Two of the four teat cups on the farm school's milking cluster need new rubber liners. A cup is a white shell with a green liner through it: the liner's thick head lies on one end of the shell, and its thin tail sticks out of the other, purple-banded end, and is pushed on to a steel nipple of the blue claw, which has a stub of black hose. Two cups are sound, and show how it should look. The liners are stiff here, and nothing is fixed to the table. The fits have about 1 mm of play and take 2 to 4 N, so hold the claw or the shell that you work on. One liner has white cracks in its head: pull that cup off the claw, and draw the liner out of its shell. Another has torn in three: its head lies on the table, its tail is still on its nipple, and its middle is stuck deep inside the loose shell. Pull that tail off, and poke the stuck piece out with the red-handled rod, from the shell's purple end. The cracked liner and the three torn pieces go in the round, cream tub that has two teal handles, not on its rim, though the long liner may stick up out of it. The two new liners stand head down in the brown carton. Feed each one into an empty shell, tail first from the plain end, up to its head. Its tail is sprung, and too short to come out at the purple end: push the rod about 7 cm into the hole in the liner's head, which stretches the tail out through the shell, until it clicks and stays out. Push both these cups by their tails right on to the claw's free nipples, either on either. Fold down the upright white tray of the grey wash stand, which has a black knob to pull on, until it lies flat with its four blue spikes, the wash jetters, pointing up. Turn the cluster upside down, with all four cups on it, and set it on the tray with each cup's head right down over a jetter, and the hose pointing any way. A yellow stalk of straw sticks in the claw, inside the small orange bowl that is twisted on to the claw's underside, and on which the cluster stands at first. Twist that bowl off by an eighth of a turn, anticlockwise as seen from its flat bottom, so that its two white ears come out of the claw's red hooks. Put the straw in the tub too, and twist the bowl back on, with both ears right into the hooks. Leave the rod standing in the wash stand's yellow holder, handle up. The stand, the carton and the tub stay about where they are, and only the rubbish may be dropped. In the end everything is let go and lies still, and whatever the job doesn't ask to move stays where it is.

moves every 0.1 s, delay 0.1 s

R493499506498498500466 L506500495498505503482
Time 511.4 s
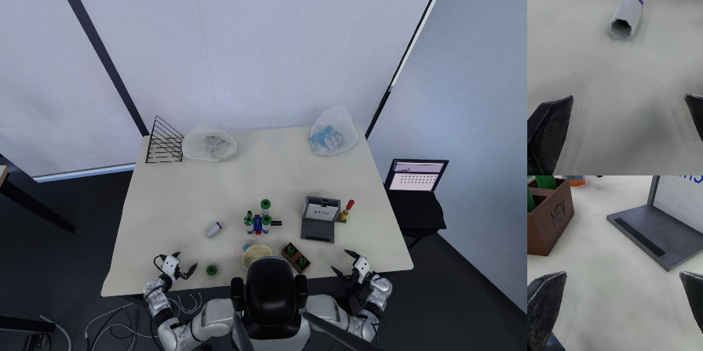C557 R572768325431529566569497573081e573740263 L426771330547545576586499448081e433740258

R486498512496497501466 L512499490495509506482
R468497526491492501479 L526498478490520512490
R456495537488490501500 L536495470486528515500
R446495543484485497500 L537497469488531512500
R443497542481483494500 L533500473492530506500
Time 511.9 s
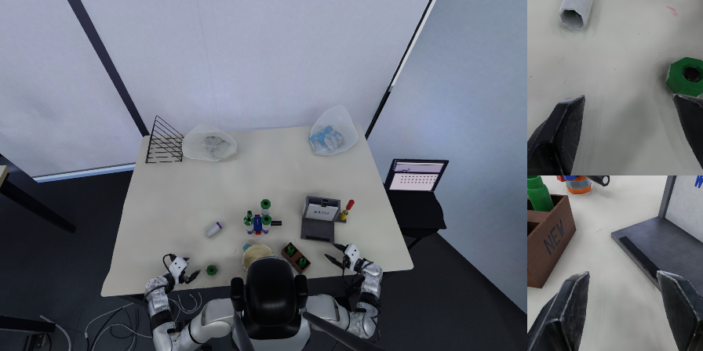C557 R561765336426534557562504578047e574738269 L435770322556560557570502429063e431735254

R442498541482481488500e505485560 L521502482496522502500
R442503537483481485500 L513503487498516500500
R442505533490478483500 L506501494500508500500
R443509529495477484500 L501501497500503500500e495491501
R452510523500479486500 Le494489501
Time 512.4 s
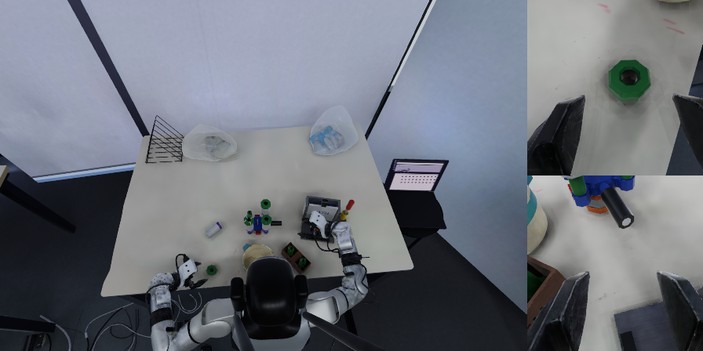C557 R534761355421555526536509593047e572733295 L444770315567564537549500413063e429732255

R461508519504481488500
R474505513504486492500
R482502510504490494500
R492500506503495496500
R495497504502497498500
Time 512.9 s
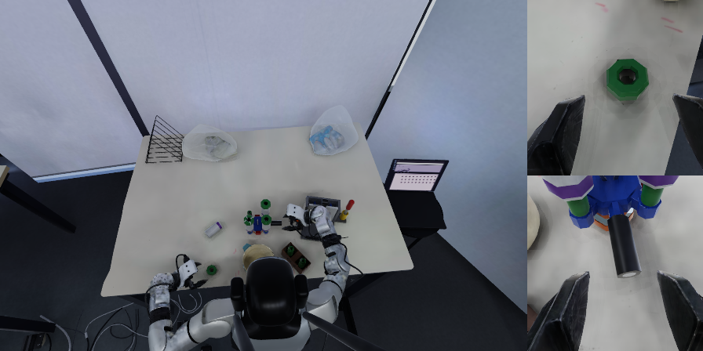C557 R520764361425565511516503599047e561731309 L444771315567564536548499412063e427730255

R496495503
R496494503
R495494503502498500500
R495494503503498500500
R496494503503499500500
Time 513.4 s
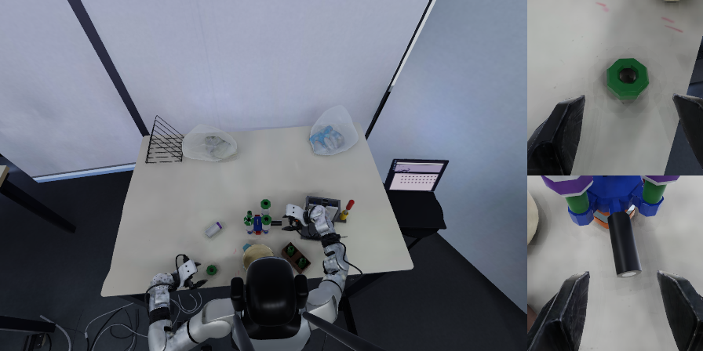C557 R520765361426566509515503599047e560730310 L444771315567564537548499413063e427730255

R496494503
R496494503
R497494504
R497494504
R497494504
R497494503
R496493503
R496493504
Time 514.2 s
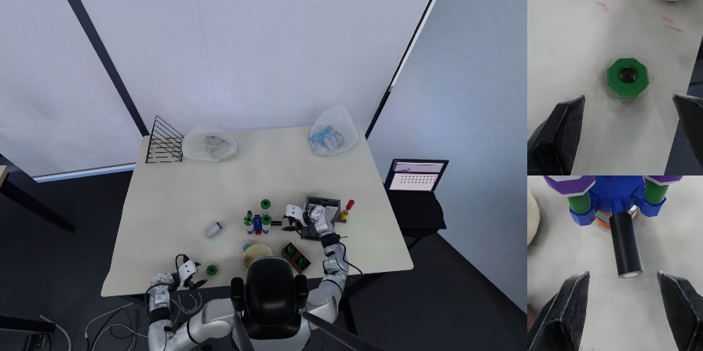C557 R520765361425566509514503599047e561731310 L444771315567564537548499413063e427730255

R497493504
R497494504
R497494504
R496493504
R496493503
R496493503
R496493503
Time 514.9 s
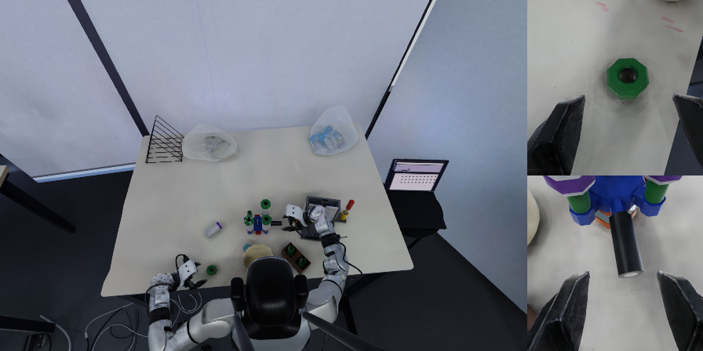C557 R520765361426566509515503599047e561731310 L444771315567564537548499413063e427730255

R497494504
R497494504
R497495503
R497495503
R497495503
R497495503
R497495503
R494497503 L503502501
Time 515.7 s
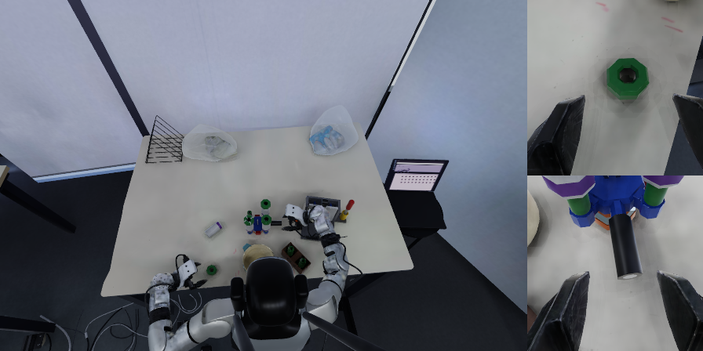C557 R519765361426566509514502599047e560731310 L444771315567564537548499413063e427730255

R492500503 L505505502
R488506503 L512510505
R484510503501501501500 L517515506
R483512503 L518516506499500500500
R485511503 L516515505
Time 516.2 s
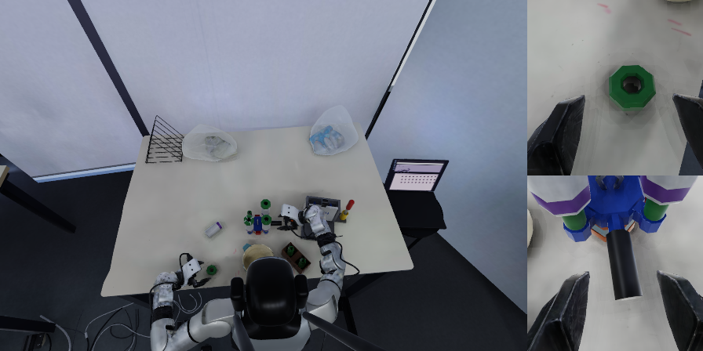C557 R514766362424565511514501599047e558731311 L447773317567564538549500413063e428731256

R490510502500501500500 L513511503
R493505501 L510508502
R496502501 L507505500
R497502500 L505503500
R498501499 L504502500
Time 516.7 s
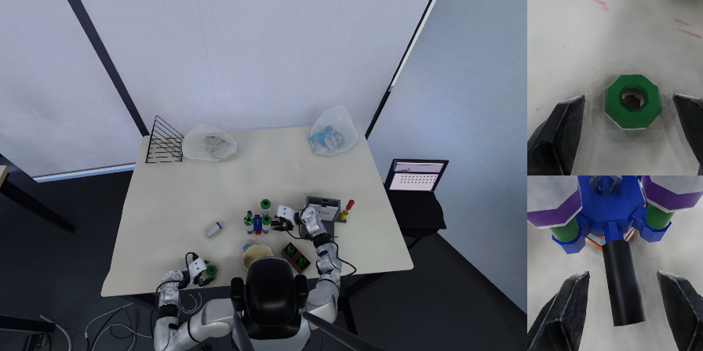C557 R511769363424564512516500599047e555733311 L450777319567565537550499413063e429733257

L503502500
L503501500
L503501500
L503501500
L503501500
L503501500
L502501500
hold
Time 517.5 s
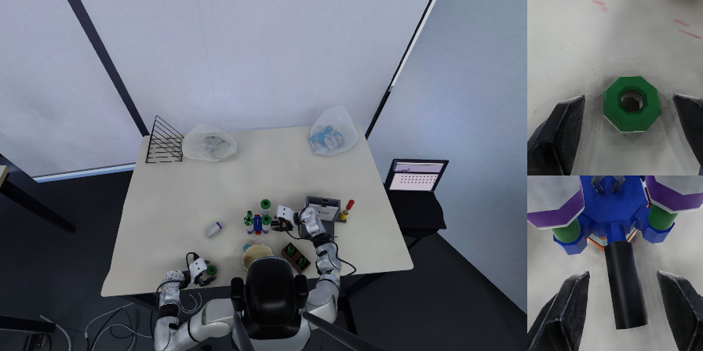C557 R511769363424564512515500599047e555733311 L451777319567565537549499413063e429734257

hold
hold
R500500500500500500460 L502502500500499500460
R500501500500500501460 L503504500500498500460
R500501500500500501468 L502503500500498500460
R500500501500501501482 L501502499499499500464
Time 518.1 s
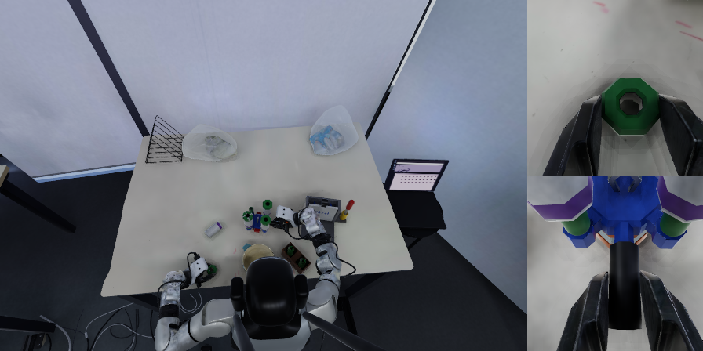C557 R511769363424564511515500599020e555733311 L451777319567564538550500413037e429734257

R500500500500500501482 L500502498499499500464
R500500500500500501482 L500502498499499500464
L499494498
L498486497
L496466497
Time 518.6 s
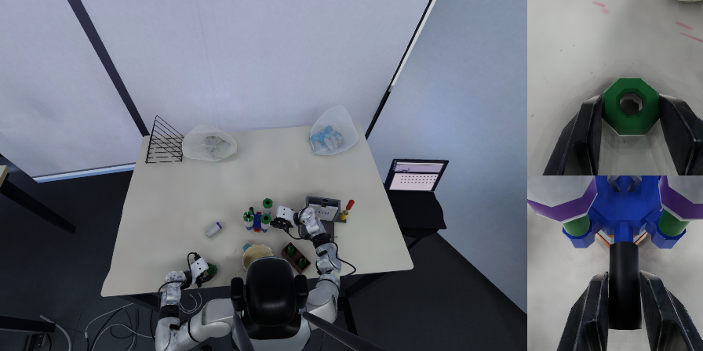C557 R511769363424564511515500599020e555733311 L451777319566565538551499414037e429733257

L495449499
L518449504504505497490
L540454511508510495490
L561463514509513490490
L568469514507514487490
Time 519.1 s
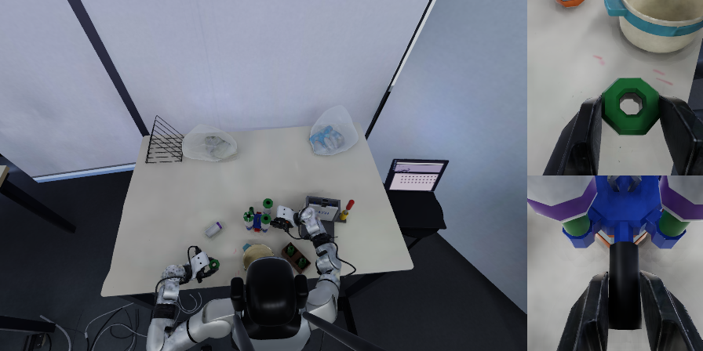C557 R511769363424564511515500599020e555733311 L459759321571560537545503411037e426728257

L573480510502512484490
L572489507499510484490
L562508503496506489490
L552521501495504495490
L535524500495502500490
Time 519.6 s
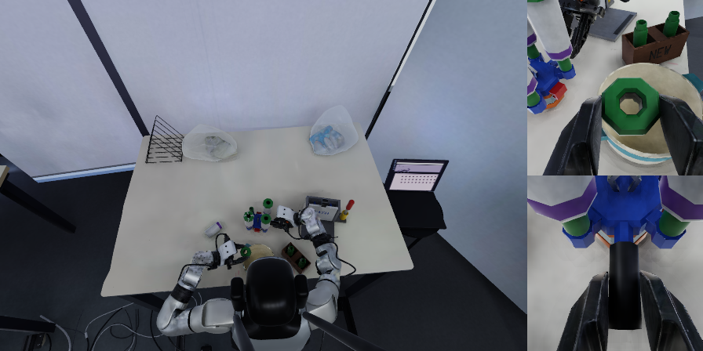C557 R511769363424564511515500599020e555733311 L488751328586541529531502405037e428735272

L523519500497501501490
L510512500
L504505500
hold
hold
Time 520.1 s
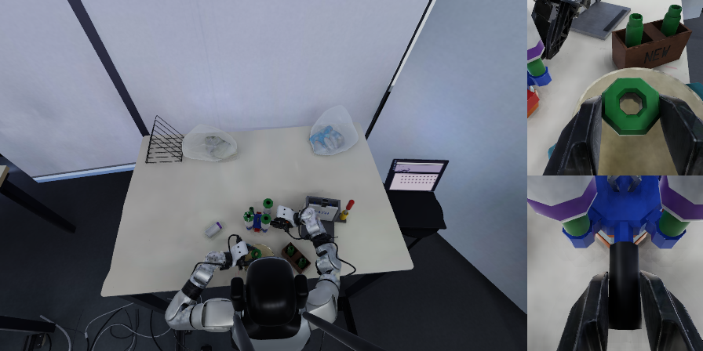C557 R511769363424564511515500599020e555733311 L496757328587543526530498405037e431740276

hold
hold
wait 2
L501500500500500500514
L501500500500500500510
L500500500500500500508
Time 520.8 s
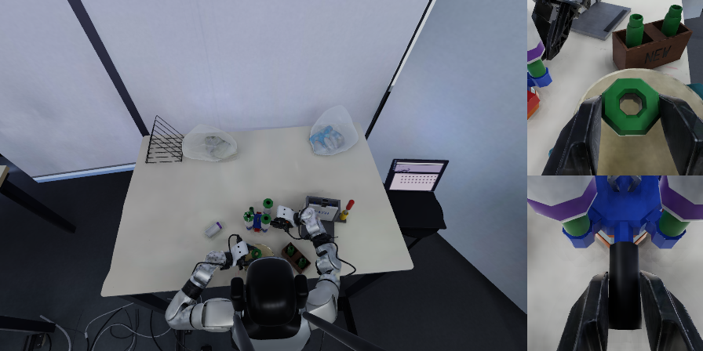C557 R511769363424564512515500599020e555733311 L496757328586543527530498405042e431740276

hold
hold
hold
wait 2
L494499507501502501500
L487498514502504502500
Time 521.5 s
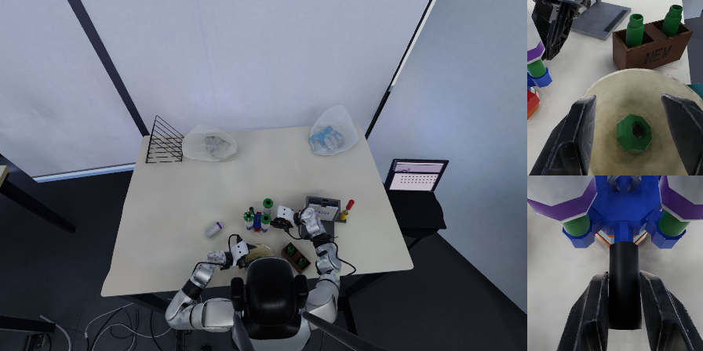C557 R511769363424564512515500599020e555733311 L496757328586543526530498405047e431740277

L473495530503506503500
L462494542503507504500
L456494555500501504500
L455497560497495503500
L463502562493488501500
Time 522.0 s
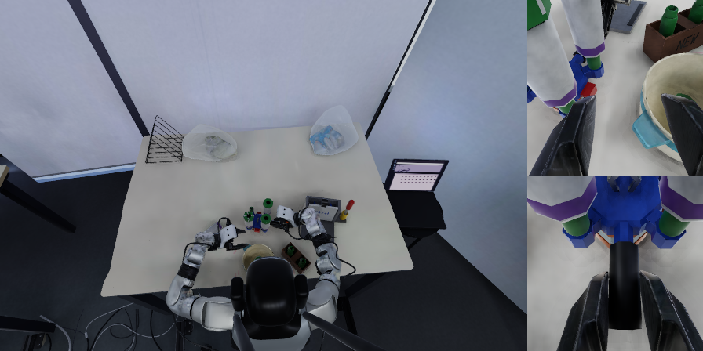C557 R511769363424564512515500599020e555733311 L485754342587545522522503403047e431736287

L472503563492484500500
L493507552495487498500
L508507541499491497500
L514507526502496497500
L511502519503497498500
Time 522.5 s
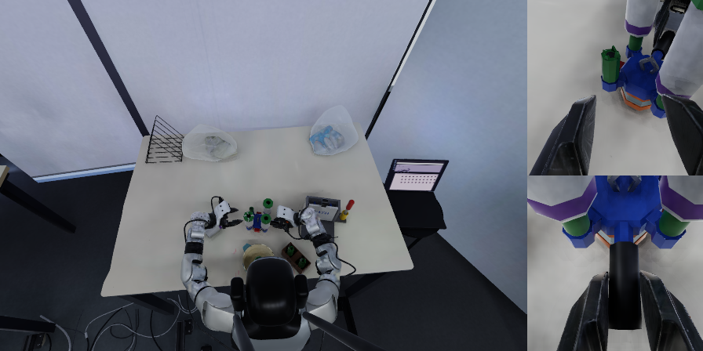C557 R511769363424564512515500599020e555733311 L479755368583544533538496408047e441732305

L506499510
L503497506
L502495503
L502495502
L502494502
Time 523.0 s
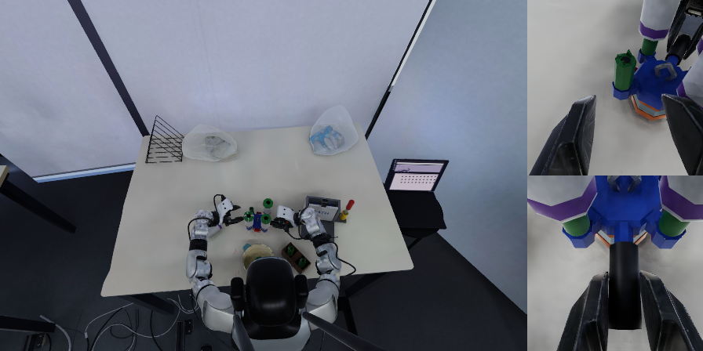C557 R511769363424564512515500599020e555733311 L480757371583543535541497409047e444732307

L502494502
L502495502
L502495502
L502495502
L502495502
L502495502
L502496502
L501497501
hold
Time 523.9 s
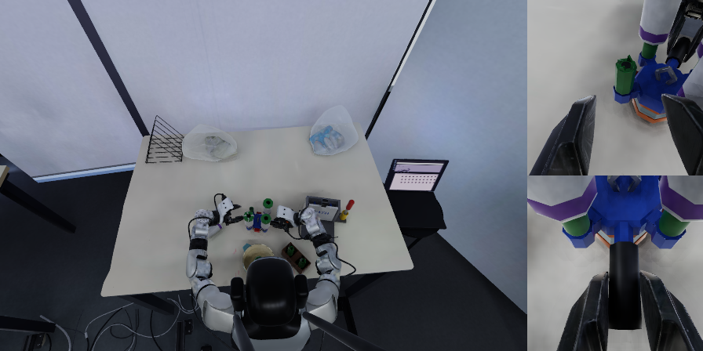C557 R511769363424564512515500599020e555733311 L481756371583543535540498408047e445732308

hold
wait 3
L504500502500500500488
L507502503500500500488
L515506506500500500493
L520510508
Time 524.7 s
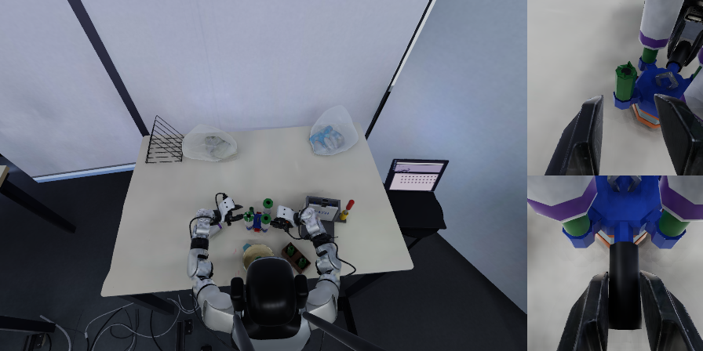C557 R511769363424564512515500599020e555733311 L482756372583542535540498408036e445732308

L520511508
L516511507
L511509505
L507506504
L503504502
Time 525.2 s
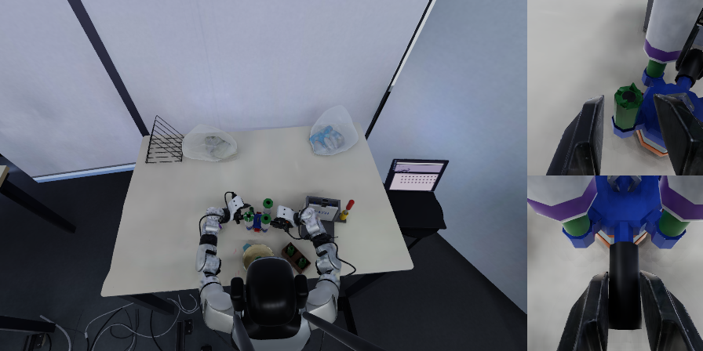C557 R511769363424564512515500599020e555733311 L490759375584542535540498408035e452732312

L502503500
hold
hold
L502501499
L501501499
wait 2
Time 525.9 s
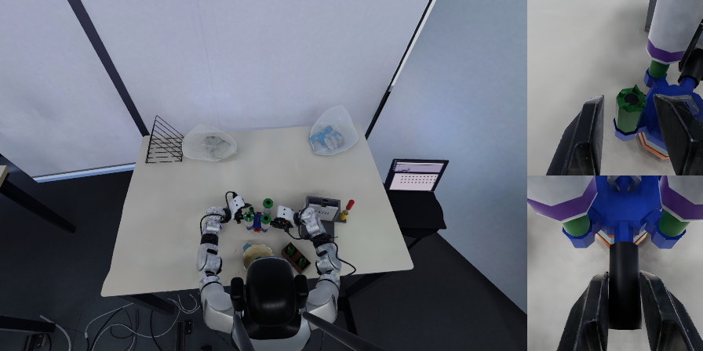C557 R511769363424564512515500599020e555733311 L491760375583543536540498408035e453731312

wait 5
L500501500500500500466
L500500501500500500466
L500500501500500500480
L500500500500500500483
L500497500500500500483
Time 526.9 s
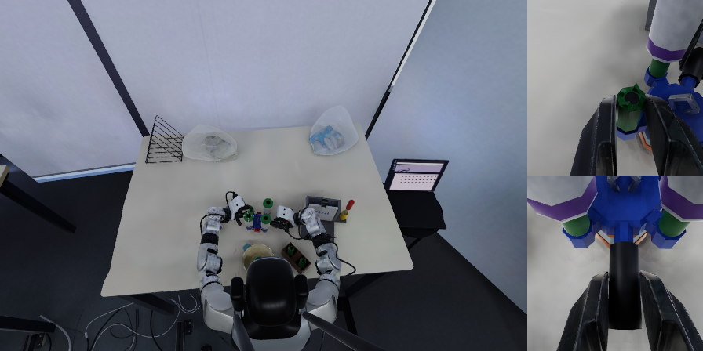C557 R511769363424564512515500599020e555733311 L491760376583543536540498408018e453731312

L500494500500500500483
L500486500
L500480500
L494471498
L486469496
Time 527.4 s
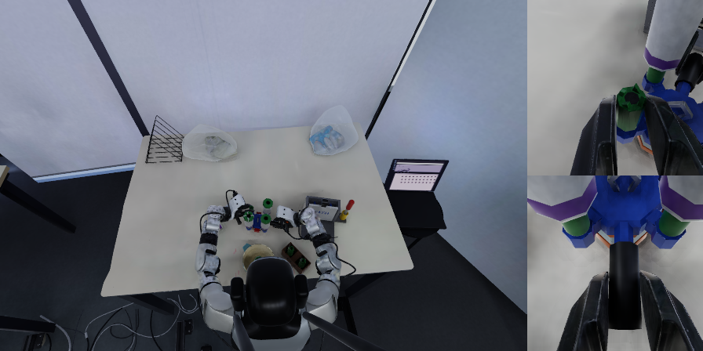C557 R511769363424564511515500599020e555733311 L491756375582544535540499408018e450731311

L471479482502499496490
L461491470503499494490
L471494454505501491490
L486489447508504489490
L510484442507507490490
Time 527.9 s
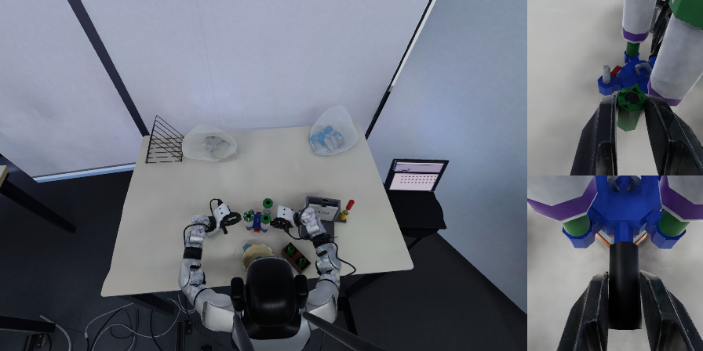C557 R511769363424564511515501599020e555733311 L478754362584540536540497408018e438735299

L525478443506508492490
L534487446503507498490
L534501448500505503490
L529510457499502506490
L524514463497501508490
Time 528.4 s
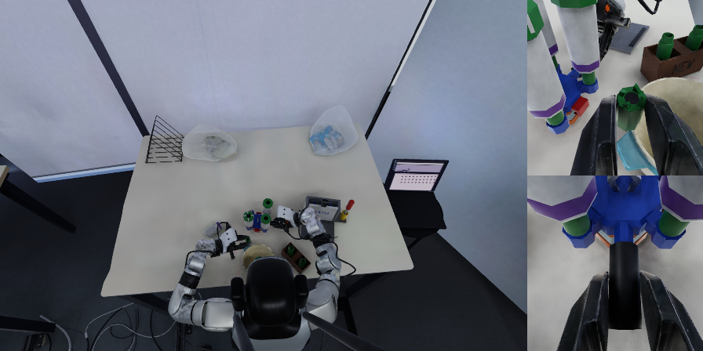C557 R511769363424564511515501599020e555733311 L488751339589534529531499405018e433740282

L515513475498500507490
L509511482498500506490
L503508491499499503490
L500505496
L497504500
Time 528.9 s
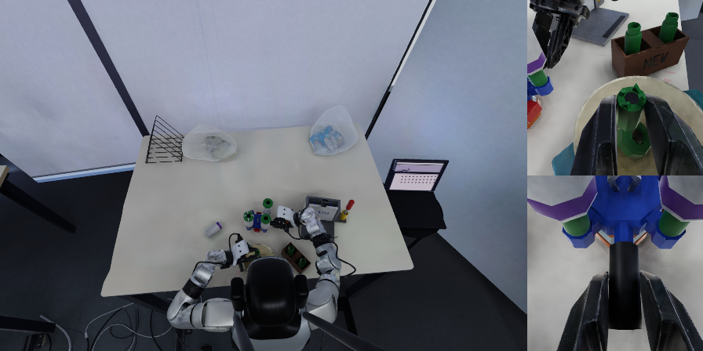C557 R511769363424564511515500599020e555733311 L497755328587542526529499404018e432741277

L497503500
L497503500
L497503500
L497503500
L497503500
L498502500
L498501501
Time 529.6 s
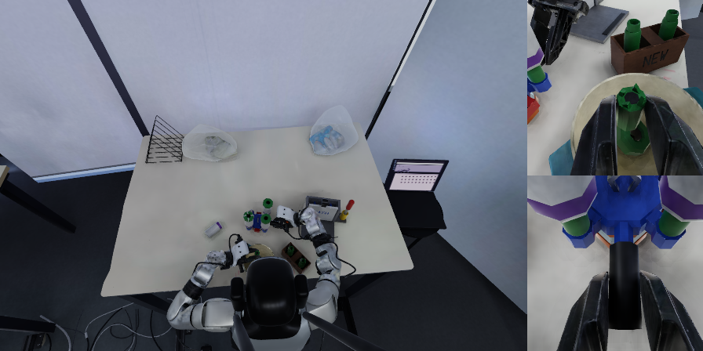C557 R511769363424564511515500599020e555733311 L497756328587542526529499404018e432741276

L499501501
hold
L499500501500499500533
L499500501499500500533
L499500500499500500526
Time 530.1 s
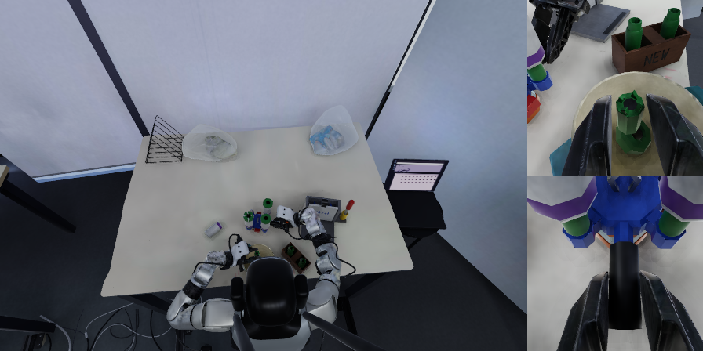C557 R511769363424564511515500599020e555733311 L496756328587543526530499405024e432741276

L499500501500500500507
hold
hold
hold
hold
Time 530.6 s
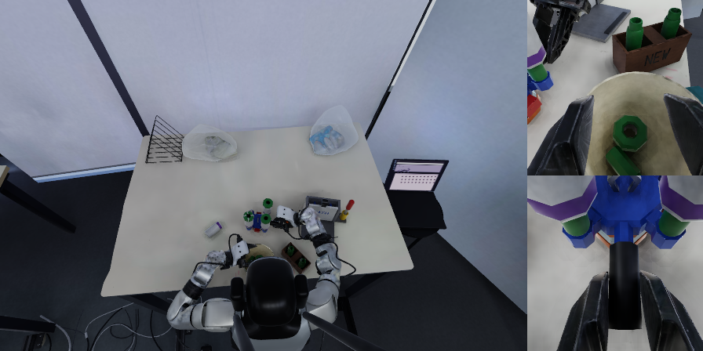C557 R511769363424564511515500599020e555733311 L496756328586543527530499405050e432741276

hold
L494497509500496498500
L488494517501493495500
L476487536503486489500
L468481550505481485500
L466480553506479485500
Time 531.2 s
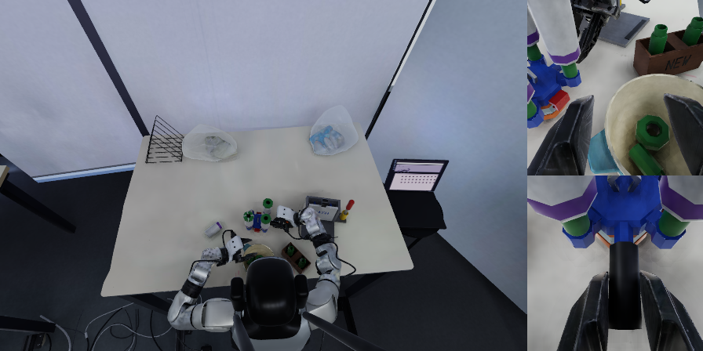C557 R511769363424564511515500599020e555733311 L491754336586536537540499408050e433742276

L469480548507481487500
L477485534506486490500
L484489524504491493500
L492493513503495496500
L498495506502498498500
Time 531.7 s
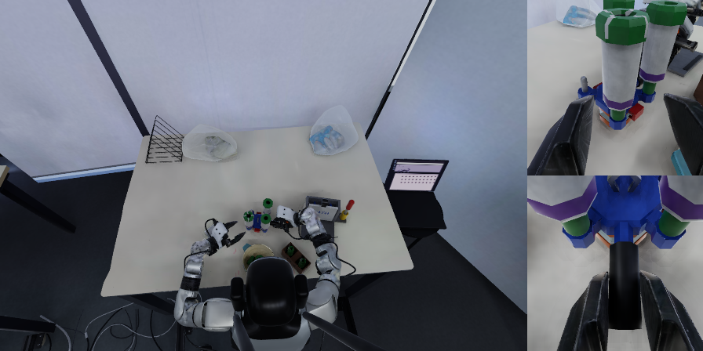C557 R511769363424564511515500599020e555733311 L479748352579520558559498420050e436744279

L500496502
L501497501
L501497501
L501497501
L501497501
L501497501
L501497501
L501498500
hold
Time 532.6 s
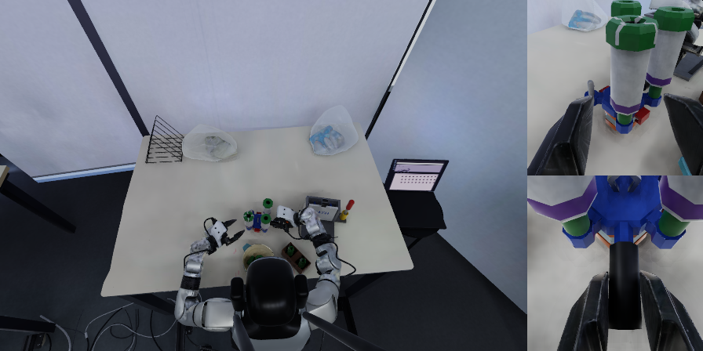C557 R511769363424564511515500599020e555733311 L479747353578519559560499420050e436745280

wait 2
L504500502
L508500504
L516503510499501500500
L521507513
L521509514498501501500
L519510512
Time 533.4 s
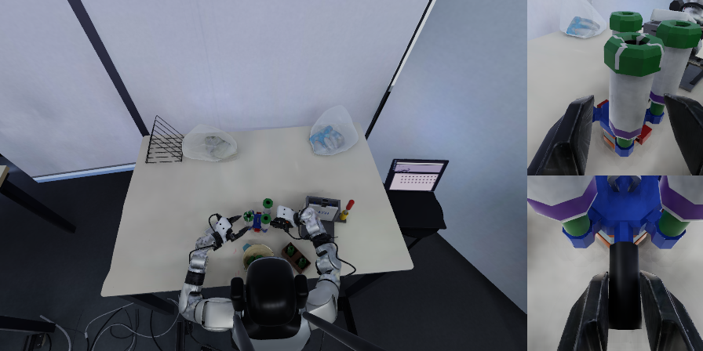C557 R511769363424564511515500599020e555733311 L484746357579516559560498420050e439745284

L514509508
L510507505
L505505502
L503503501
L502502500
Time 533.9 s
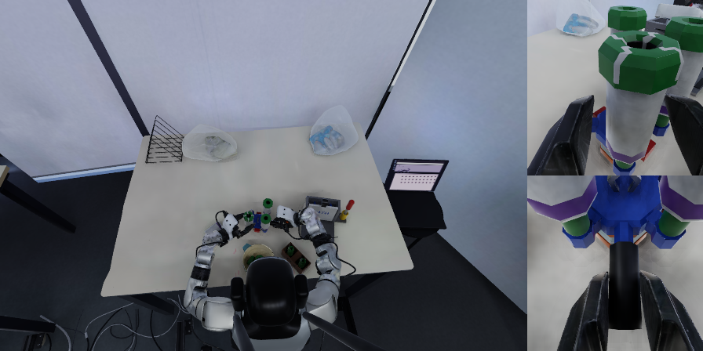C557 R511769363424564511515500599020e555733311 L489748360579517558560497420050e442746288

L502502500
L502502500
L502502500
L502502500
L502501500
L502501500
L502501500
L502501500
L502501500
L502502500
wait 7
L500499500501501500460
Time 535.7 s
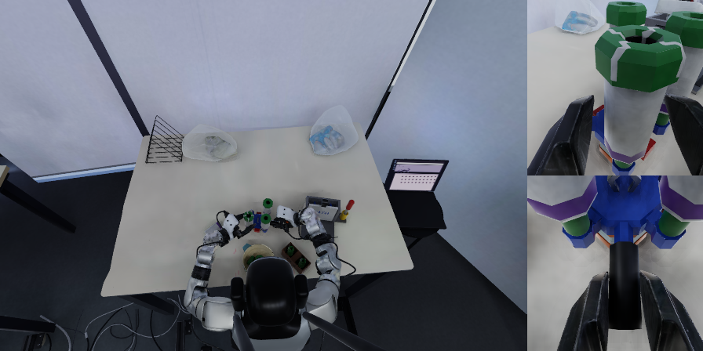C557 R511769363424564511515500599020e555733311 L489749360579518558559497420050e442746288

L499499501501501500460
L499500500500501500464
L499500500500501500467
L499496500500500500467
L499492500500500500467
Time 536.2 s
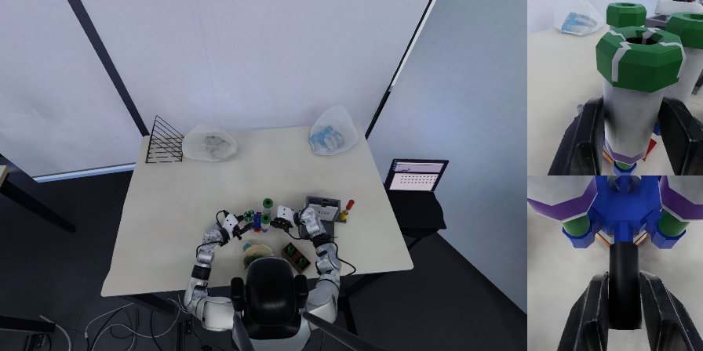C557 R511769363424564511515500599020e555733311 L489749361580518557559498419034e442746288

L499483500
L499473500
L500471483501503499490
L501472467501506499490
R495500502500501500490 L502482458500508500490
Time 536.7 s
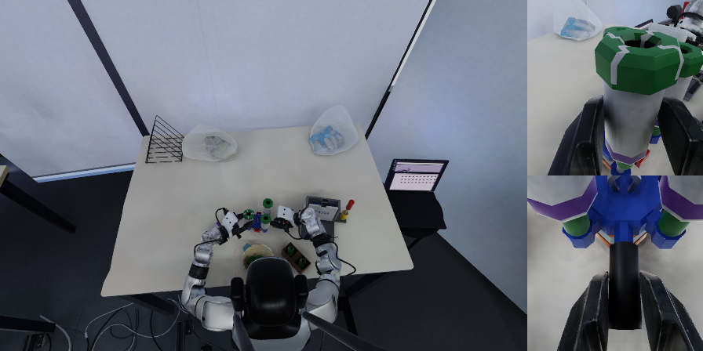C557 R511769363424564511515500599020e555733311 L489742358581519556557498418034e440744289

R490500504 L503486460501508499490
R479500509500503499490 L502490470501506499490
R470500512499504500490 L501492479501504499490
R470501512499505500490 L500495489
R475501511500504500490 L499498495
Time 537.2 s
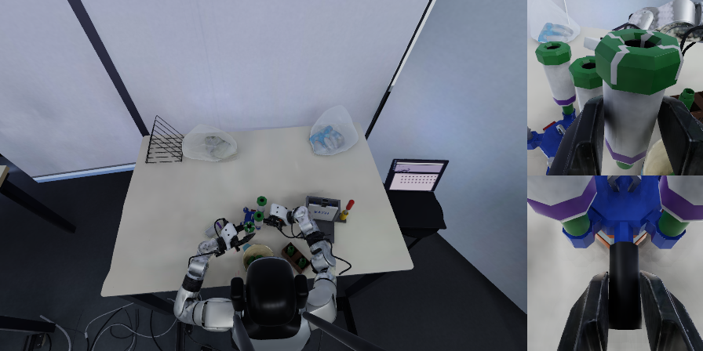C557 R504769365424564514518500598020e551733313 L491737345585518549550499413034e436743281

R483501508500503499490 L498499498
R487500506 L498500498
R493500503 L498500498
R496501501 L498500499
R497500499 L498501499
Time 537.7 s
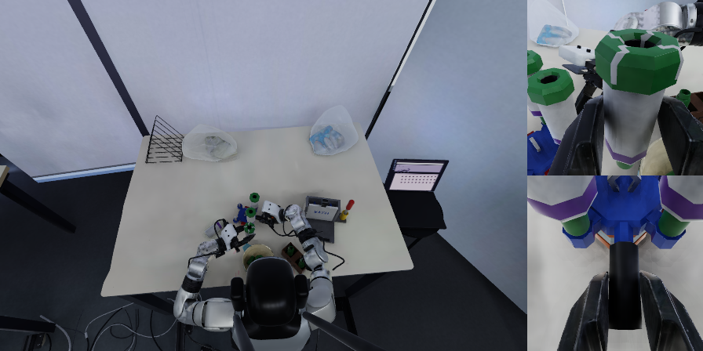C557 R497769369425564517523501597020e544731316 L491737344586518548549499413034e435743281

R497500499 L498501499
R497500499 L498501499
R497500499 L498501499
R498500499 L498501499
R497500499 L498501499
R497500499 L498501499
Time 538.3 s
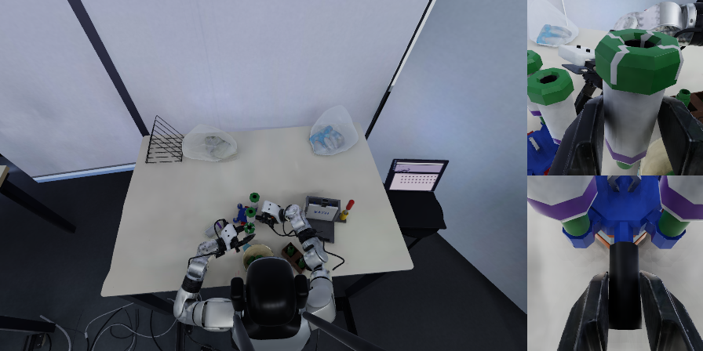C557 R497769369425564517523501597020e544731316 L491737344586518548549499413034e435743281

R497500499
R497500499
R497500499
R497500499
R497500499
R498500499
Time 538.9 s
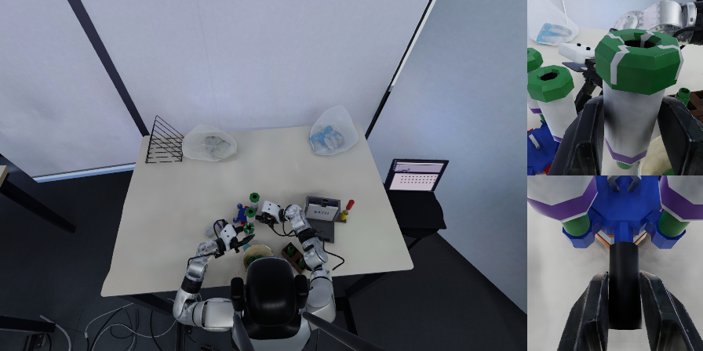C557 R497769369425564517523501597020e544731316 L490737343586518548549498413034e435743280

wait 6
R499500500500500500540
R499501500500500500540
R500500500500500500532
R501501500500501500512
hold
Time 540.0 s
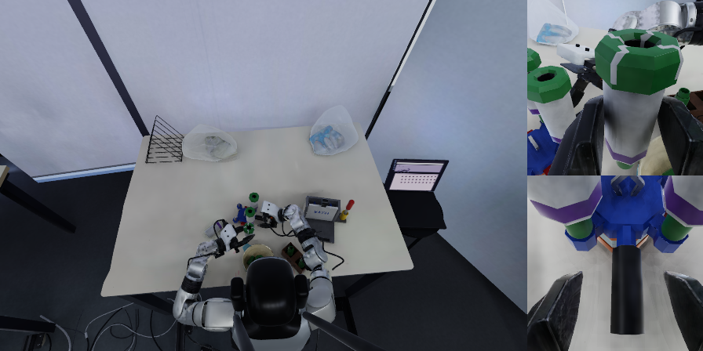C557 R496769368425564517522500598058e544731316 L490737343586518548549498413034e435743280

R502501500
R504503500
R504503500
R504503500
R504503500
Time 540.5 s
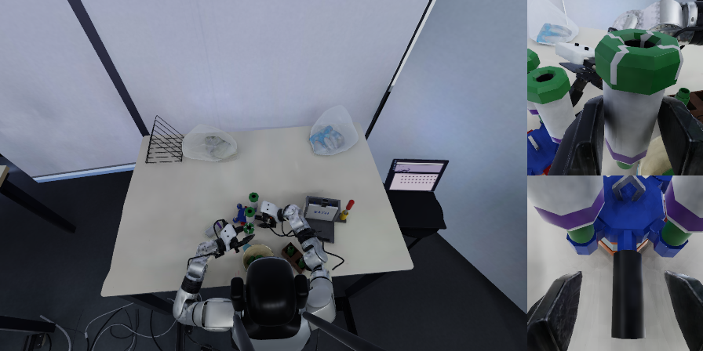C557 R495769368425564517522499598058e545731315 L490737343586518548549498413034e435743280

R509499499
R514495498
R519484490504499505500
R520474482508496510500
R509463470519494522500
R496455461526494532500
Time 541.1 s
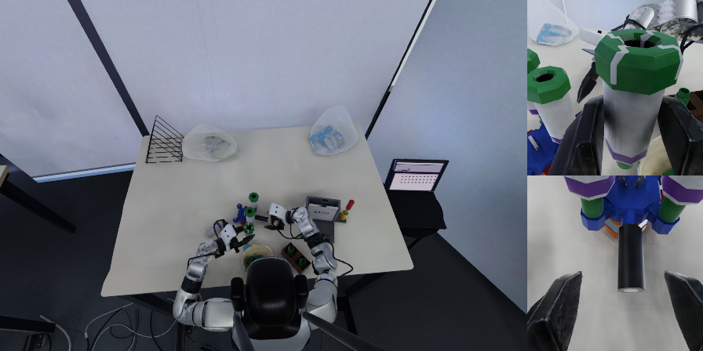C557 R503765364421558520520495598058e553735310 L490737343586518548549498413034e435743280

R495447459518502536500
R501438464507509535500
R502441466496512528500
R500446467492513522500
R492451471494513512500
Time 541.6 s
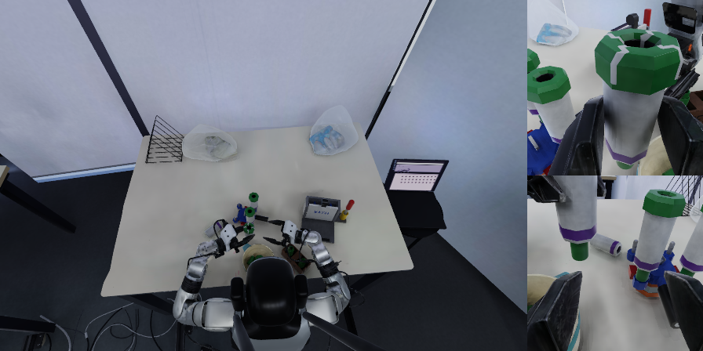C557 R502745346406514532531495595058e562746290 L490737343586518548549498413034e435743280

R487457474496513505500
R485469480497511500500
R488480484497510498500
R493491490497507498500
R497498493496505498500
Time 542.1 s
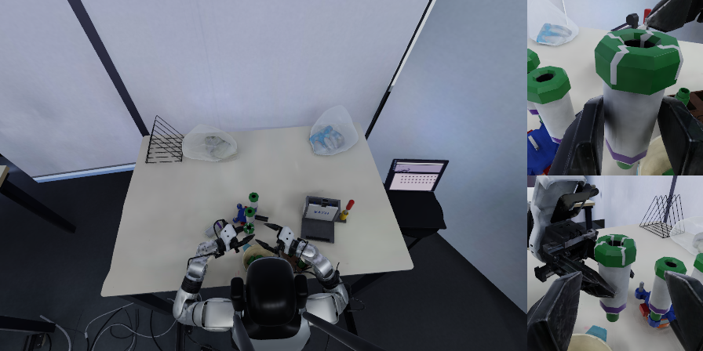C557 R496727337412507547547498588058e561747288 L490737343586518548549498413034e435743280

R501504498496503498500
R502505499497502499500
R503506501497501499500
R503506501497501499500
R502507501497501499500
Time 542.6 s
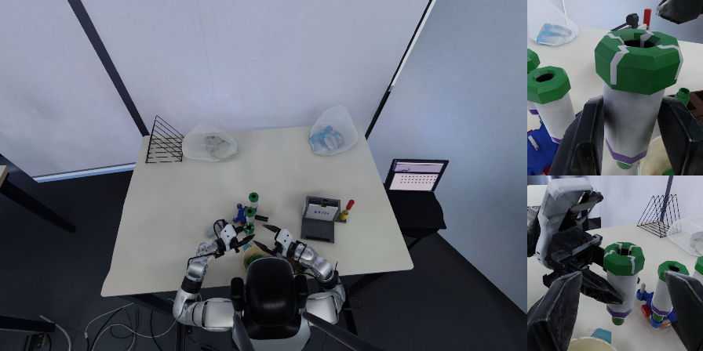C557 R495725336413509549549498587058e559748290 L490737343586518548549498413034e435743280

R503507501497501500500
R503507501497501500500
R502506501497501500500
R502506502497501499500
R502507502497501499500
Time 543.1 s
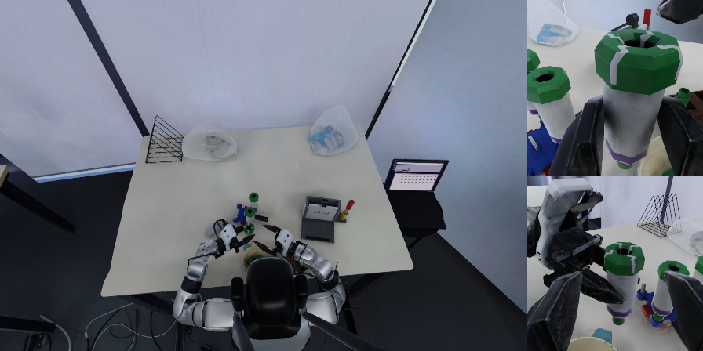C557 R495725336413509549549498587058e559748290 L490737343586518548549498413034e435743280

R503507501497501499500
R503508501497501499500
R503508502497502499500
R503507502497502499500
R502507501497501500500
R502507501497501500500
R502506501497501500500
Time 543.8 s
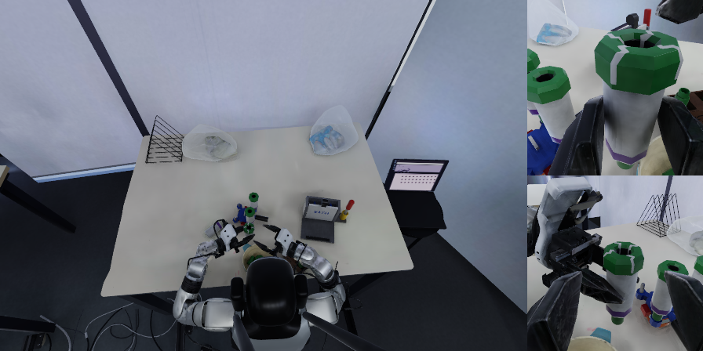C557 R495725336413509549549498587058e559748290 L490737343586518548549498413034e435743280

R502506501497501500500
R502507501497501499500
R502507501497501499500
R502507501497501499500
R502507501497501500500
R502506501
R502506501497501500500
R502506501497501499500
R502506501497501499500
R502507501497501499500
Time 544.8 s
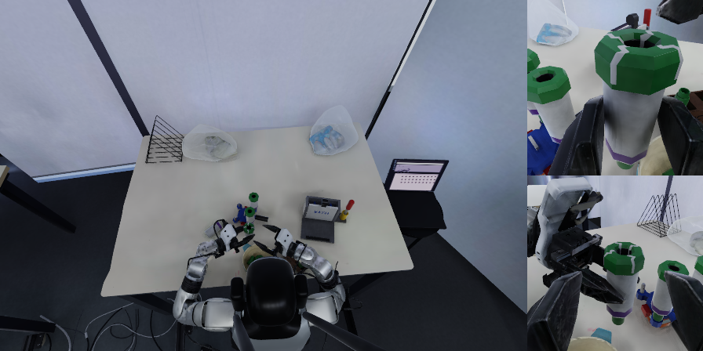C557 R495725336413509549549498587058e559748290 L490737343586518548549498413034e435743280

R502506501
R502506501
R498506504
R494506506
R485509512497501500500
R480512517496502499500
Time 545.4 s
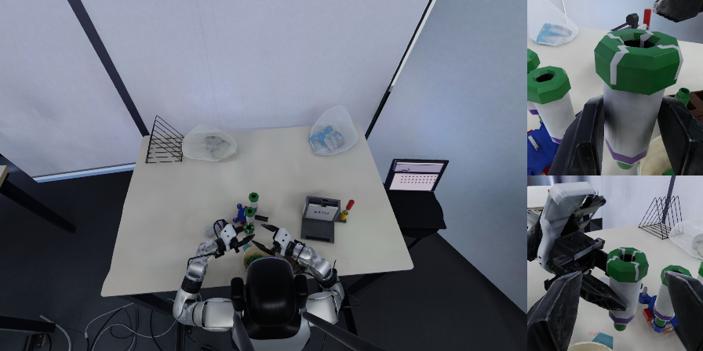C557 R493725336413508548548498588058e557747292 L490737343586518548549498413034e435743280

R479511518497502499500
R481512516497502499500
R488511512497502499500
R492510509497501499500e498498505
R497508506497501499500e502498503
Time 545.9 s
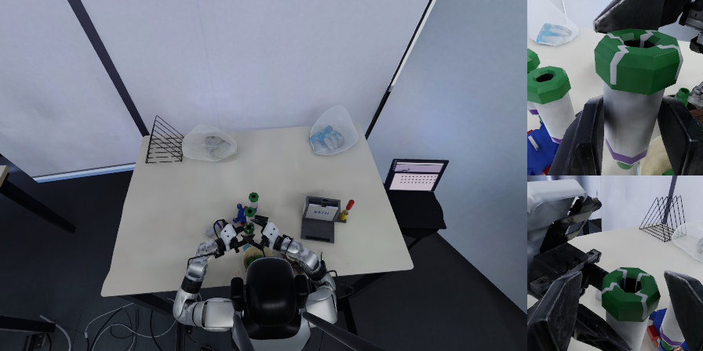C557 R484726342413509548549499587058e552747297 L490737343586518548549498413034e435743280

R499507503497501499500
R500507501497501500500
R501507501
R502506501
R502507502
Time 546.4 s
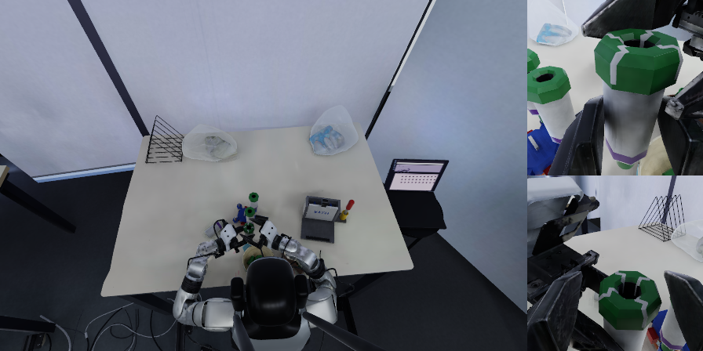C557 R483726343413509549549498587058e552747298 L490737343586518548549498413034e435743280

R502507502497501499500
R502507502
R502507502497501499500
R503507502
R502507502
R503506502
R502506502
R502506502
R503506502
R503506502
R503506502
R503506502
R503506502
R502505502
R501504502
R501502501
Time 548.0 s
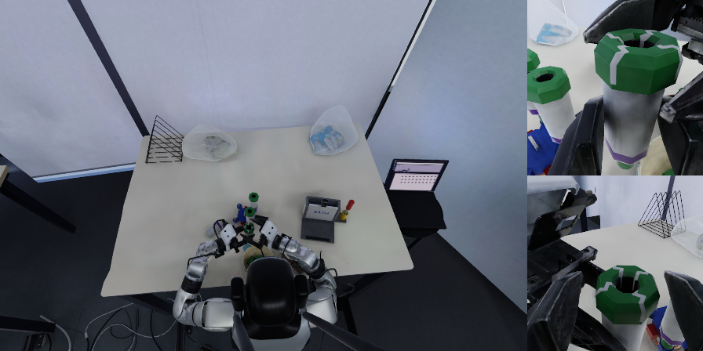C557 R484727343414510549549500587058e552747298 L490737343586518548549498413034e435743280

hold
hold
hold
R500501500500500500460
R501501499500500500460
R501501500500500500460
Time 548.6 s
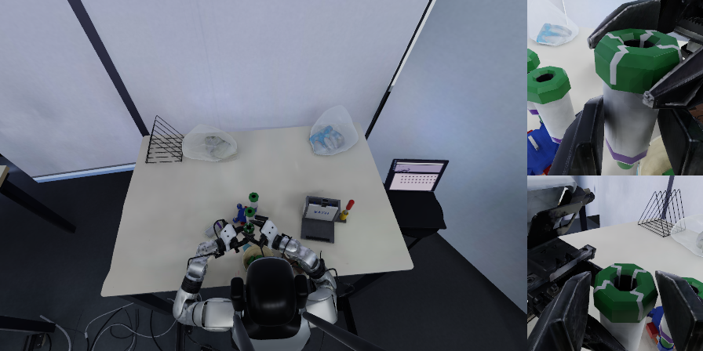C557 R484728343414511549550500587045e552747298 L490737343586518548549498413034e435743280

R500501500500500500464
R500498500500500500464 L500502500
R501495500500500500464 L500504500
R501487500 L500509500
R501480500 L500514501
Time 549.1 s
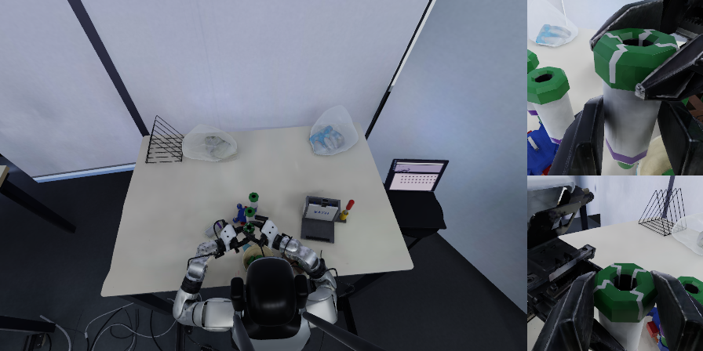C557 R484728343413512549549500587038e552746299 L491737343586517548549499413034e435744280

R501473501 L498520501
R502467501503501502490 L498525501497499502490
R502470500 L500523500
R502469500 L500523500
R495502489501491490490e512481514 L478527505501491500490
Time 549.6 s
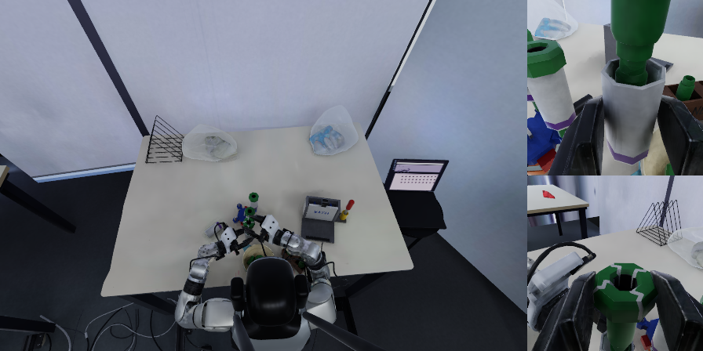C557 R484715343414510549549498587038e548741307 L490744343586518548549498413034e437745276

R489536478502481479490e532483503 L457529510503482500490
R486556465501472469490 L443534511501477499490
R482552453501466467490 L440536511499476497490
R492550451507473470490 L451535508498481497490
R499551450512481475490 L462532506499487499490
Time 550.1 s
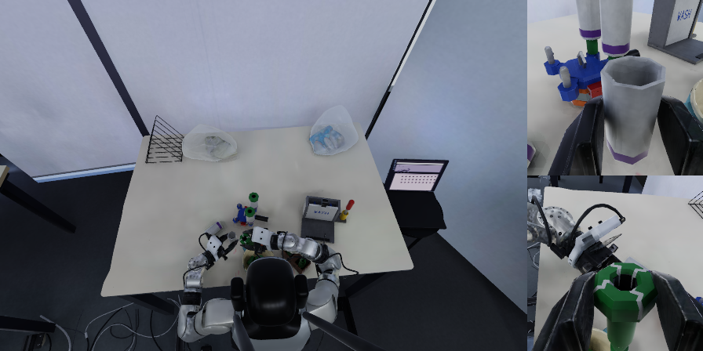C557 R481730330411542520513483598038e556732311 L471759346570517569571496430034e440748267

R508546466512489485490 L480525502500494500490
R513541485509494491490e528499482 L491520500
R514530501506498497490e530496480 L499512499
R508520503504497501490 L501509499
R505513505502498502490 L503505499
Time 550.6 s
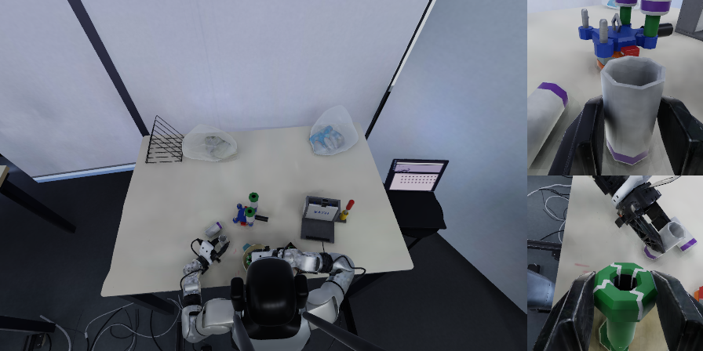C557 R486748319420558513495471596038e564730307 L463768347563517575577495436034e442750267

R503508507 L503503500
R500502505 L504502499
R500501504 L504502499
R500499503 L504501499
R500499503 L504501499
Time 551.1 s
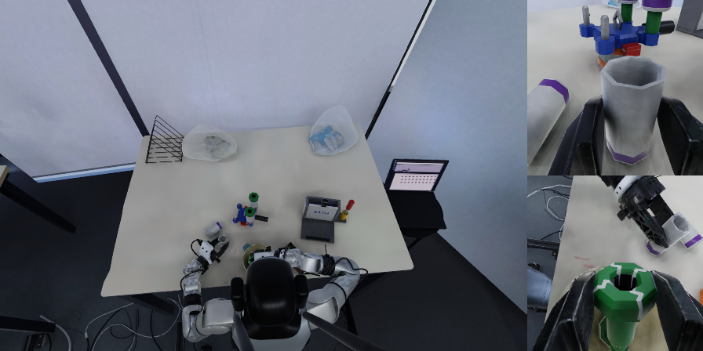C557 R487752320418557512493471595038e568730304 L462769347563517576577496436034e443750267

R500499503 L504501499
R500499503 L504501499
R500499503 L504501499
R500499503 L504501499
R500499503 L504501499
R500499503 L503501499
R500499502 L502501499
hold
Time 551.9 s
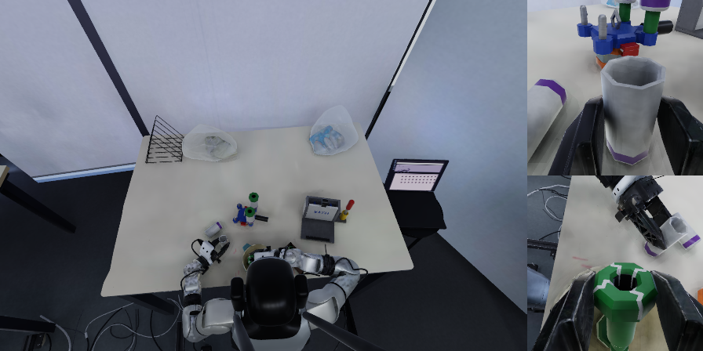C557 R487752320418556512494470595038e568730304 L463769347564517575577495436034e443750267

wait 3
R500499501501501500514 L501501500499500500522
R500499501501501500510 L501501500499500500522
R500499500500500500507 L501500500500500500518
hold
hold
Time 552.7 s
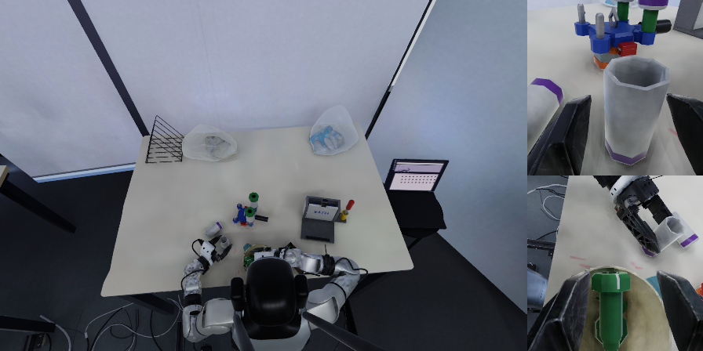C557 R487752321418556513494470595047e568730304 L463769347564517575576495436054e443750267

hold
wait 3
R504494499 L495499495
R508487498 L491498490
R520477506504499496500 L476494486497504503500
R530471515506498492500 L463490486495507506500
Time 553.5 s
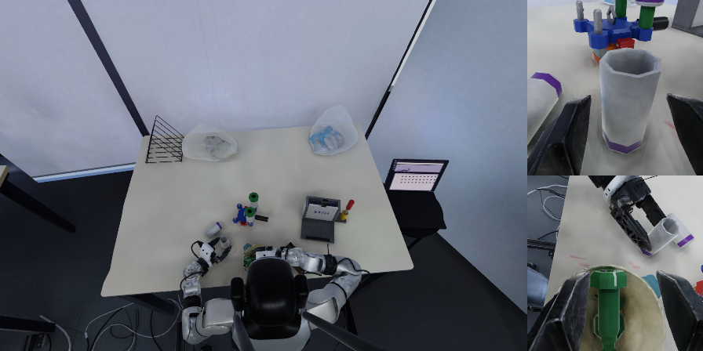C557 R489749321419556513494469595047e569727304 L462769344565518574576495435054e441749267

R540474534511496484500 L458491508484512516500
R542478547513493479500 L460495529474513525500
R547483559516493475500 L466502534472507529500
R552488558515492473500 L471516523473498528500
R560490553516493472500 L478519511480495521500
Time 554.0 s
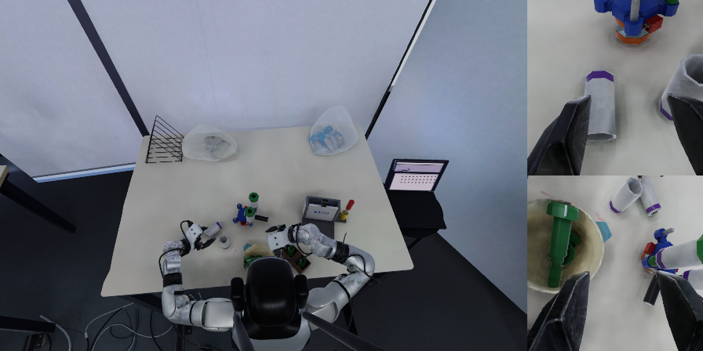C557 R505738338434573518474455585047e574712305 L448765353565554554564499423054e429736281

R566489549518493472500 L482512508487495516500
R572487540520493472500 L487507503493496509500
R574485533520492472500 L490501503497497505500
R577487525519492471500 L492498502500498502500
R578489521517492471500 L493496503
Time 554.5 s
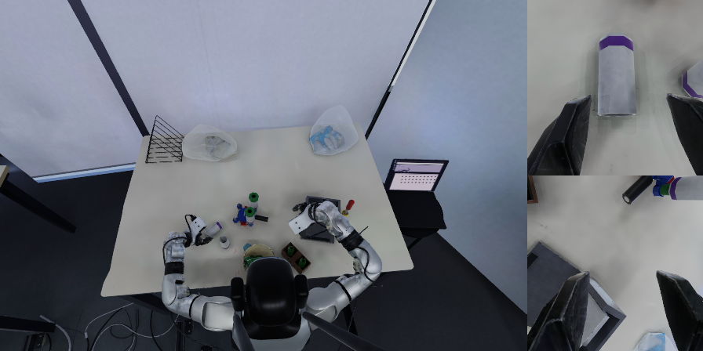C557 R530733356461586533447449568047e576704303 L445770354553572545566497425054e429732288

R579498518513491469500 L493496503
R578504516510490468500 L493496503
R574517513506490469500 L493496503
R570526509502490471500 L493496503
R560530505499492475500 L494496503
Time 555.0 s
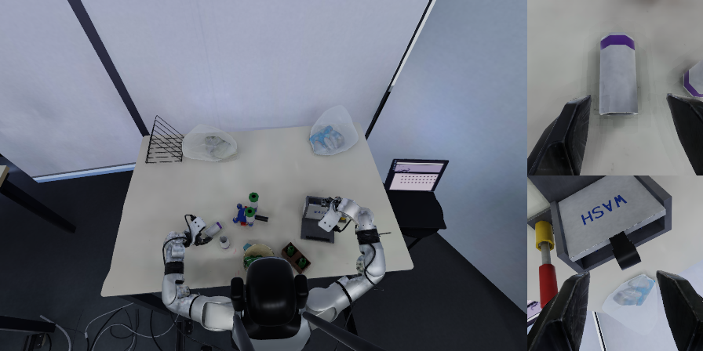C557 R565733366496587550416470545047e577701301 L444770355553572545566497425054e429732288

R554530503497494478500 L494496503
R544525502497495482500 L494495503
R537520501497496485500 L494495503
R529514500497498489500 L494495503
R521510500498499492500 L494496503
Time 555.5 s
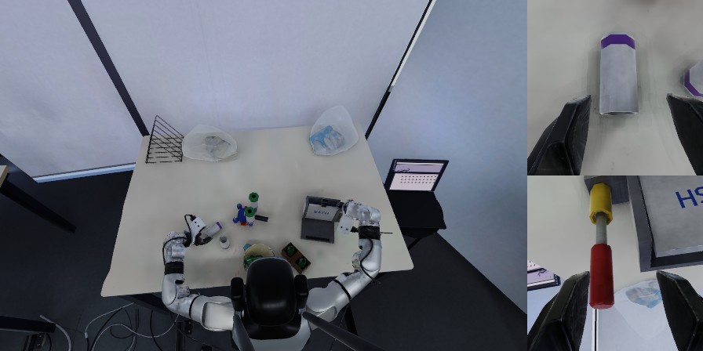C557 R582744368514586549406495535047e575702304 L444770355553572545566497425054e429732288

R514505499499501496500 L494496503
R508501499 L494495503
R505500499 L494495503
R504500499 L494496503
R504499500 L494495503
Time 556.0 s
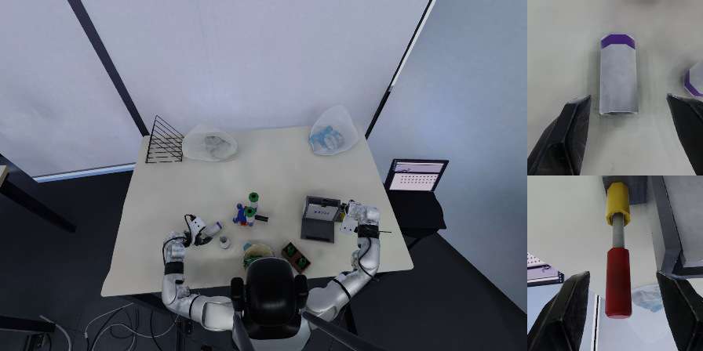C557 R585746368517586548406500534047e574702305 L444770355553572545566497425054e429732288

R505499499 L494495503
R505499499 L494495503
R504499499 L494495503
R504499499 L494495503
R505499499 L495496503
R505499499 L496497502
R505499499 L498498501
R504499499 L499499501
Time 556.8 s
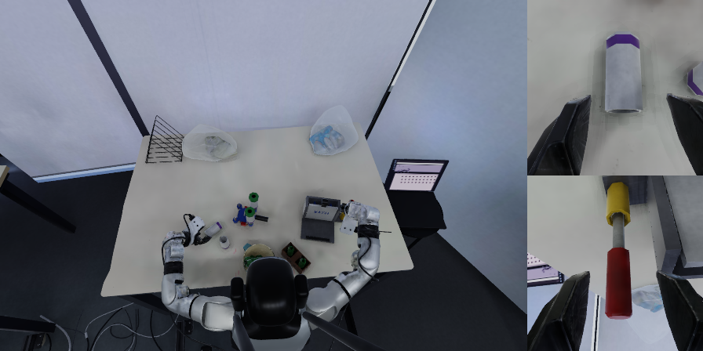C557 R586746368517586548406500534047e574702305 L443770355552572546567498426054e429732288

R504499499 L499499501
R504499499
R505499499
R505499499
R505499499
R504499499
R504499499
R504499500
R504499500
R503499500
R502499500
R502499500
R503499500
R503499500
R503499500
R502499500
R503503503500501499489 L502503502
R504507505500501500489 L504506504
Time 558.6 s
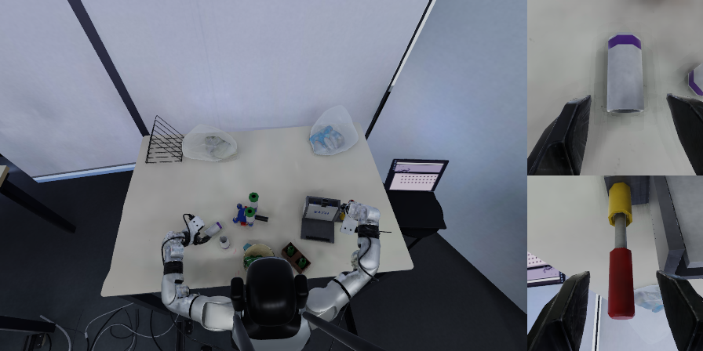C557 R586746368518586548406500534047e574702305 L443769355552572546567499426054e429732288

R508515511500501500494 L510514507
R511520514 L515521509499502500500
R514519512 L514522510
R513516508 L512520508
R509510505499501500500 L509516504
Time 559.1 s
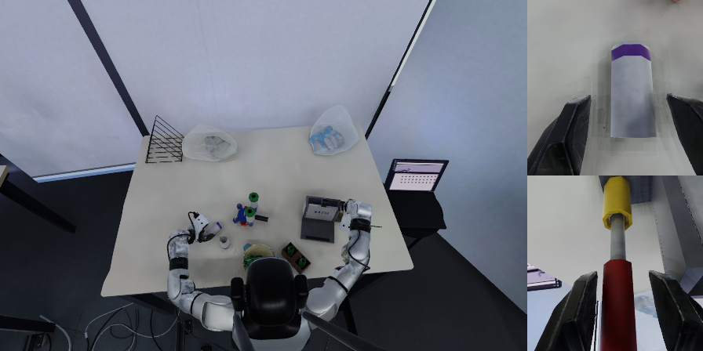C557 R587753374517586548406499534036e567704312 L446774360552572547567499426054e432734292

R508506501 L508512503
R506503498 L506507501
R504501498 L505505500
R503500499 L505503499
R502500500 L505503499
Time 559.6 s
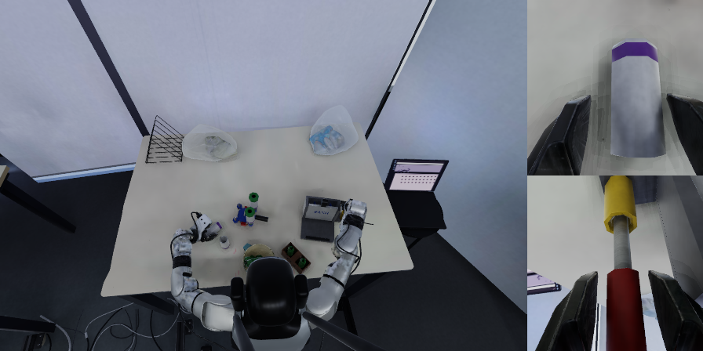C557 R588755375516586548406498535035e561705317 L447778361551572546568499426054e434735294

R502500500 L505503499
R502499500 L505502499
R502499500 L505503499
R502499500 L505503499
R502499500 L505503499
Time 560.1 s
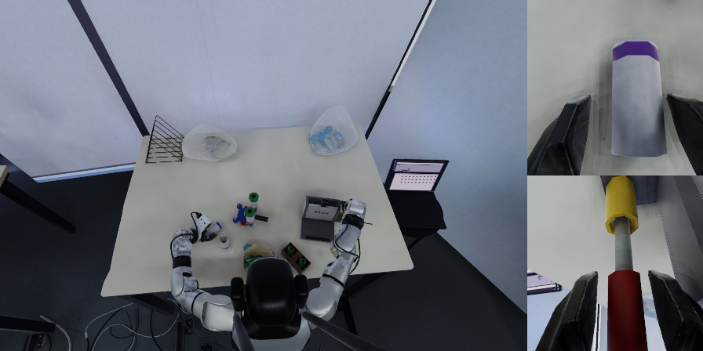C557 R588756375516586548406498535035e560705317 L447778361551572546568499426054e434735294

R502499500 L506502499
R502499500 L506502499
R502499500 L506502499
L506502499
L506502499
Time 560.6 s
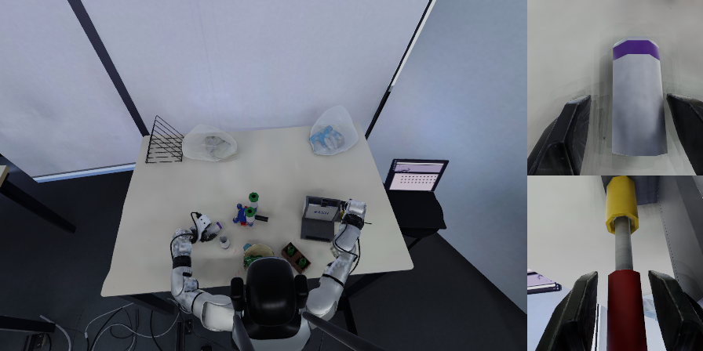C557 R588755375516586548406499535035e560705317 L447778361551572546568499426054e434735294

L506502499
L506502499
L504502499
L503502499
L503502499
L503502499
L503502499
L503502499
L503502499
L503502499
L502501500
hold
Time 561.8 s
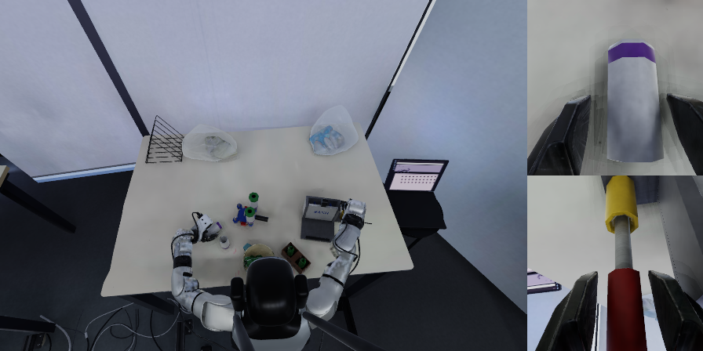C557 R588755375517586548406499535035e560705317 L448778361552572546567499426054e434735294

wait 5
R500499500500500500500
R500499499
R501498499
hold
hold
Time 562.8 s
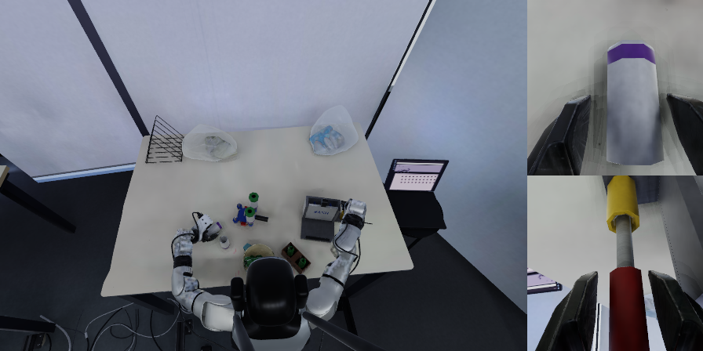C557 R589755375517586548406499535035e560705317 L448778361552572546567499426054e434735295

hold
hold
R499500500500500500495
R499500500500500500495
R499500500500500500495
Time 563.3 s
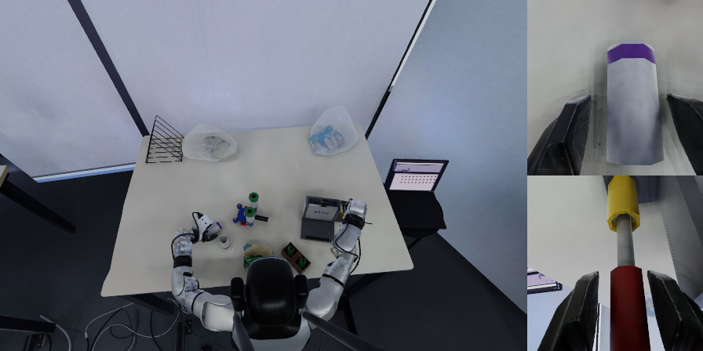C557 R589755375516586548406499535032e560705317 L448778361552572546567499426054e434735295

R499500501500500500495
R500500500500500500495
R500500500500500500495
R499500501500500501495
R499501501500500501495
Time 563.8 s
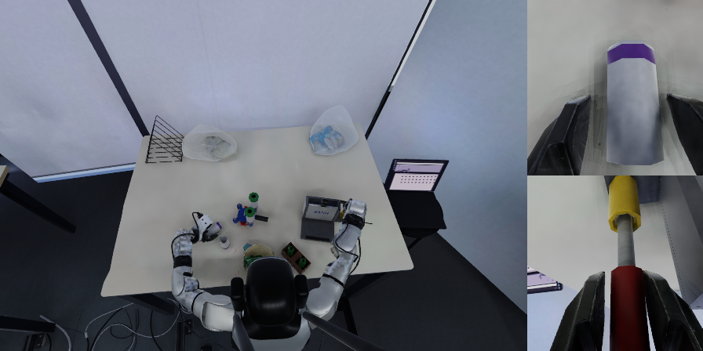C557 R589755375517586547406499535024e560705317 L448778361552572546567499426054e434735295

R499501500500500501495
R499501499500500500495
R498501497499500501495
R497501495499500501495
R496501494499500501509
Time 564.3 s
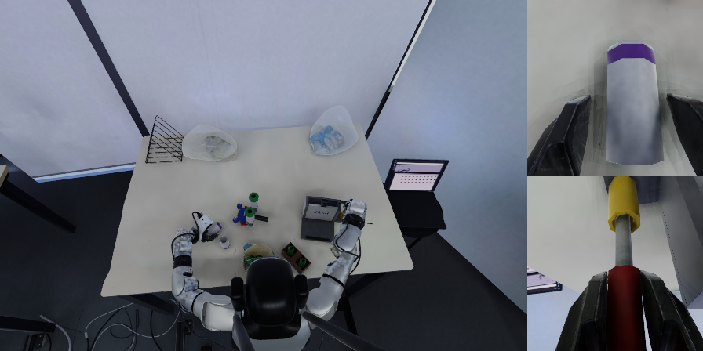C557 R589755375516587547406499535021e561704317 L448778361552572546567499426054e434735295

R497502492e523499484
R494502494498500501500
R495502496e503500498
R498502498
R498502499
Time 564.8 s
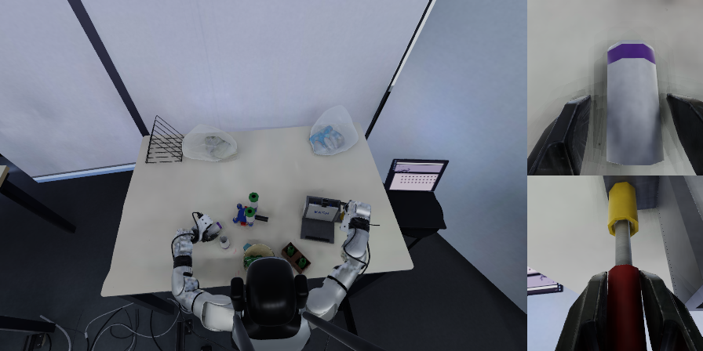C557 R588754372517587546406500534021e566704313 L448778361552572546567499426054e434735295

R499502499
R498502499
R497502499
R498502499
R499502499
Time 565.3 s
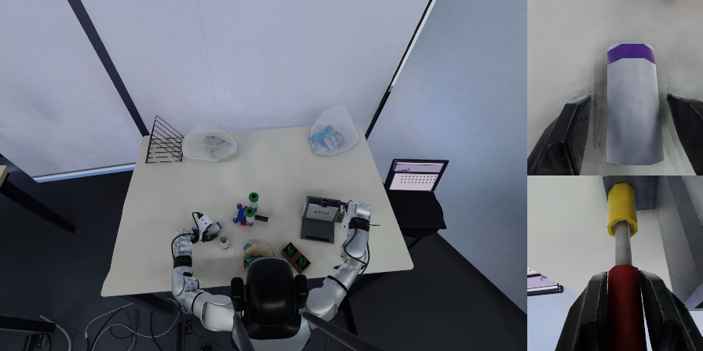C557 R588754372517587545406500535021e566704313 L448778361552572546567499426054e434735295

R499502499
R499502499
R498502499
R498502499
R498502499
R499502499
R499502499
R499502499
R499502499
R499502499
R498502499
R499502499
R498502500
R499502499
R499502499
R498502499
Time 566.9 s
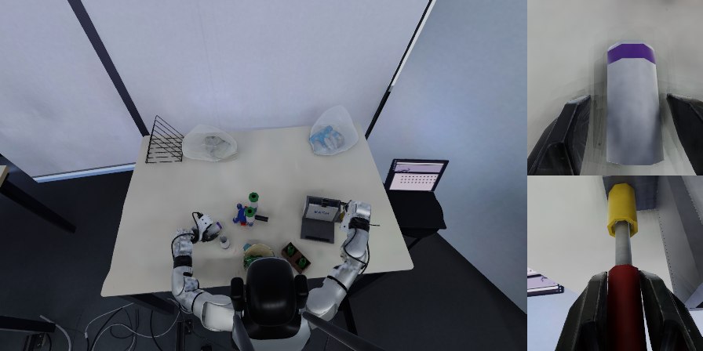C557 R588754372517587545406500535021e566704313 L448778361552572546567499426054e434735295

R499502499
R498502499
R499502499
R498502499
R499502498
R497502497
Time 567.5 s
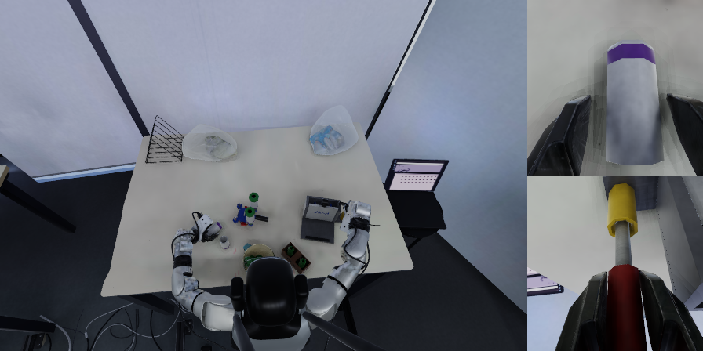C557 R588754372517587545406500535021e567704312 L448778361552572546567499426054e434735295

R497502494
R497501492
R495502493
R495502495
R496502497
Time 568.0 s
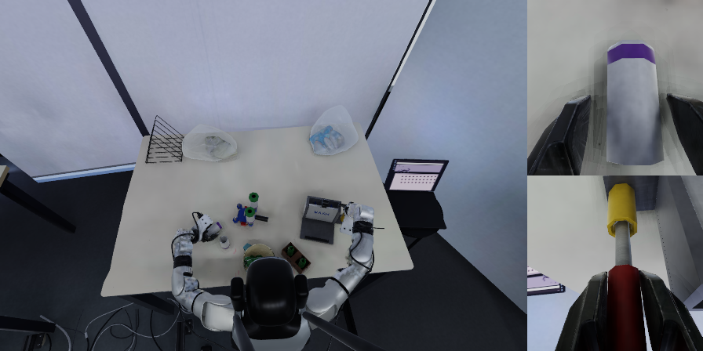C557 R588754371518587546406501535021e570704309 L448778361552572546567499426054e434735295

R496502498
R496502499
R497502499
R497502499
R497502499
R497502499
R497502499
R497502499
R497502499
R497502499
R497502499
R497502499
R497502499
R497502499
R496502499
R497502499
R496502499
R497502499
R496502499
R497502499
R497502499
R497502499
R497502499
R497502499
R497502499
R497502499
R497502499500500502514
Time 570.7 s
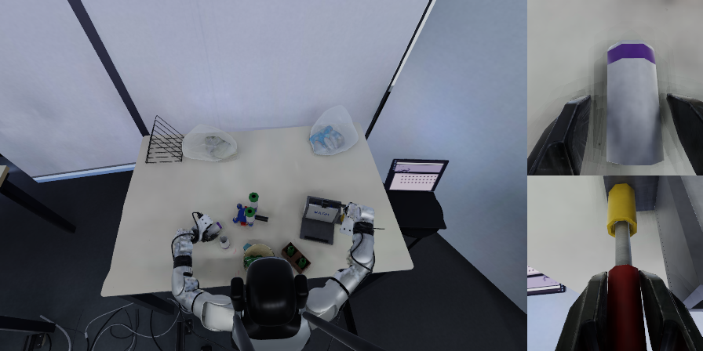C557 R588754370518587546406501535021e571704309 L448778361552572546567499426054e435735295

R497502499500500502510
R497500501
R497499502
R497499502
R497500502
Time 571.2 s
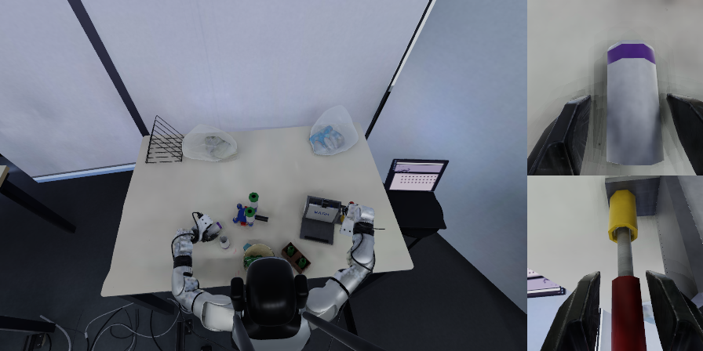C557 R588755369518588544406502535031e571704309 L448778361552572546567499426054e435735295

R498500503500500502500
R498500504
R502501504498501501500
R502503503497501501500
R504503501498501501500
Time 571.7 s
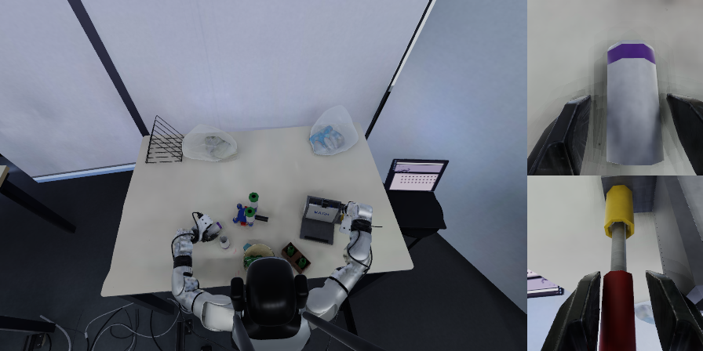C557 R587755371517588543406502534031e568704311 L448778361552572546567499426054e435735295

R502503500
R501503499
Re494500504
Re495500504
Re495500504
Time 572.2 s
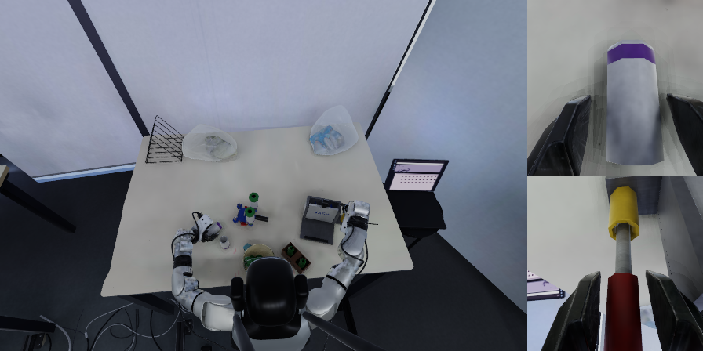C557 R589755371518589541406502535031e565704314 L448778361552572546567499426054e435735295

R498500502e494500504
R498500502e495501504
R499500502e495501504
R498500502e495501504
hold
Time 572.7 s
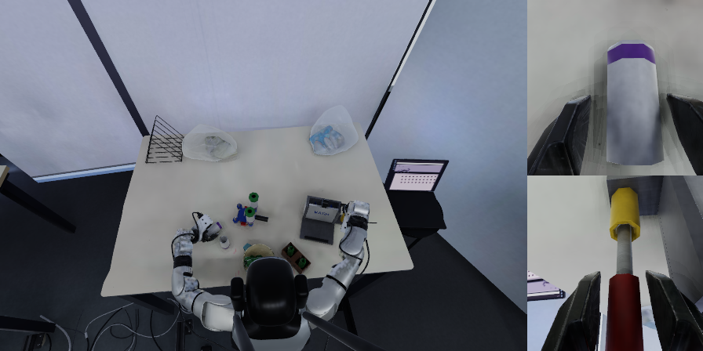C557 R589756371518589541406503534031e565703314 L448778361552572546567499426054e435735295

R499499502e496501503
R499499502e496501503
R499500501
hold
R497501501e497502503
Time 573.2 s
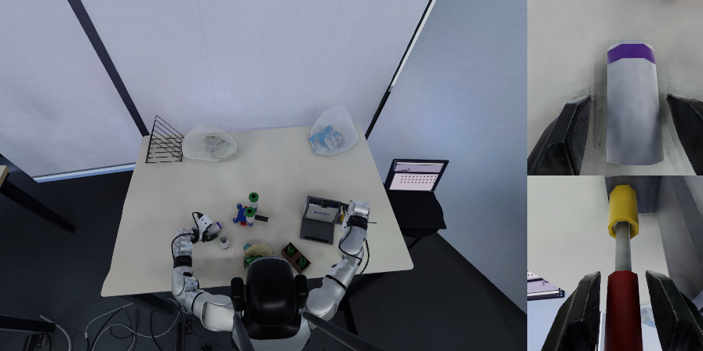C557 R589755371517589542406502535031e564703314 L448778361552572546567499426054e435735295

R498501501e496502503
R499501500e496502503
R499502500
R498502500e496502503
R499502500
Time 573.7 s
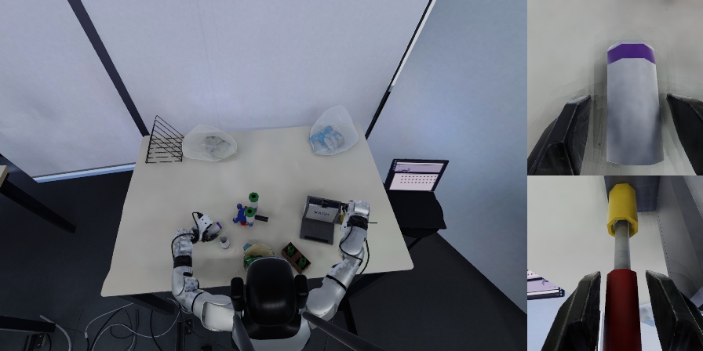C557 R588755371517589542406502535031e565703314 L448778361552572546567499426054e435735295

R497502501e495502504
R498502501e495502504
hold
hold
R498500501
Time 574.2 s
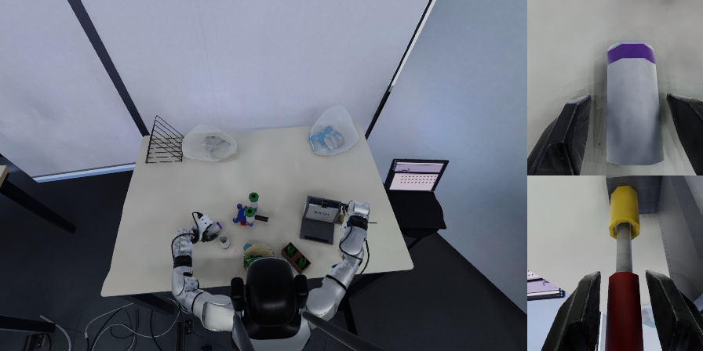C557 R589755371517589542406502535031e565703314 L448778361552572546567499426054e435735295

R498500501
Re496501503
R498500501e496501503
Re496501503
Re496501503
Re496501503
Re496501503
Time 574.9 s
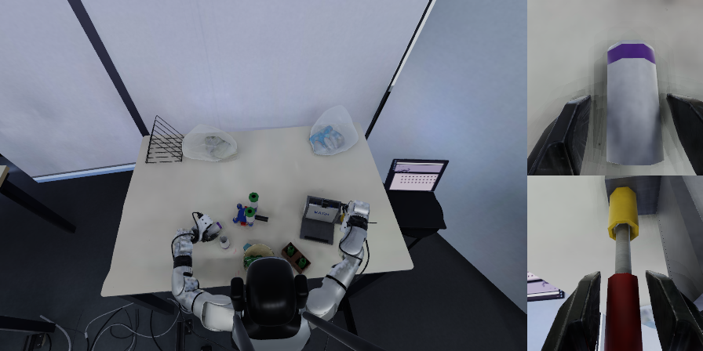C557 R588755371517589542406502535031e564703314 L448778361552572546567499426054e435735295

Re496501503
R499499502e492500506 L501500500500501500460
R500499503e489501508 L501500500500501500460
R500499503e487502509 L501501500500501500460
R501500502e487503509 L501501499500501500470
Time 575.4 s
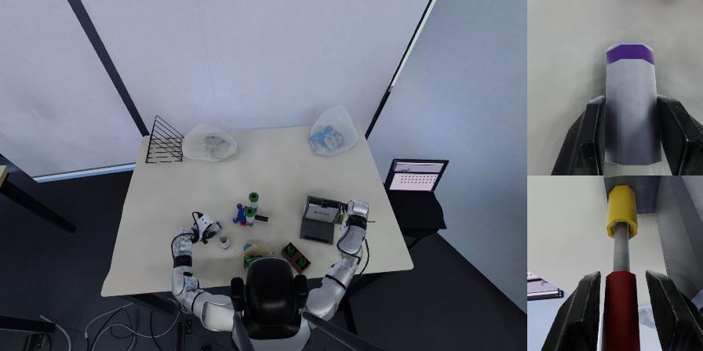C557 R588755371517589542406502534031e563703315 L448778361552572546567499425031e434735295

R502500501e490502506 L501493499500501500470
Re492502505 L501485499499501500470
Re494501504 L508467495500502497490
L514452492502502493490
L531440485504505486490
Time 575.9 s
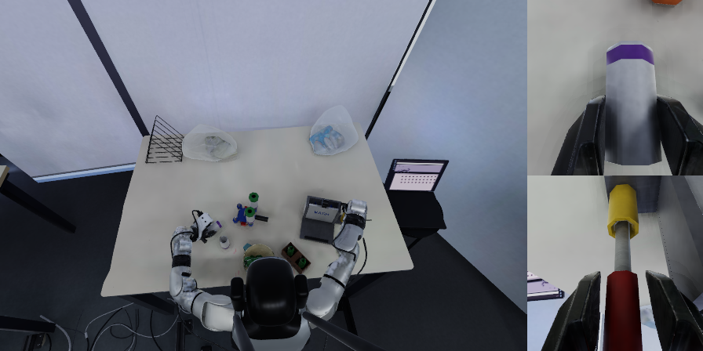C557 R588755371517589542406502535031e561704316 L450772360553572544565499424031e433734294

L542438478504507481490
L554444471504512479490
L559453466504514480490
L565469462504517484490
L569482460503519487490
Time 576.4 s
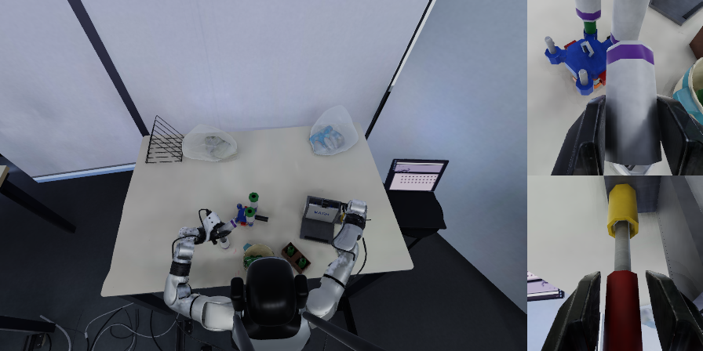C557 R588755371517589542406502535031e561704316 L471749350576553538551488415031e430734289

L569489460505519492490
L569493460506518496490
L560494464507515500490
L553495469507513502490
L536498478505508503490
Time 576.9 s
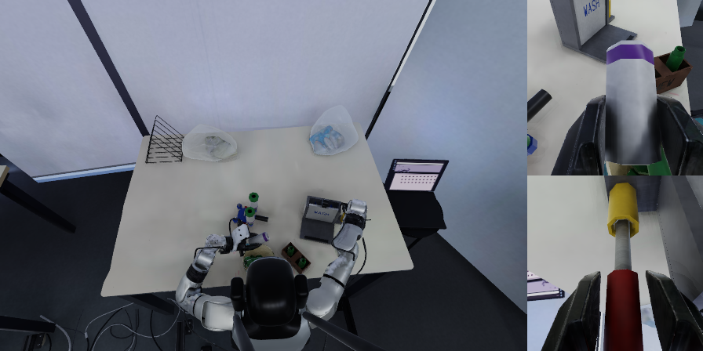C557 R589755372517589542406502535031e561704317 L500743335588542522527494404031e437740291

L526500483502506502490
L512502490500503501490
L506502494
L502502497
L502501498
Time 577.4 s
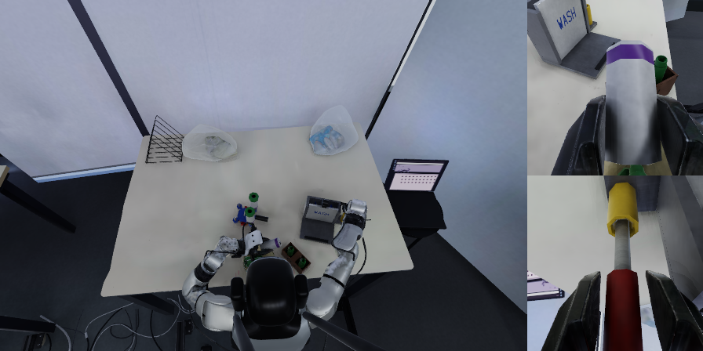C557 R589755372517589542406501535031e561704317 L508743331588544518520499402031e441742295

L501501498
L501501498
L501501498
L501501498
L501501498
L501501498
L501501498
L501501498
L501501498
L501500499
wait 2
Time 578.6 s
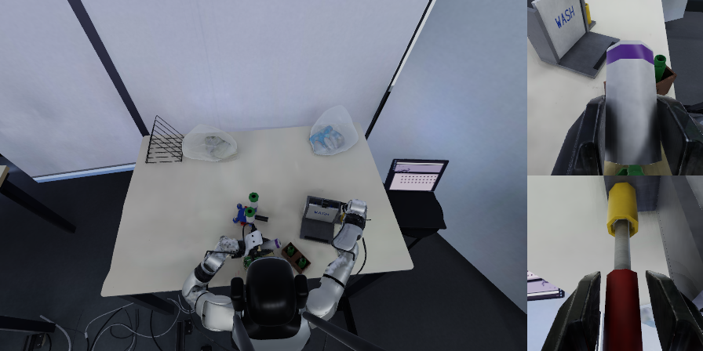C557 R588755372517589542406501535031e561704317 L508743330588544517520498402031e441742295

R500500500500500500470
R500500500500500500470
R500500500500500500481
R500500500500500500481
R500500500500500500481
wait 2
R500498500
R500497499501500500490
R499489498503500499490
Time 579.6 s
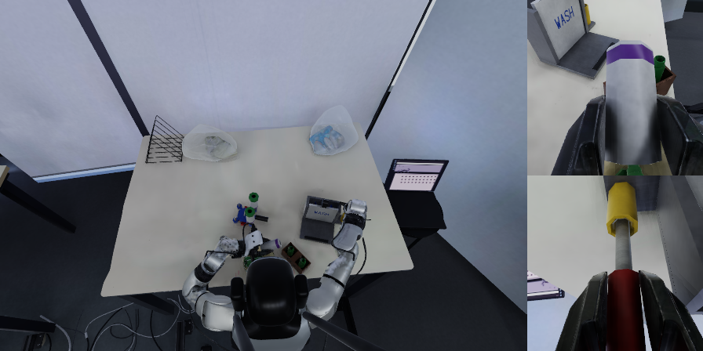C557 R588755372517589542406501535021e561704317 L509743330588544517520498402031e441742295

R496482498506500498490
R493475496509499496490
R494472494511500495490
R490468494510499496490
R490465494508499497490
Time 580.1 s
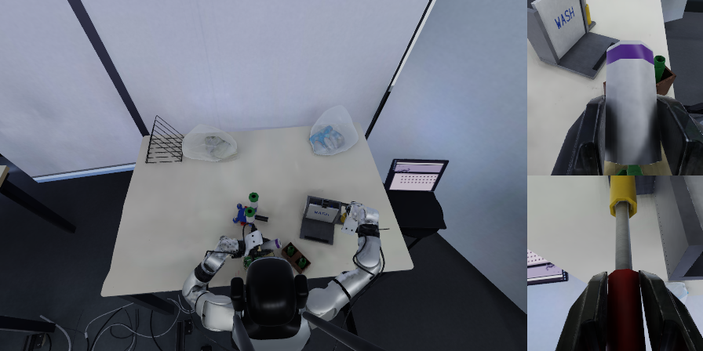C557 R588747369520584551406501535021e574699304 L509743330588544517520498402031e441742295

R491477481498505508490
R488490469490510519490
R473497467488509528490
R463495470490506530490
R443486480494498534490
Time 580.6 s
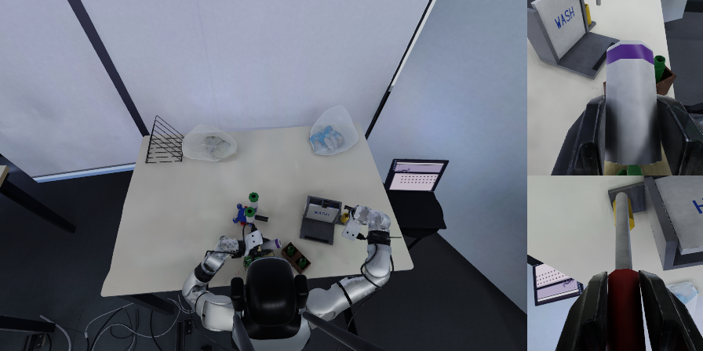C557 R585740358512590541412490547021e578696297 L509743330588544517520498402031e441742295

R429479487496491536490
R425475485497491541490
R427475479496494545490
R436478469493499550490
R442481463489501553490
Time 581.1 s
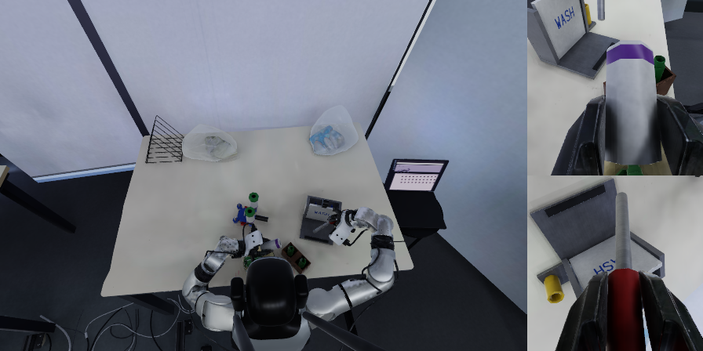C557 R559734348459586531428449547021e579695293 L509743330588544517520498402031e441742295

R451485468489502544490
R456487476491499534490
R468492487495499519490
R478496494498499510490
R488497498501500504490
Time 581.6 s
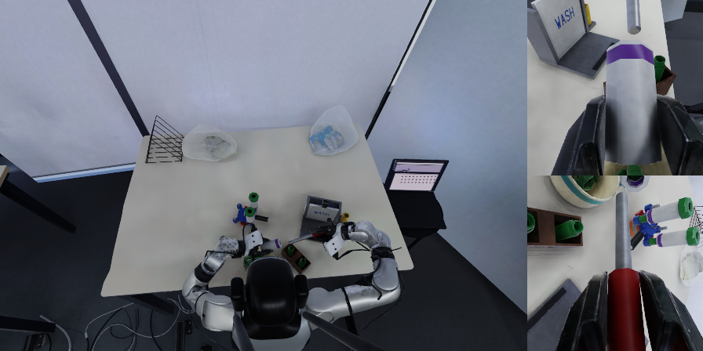C557 R542731337423561520460430559021e582696287 L509743330588544517520498402031e441742295

R494498499
R497497499
R497496500
R498496500
R498496500
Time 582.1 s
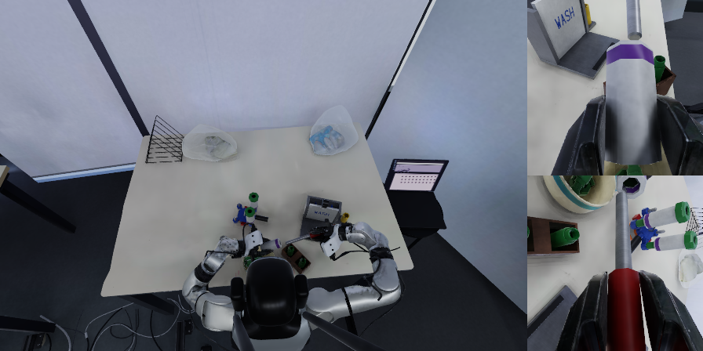C557 R540732336422560520461430559021e582696286 L509743330588544517520498402031e441742295

R498496500
R498496500
R498496500
R498496500
R498495500
R498496500
R498497500
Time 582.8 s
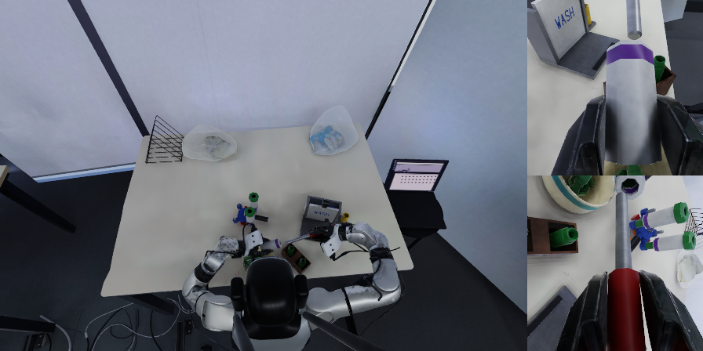C557 R540731336422559520461429559021e582696286 L509743330588544517520498402031e441742295

R499498500
R499498500
R499498500
R499498500
R499498500
R499498500
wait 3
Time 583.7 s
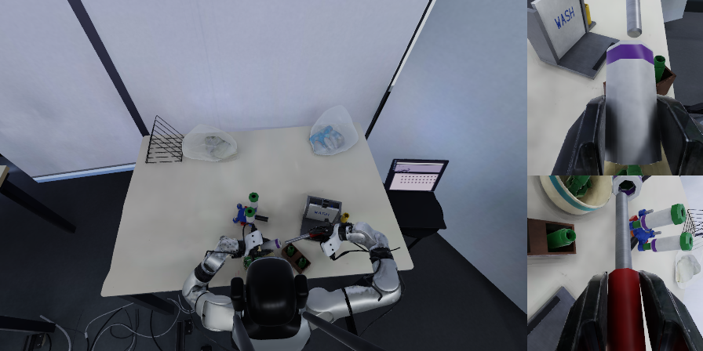C557 R540731336422559520462428558021e582697286 L509743330588544517520498402031e441742295

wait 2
Re503510497
Re506524494
R498494503e507535493
R495476511510498501490e505539495
R498474512511499499490e501539498
R502483508508500497490
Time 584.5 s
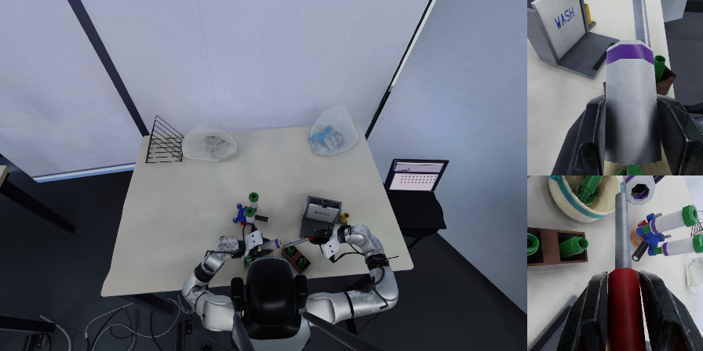C557 R539733335420558517463431562021e584708284 L509743330588544517520498402031e441742295

R503493503504501497490
R502498501502501497490
R501500500
hold
hold
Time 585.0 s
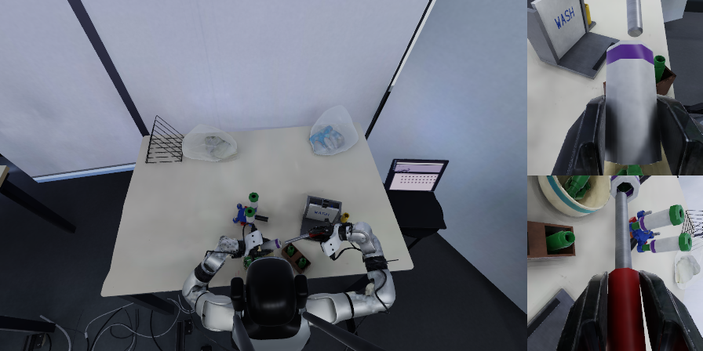C557 R539730336421558520463428559021e584713284 L509743330588544517520498402031e441742295

hold
hold
hold
hold
hold
hold
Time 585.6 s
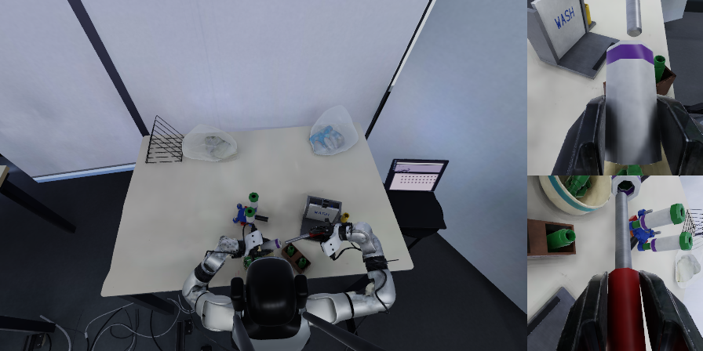C557 R540730336422559520462429559021e584713284 L509743330588544517520498402031e441742295

hold
R497500500
R495499500
R491499499501501499490
R487500498
R484503497
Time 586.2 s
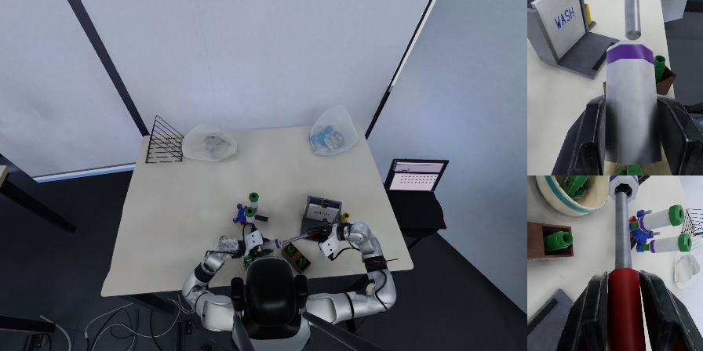C557 R538730336422559521462428559021e584712283 L509743330588544517520498402031e441742295

R483505497
R478509496
R472511495
R469512494
R468512494
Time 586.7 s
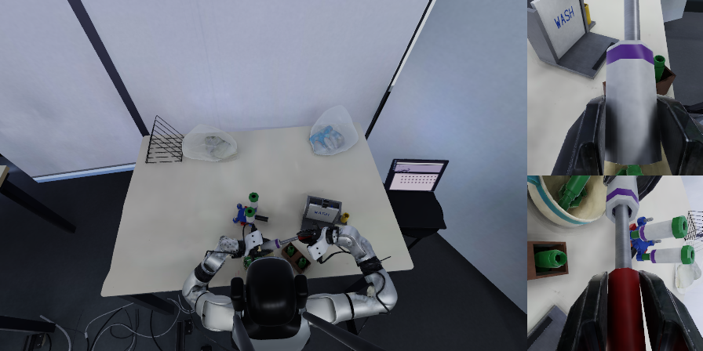C557 R529733335423560523461428558021e584712283 L509743330588544517520498402031e441742295

R471510494
R475510494
R481508495
R486505496
R492503497
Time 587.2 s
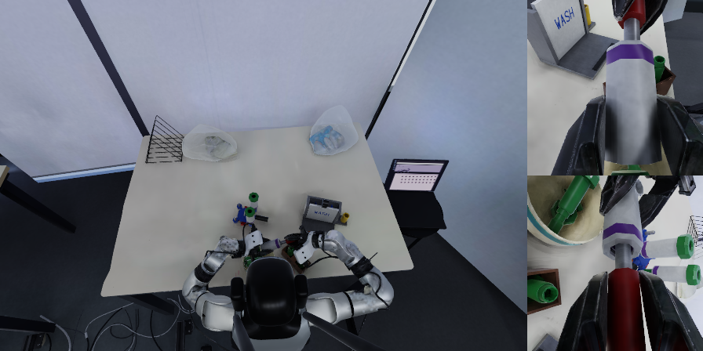C557 R519736333423560523462428558021e584714285 L509743330588543517520498402031e441742295

R495502498
R497501498
R497501498
R498500498
R498501498
R498501498
R497500498
R498500498
R498500498
R498500498
R498500498
R498500498
R498500498
R498500499
R498500499
hold
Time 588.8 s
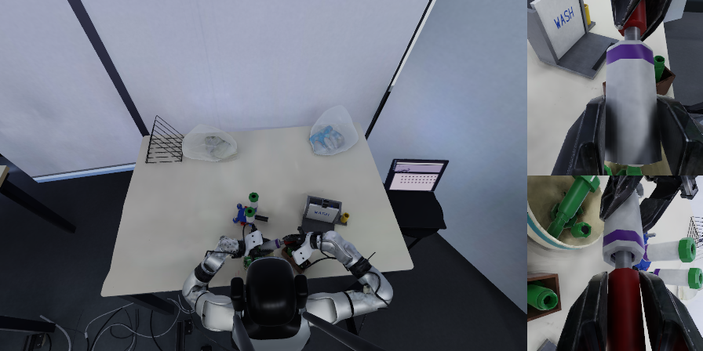C557 R518737332423559523462428559021e583715285 L509743330588544517520498402031e441742295

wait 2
R506497501
R514494502
R532487505
R546481509
R553479511503503504490
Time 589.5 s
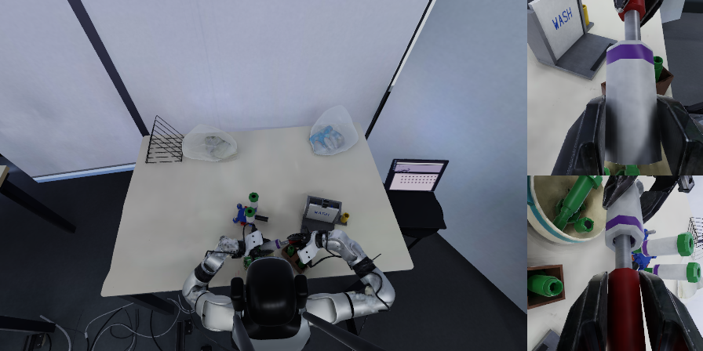C557 R524735333422559521461428558021e584714283 L509743330589543516519498402031e441742295

R554479513505506509490
R545484515511518522490 L496496504
R536488518517529534490 L491491507
R535487515517541532490 L478488512514501503490
R537479515514548525490 L467488514526502505490
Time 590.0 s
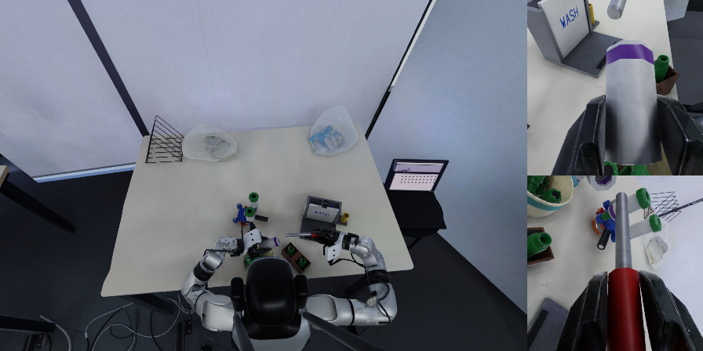C557 R543732338417531546501417556021e584718273 L506742332588544518521500402031e439740294

R538478511507545517490 L462490514537502509490
R538477510505540513490 L464488511541504511490
R531484508503528508490 L463490511543504516490
R523491505501519506490 L462490512544505519490
R512496503500510503490 L457494518544504526490
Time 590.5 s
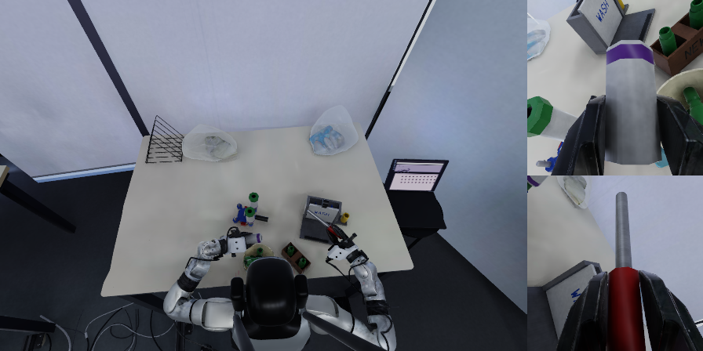C557 R558724342453506588550420533021e580723255 L490740337580545539513551415031e429736282

R506500500499505501490 L453498522544503532490
R503502500 L451503528541502540490
R503503500 L449507532536501545490
R502503500 L450515533529501550490
R502503500 L450521533524502552490
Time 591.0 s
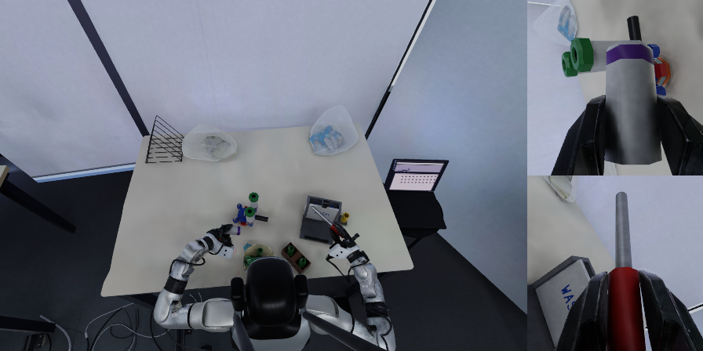C557 R560723343457504590553420529021e580724254 L469741348554552566469585458031e425730277

R503503500 L454531526517505554490
R502504500 L456539519511507555490
R502504500 L460546511505511556490
R502504500 L461548507501514556490
R502504500 L467549502497512546490
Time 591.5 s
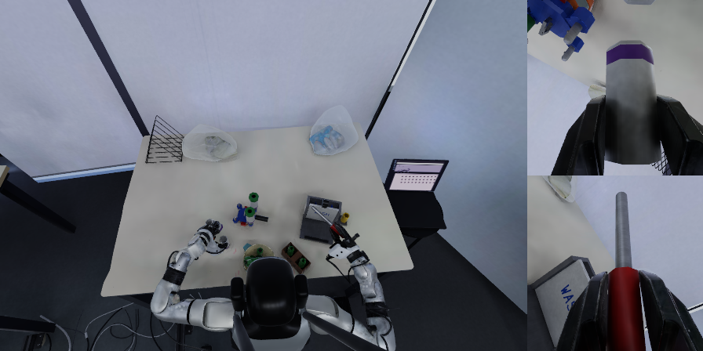C557 R560723343457504590553420529021e580724254 L451756357515566574411541482031e424726282

R502504500 L473545501496510536490
R502503499 L483535500497505520490
R501502499 L490523500499502510490
L494512500500500503490
L496507501
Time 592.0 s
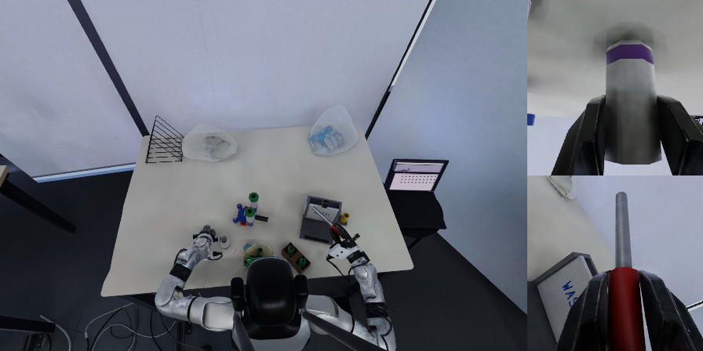C557 R560724342458506591553421529021e580723254 L443771357497572570400504493031e426727285

L497503501
L497503500
L497502498
L497502498
L498502498
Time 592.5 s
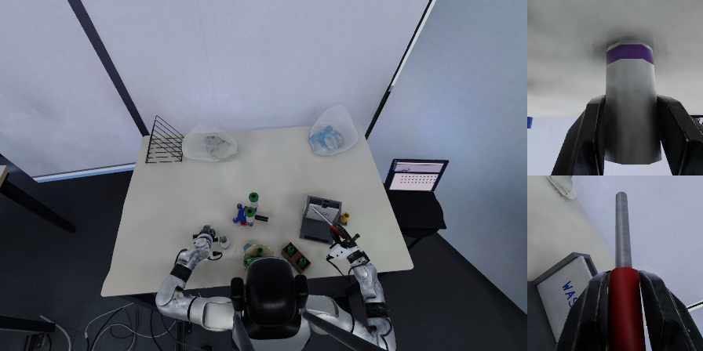C557 R560724342458506591553421529021e580723254 L443772358497571571400503493031e426728285

L497502498
L497503498
L498503498
L497502498
L498502498
L497503498
L497502498
L498502498
L498502498
L497502498
L498502498
L498502498
L497502498
L498502498
L498502498
L497502498
L498502498
L498502498
L497502498
L498502498
L498502498
L498502498
L498502498
L498502498
L498502498499499501518
L498502498499499501518
L498502499499499500514
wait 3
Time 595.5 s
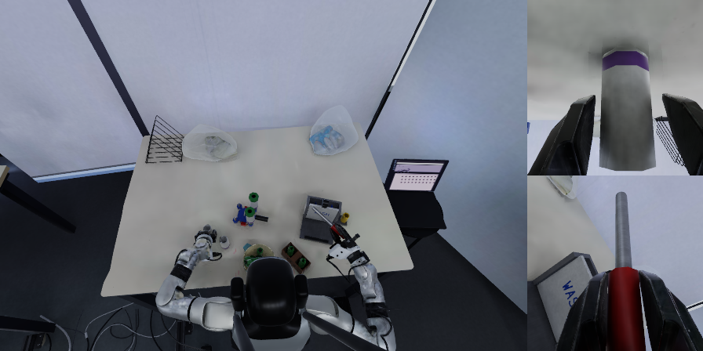C557 R560724342458506591553421530021e580723254 L442773357496572570400502492048e426728285

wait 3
L500493496
L500489491
L504477480501500498500
L507467473502500497500
L530459476504498479500
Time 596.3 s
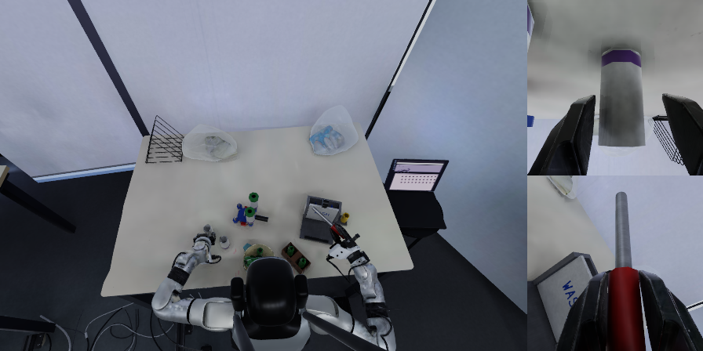C557 R560724342458506591553421530021e580723254 L442771354496572569400503491048e424726282

L551454484506495462500
L562454490502493450500
L562454491497493447500
L557463488487493447500
L552471484480494448500
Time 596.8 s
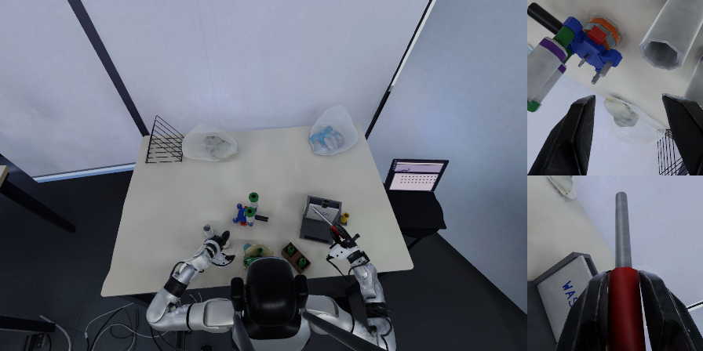C557 R560724342458506591553421530021e580723254 L464752346531562572421558484048e423725275

L545480482472495451500
L541487481467497454500
L538493480461497459500
L536499479456497462500
L538505479453496468500
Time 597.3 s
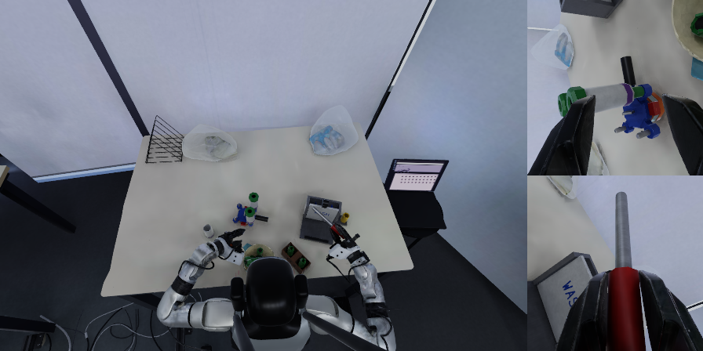C557 R560724342458506591553421530021e580723254 L484742340568552552478582447048e428734279

L540509478453496472500
L542516480456494480500
L543521482459492485500
L546527485465488490500
L548532486468486493500
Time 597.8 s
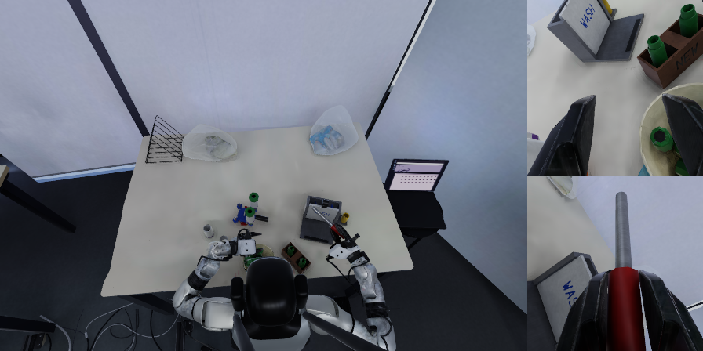C557 R560724342458506591553421530021e580723254 L502745335583546531514538408048e437742287

L545533488473486496500
L541532489476486498500
L529525491483490500500
L520519494488493501500
L510511496495497501500
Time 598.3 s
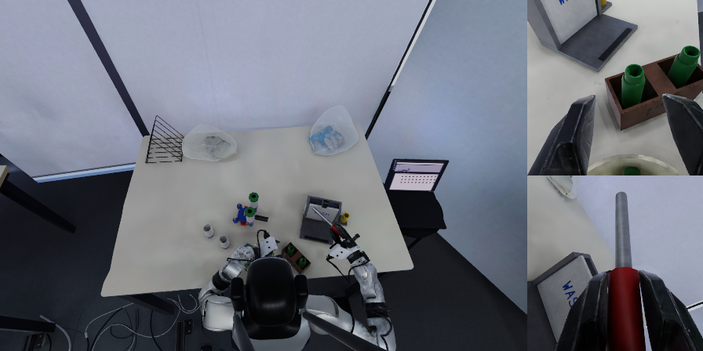C557 R560724342458506591553421530021e580723254 L519755332582548531534502406048e453751291

L507505496
L504502495
L503501496
L503501496
L503500495
L504500495
L504500495
L504500495
L503500495
L503500495
L503500495
L504500495
L504500495
L504500495
L503500495
L503500495
L504500495
L504499495
L504500495
L503500495
L503500496
L504499495
L504499495
L504500495
L504500495
L504499496
L504499496
L503500496
L506501496
L510503497
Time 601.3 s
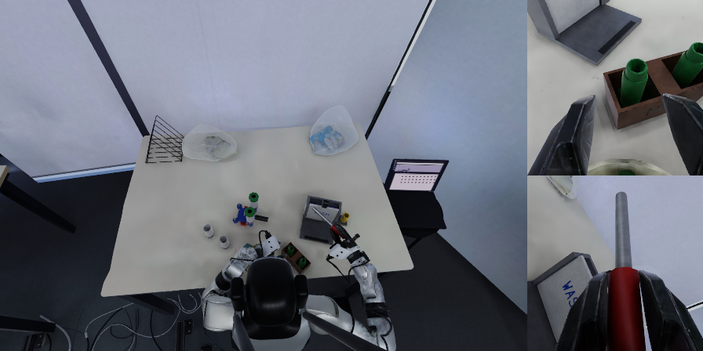C557 R560724342458506591553421530021e580723253 L520758332580551532538498408048e456752291

L516507499
L522508501
L522508502
L521508501
L516505499
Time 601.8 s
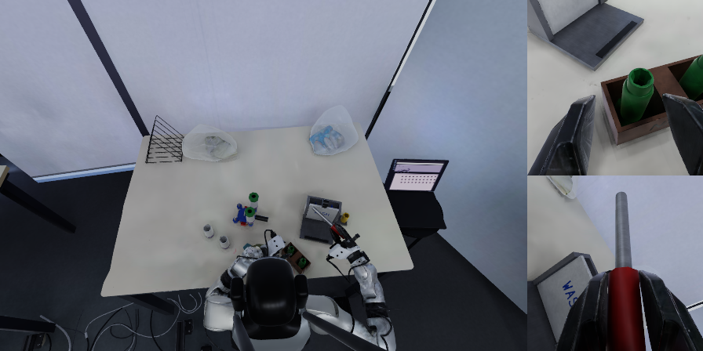C557 R560724342458506591553421530021e580723253 L525762334580551532539497408048e459752291

L513502498501503500500
L509500497502503500500
L508498496502503500500
L506497495
L506497495
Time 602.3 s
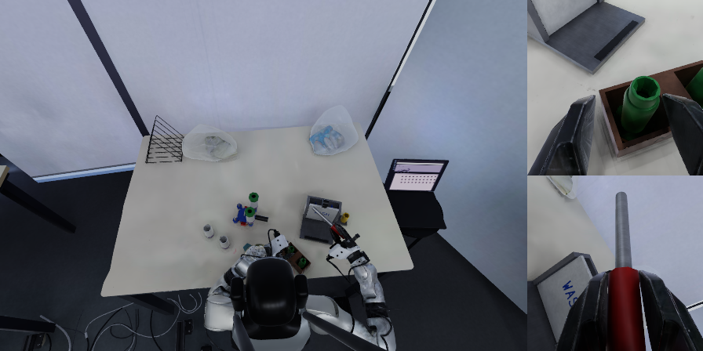C557 R560724342458506591553421530021e580723253 L528764335579552532538498408048e461752292

L506498495
L506497495
L506497495
L506497495
L506497495
L506497495
L506497495
L504497496
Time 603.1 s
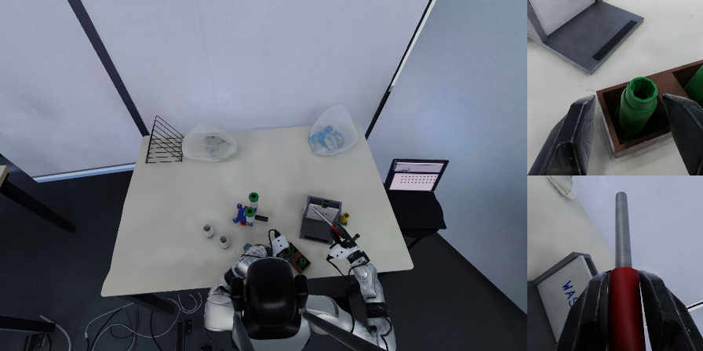C557 R560724342458506591553421530021e580723253 L528764335579552531538498407048e461752292

L503497498
L502498499
hold
hold
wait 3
L501500500500500500460
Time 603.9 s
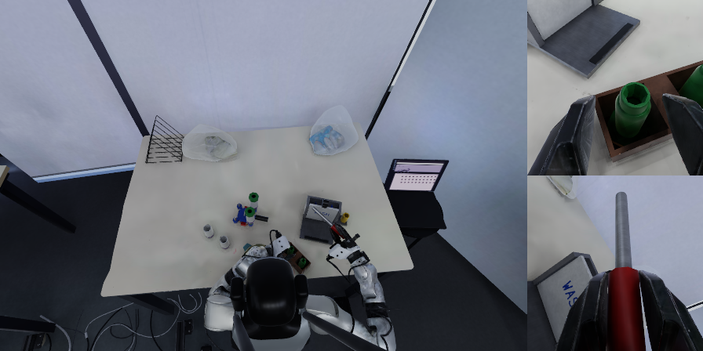C557 R560724342458506591553421530021e580723253 L529763334580551531537499407048e461752292

L502501500500500500460
L502501500500500500467
L501502500500499500478
L500502500499499500478
L500501500499499500478
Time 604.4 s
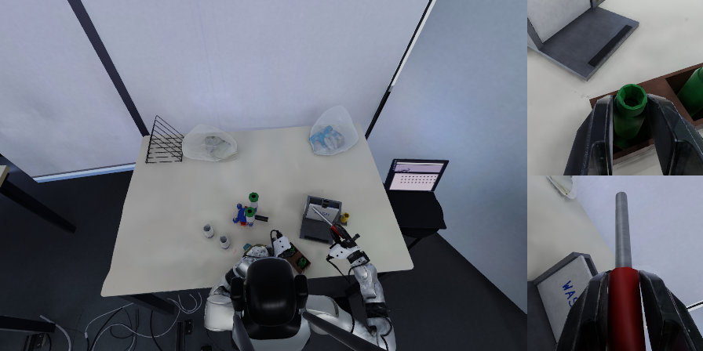C557 R560724342458506591553421530021e580723253 L530763334580551531536499407023e462752292

L499497500
L499492500
R496502498498497505490 L499479500
R491505496497495511490 L499470501
R481511491493488524490 L497463502499502498490
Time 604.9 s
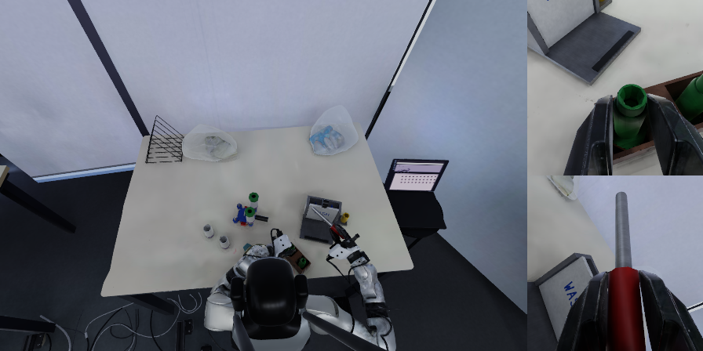C557 R559724342457506590555422531021e579724254 L530759335580551532537500407023e463751295

R474516488490483534490 L495461504499503497490
R469518486488479540490 L487458517499509490490
R468519485487477541490 L480456529499515483490
R471518486488479536490 L473450536492514476490
R475516487490482530490 L470442535484512473490
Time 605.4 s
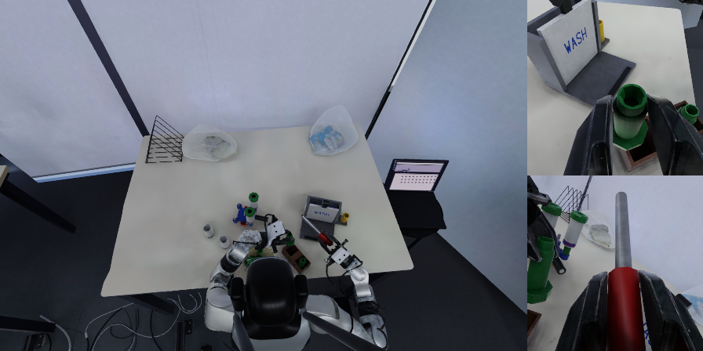C557 R548731337435491575572462558021e577730256 L526740341589540521525496403023e461743305

R481512490492487521490 L468436530472508472490
R486508492495490514490 L465435527464505473490
R492504495497494507490 L478435522467507470490
R496502498499497504490 L490435520475509467490
R497501499 L504457510486507473490
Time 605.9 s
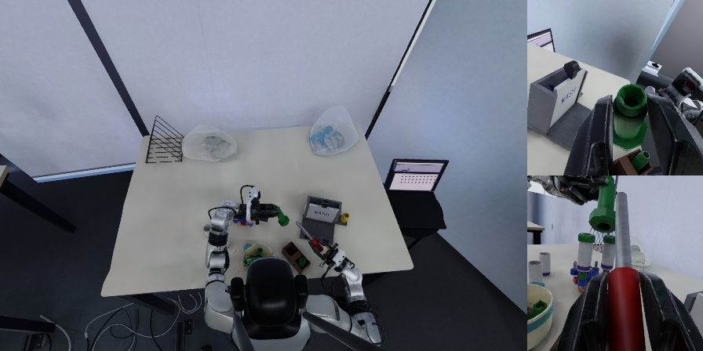C557 R542735333427481566569486571021e575735257 L515713353600504501503455411023e459730315

R498500499 L511479501493505481490
R497500499 L510494496498502490490
R498500499 L505498497500500495490
R498500499 L501498498
R497500499 L500496497
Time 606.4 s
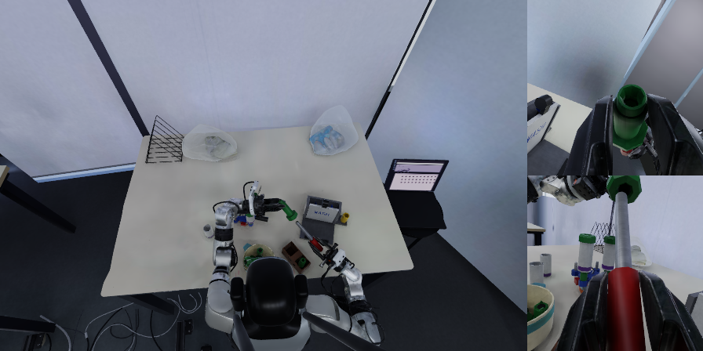C557 R542735333427480566568487572021e575735258 L519706354599483497489448415023e465729317

R498500499 L499495498
R498500499 L499495498
R498500499 L499496499
R498500499 L498496499
R498500499 L498496499
R498500499 L499496499
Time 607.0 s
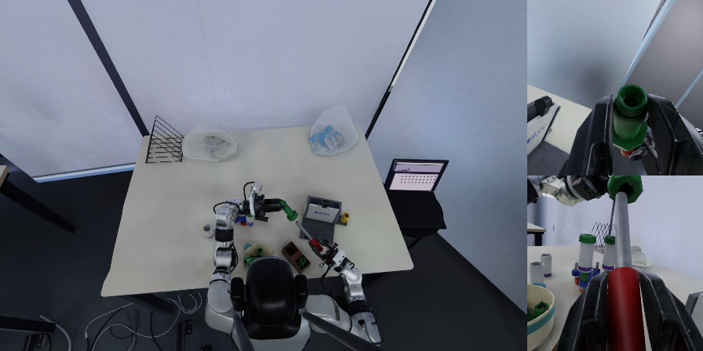C557 R541735333427480566568487572021e575735258 L519706354599483498489449415023e465729316

L499496499
L498496499
L498496499
L499496499
L499496499
L498496499
L498496498
L499496498
L499496498
L499496499
L498496499
L498496499
L499496499
L499496499
L498496499
L498496499
L499496499
L499496499
L498496499
L498496498
L499496498
L499496497
L499496495501501500490
L500496491502500500490
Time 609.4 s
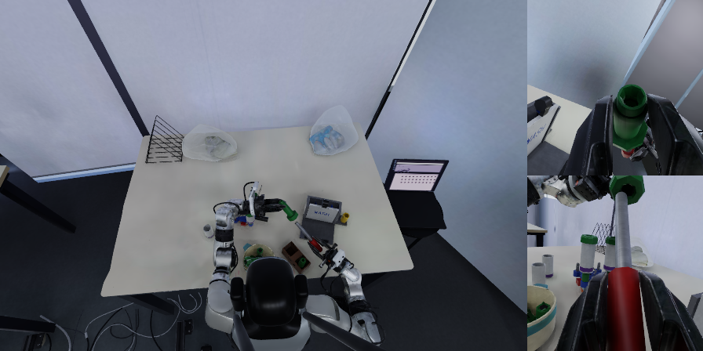C557 R541735333427480565568487572021e575735258 L519706354599483498489449415023e465730316

L500496488503499501490
L502499488
L504501489
L507505491
L508506491
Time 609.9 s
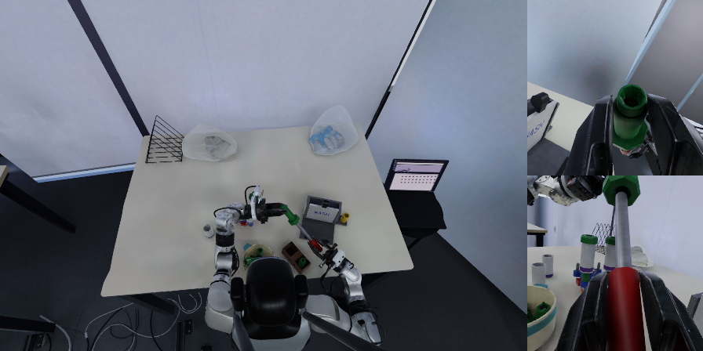C557 R541735333427480565568487572021e575735258 L521707350599485499492451413023e466733315

L509507491
L509507491
L507505493
L505503494
L502501496
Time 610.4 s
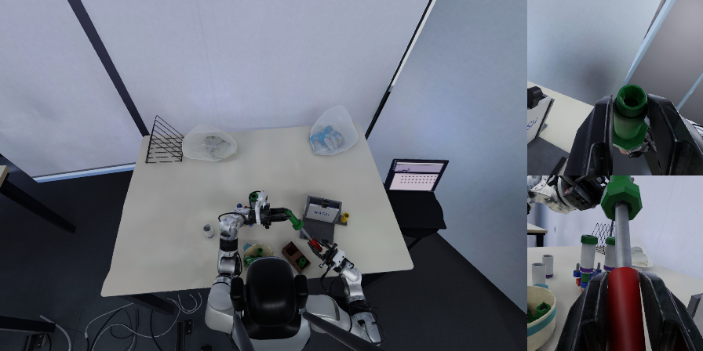C557 R541735333427480565568487572021e575735258 L524711347599484499491451414023e468737312

L501500498
L501499498
L501499498
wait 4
L500498499
L500498499
L500498499
hold
L500498499
L500498499
L500498499
hold
hold
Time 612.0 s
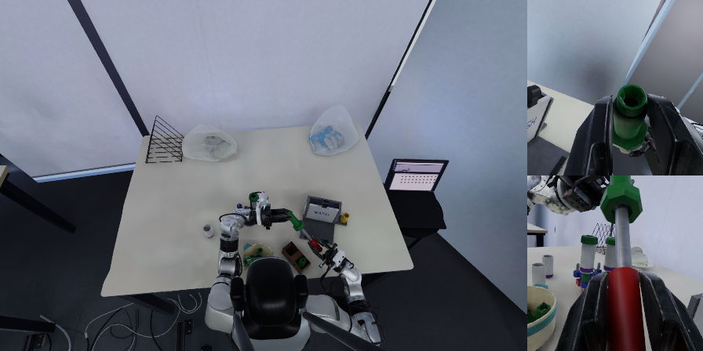C557 R541735333427479565568487572021e575735258 L525712347599485499491451413023e469738311

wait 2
L500500499501500500530
L500500499501500500530
L500501501501499501524
L499502502500499501506
L499502503
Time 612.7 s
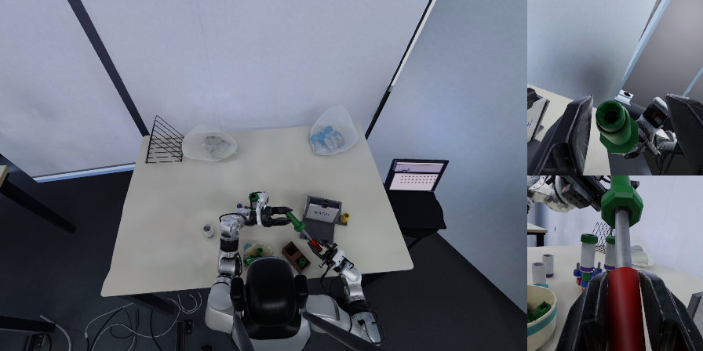C557 R541735333427480565568488572021e575735258 L525711346599484497489452413051e469737312

L499503503
L499504504
L499504504
L499504504
L491505504
L484507504
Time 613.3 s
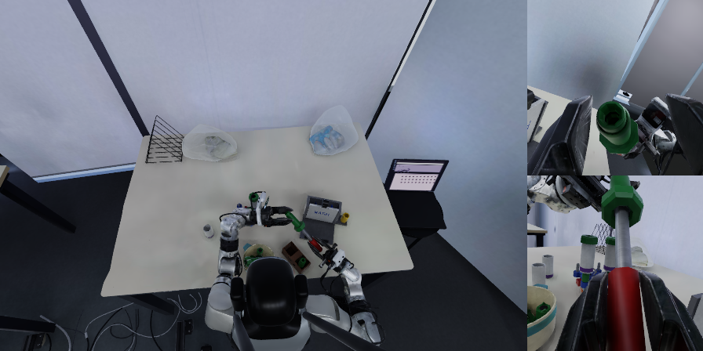C557 R541735333427480565568487572021e575735258 L525710346599483496488452413052e467737312

L467516507505495509500
L453525509511493516500
L443537511522490528500
L441545512529489536500
R491499502498499499490 L436543509530487535500
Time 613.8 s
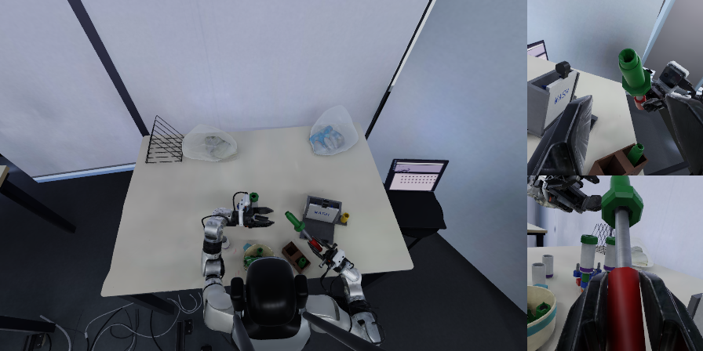C557 R541735333427480565568487572021e575735258 L507719348600507503505467406052e452736308

R482499503496497498490 L432538507529485530500
R459496505493494496490 L428531505525482522500
R442494508492493494490 L426525504524480516500e464506446
R431493509493492490490 L430532499518478506500e477513441
R429495509495493488490 L435538496514478500500
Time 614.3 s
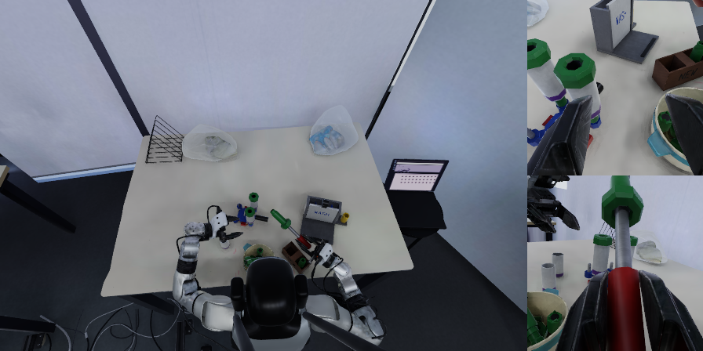C557 R527733336422489562563488577021e577734263 L477738347587539531531506405052e435738291

R438499506495494489490 L448545492507480491500
R448502504495496492490 L453553490502480487500
R465505502495497495490 L461551489499484487500
R475505501496498496490 L466547489498487490500
R487504500498499498490 L475534491498491494500
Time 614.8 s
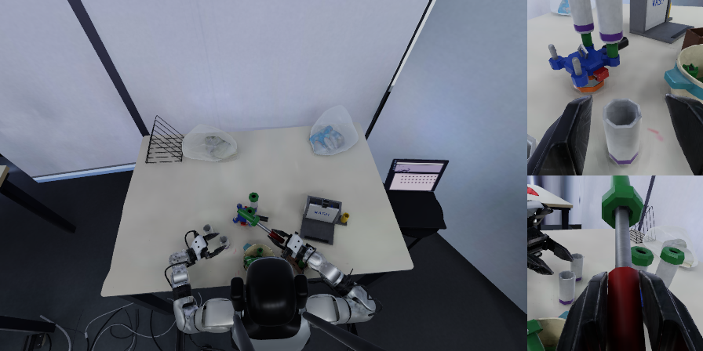C557 R504731339417501556555484582021e576736279 L460758342582520553553503416052e438747273

R493501499 L481527491497493497500e498499494
R497499499 L487515494498495500500e494496494
R498497500 L491510495498497501500
R499497500 L493506497498497501500
R499497499 L492506497498497502500
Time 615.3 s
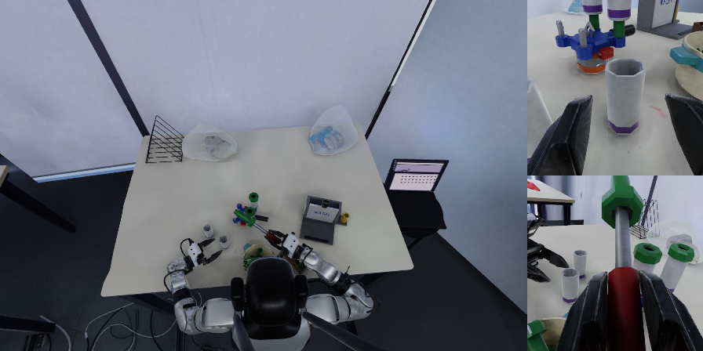C557 R502732339417504556555485582021e575737281 L456764340581515557557499418052e439748273

R499497499 L493505497498497502500
R499497499 L493505497498497502500
R499497500 L493505497498498502500
R499497500 L493505497498498502500
R499497500 L493506497498498502500
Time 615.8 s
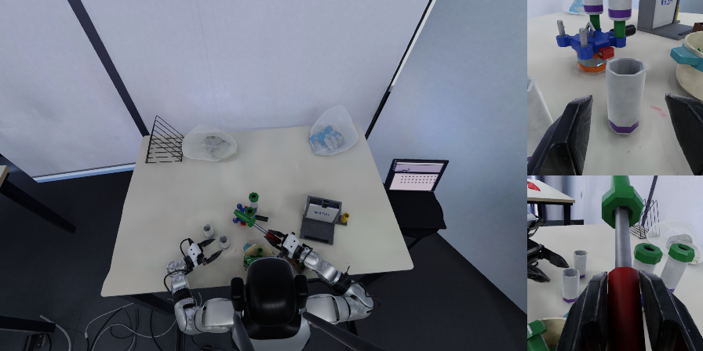C557 R502732338417504555554485583021e575737281 L456765340581515557558499418052e439748273

R499497500 L493505497498497503500
R499497500 L493505498498497503500
R499497500 L493505497498498503500
R499497500 L492506497498498502500
L492506497498498502500
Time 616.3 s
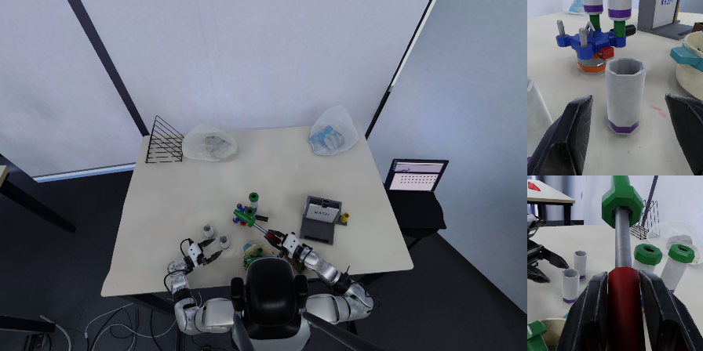C557 R502732338417503555554485583021e575737282 L456764340581515557558499418052e439748272

L493505498498498502500
L493504498498497502500
L493504498498497502500
L493505497498498503500
L493505497498498503500
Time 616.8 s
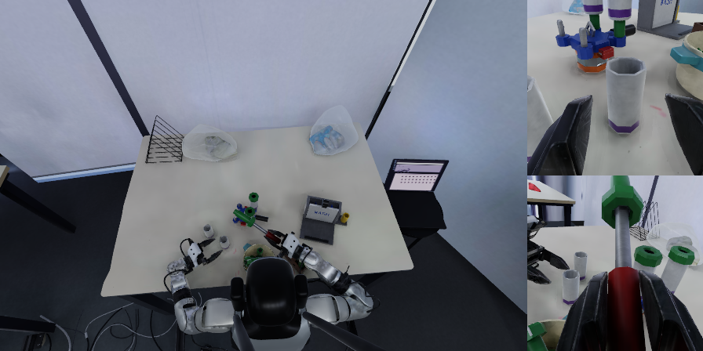C557 R502732338417503555554485583021e575737282 L456765340581515557558499418052e439748273

L493505497498498502500
L493505497498497502500
L493505497498497502500
L493505497498497503500
L493505497498497502500
L493506497498498502500
L493506497498498502500
L493506497498497502500
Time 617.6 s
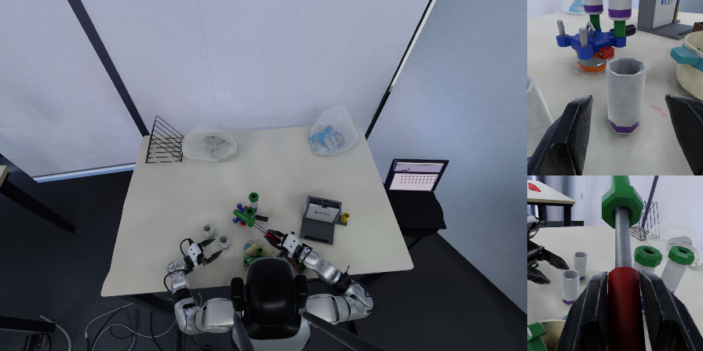C557 R502731338417503555554485583021e575737282 L456765340581515557558499418052e439748273

L493505497498497502500
L493505497498498502500
L493505497498498502500
L493505498498497502500
L493505498498497502500
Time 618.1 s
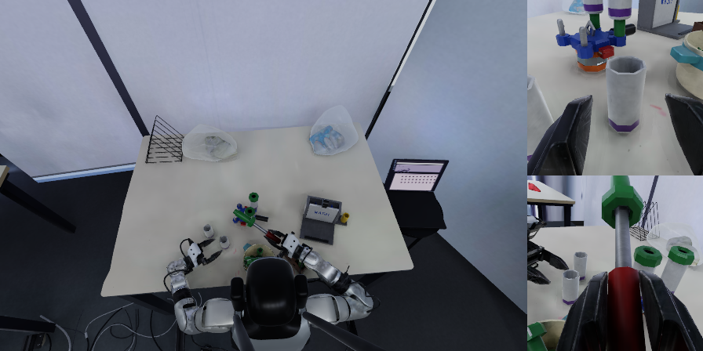C557 R502731338417503555554485583021e575737282 L456765340581515557558499418052e439748273

L493505497498497502500
L497506499498498502500
L500507502498499502500
L508510506498501502500
L513514510497502503500
L514515509497502503500
L512516507497501503500
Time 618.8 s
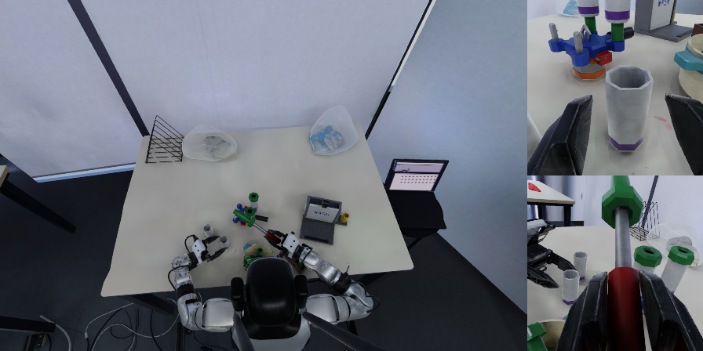C557 R502731338417503555554485583021e575737282 L460765343583514554555499416052e440748276

L506514504497500503500e498498505
L502512502497500503500e496496503
L498509500498499502500
L496506500499498502500
L494505499499497502500
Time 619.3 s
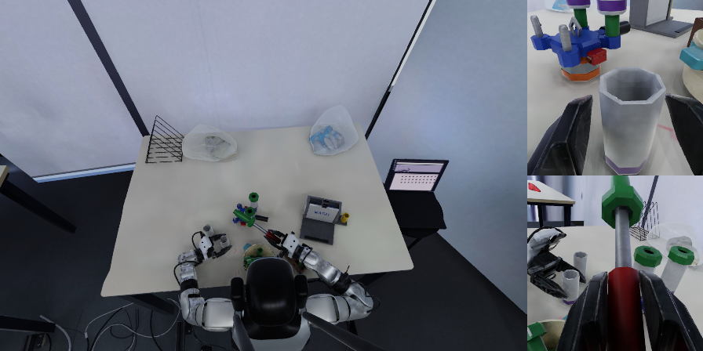C557 R502731338417503555554485583021e575737282 L466768346585516550551498414052e441748280

L494505499498497502500
L494504499498497502500
L493505498498498502500
L493505497498498502500
L493506497498498502500
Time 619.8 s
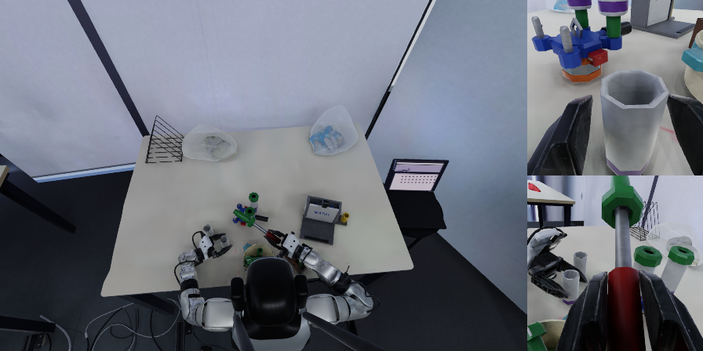C557 R502731338417503555554485583021e575737282 L466768346585516551552498414052e441748280

L493505498499498502500
L493505498499498502500
L493505498499497502500
L493505498498497502500
L494505498498498502500
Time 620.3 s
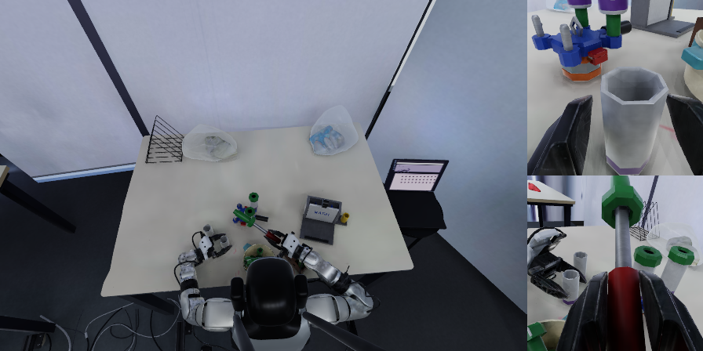C557 R502731338417503555554485583021e575737282 L466768346585516551552499414052e441748280

L493505498498498502500
L493505498498498502500
L493505498498497502500
L493505498498497502500
L493505498499498502500
L493505498499498502500
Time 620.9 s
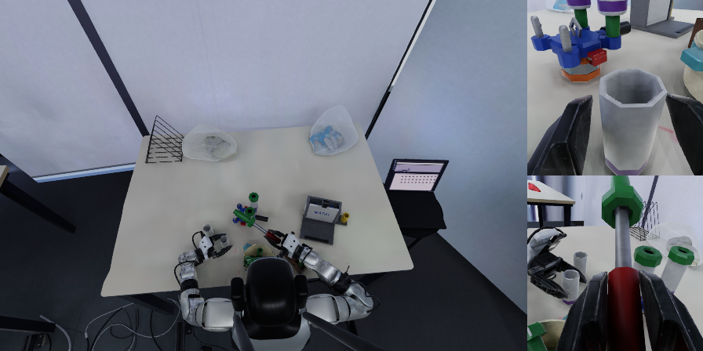C557 R502731338417503555554485583021e575737282 L466768346585516551552498414052e441748280

L492505498499497502500
L493505498498498502500
L493505498498498502500
L493505498498498502500
L493505499498497502500
L493505499498497502500
L494504499
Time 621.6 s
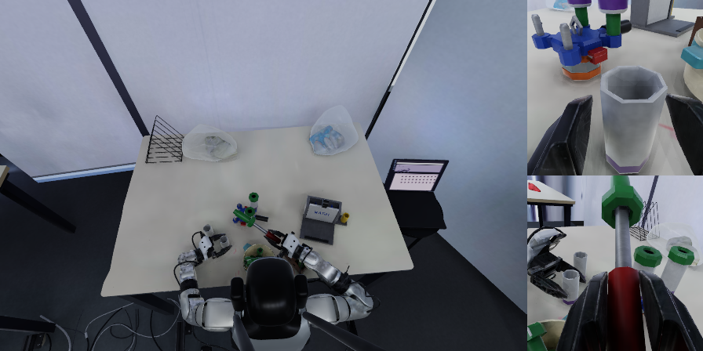C557 R502731338417503555554485583021e575737282 L465768346584517551552498415052e441748280

L495503498
L495504498
L495504499
L495504499
L495504499
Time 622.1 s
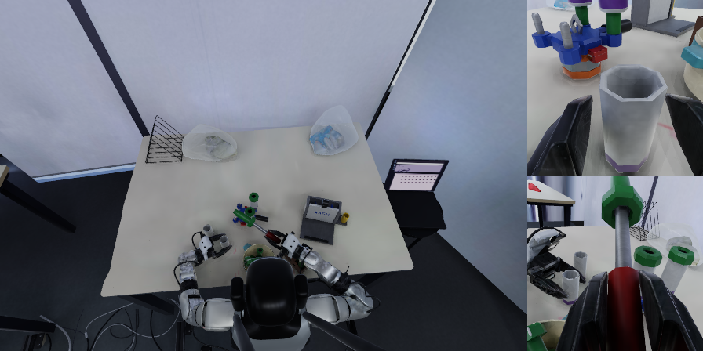C557 R502731338417503555554485583021e575737282 L465769346584517551552498415052e441748280

L495503499
L495503499
L495503499500499501460
L495503499500499502460
L495503499500499501462
L496503499499499501470
L495495499499498501470
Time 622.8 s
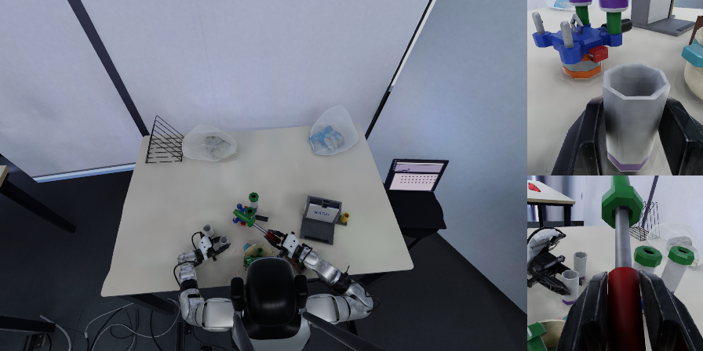C557 R502731338417503555554485583021e575737282 L465769346584517551552498415031e440748280

L495488500499498501470
L497467507509493507490
L498452514519488514490
L501443521532483524490
L501442527539479532490
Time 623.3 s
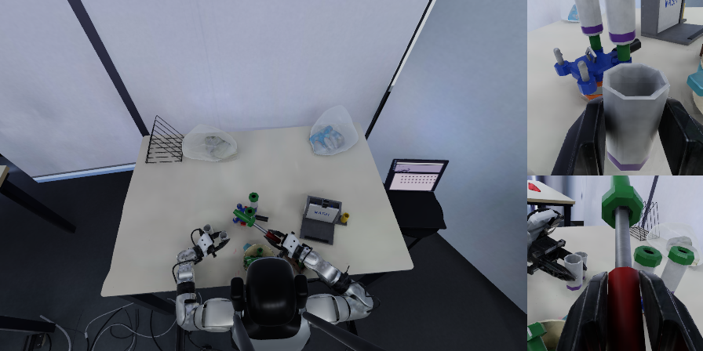C557 R502731338417503555554485583021e575737282 L466757349578518559558515420031e437746276

L497443525543477536490
L493444521544477538490
L489445516544478540490
L488446514543478542490e491491503
L491446512545482542490
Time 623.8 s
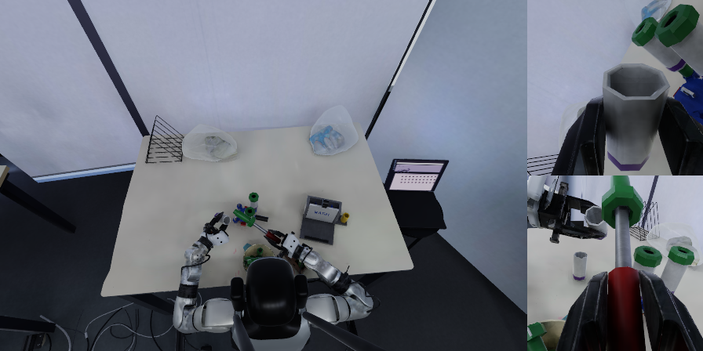C557 R502731338417503555554485583021e575737282 L466733359549506587548582468031e435744274

L493448510545486542490
L497451509547491540490
L499454508547495538490
L505473503537496529490
L510487498527496521490
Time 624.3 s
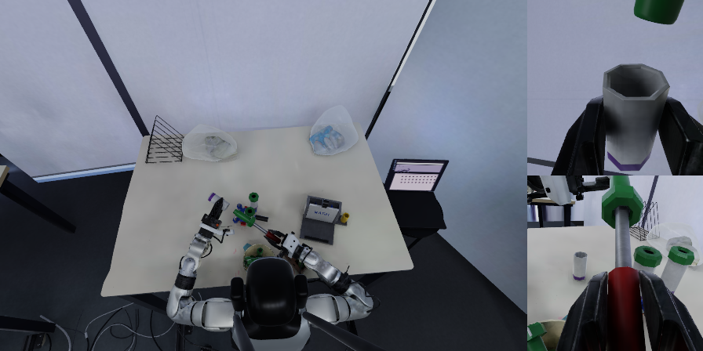C557 R502731338417503555554485583021e575737282 L466710363543471585493593535031e432739281

L510498494515497511490
L507501494508497506490
L502500495504498502490
L499500498
L496499499
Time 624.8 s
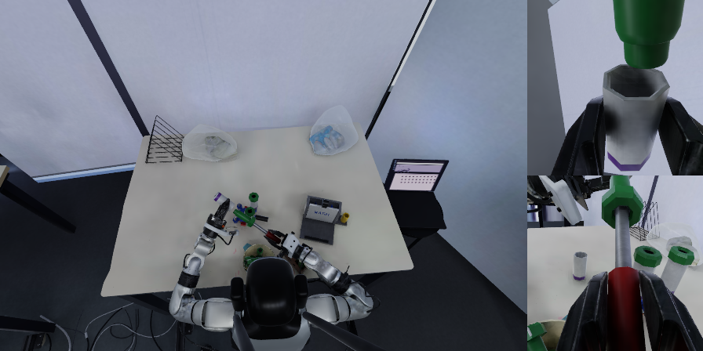C557 R502731338417503555554485583021e575737282 L471709362547463580481585550031e433740282

L496499499
L495499499
L495499499
L495499500
L495499500
L495499500
L495499500
L495499500
L495499500
L495499500
L496499500
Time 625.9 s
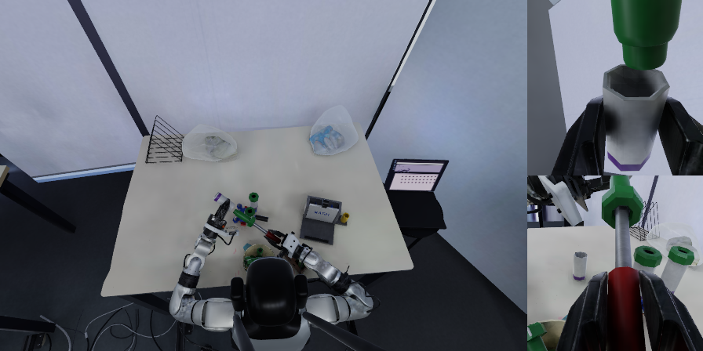C557 R502731338417503555554485583021e575737282 L470709362546463580480584551031e433741282

L498499500
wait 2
L500501499499500500490
L501503498499501499490
L506506496498502498490
L511508494498503497490
L518510490498502498490
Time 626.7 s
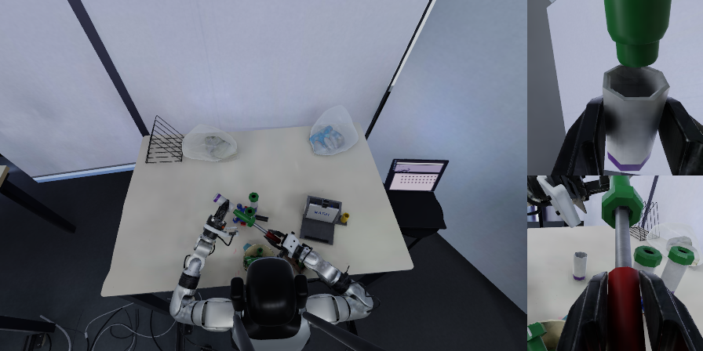C557 R502731338417503555554485583021e575737282 L471710361546463581481585550031e434742281

L522511488
L528513485
L532514483
L534516482
L533517481
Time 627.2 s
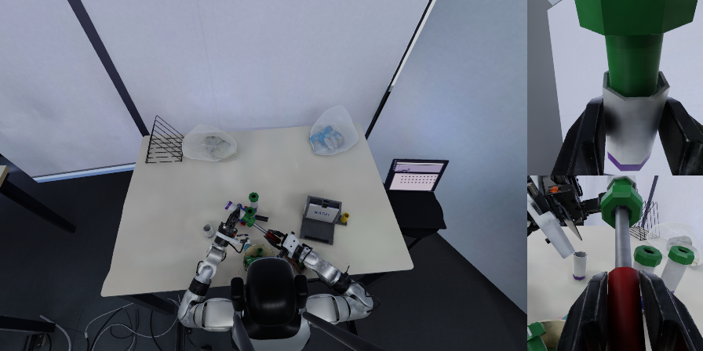C557 R502732339417503555554485582021e575737282 L481716356545463581484586548031e439747278

L532518482
L531517482
L531517483500503502490
L528515484500503502490
L522512488499503502490
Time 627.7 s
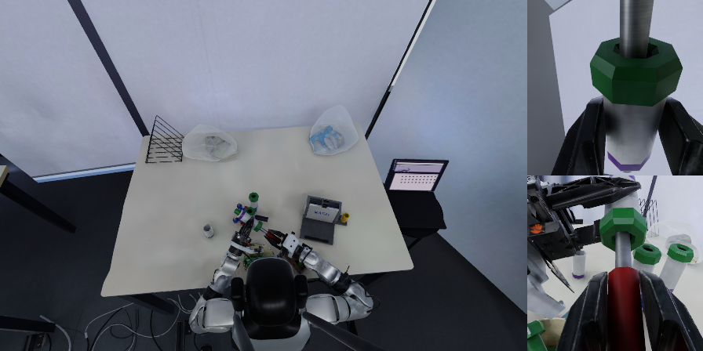C557 R502732339417504556555485582021e575737282 L492722350544462581483585549031e447753274

L517511490498503502490
L516510492498505502490
L516509492498505502490
R499498500 L512506495498506502490
R499497499 L508503497497506502490
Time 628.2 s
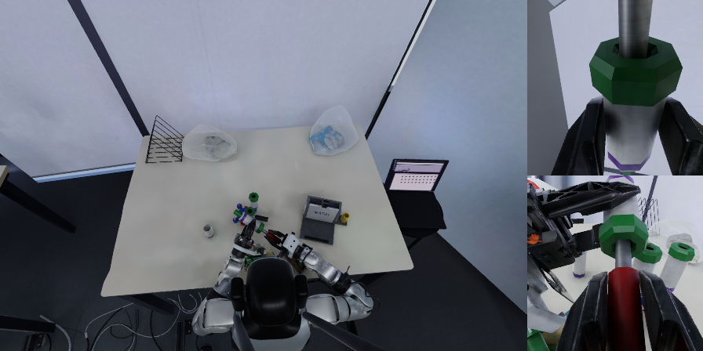C557 R502732339417504556554485583021e575737282 L492723350541460582481585550031e449753272

R499497499 L498497503497506502490
R499497499 L488491508497505501490
R499498499 L482488511498503500490
L478487512
L485492509
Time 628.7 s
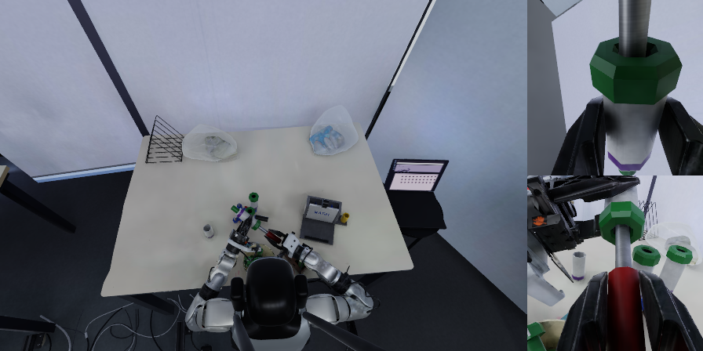C557 R502731339417503556555485582021e575737282 L489719352547463580482585550031e444751275

L490495506
L495499503
L498500501
hold
hold
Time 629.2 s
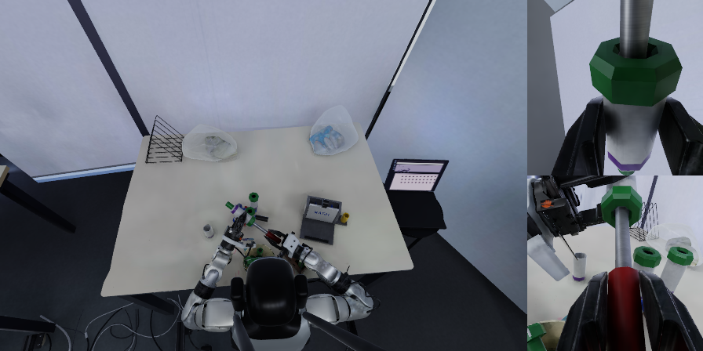C557 R502731339417502556555485582021e575737282 L485717354546463580482585549031e441749277

hold
hold
hold
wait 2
R504503498 L498498502
R508505495 L494496504
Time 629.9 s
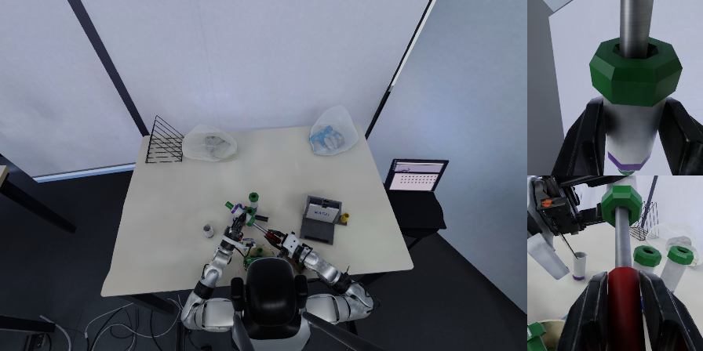C557 R502731339417503556555485582021e575737282 L485718354546464581482586549031e441749277

R522503497500505496490 L488496513493502493490
R533499500500509493490 L483498522486504486490
R547486509500515488490 L488507529473507474490
R556475518499519486490 L494516532465509465490
R566476518500515489490 L498520532459512460490
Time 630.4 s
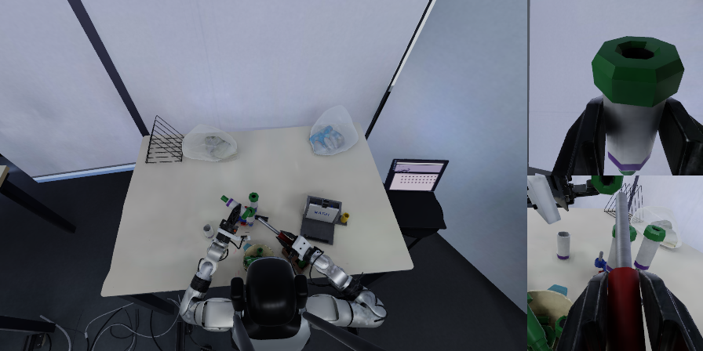C557 R515732339425513565561478576021e581728273 L480718362545472585503595530031e440747282

R572482514500510494490 L498521532458514460490
R578485510500506498490e500483471 L498518531458515460490
R578482508500504499490e500487481 L498518531457515460490
R569485503496503501490 L497516530456514461490
R560487501494503502490 L496515528455512462490
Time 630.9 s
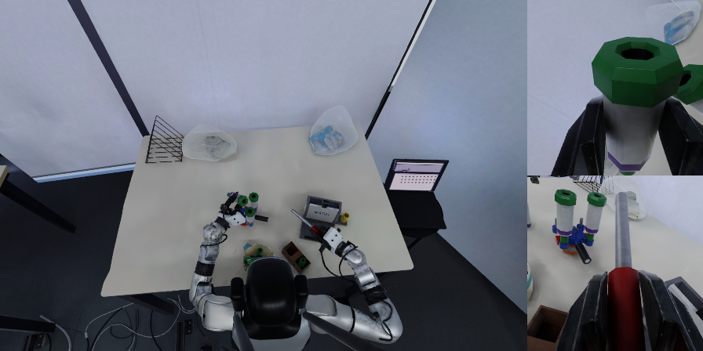C557 R545728342433523571567476571021e584716263 L479726376553498585557574466031e446746294

R544491499493503503490 L496514525454510462490
R532494500494503502490 L496514524453508463490
R519496501497502502490 L498520516465505473490
R512497502 L499526509477503483490
R507498502 L501522503490502493490
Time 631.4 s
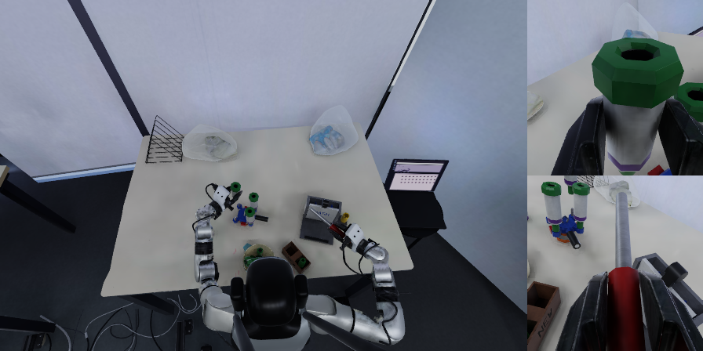C557 R559725342433527569568483572021e584714262 L477734386565517574574506433031e449738307

R506498502 L503510502498501497490
R505498502 L505499502
R505499502 L504496501
R505499502 L503496501
R506499502 L503495501
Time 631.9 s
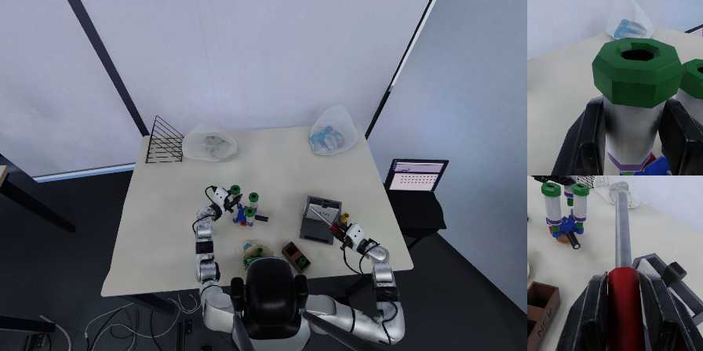C557 R559725342433527569568483572021e584714263 L477740386567519572574498432031e450738307

R506498502 L503494501
R506498502 L503494501
R505498502 L503495501
R505498502 L503495501
R506498502 L503495501
R506498502 L503495501
R506498502 L503495501
R506498502 L503495501
R506498502 L502496501
R506498502 L502497501
R505499501 L502497500
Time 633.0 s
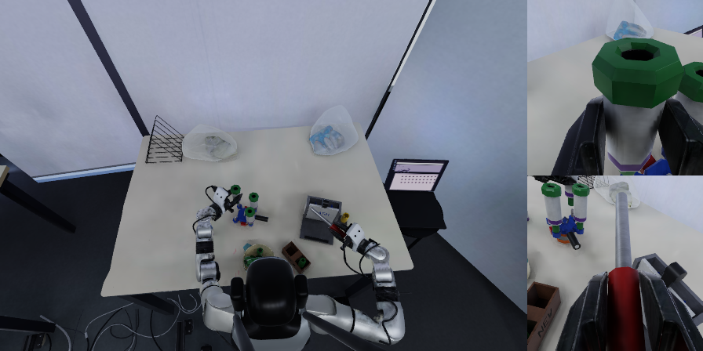C557 R559725342433527569568484572021e584714263 L477739387567518572573499432031e450738307

R504499501 L502497500
R504499501 L502497500
R504498501 L502498500
R504498501 L501498500
R504498501 L501498500
R504499502
R504499502
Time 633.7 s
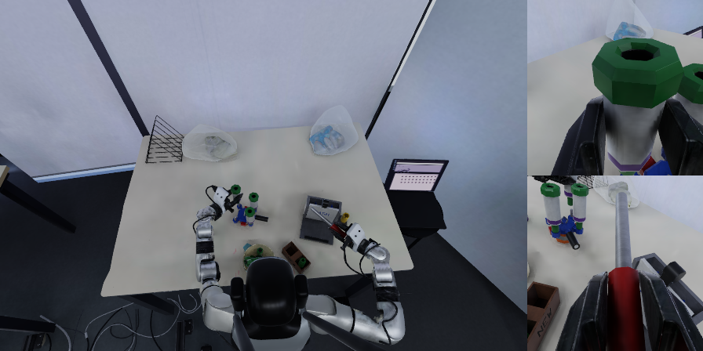C557 R559725342433527569568483572021e584713263 L477739387567518572573499432031e450738307

R503499501
R502499501
R502499501
R503499501
R502499501
R502499501
R502499501
R503499501 L501502500
R502499501 L502503500
R502499501 L503507500499500499490
R502499501 L503511500
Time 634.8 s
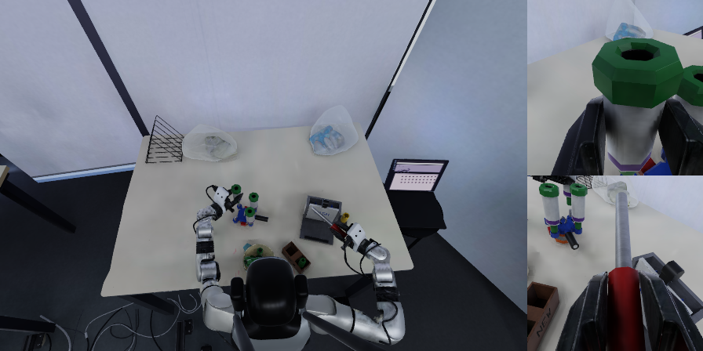C557 R559725342434527570568484571021e584713263 L478739387567518572573499432031e451738307

R502499501 L501515500
R502499501 L500517499
R502499501 L499520499
R502499501 L499522499
R502499501 L499521500
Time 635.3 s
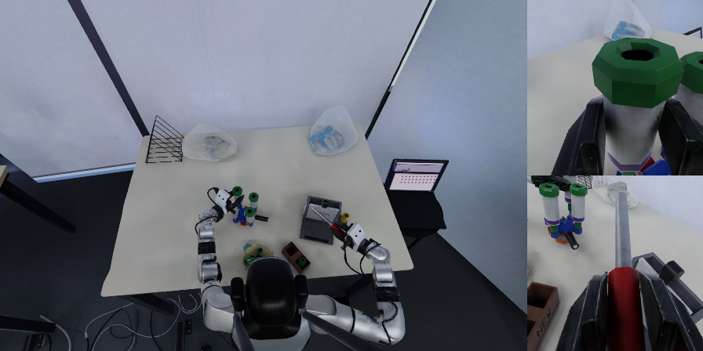C557 R559725342434527570568484571021e584713263 L478743387567517572573498432031e452739307

R502499501 L499520499
R502499501 L499516499
R502499501 L499515498
R503499501 L499512498
R503499501 L500510498
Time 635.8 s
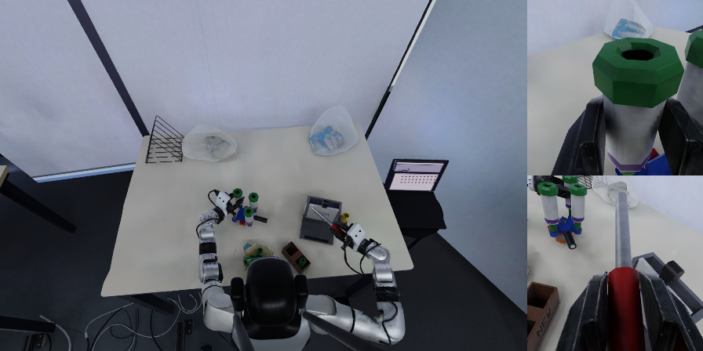C557 R559725342434527570568484571021e584713263 L478747387568516572573498432031e453740306

R502500501 L499506498
L500501498
L500501498
L499502498
L498504499
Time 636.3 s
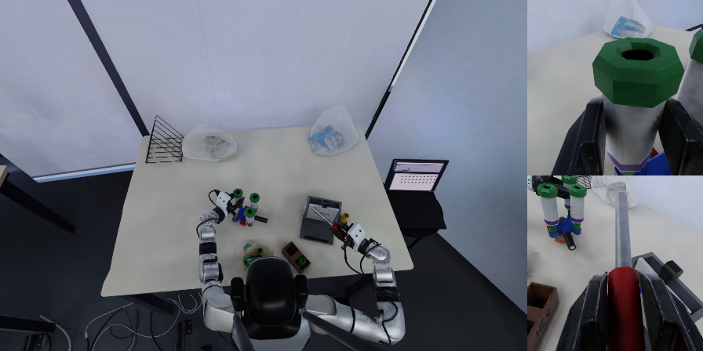C557 R560725342434527570569484571021e584713263 L479747387568517572573498432031e453740306

L498504499
L498504499
L498504499
L498504499
L498504499
L498504499
L498504499
L499503499
L500502500
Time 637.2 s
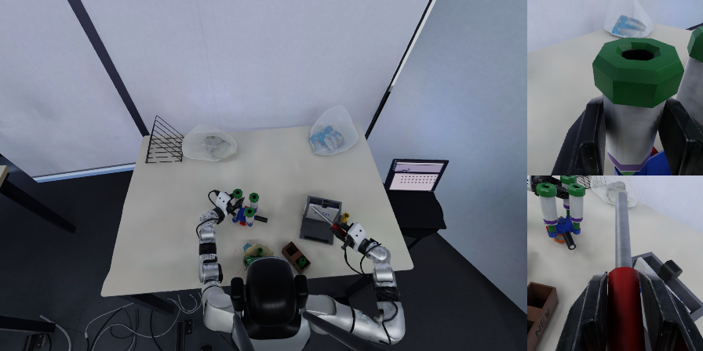C557 R560725342434527570569484571021e584713263 L478748387567517572573498432031e452740306

hold
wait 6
L500501500500500500518
L500501500500500500518
L500500500500500499515
hold
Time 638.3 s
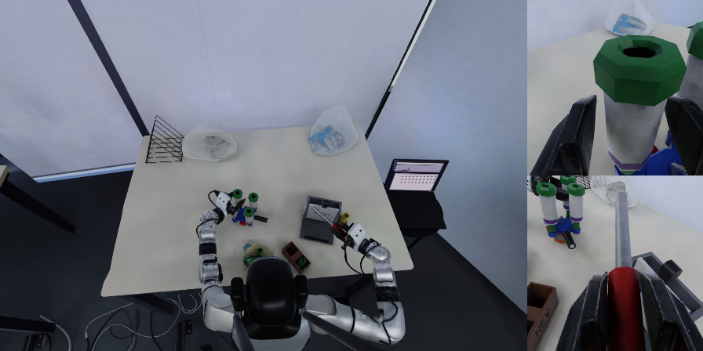C557 R560725342434527570569484571021e584713263 L478748387567518572573498432047e452740306

hold
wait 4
L495498495
L491497490
L483493475499506499500
L477489463499511499500
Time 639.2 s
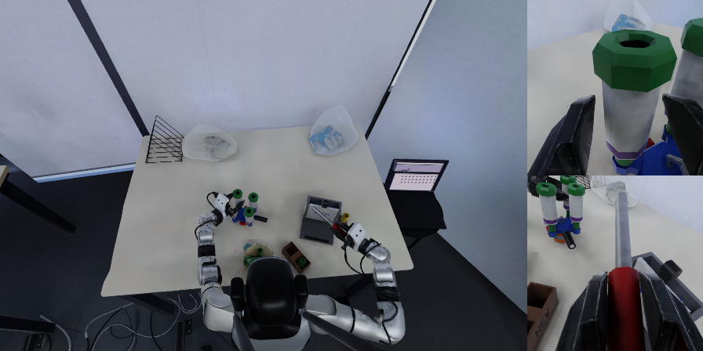C557 R560725342434527570569484571021e584713263 L477748385567517572573497432048e452741305

L480485450498524496500
L488481442497534494500
L491482442496537493500
L494486443495536494500
L500489451495531497500
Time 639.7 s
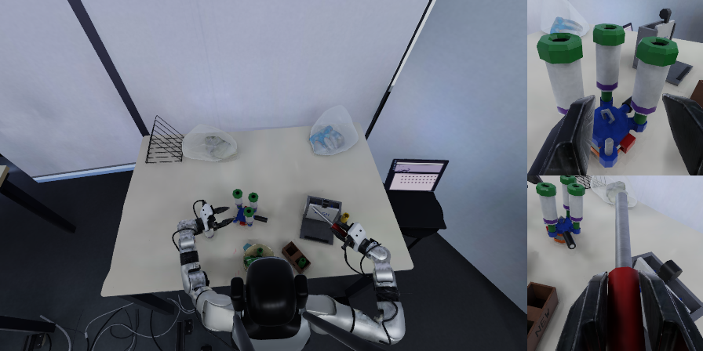C557 R560725342434527570569484571021e584713263 L470742361592515537538490408048e440738299

L505493457495526499500
L526496456494525502500
L543499452494525505500
L557503456497518510500
L561508464499510513500e495495497
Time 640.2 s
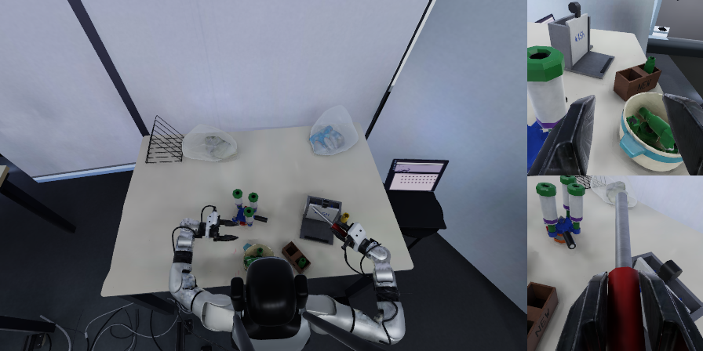C557 R560725342434527570569484571021e584713263 L481739341598519496499485401048e433731296

L562513470502500513500e497498497
L560518472502494512500
L555520474503490510500
L549522477504487510500
L541523481504484509500
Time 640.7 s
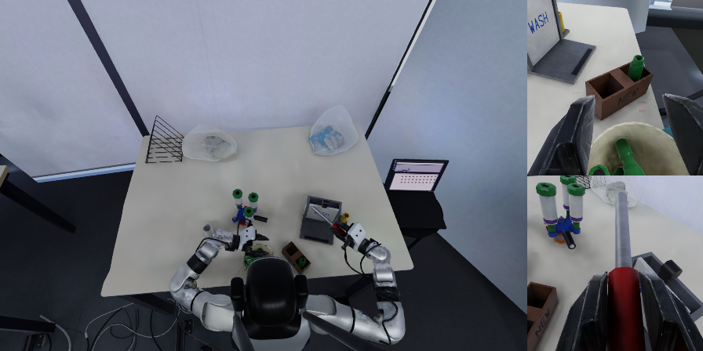C557 R560725342434527570569484571021e584713263 L506744330594535497501488401048e433732296

L537524483504483509500
L532524485503483509500
L530524486503484509500
L524522488502486509500
L520520490501488508500
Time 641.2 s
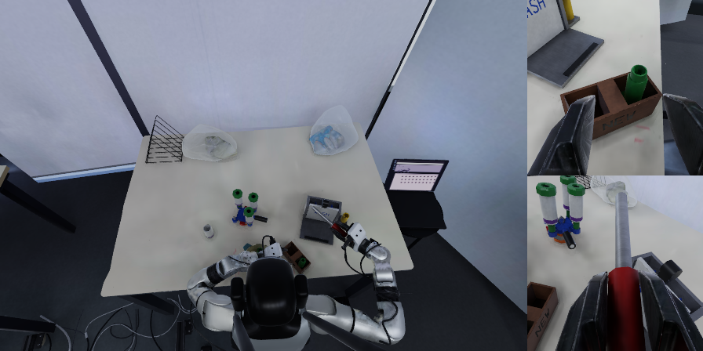C557 R560725342434527570569484571021e584713263 L525752322588544520524495403048e445743297

L513516493501491506500
L508514495500493505500
L503509498500495504500
L500506500500497502500
L498505501
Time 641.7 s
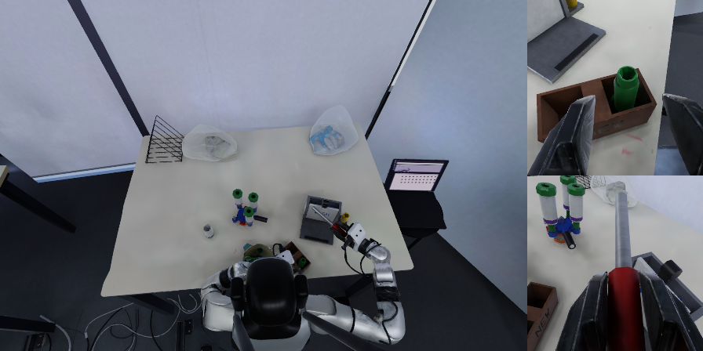C557 R560725342434527570569484571021e584713263 L531757319581550531536499407048e455749296

L499504500
L499503501
L499503501
L498503501
L499503501
L499502501
L499502501
L499502501
L499502501
L499502501
L499502501
L499502501
L499502501
L499502501
L499502501
L499502501
hold
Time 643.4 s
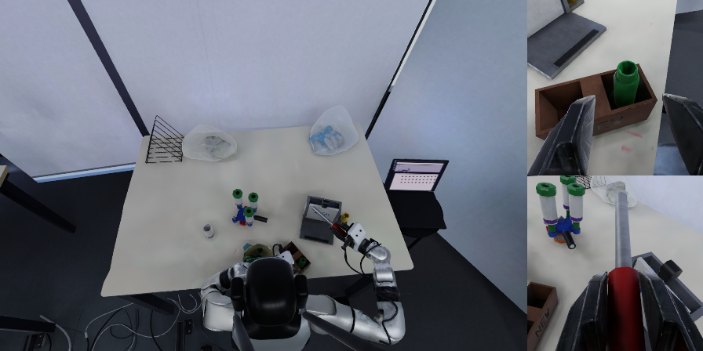C557 R560725342434527570569484571021e584713263 L531758319580551531536499407048e455749296

hold
hold
hold
L503502501
L506503502
L513507504
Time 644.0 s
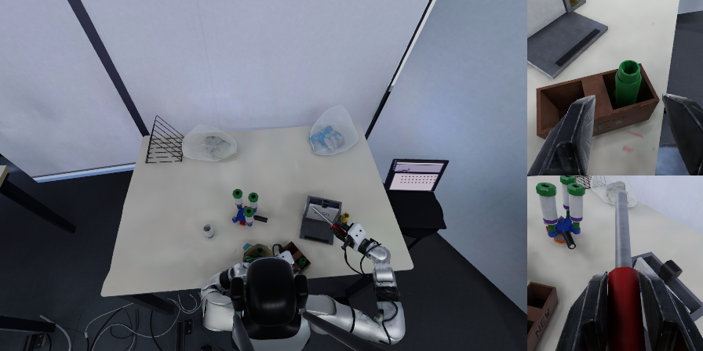C557 R560725342434527570569484571021e584713263 L531758319580551532537499407048e455749296

L519509506
L519510507
L517510506
L512507504
L509504503
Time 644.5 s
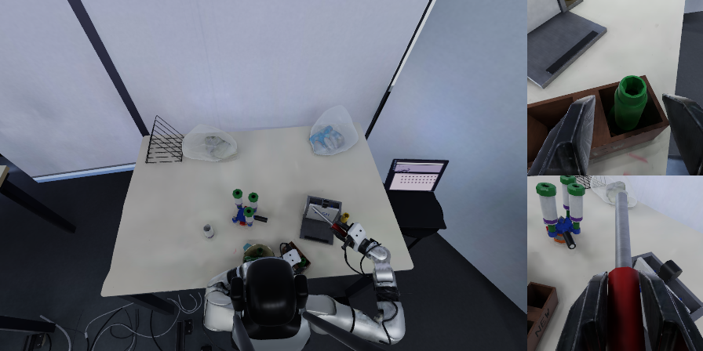C557 R560725342434527570569484571021e584713263 L538763322580551532537499407048e460749297

L505501502
L503499501
hold
L502498500
L501498500
L501498500
L501498500
L501498500
L501498500
L501498500
L501498500
L501498500
hold
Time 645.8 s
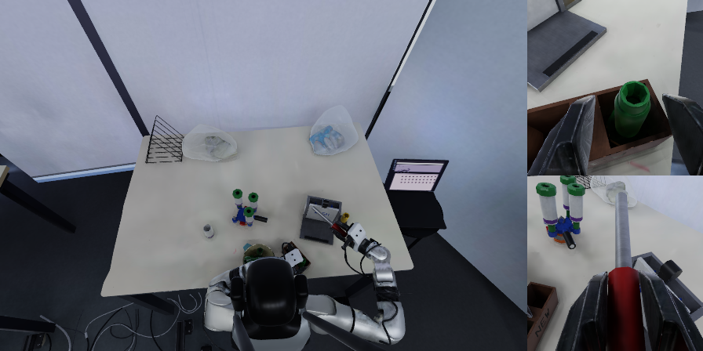C557 R560725342434527570569484571021e584713263 L539764322580552532538499407048e461749297

hold
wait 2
L501500500500500500460
L502500500500500500460
L501501500500500500466
L500502501500500501478
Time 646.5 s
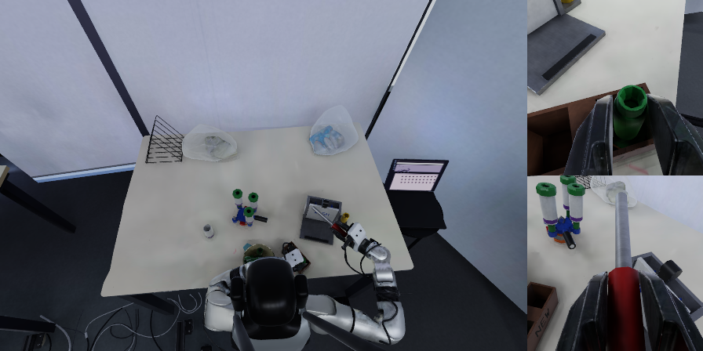C557 R560725342434527570569484571021e584713263 L540763322580551531537499407023e462749298

L500502501500500500478
L499502501499500500478
L499496501
L499491501
L499479501
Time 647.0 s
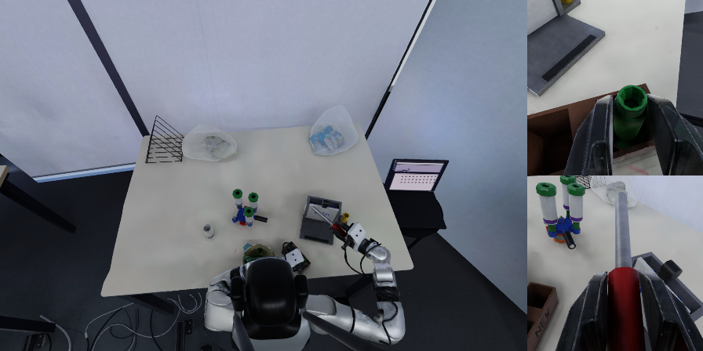C557 R560725342434527570569484571021e584713263 L540763322580551531537499407023e462749298

L499469500
L495463504500500498490
L491461508500501496490
R493503497503500503490 L482463518499503489490
R487507494507499506490 L475466525499505483490
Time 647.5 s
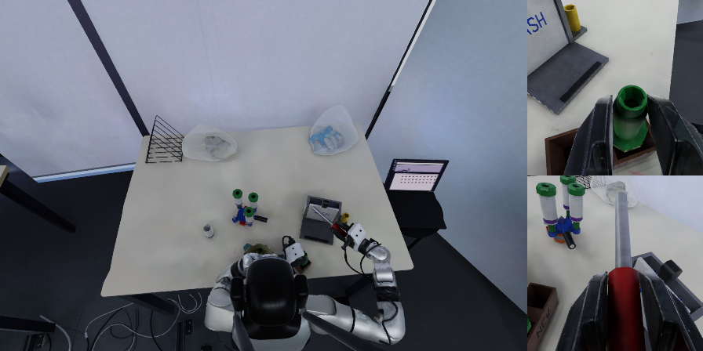C557 R560725342434526571569484570021e584715262 L539748324583547530535498406023e466746302

R471515486515496512490 L469462532496506476490e446486503
R460522481520494516490 L469453535494506472490
R456523480519493517490 L463449539485504473490
R456521482515491516490 L459445539478503474490
R466515486509492512490 L457443541471502477490
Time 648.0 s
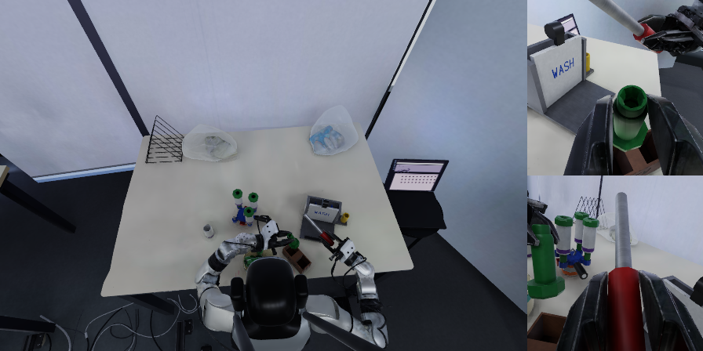C557 R549732337430494571571484569021e577731257 L525731337596521519524478405023e450740304

R476512489505494509490 L458442540467501479490
R485507493502496504490 L476443538471501482490
R491504496500497502490 L491444538476500483490
R494502497 L506464525485500488490
R494501497 L512486513490499492490
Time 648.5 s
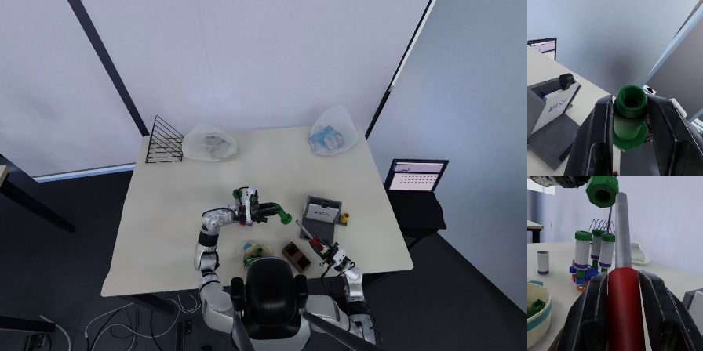C557 R542735334428482567569487571021e572738257 L515708352599501514512443419023e450727314

R495500497 L511498502495499496490
R495501497 L507498498499499497490
R495500498 L500498499
R495500498 L499495499
R495500498 L498494501
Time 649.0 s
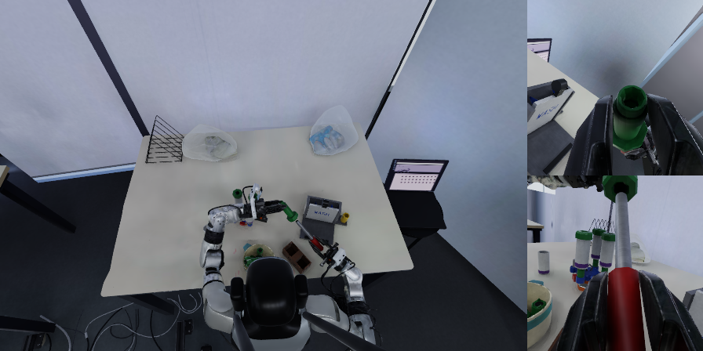C557 R542735334428482567569487571021e572738257 L520707354599497514509436424023e455728315

R495500498 L497495501
R495500498 L497494501
R495500497 L497495501
R495500498 L497495501
R496500498 L497495501
R497500499 L497495501
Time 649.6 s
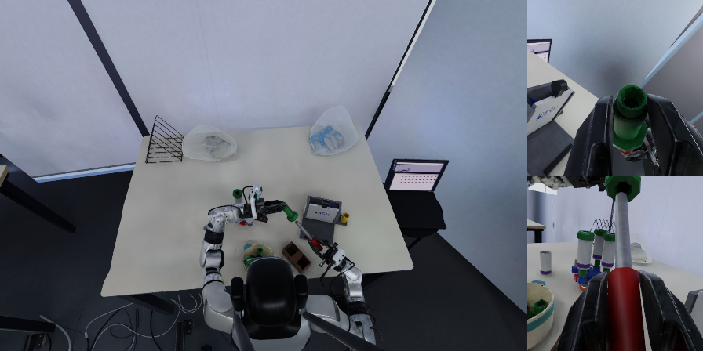C557 R541735334427482566568487572021e572738257 L520707354599497514509436424023e455728315

R498500499 L497495501
R498500499 L497495501
R498500499 L497495501
R498499499 L497495501
R498500499 L497495501
R498499499 L497495501
R498499499 L498496501
R498499499 L498497501
L499498501
hold
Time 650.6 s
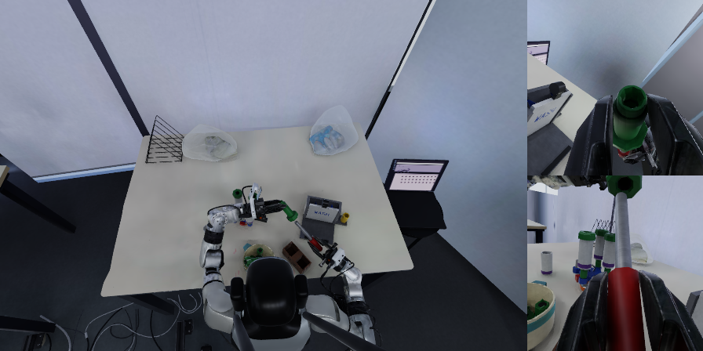C557 R541735334427482566568487572021e572738257 L519706354599495514508436424023e455728315

hold
hold
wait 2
L499500499
L500501498
L500504494501499499490
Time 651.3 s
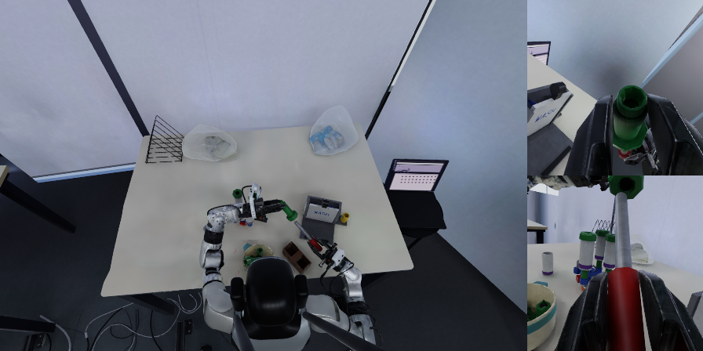C557 R541735334427482565568487572021e572738257 L519706354599495515508436424023e455728315

L501507492502498499490
L504508491
L507506491
L509508491
L511511490
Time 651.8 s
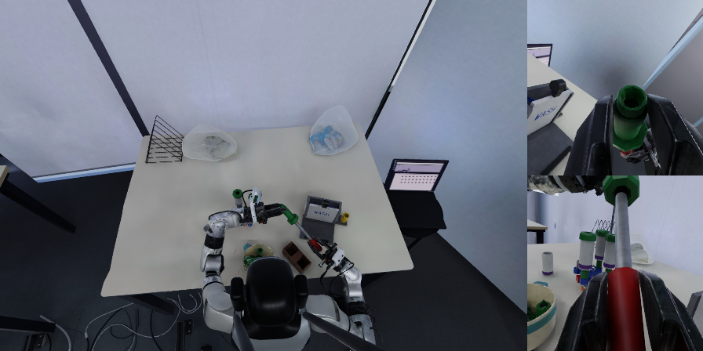C557 R541735334427482566568487572021e572738257 L520709352598494517509437423023e455732313

L511512491
L511512491
L509509493
L507507495
L505505496
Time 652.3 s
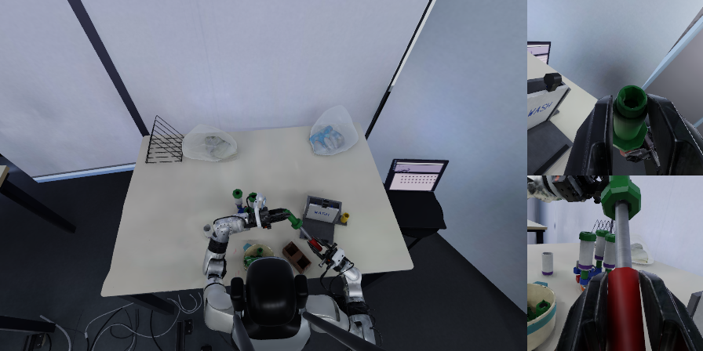C557 R541735334427482566568487572021e572738257 L523712349598493517509437423023e456736311

L504504497
L503504497
L503503497
L502503498
L502503498
L502503498
L502503498
L502503498
L502503498
L502502498
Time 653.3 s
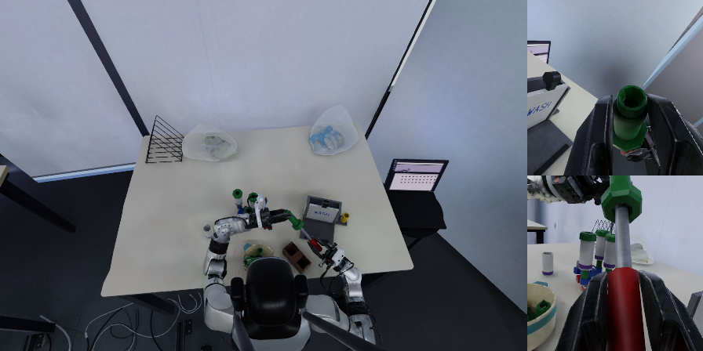C557 R541735334427482566568487572021e572738257 L524713349598494517509437423023e457737310

L501501499
hold
hold
L500500500500500500530
L500501500500500500530
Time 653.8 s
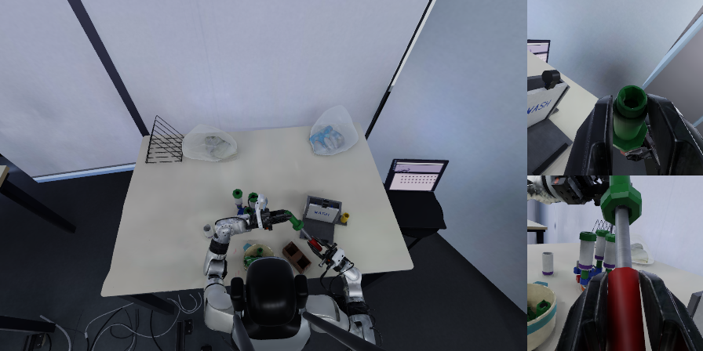C557 R541735334427482566568487572021e572738257 L524713348598494517509437423025e457737310

L500500500500500500524
L500501500500500500506
hold
hold
hold
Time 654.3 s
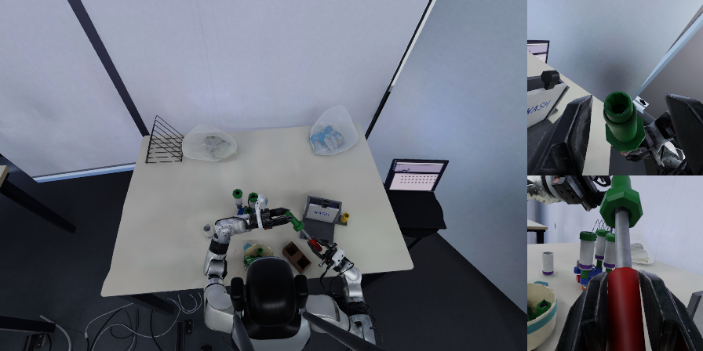C557 R541735334427482566568488573021e572738257 L524713348598493516509437423052e457737310

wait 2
L493501499
L485501498
L467508497503494502500
L453513496507488502500
L444525497514477507500
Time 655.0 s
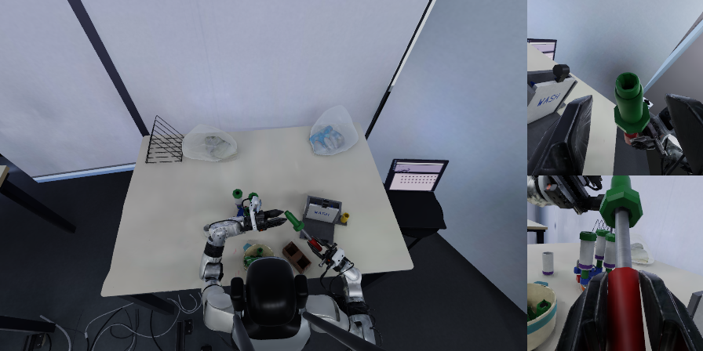C557 R541735334427482566568488573021e572738257 L517717348598496521514438423052e452739305

L440531499520468510500
R491498500497497500490 L437534500520462514500
R482497501492494500490 L435532501518460515500
R460493503486490496490 L434531500514460516500
R444491505481488494490 L433533500511460516500
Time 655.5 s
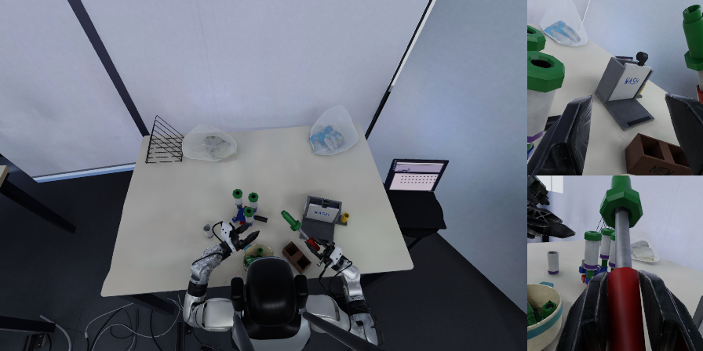C557 R539735334425485564566489575021e573737257 L493734346580503560555455429052e441749279

R432492507486489490490 L432534501508461517500
R431497508492493488490 L432536502505461518500
R441503508499497490490 L433540505502463520500
R450508506503500493490 L435545507499465520500
R467510504504501496490 L446542507497472517500
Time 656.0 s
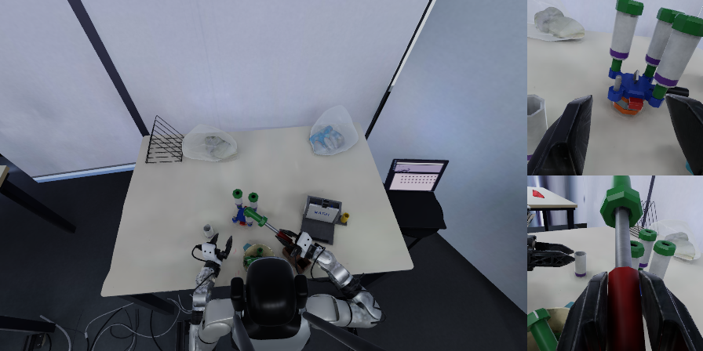C557 R510729338416503554554490584021e578734275 L460752346524511596596481478052e449751255

R477507502504501497490 L454539506495476515500
R489505501502501498490 L467529504495483511500
R494501500 L477521502496488508500
Re502497503 L488512499497494505500
Re502496503 L495507498498498503500
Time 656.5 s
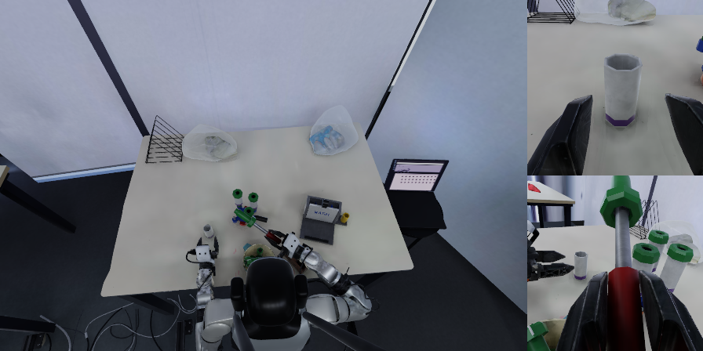C557 R502732338417504556555486583021e574738281 L444765349493518598600497507052e454753256

R499498500 L499504498
R499497500 L499503498
R500498501 L499502498
L499502498
L499502498
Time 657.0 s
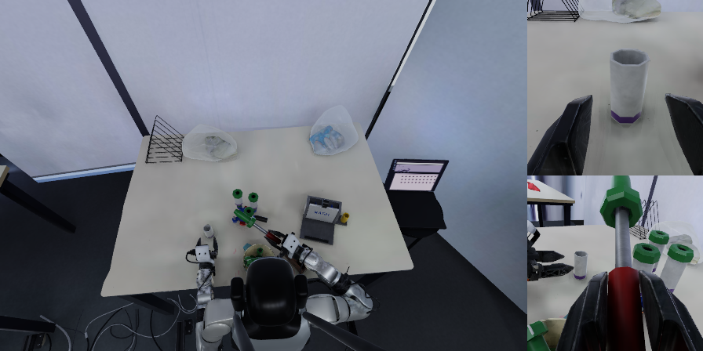C557 R502732338417504556555485583021e575737281 L443766349492518598600498509052e454753256

L499502498
L499502498
L499502498
L499502498
L500502498
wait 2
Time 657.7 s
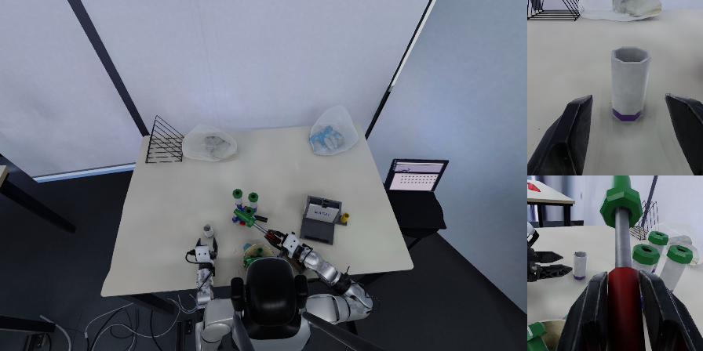C557 R502731338417503556555485582021e575737281 L443766348492519598600499509052e454753256

hold
L501501503
L500502508
L500505517
L499508523
L499509524
L499509521500499500500
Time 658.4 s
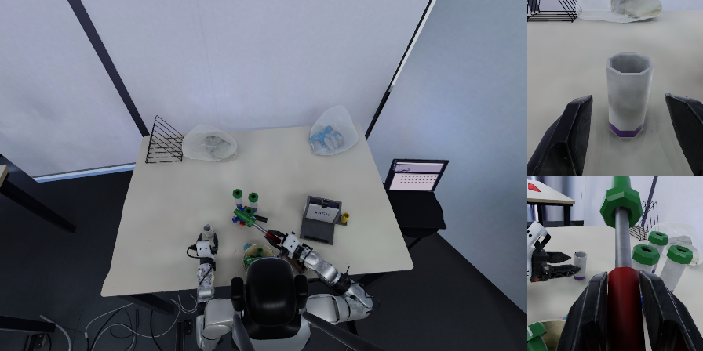C557 R502731338417503556555485582021e575737281 L443767354492518598600499508052e453754261

L500507515
L500505510
L501502505
L501500503
L501499502
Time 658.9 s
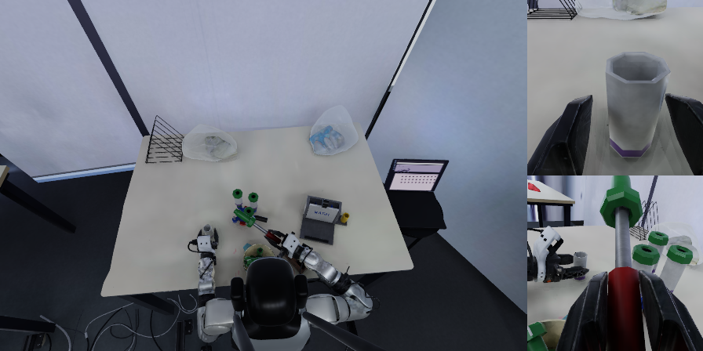C557 R502731338417503555554485582021e575737281 L442770359491519598600499509052e453755267

L501499502
L502499502
L502498502
L502498502
L502498502
L502498502
L502498502
L502498502
L502498502
L502499502
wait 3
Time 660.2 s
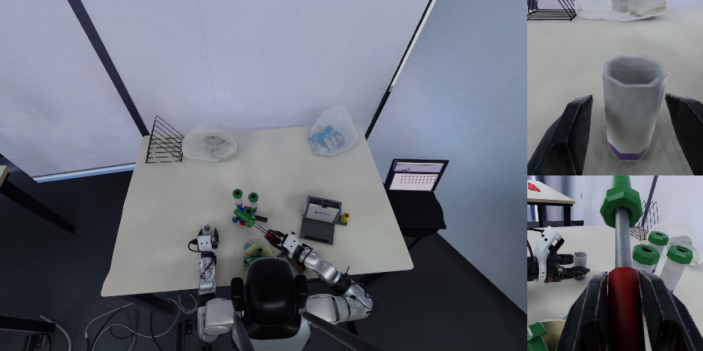C557 R502731338417503555554485582021e575737281 L443769360491518598600499509052e453755267

hold
L500500501500502500460
L500500501500504500460
L500499500500503500462
L499499500500501500470
L498492500500500499470
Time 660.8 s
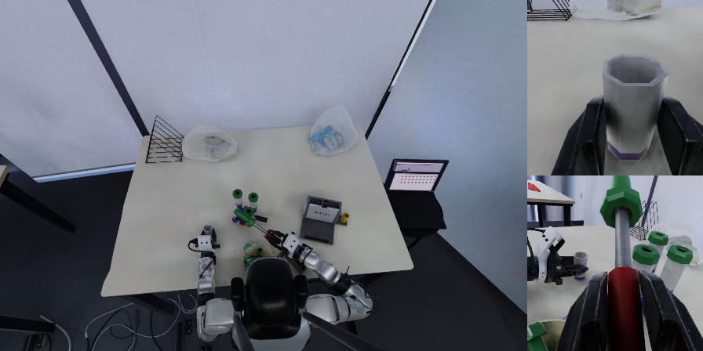C557 R502731338417503555554485582021e575737281 L443770360494519598600500506031e452755268

L498485500500500499470
L502467501505503511490
L504455501509506523490
L511452502515509539490
L516455502519509547490
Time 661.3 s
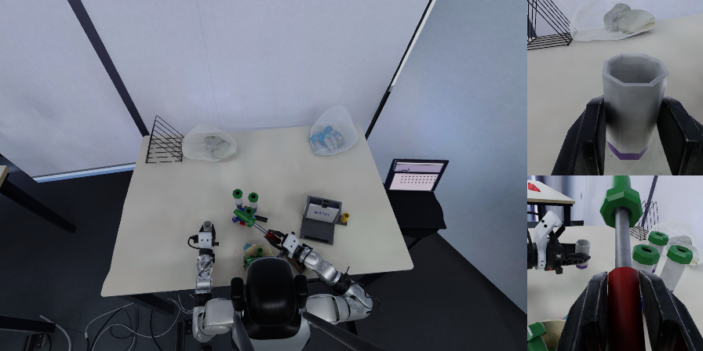C557 R502731338417503555554485582021e575737281 L444758361497512599599516501031e449753267

L519454502523509552490
L521451501524508552490
L523446501525507551490
L524441500527507551490
L525436500529506550490
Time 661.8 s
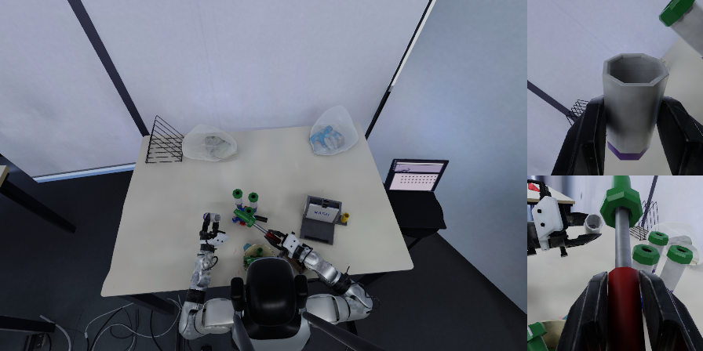C557 R502731338417503555554485582021e575737281 L453737362513483598560580506031e439747270

L524437501530504550490e483482522
L520439503530501548490e485480525
L516442504530499547490
L514461500522498536490
L514480496515497523490
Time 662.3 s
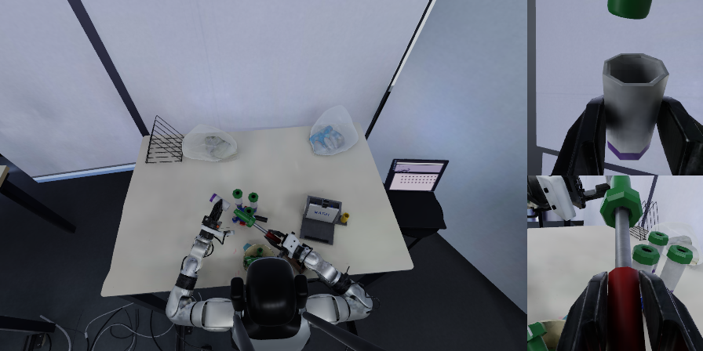C557 R502731338417503555554485582021e575737281 L465711363541464584494590542031e431739280

L512494494508498511490
L507496496505498505490
L501497498503498501490
L497496500
L494496501
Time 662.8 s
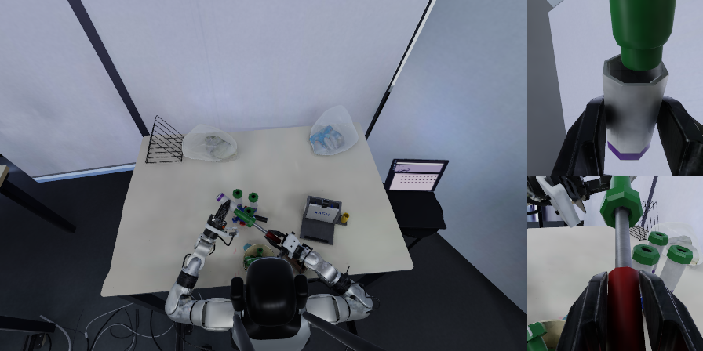C557 R502731338417503555554485582021e575737281 L471710361547463580480584550031e431738282

L494496501
L494496501
L494495501
L494495501
L494495501
L494495502
L494496502
L494496501
L494496501
L494496501
L495496501
L495496501
L496497501
L496497501
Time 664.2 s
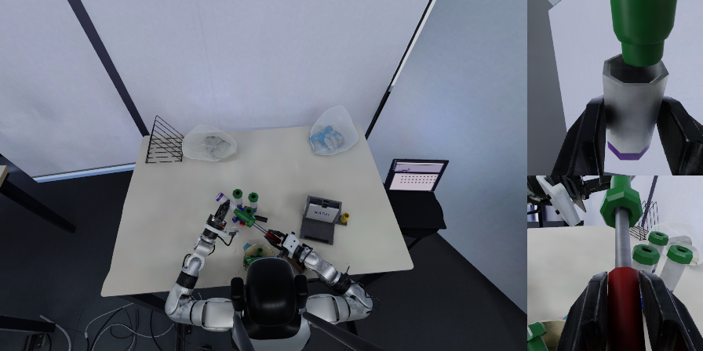C557 R502731338417503555554485582021e575737281 L471710361547463580480584550031e431738282

L496497501
L497498501
L498499501
L498499501
L498499501
L498499501
L498499501
L498499501
L498499501
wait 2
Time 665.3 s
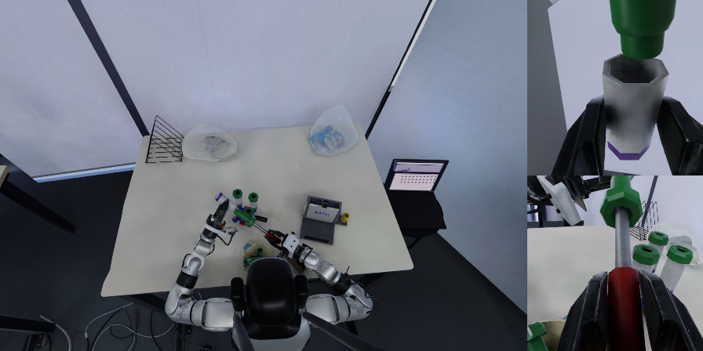C557 R502731338417503555555485582021e575737281 L470709362546463581479584550031e431738281

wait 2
L500500498
L501502497
L505505493500499499490
L510508490
L517511488
L523513486
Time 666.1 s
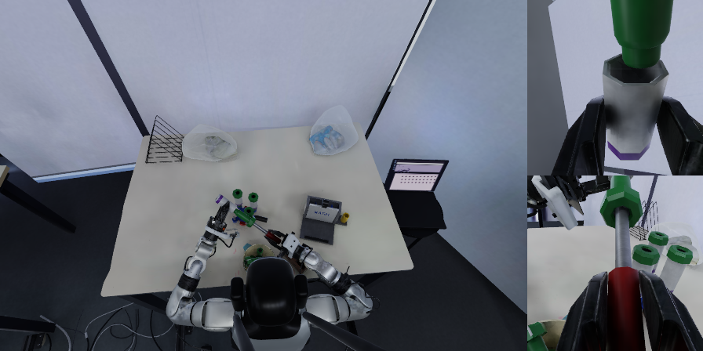C557 R502731338417503555555485582021e575737281 L471711360544462581480584551031e432740280

L529514483
L532516481
L533517481
L532517481
L532517481
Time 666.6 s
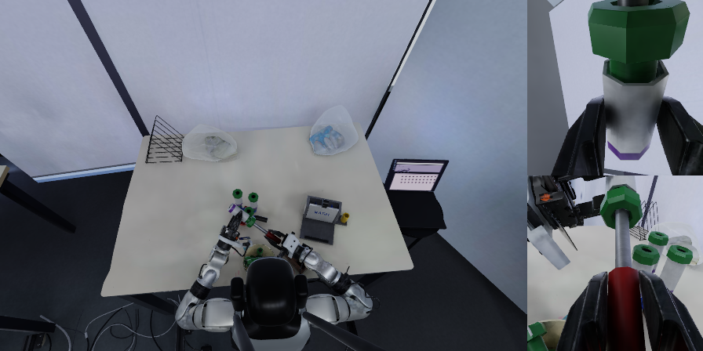C557 R502731338417503556555485582021e575737281 L482717354543462581479584550031e438746276

L531518481
L530516482499503501490
L526514485
L522511487499503501490
L522512488498505502490
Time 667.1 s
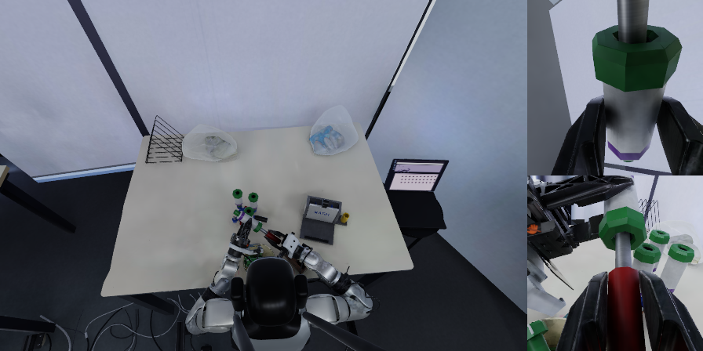C557 R502732338417504555554485583021e575737281 L489721349539460583478583551031e445751273

R500498501 L522511489498507502490
R500497501 L522510489497508502490
R499497501 L518507492497508502490
R499496501 L513504494498508502490
R499496501 L502497500498508502490
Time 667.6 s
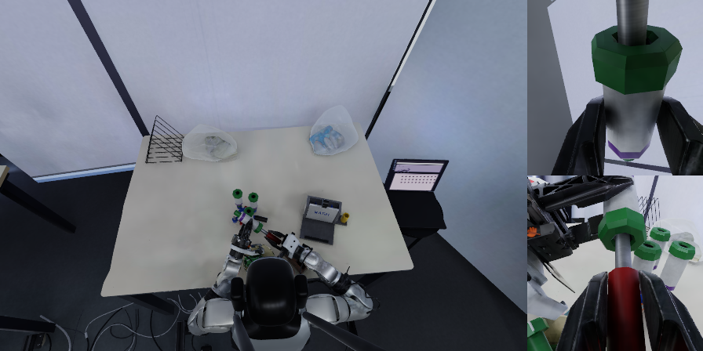C557 R502733338417505555554486583021e575737281 L489722349537459583477583551031e446752272

R499496500 L488490507498505500490
R499497500 L482488510498503499490
L476488513498499498490
L484492509498500498490
L491496506
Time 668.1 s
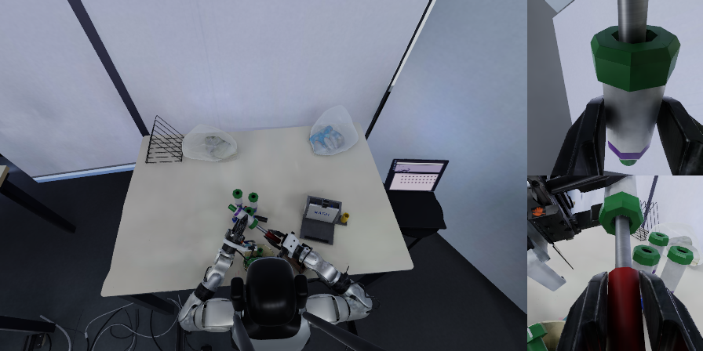C557 R502731339417503555554485583021e575737282 L485718352545461581478583552031e439748275

L496499503
hold
L501501499
L502501499
L502502499
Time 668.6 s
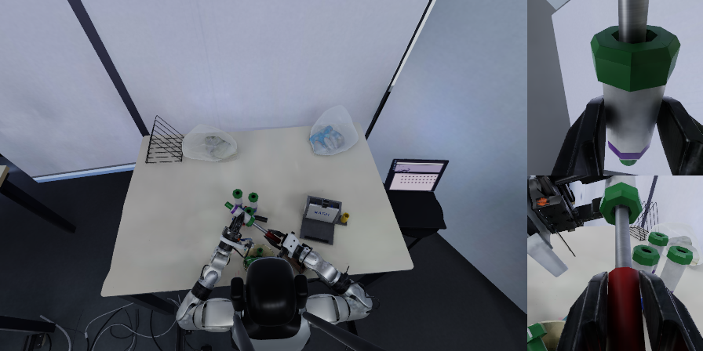C557 R502731339417503556555485582021e575737282 L483716353544461581479583551031e438746276

L502502499
L502502499
L502502499
L502502499
L502502499
L502502499
L502501499
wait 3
R504503497 L497498501
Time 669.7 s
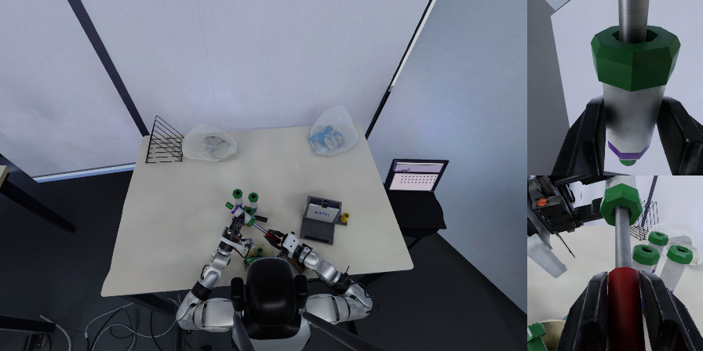C557 R502731339417503556555485582021e575737281 L483717353545462581479584551031e438746276

R509505495 L494496503
R523508492504498495490 L487494509495501497490
R535508491508496491490 L482493514490502494490
R552502496518490481490 L485502518475505484490
R563492501527485474490 L491511518465507476490
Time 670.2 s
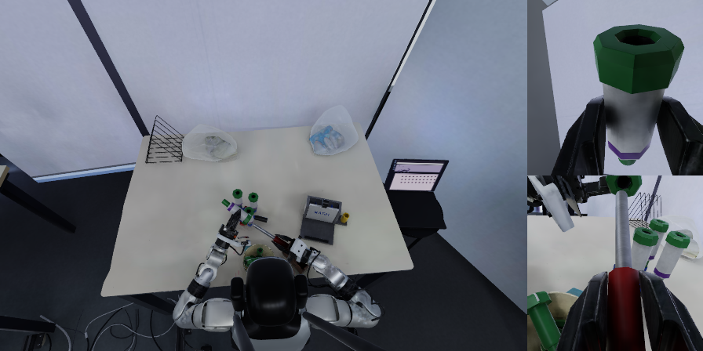C557 R511735335415507552549478584021e579733274 L479716356544468584485589542031e436744278

R570489504532484470490 L495516517459510469490
R572490503533485470490 L496517515459511467490
R575497501533491467490 L495518515459512466490
R578502500534498463490 L494519515458512466490
R580509497530509459490 L494517514459513466490
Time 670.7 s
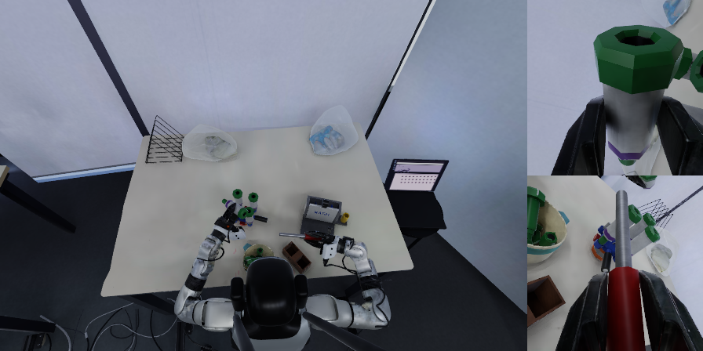C557 R539733336411525539509427568021e582726272 L477724363550500587531593483031e436743283

R579512495527516457490 L494516514459513466490
R574515494519523456490 L493514512459514466490
R570513496515527457490 L493511510458514466490
R564512503508526453490 L492508508459514468490
R561509510503523449490 L493507507459515469490
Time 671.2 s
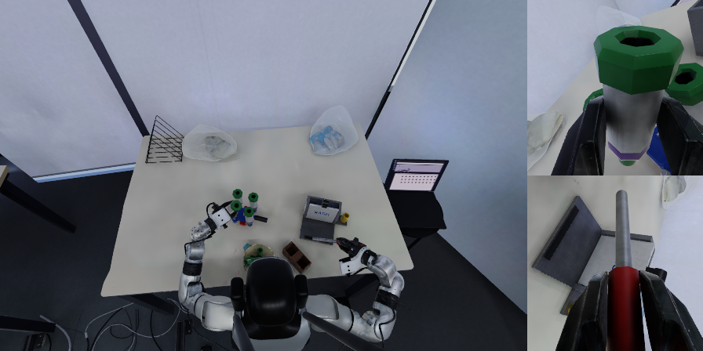C557 R569740333451554568469416544021e581727265 L475732368571519568558539428031e438741292

R550503526497514446490 L494513505472510479490
R541501537492507446490 L494518503484505488490
R525498544488499453490 L498516500494502495490
R515501542485496461490 L500509501
R510502536485495471490 L500502501
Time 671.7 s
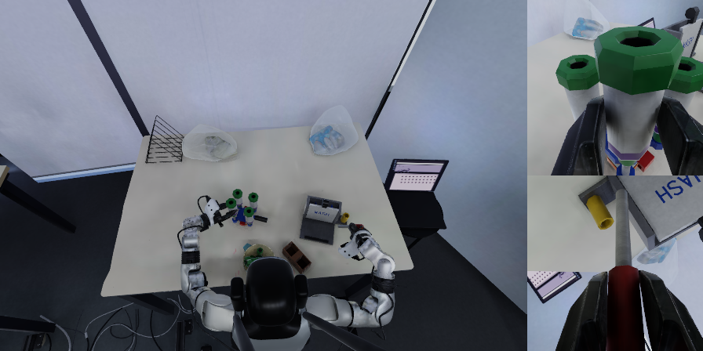C557 R583739347504569572424456547021e583724274 L473739369583520553554499416031e440738299

R509508529484496478490 L500498501
R510512520485498484490 L500497501
R511510514487499486490 L500496501
R512510507489501490490 L500496502
R510507504492501493490 L500496502
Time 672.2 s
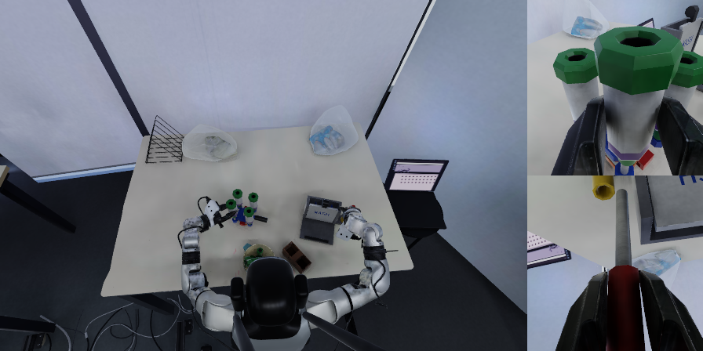C557 R582737362521575563409492540021e581712292 L473740369583519553554498416031e440738298

R509504501496502497490 L500496502
R508502500498502498490 L501495501
R506499500 L501495501
R505498501 L501495501
R504497501501503501490 L501495501
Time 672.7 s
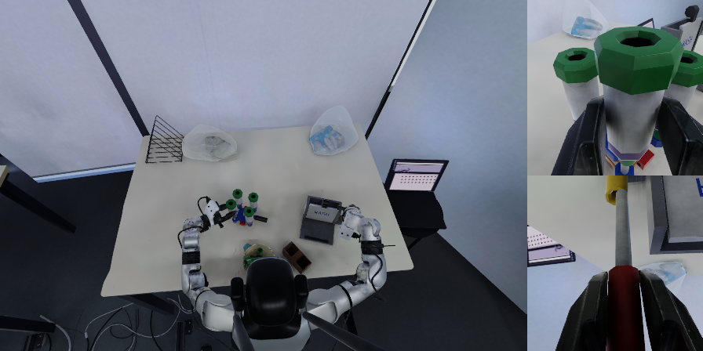C557 R584739363526578557408502539021e580711296 L473741369583519553554498416031e440739298

R505497501501503501490 L500496501
R504497501501503501490 L500496502
R504497501501503501490 L500496502
R504497501 L500496502
R503497501 L501495501
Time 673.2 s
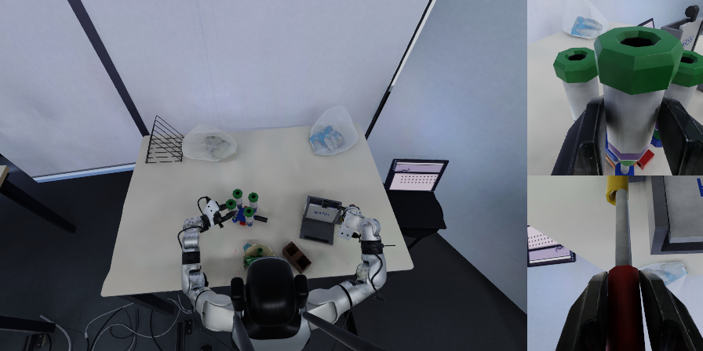C557 R584739363526578557408502539021e580711296 L473741369583519553554498416031e440738298

R503497501 L501495501
R503497501 L501495501
R503497501 L500496501
R502497501 L500496501
R503497501 L500496501
R503497501 L500496502
R503497501 L500496502
R503497501 L500496501
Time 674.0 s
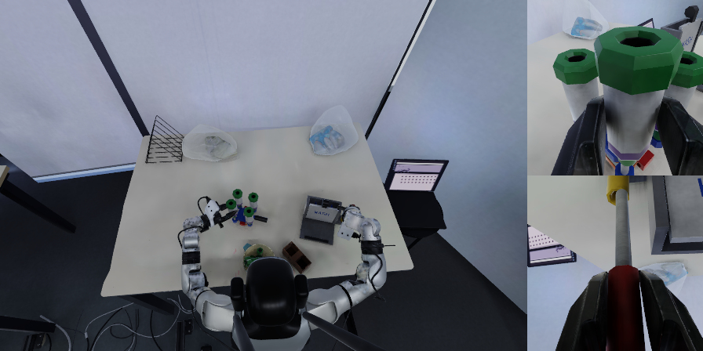C557 R584739363527578557408502540021e580711296 L473740369583519552554498416031e440738298

R503497501 L500497501
R503497501 L500497501
R503497501 L500497501
R503497501 L500497501
R502498501 L500497501
R502498501 L500497501
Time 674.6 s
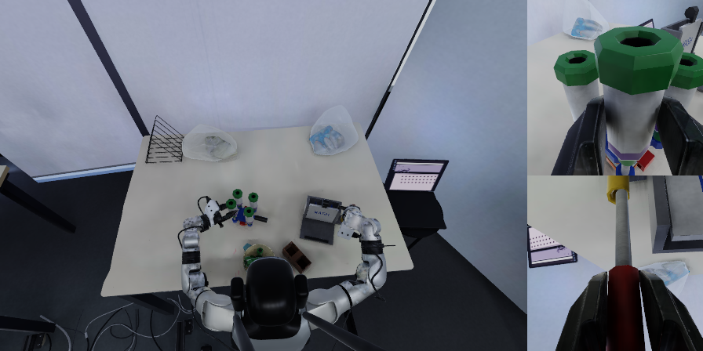C557 R584739363527578557409501541021e580711296 L473740369583519553554498416031e440738298

R501498501
R501498500
hold
hold
R502500502 L499502500
R502501503 L499504500498500501490
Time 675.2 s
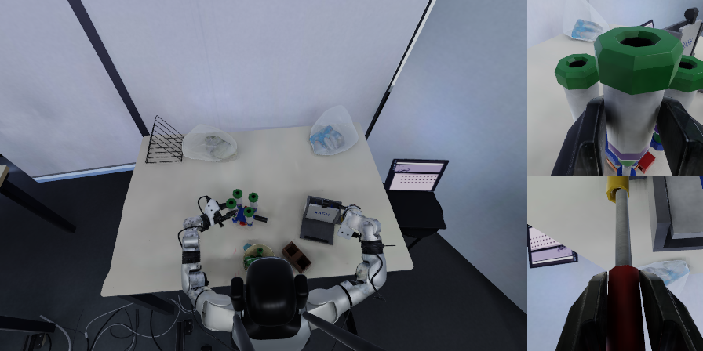C557 R584739364527578557409501541021e580711297 L474739369583518553554499416031e440738299

R505503506501500499490 L500507500
R506506507 L500511500
R506508508 L500513500
R506510507 L501515499
R505513506498501500490 L500518499
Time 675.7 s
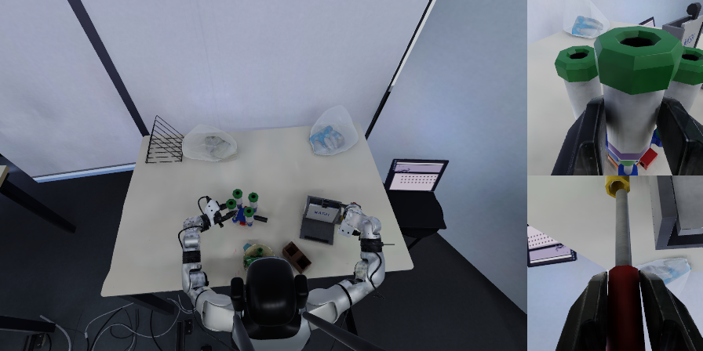C557 R586740366526577558409500541021e579711298 L473742370583519553554499416031e441738299

R505513505497501500490 L500521499
R504514505496501501490 L500520499
R505516504494500501490 L501520498
R503520504493499502490 L501515498
R503526503490499503490 L501515498
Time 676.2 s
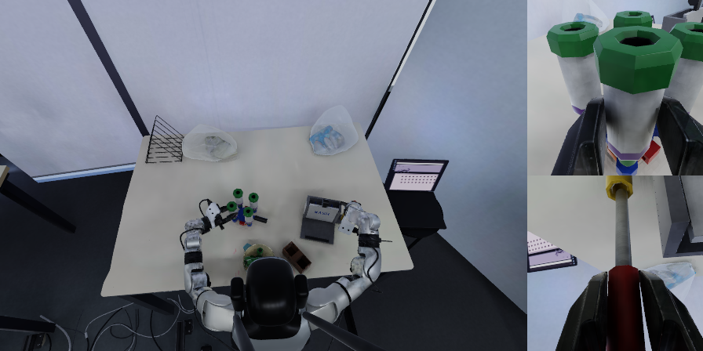C557 R587743370526579556409499542021e576711302 L473747370583518553554499416031e442740299

R502531500490499502490 L501512497
R500534496489499502490 L501509497
R499527495492499501490 L501503498
R500513497495499500490 L501500498
R500509497496499499490 L501500498
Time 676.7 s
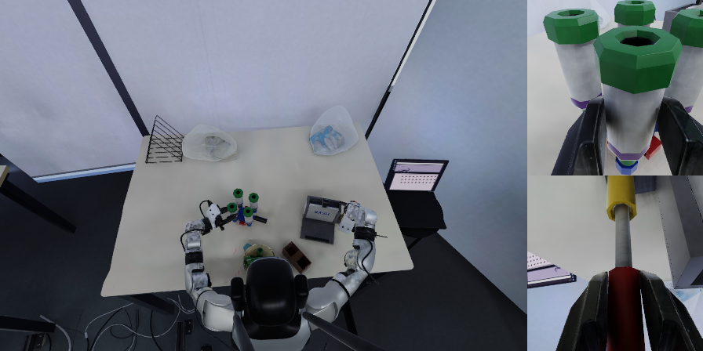C557 R589751371523583550410500543020e573710307 L473749370583519553554499416031e443740299

R499507497497499499490 L501500498
R498505497497499499490 L500501498
R498505497497499499490 L500502498
R498504497497498499490 L500502499
R498504497 L500502499
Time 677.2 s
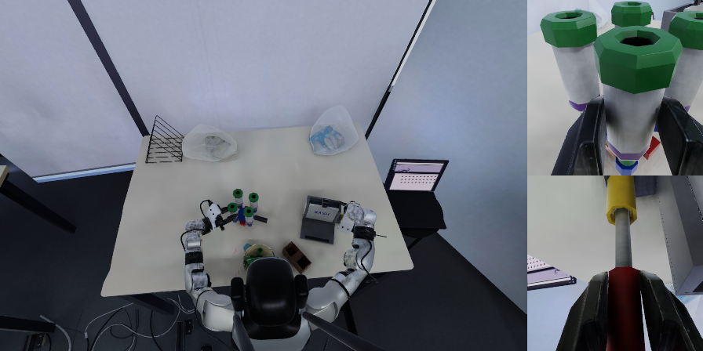C557 R589752371523584549410500543020e572710307 L474749369583520552553499415031e442740299

R499504497 L500502499
R499503497 L500502499
R499503497 L500502499
R499503497 L500502499
R499503497 L500502499
R499503497
R499503497
R499503498
R499503498
R500503497
R499503498
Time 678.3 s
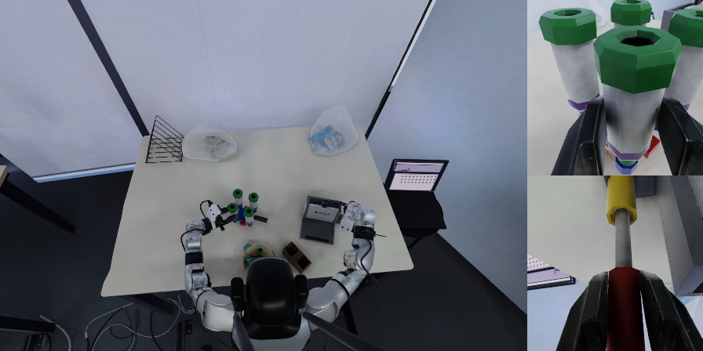C557 R589752371523584549409500542020e572710307 L474749369583520552553498415031e442740298

R499503498
R500503497
R499503498
R499503498
R500503498
R499503498
R499503498
R499503498
R499503498
R499503498
R499503498
R499503498
R499503498498500500515 L500500500500500500518
R499503498498500500515 L500500500500500500518
R499503498499500500512 L500500500500500500515
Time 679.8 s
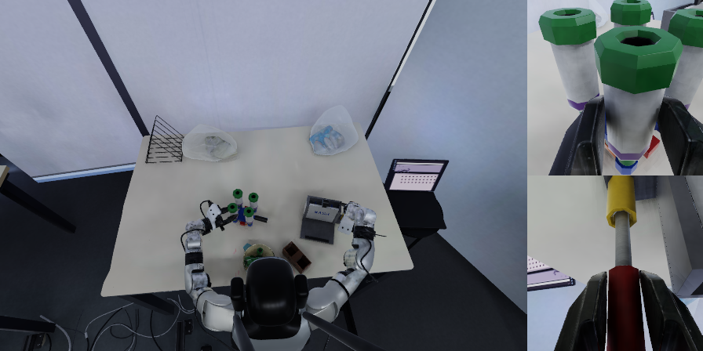C557 R588752371523585548409501542022e572710307 L474749369583520552553498416033e442740298

hold
hold
R499498503
R500498502
hold
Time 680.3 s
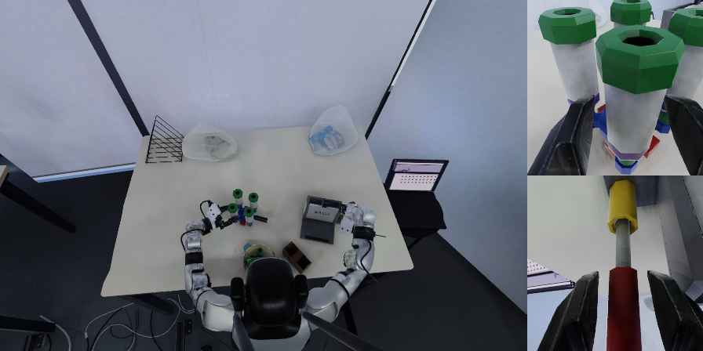C557 R588753370523585547409501542034e572710307 L474749369583520552553498415048e442740298

hold
R499492497 L494498496
R497485493 L488497493
R490473486 L472493483500498500500
R484465481501499503500 L461488477501497500500
R477478480506502519500 L450485469501491500500
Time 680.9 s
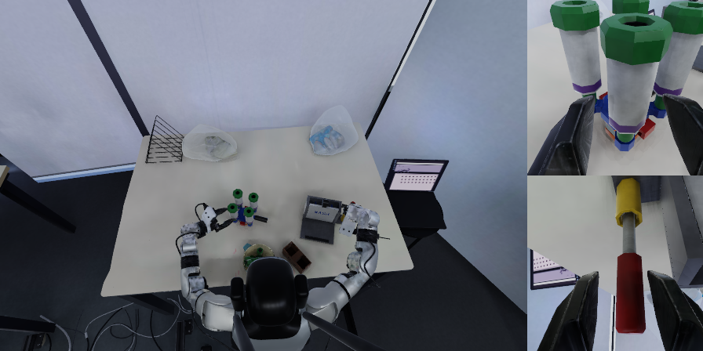C557 R589749367525585546410503543034e574710305 L469749366582521553554497416048e440740296

R469494483512505536500 L445481466502486499500
R469505485511512549500 L450481468503485499500
R468500491510516556500 L456479475504487500500
R474496492507518559500 L468483483503490500500
R483494490505520559500 L477488488502493500500
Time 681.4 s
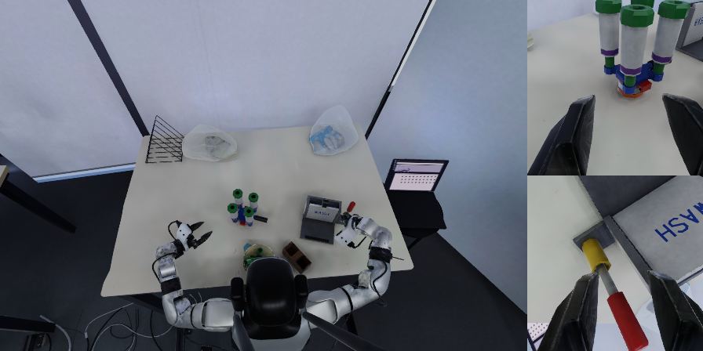C557 R579750357489586550426460554034e581714292 L448746351572522566568496427048e431740277

R487489493504522558500 L488492494502496500500
R490485495503523558500 L492496498
R492483500500526550500 L496498499
R492482503497528543500 L496499499
R489482508495528534500 L496499499
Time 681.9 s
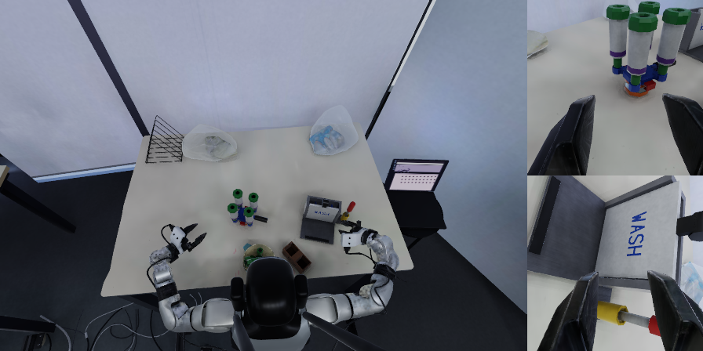C557 R574750352446558561501428569034e582722284 L443743349569521570572498430048e430739274

R488480512496529530500 L496499499
R489482513496531526500 L496499499
R489484512495531524500e501495482 L496499499
R489485513495533523500e500498490 L496499499
R490486513495534521500 L496500499
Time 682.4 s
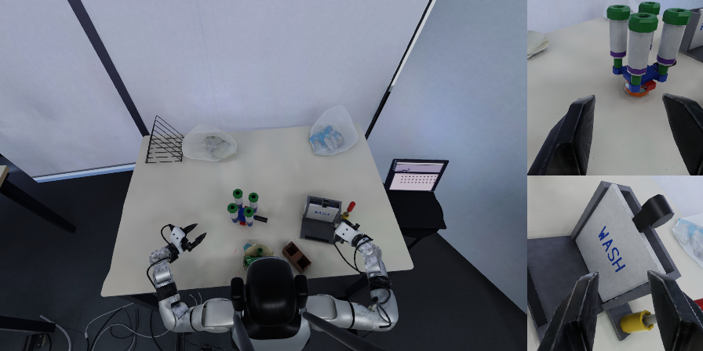C557 R569744355459542581564450558034e584719272 L443743349568521570572498431048e430739274

R490491510495533520500 L498500499
R491493509495533519500
R492495507496531518500
R492501504495528516500
R493505502496525515500
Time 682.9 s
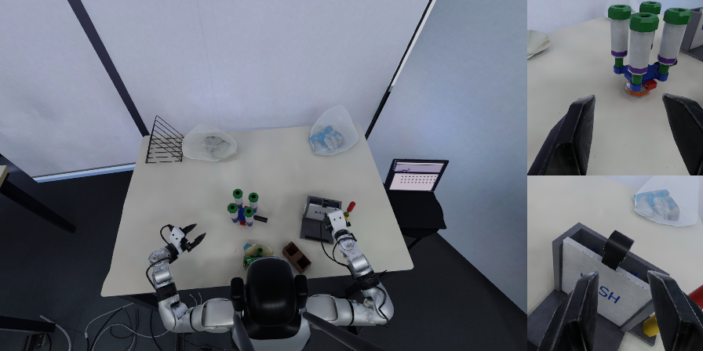C557 R564737362491537593595476519034e583723276 L442743348568521570572498431048e430739273

R494504503497524514500
R495503502498522512500
R495503502499519510500
R497503500499514507500
R498502500500511506500
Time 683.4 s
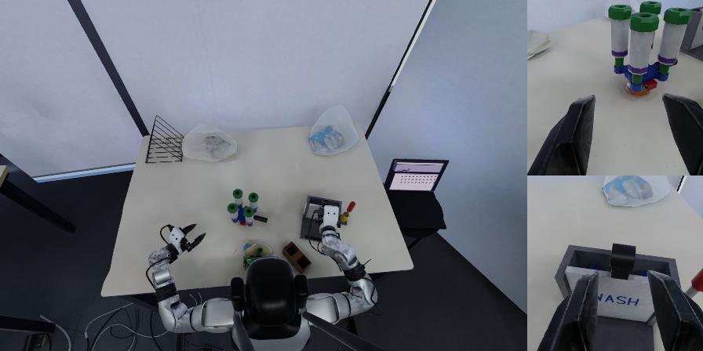C557 R560737364514538591599495487034e578731286 L442743348568521571572498431048e430739273

R500502500500506503500
R500502500500503502500
R502502499
R502501500
hold
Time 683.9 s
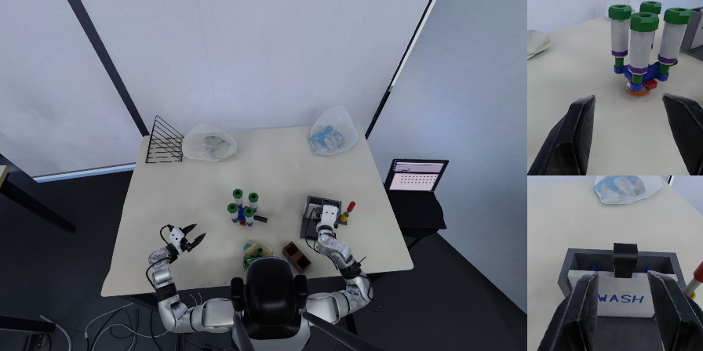C557 R559737364519539590598499480034e576733289 L442743348568521571572498431048e430739273

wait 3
R502502503500501500508
R502504507500501500508
R505507517500501500505
R507508524
R508509524500502499500
R507509521
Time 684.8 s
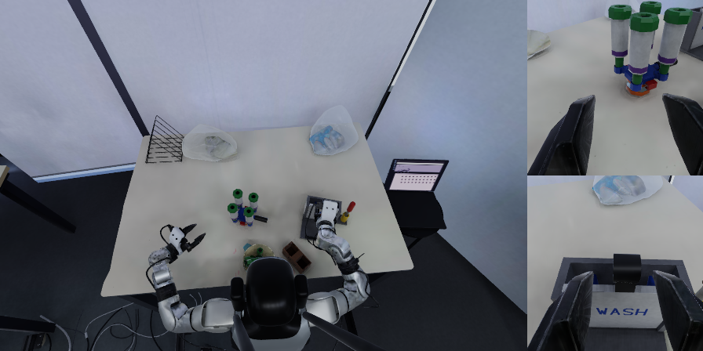C557 R560739369519539590598500479042e574733291 L442743348568521571572498431048e430739273

R505506515
R505504511
R503502505
R501500503
R499498501
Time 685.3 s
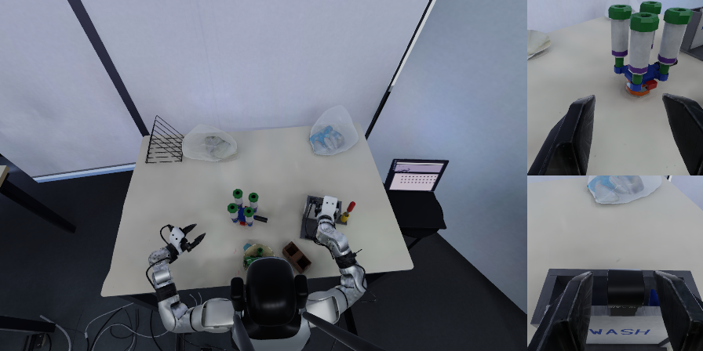C557 R562742375521540589597499477042e572733295 L442743348568521571572498431048e430739273

R499498501
R499497501
R499497501
R499498501
R499498501
R499498501
R500498501
R500498501
hold
R500498500
R500498500
R500498500
hold
R500498500
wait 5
R500499500500501500476
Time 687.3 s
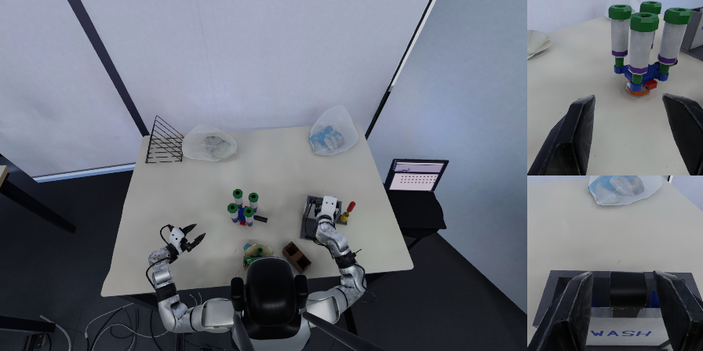C557 R562742376521539590597499478042e572733295 L442743348568521571572498431048e430739273

R500499500500501500476
R499499501500500500487
R498500501
R497501496
R496502490
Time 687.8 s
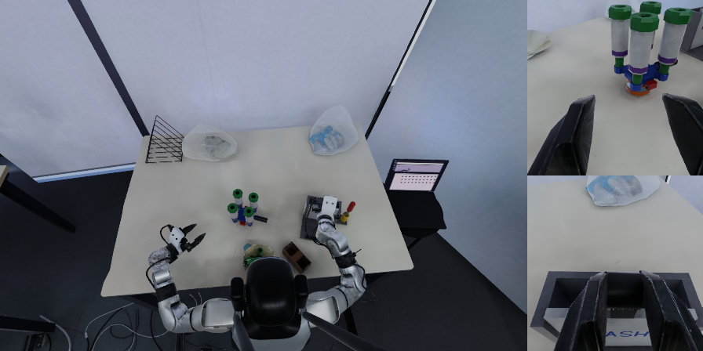C557 R563741375522539589597499477022e573733295 L442743348568521571572498431048e430739273

R492505478498499501506
R489508468496499501500
R487514462495499502500
R487519460495499501500
R487524462495499501500
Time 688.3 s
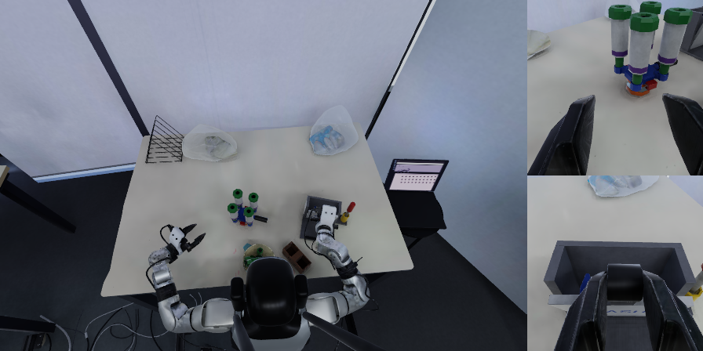C557 R560743366522540589597499477022e574735289 L442743348568521571572498431048e430739273

R488528463494500501500
R489527470495499501500
R490525475495499501500
R492520483496499501500
R493516487496499501500
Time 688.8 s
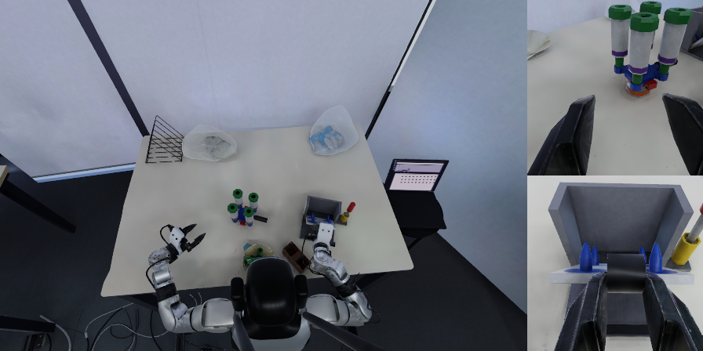C557 R557751351521544587597500476022e574739276 L442743348568521571572498431048e430739273

R495512492497499501500
R495510494497499501500
R496509495497499501500
R496509495497499501500
R496509496497499501500
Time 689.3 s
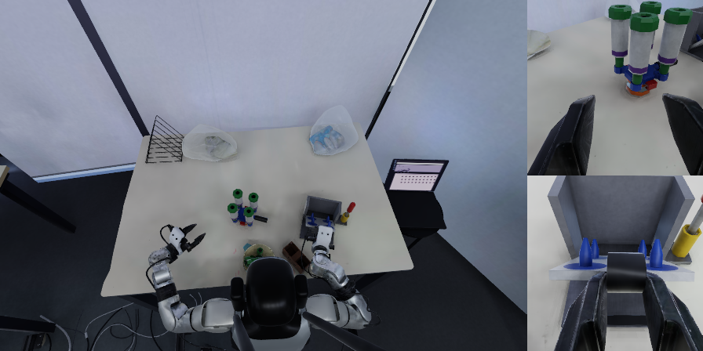C557 R556753350521544587597500476022e574740274 L442743348568521571572498431048e430739273

R496508496497499501500
R496508496497499501500
R496508496497499501500
R496508496497499501500
R496508496497499501500
R496508496497499501500
R496508496497499501500
R498507497
R499505498
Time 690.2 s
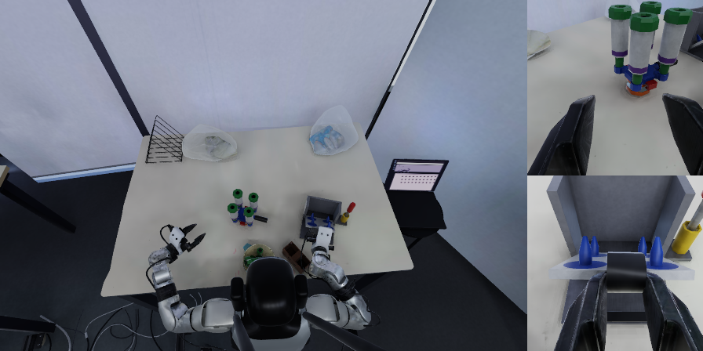C557 R556753349522545587597500476022e573740274 L442743348568521571572498431048e430739273

R499504499
R499504499
R499504499498499500514
R499504499498499500512
R500501500500500500507
hold
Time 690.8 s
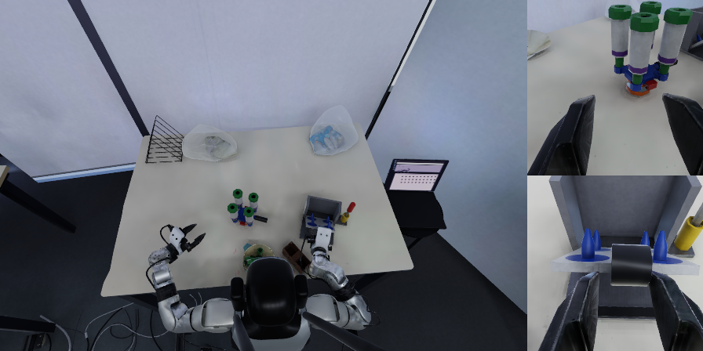C557 R555755349521547586597499477033e573740273 L442743348568521571572498431048e430739273

hold
R502499501
R503496504
R503492507
R506496515
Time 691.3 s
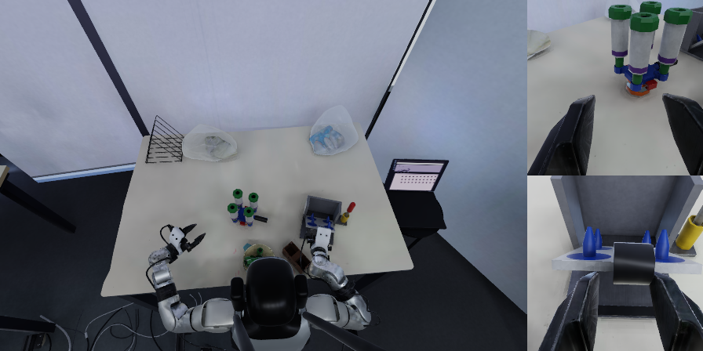C557 R555755349520547586598499478033e573741274 L442743348568521571572498431048e430739273

R508502521499502500500
R505516508497502501500
R499527492495501501500
R497534481491501502500
R496532482489501502500
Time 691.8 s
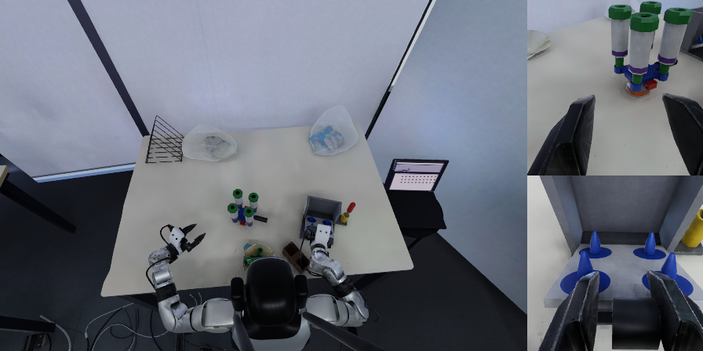C557 R556760351520551584597500477033e572741276 L442743348568521571572498431048e430739273

R496531487484500504500
R496533489479500506500
R497530492478500506500
R499525494480500506500
R500518496485500504500
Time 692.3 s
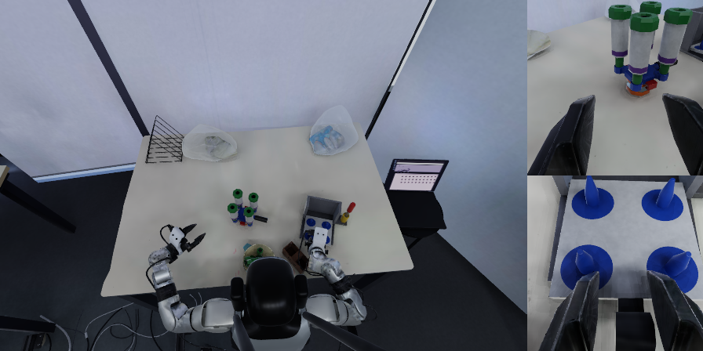C557 R554773346517571569597499477033e571742277 L442743348568521571572498431048e430739273

R500513496488500503500
R500507494492500502500
R501503492494500501500
R500498490496500501500
R499495489497499500500
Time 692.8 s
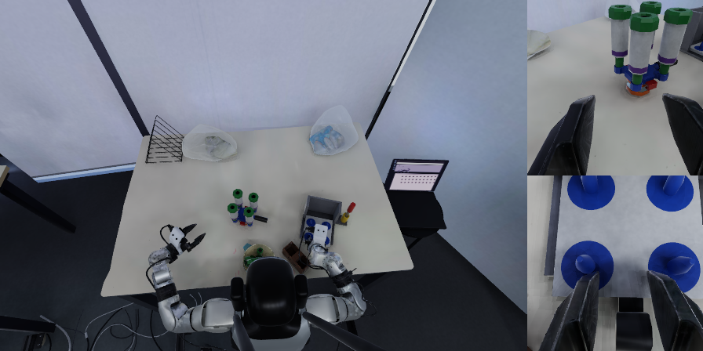C557 R554774346515578561597500476033e572741281 L442743348568521571572498431048e430739273

R499493492
R499493496
R500493500
R501495501
R502496501
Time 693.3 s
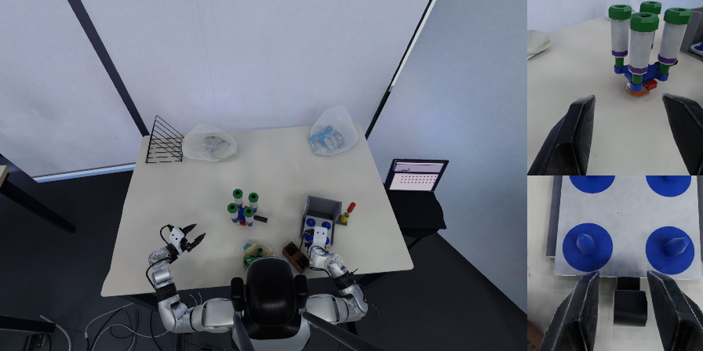C557 R553773343514580558597499478033e572740280 L442743348568521571572498431048e430739273

R501497502
R501497502
R501497502
R501497502
R501497502
R501497502
R501497502
R500498501
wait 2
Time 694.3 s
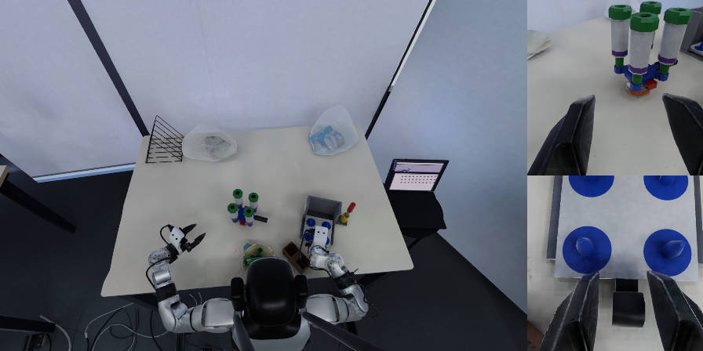C557 R554772343514580559597499477033e573740280 L442743348568521571572498431048e430739273

hold
R500500500500501500527
R500500500500501500527
R500500500500500500515
hold
hold
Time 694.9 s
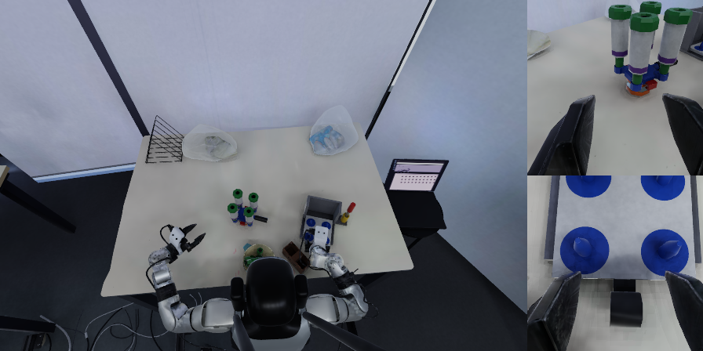C557 R554772343515580559597499477059e573740281 L442743348568521571572498431048e430739273

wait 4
R499494499
R499488498
R489476501505498504500
R479468504511496507500
R464475513518492516500
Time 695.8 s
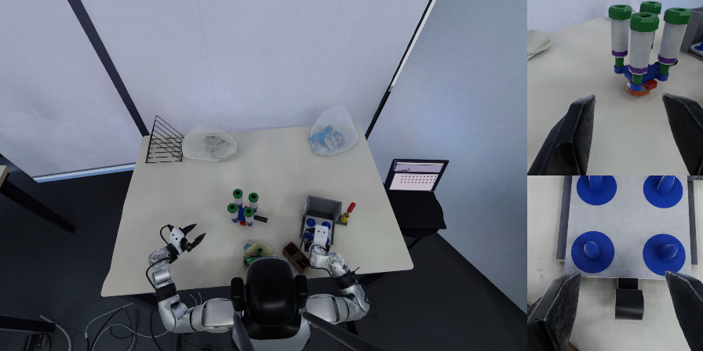C557 R553769343514579560598500478059e573739281 L442743348568521571572498431048e430739273

R454486521522489523500
R448493531520489529500
R446492538516490532500
R444495541506491534500
R444497540499491534500
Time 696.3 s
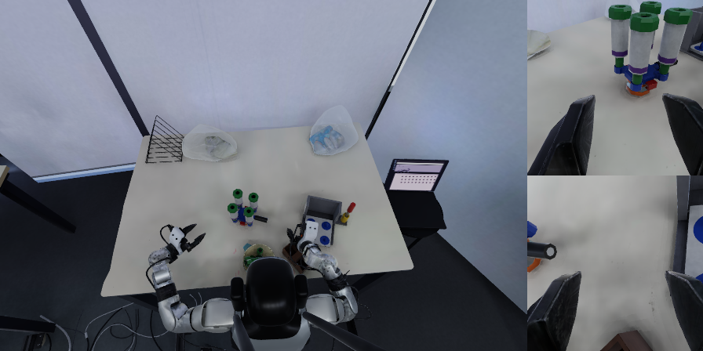C557 R529760354472556578589545499059e565746282 L442743348568521571572498431048e430739273

R445503532492491538500
R446510521486490542500
R459514506483491538500
R470515496484492532500
R479510491488493523500
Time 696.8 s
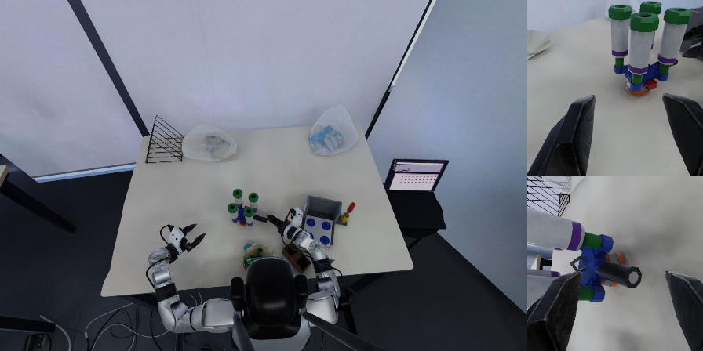C557 R508762364436541565552585497059e555748293 L442743348568521571572498431048e430739273

R484504494492495516500
R489500496496497509500e488504502
R492498498498498505500e489504501
R496498499
hold
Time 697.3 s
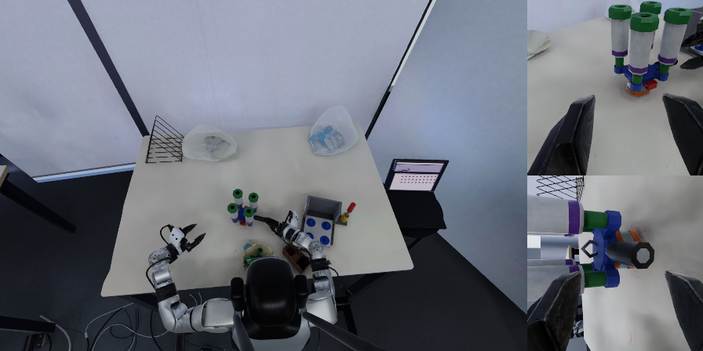C557 R503764362427534559535593490059e551749294 L442743348568521571572498431048e430739273

R497499499
R496499499
R496500499
R496499499
R496499499
R495499499
R495499499
R495499499
R495499499
R495499499
R496499499
R496499499
R496499499
R496499499
R496499499
R496499499
R497499499
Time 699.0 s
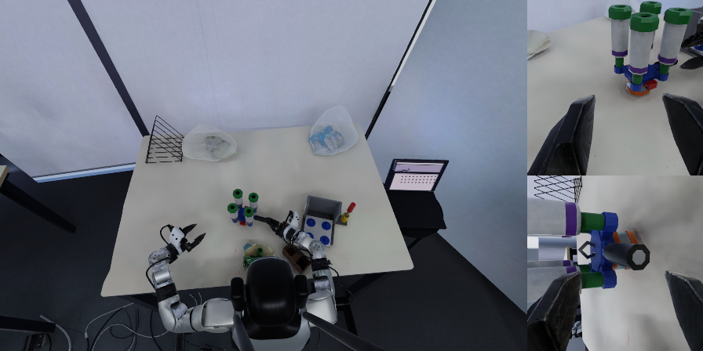C557 R504764362427535558536593490059e551749294 L442743348568521571572498431048e430739273

R498499500
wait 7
R497501502
R494501504
R490504509500501501500
R487506514
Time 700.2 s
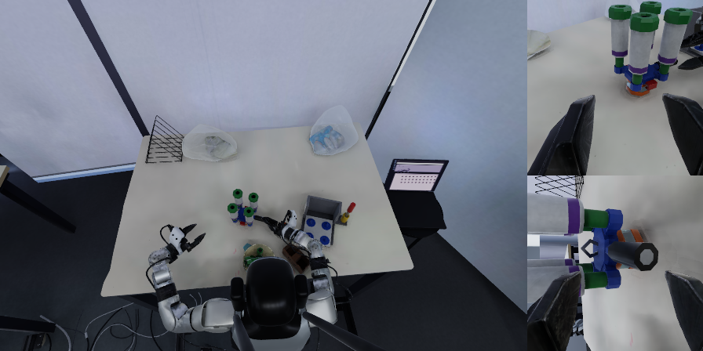C557 R501764363426534557535593490059e550749295 L442743348568521571572498431048e430739273

R487507514e482498511
R488508512499502500500e483498509
R493506509
R498504508
R500502505
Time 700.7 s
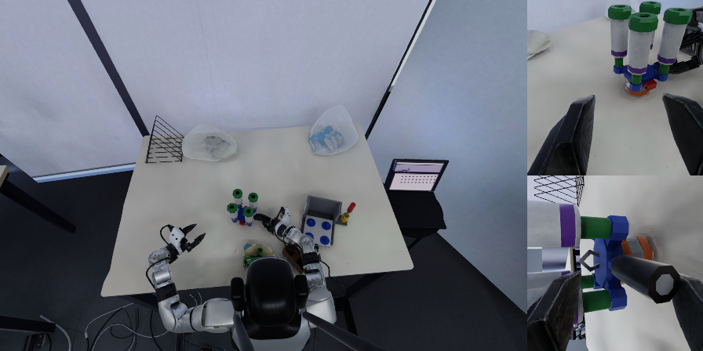C557 R495766368426534558534593489059e544748299 L442743348568521571572498431048e430739273

R500501502
hold
hold
hold
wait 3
R499500500501500500460 L500500500500500500492
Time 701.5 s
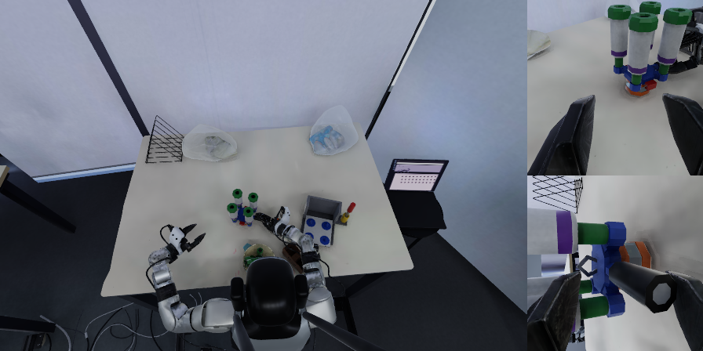C557 R495766369427534559534593489059e544748300 L442743348568521571572498431048e430739273

R498500500501500500460 L500500500500500500492
R496498500501500501460 L500500500500500500495
R495497500500500500473
R496502500497501497478
R496502500496501496481
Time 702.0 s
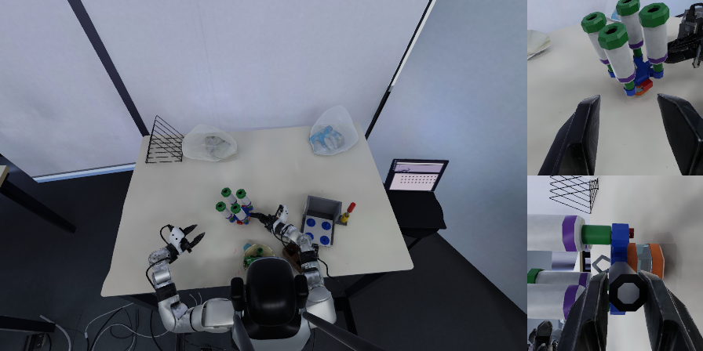C557 R492762370425528560530595494020e543748300 L442743348568521571572498431041e430739273

R493499501496501496481
R492496501497501498482
R493486501
R495476500
R504467495506496498490
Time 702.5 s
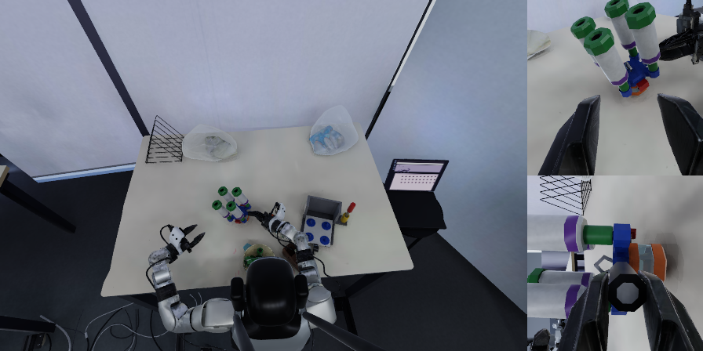C557 R490760371428534560535593490020e540747301 L442743348568521571572498431041e430739273

R512458491515493497490
R520455482529488495490e522503491
R527458475537485493490e532503485
R532465471542484489490
R534468470543486488490
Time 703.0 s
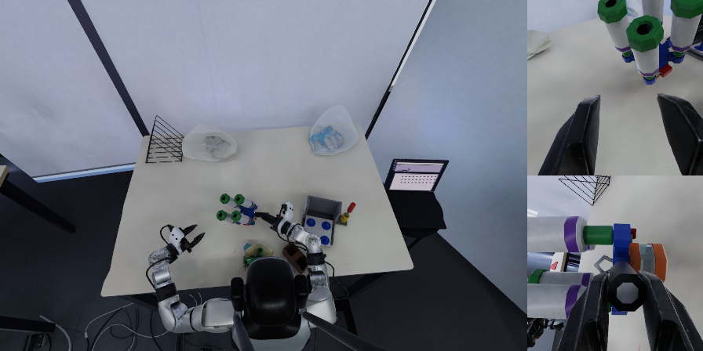C557 R500750364424528559547586520020e549748297 L442743348568521571572498431041e430739273

R532466469544488487490
R533464469546491484490
R532460470547494480490
R533457470548497478490
R535454471548500475490 L508499500500502500500
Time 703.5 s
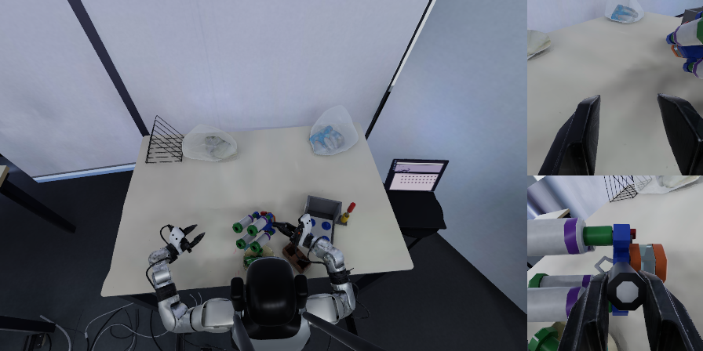C557 R516743350420515558558543569020e566745282 L442743348568521571572498431041e430739273

R535454470547502472490 L517498500500504501500
R535454471547505467490 L539495499499508501500
R535455472547506463490 L556493498499512500500
R535461476546509460490 L569490497499515499500
R535468480546511458490e495488462 L573490496499516500500
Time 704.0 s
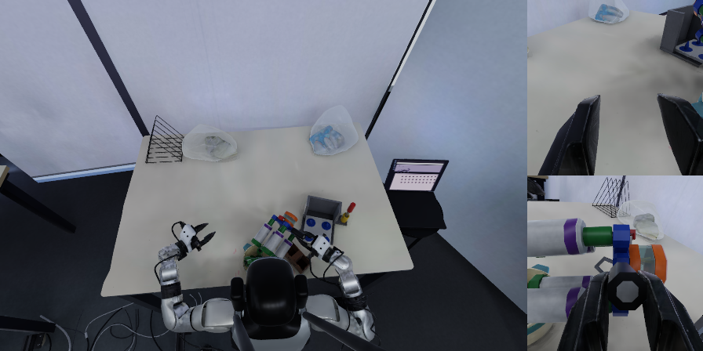C557 R531730337427512567562470573020e573739262 L455741349574523564565499424041e431739275

R533479489543514456490e490495470 L575491495498516500500
R530487494540516455490 L575492495498516500500
R528495503535518459490 L573494495498516500500
R526503508529519462490 L571496494497515501500
R522508510523520464490 L560497494497513501500
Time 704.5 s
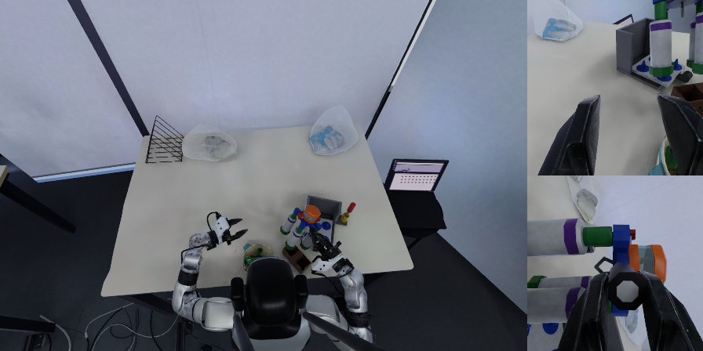C557 R544724334448506585533409526020e568739251 L487735349586523545546500411041e435741286

R521509511520521467490 L551499494497511501500
R518508512512521477490 L536501496498508501500
R515505512508521486490 L526500498499506501500
R512501510504517494490 L513501500
R510500507503513496490 L507500500
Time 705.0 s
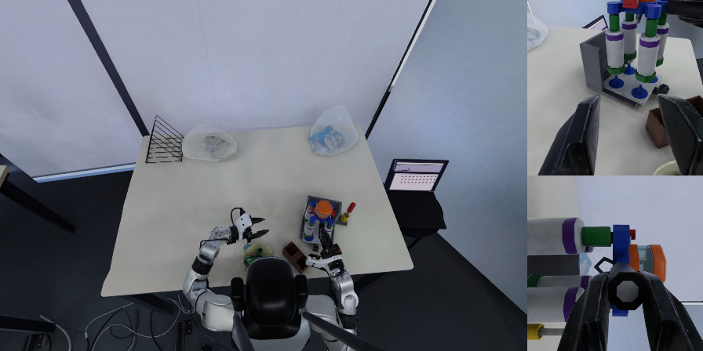C557 R551729340478502597502400503020e559746252 L504734347592525532533498406041e441741297

R506497502502507498490 L503500501
R502496499503503498490e493503500 L503499501
R501494498503501499490e496501500 L503499501
R501494498503501498490 L503499501
R502494498503501498490 L503499501
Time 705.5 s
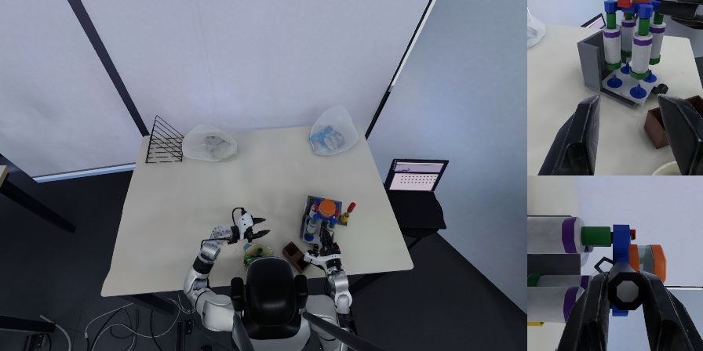C557 R553730342486503599501400503020e555749253 L505734347592525531533498406041e442741297

R502494498503501499490 L503498501
R502493498503500499490 L503498500
R501493498503500499490 L503498500
R501493498503500499490 L503498500
R501493498503500500490 L503498500
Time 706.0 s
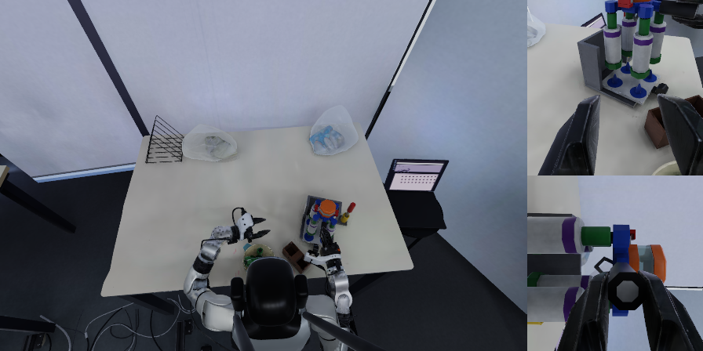C557 R553731342486503599500400503020e555749253 L505734347591525531533498406041e442741297

R501493498504500500490 L503498500
R501493498504501500490 L502498501
R501493498504501499490 L502499501
R502494498503501499490
R501493498503500499490
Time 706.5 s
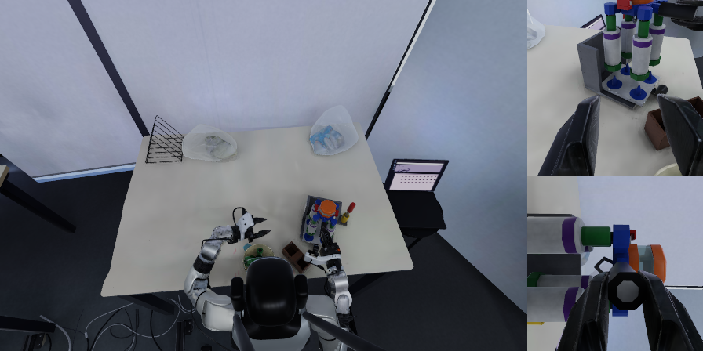C557 R553731342486503599501400503020e554749253 L506734347592525531533498406041e442741297

R501493498503500499490
R501493498503500499490
R501493498503500499490
R501493498504500499490
R501493498504500499490
R501493498504500500490
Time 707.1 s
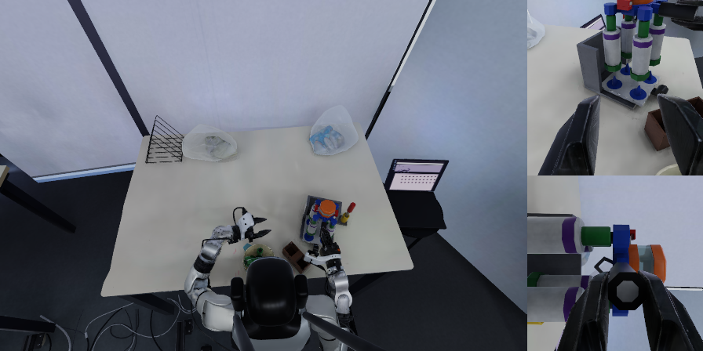C557 R553731342486503599500400503020e555749253 L506734347592525531533498406041e442741298

R502494498503501500490
R502494498
R502494498
R501494498503500499490
R501494498503500499490
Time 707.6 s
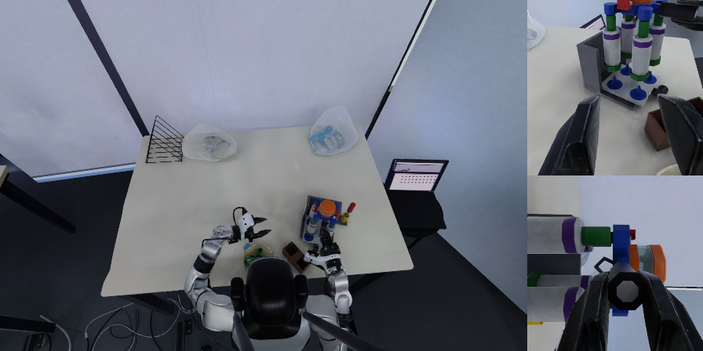C557 R553731342486503599501400503020e554749253 L506734347592525531533498406041e442741298

R501494498503500499490
R502494498503501499490
R502494498503501500490
R502496497504500499490
R501498496504500499490
R502503495505499499490
R503508493506499499490
R502510494505499499490
R501510496504500499490
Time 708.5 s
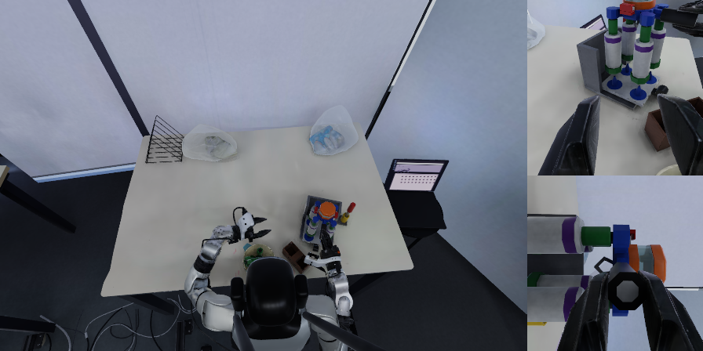C557 R553734340485500599500400500020e553748251 L506734347592525531533498406041e442741298

R500509498503500500490
R500509498503500500490
R501510498
R501510497503500499490
R501509497
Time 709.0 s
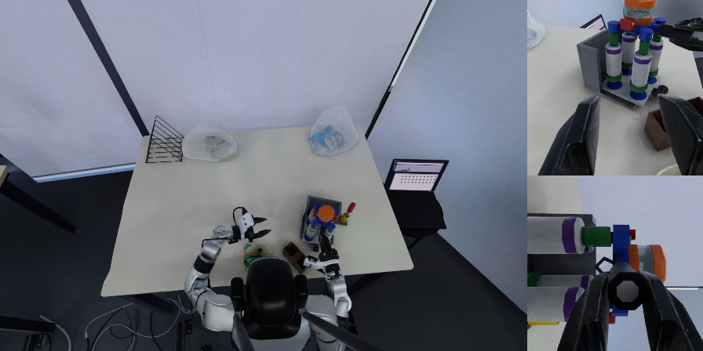C557 R553740340485499599500400499020e551748250 L506734347592525531533498406041e442741298

R501507497
R501504498
R501501498
R501498498
R501497498
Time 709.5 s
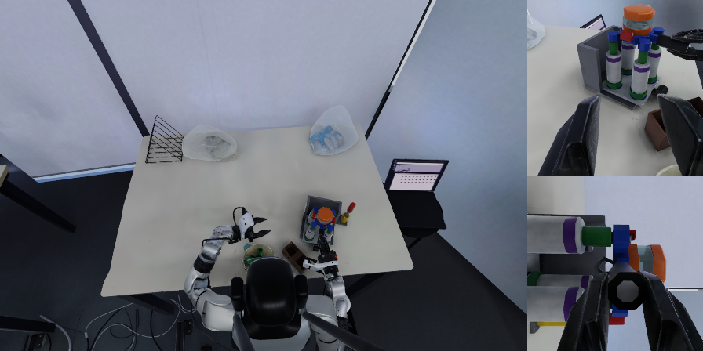C557 R553744340484499599500400499020e551749249 L506734347592525531533498406041e442741298

R501497497
R501496497
R501496497
R501496497
R501497497
R501496498
R501496498
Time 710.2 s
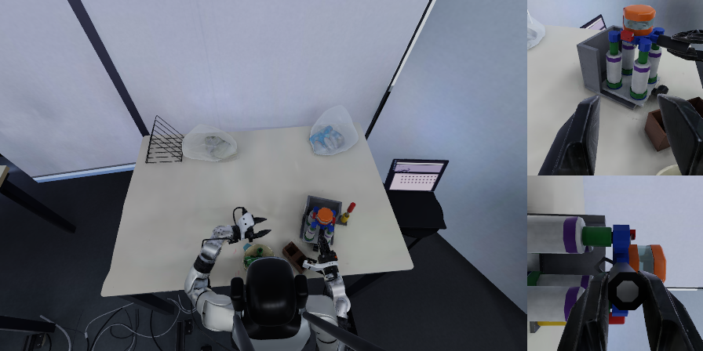C557 R553744340485499599499400498020e551748249 L506734347592525531533498406041e442741298

R501496498
R501496499
R501496499
R501496498
R501496498
R501497498
R501496498
R501496498
R501497499
R501497499
R501497498
R501497498
R501497498
R501496499
R501497499
R501497499
R501497499
R501497499
R501497499
R501497499
R501497499501500500540
R500497499501500500540
R501501499499500500540
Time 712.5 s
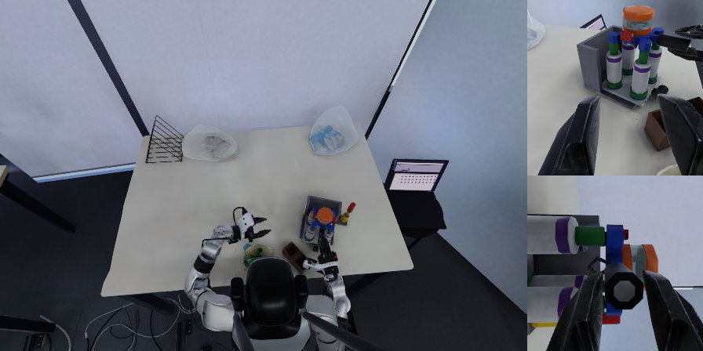C557 R553742340484495599500400495037e551748249 L506734347592525531533498406041e442741298

R502505499497501500529
R502506499497501500515
R502507500497501500505
R501507500497501500500
R502508499496501500500
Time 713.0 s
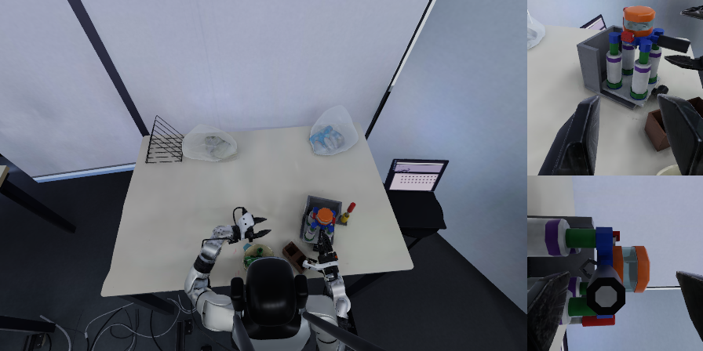C557 R553741340484493598500400493076e551748249 L506734347592525531533498406041e442741298

R502509499496501500500
R501508499496500500500
R501508499496500499500
R503509492496501500500
R505509484496501500500
R505506472496496505500
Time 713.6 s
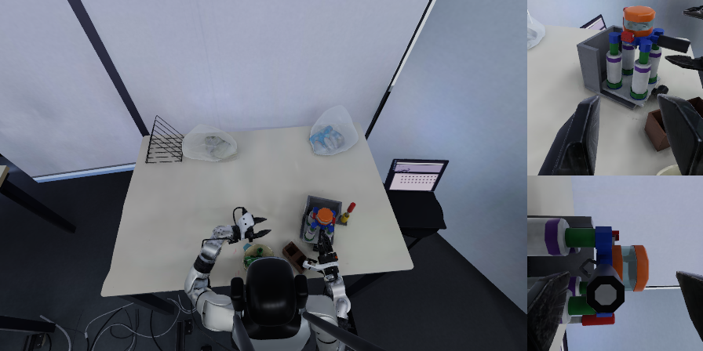C557 R553741338484493599500400493076e552747248 L506734347592525531533498406041e442741298

R504502466496490510500
R502497473494480520500
R501495482492474527500
R502492490489473533500
R505492492486476535500
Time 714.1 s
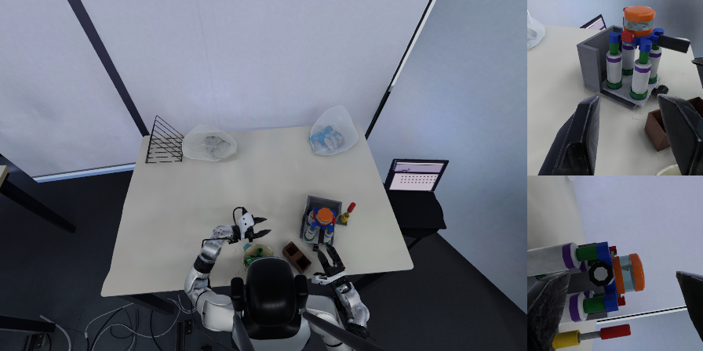C557 R552740329463494593518402501076e561738242 L506734347592525531533498406041e442741298

R507490499483484538500
R510489505480492539500
R512488515479506543500
R514488524477517545500
R510491527478525540500
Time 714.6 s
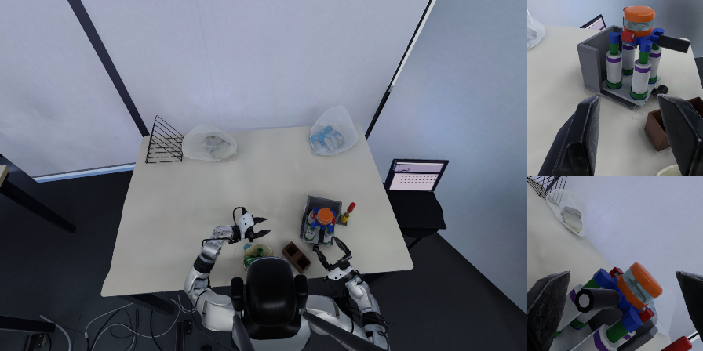C557 R554733331452486586571435529076e576726250 L506734347592525531533498406041e442741298

R506496527478526533500
R502503523479527526500
R499507521480527521500
R498510517481525517500
R498513513482522515500
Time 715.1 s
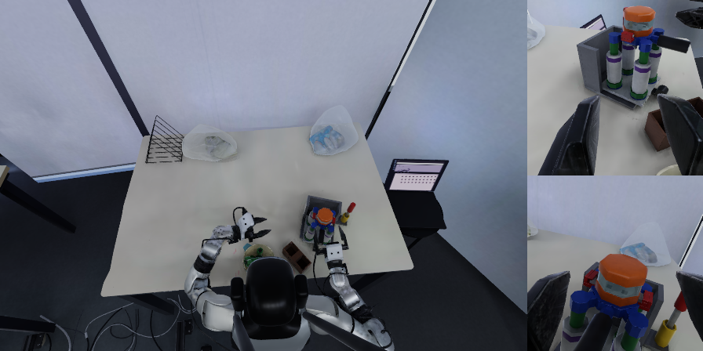C557 R556728342497497600599483502076e579725254 L506734347592525531533498406041e442741298

R499515509484519512500e507507543
R500515507487516510500e504505541
R501514505490511507500
R502511503493508505500
R503507502495504502500
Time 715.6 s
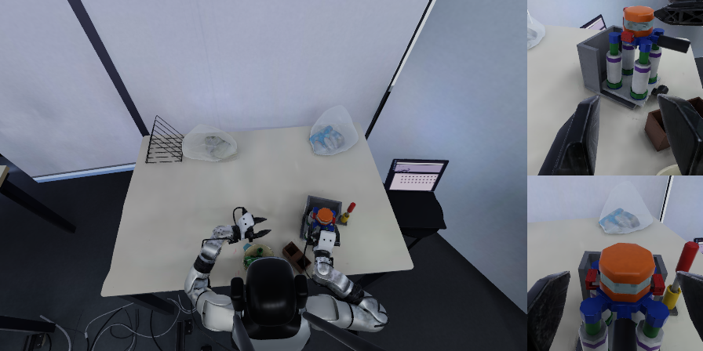C557 R554731346521516597598500479076e581729272 L506734347592525531533498406041e442741298

R503504502498502500500
R504502503
R504500503
R504499504
R504498503
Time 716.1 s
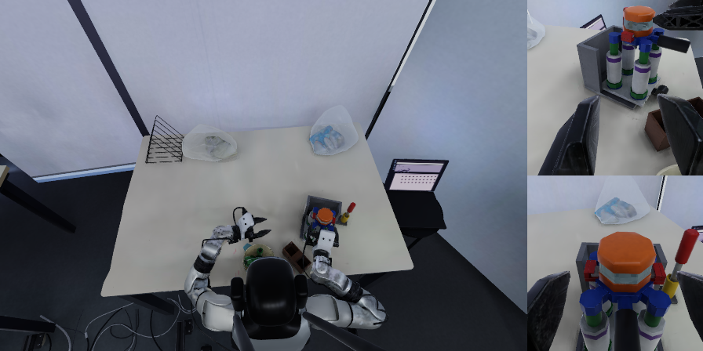C557 R554733346523520595597501477076e580730273 L506734347592525531533498406041e442741298

R504498503
R503498503
R503498503
R503498503
R503497504
R503497504
R503497504
R503498503
R503498503
R503498503
R503498503
R503498503
R504498503
R503498502
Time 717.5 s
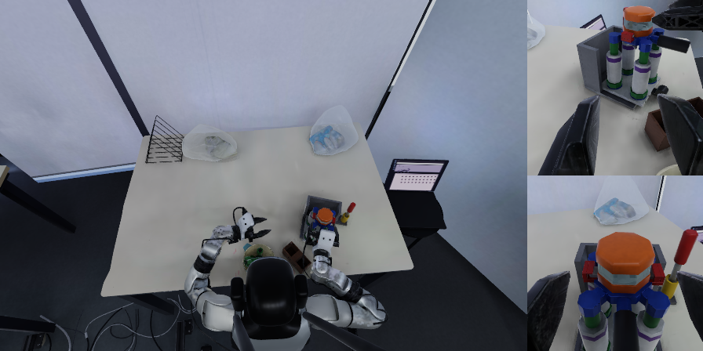C557 R555732346523520595597500476076e580730273 L506734347592525531533498406041e442741298

R502498502
R502498501
R502499501
R502499501
R502498501
R502499501
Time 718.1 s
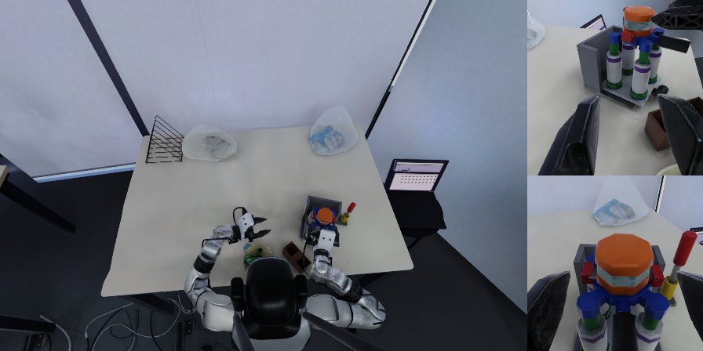C557 R555732346523519595597500476076e580730274 L506734347592525531533498406041e442741298

R502499501
R502498501
R502498502
R502498502
R503500506
R504501509
R506504518
R508508525
R509509526
R508510523
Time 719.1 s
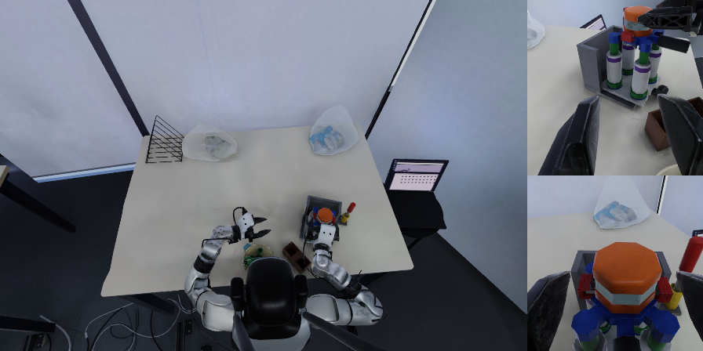C557 R556734353523519595597501476076e579731277 L506734347592525531533498406041e442741298

R506506516
R505504511
R503501506
R502499504
R501498502
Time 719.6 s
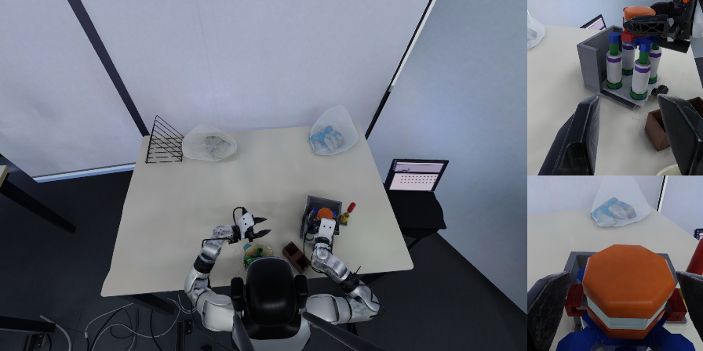C557 R558737358524520595597500476076e578733280 L506734347592525531533498406041e442741298

R501498502
R501497502
R501497502
R501497502
R501497502
R501497502
R501498501
R501498501
R501498501
R501498501
R501498501
R501498501
R501498501
R501498501
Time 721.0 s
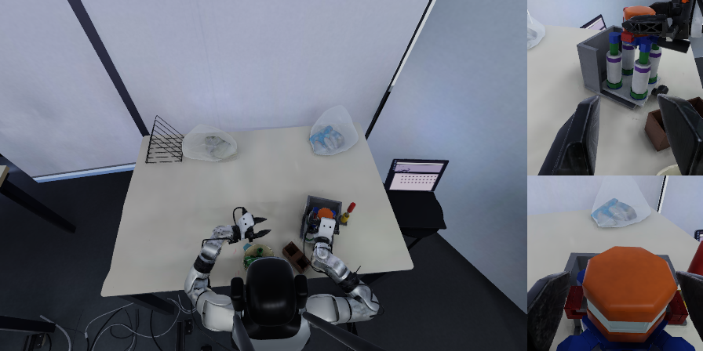C557 R558737359523519595597499476076e578733280 L506734347592525531533498406041e442741298

hold
hold
hold
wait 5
R500500499500501500460 L500500500500499500492
R500500499500501500460 L500500500500500500492
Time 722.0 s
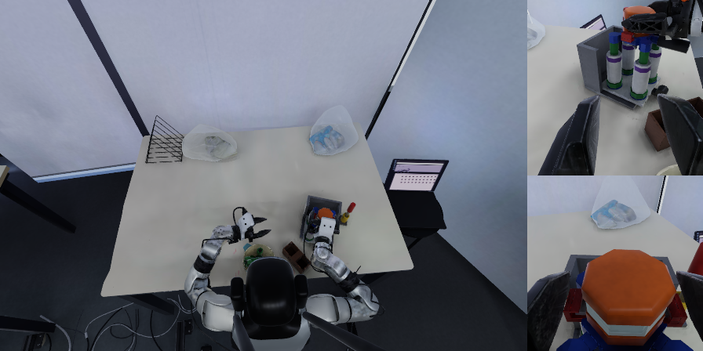C557 R558736359524519595597500476069e578733280 L506734347592525531533498406039e442741298

R500500499500501500460 L500500499500500500495
R499500499499500500460
R498500499499495500460
R498501499500491500460
R497501499500482501490
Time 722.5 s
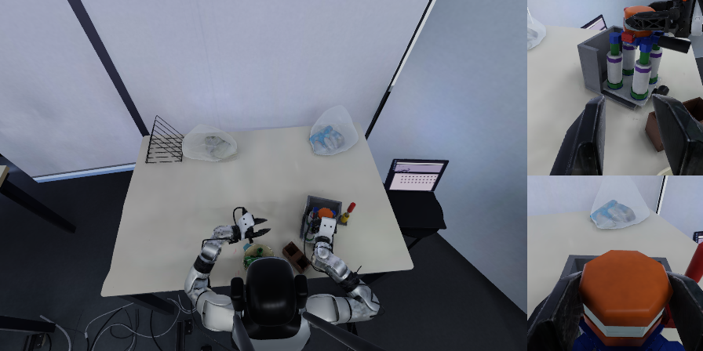C557 R559736359524519595597499476054e578733280 L506734347592525532533498406032e442741298

R497500500500476500490
R497501500499471500490
R498501500499470501490
R499501500499471501490
R500501499499471501490
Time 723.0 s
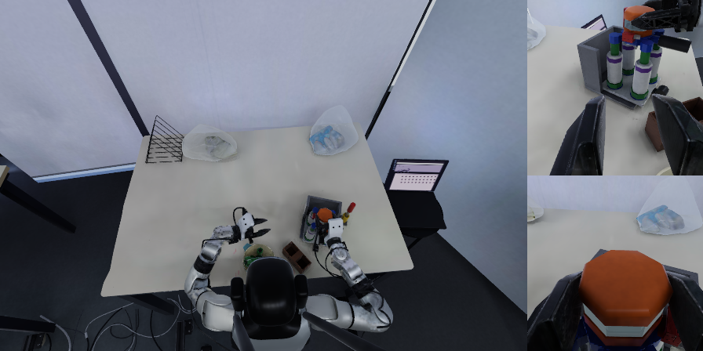C557 R557736359488518598599499512054e583724271 L506734347592525532533498406032e442741298

R501501499499475500490
R501501498499478500490
R502502499499484500490
R502501499500489500490
R502497499500495500490
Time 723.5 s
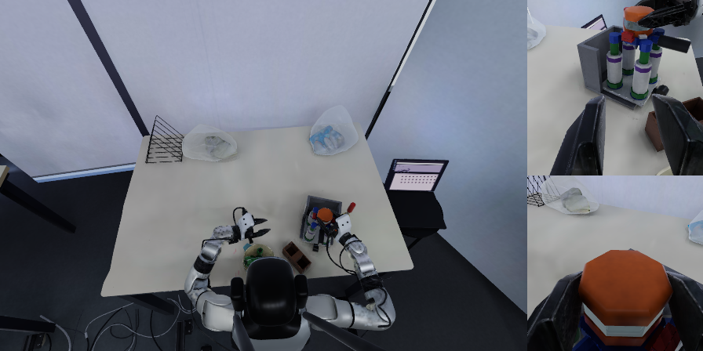C557 R556736358453519586588500548054e584721272 L506734347592525532533498406032e442741298

R502493499
R501482500 L509500501500499500500
R501472500 L519499502500497499500
R505465498500502502490 L543498502500495499500
R510464497501504502490 L560498503501494500500
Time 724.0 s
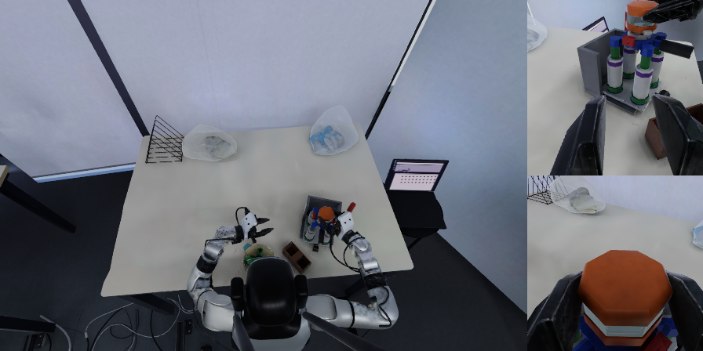C557 R557731358449521583585499552054e585717272 L510733348591523534536497407032e446742299

R528471492501511502490 L570499503501492500500
R543477488502516502490 L571502505500491501500
R546483486502518502490 L563503504500492502500
R541481489504515501490 L552505505501493503500
R528485493504511501490 L536505503501495503500
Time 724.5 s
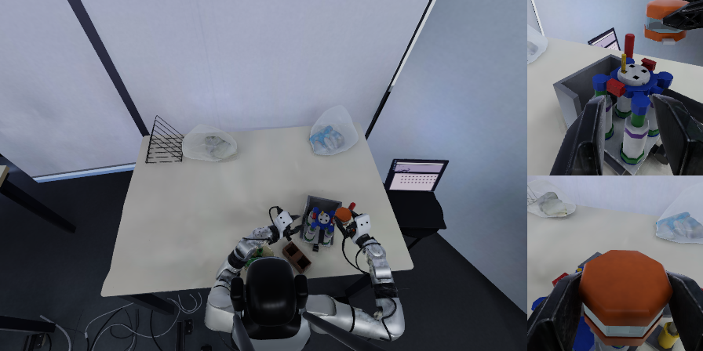C557 R572724353465522591594500535054e585713264 L539732351587521544546496411032e468744306

R521489495503508501490 L527502501502497501500
R512494497501505500490 L515500500
R507496499 L509499498
R504497500 L505497497
R502498500 L505496496
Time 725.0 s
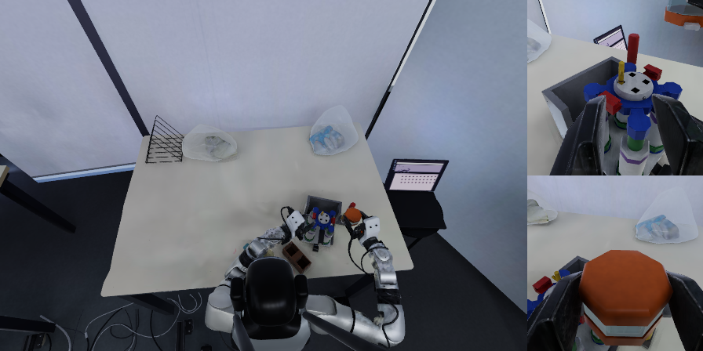C557 R578722352473520594596500528054e584714261 L546733352585523548550497414032e475743306

R502497500 L505497496
R502498500 L505497496
R502498500 L505497496
R502498500 L505497496
R502498500 L505496496
R502498500 L504497497
R502498500 L502498498
R502498500 L502499498
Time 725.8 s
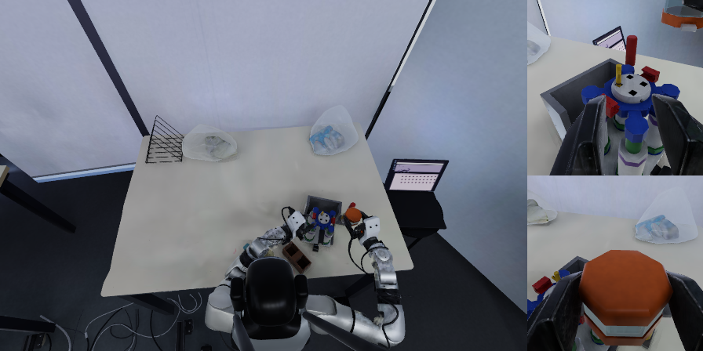C557 R578722352473520594596500527054e584714261 L547733352585522548550498413032e475743306

R502498500 L502499498
R501498500 L502498498
L502499498
L502499498
L502499498
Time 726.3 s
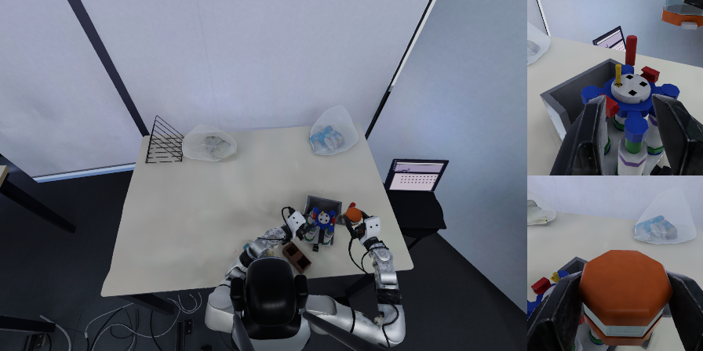C557 R578721352474520594596500527054e584714261 L547733352585522548550498413032e475743306

L502498498
L502498498
L501499499
L501499499
L501499499
L501499499
L501499499
L501499499
L501499499
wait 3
L503500501
L506501504
L512504509
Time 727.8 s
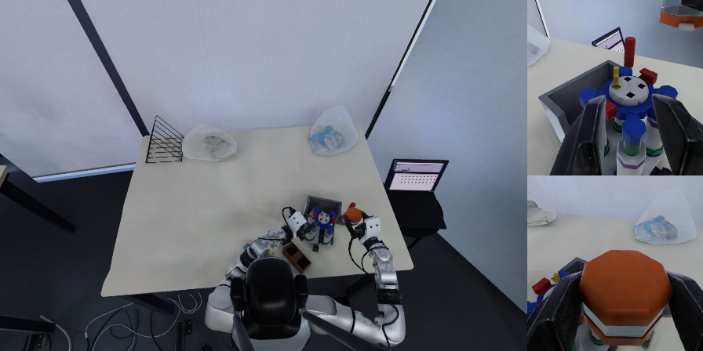C557 R578721352474520594596500527054e584713261 L548732352585521548549499413032e476742306

L517507513
L519508516
L519509517
L516509515
L512509513
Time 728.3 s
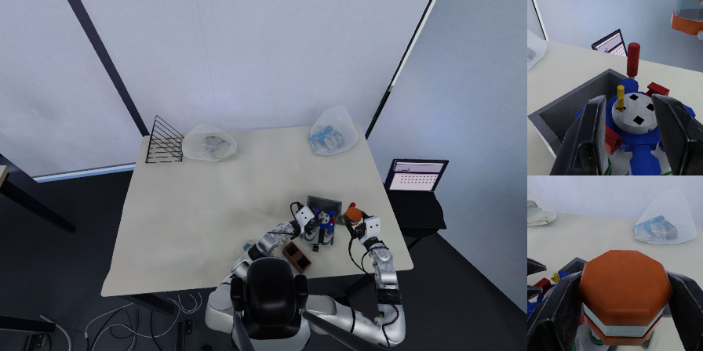C557 R578721352474520594596500527054e584713261 L555734357585521548549499413032e481738308

L507506510
L505503508
L502501504
L501500502
hold
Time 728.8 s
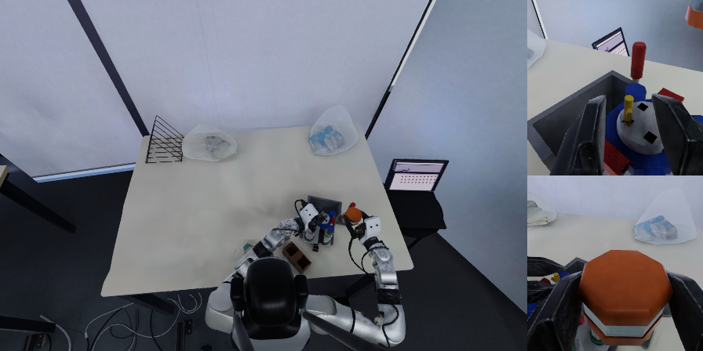C557 R578721352474520594596500527054e584713261 L559736360585522548549499413032e484736309

hold
hold
hold
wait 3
L500500500500500500468
L500501500500500500468
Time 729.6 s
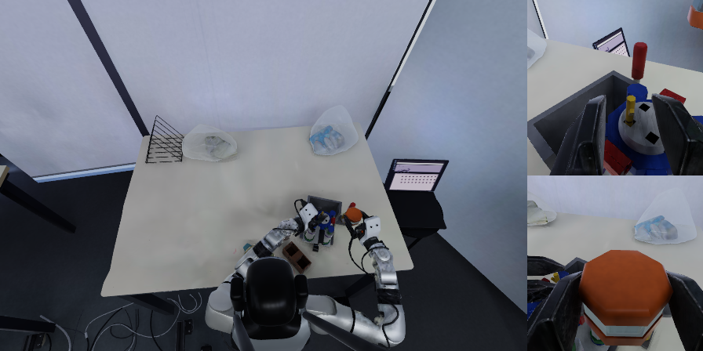C557 R578721352474520594596500527054e584713261 L559736361585522548550499413032e484736309

L500501500500500500483
hold
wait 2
L500497500
L500493500
L496483498
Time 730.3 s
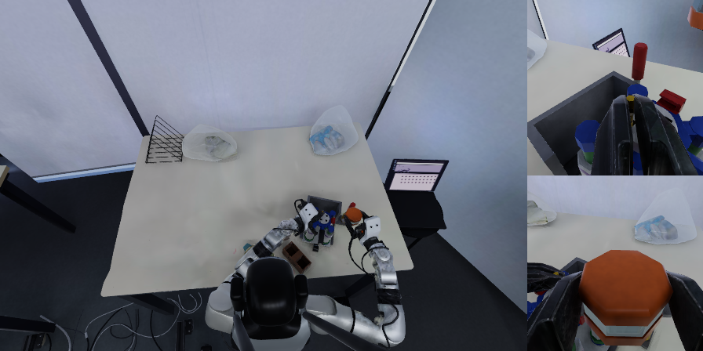C557 R578721352474520594596500527054e584713261 L559736361585522548550499413004e484736309

L493475496
L475479488499501501497
L458488481498502502497
R492501503500497500490 L444504474497509505497
R484503505500494500490 L440518472496515508497
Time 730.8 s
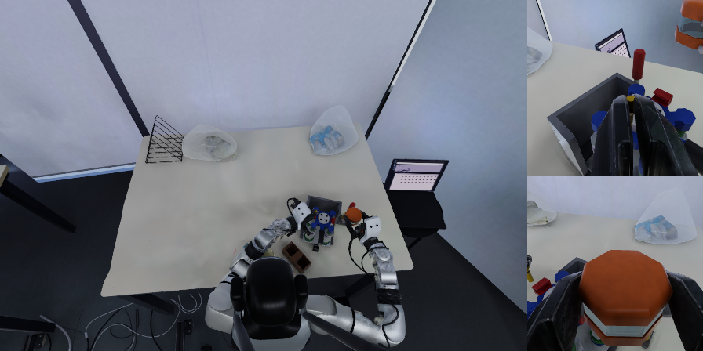C557 R578721352473519594596500527054e584713262 L549729357585524547548499412004e477737310

R466506511500487501490 L437522468496514508497
R452509515499482501490 L437520466496510506497
R449516515499481500490 L437519465496507505497
R455526512498483501490 L437520467497505505497
R473532506498490500490 L439527471498505505497
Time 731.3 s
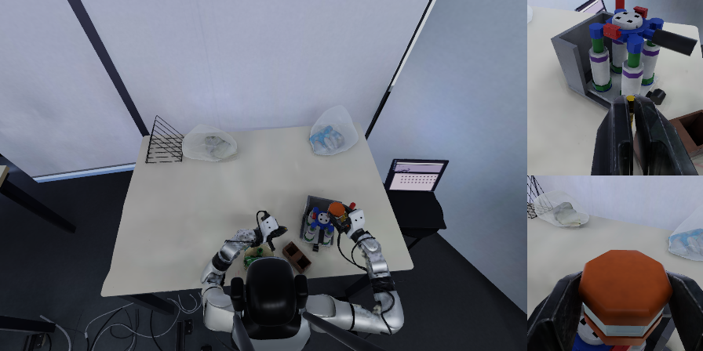C557 R564721357457518588590499544054e585713269 L523739345587536533536498407004e454743304

R489533502498496499490 L443529474499506505497
R498527499 L452527481501506504497
R498516500 L459523486502505504497
R497507500 L471517492501503503497
R498504500 L477513496501501503497
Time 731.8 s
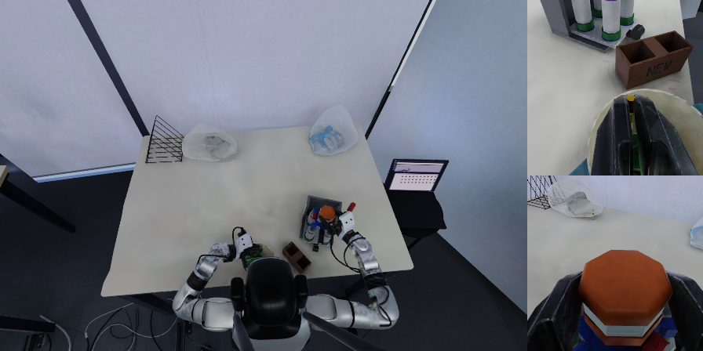C557 R558732358450519584586501551054e585717272 L498753331587544523527497404004e435742284

R498501500 L486507500
R498500500 L490504501
R497500500 L494502502
R497500500 L494503501
R497500500 L494503501
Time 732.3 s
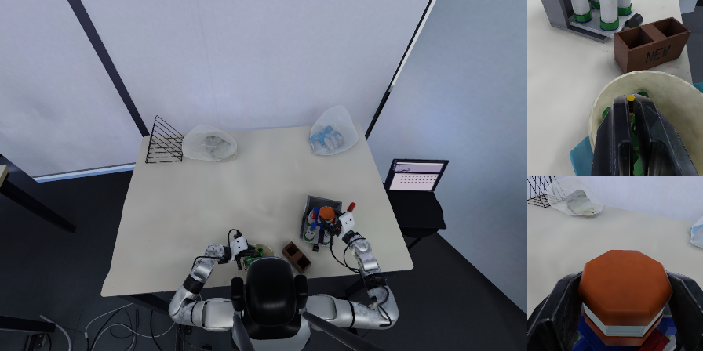C557 R558733358450519584586501551054e585717272 L495755331587545522525499403004e433741280

R497500500 L494503501
R497499500 L494503501
R498499500 L494503501
L496502501
L497502501
L497502500
L497502500
L497502501
L497502500
L496502500
L497502501
L497502501
L497502501
L497502501
L497502501
L497502500
L497501500
L498501500
L498501501
L498501500
L498501500
L498501500
L498501500
L498501500
R499502499 L498501500500499500533
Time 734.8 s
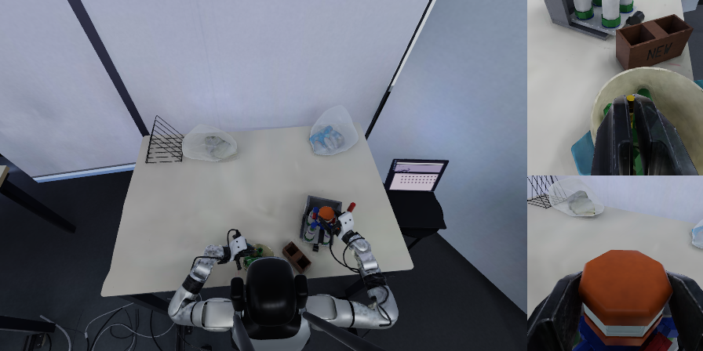C557 R557733358449519584586500552054e585718273 L494755331586545523526499404004e433741280

R498503499 L498501500500499500533
R497505499 L498501500500500500524
R497508499 L498500500500500500506
R498509499 L494496500
R499508500 L490492499
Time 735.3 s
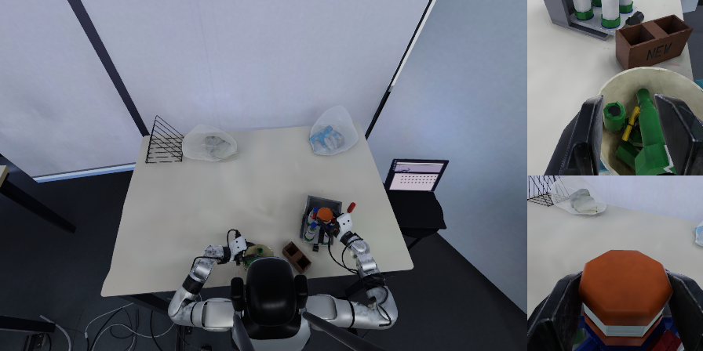C557 R556734358448519584585500552054e584719272 L494755331586545523526499404036e432740279

R500508500 L480482497
R501508499 L473474495499498499500
R502507499499504500490 L462475498500494496500
R501505499499507501490 L455478502501491493500
R500503499500515501490 L449482509504488491500
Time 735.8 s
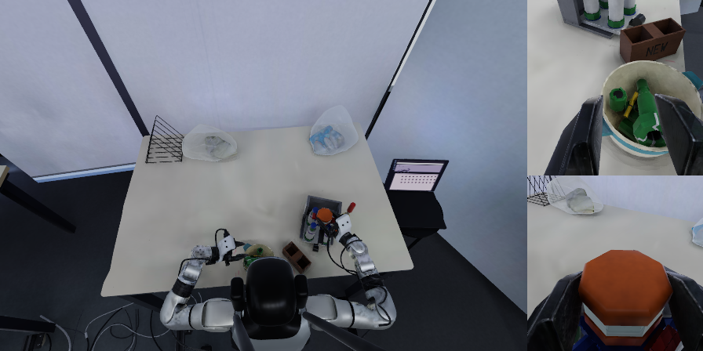C557 R556736358451518585587499550054e584720272 L483748329586544526530498405036e428736275

R501502500499521501490 L445485513505487491500
R501502499499525501490 L445488514506486491500
R501503499499527501490 L446491513505486490500
R501503499499528501490 L454493511504488492500
R500503498498527500490 L460494509504489493500
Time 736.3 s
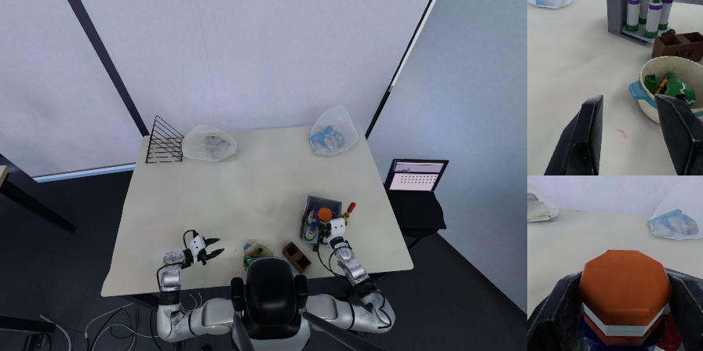C557 R557736359479517596598499522054e583722270 L463744333584532543546499411036e428736267

R500504497498526500490 L472496505503492495500
R501505496498526501490 L480497503502495496500
R500504497499523500490 L489497501501497498500e495493497
R500504497499520499490 L494498500e495491497
R499504497499514499490 L498498499
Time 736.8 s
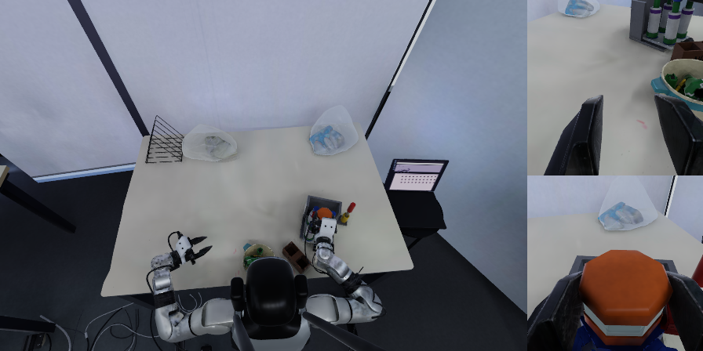C557 R558735359521518596598500478054e579731279 L451743336581525553555499416036e428736267

R499504497499509499490
R498502498499502499490
R497501499499497499490
R497501499499495499490
R497500499500495500490
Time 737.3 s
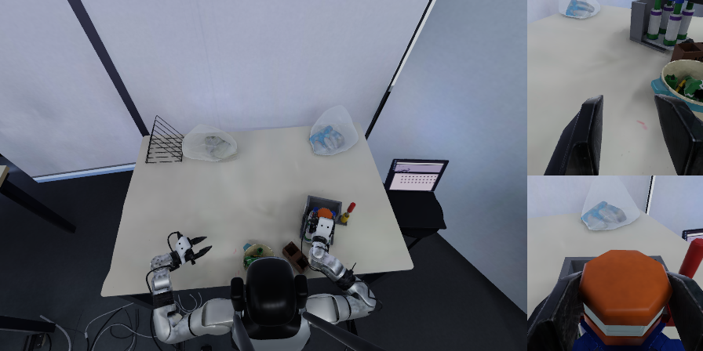C557 R558736358530518594595498469054e577734283 L451743335581525553555499416036e427735266

R497500499500496501490
R497500500 Le497495499
R497500500 Le497495499
R498501499
R498500499
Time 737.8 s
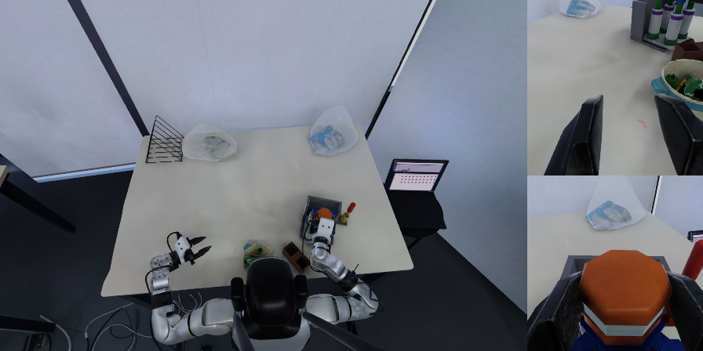C557 R558736358527518594596499473054e578733281 L451742335581525553555499417036e427733266

R498500500
R498500500
R498500500
R498500500
R498500500
R498500500
R498500500
R498500499
R498501499
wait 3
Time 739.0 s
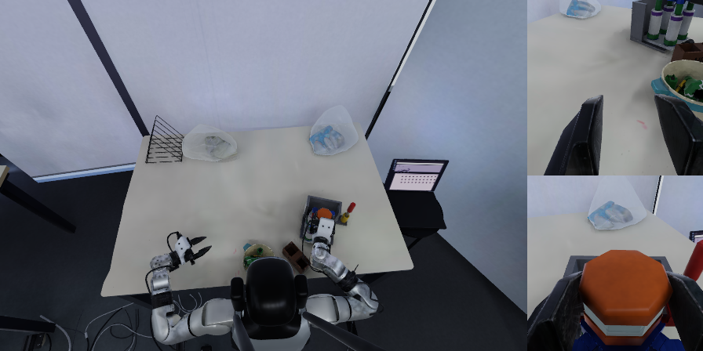C557 R558736358526518595596499473054e578733281 L451742335581525553555499417036e427733266

R500501500500500500523
R500501500500500499524
R500501500500500500519
hold
hold
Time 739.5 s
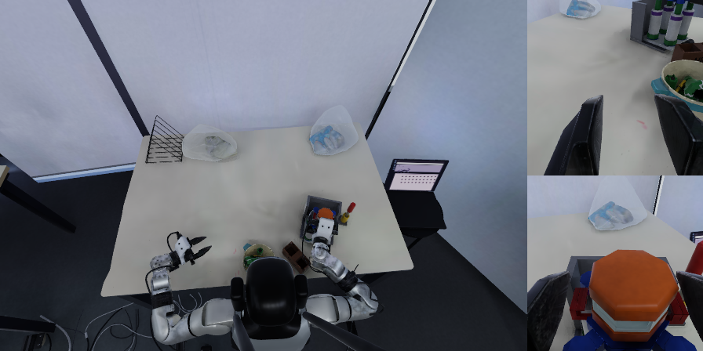C557 R557736358526518595596499474076e578733281 L451742335581525553555499417036e427733266

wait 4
R498499493
R496497486
R493491474500496499500
R492487466500493499500
R495486471502486501500
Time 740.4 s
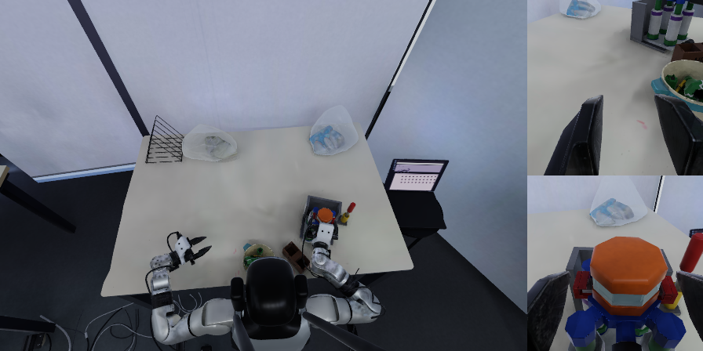C557 R557736352525519595597497475076e579731276 L451742335581525553555499417036e427733266

R497486480503480502500
R502485490505477501500e505460457
R503482494507476501500e500466465
R506482497507477501500
R508483497506477500500
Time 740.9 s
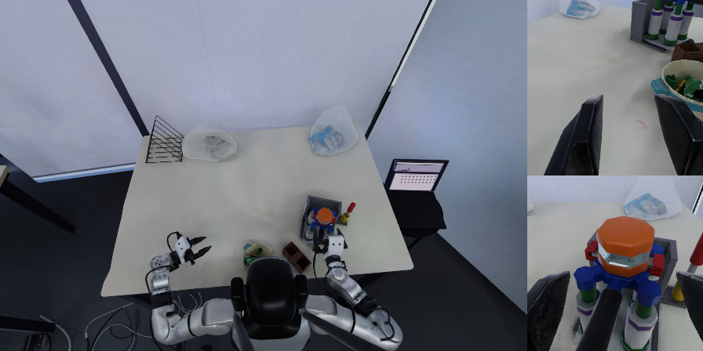C557 R557735343499522598600500501076e583717258 L451742335581525553555499417036e427733266

R510487496505476500500
R511491494503476500500
R512494494502478501500
R512496494501481501500
R510497496501487501500
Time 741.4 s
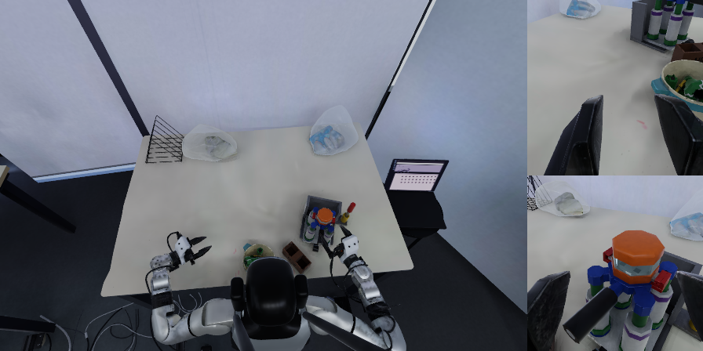C557 R559731340462517591592499538076e582712252 L451742335581525553555499417036e427733266

R508497498501492501500
R506497499500496501500
R505498500
R504498500
R504498501
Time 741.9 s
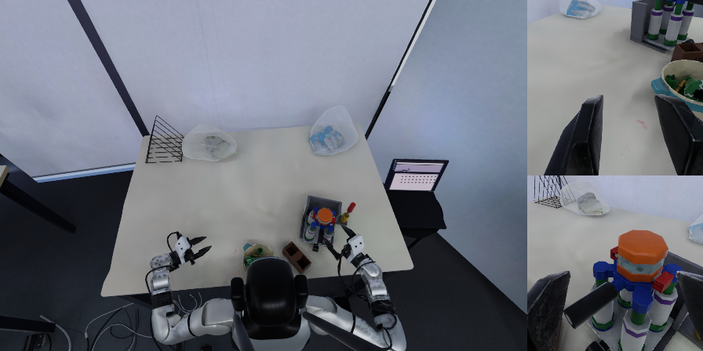C557 R561731339449516584585499552076e582712254 L451742335581525553555499417036e427733266

R504499501
R504499501
R504499501
R504499501
R504499501
R503499501
R502499501
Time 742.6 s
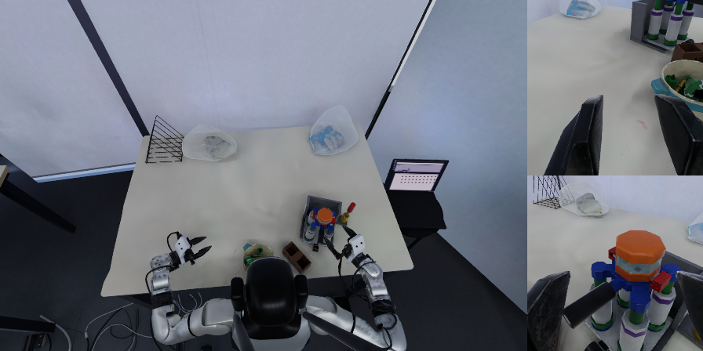C557 R562731339449516585586500551076e582712254 L451742335581525553555499417036e427733266

hold
hold
hold
hold
hold
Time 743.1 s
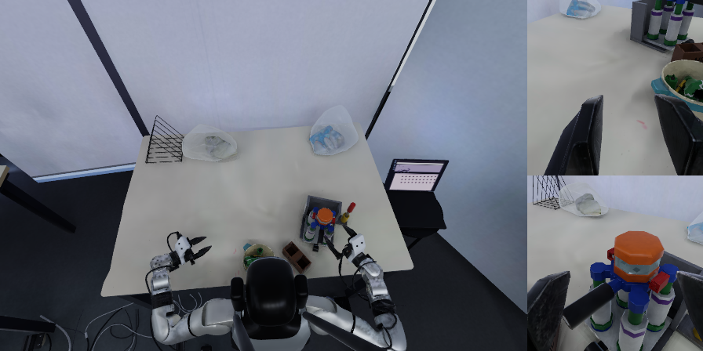C557 R562731339450516585586500551076e582712254 L451742335581525553555499417036e427733266

hold
hold
hold
hold
hold
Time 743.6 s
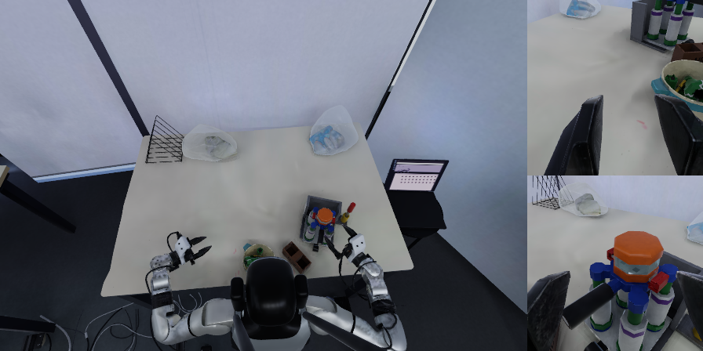C557 R562731339450516585586500551076e582712254 L451742335581525553555499417036e427733266

hold
hold
hold
hold
hold
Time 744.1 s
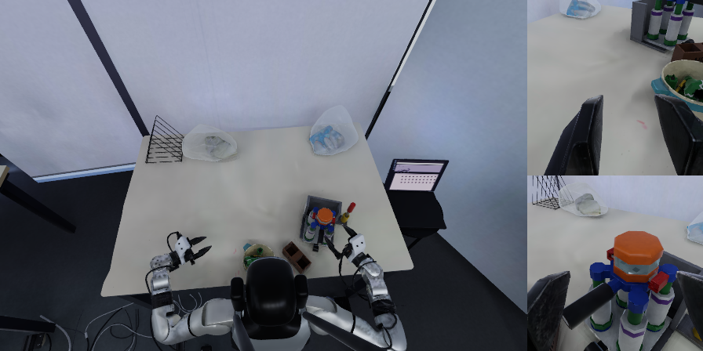C557 R562731339450516585586500551076e582712254 L451742335581525553555499417036e427733266

done
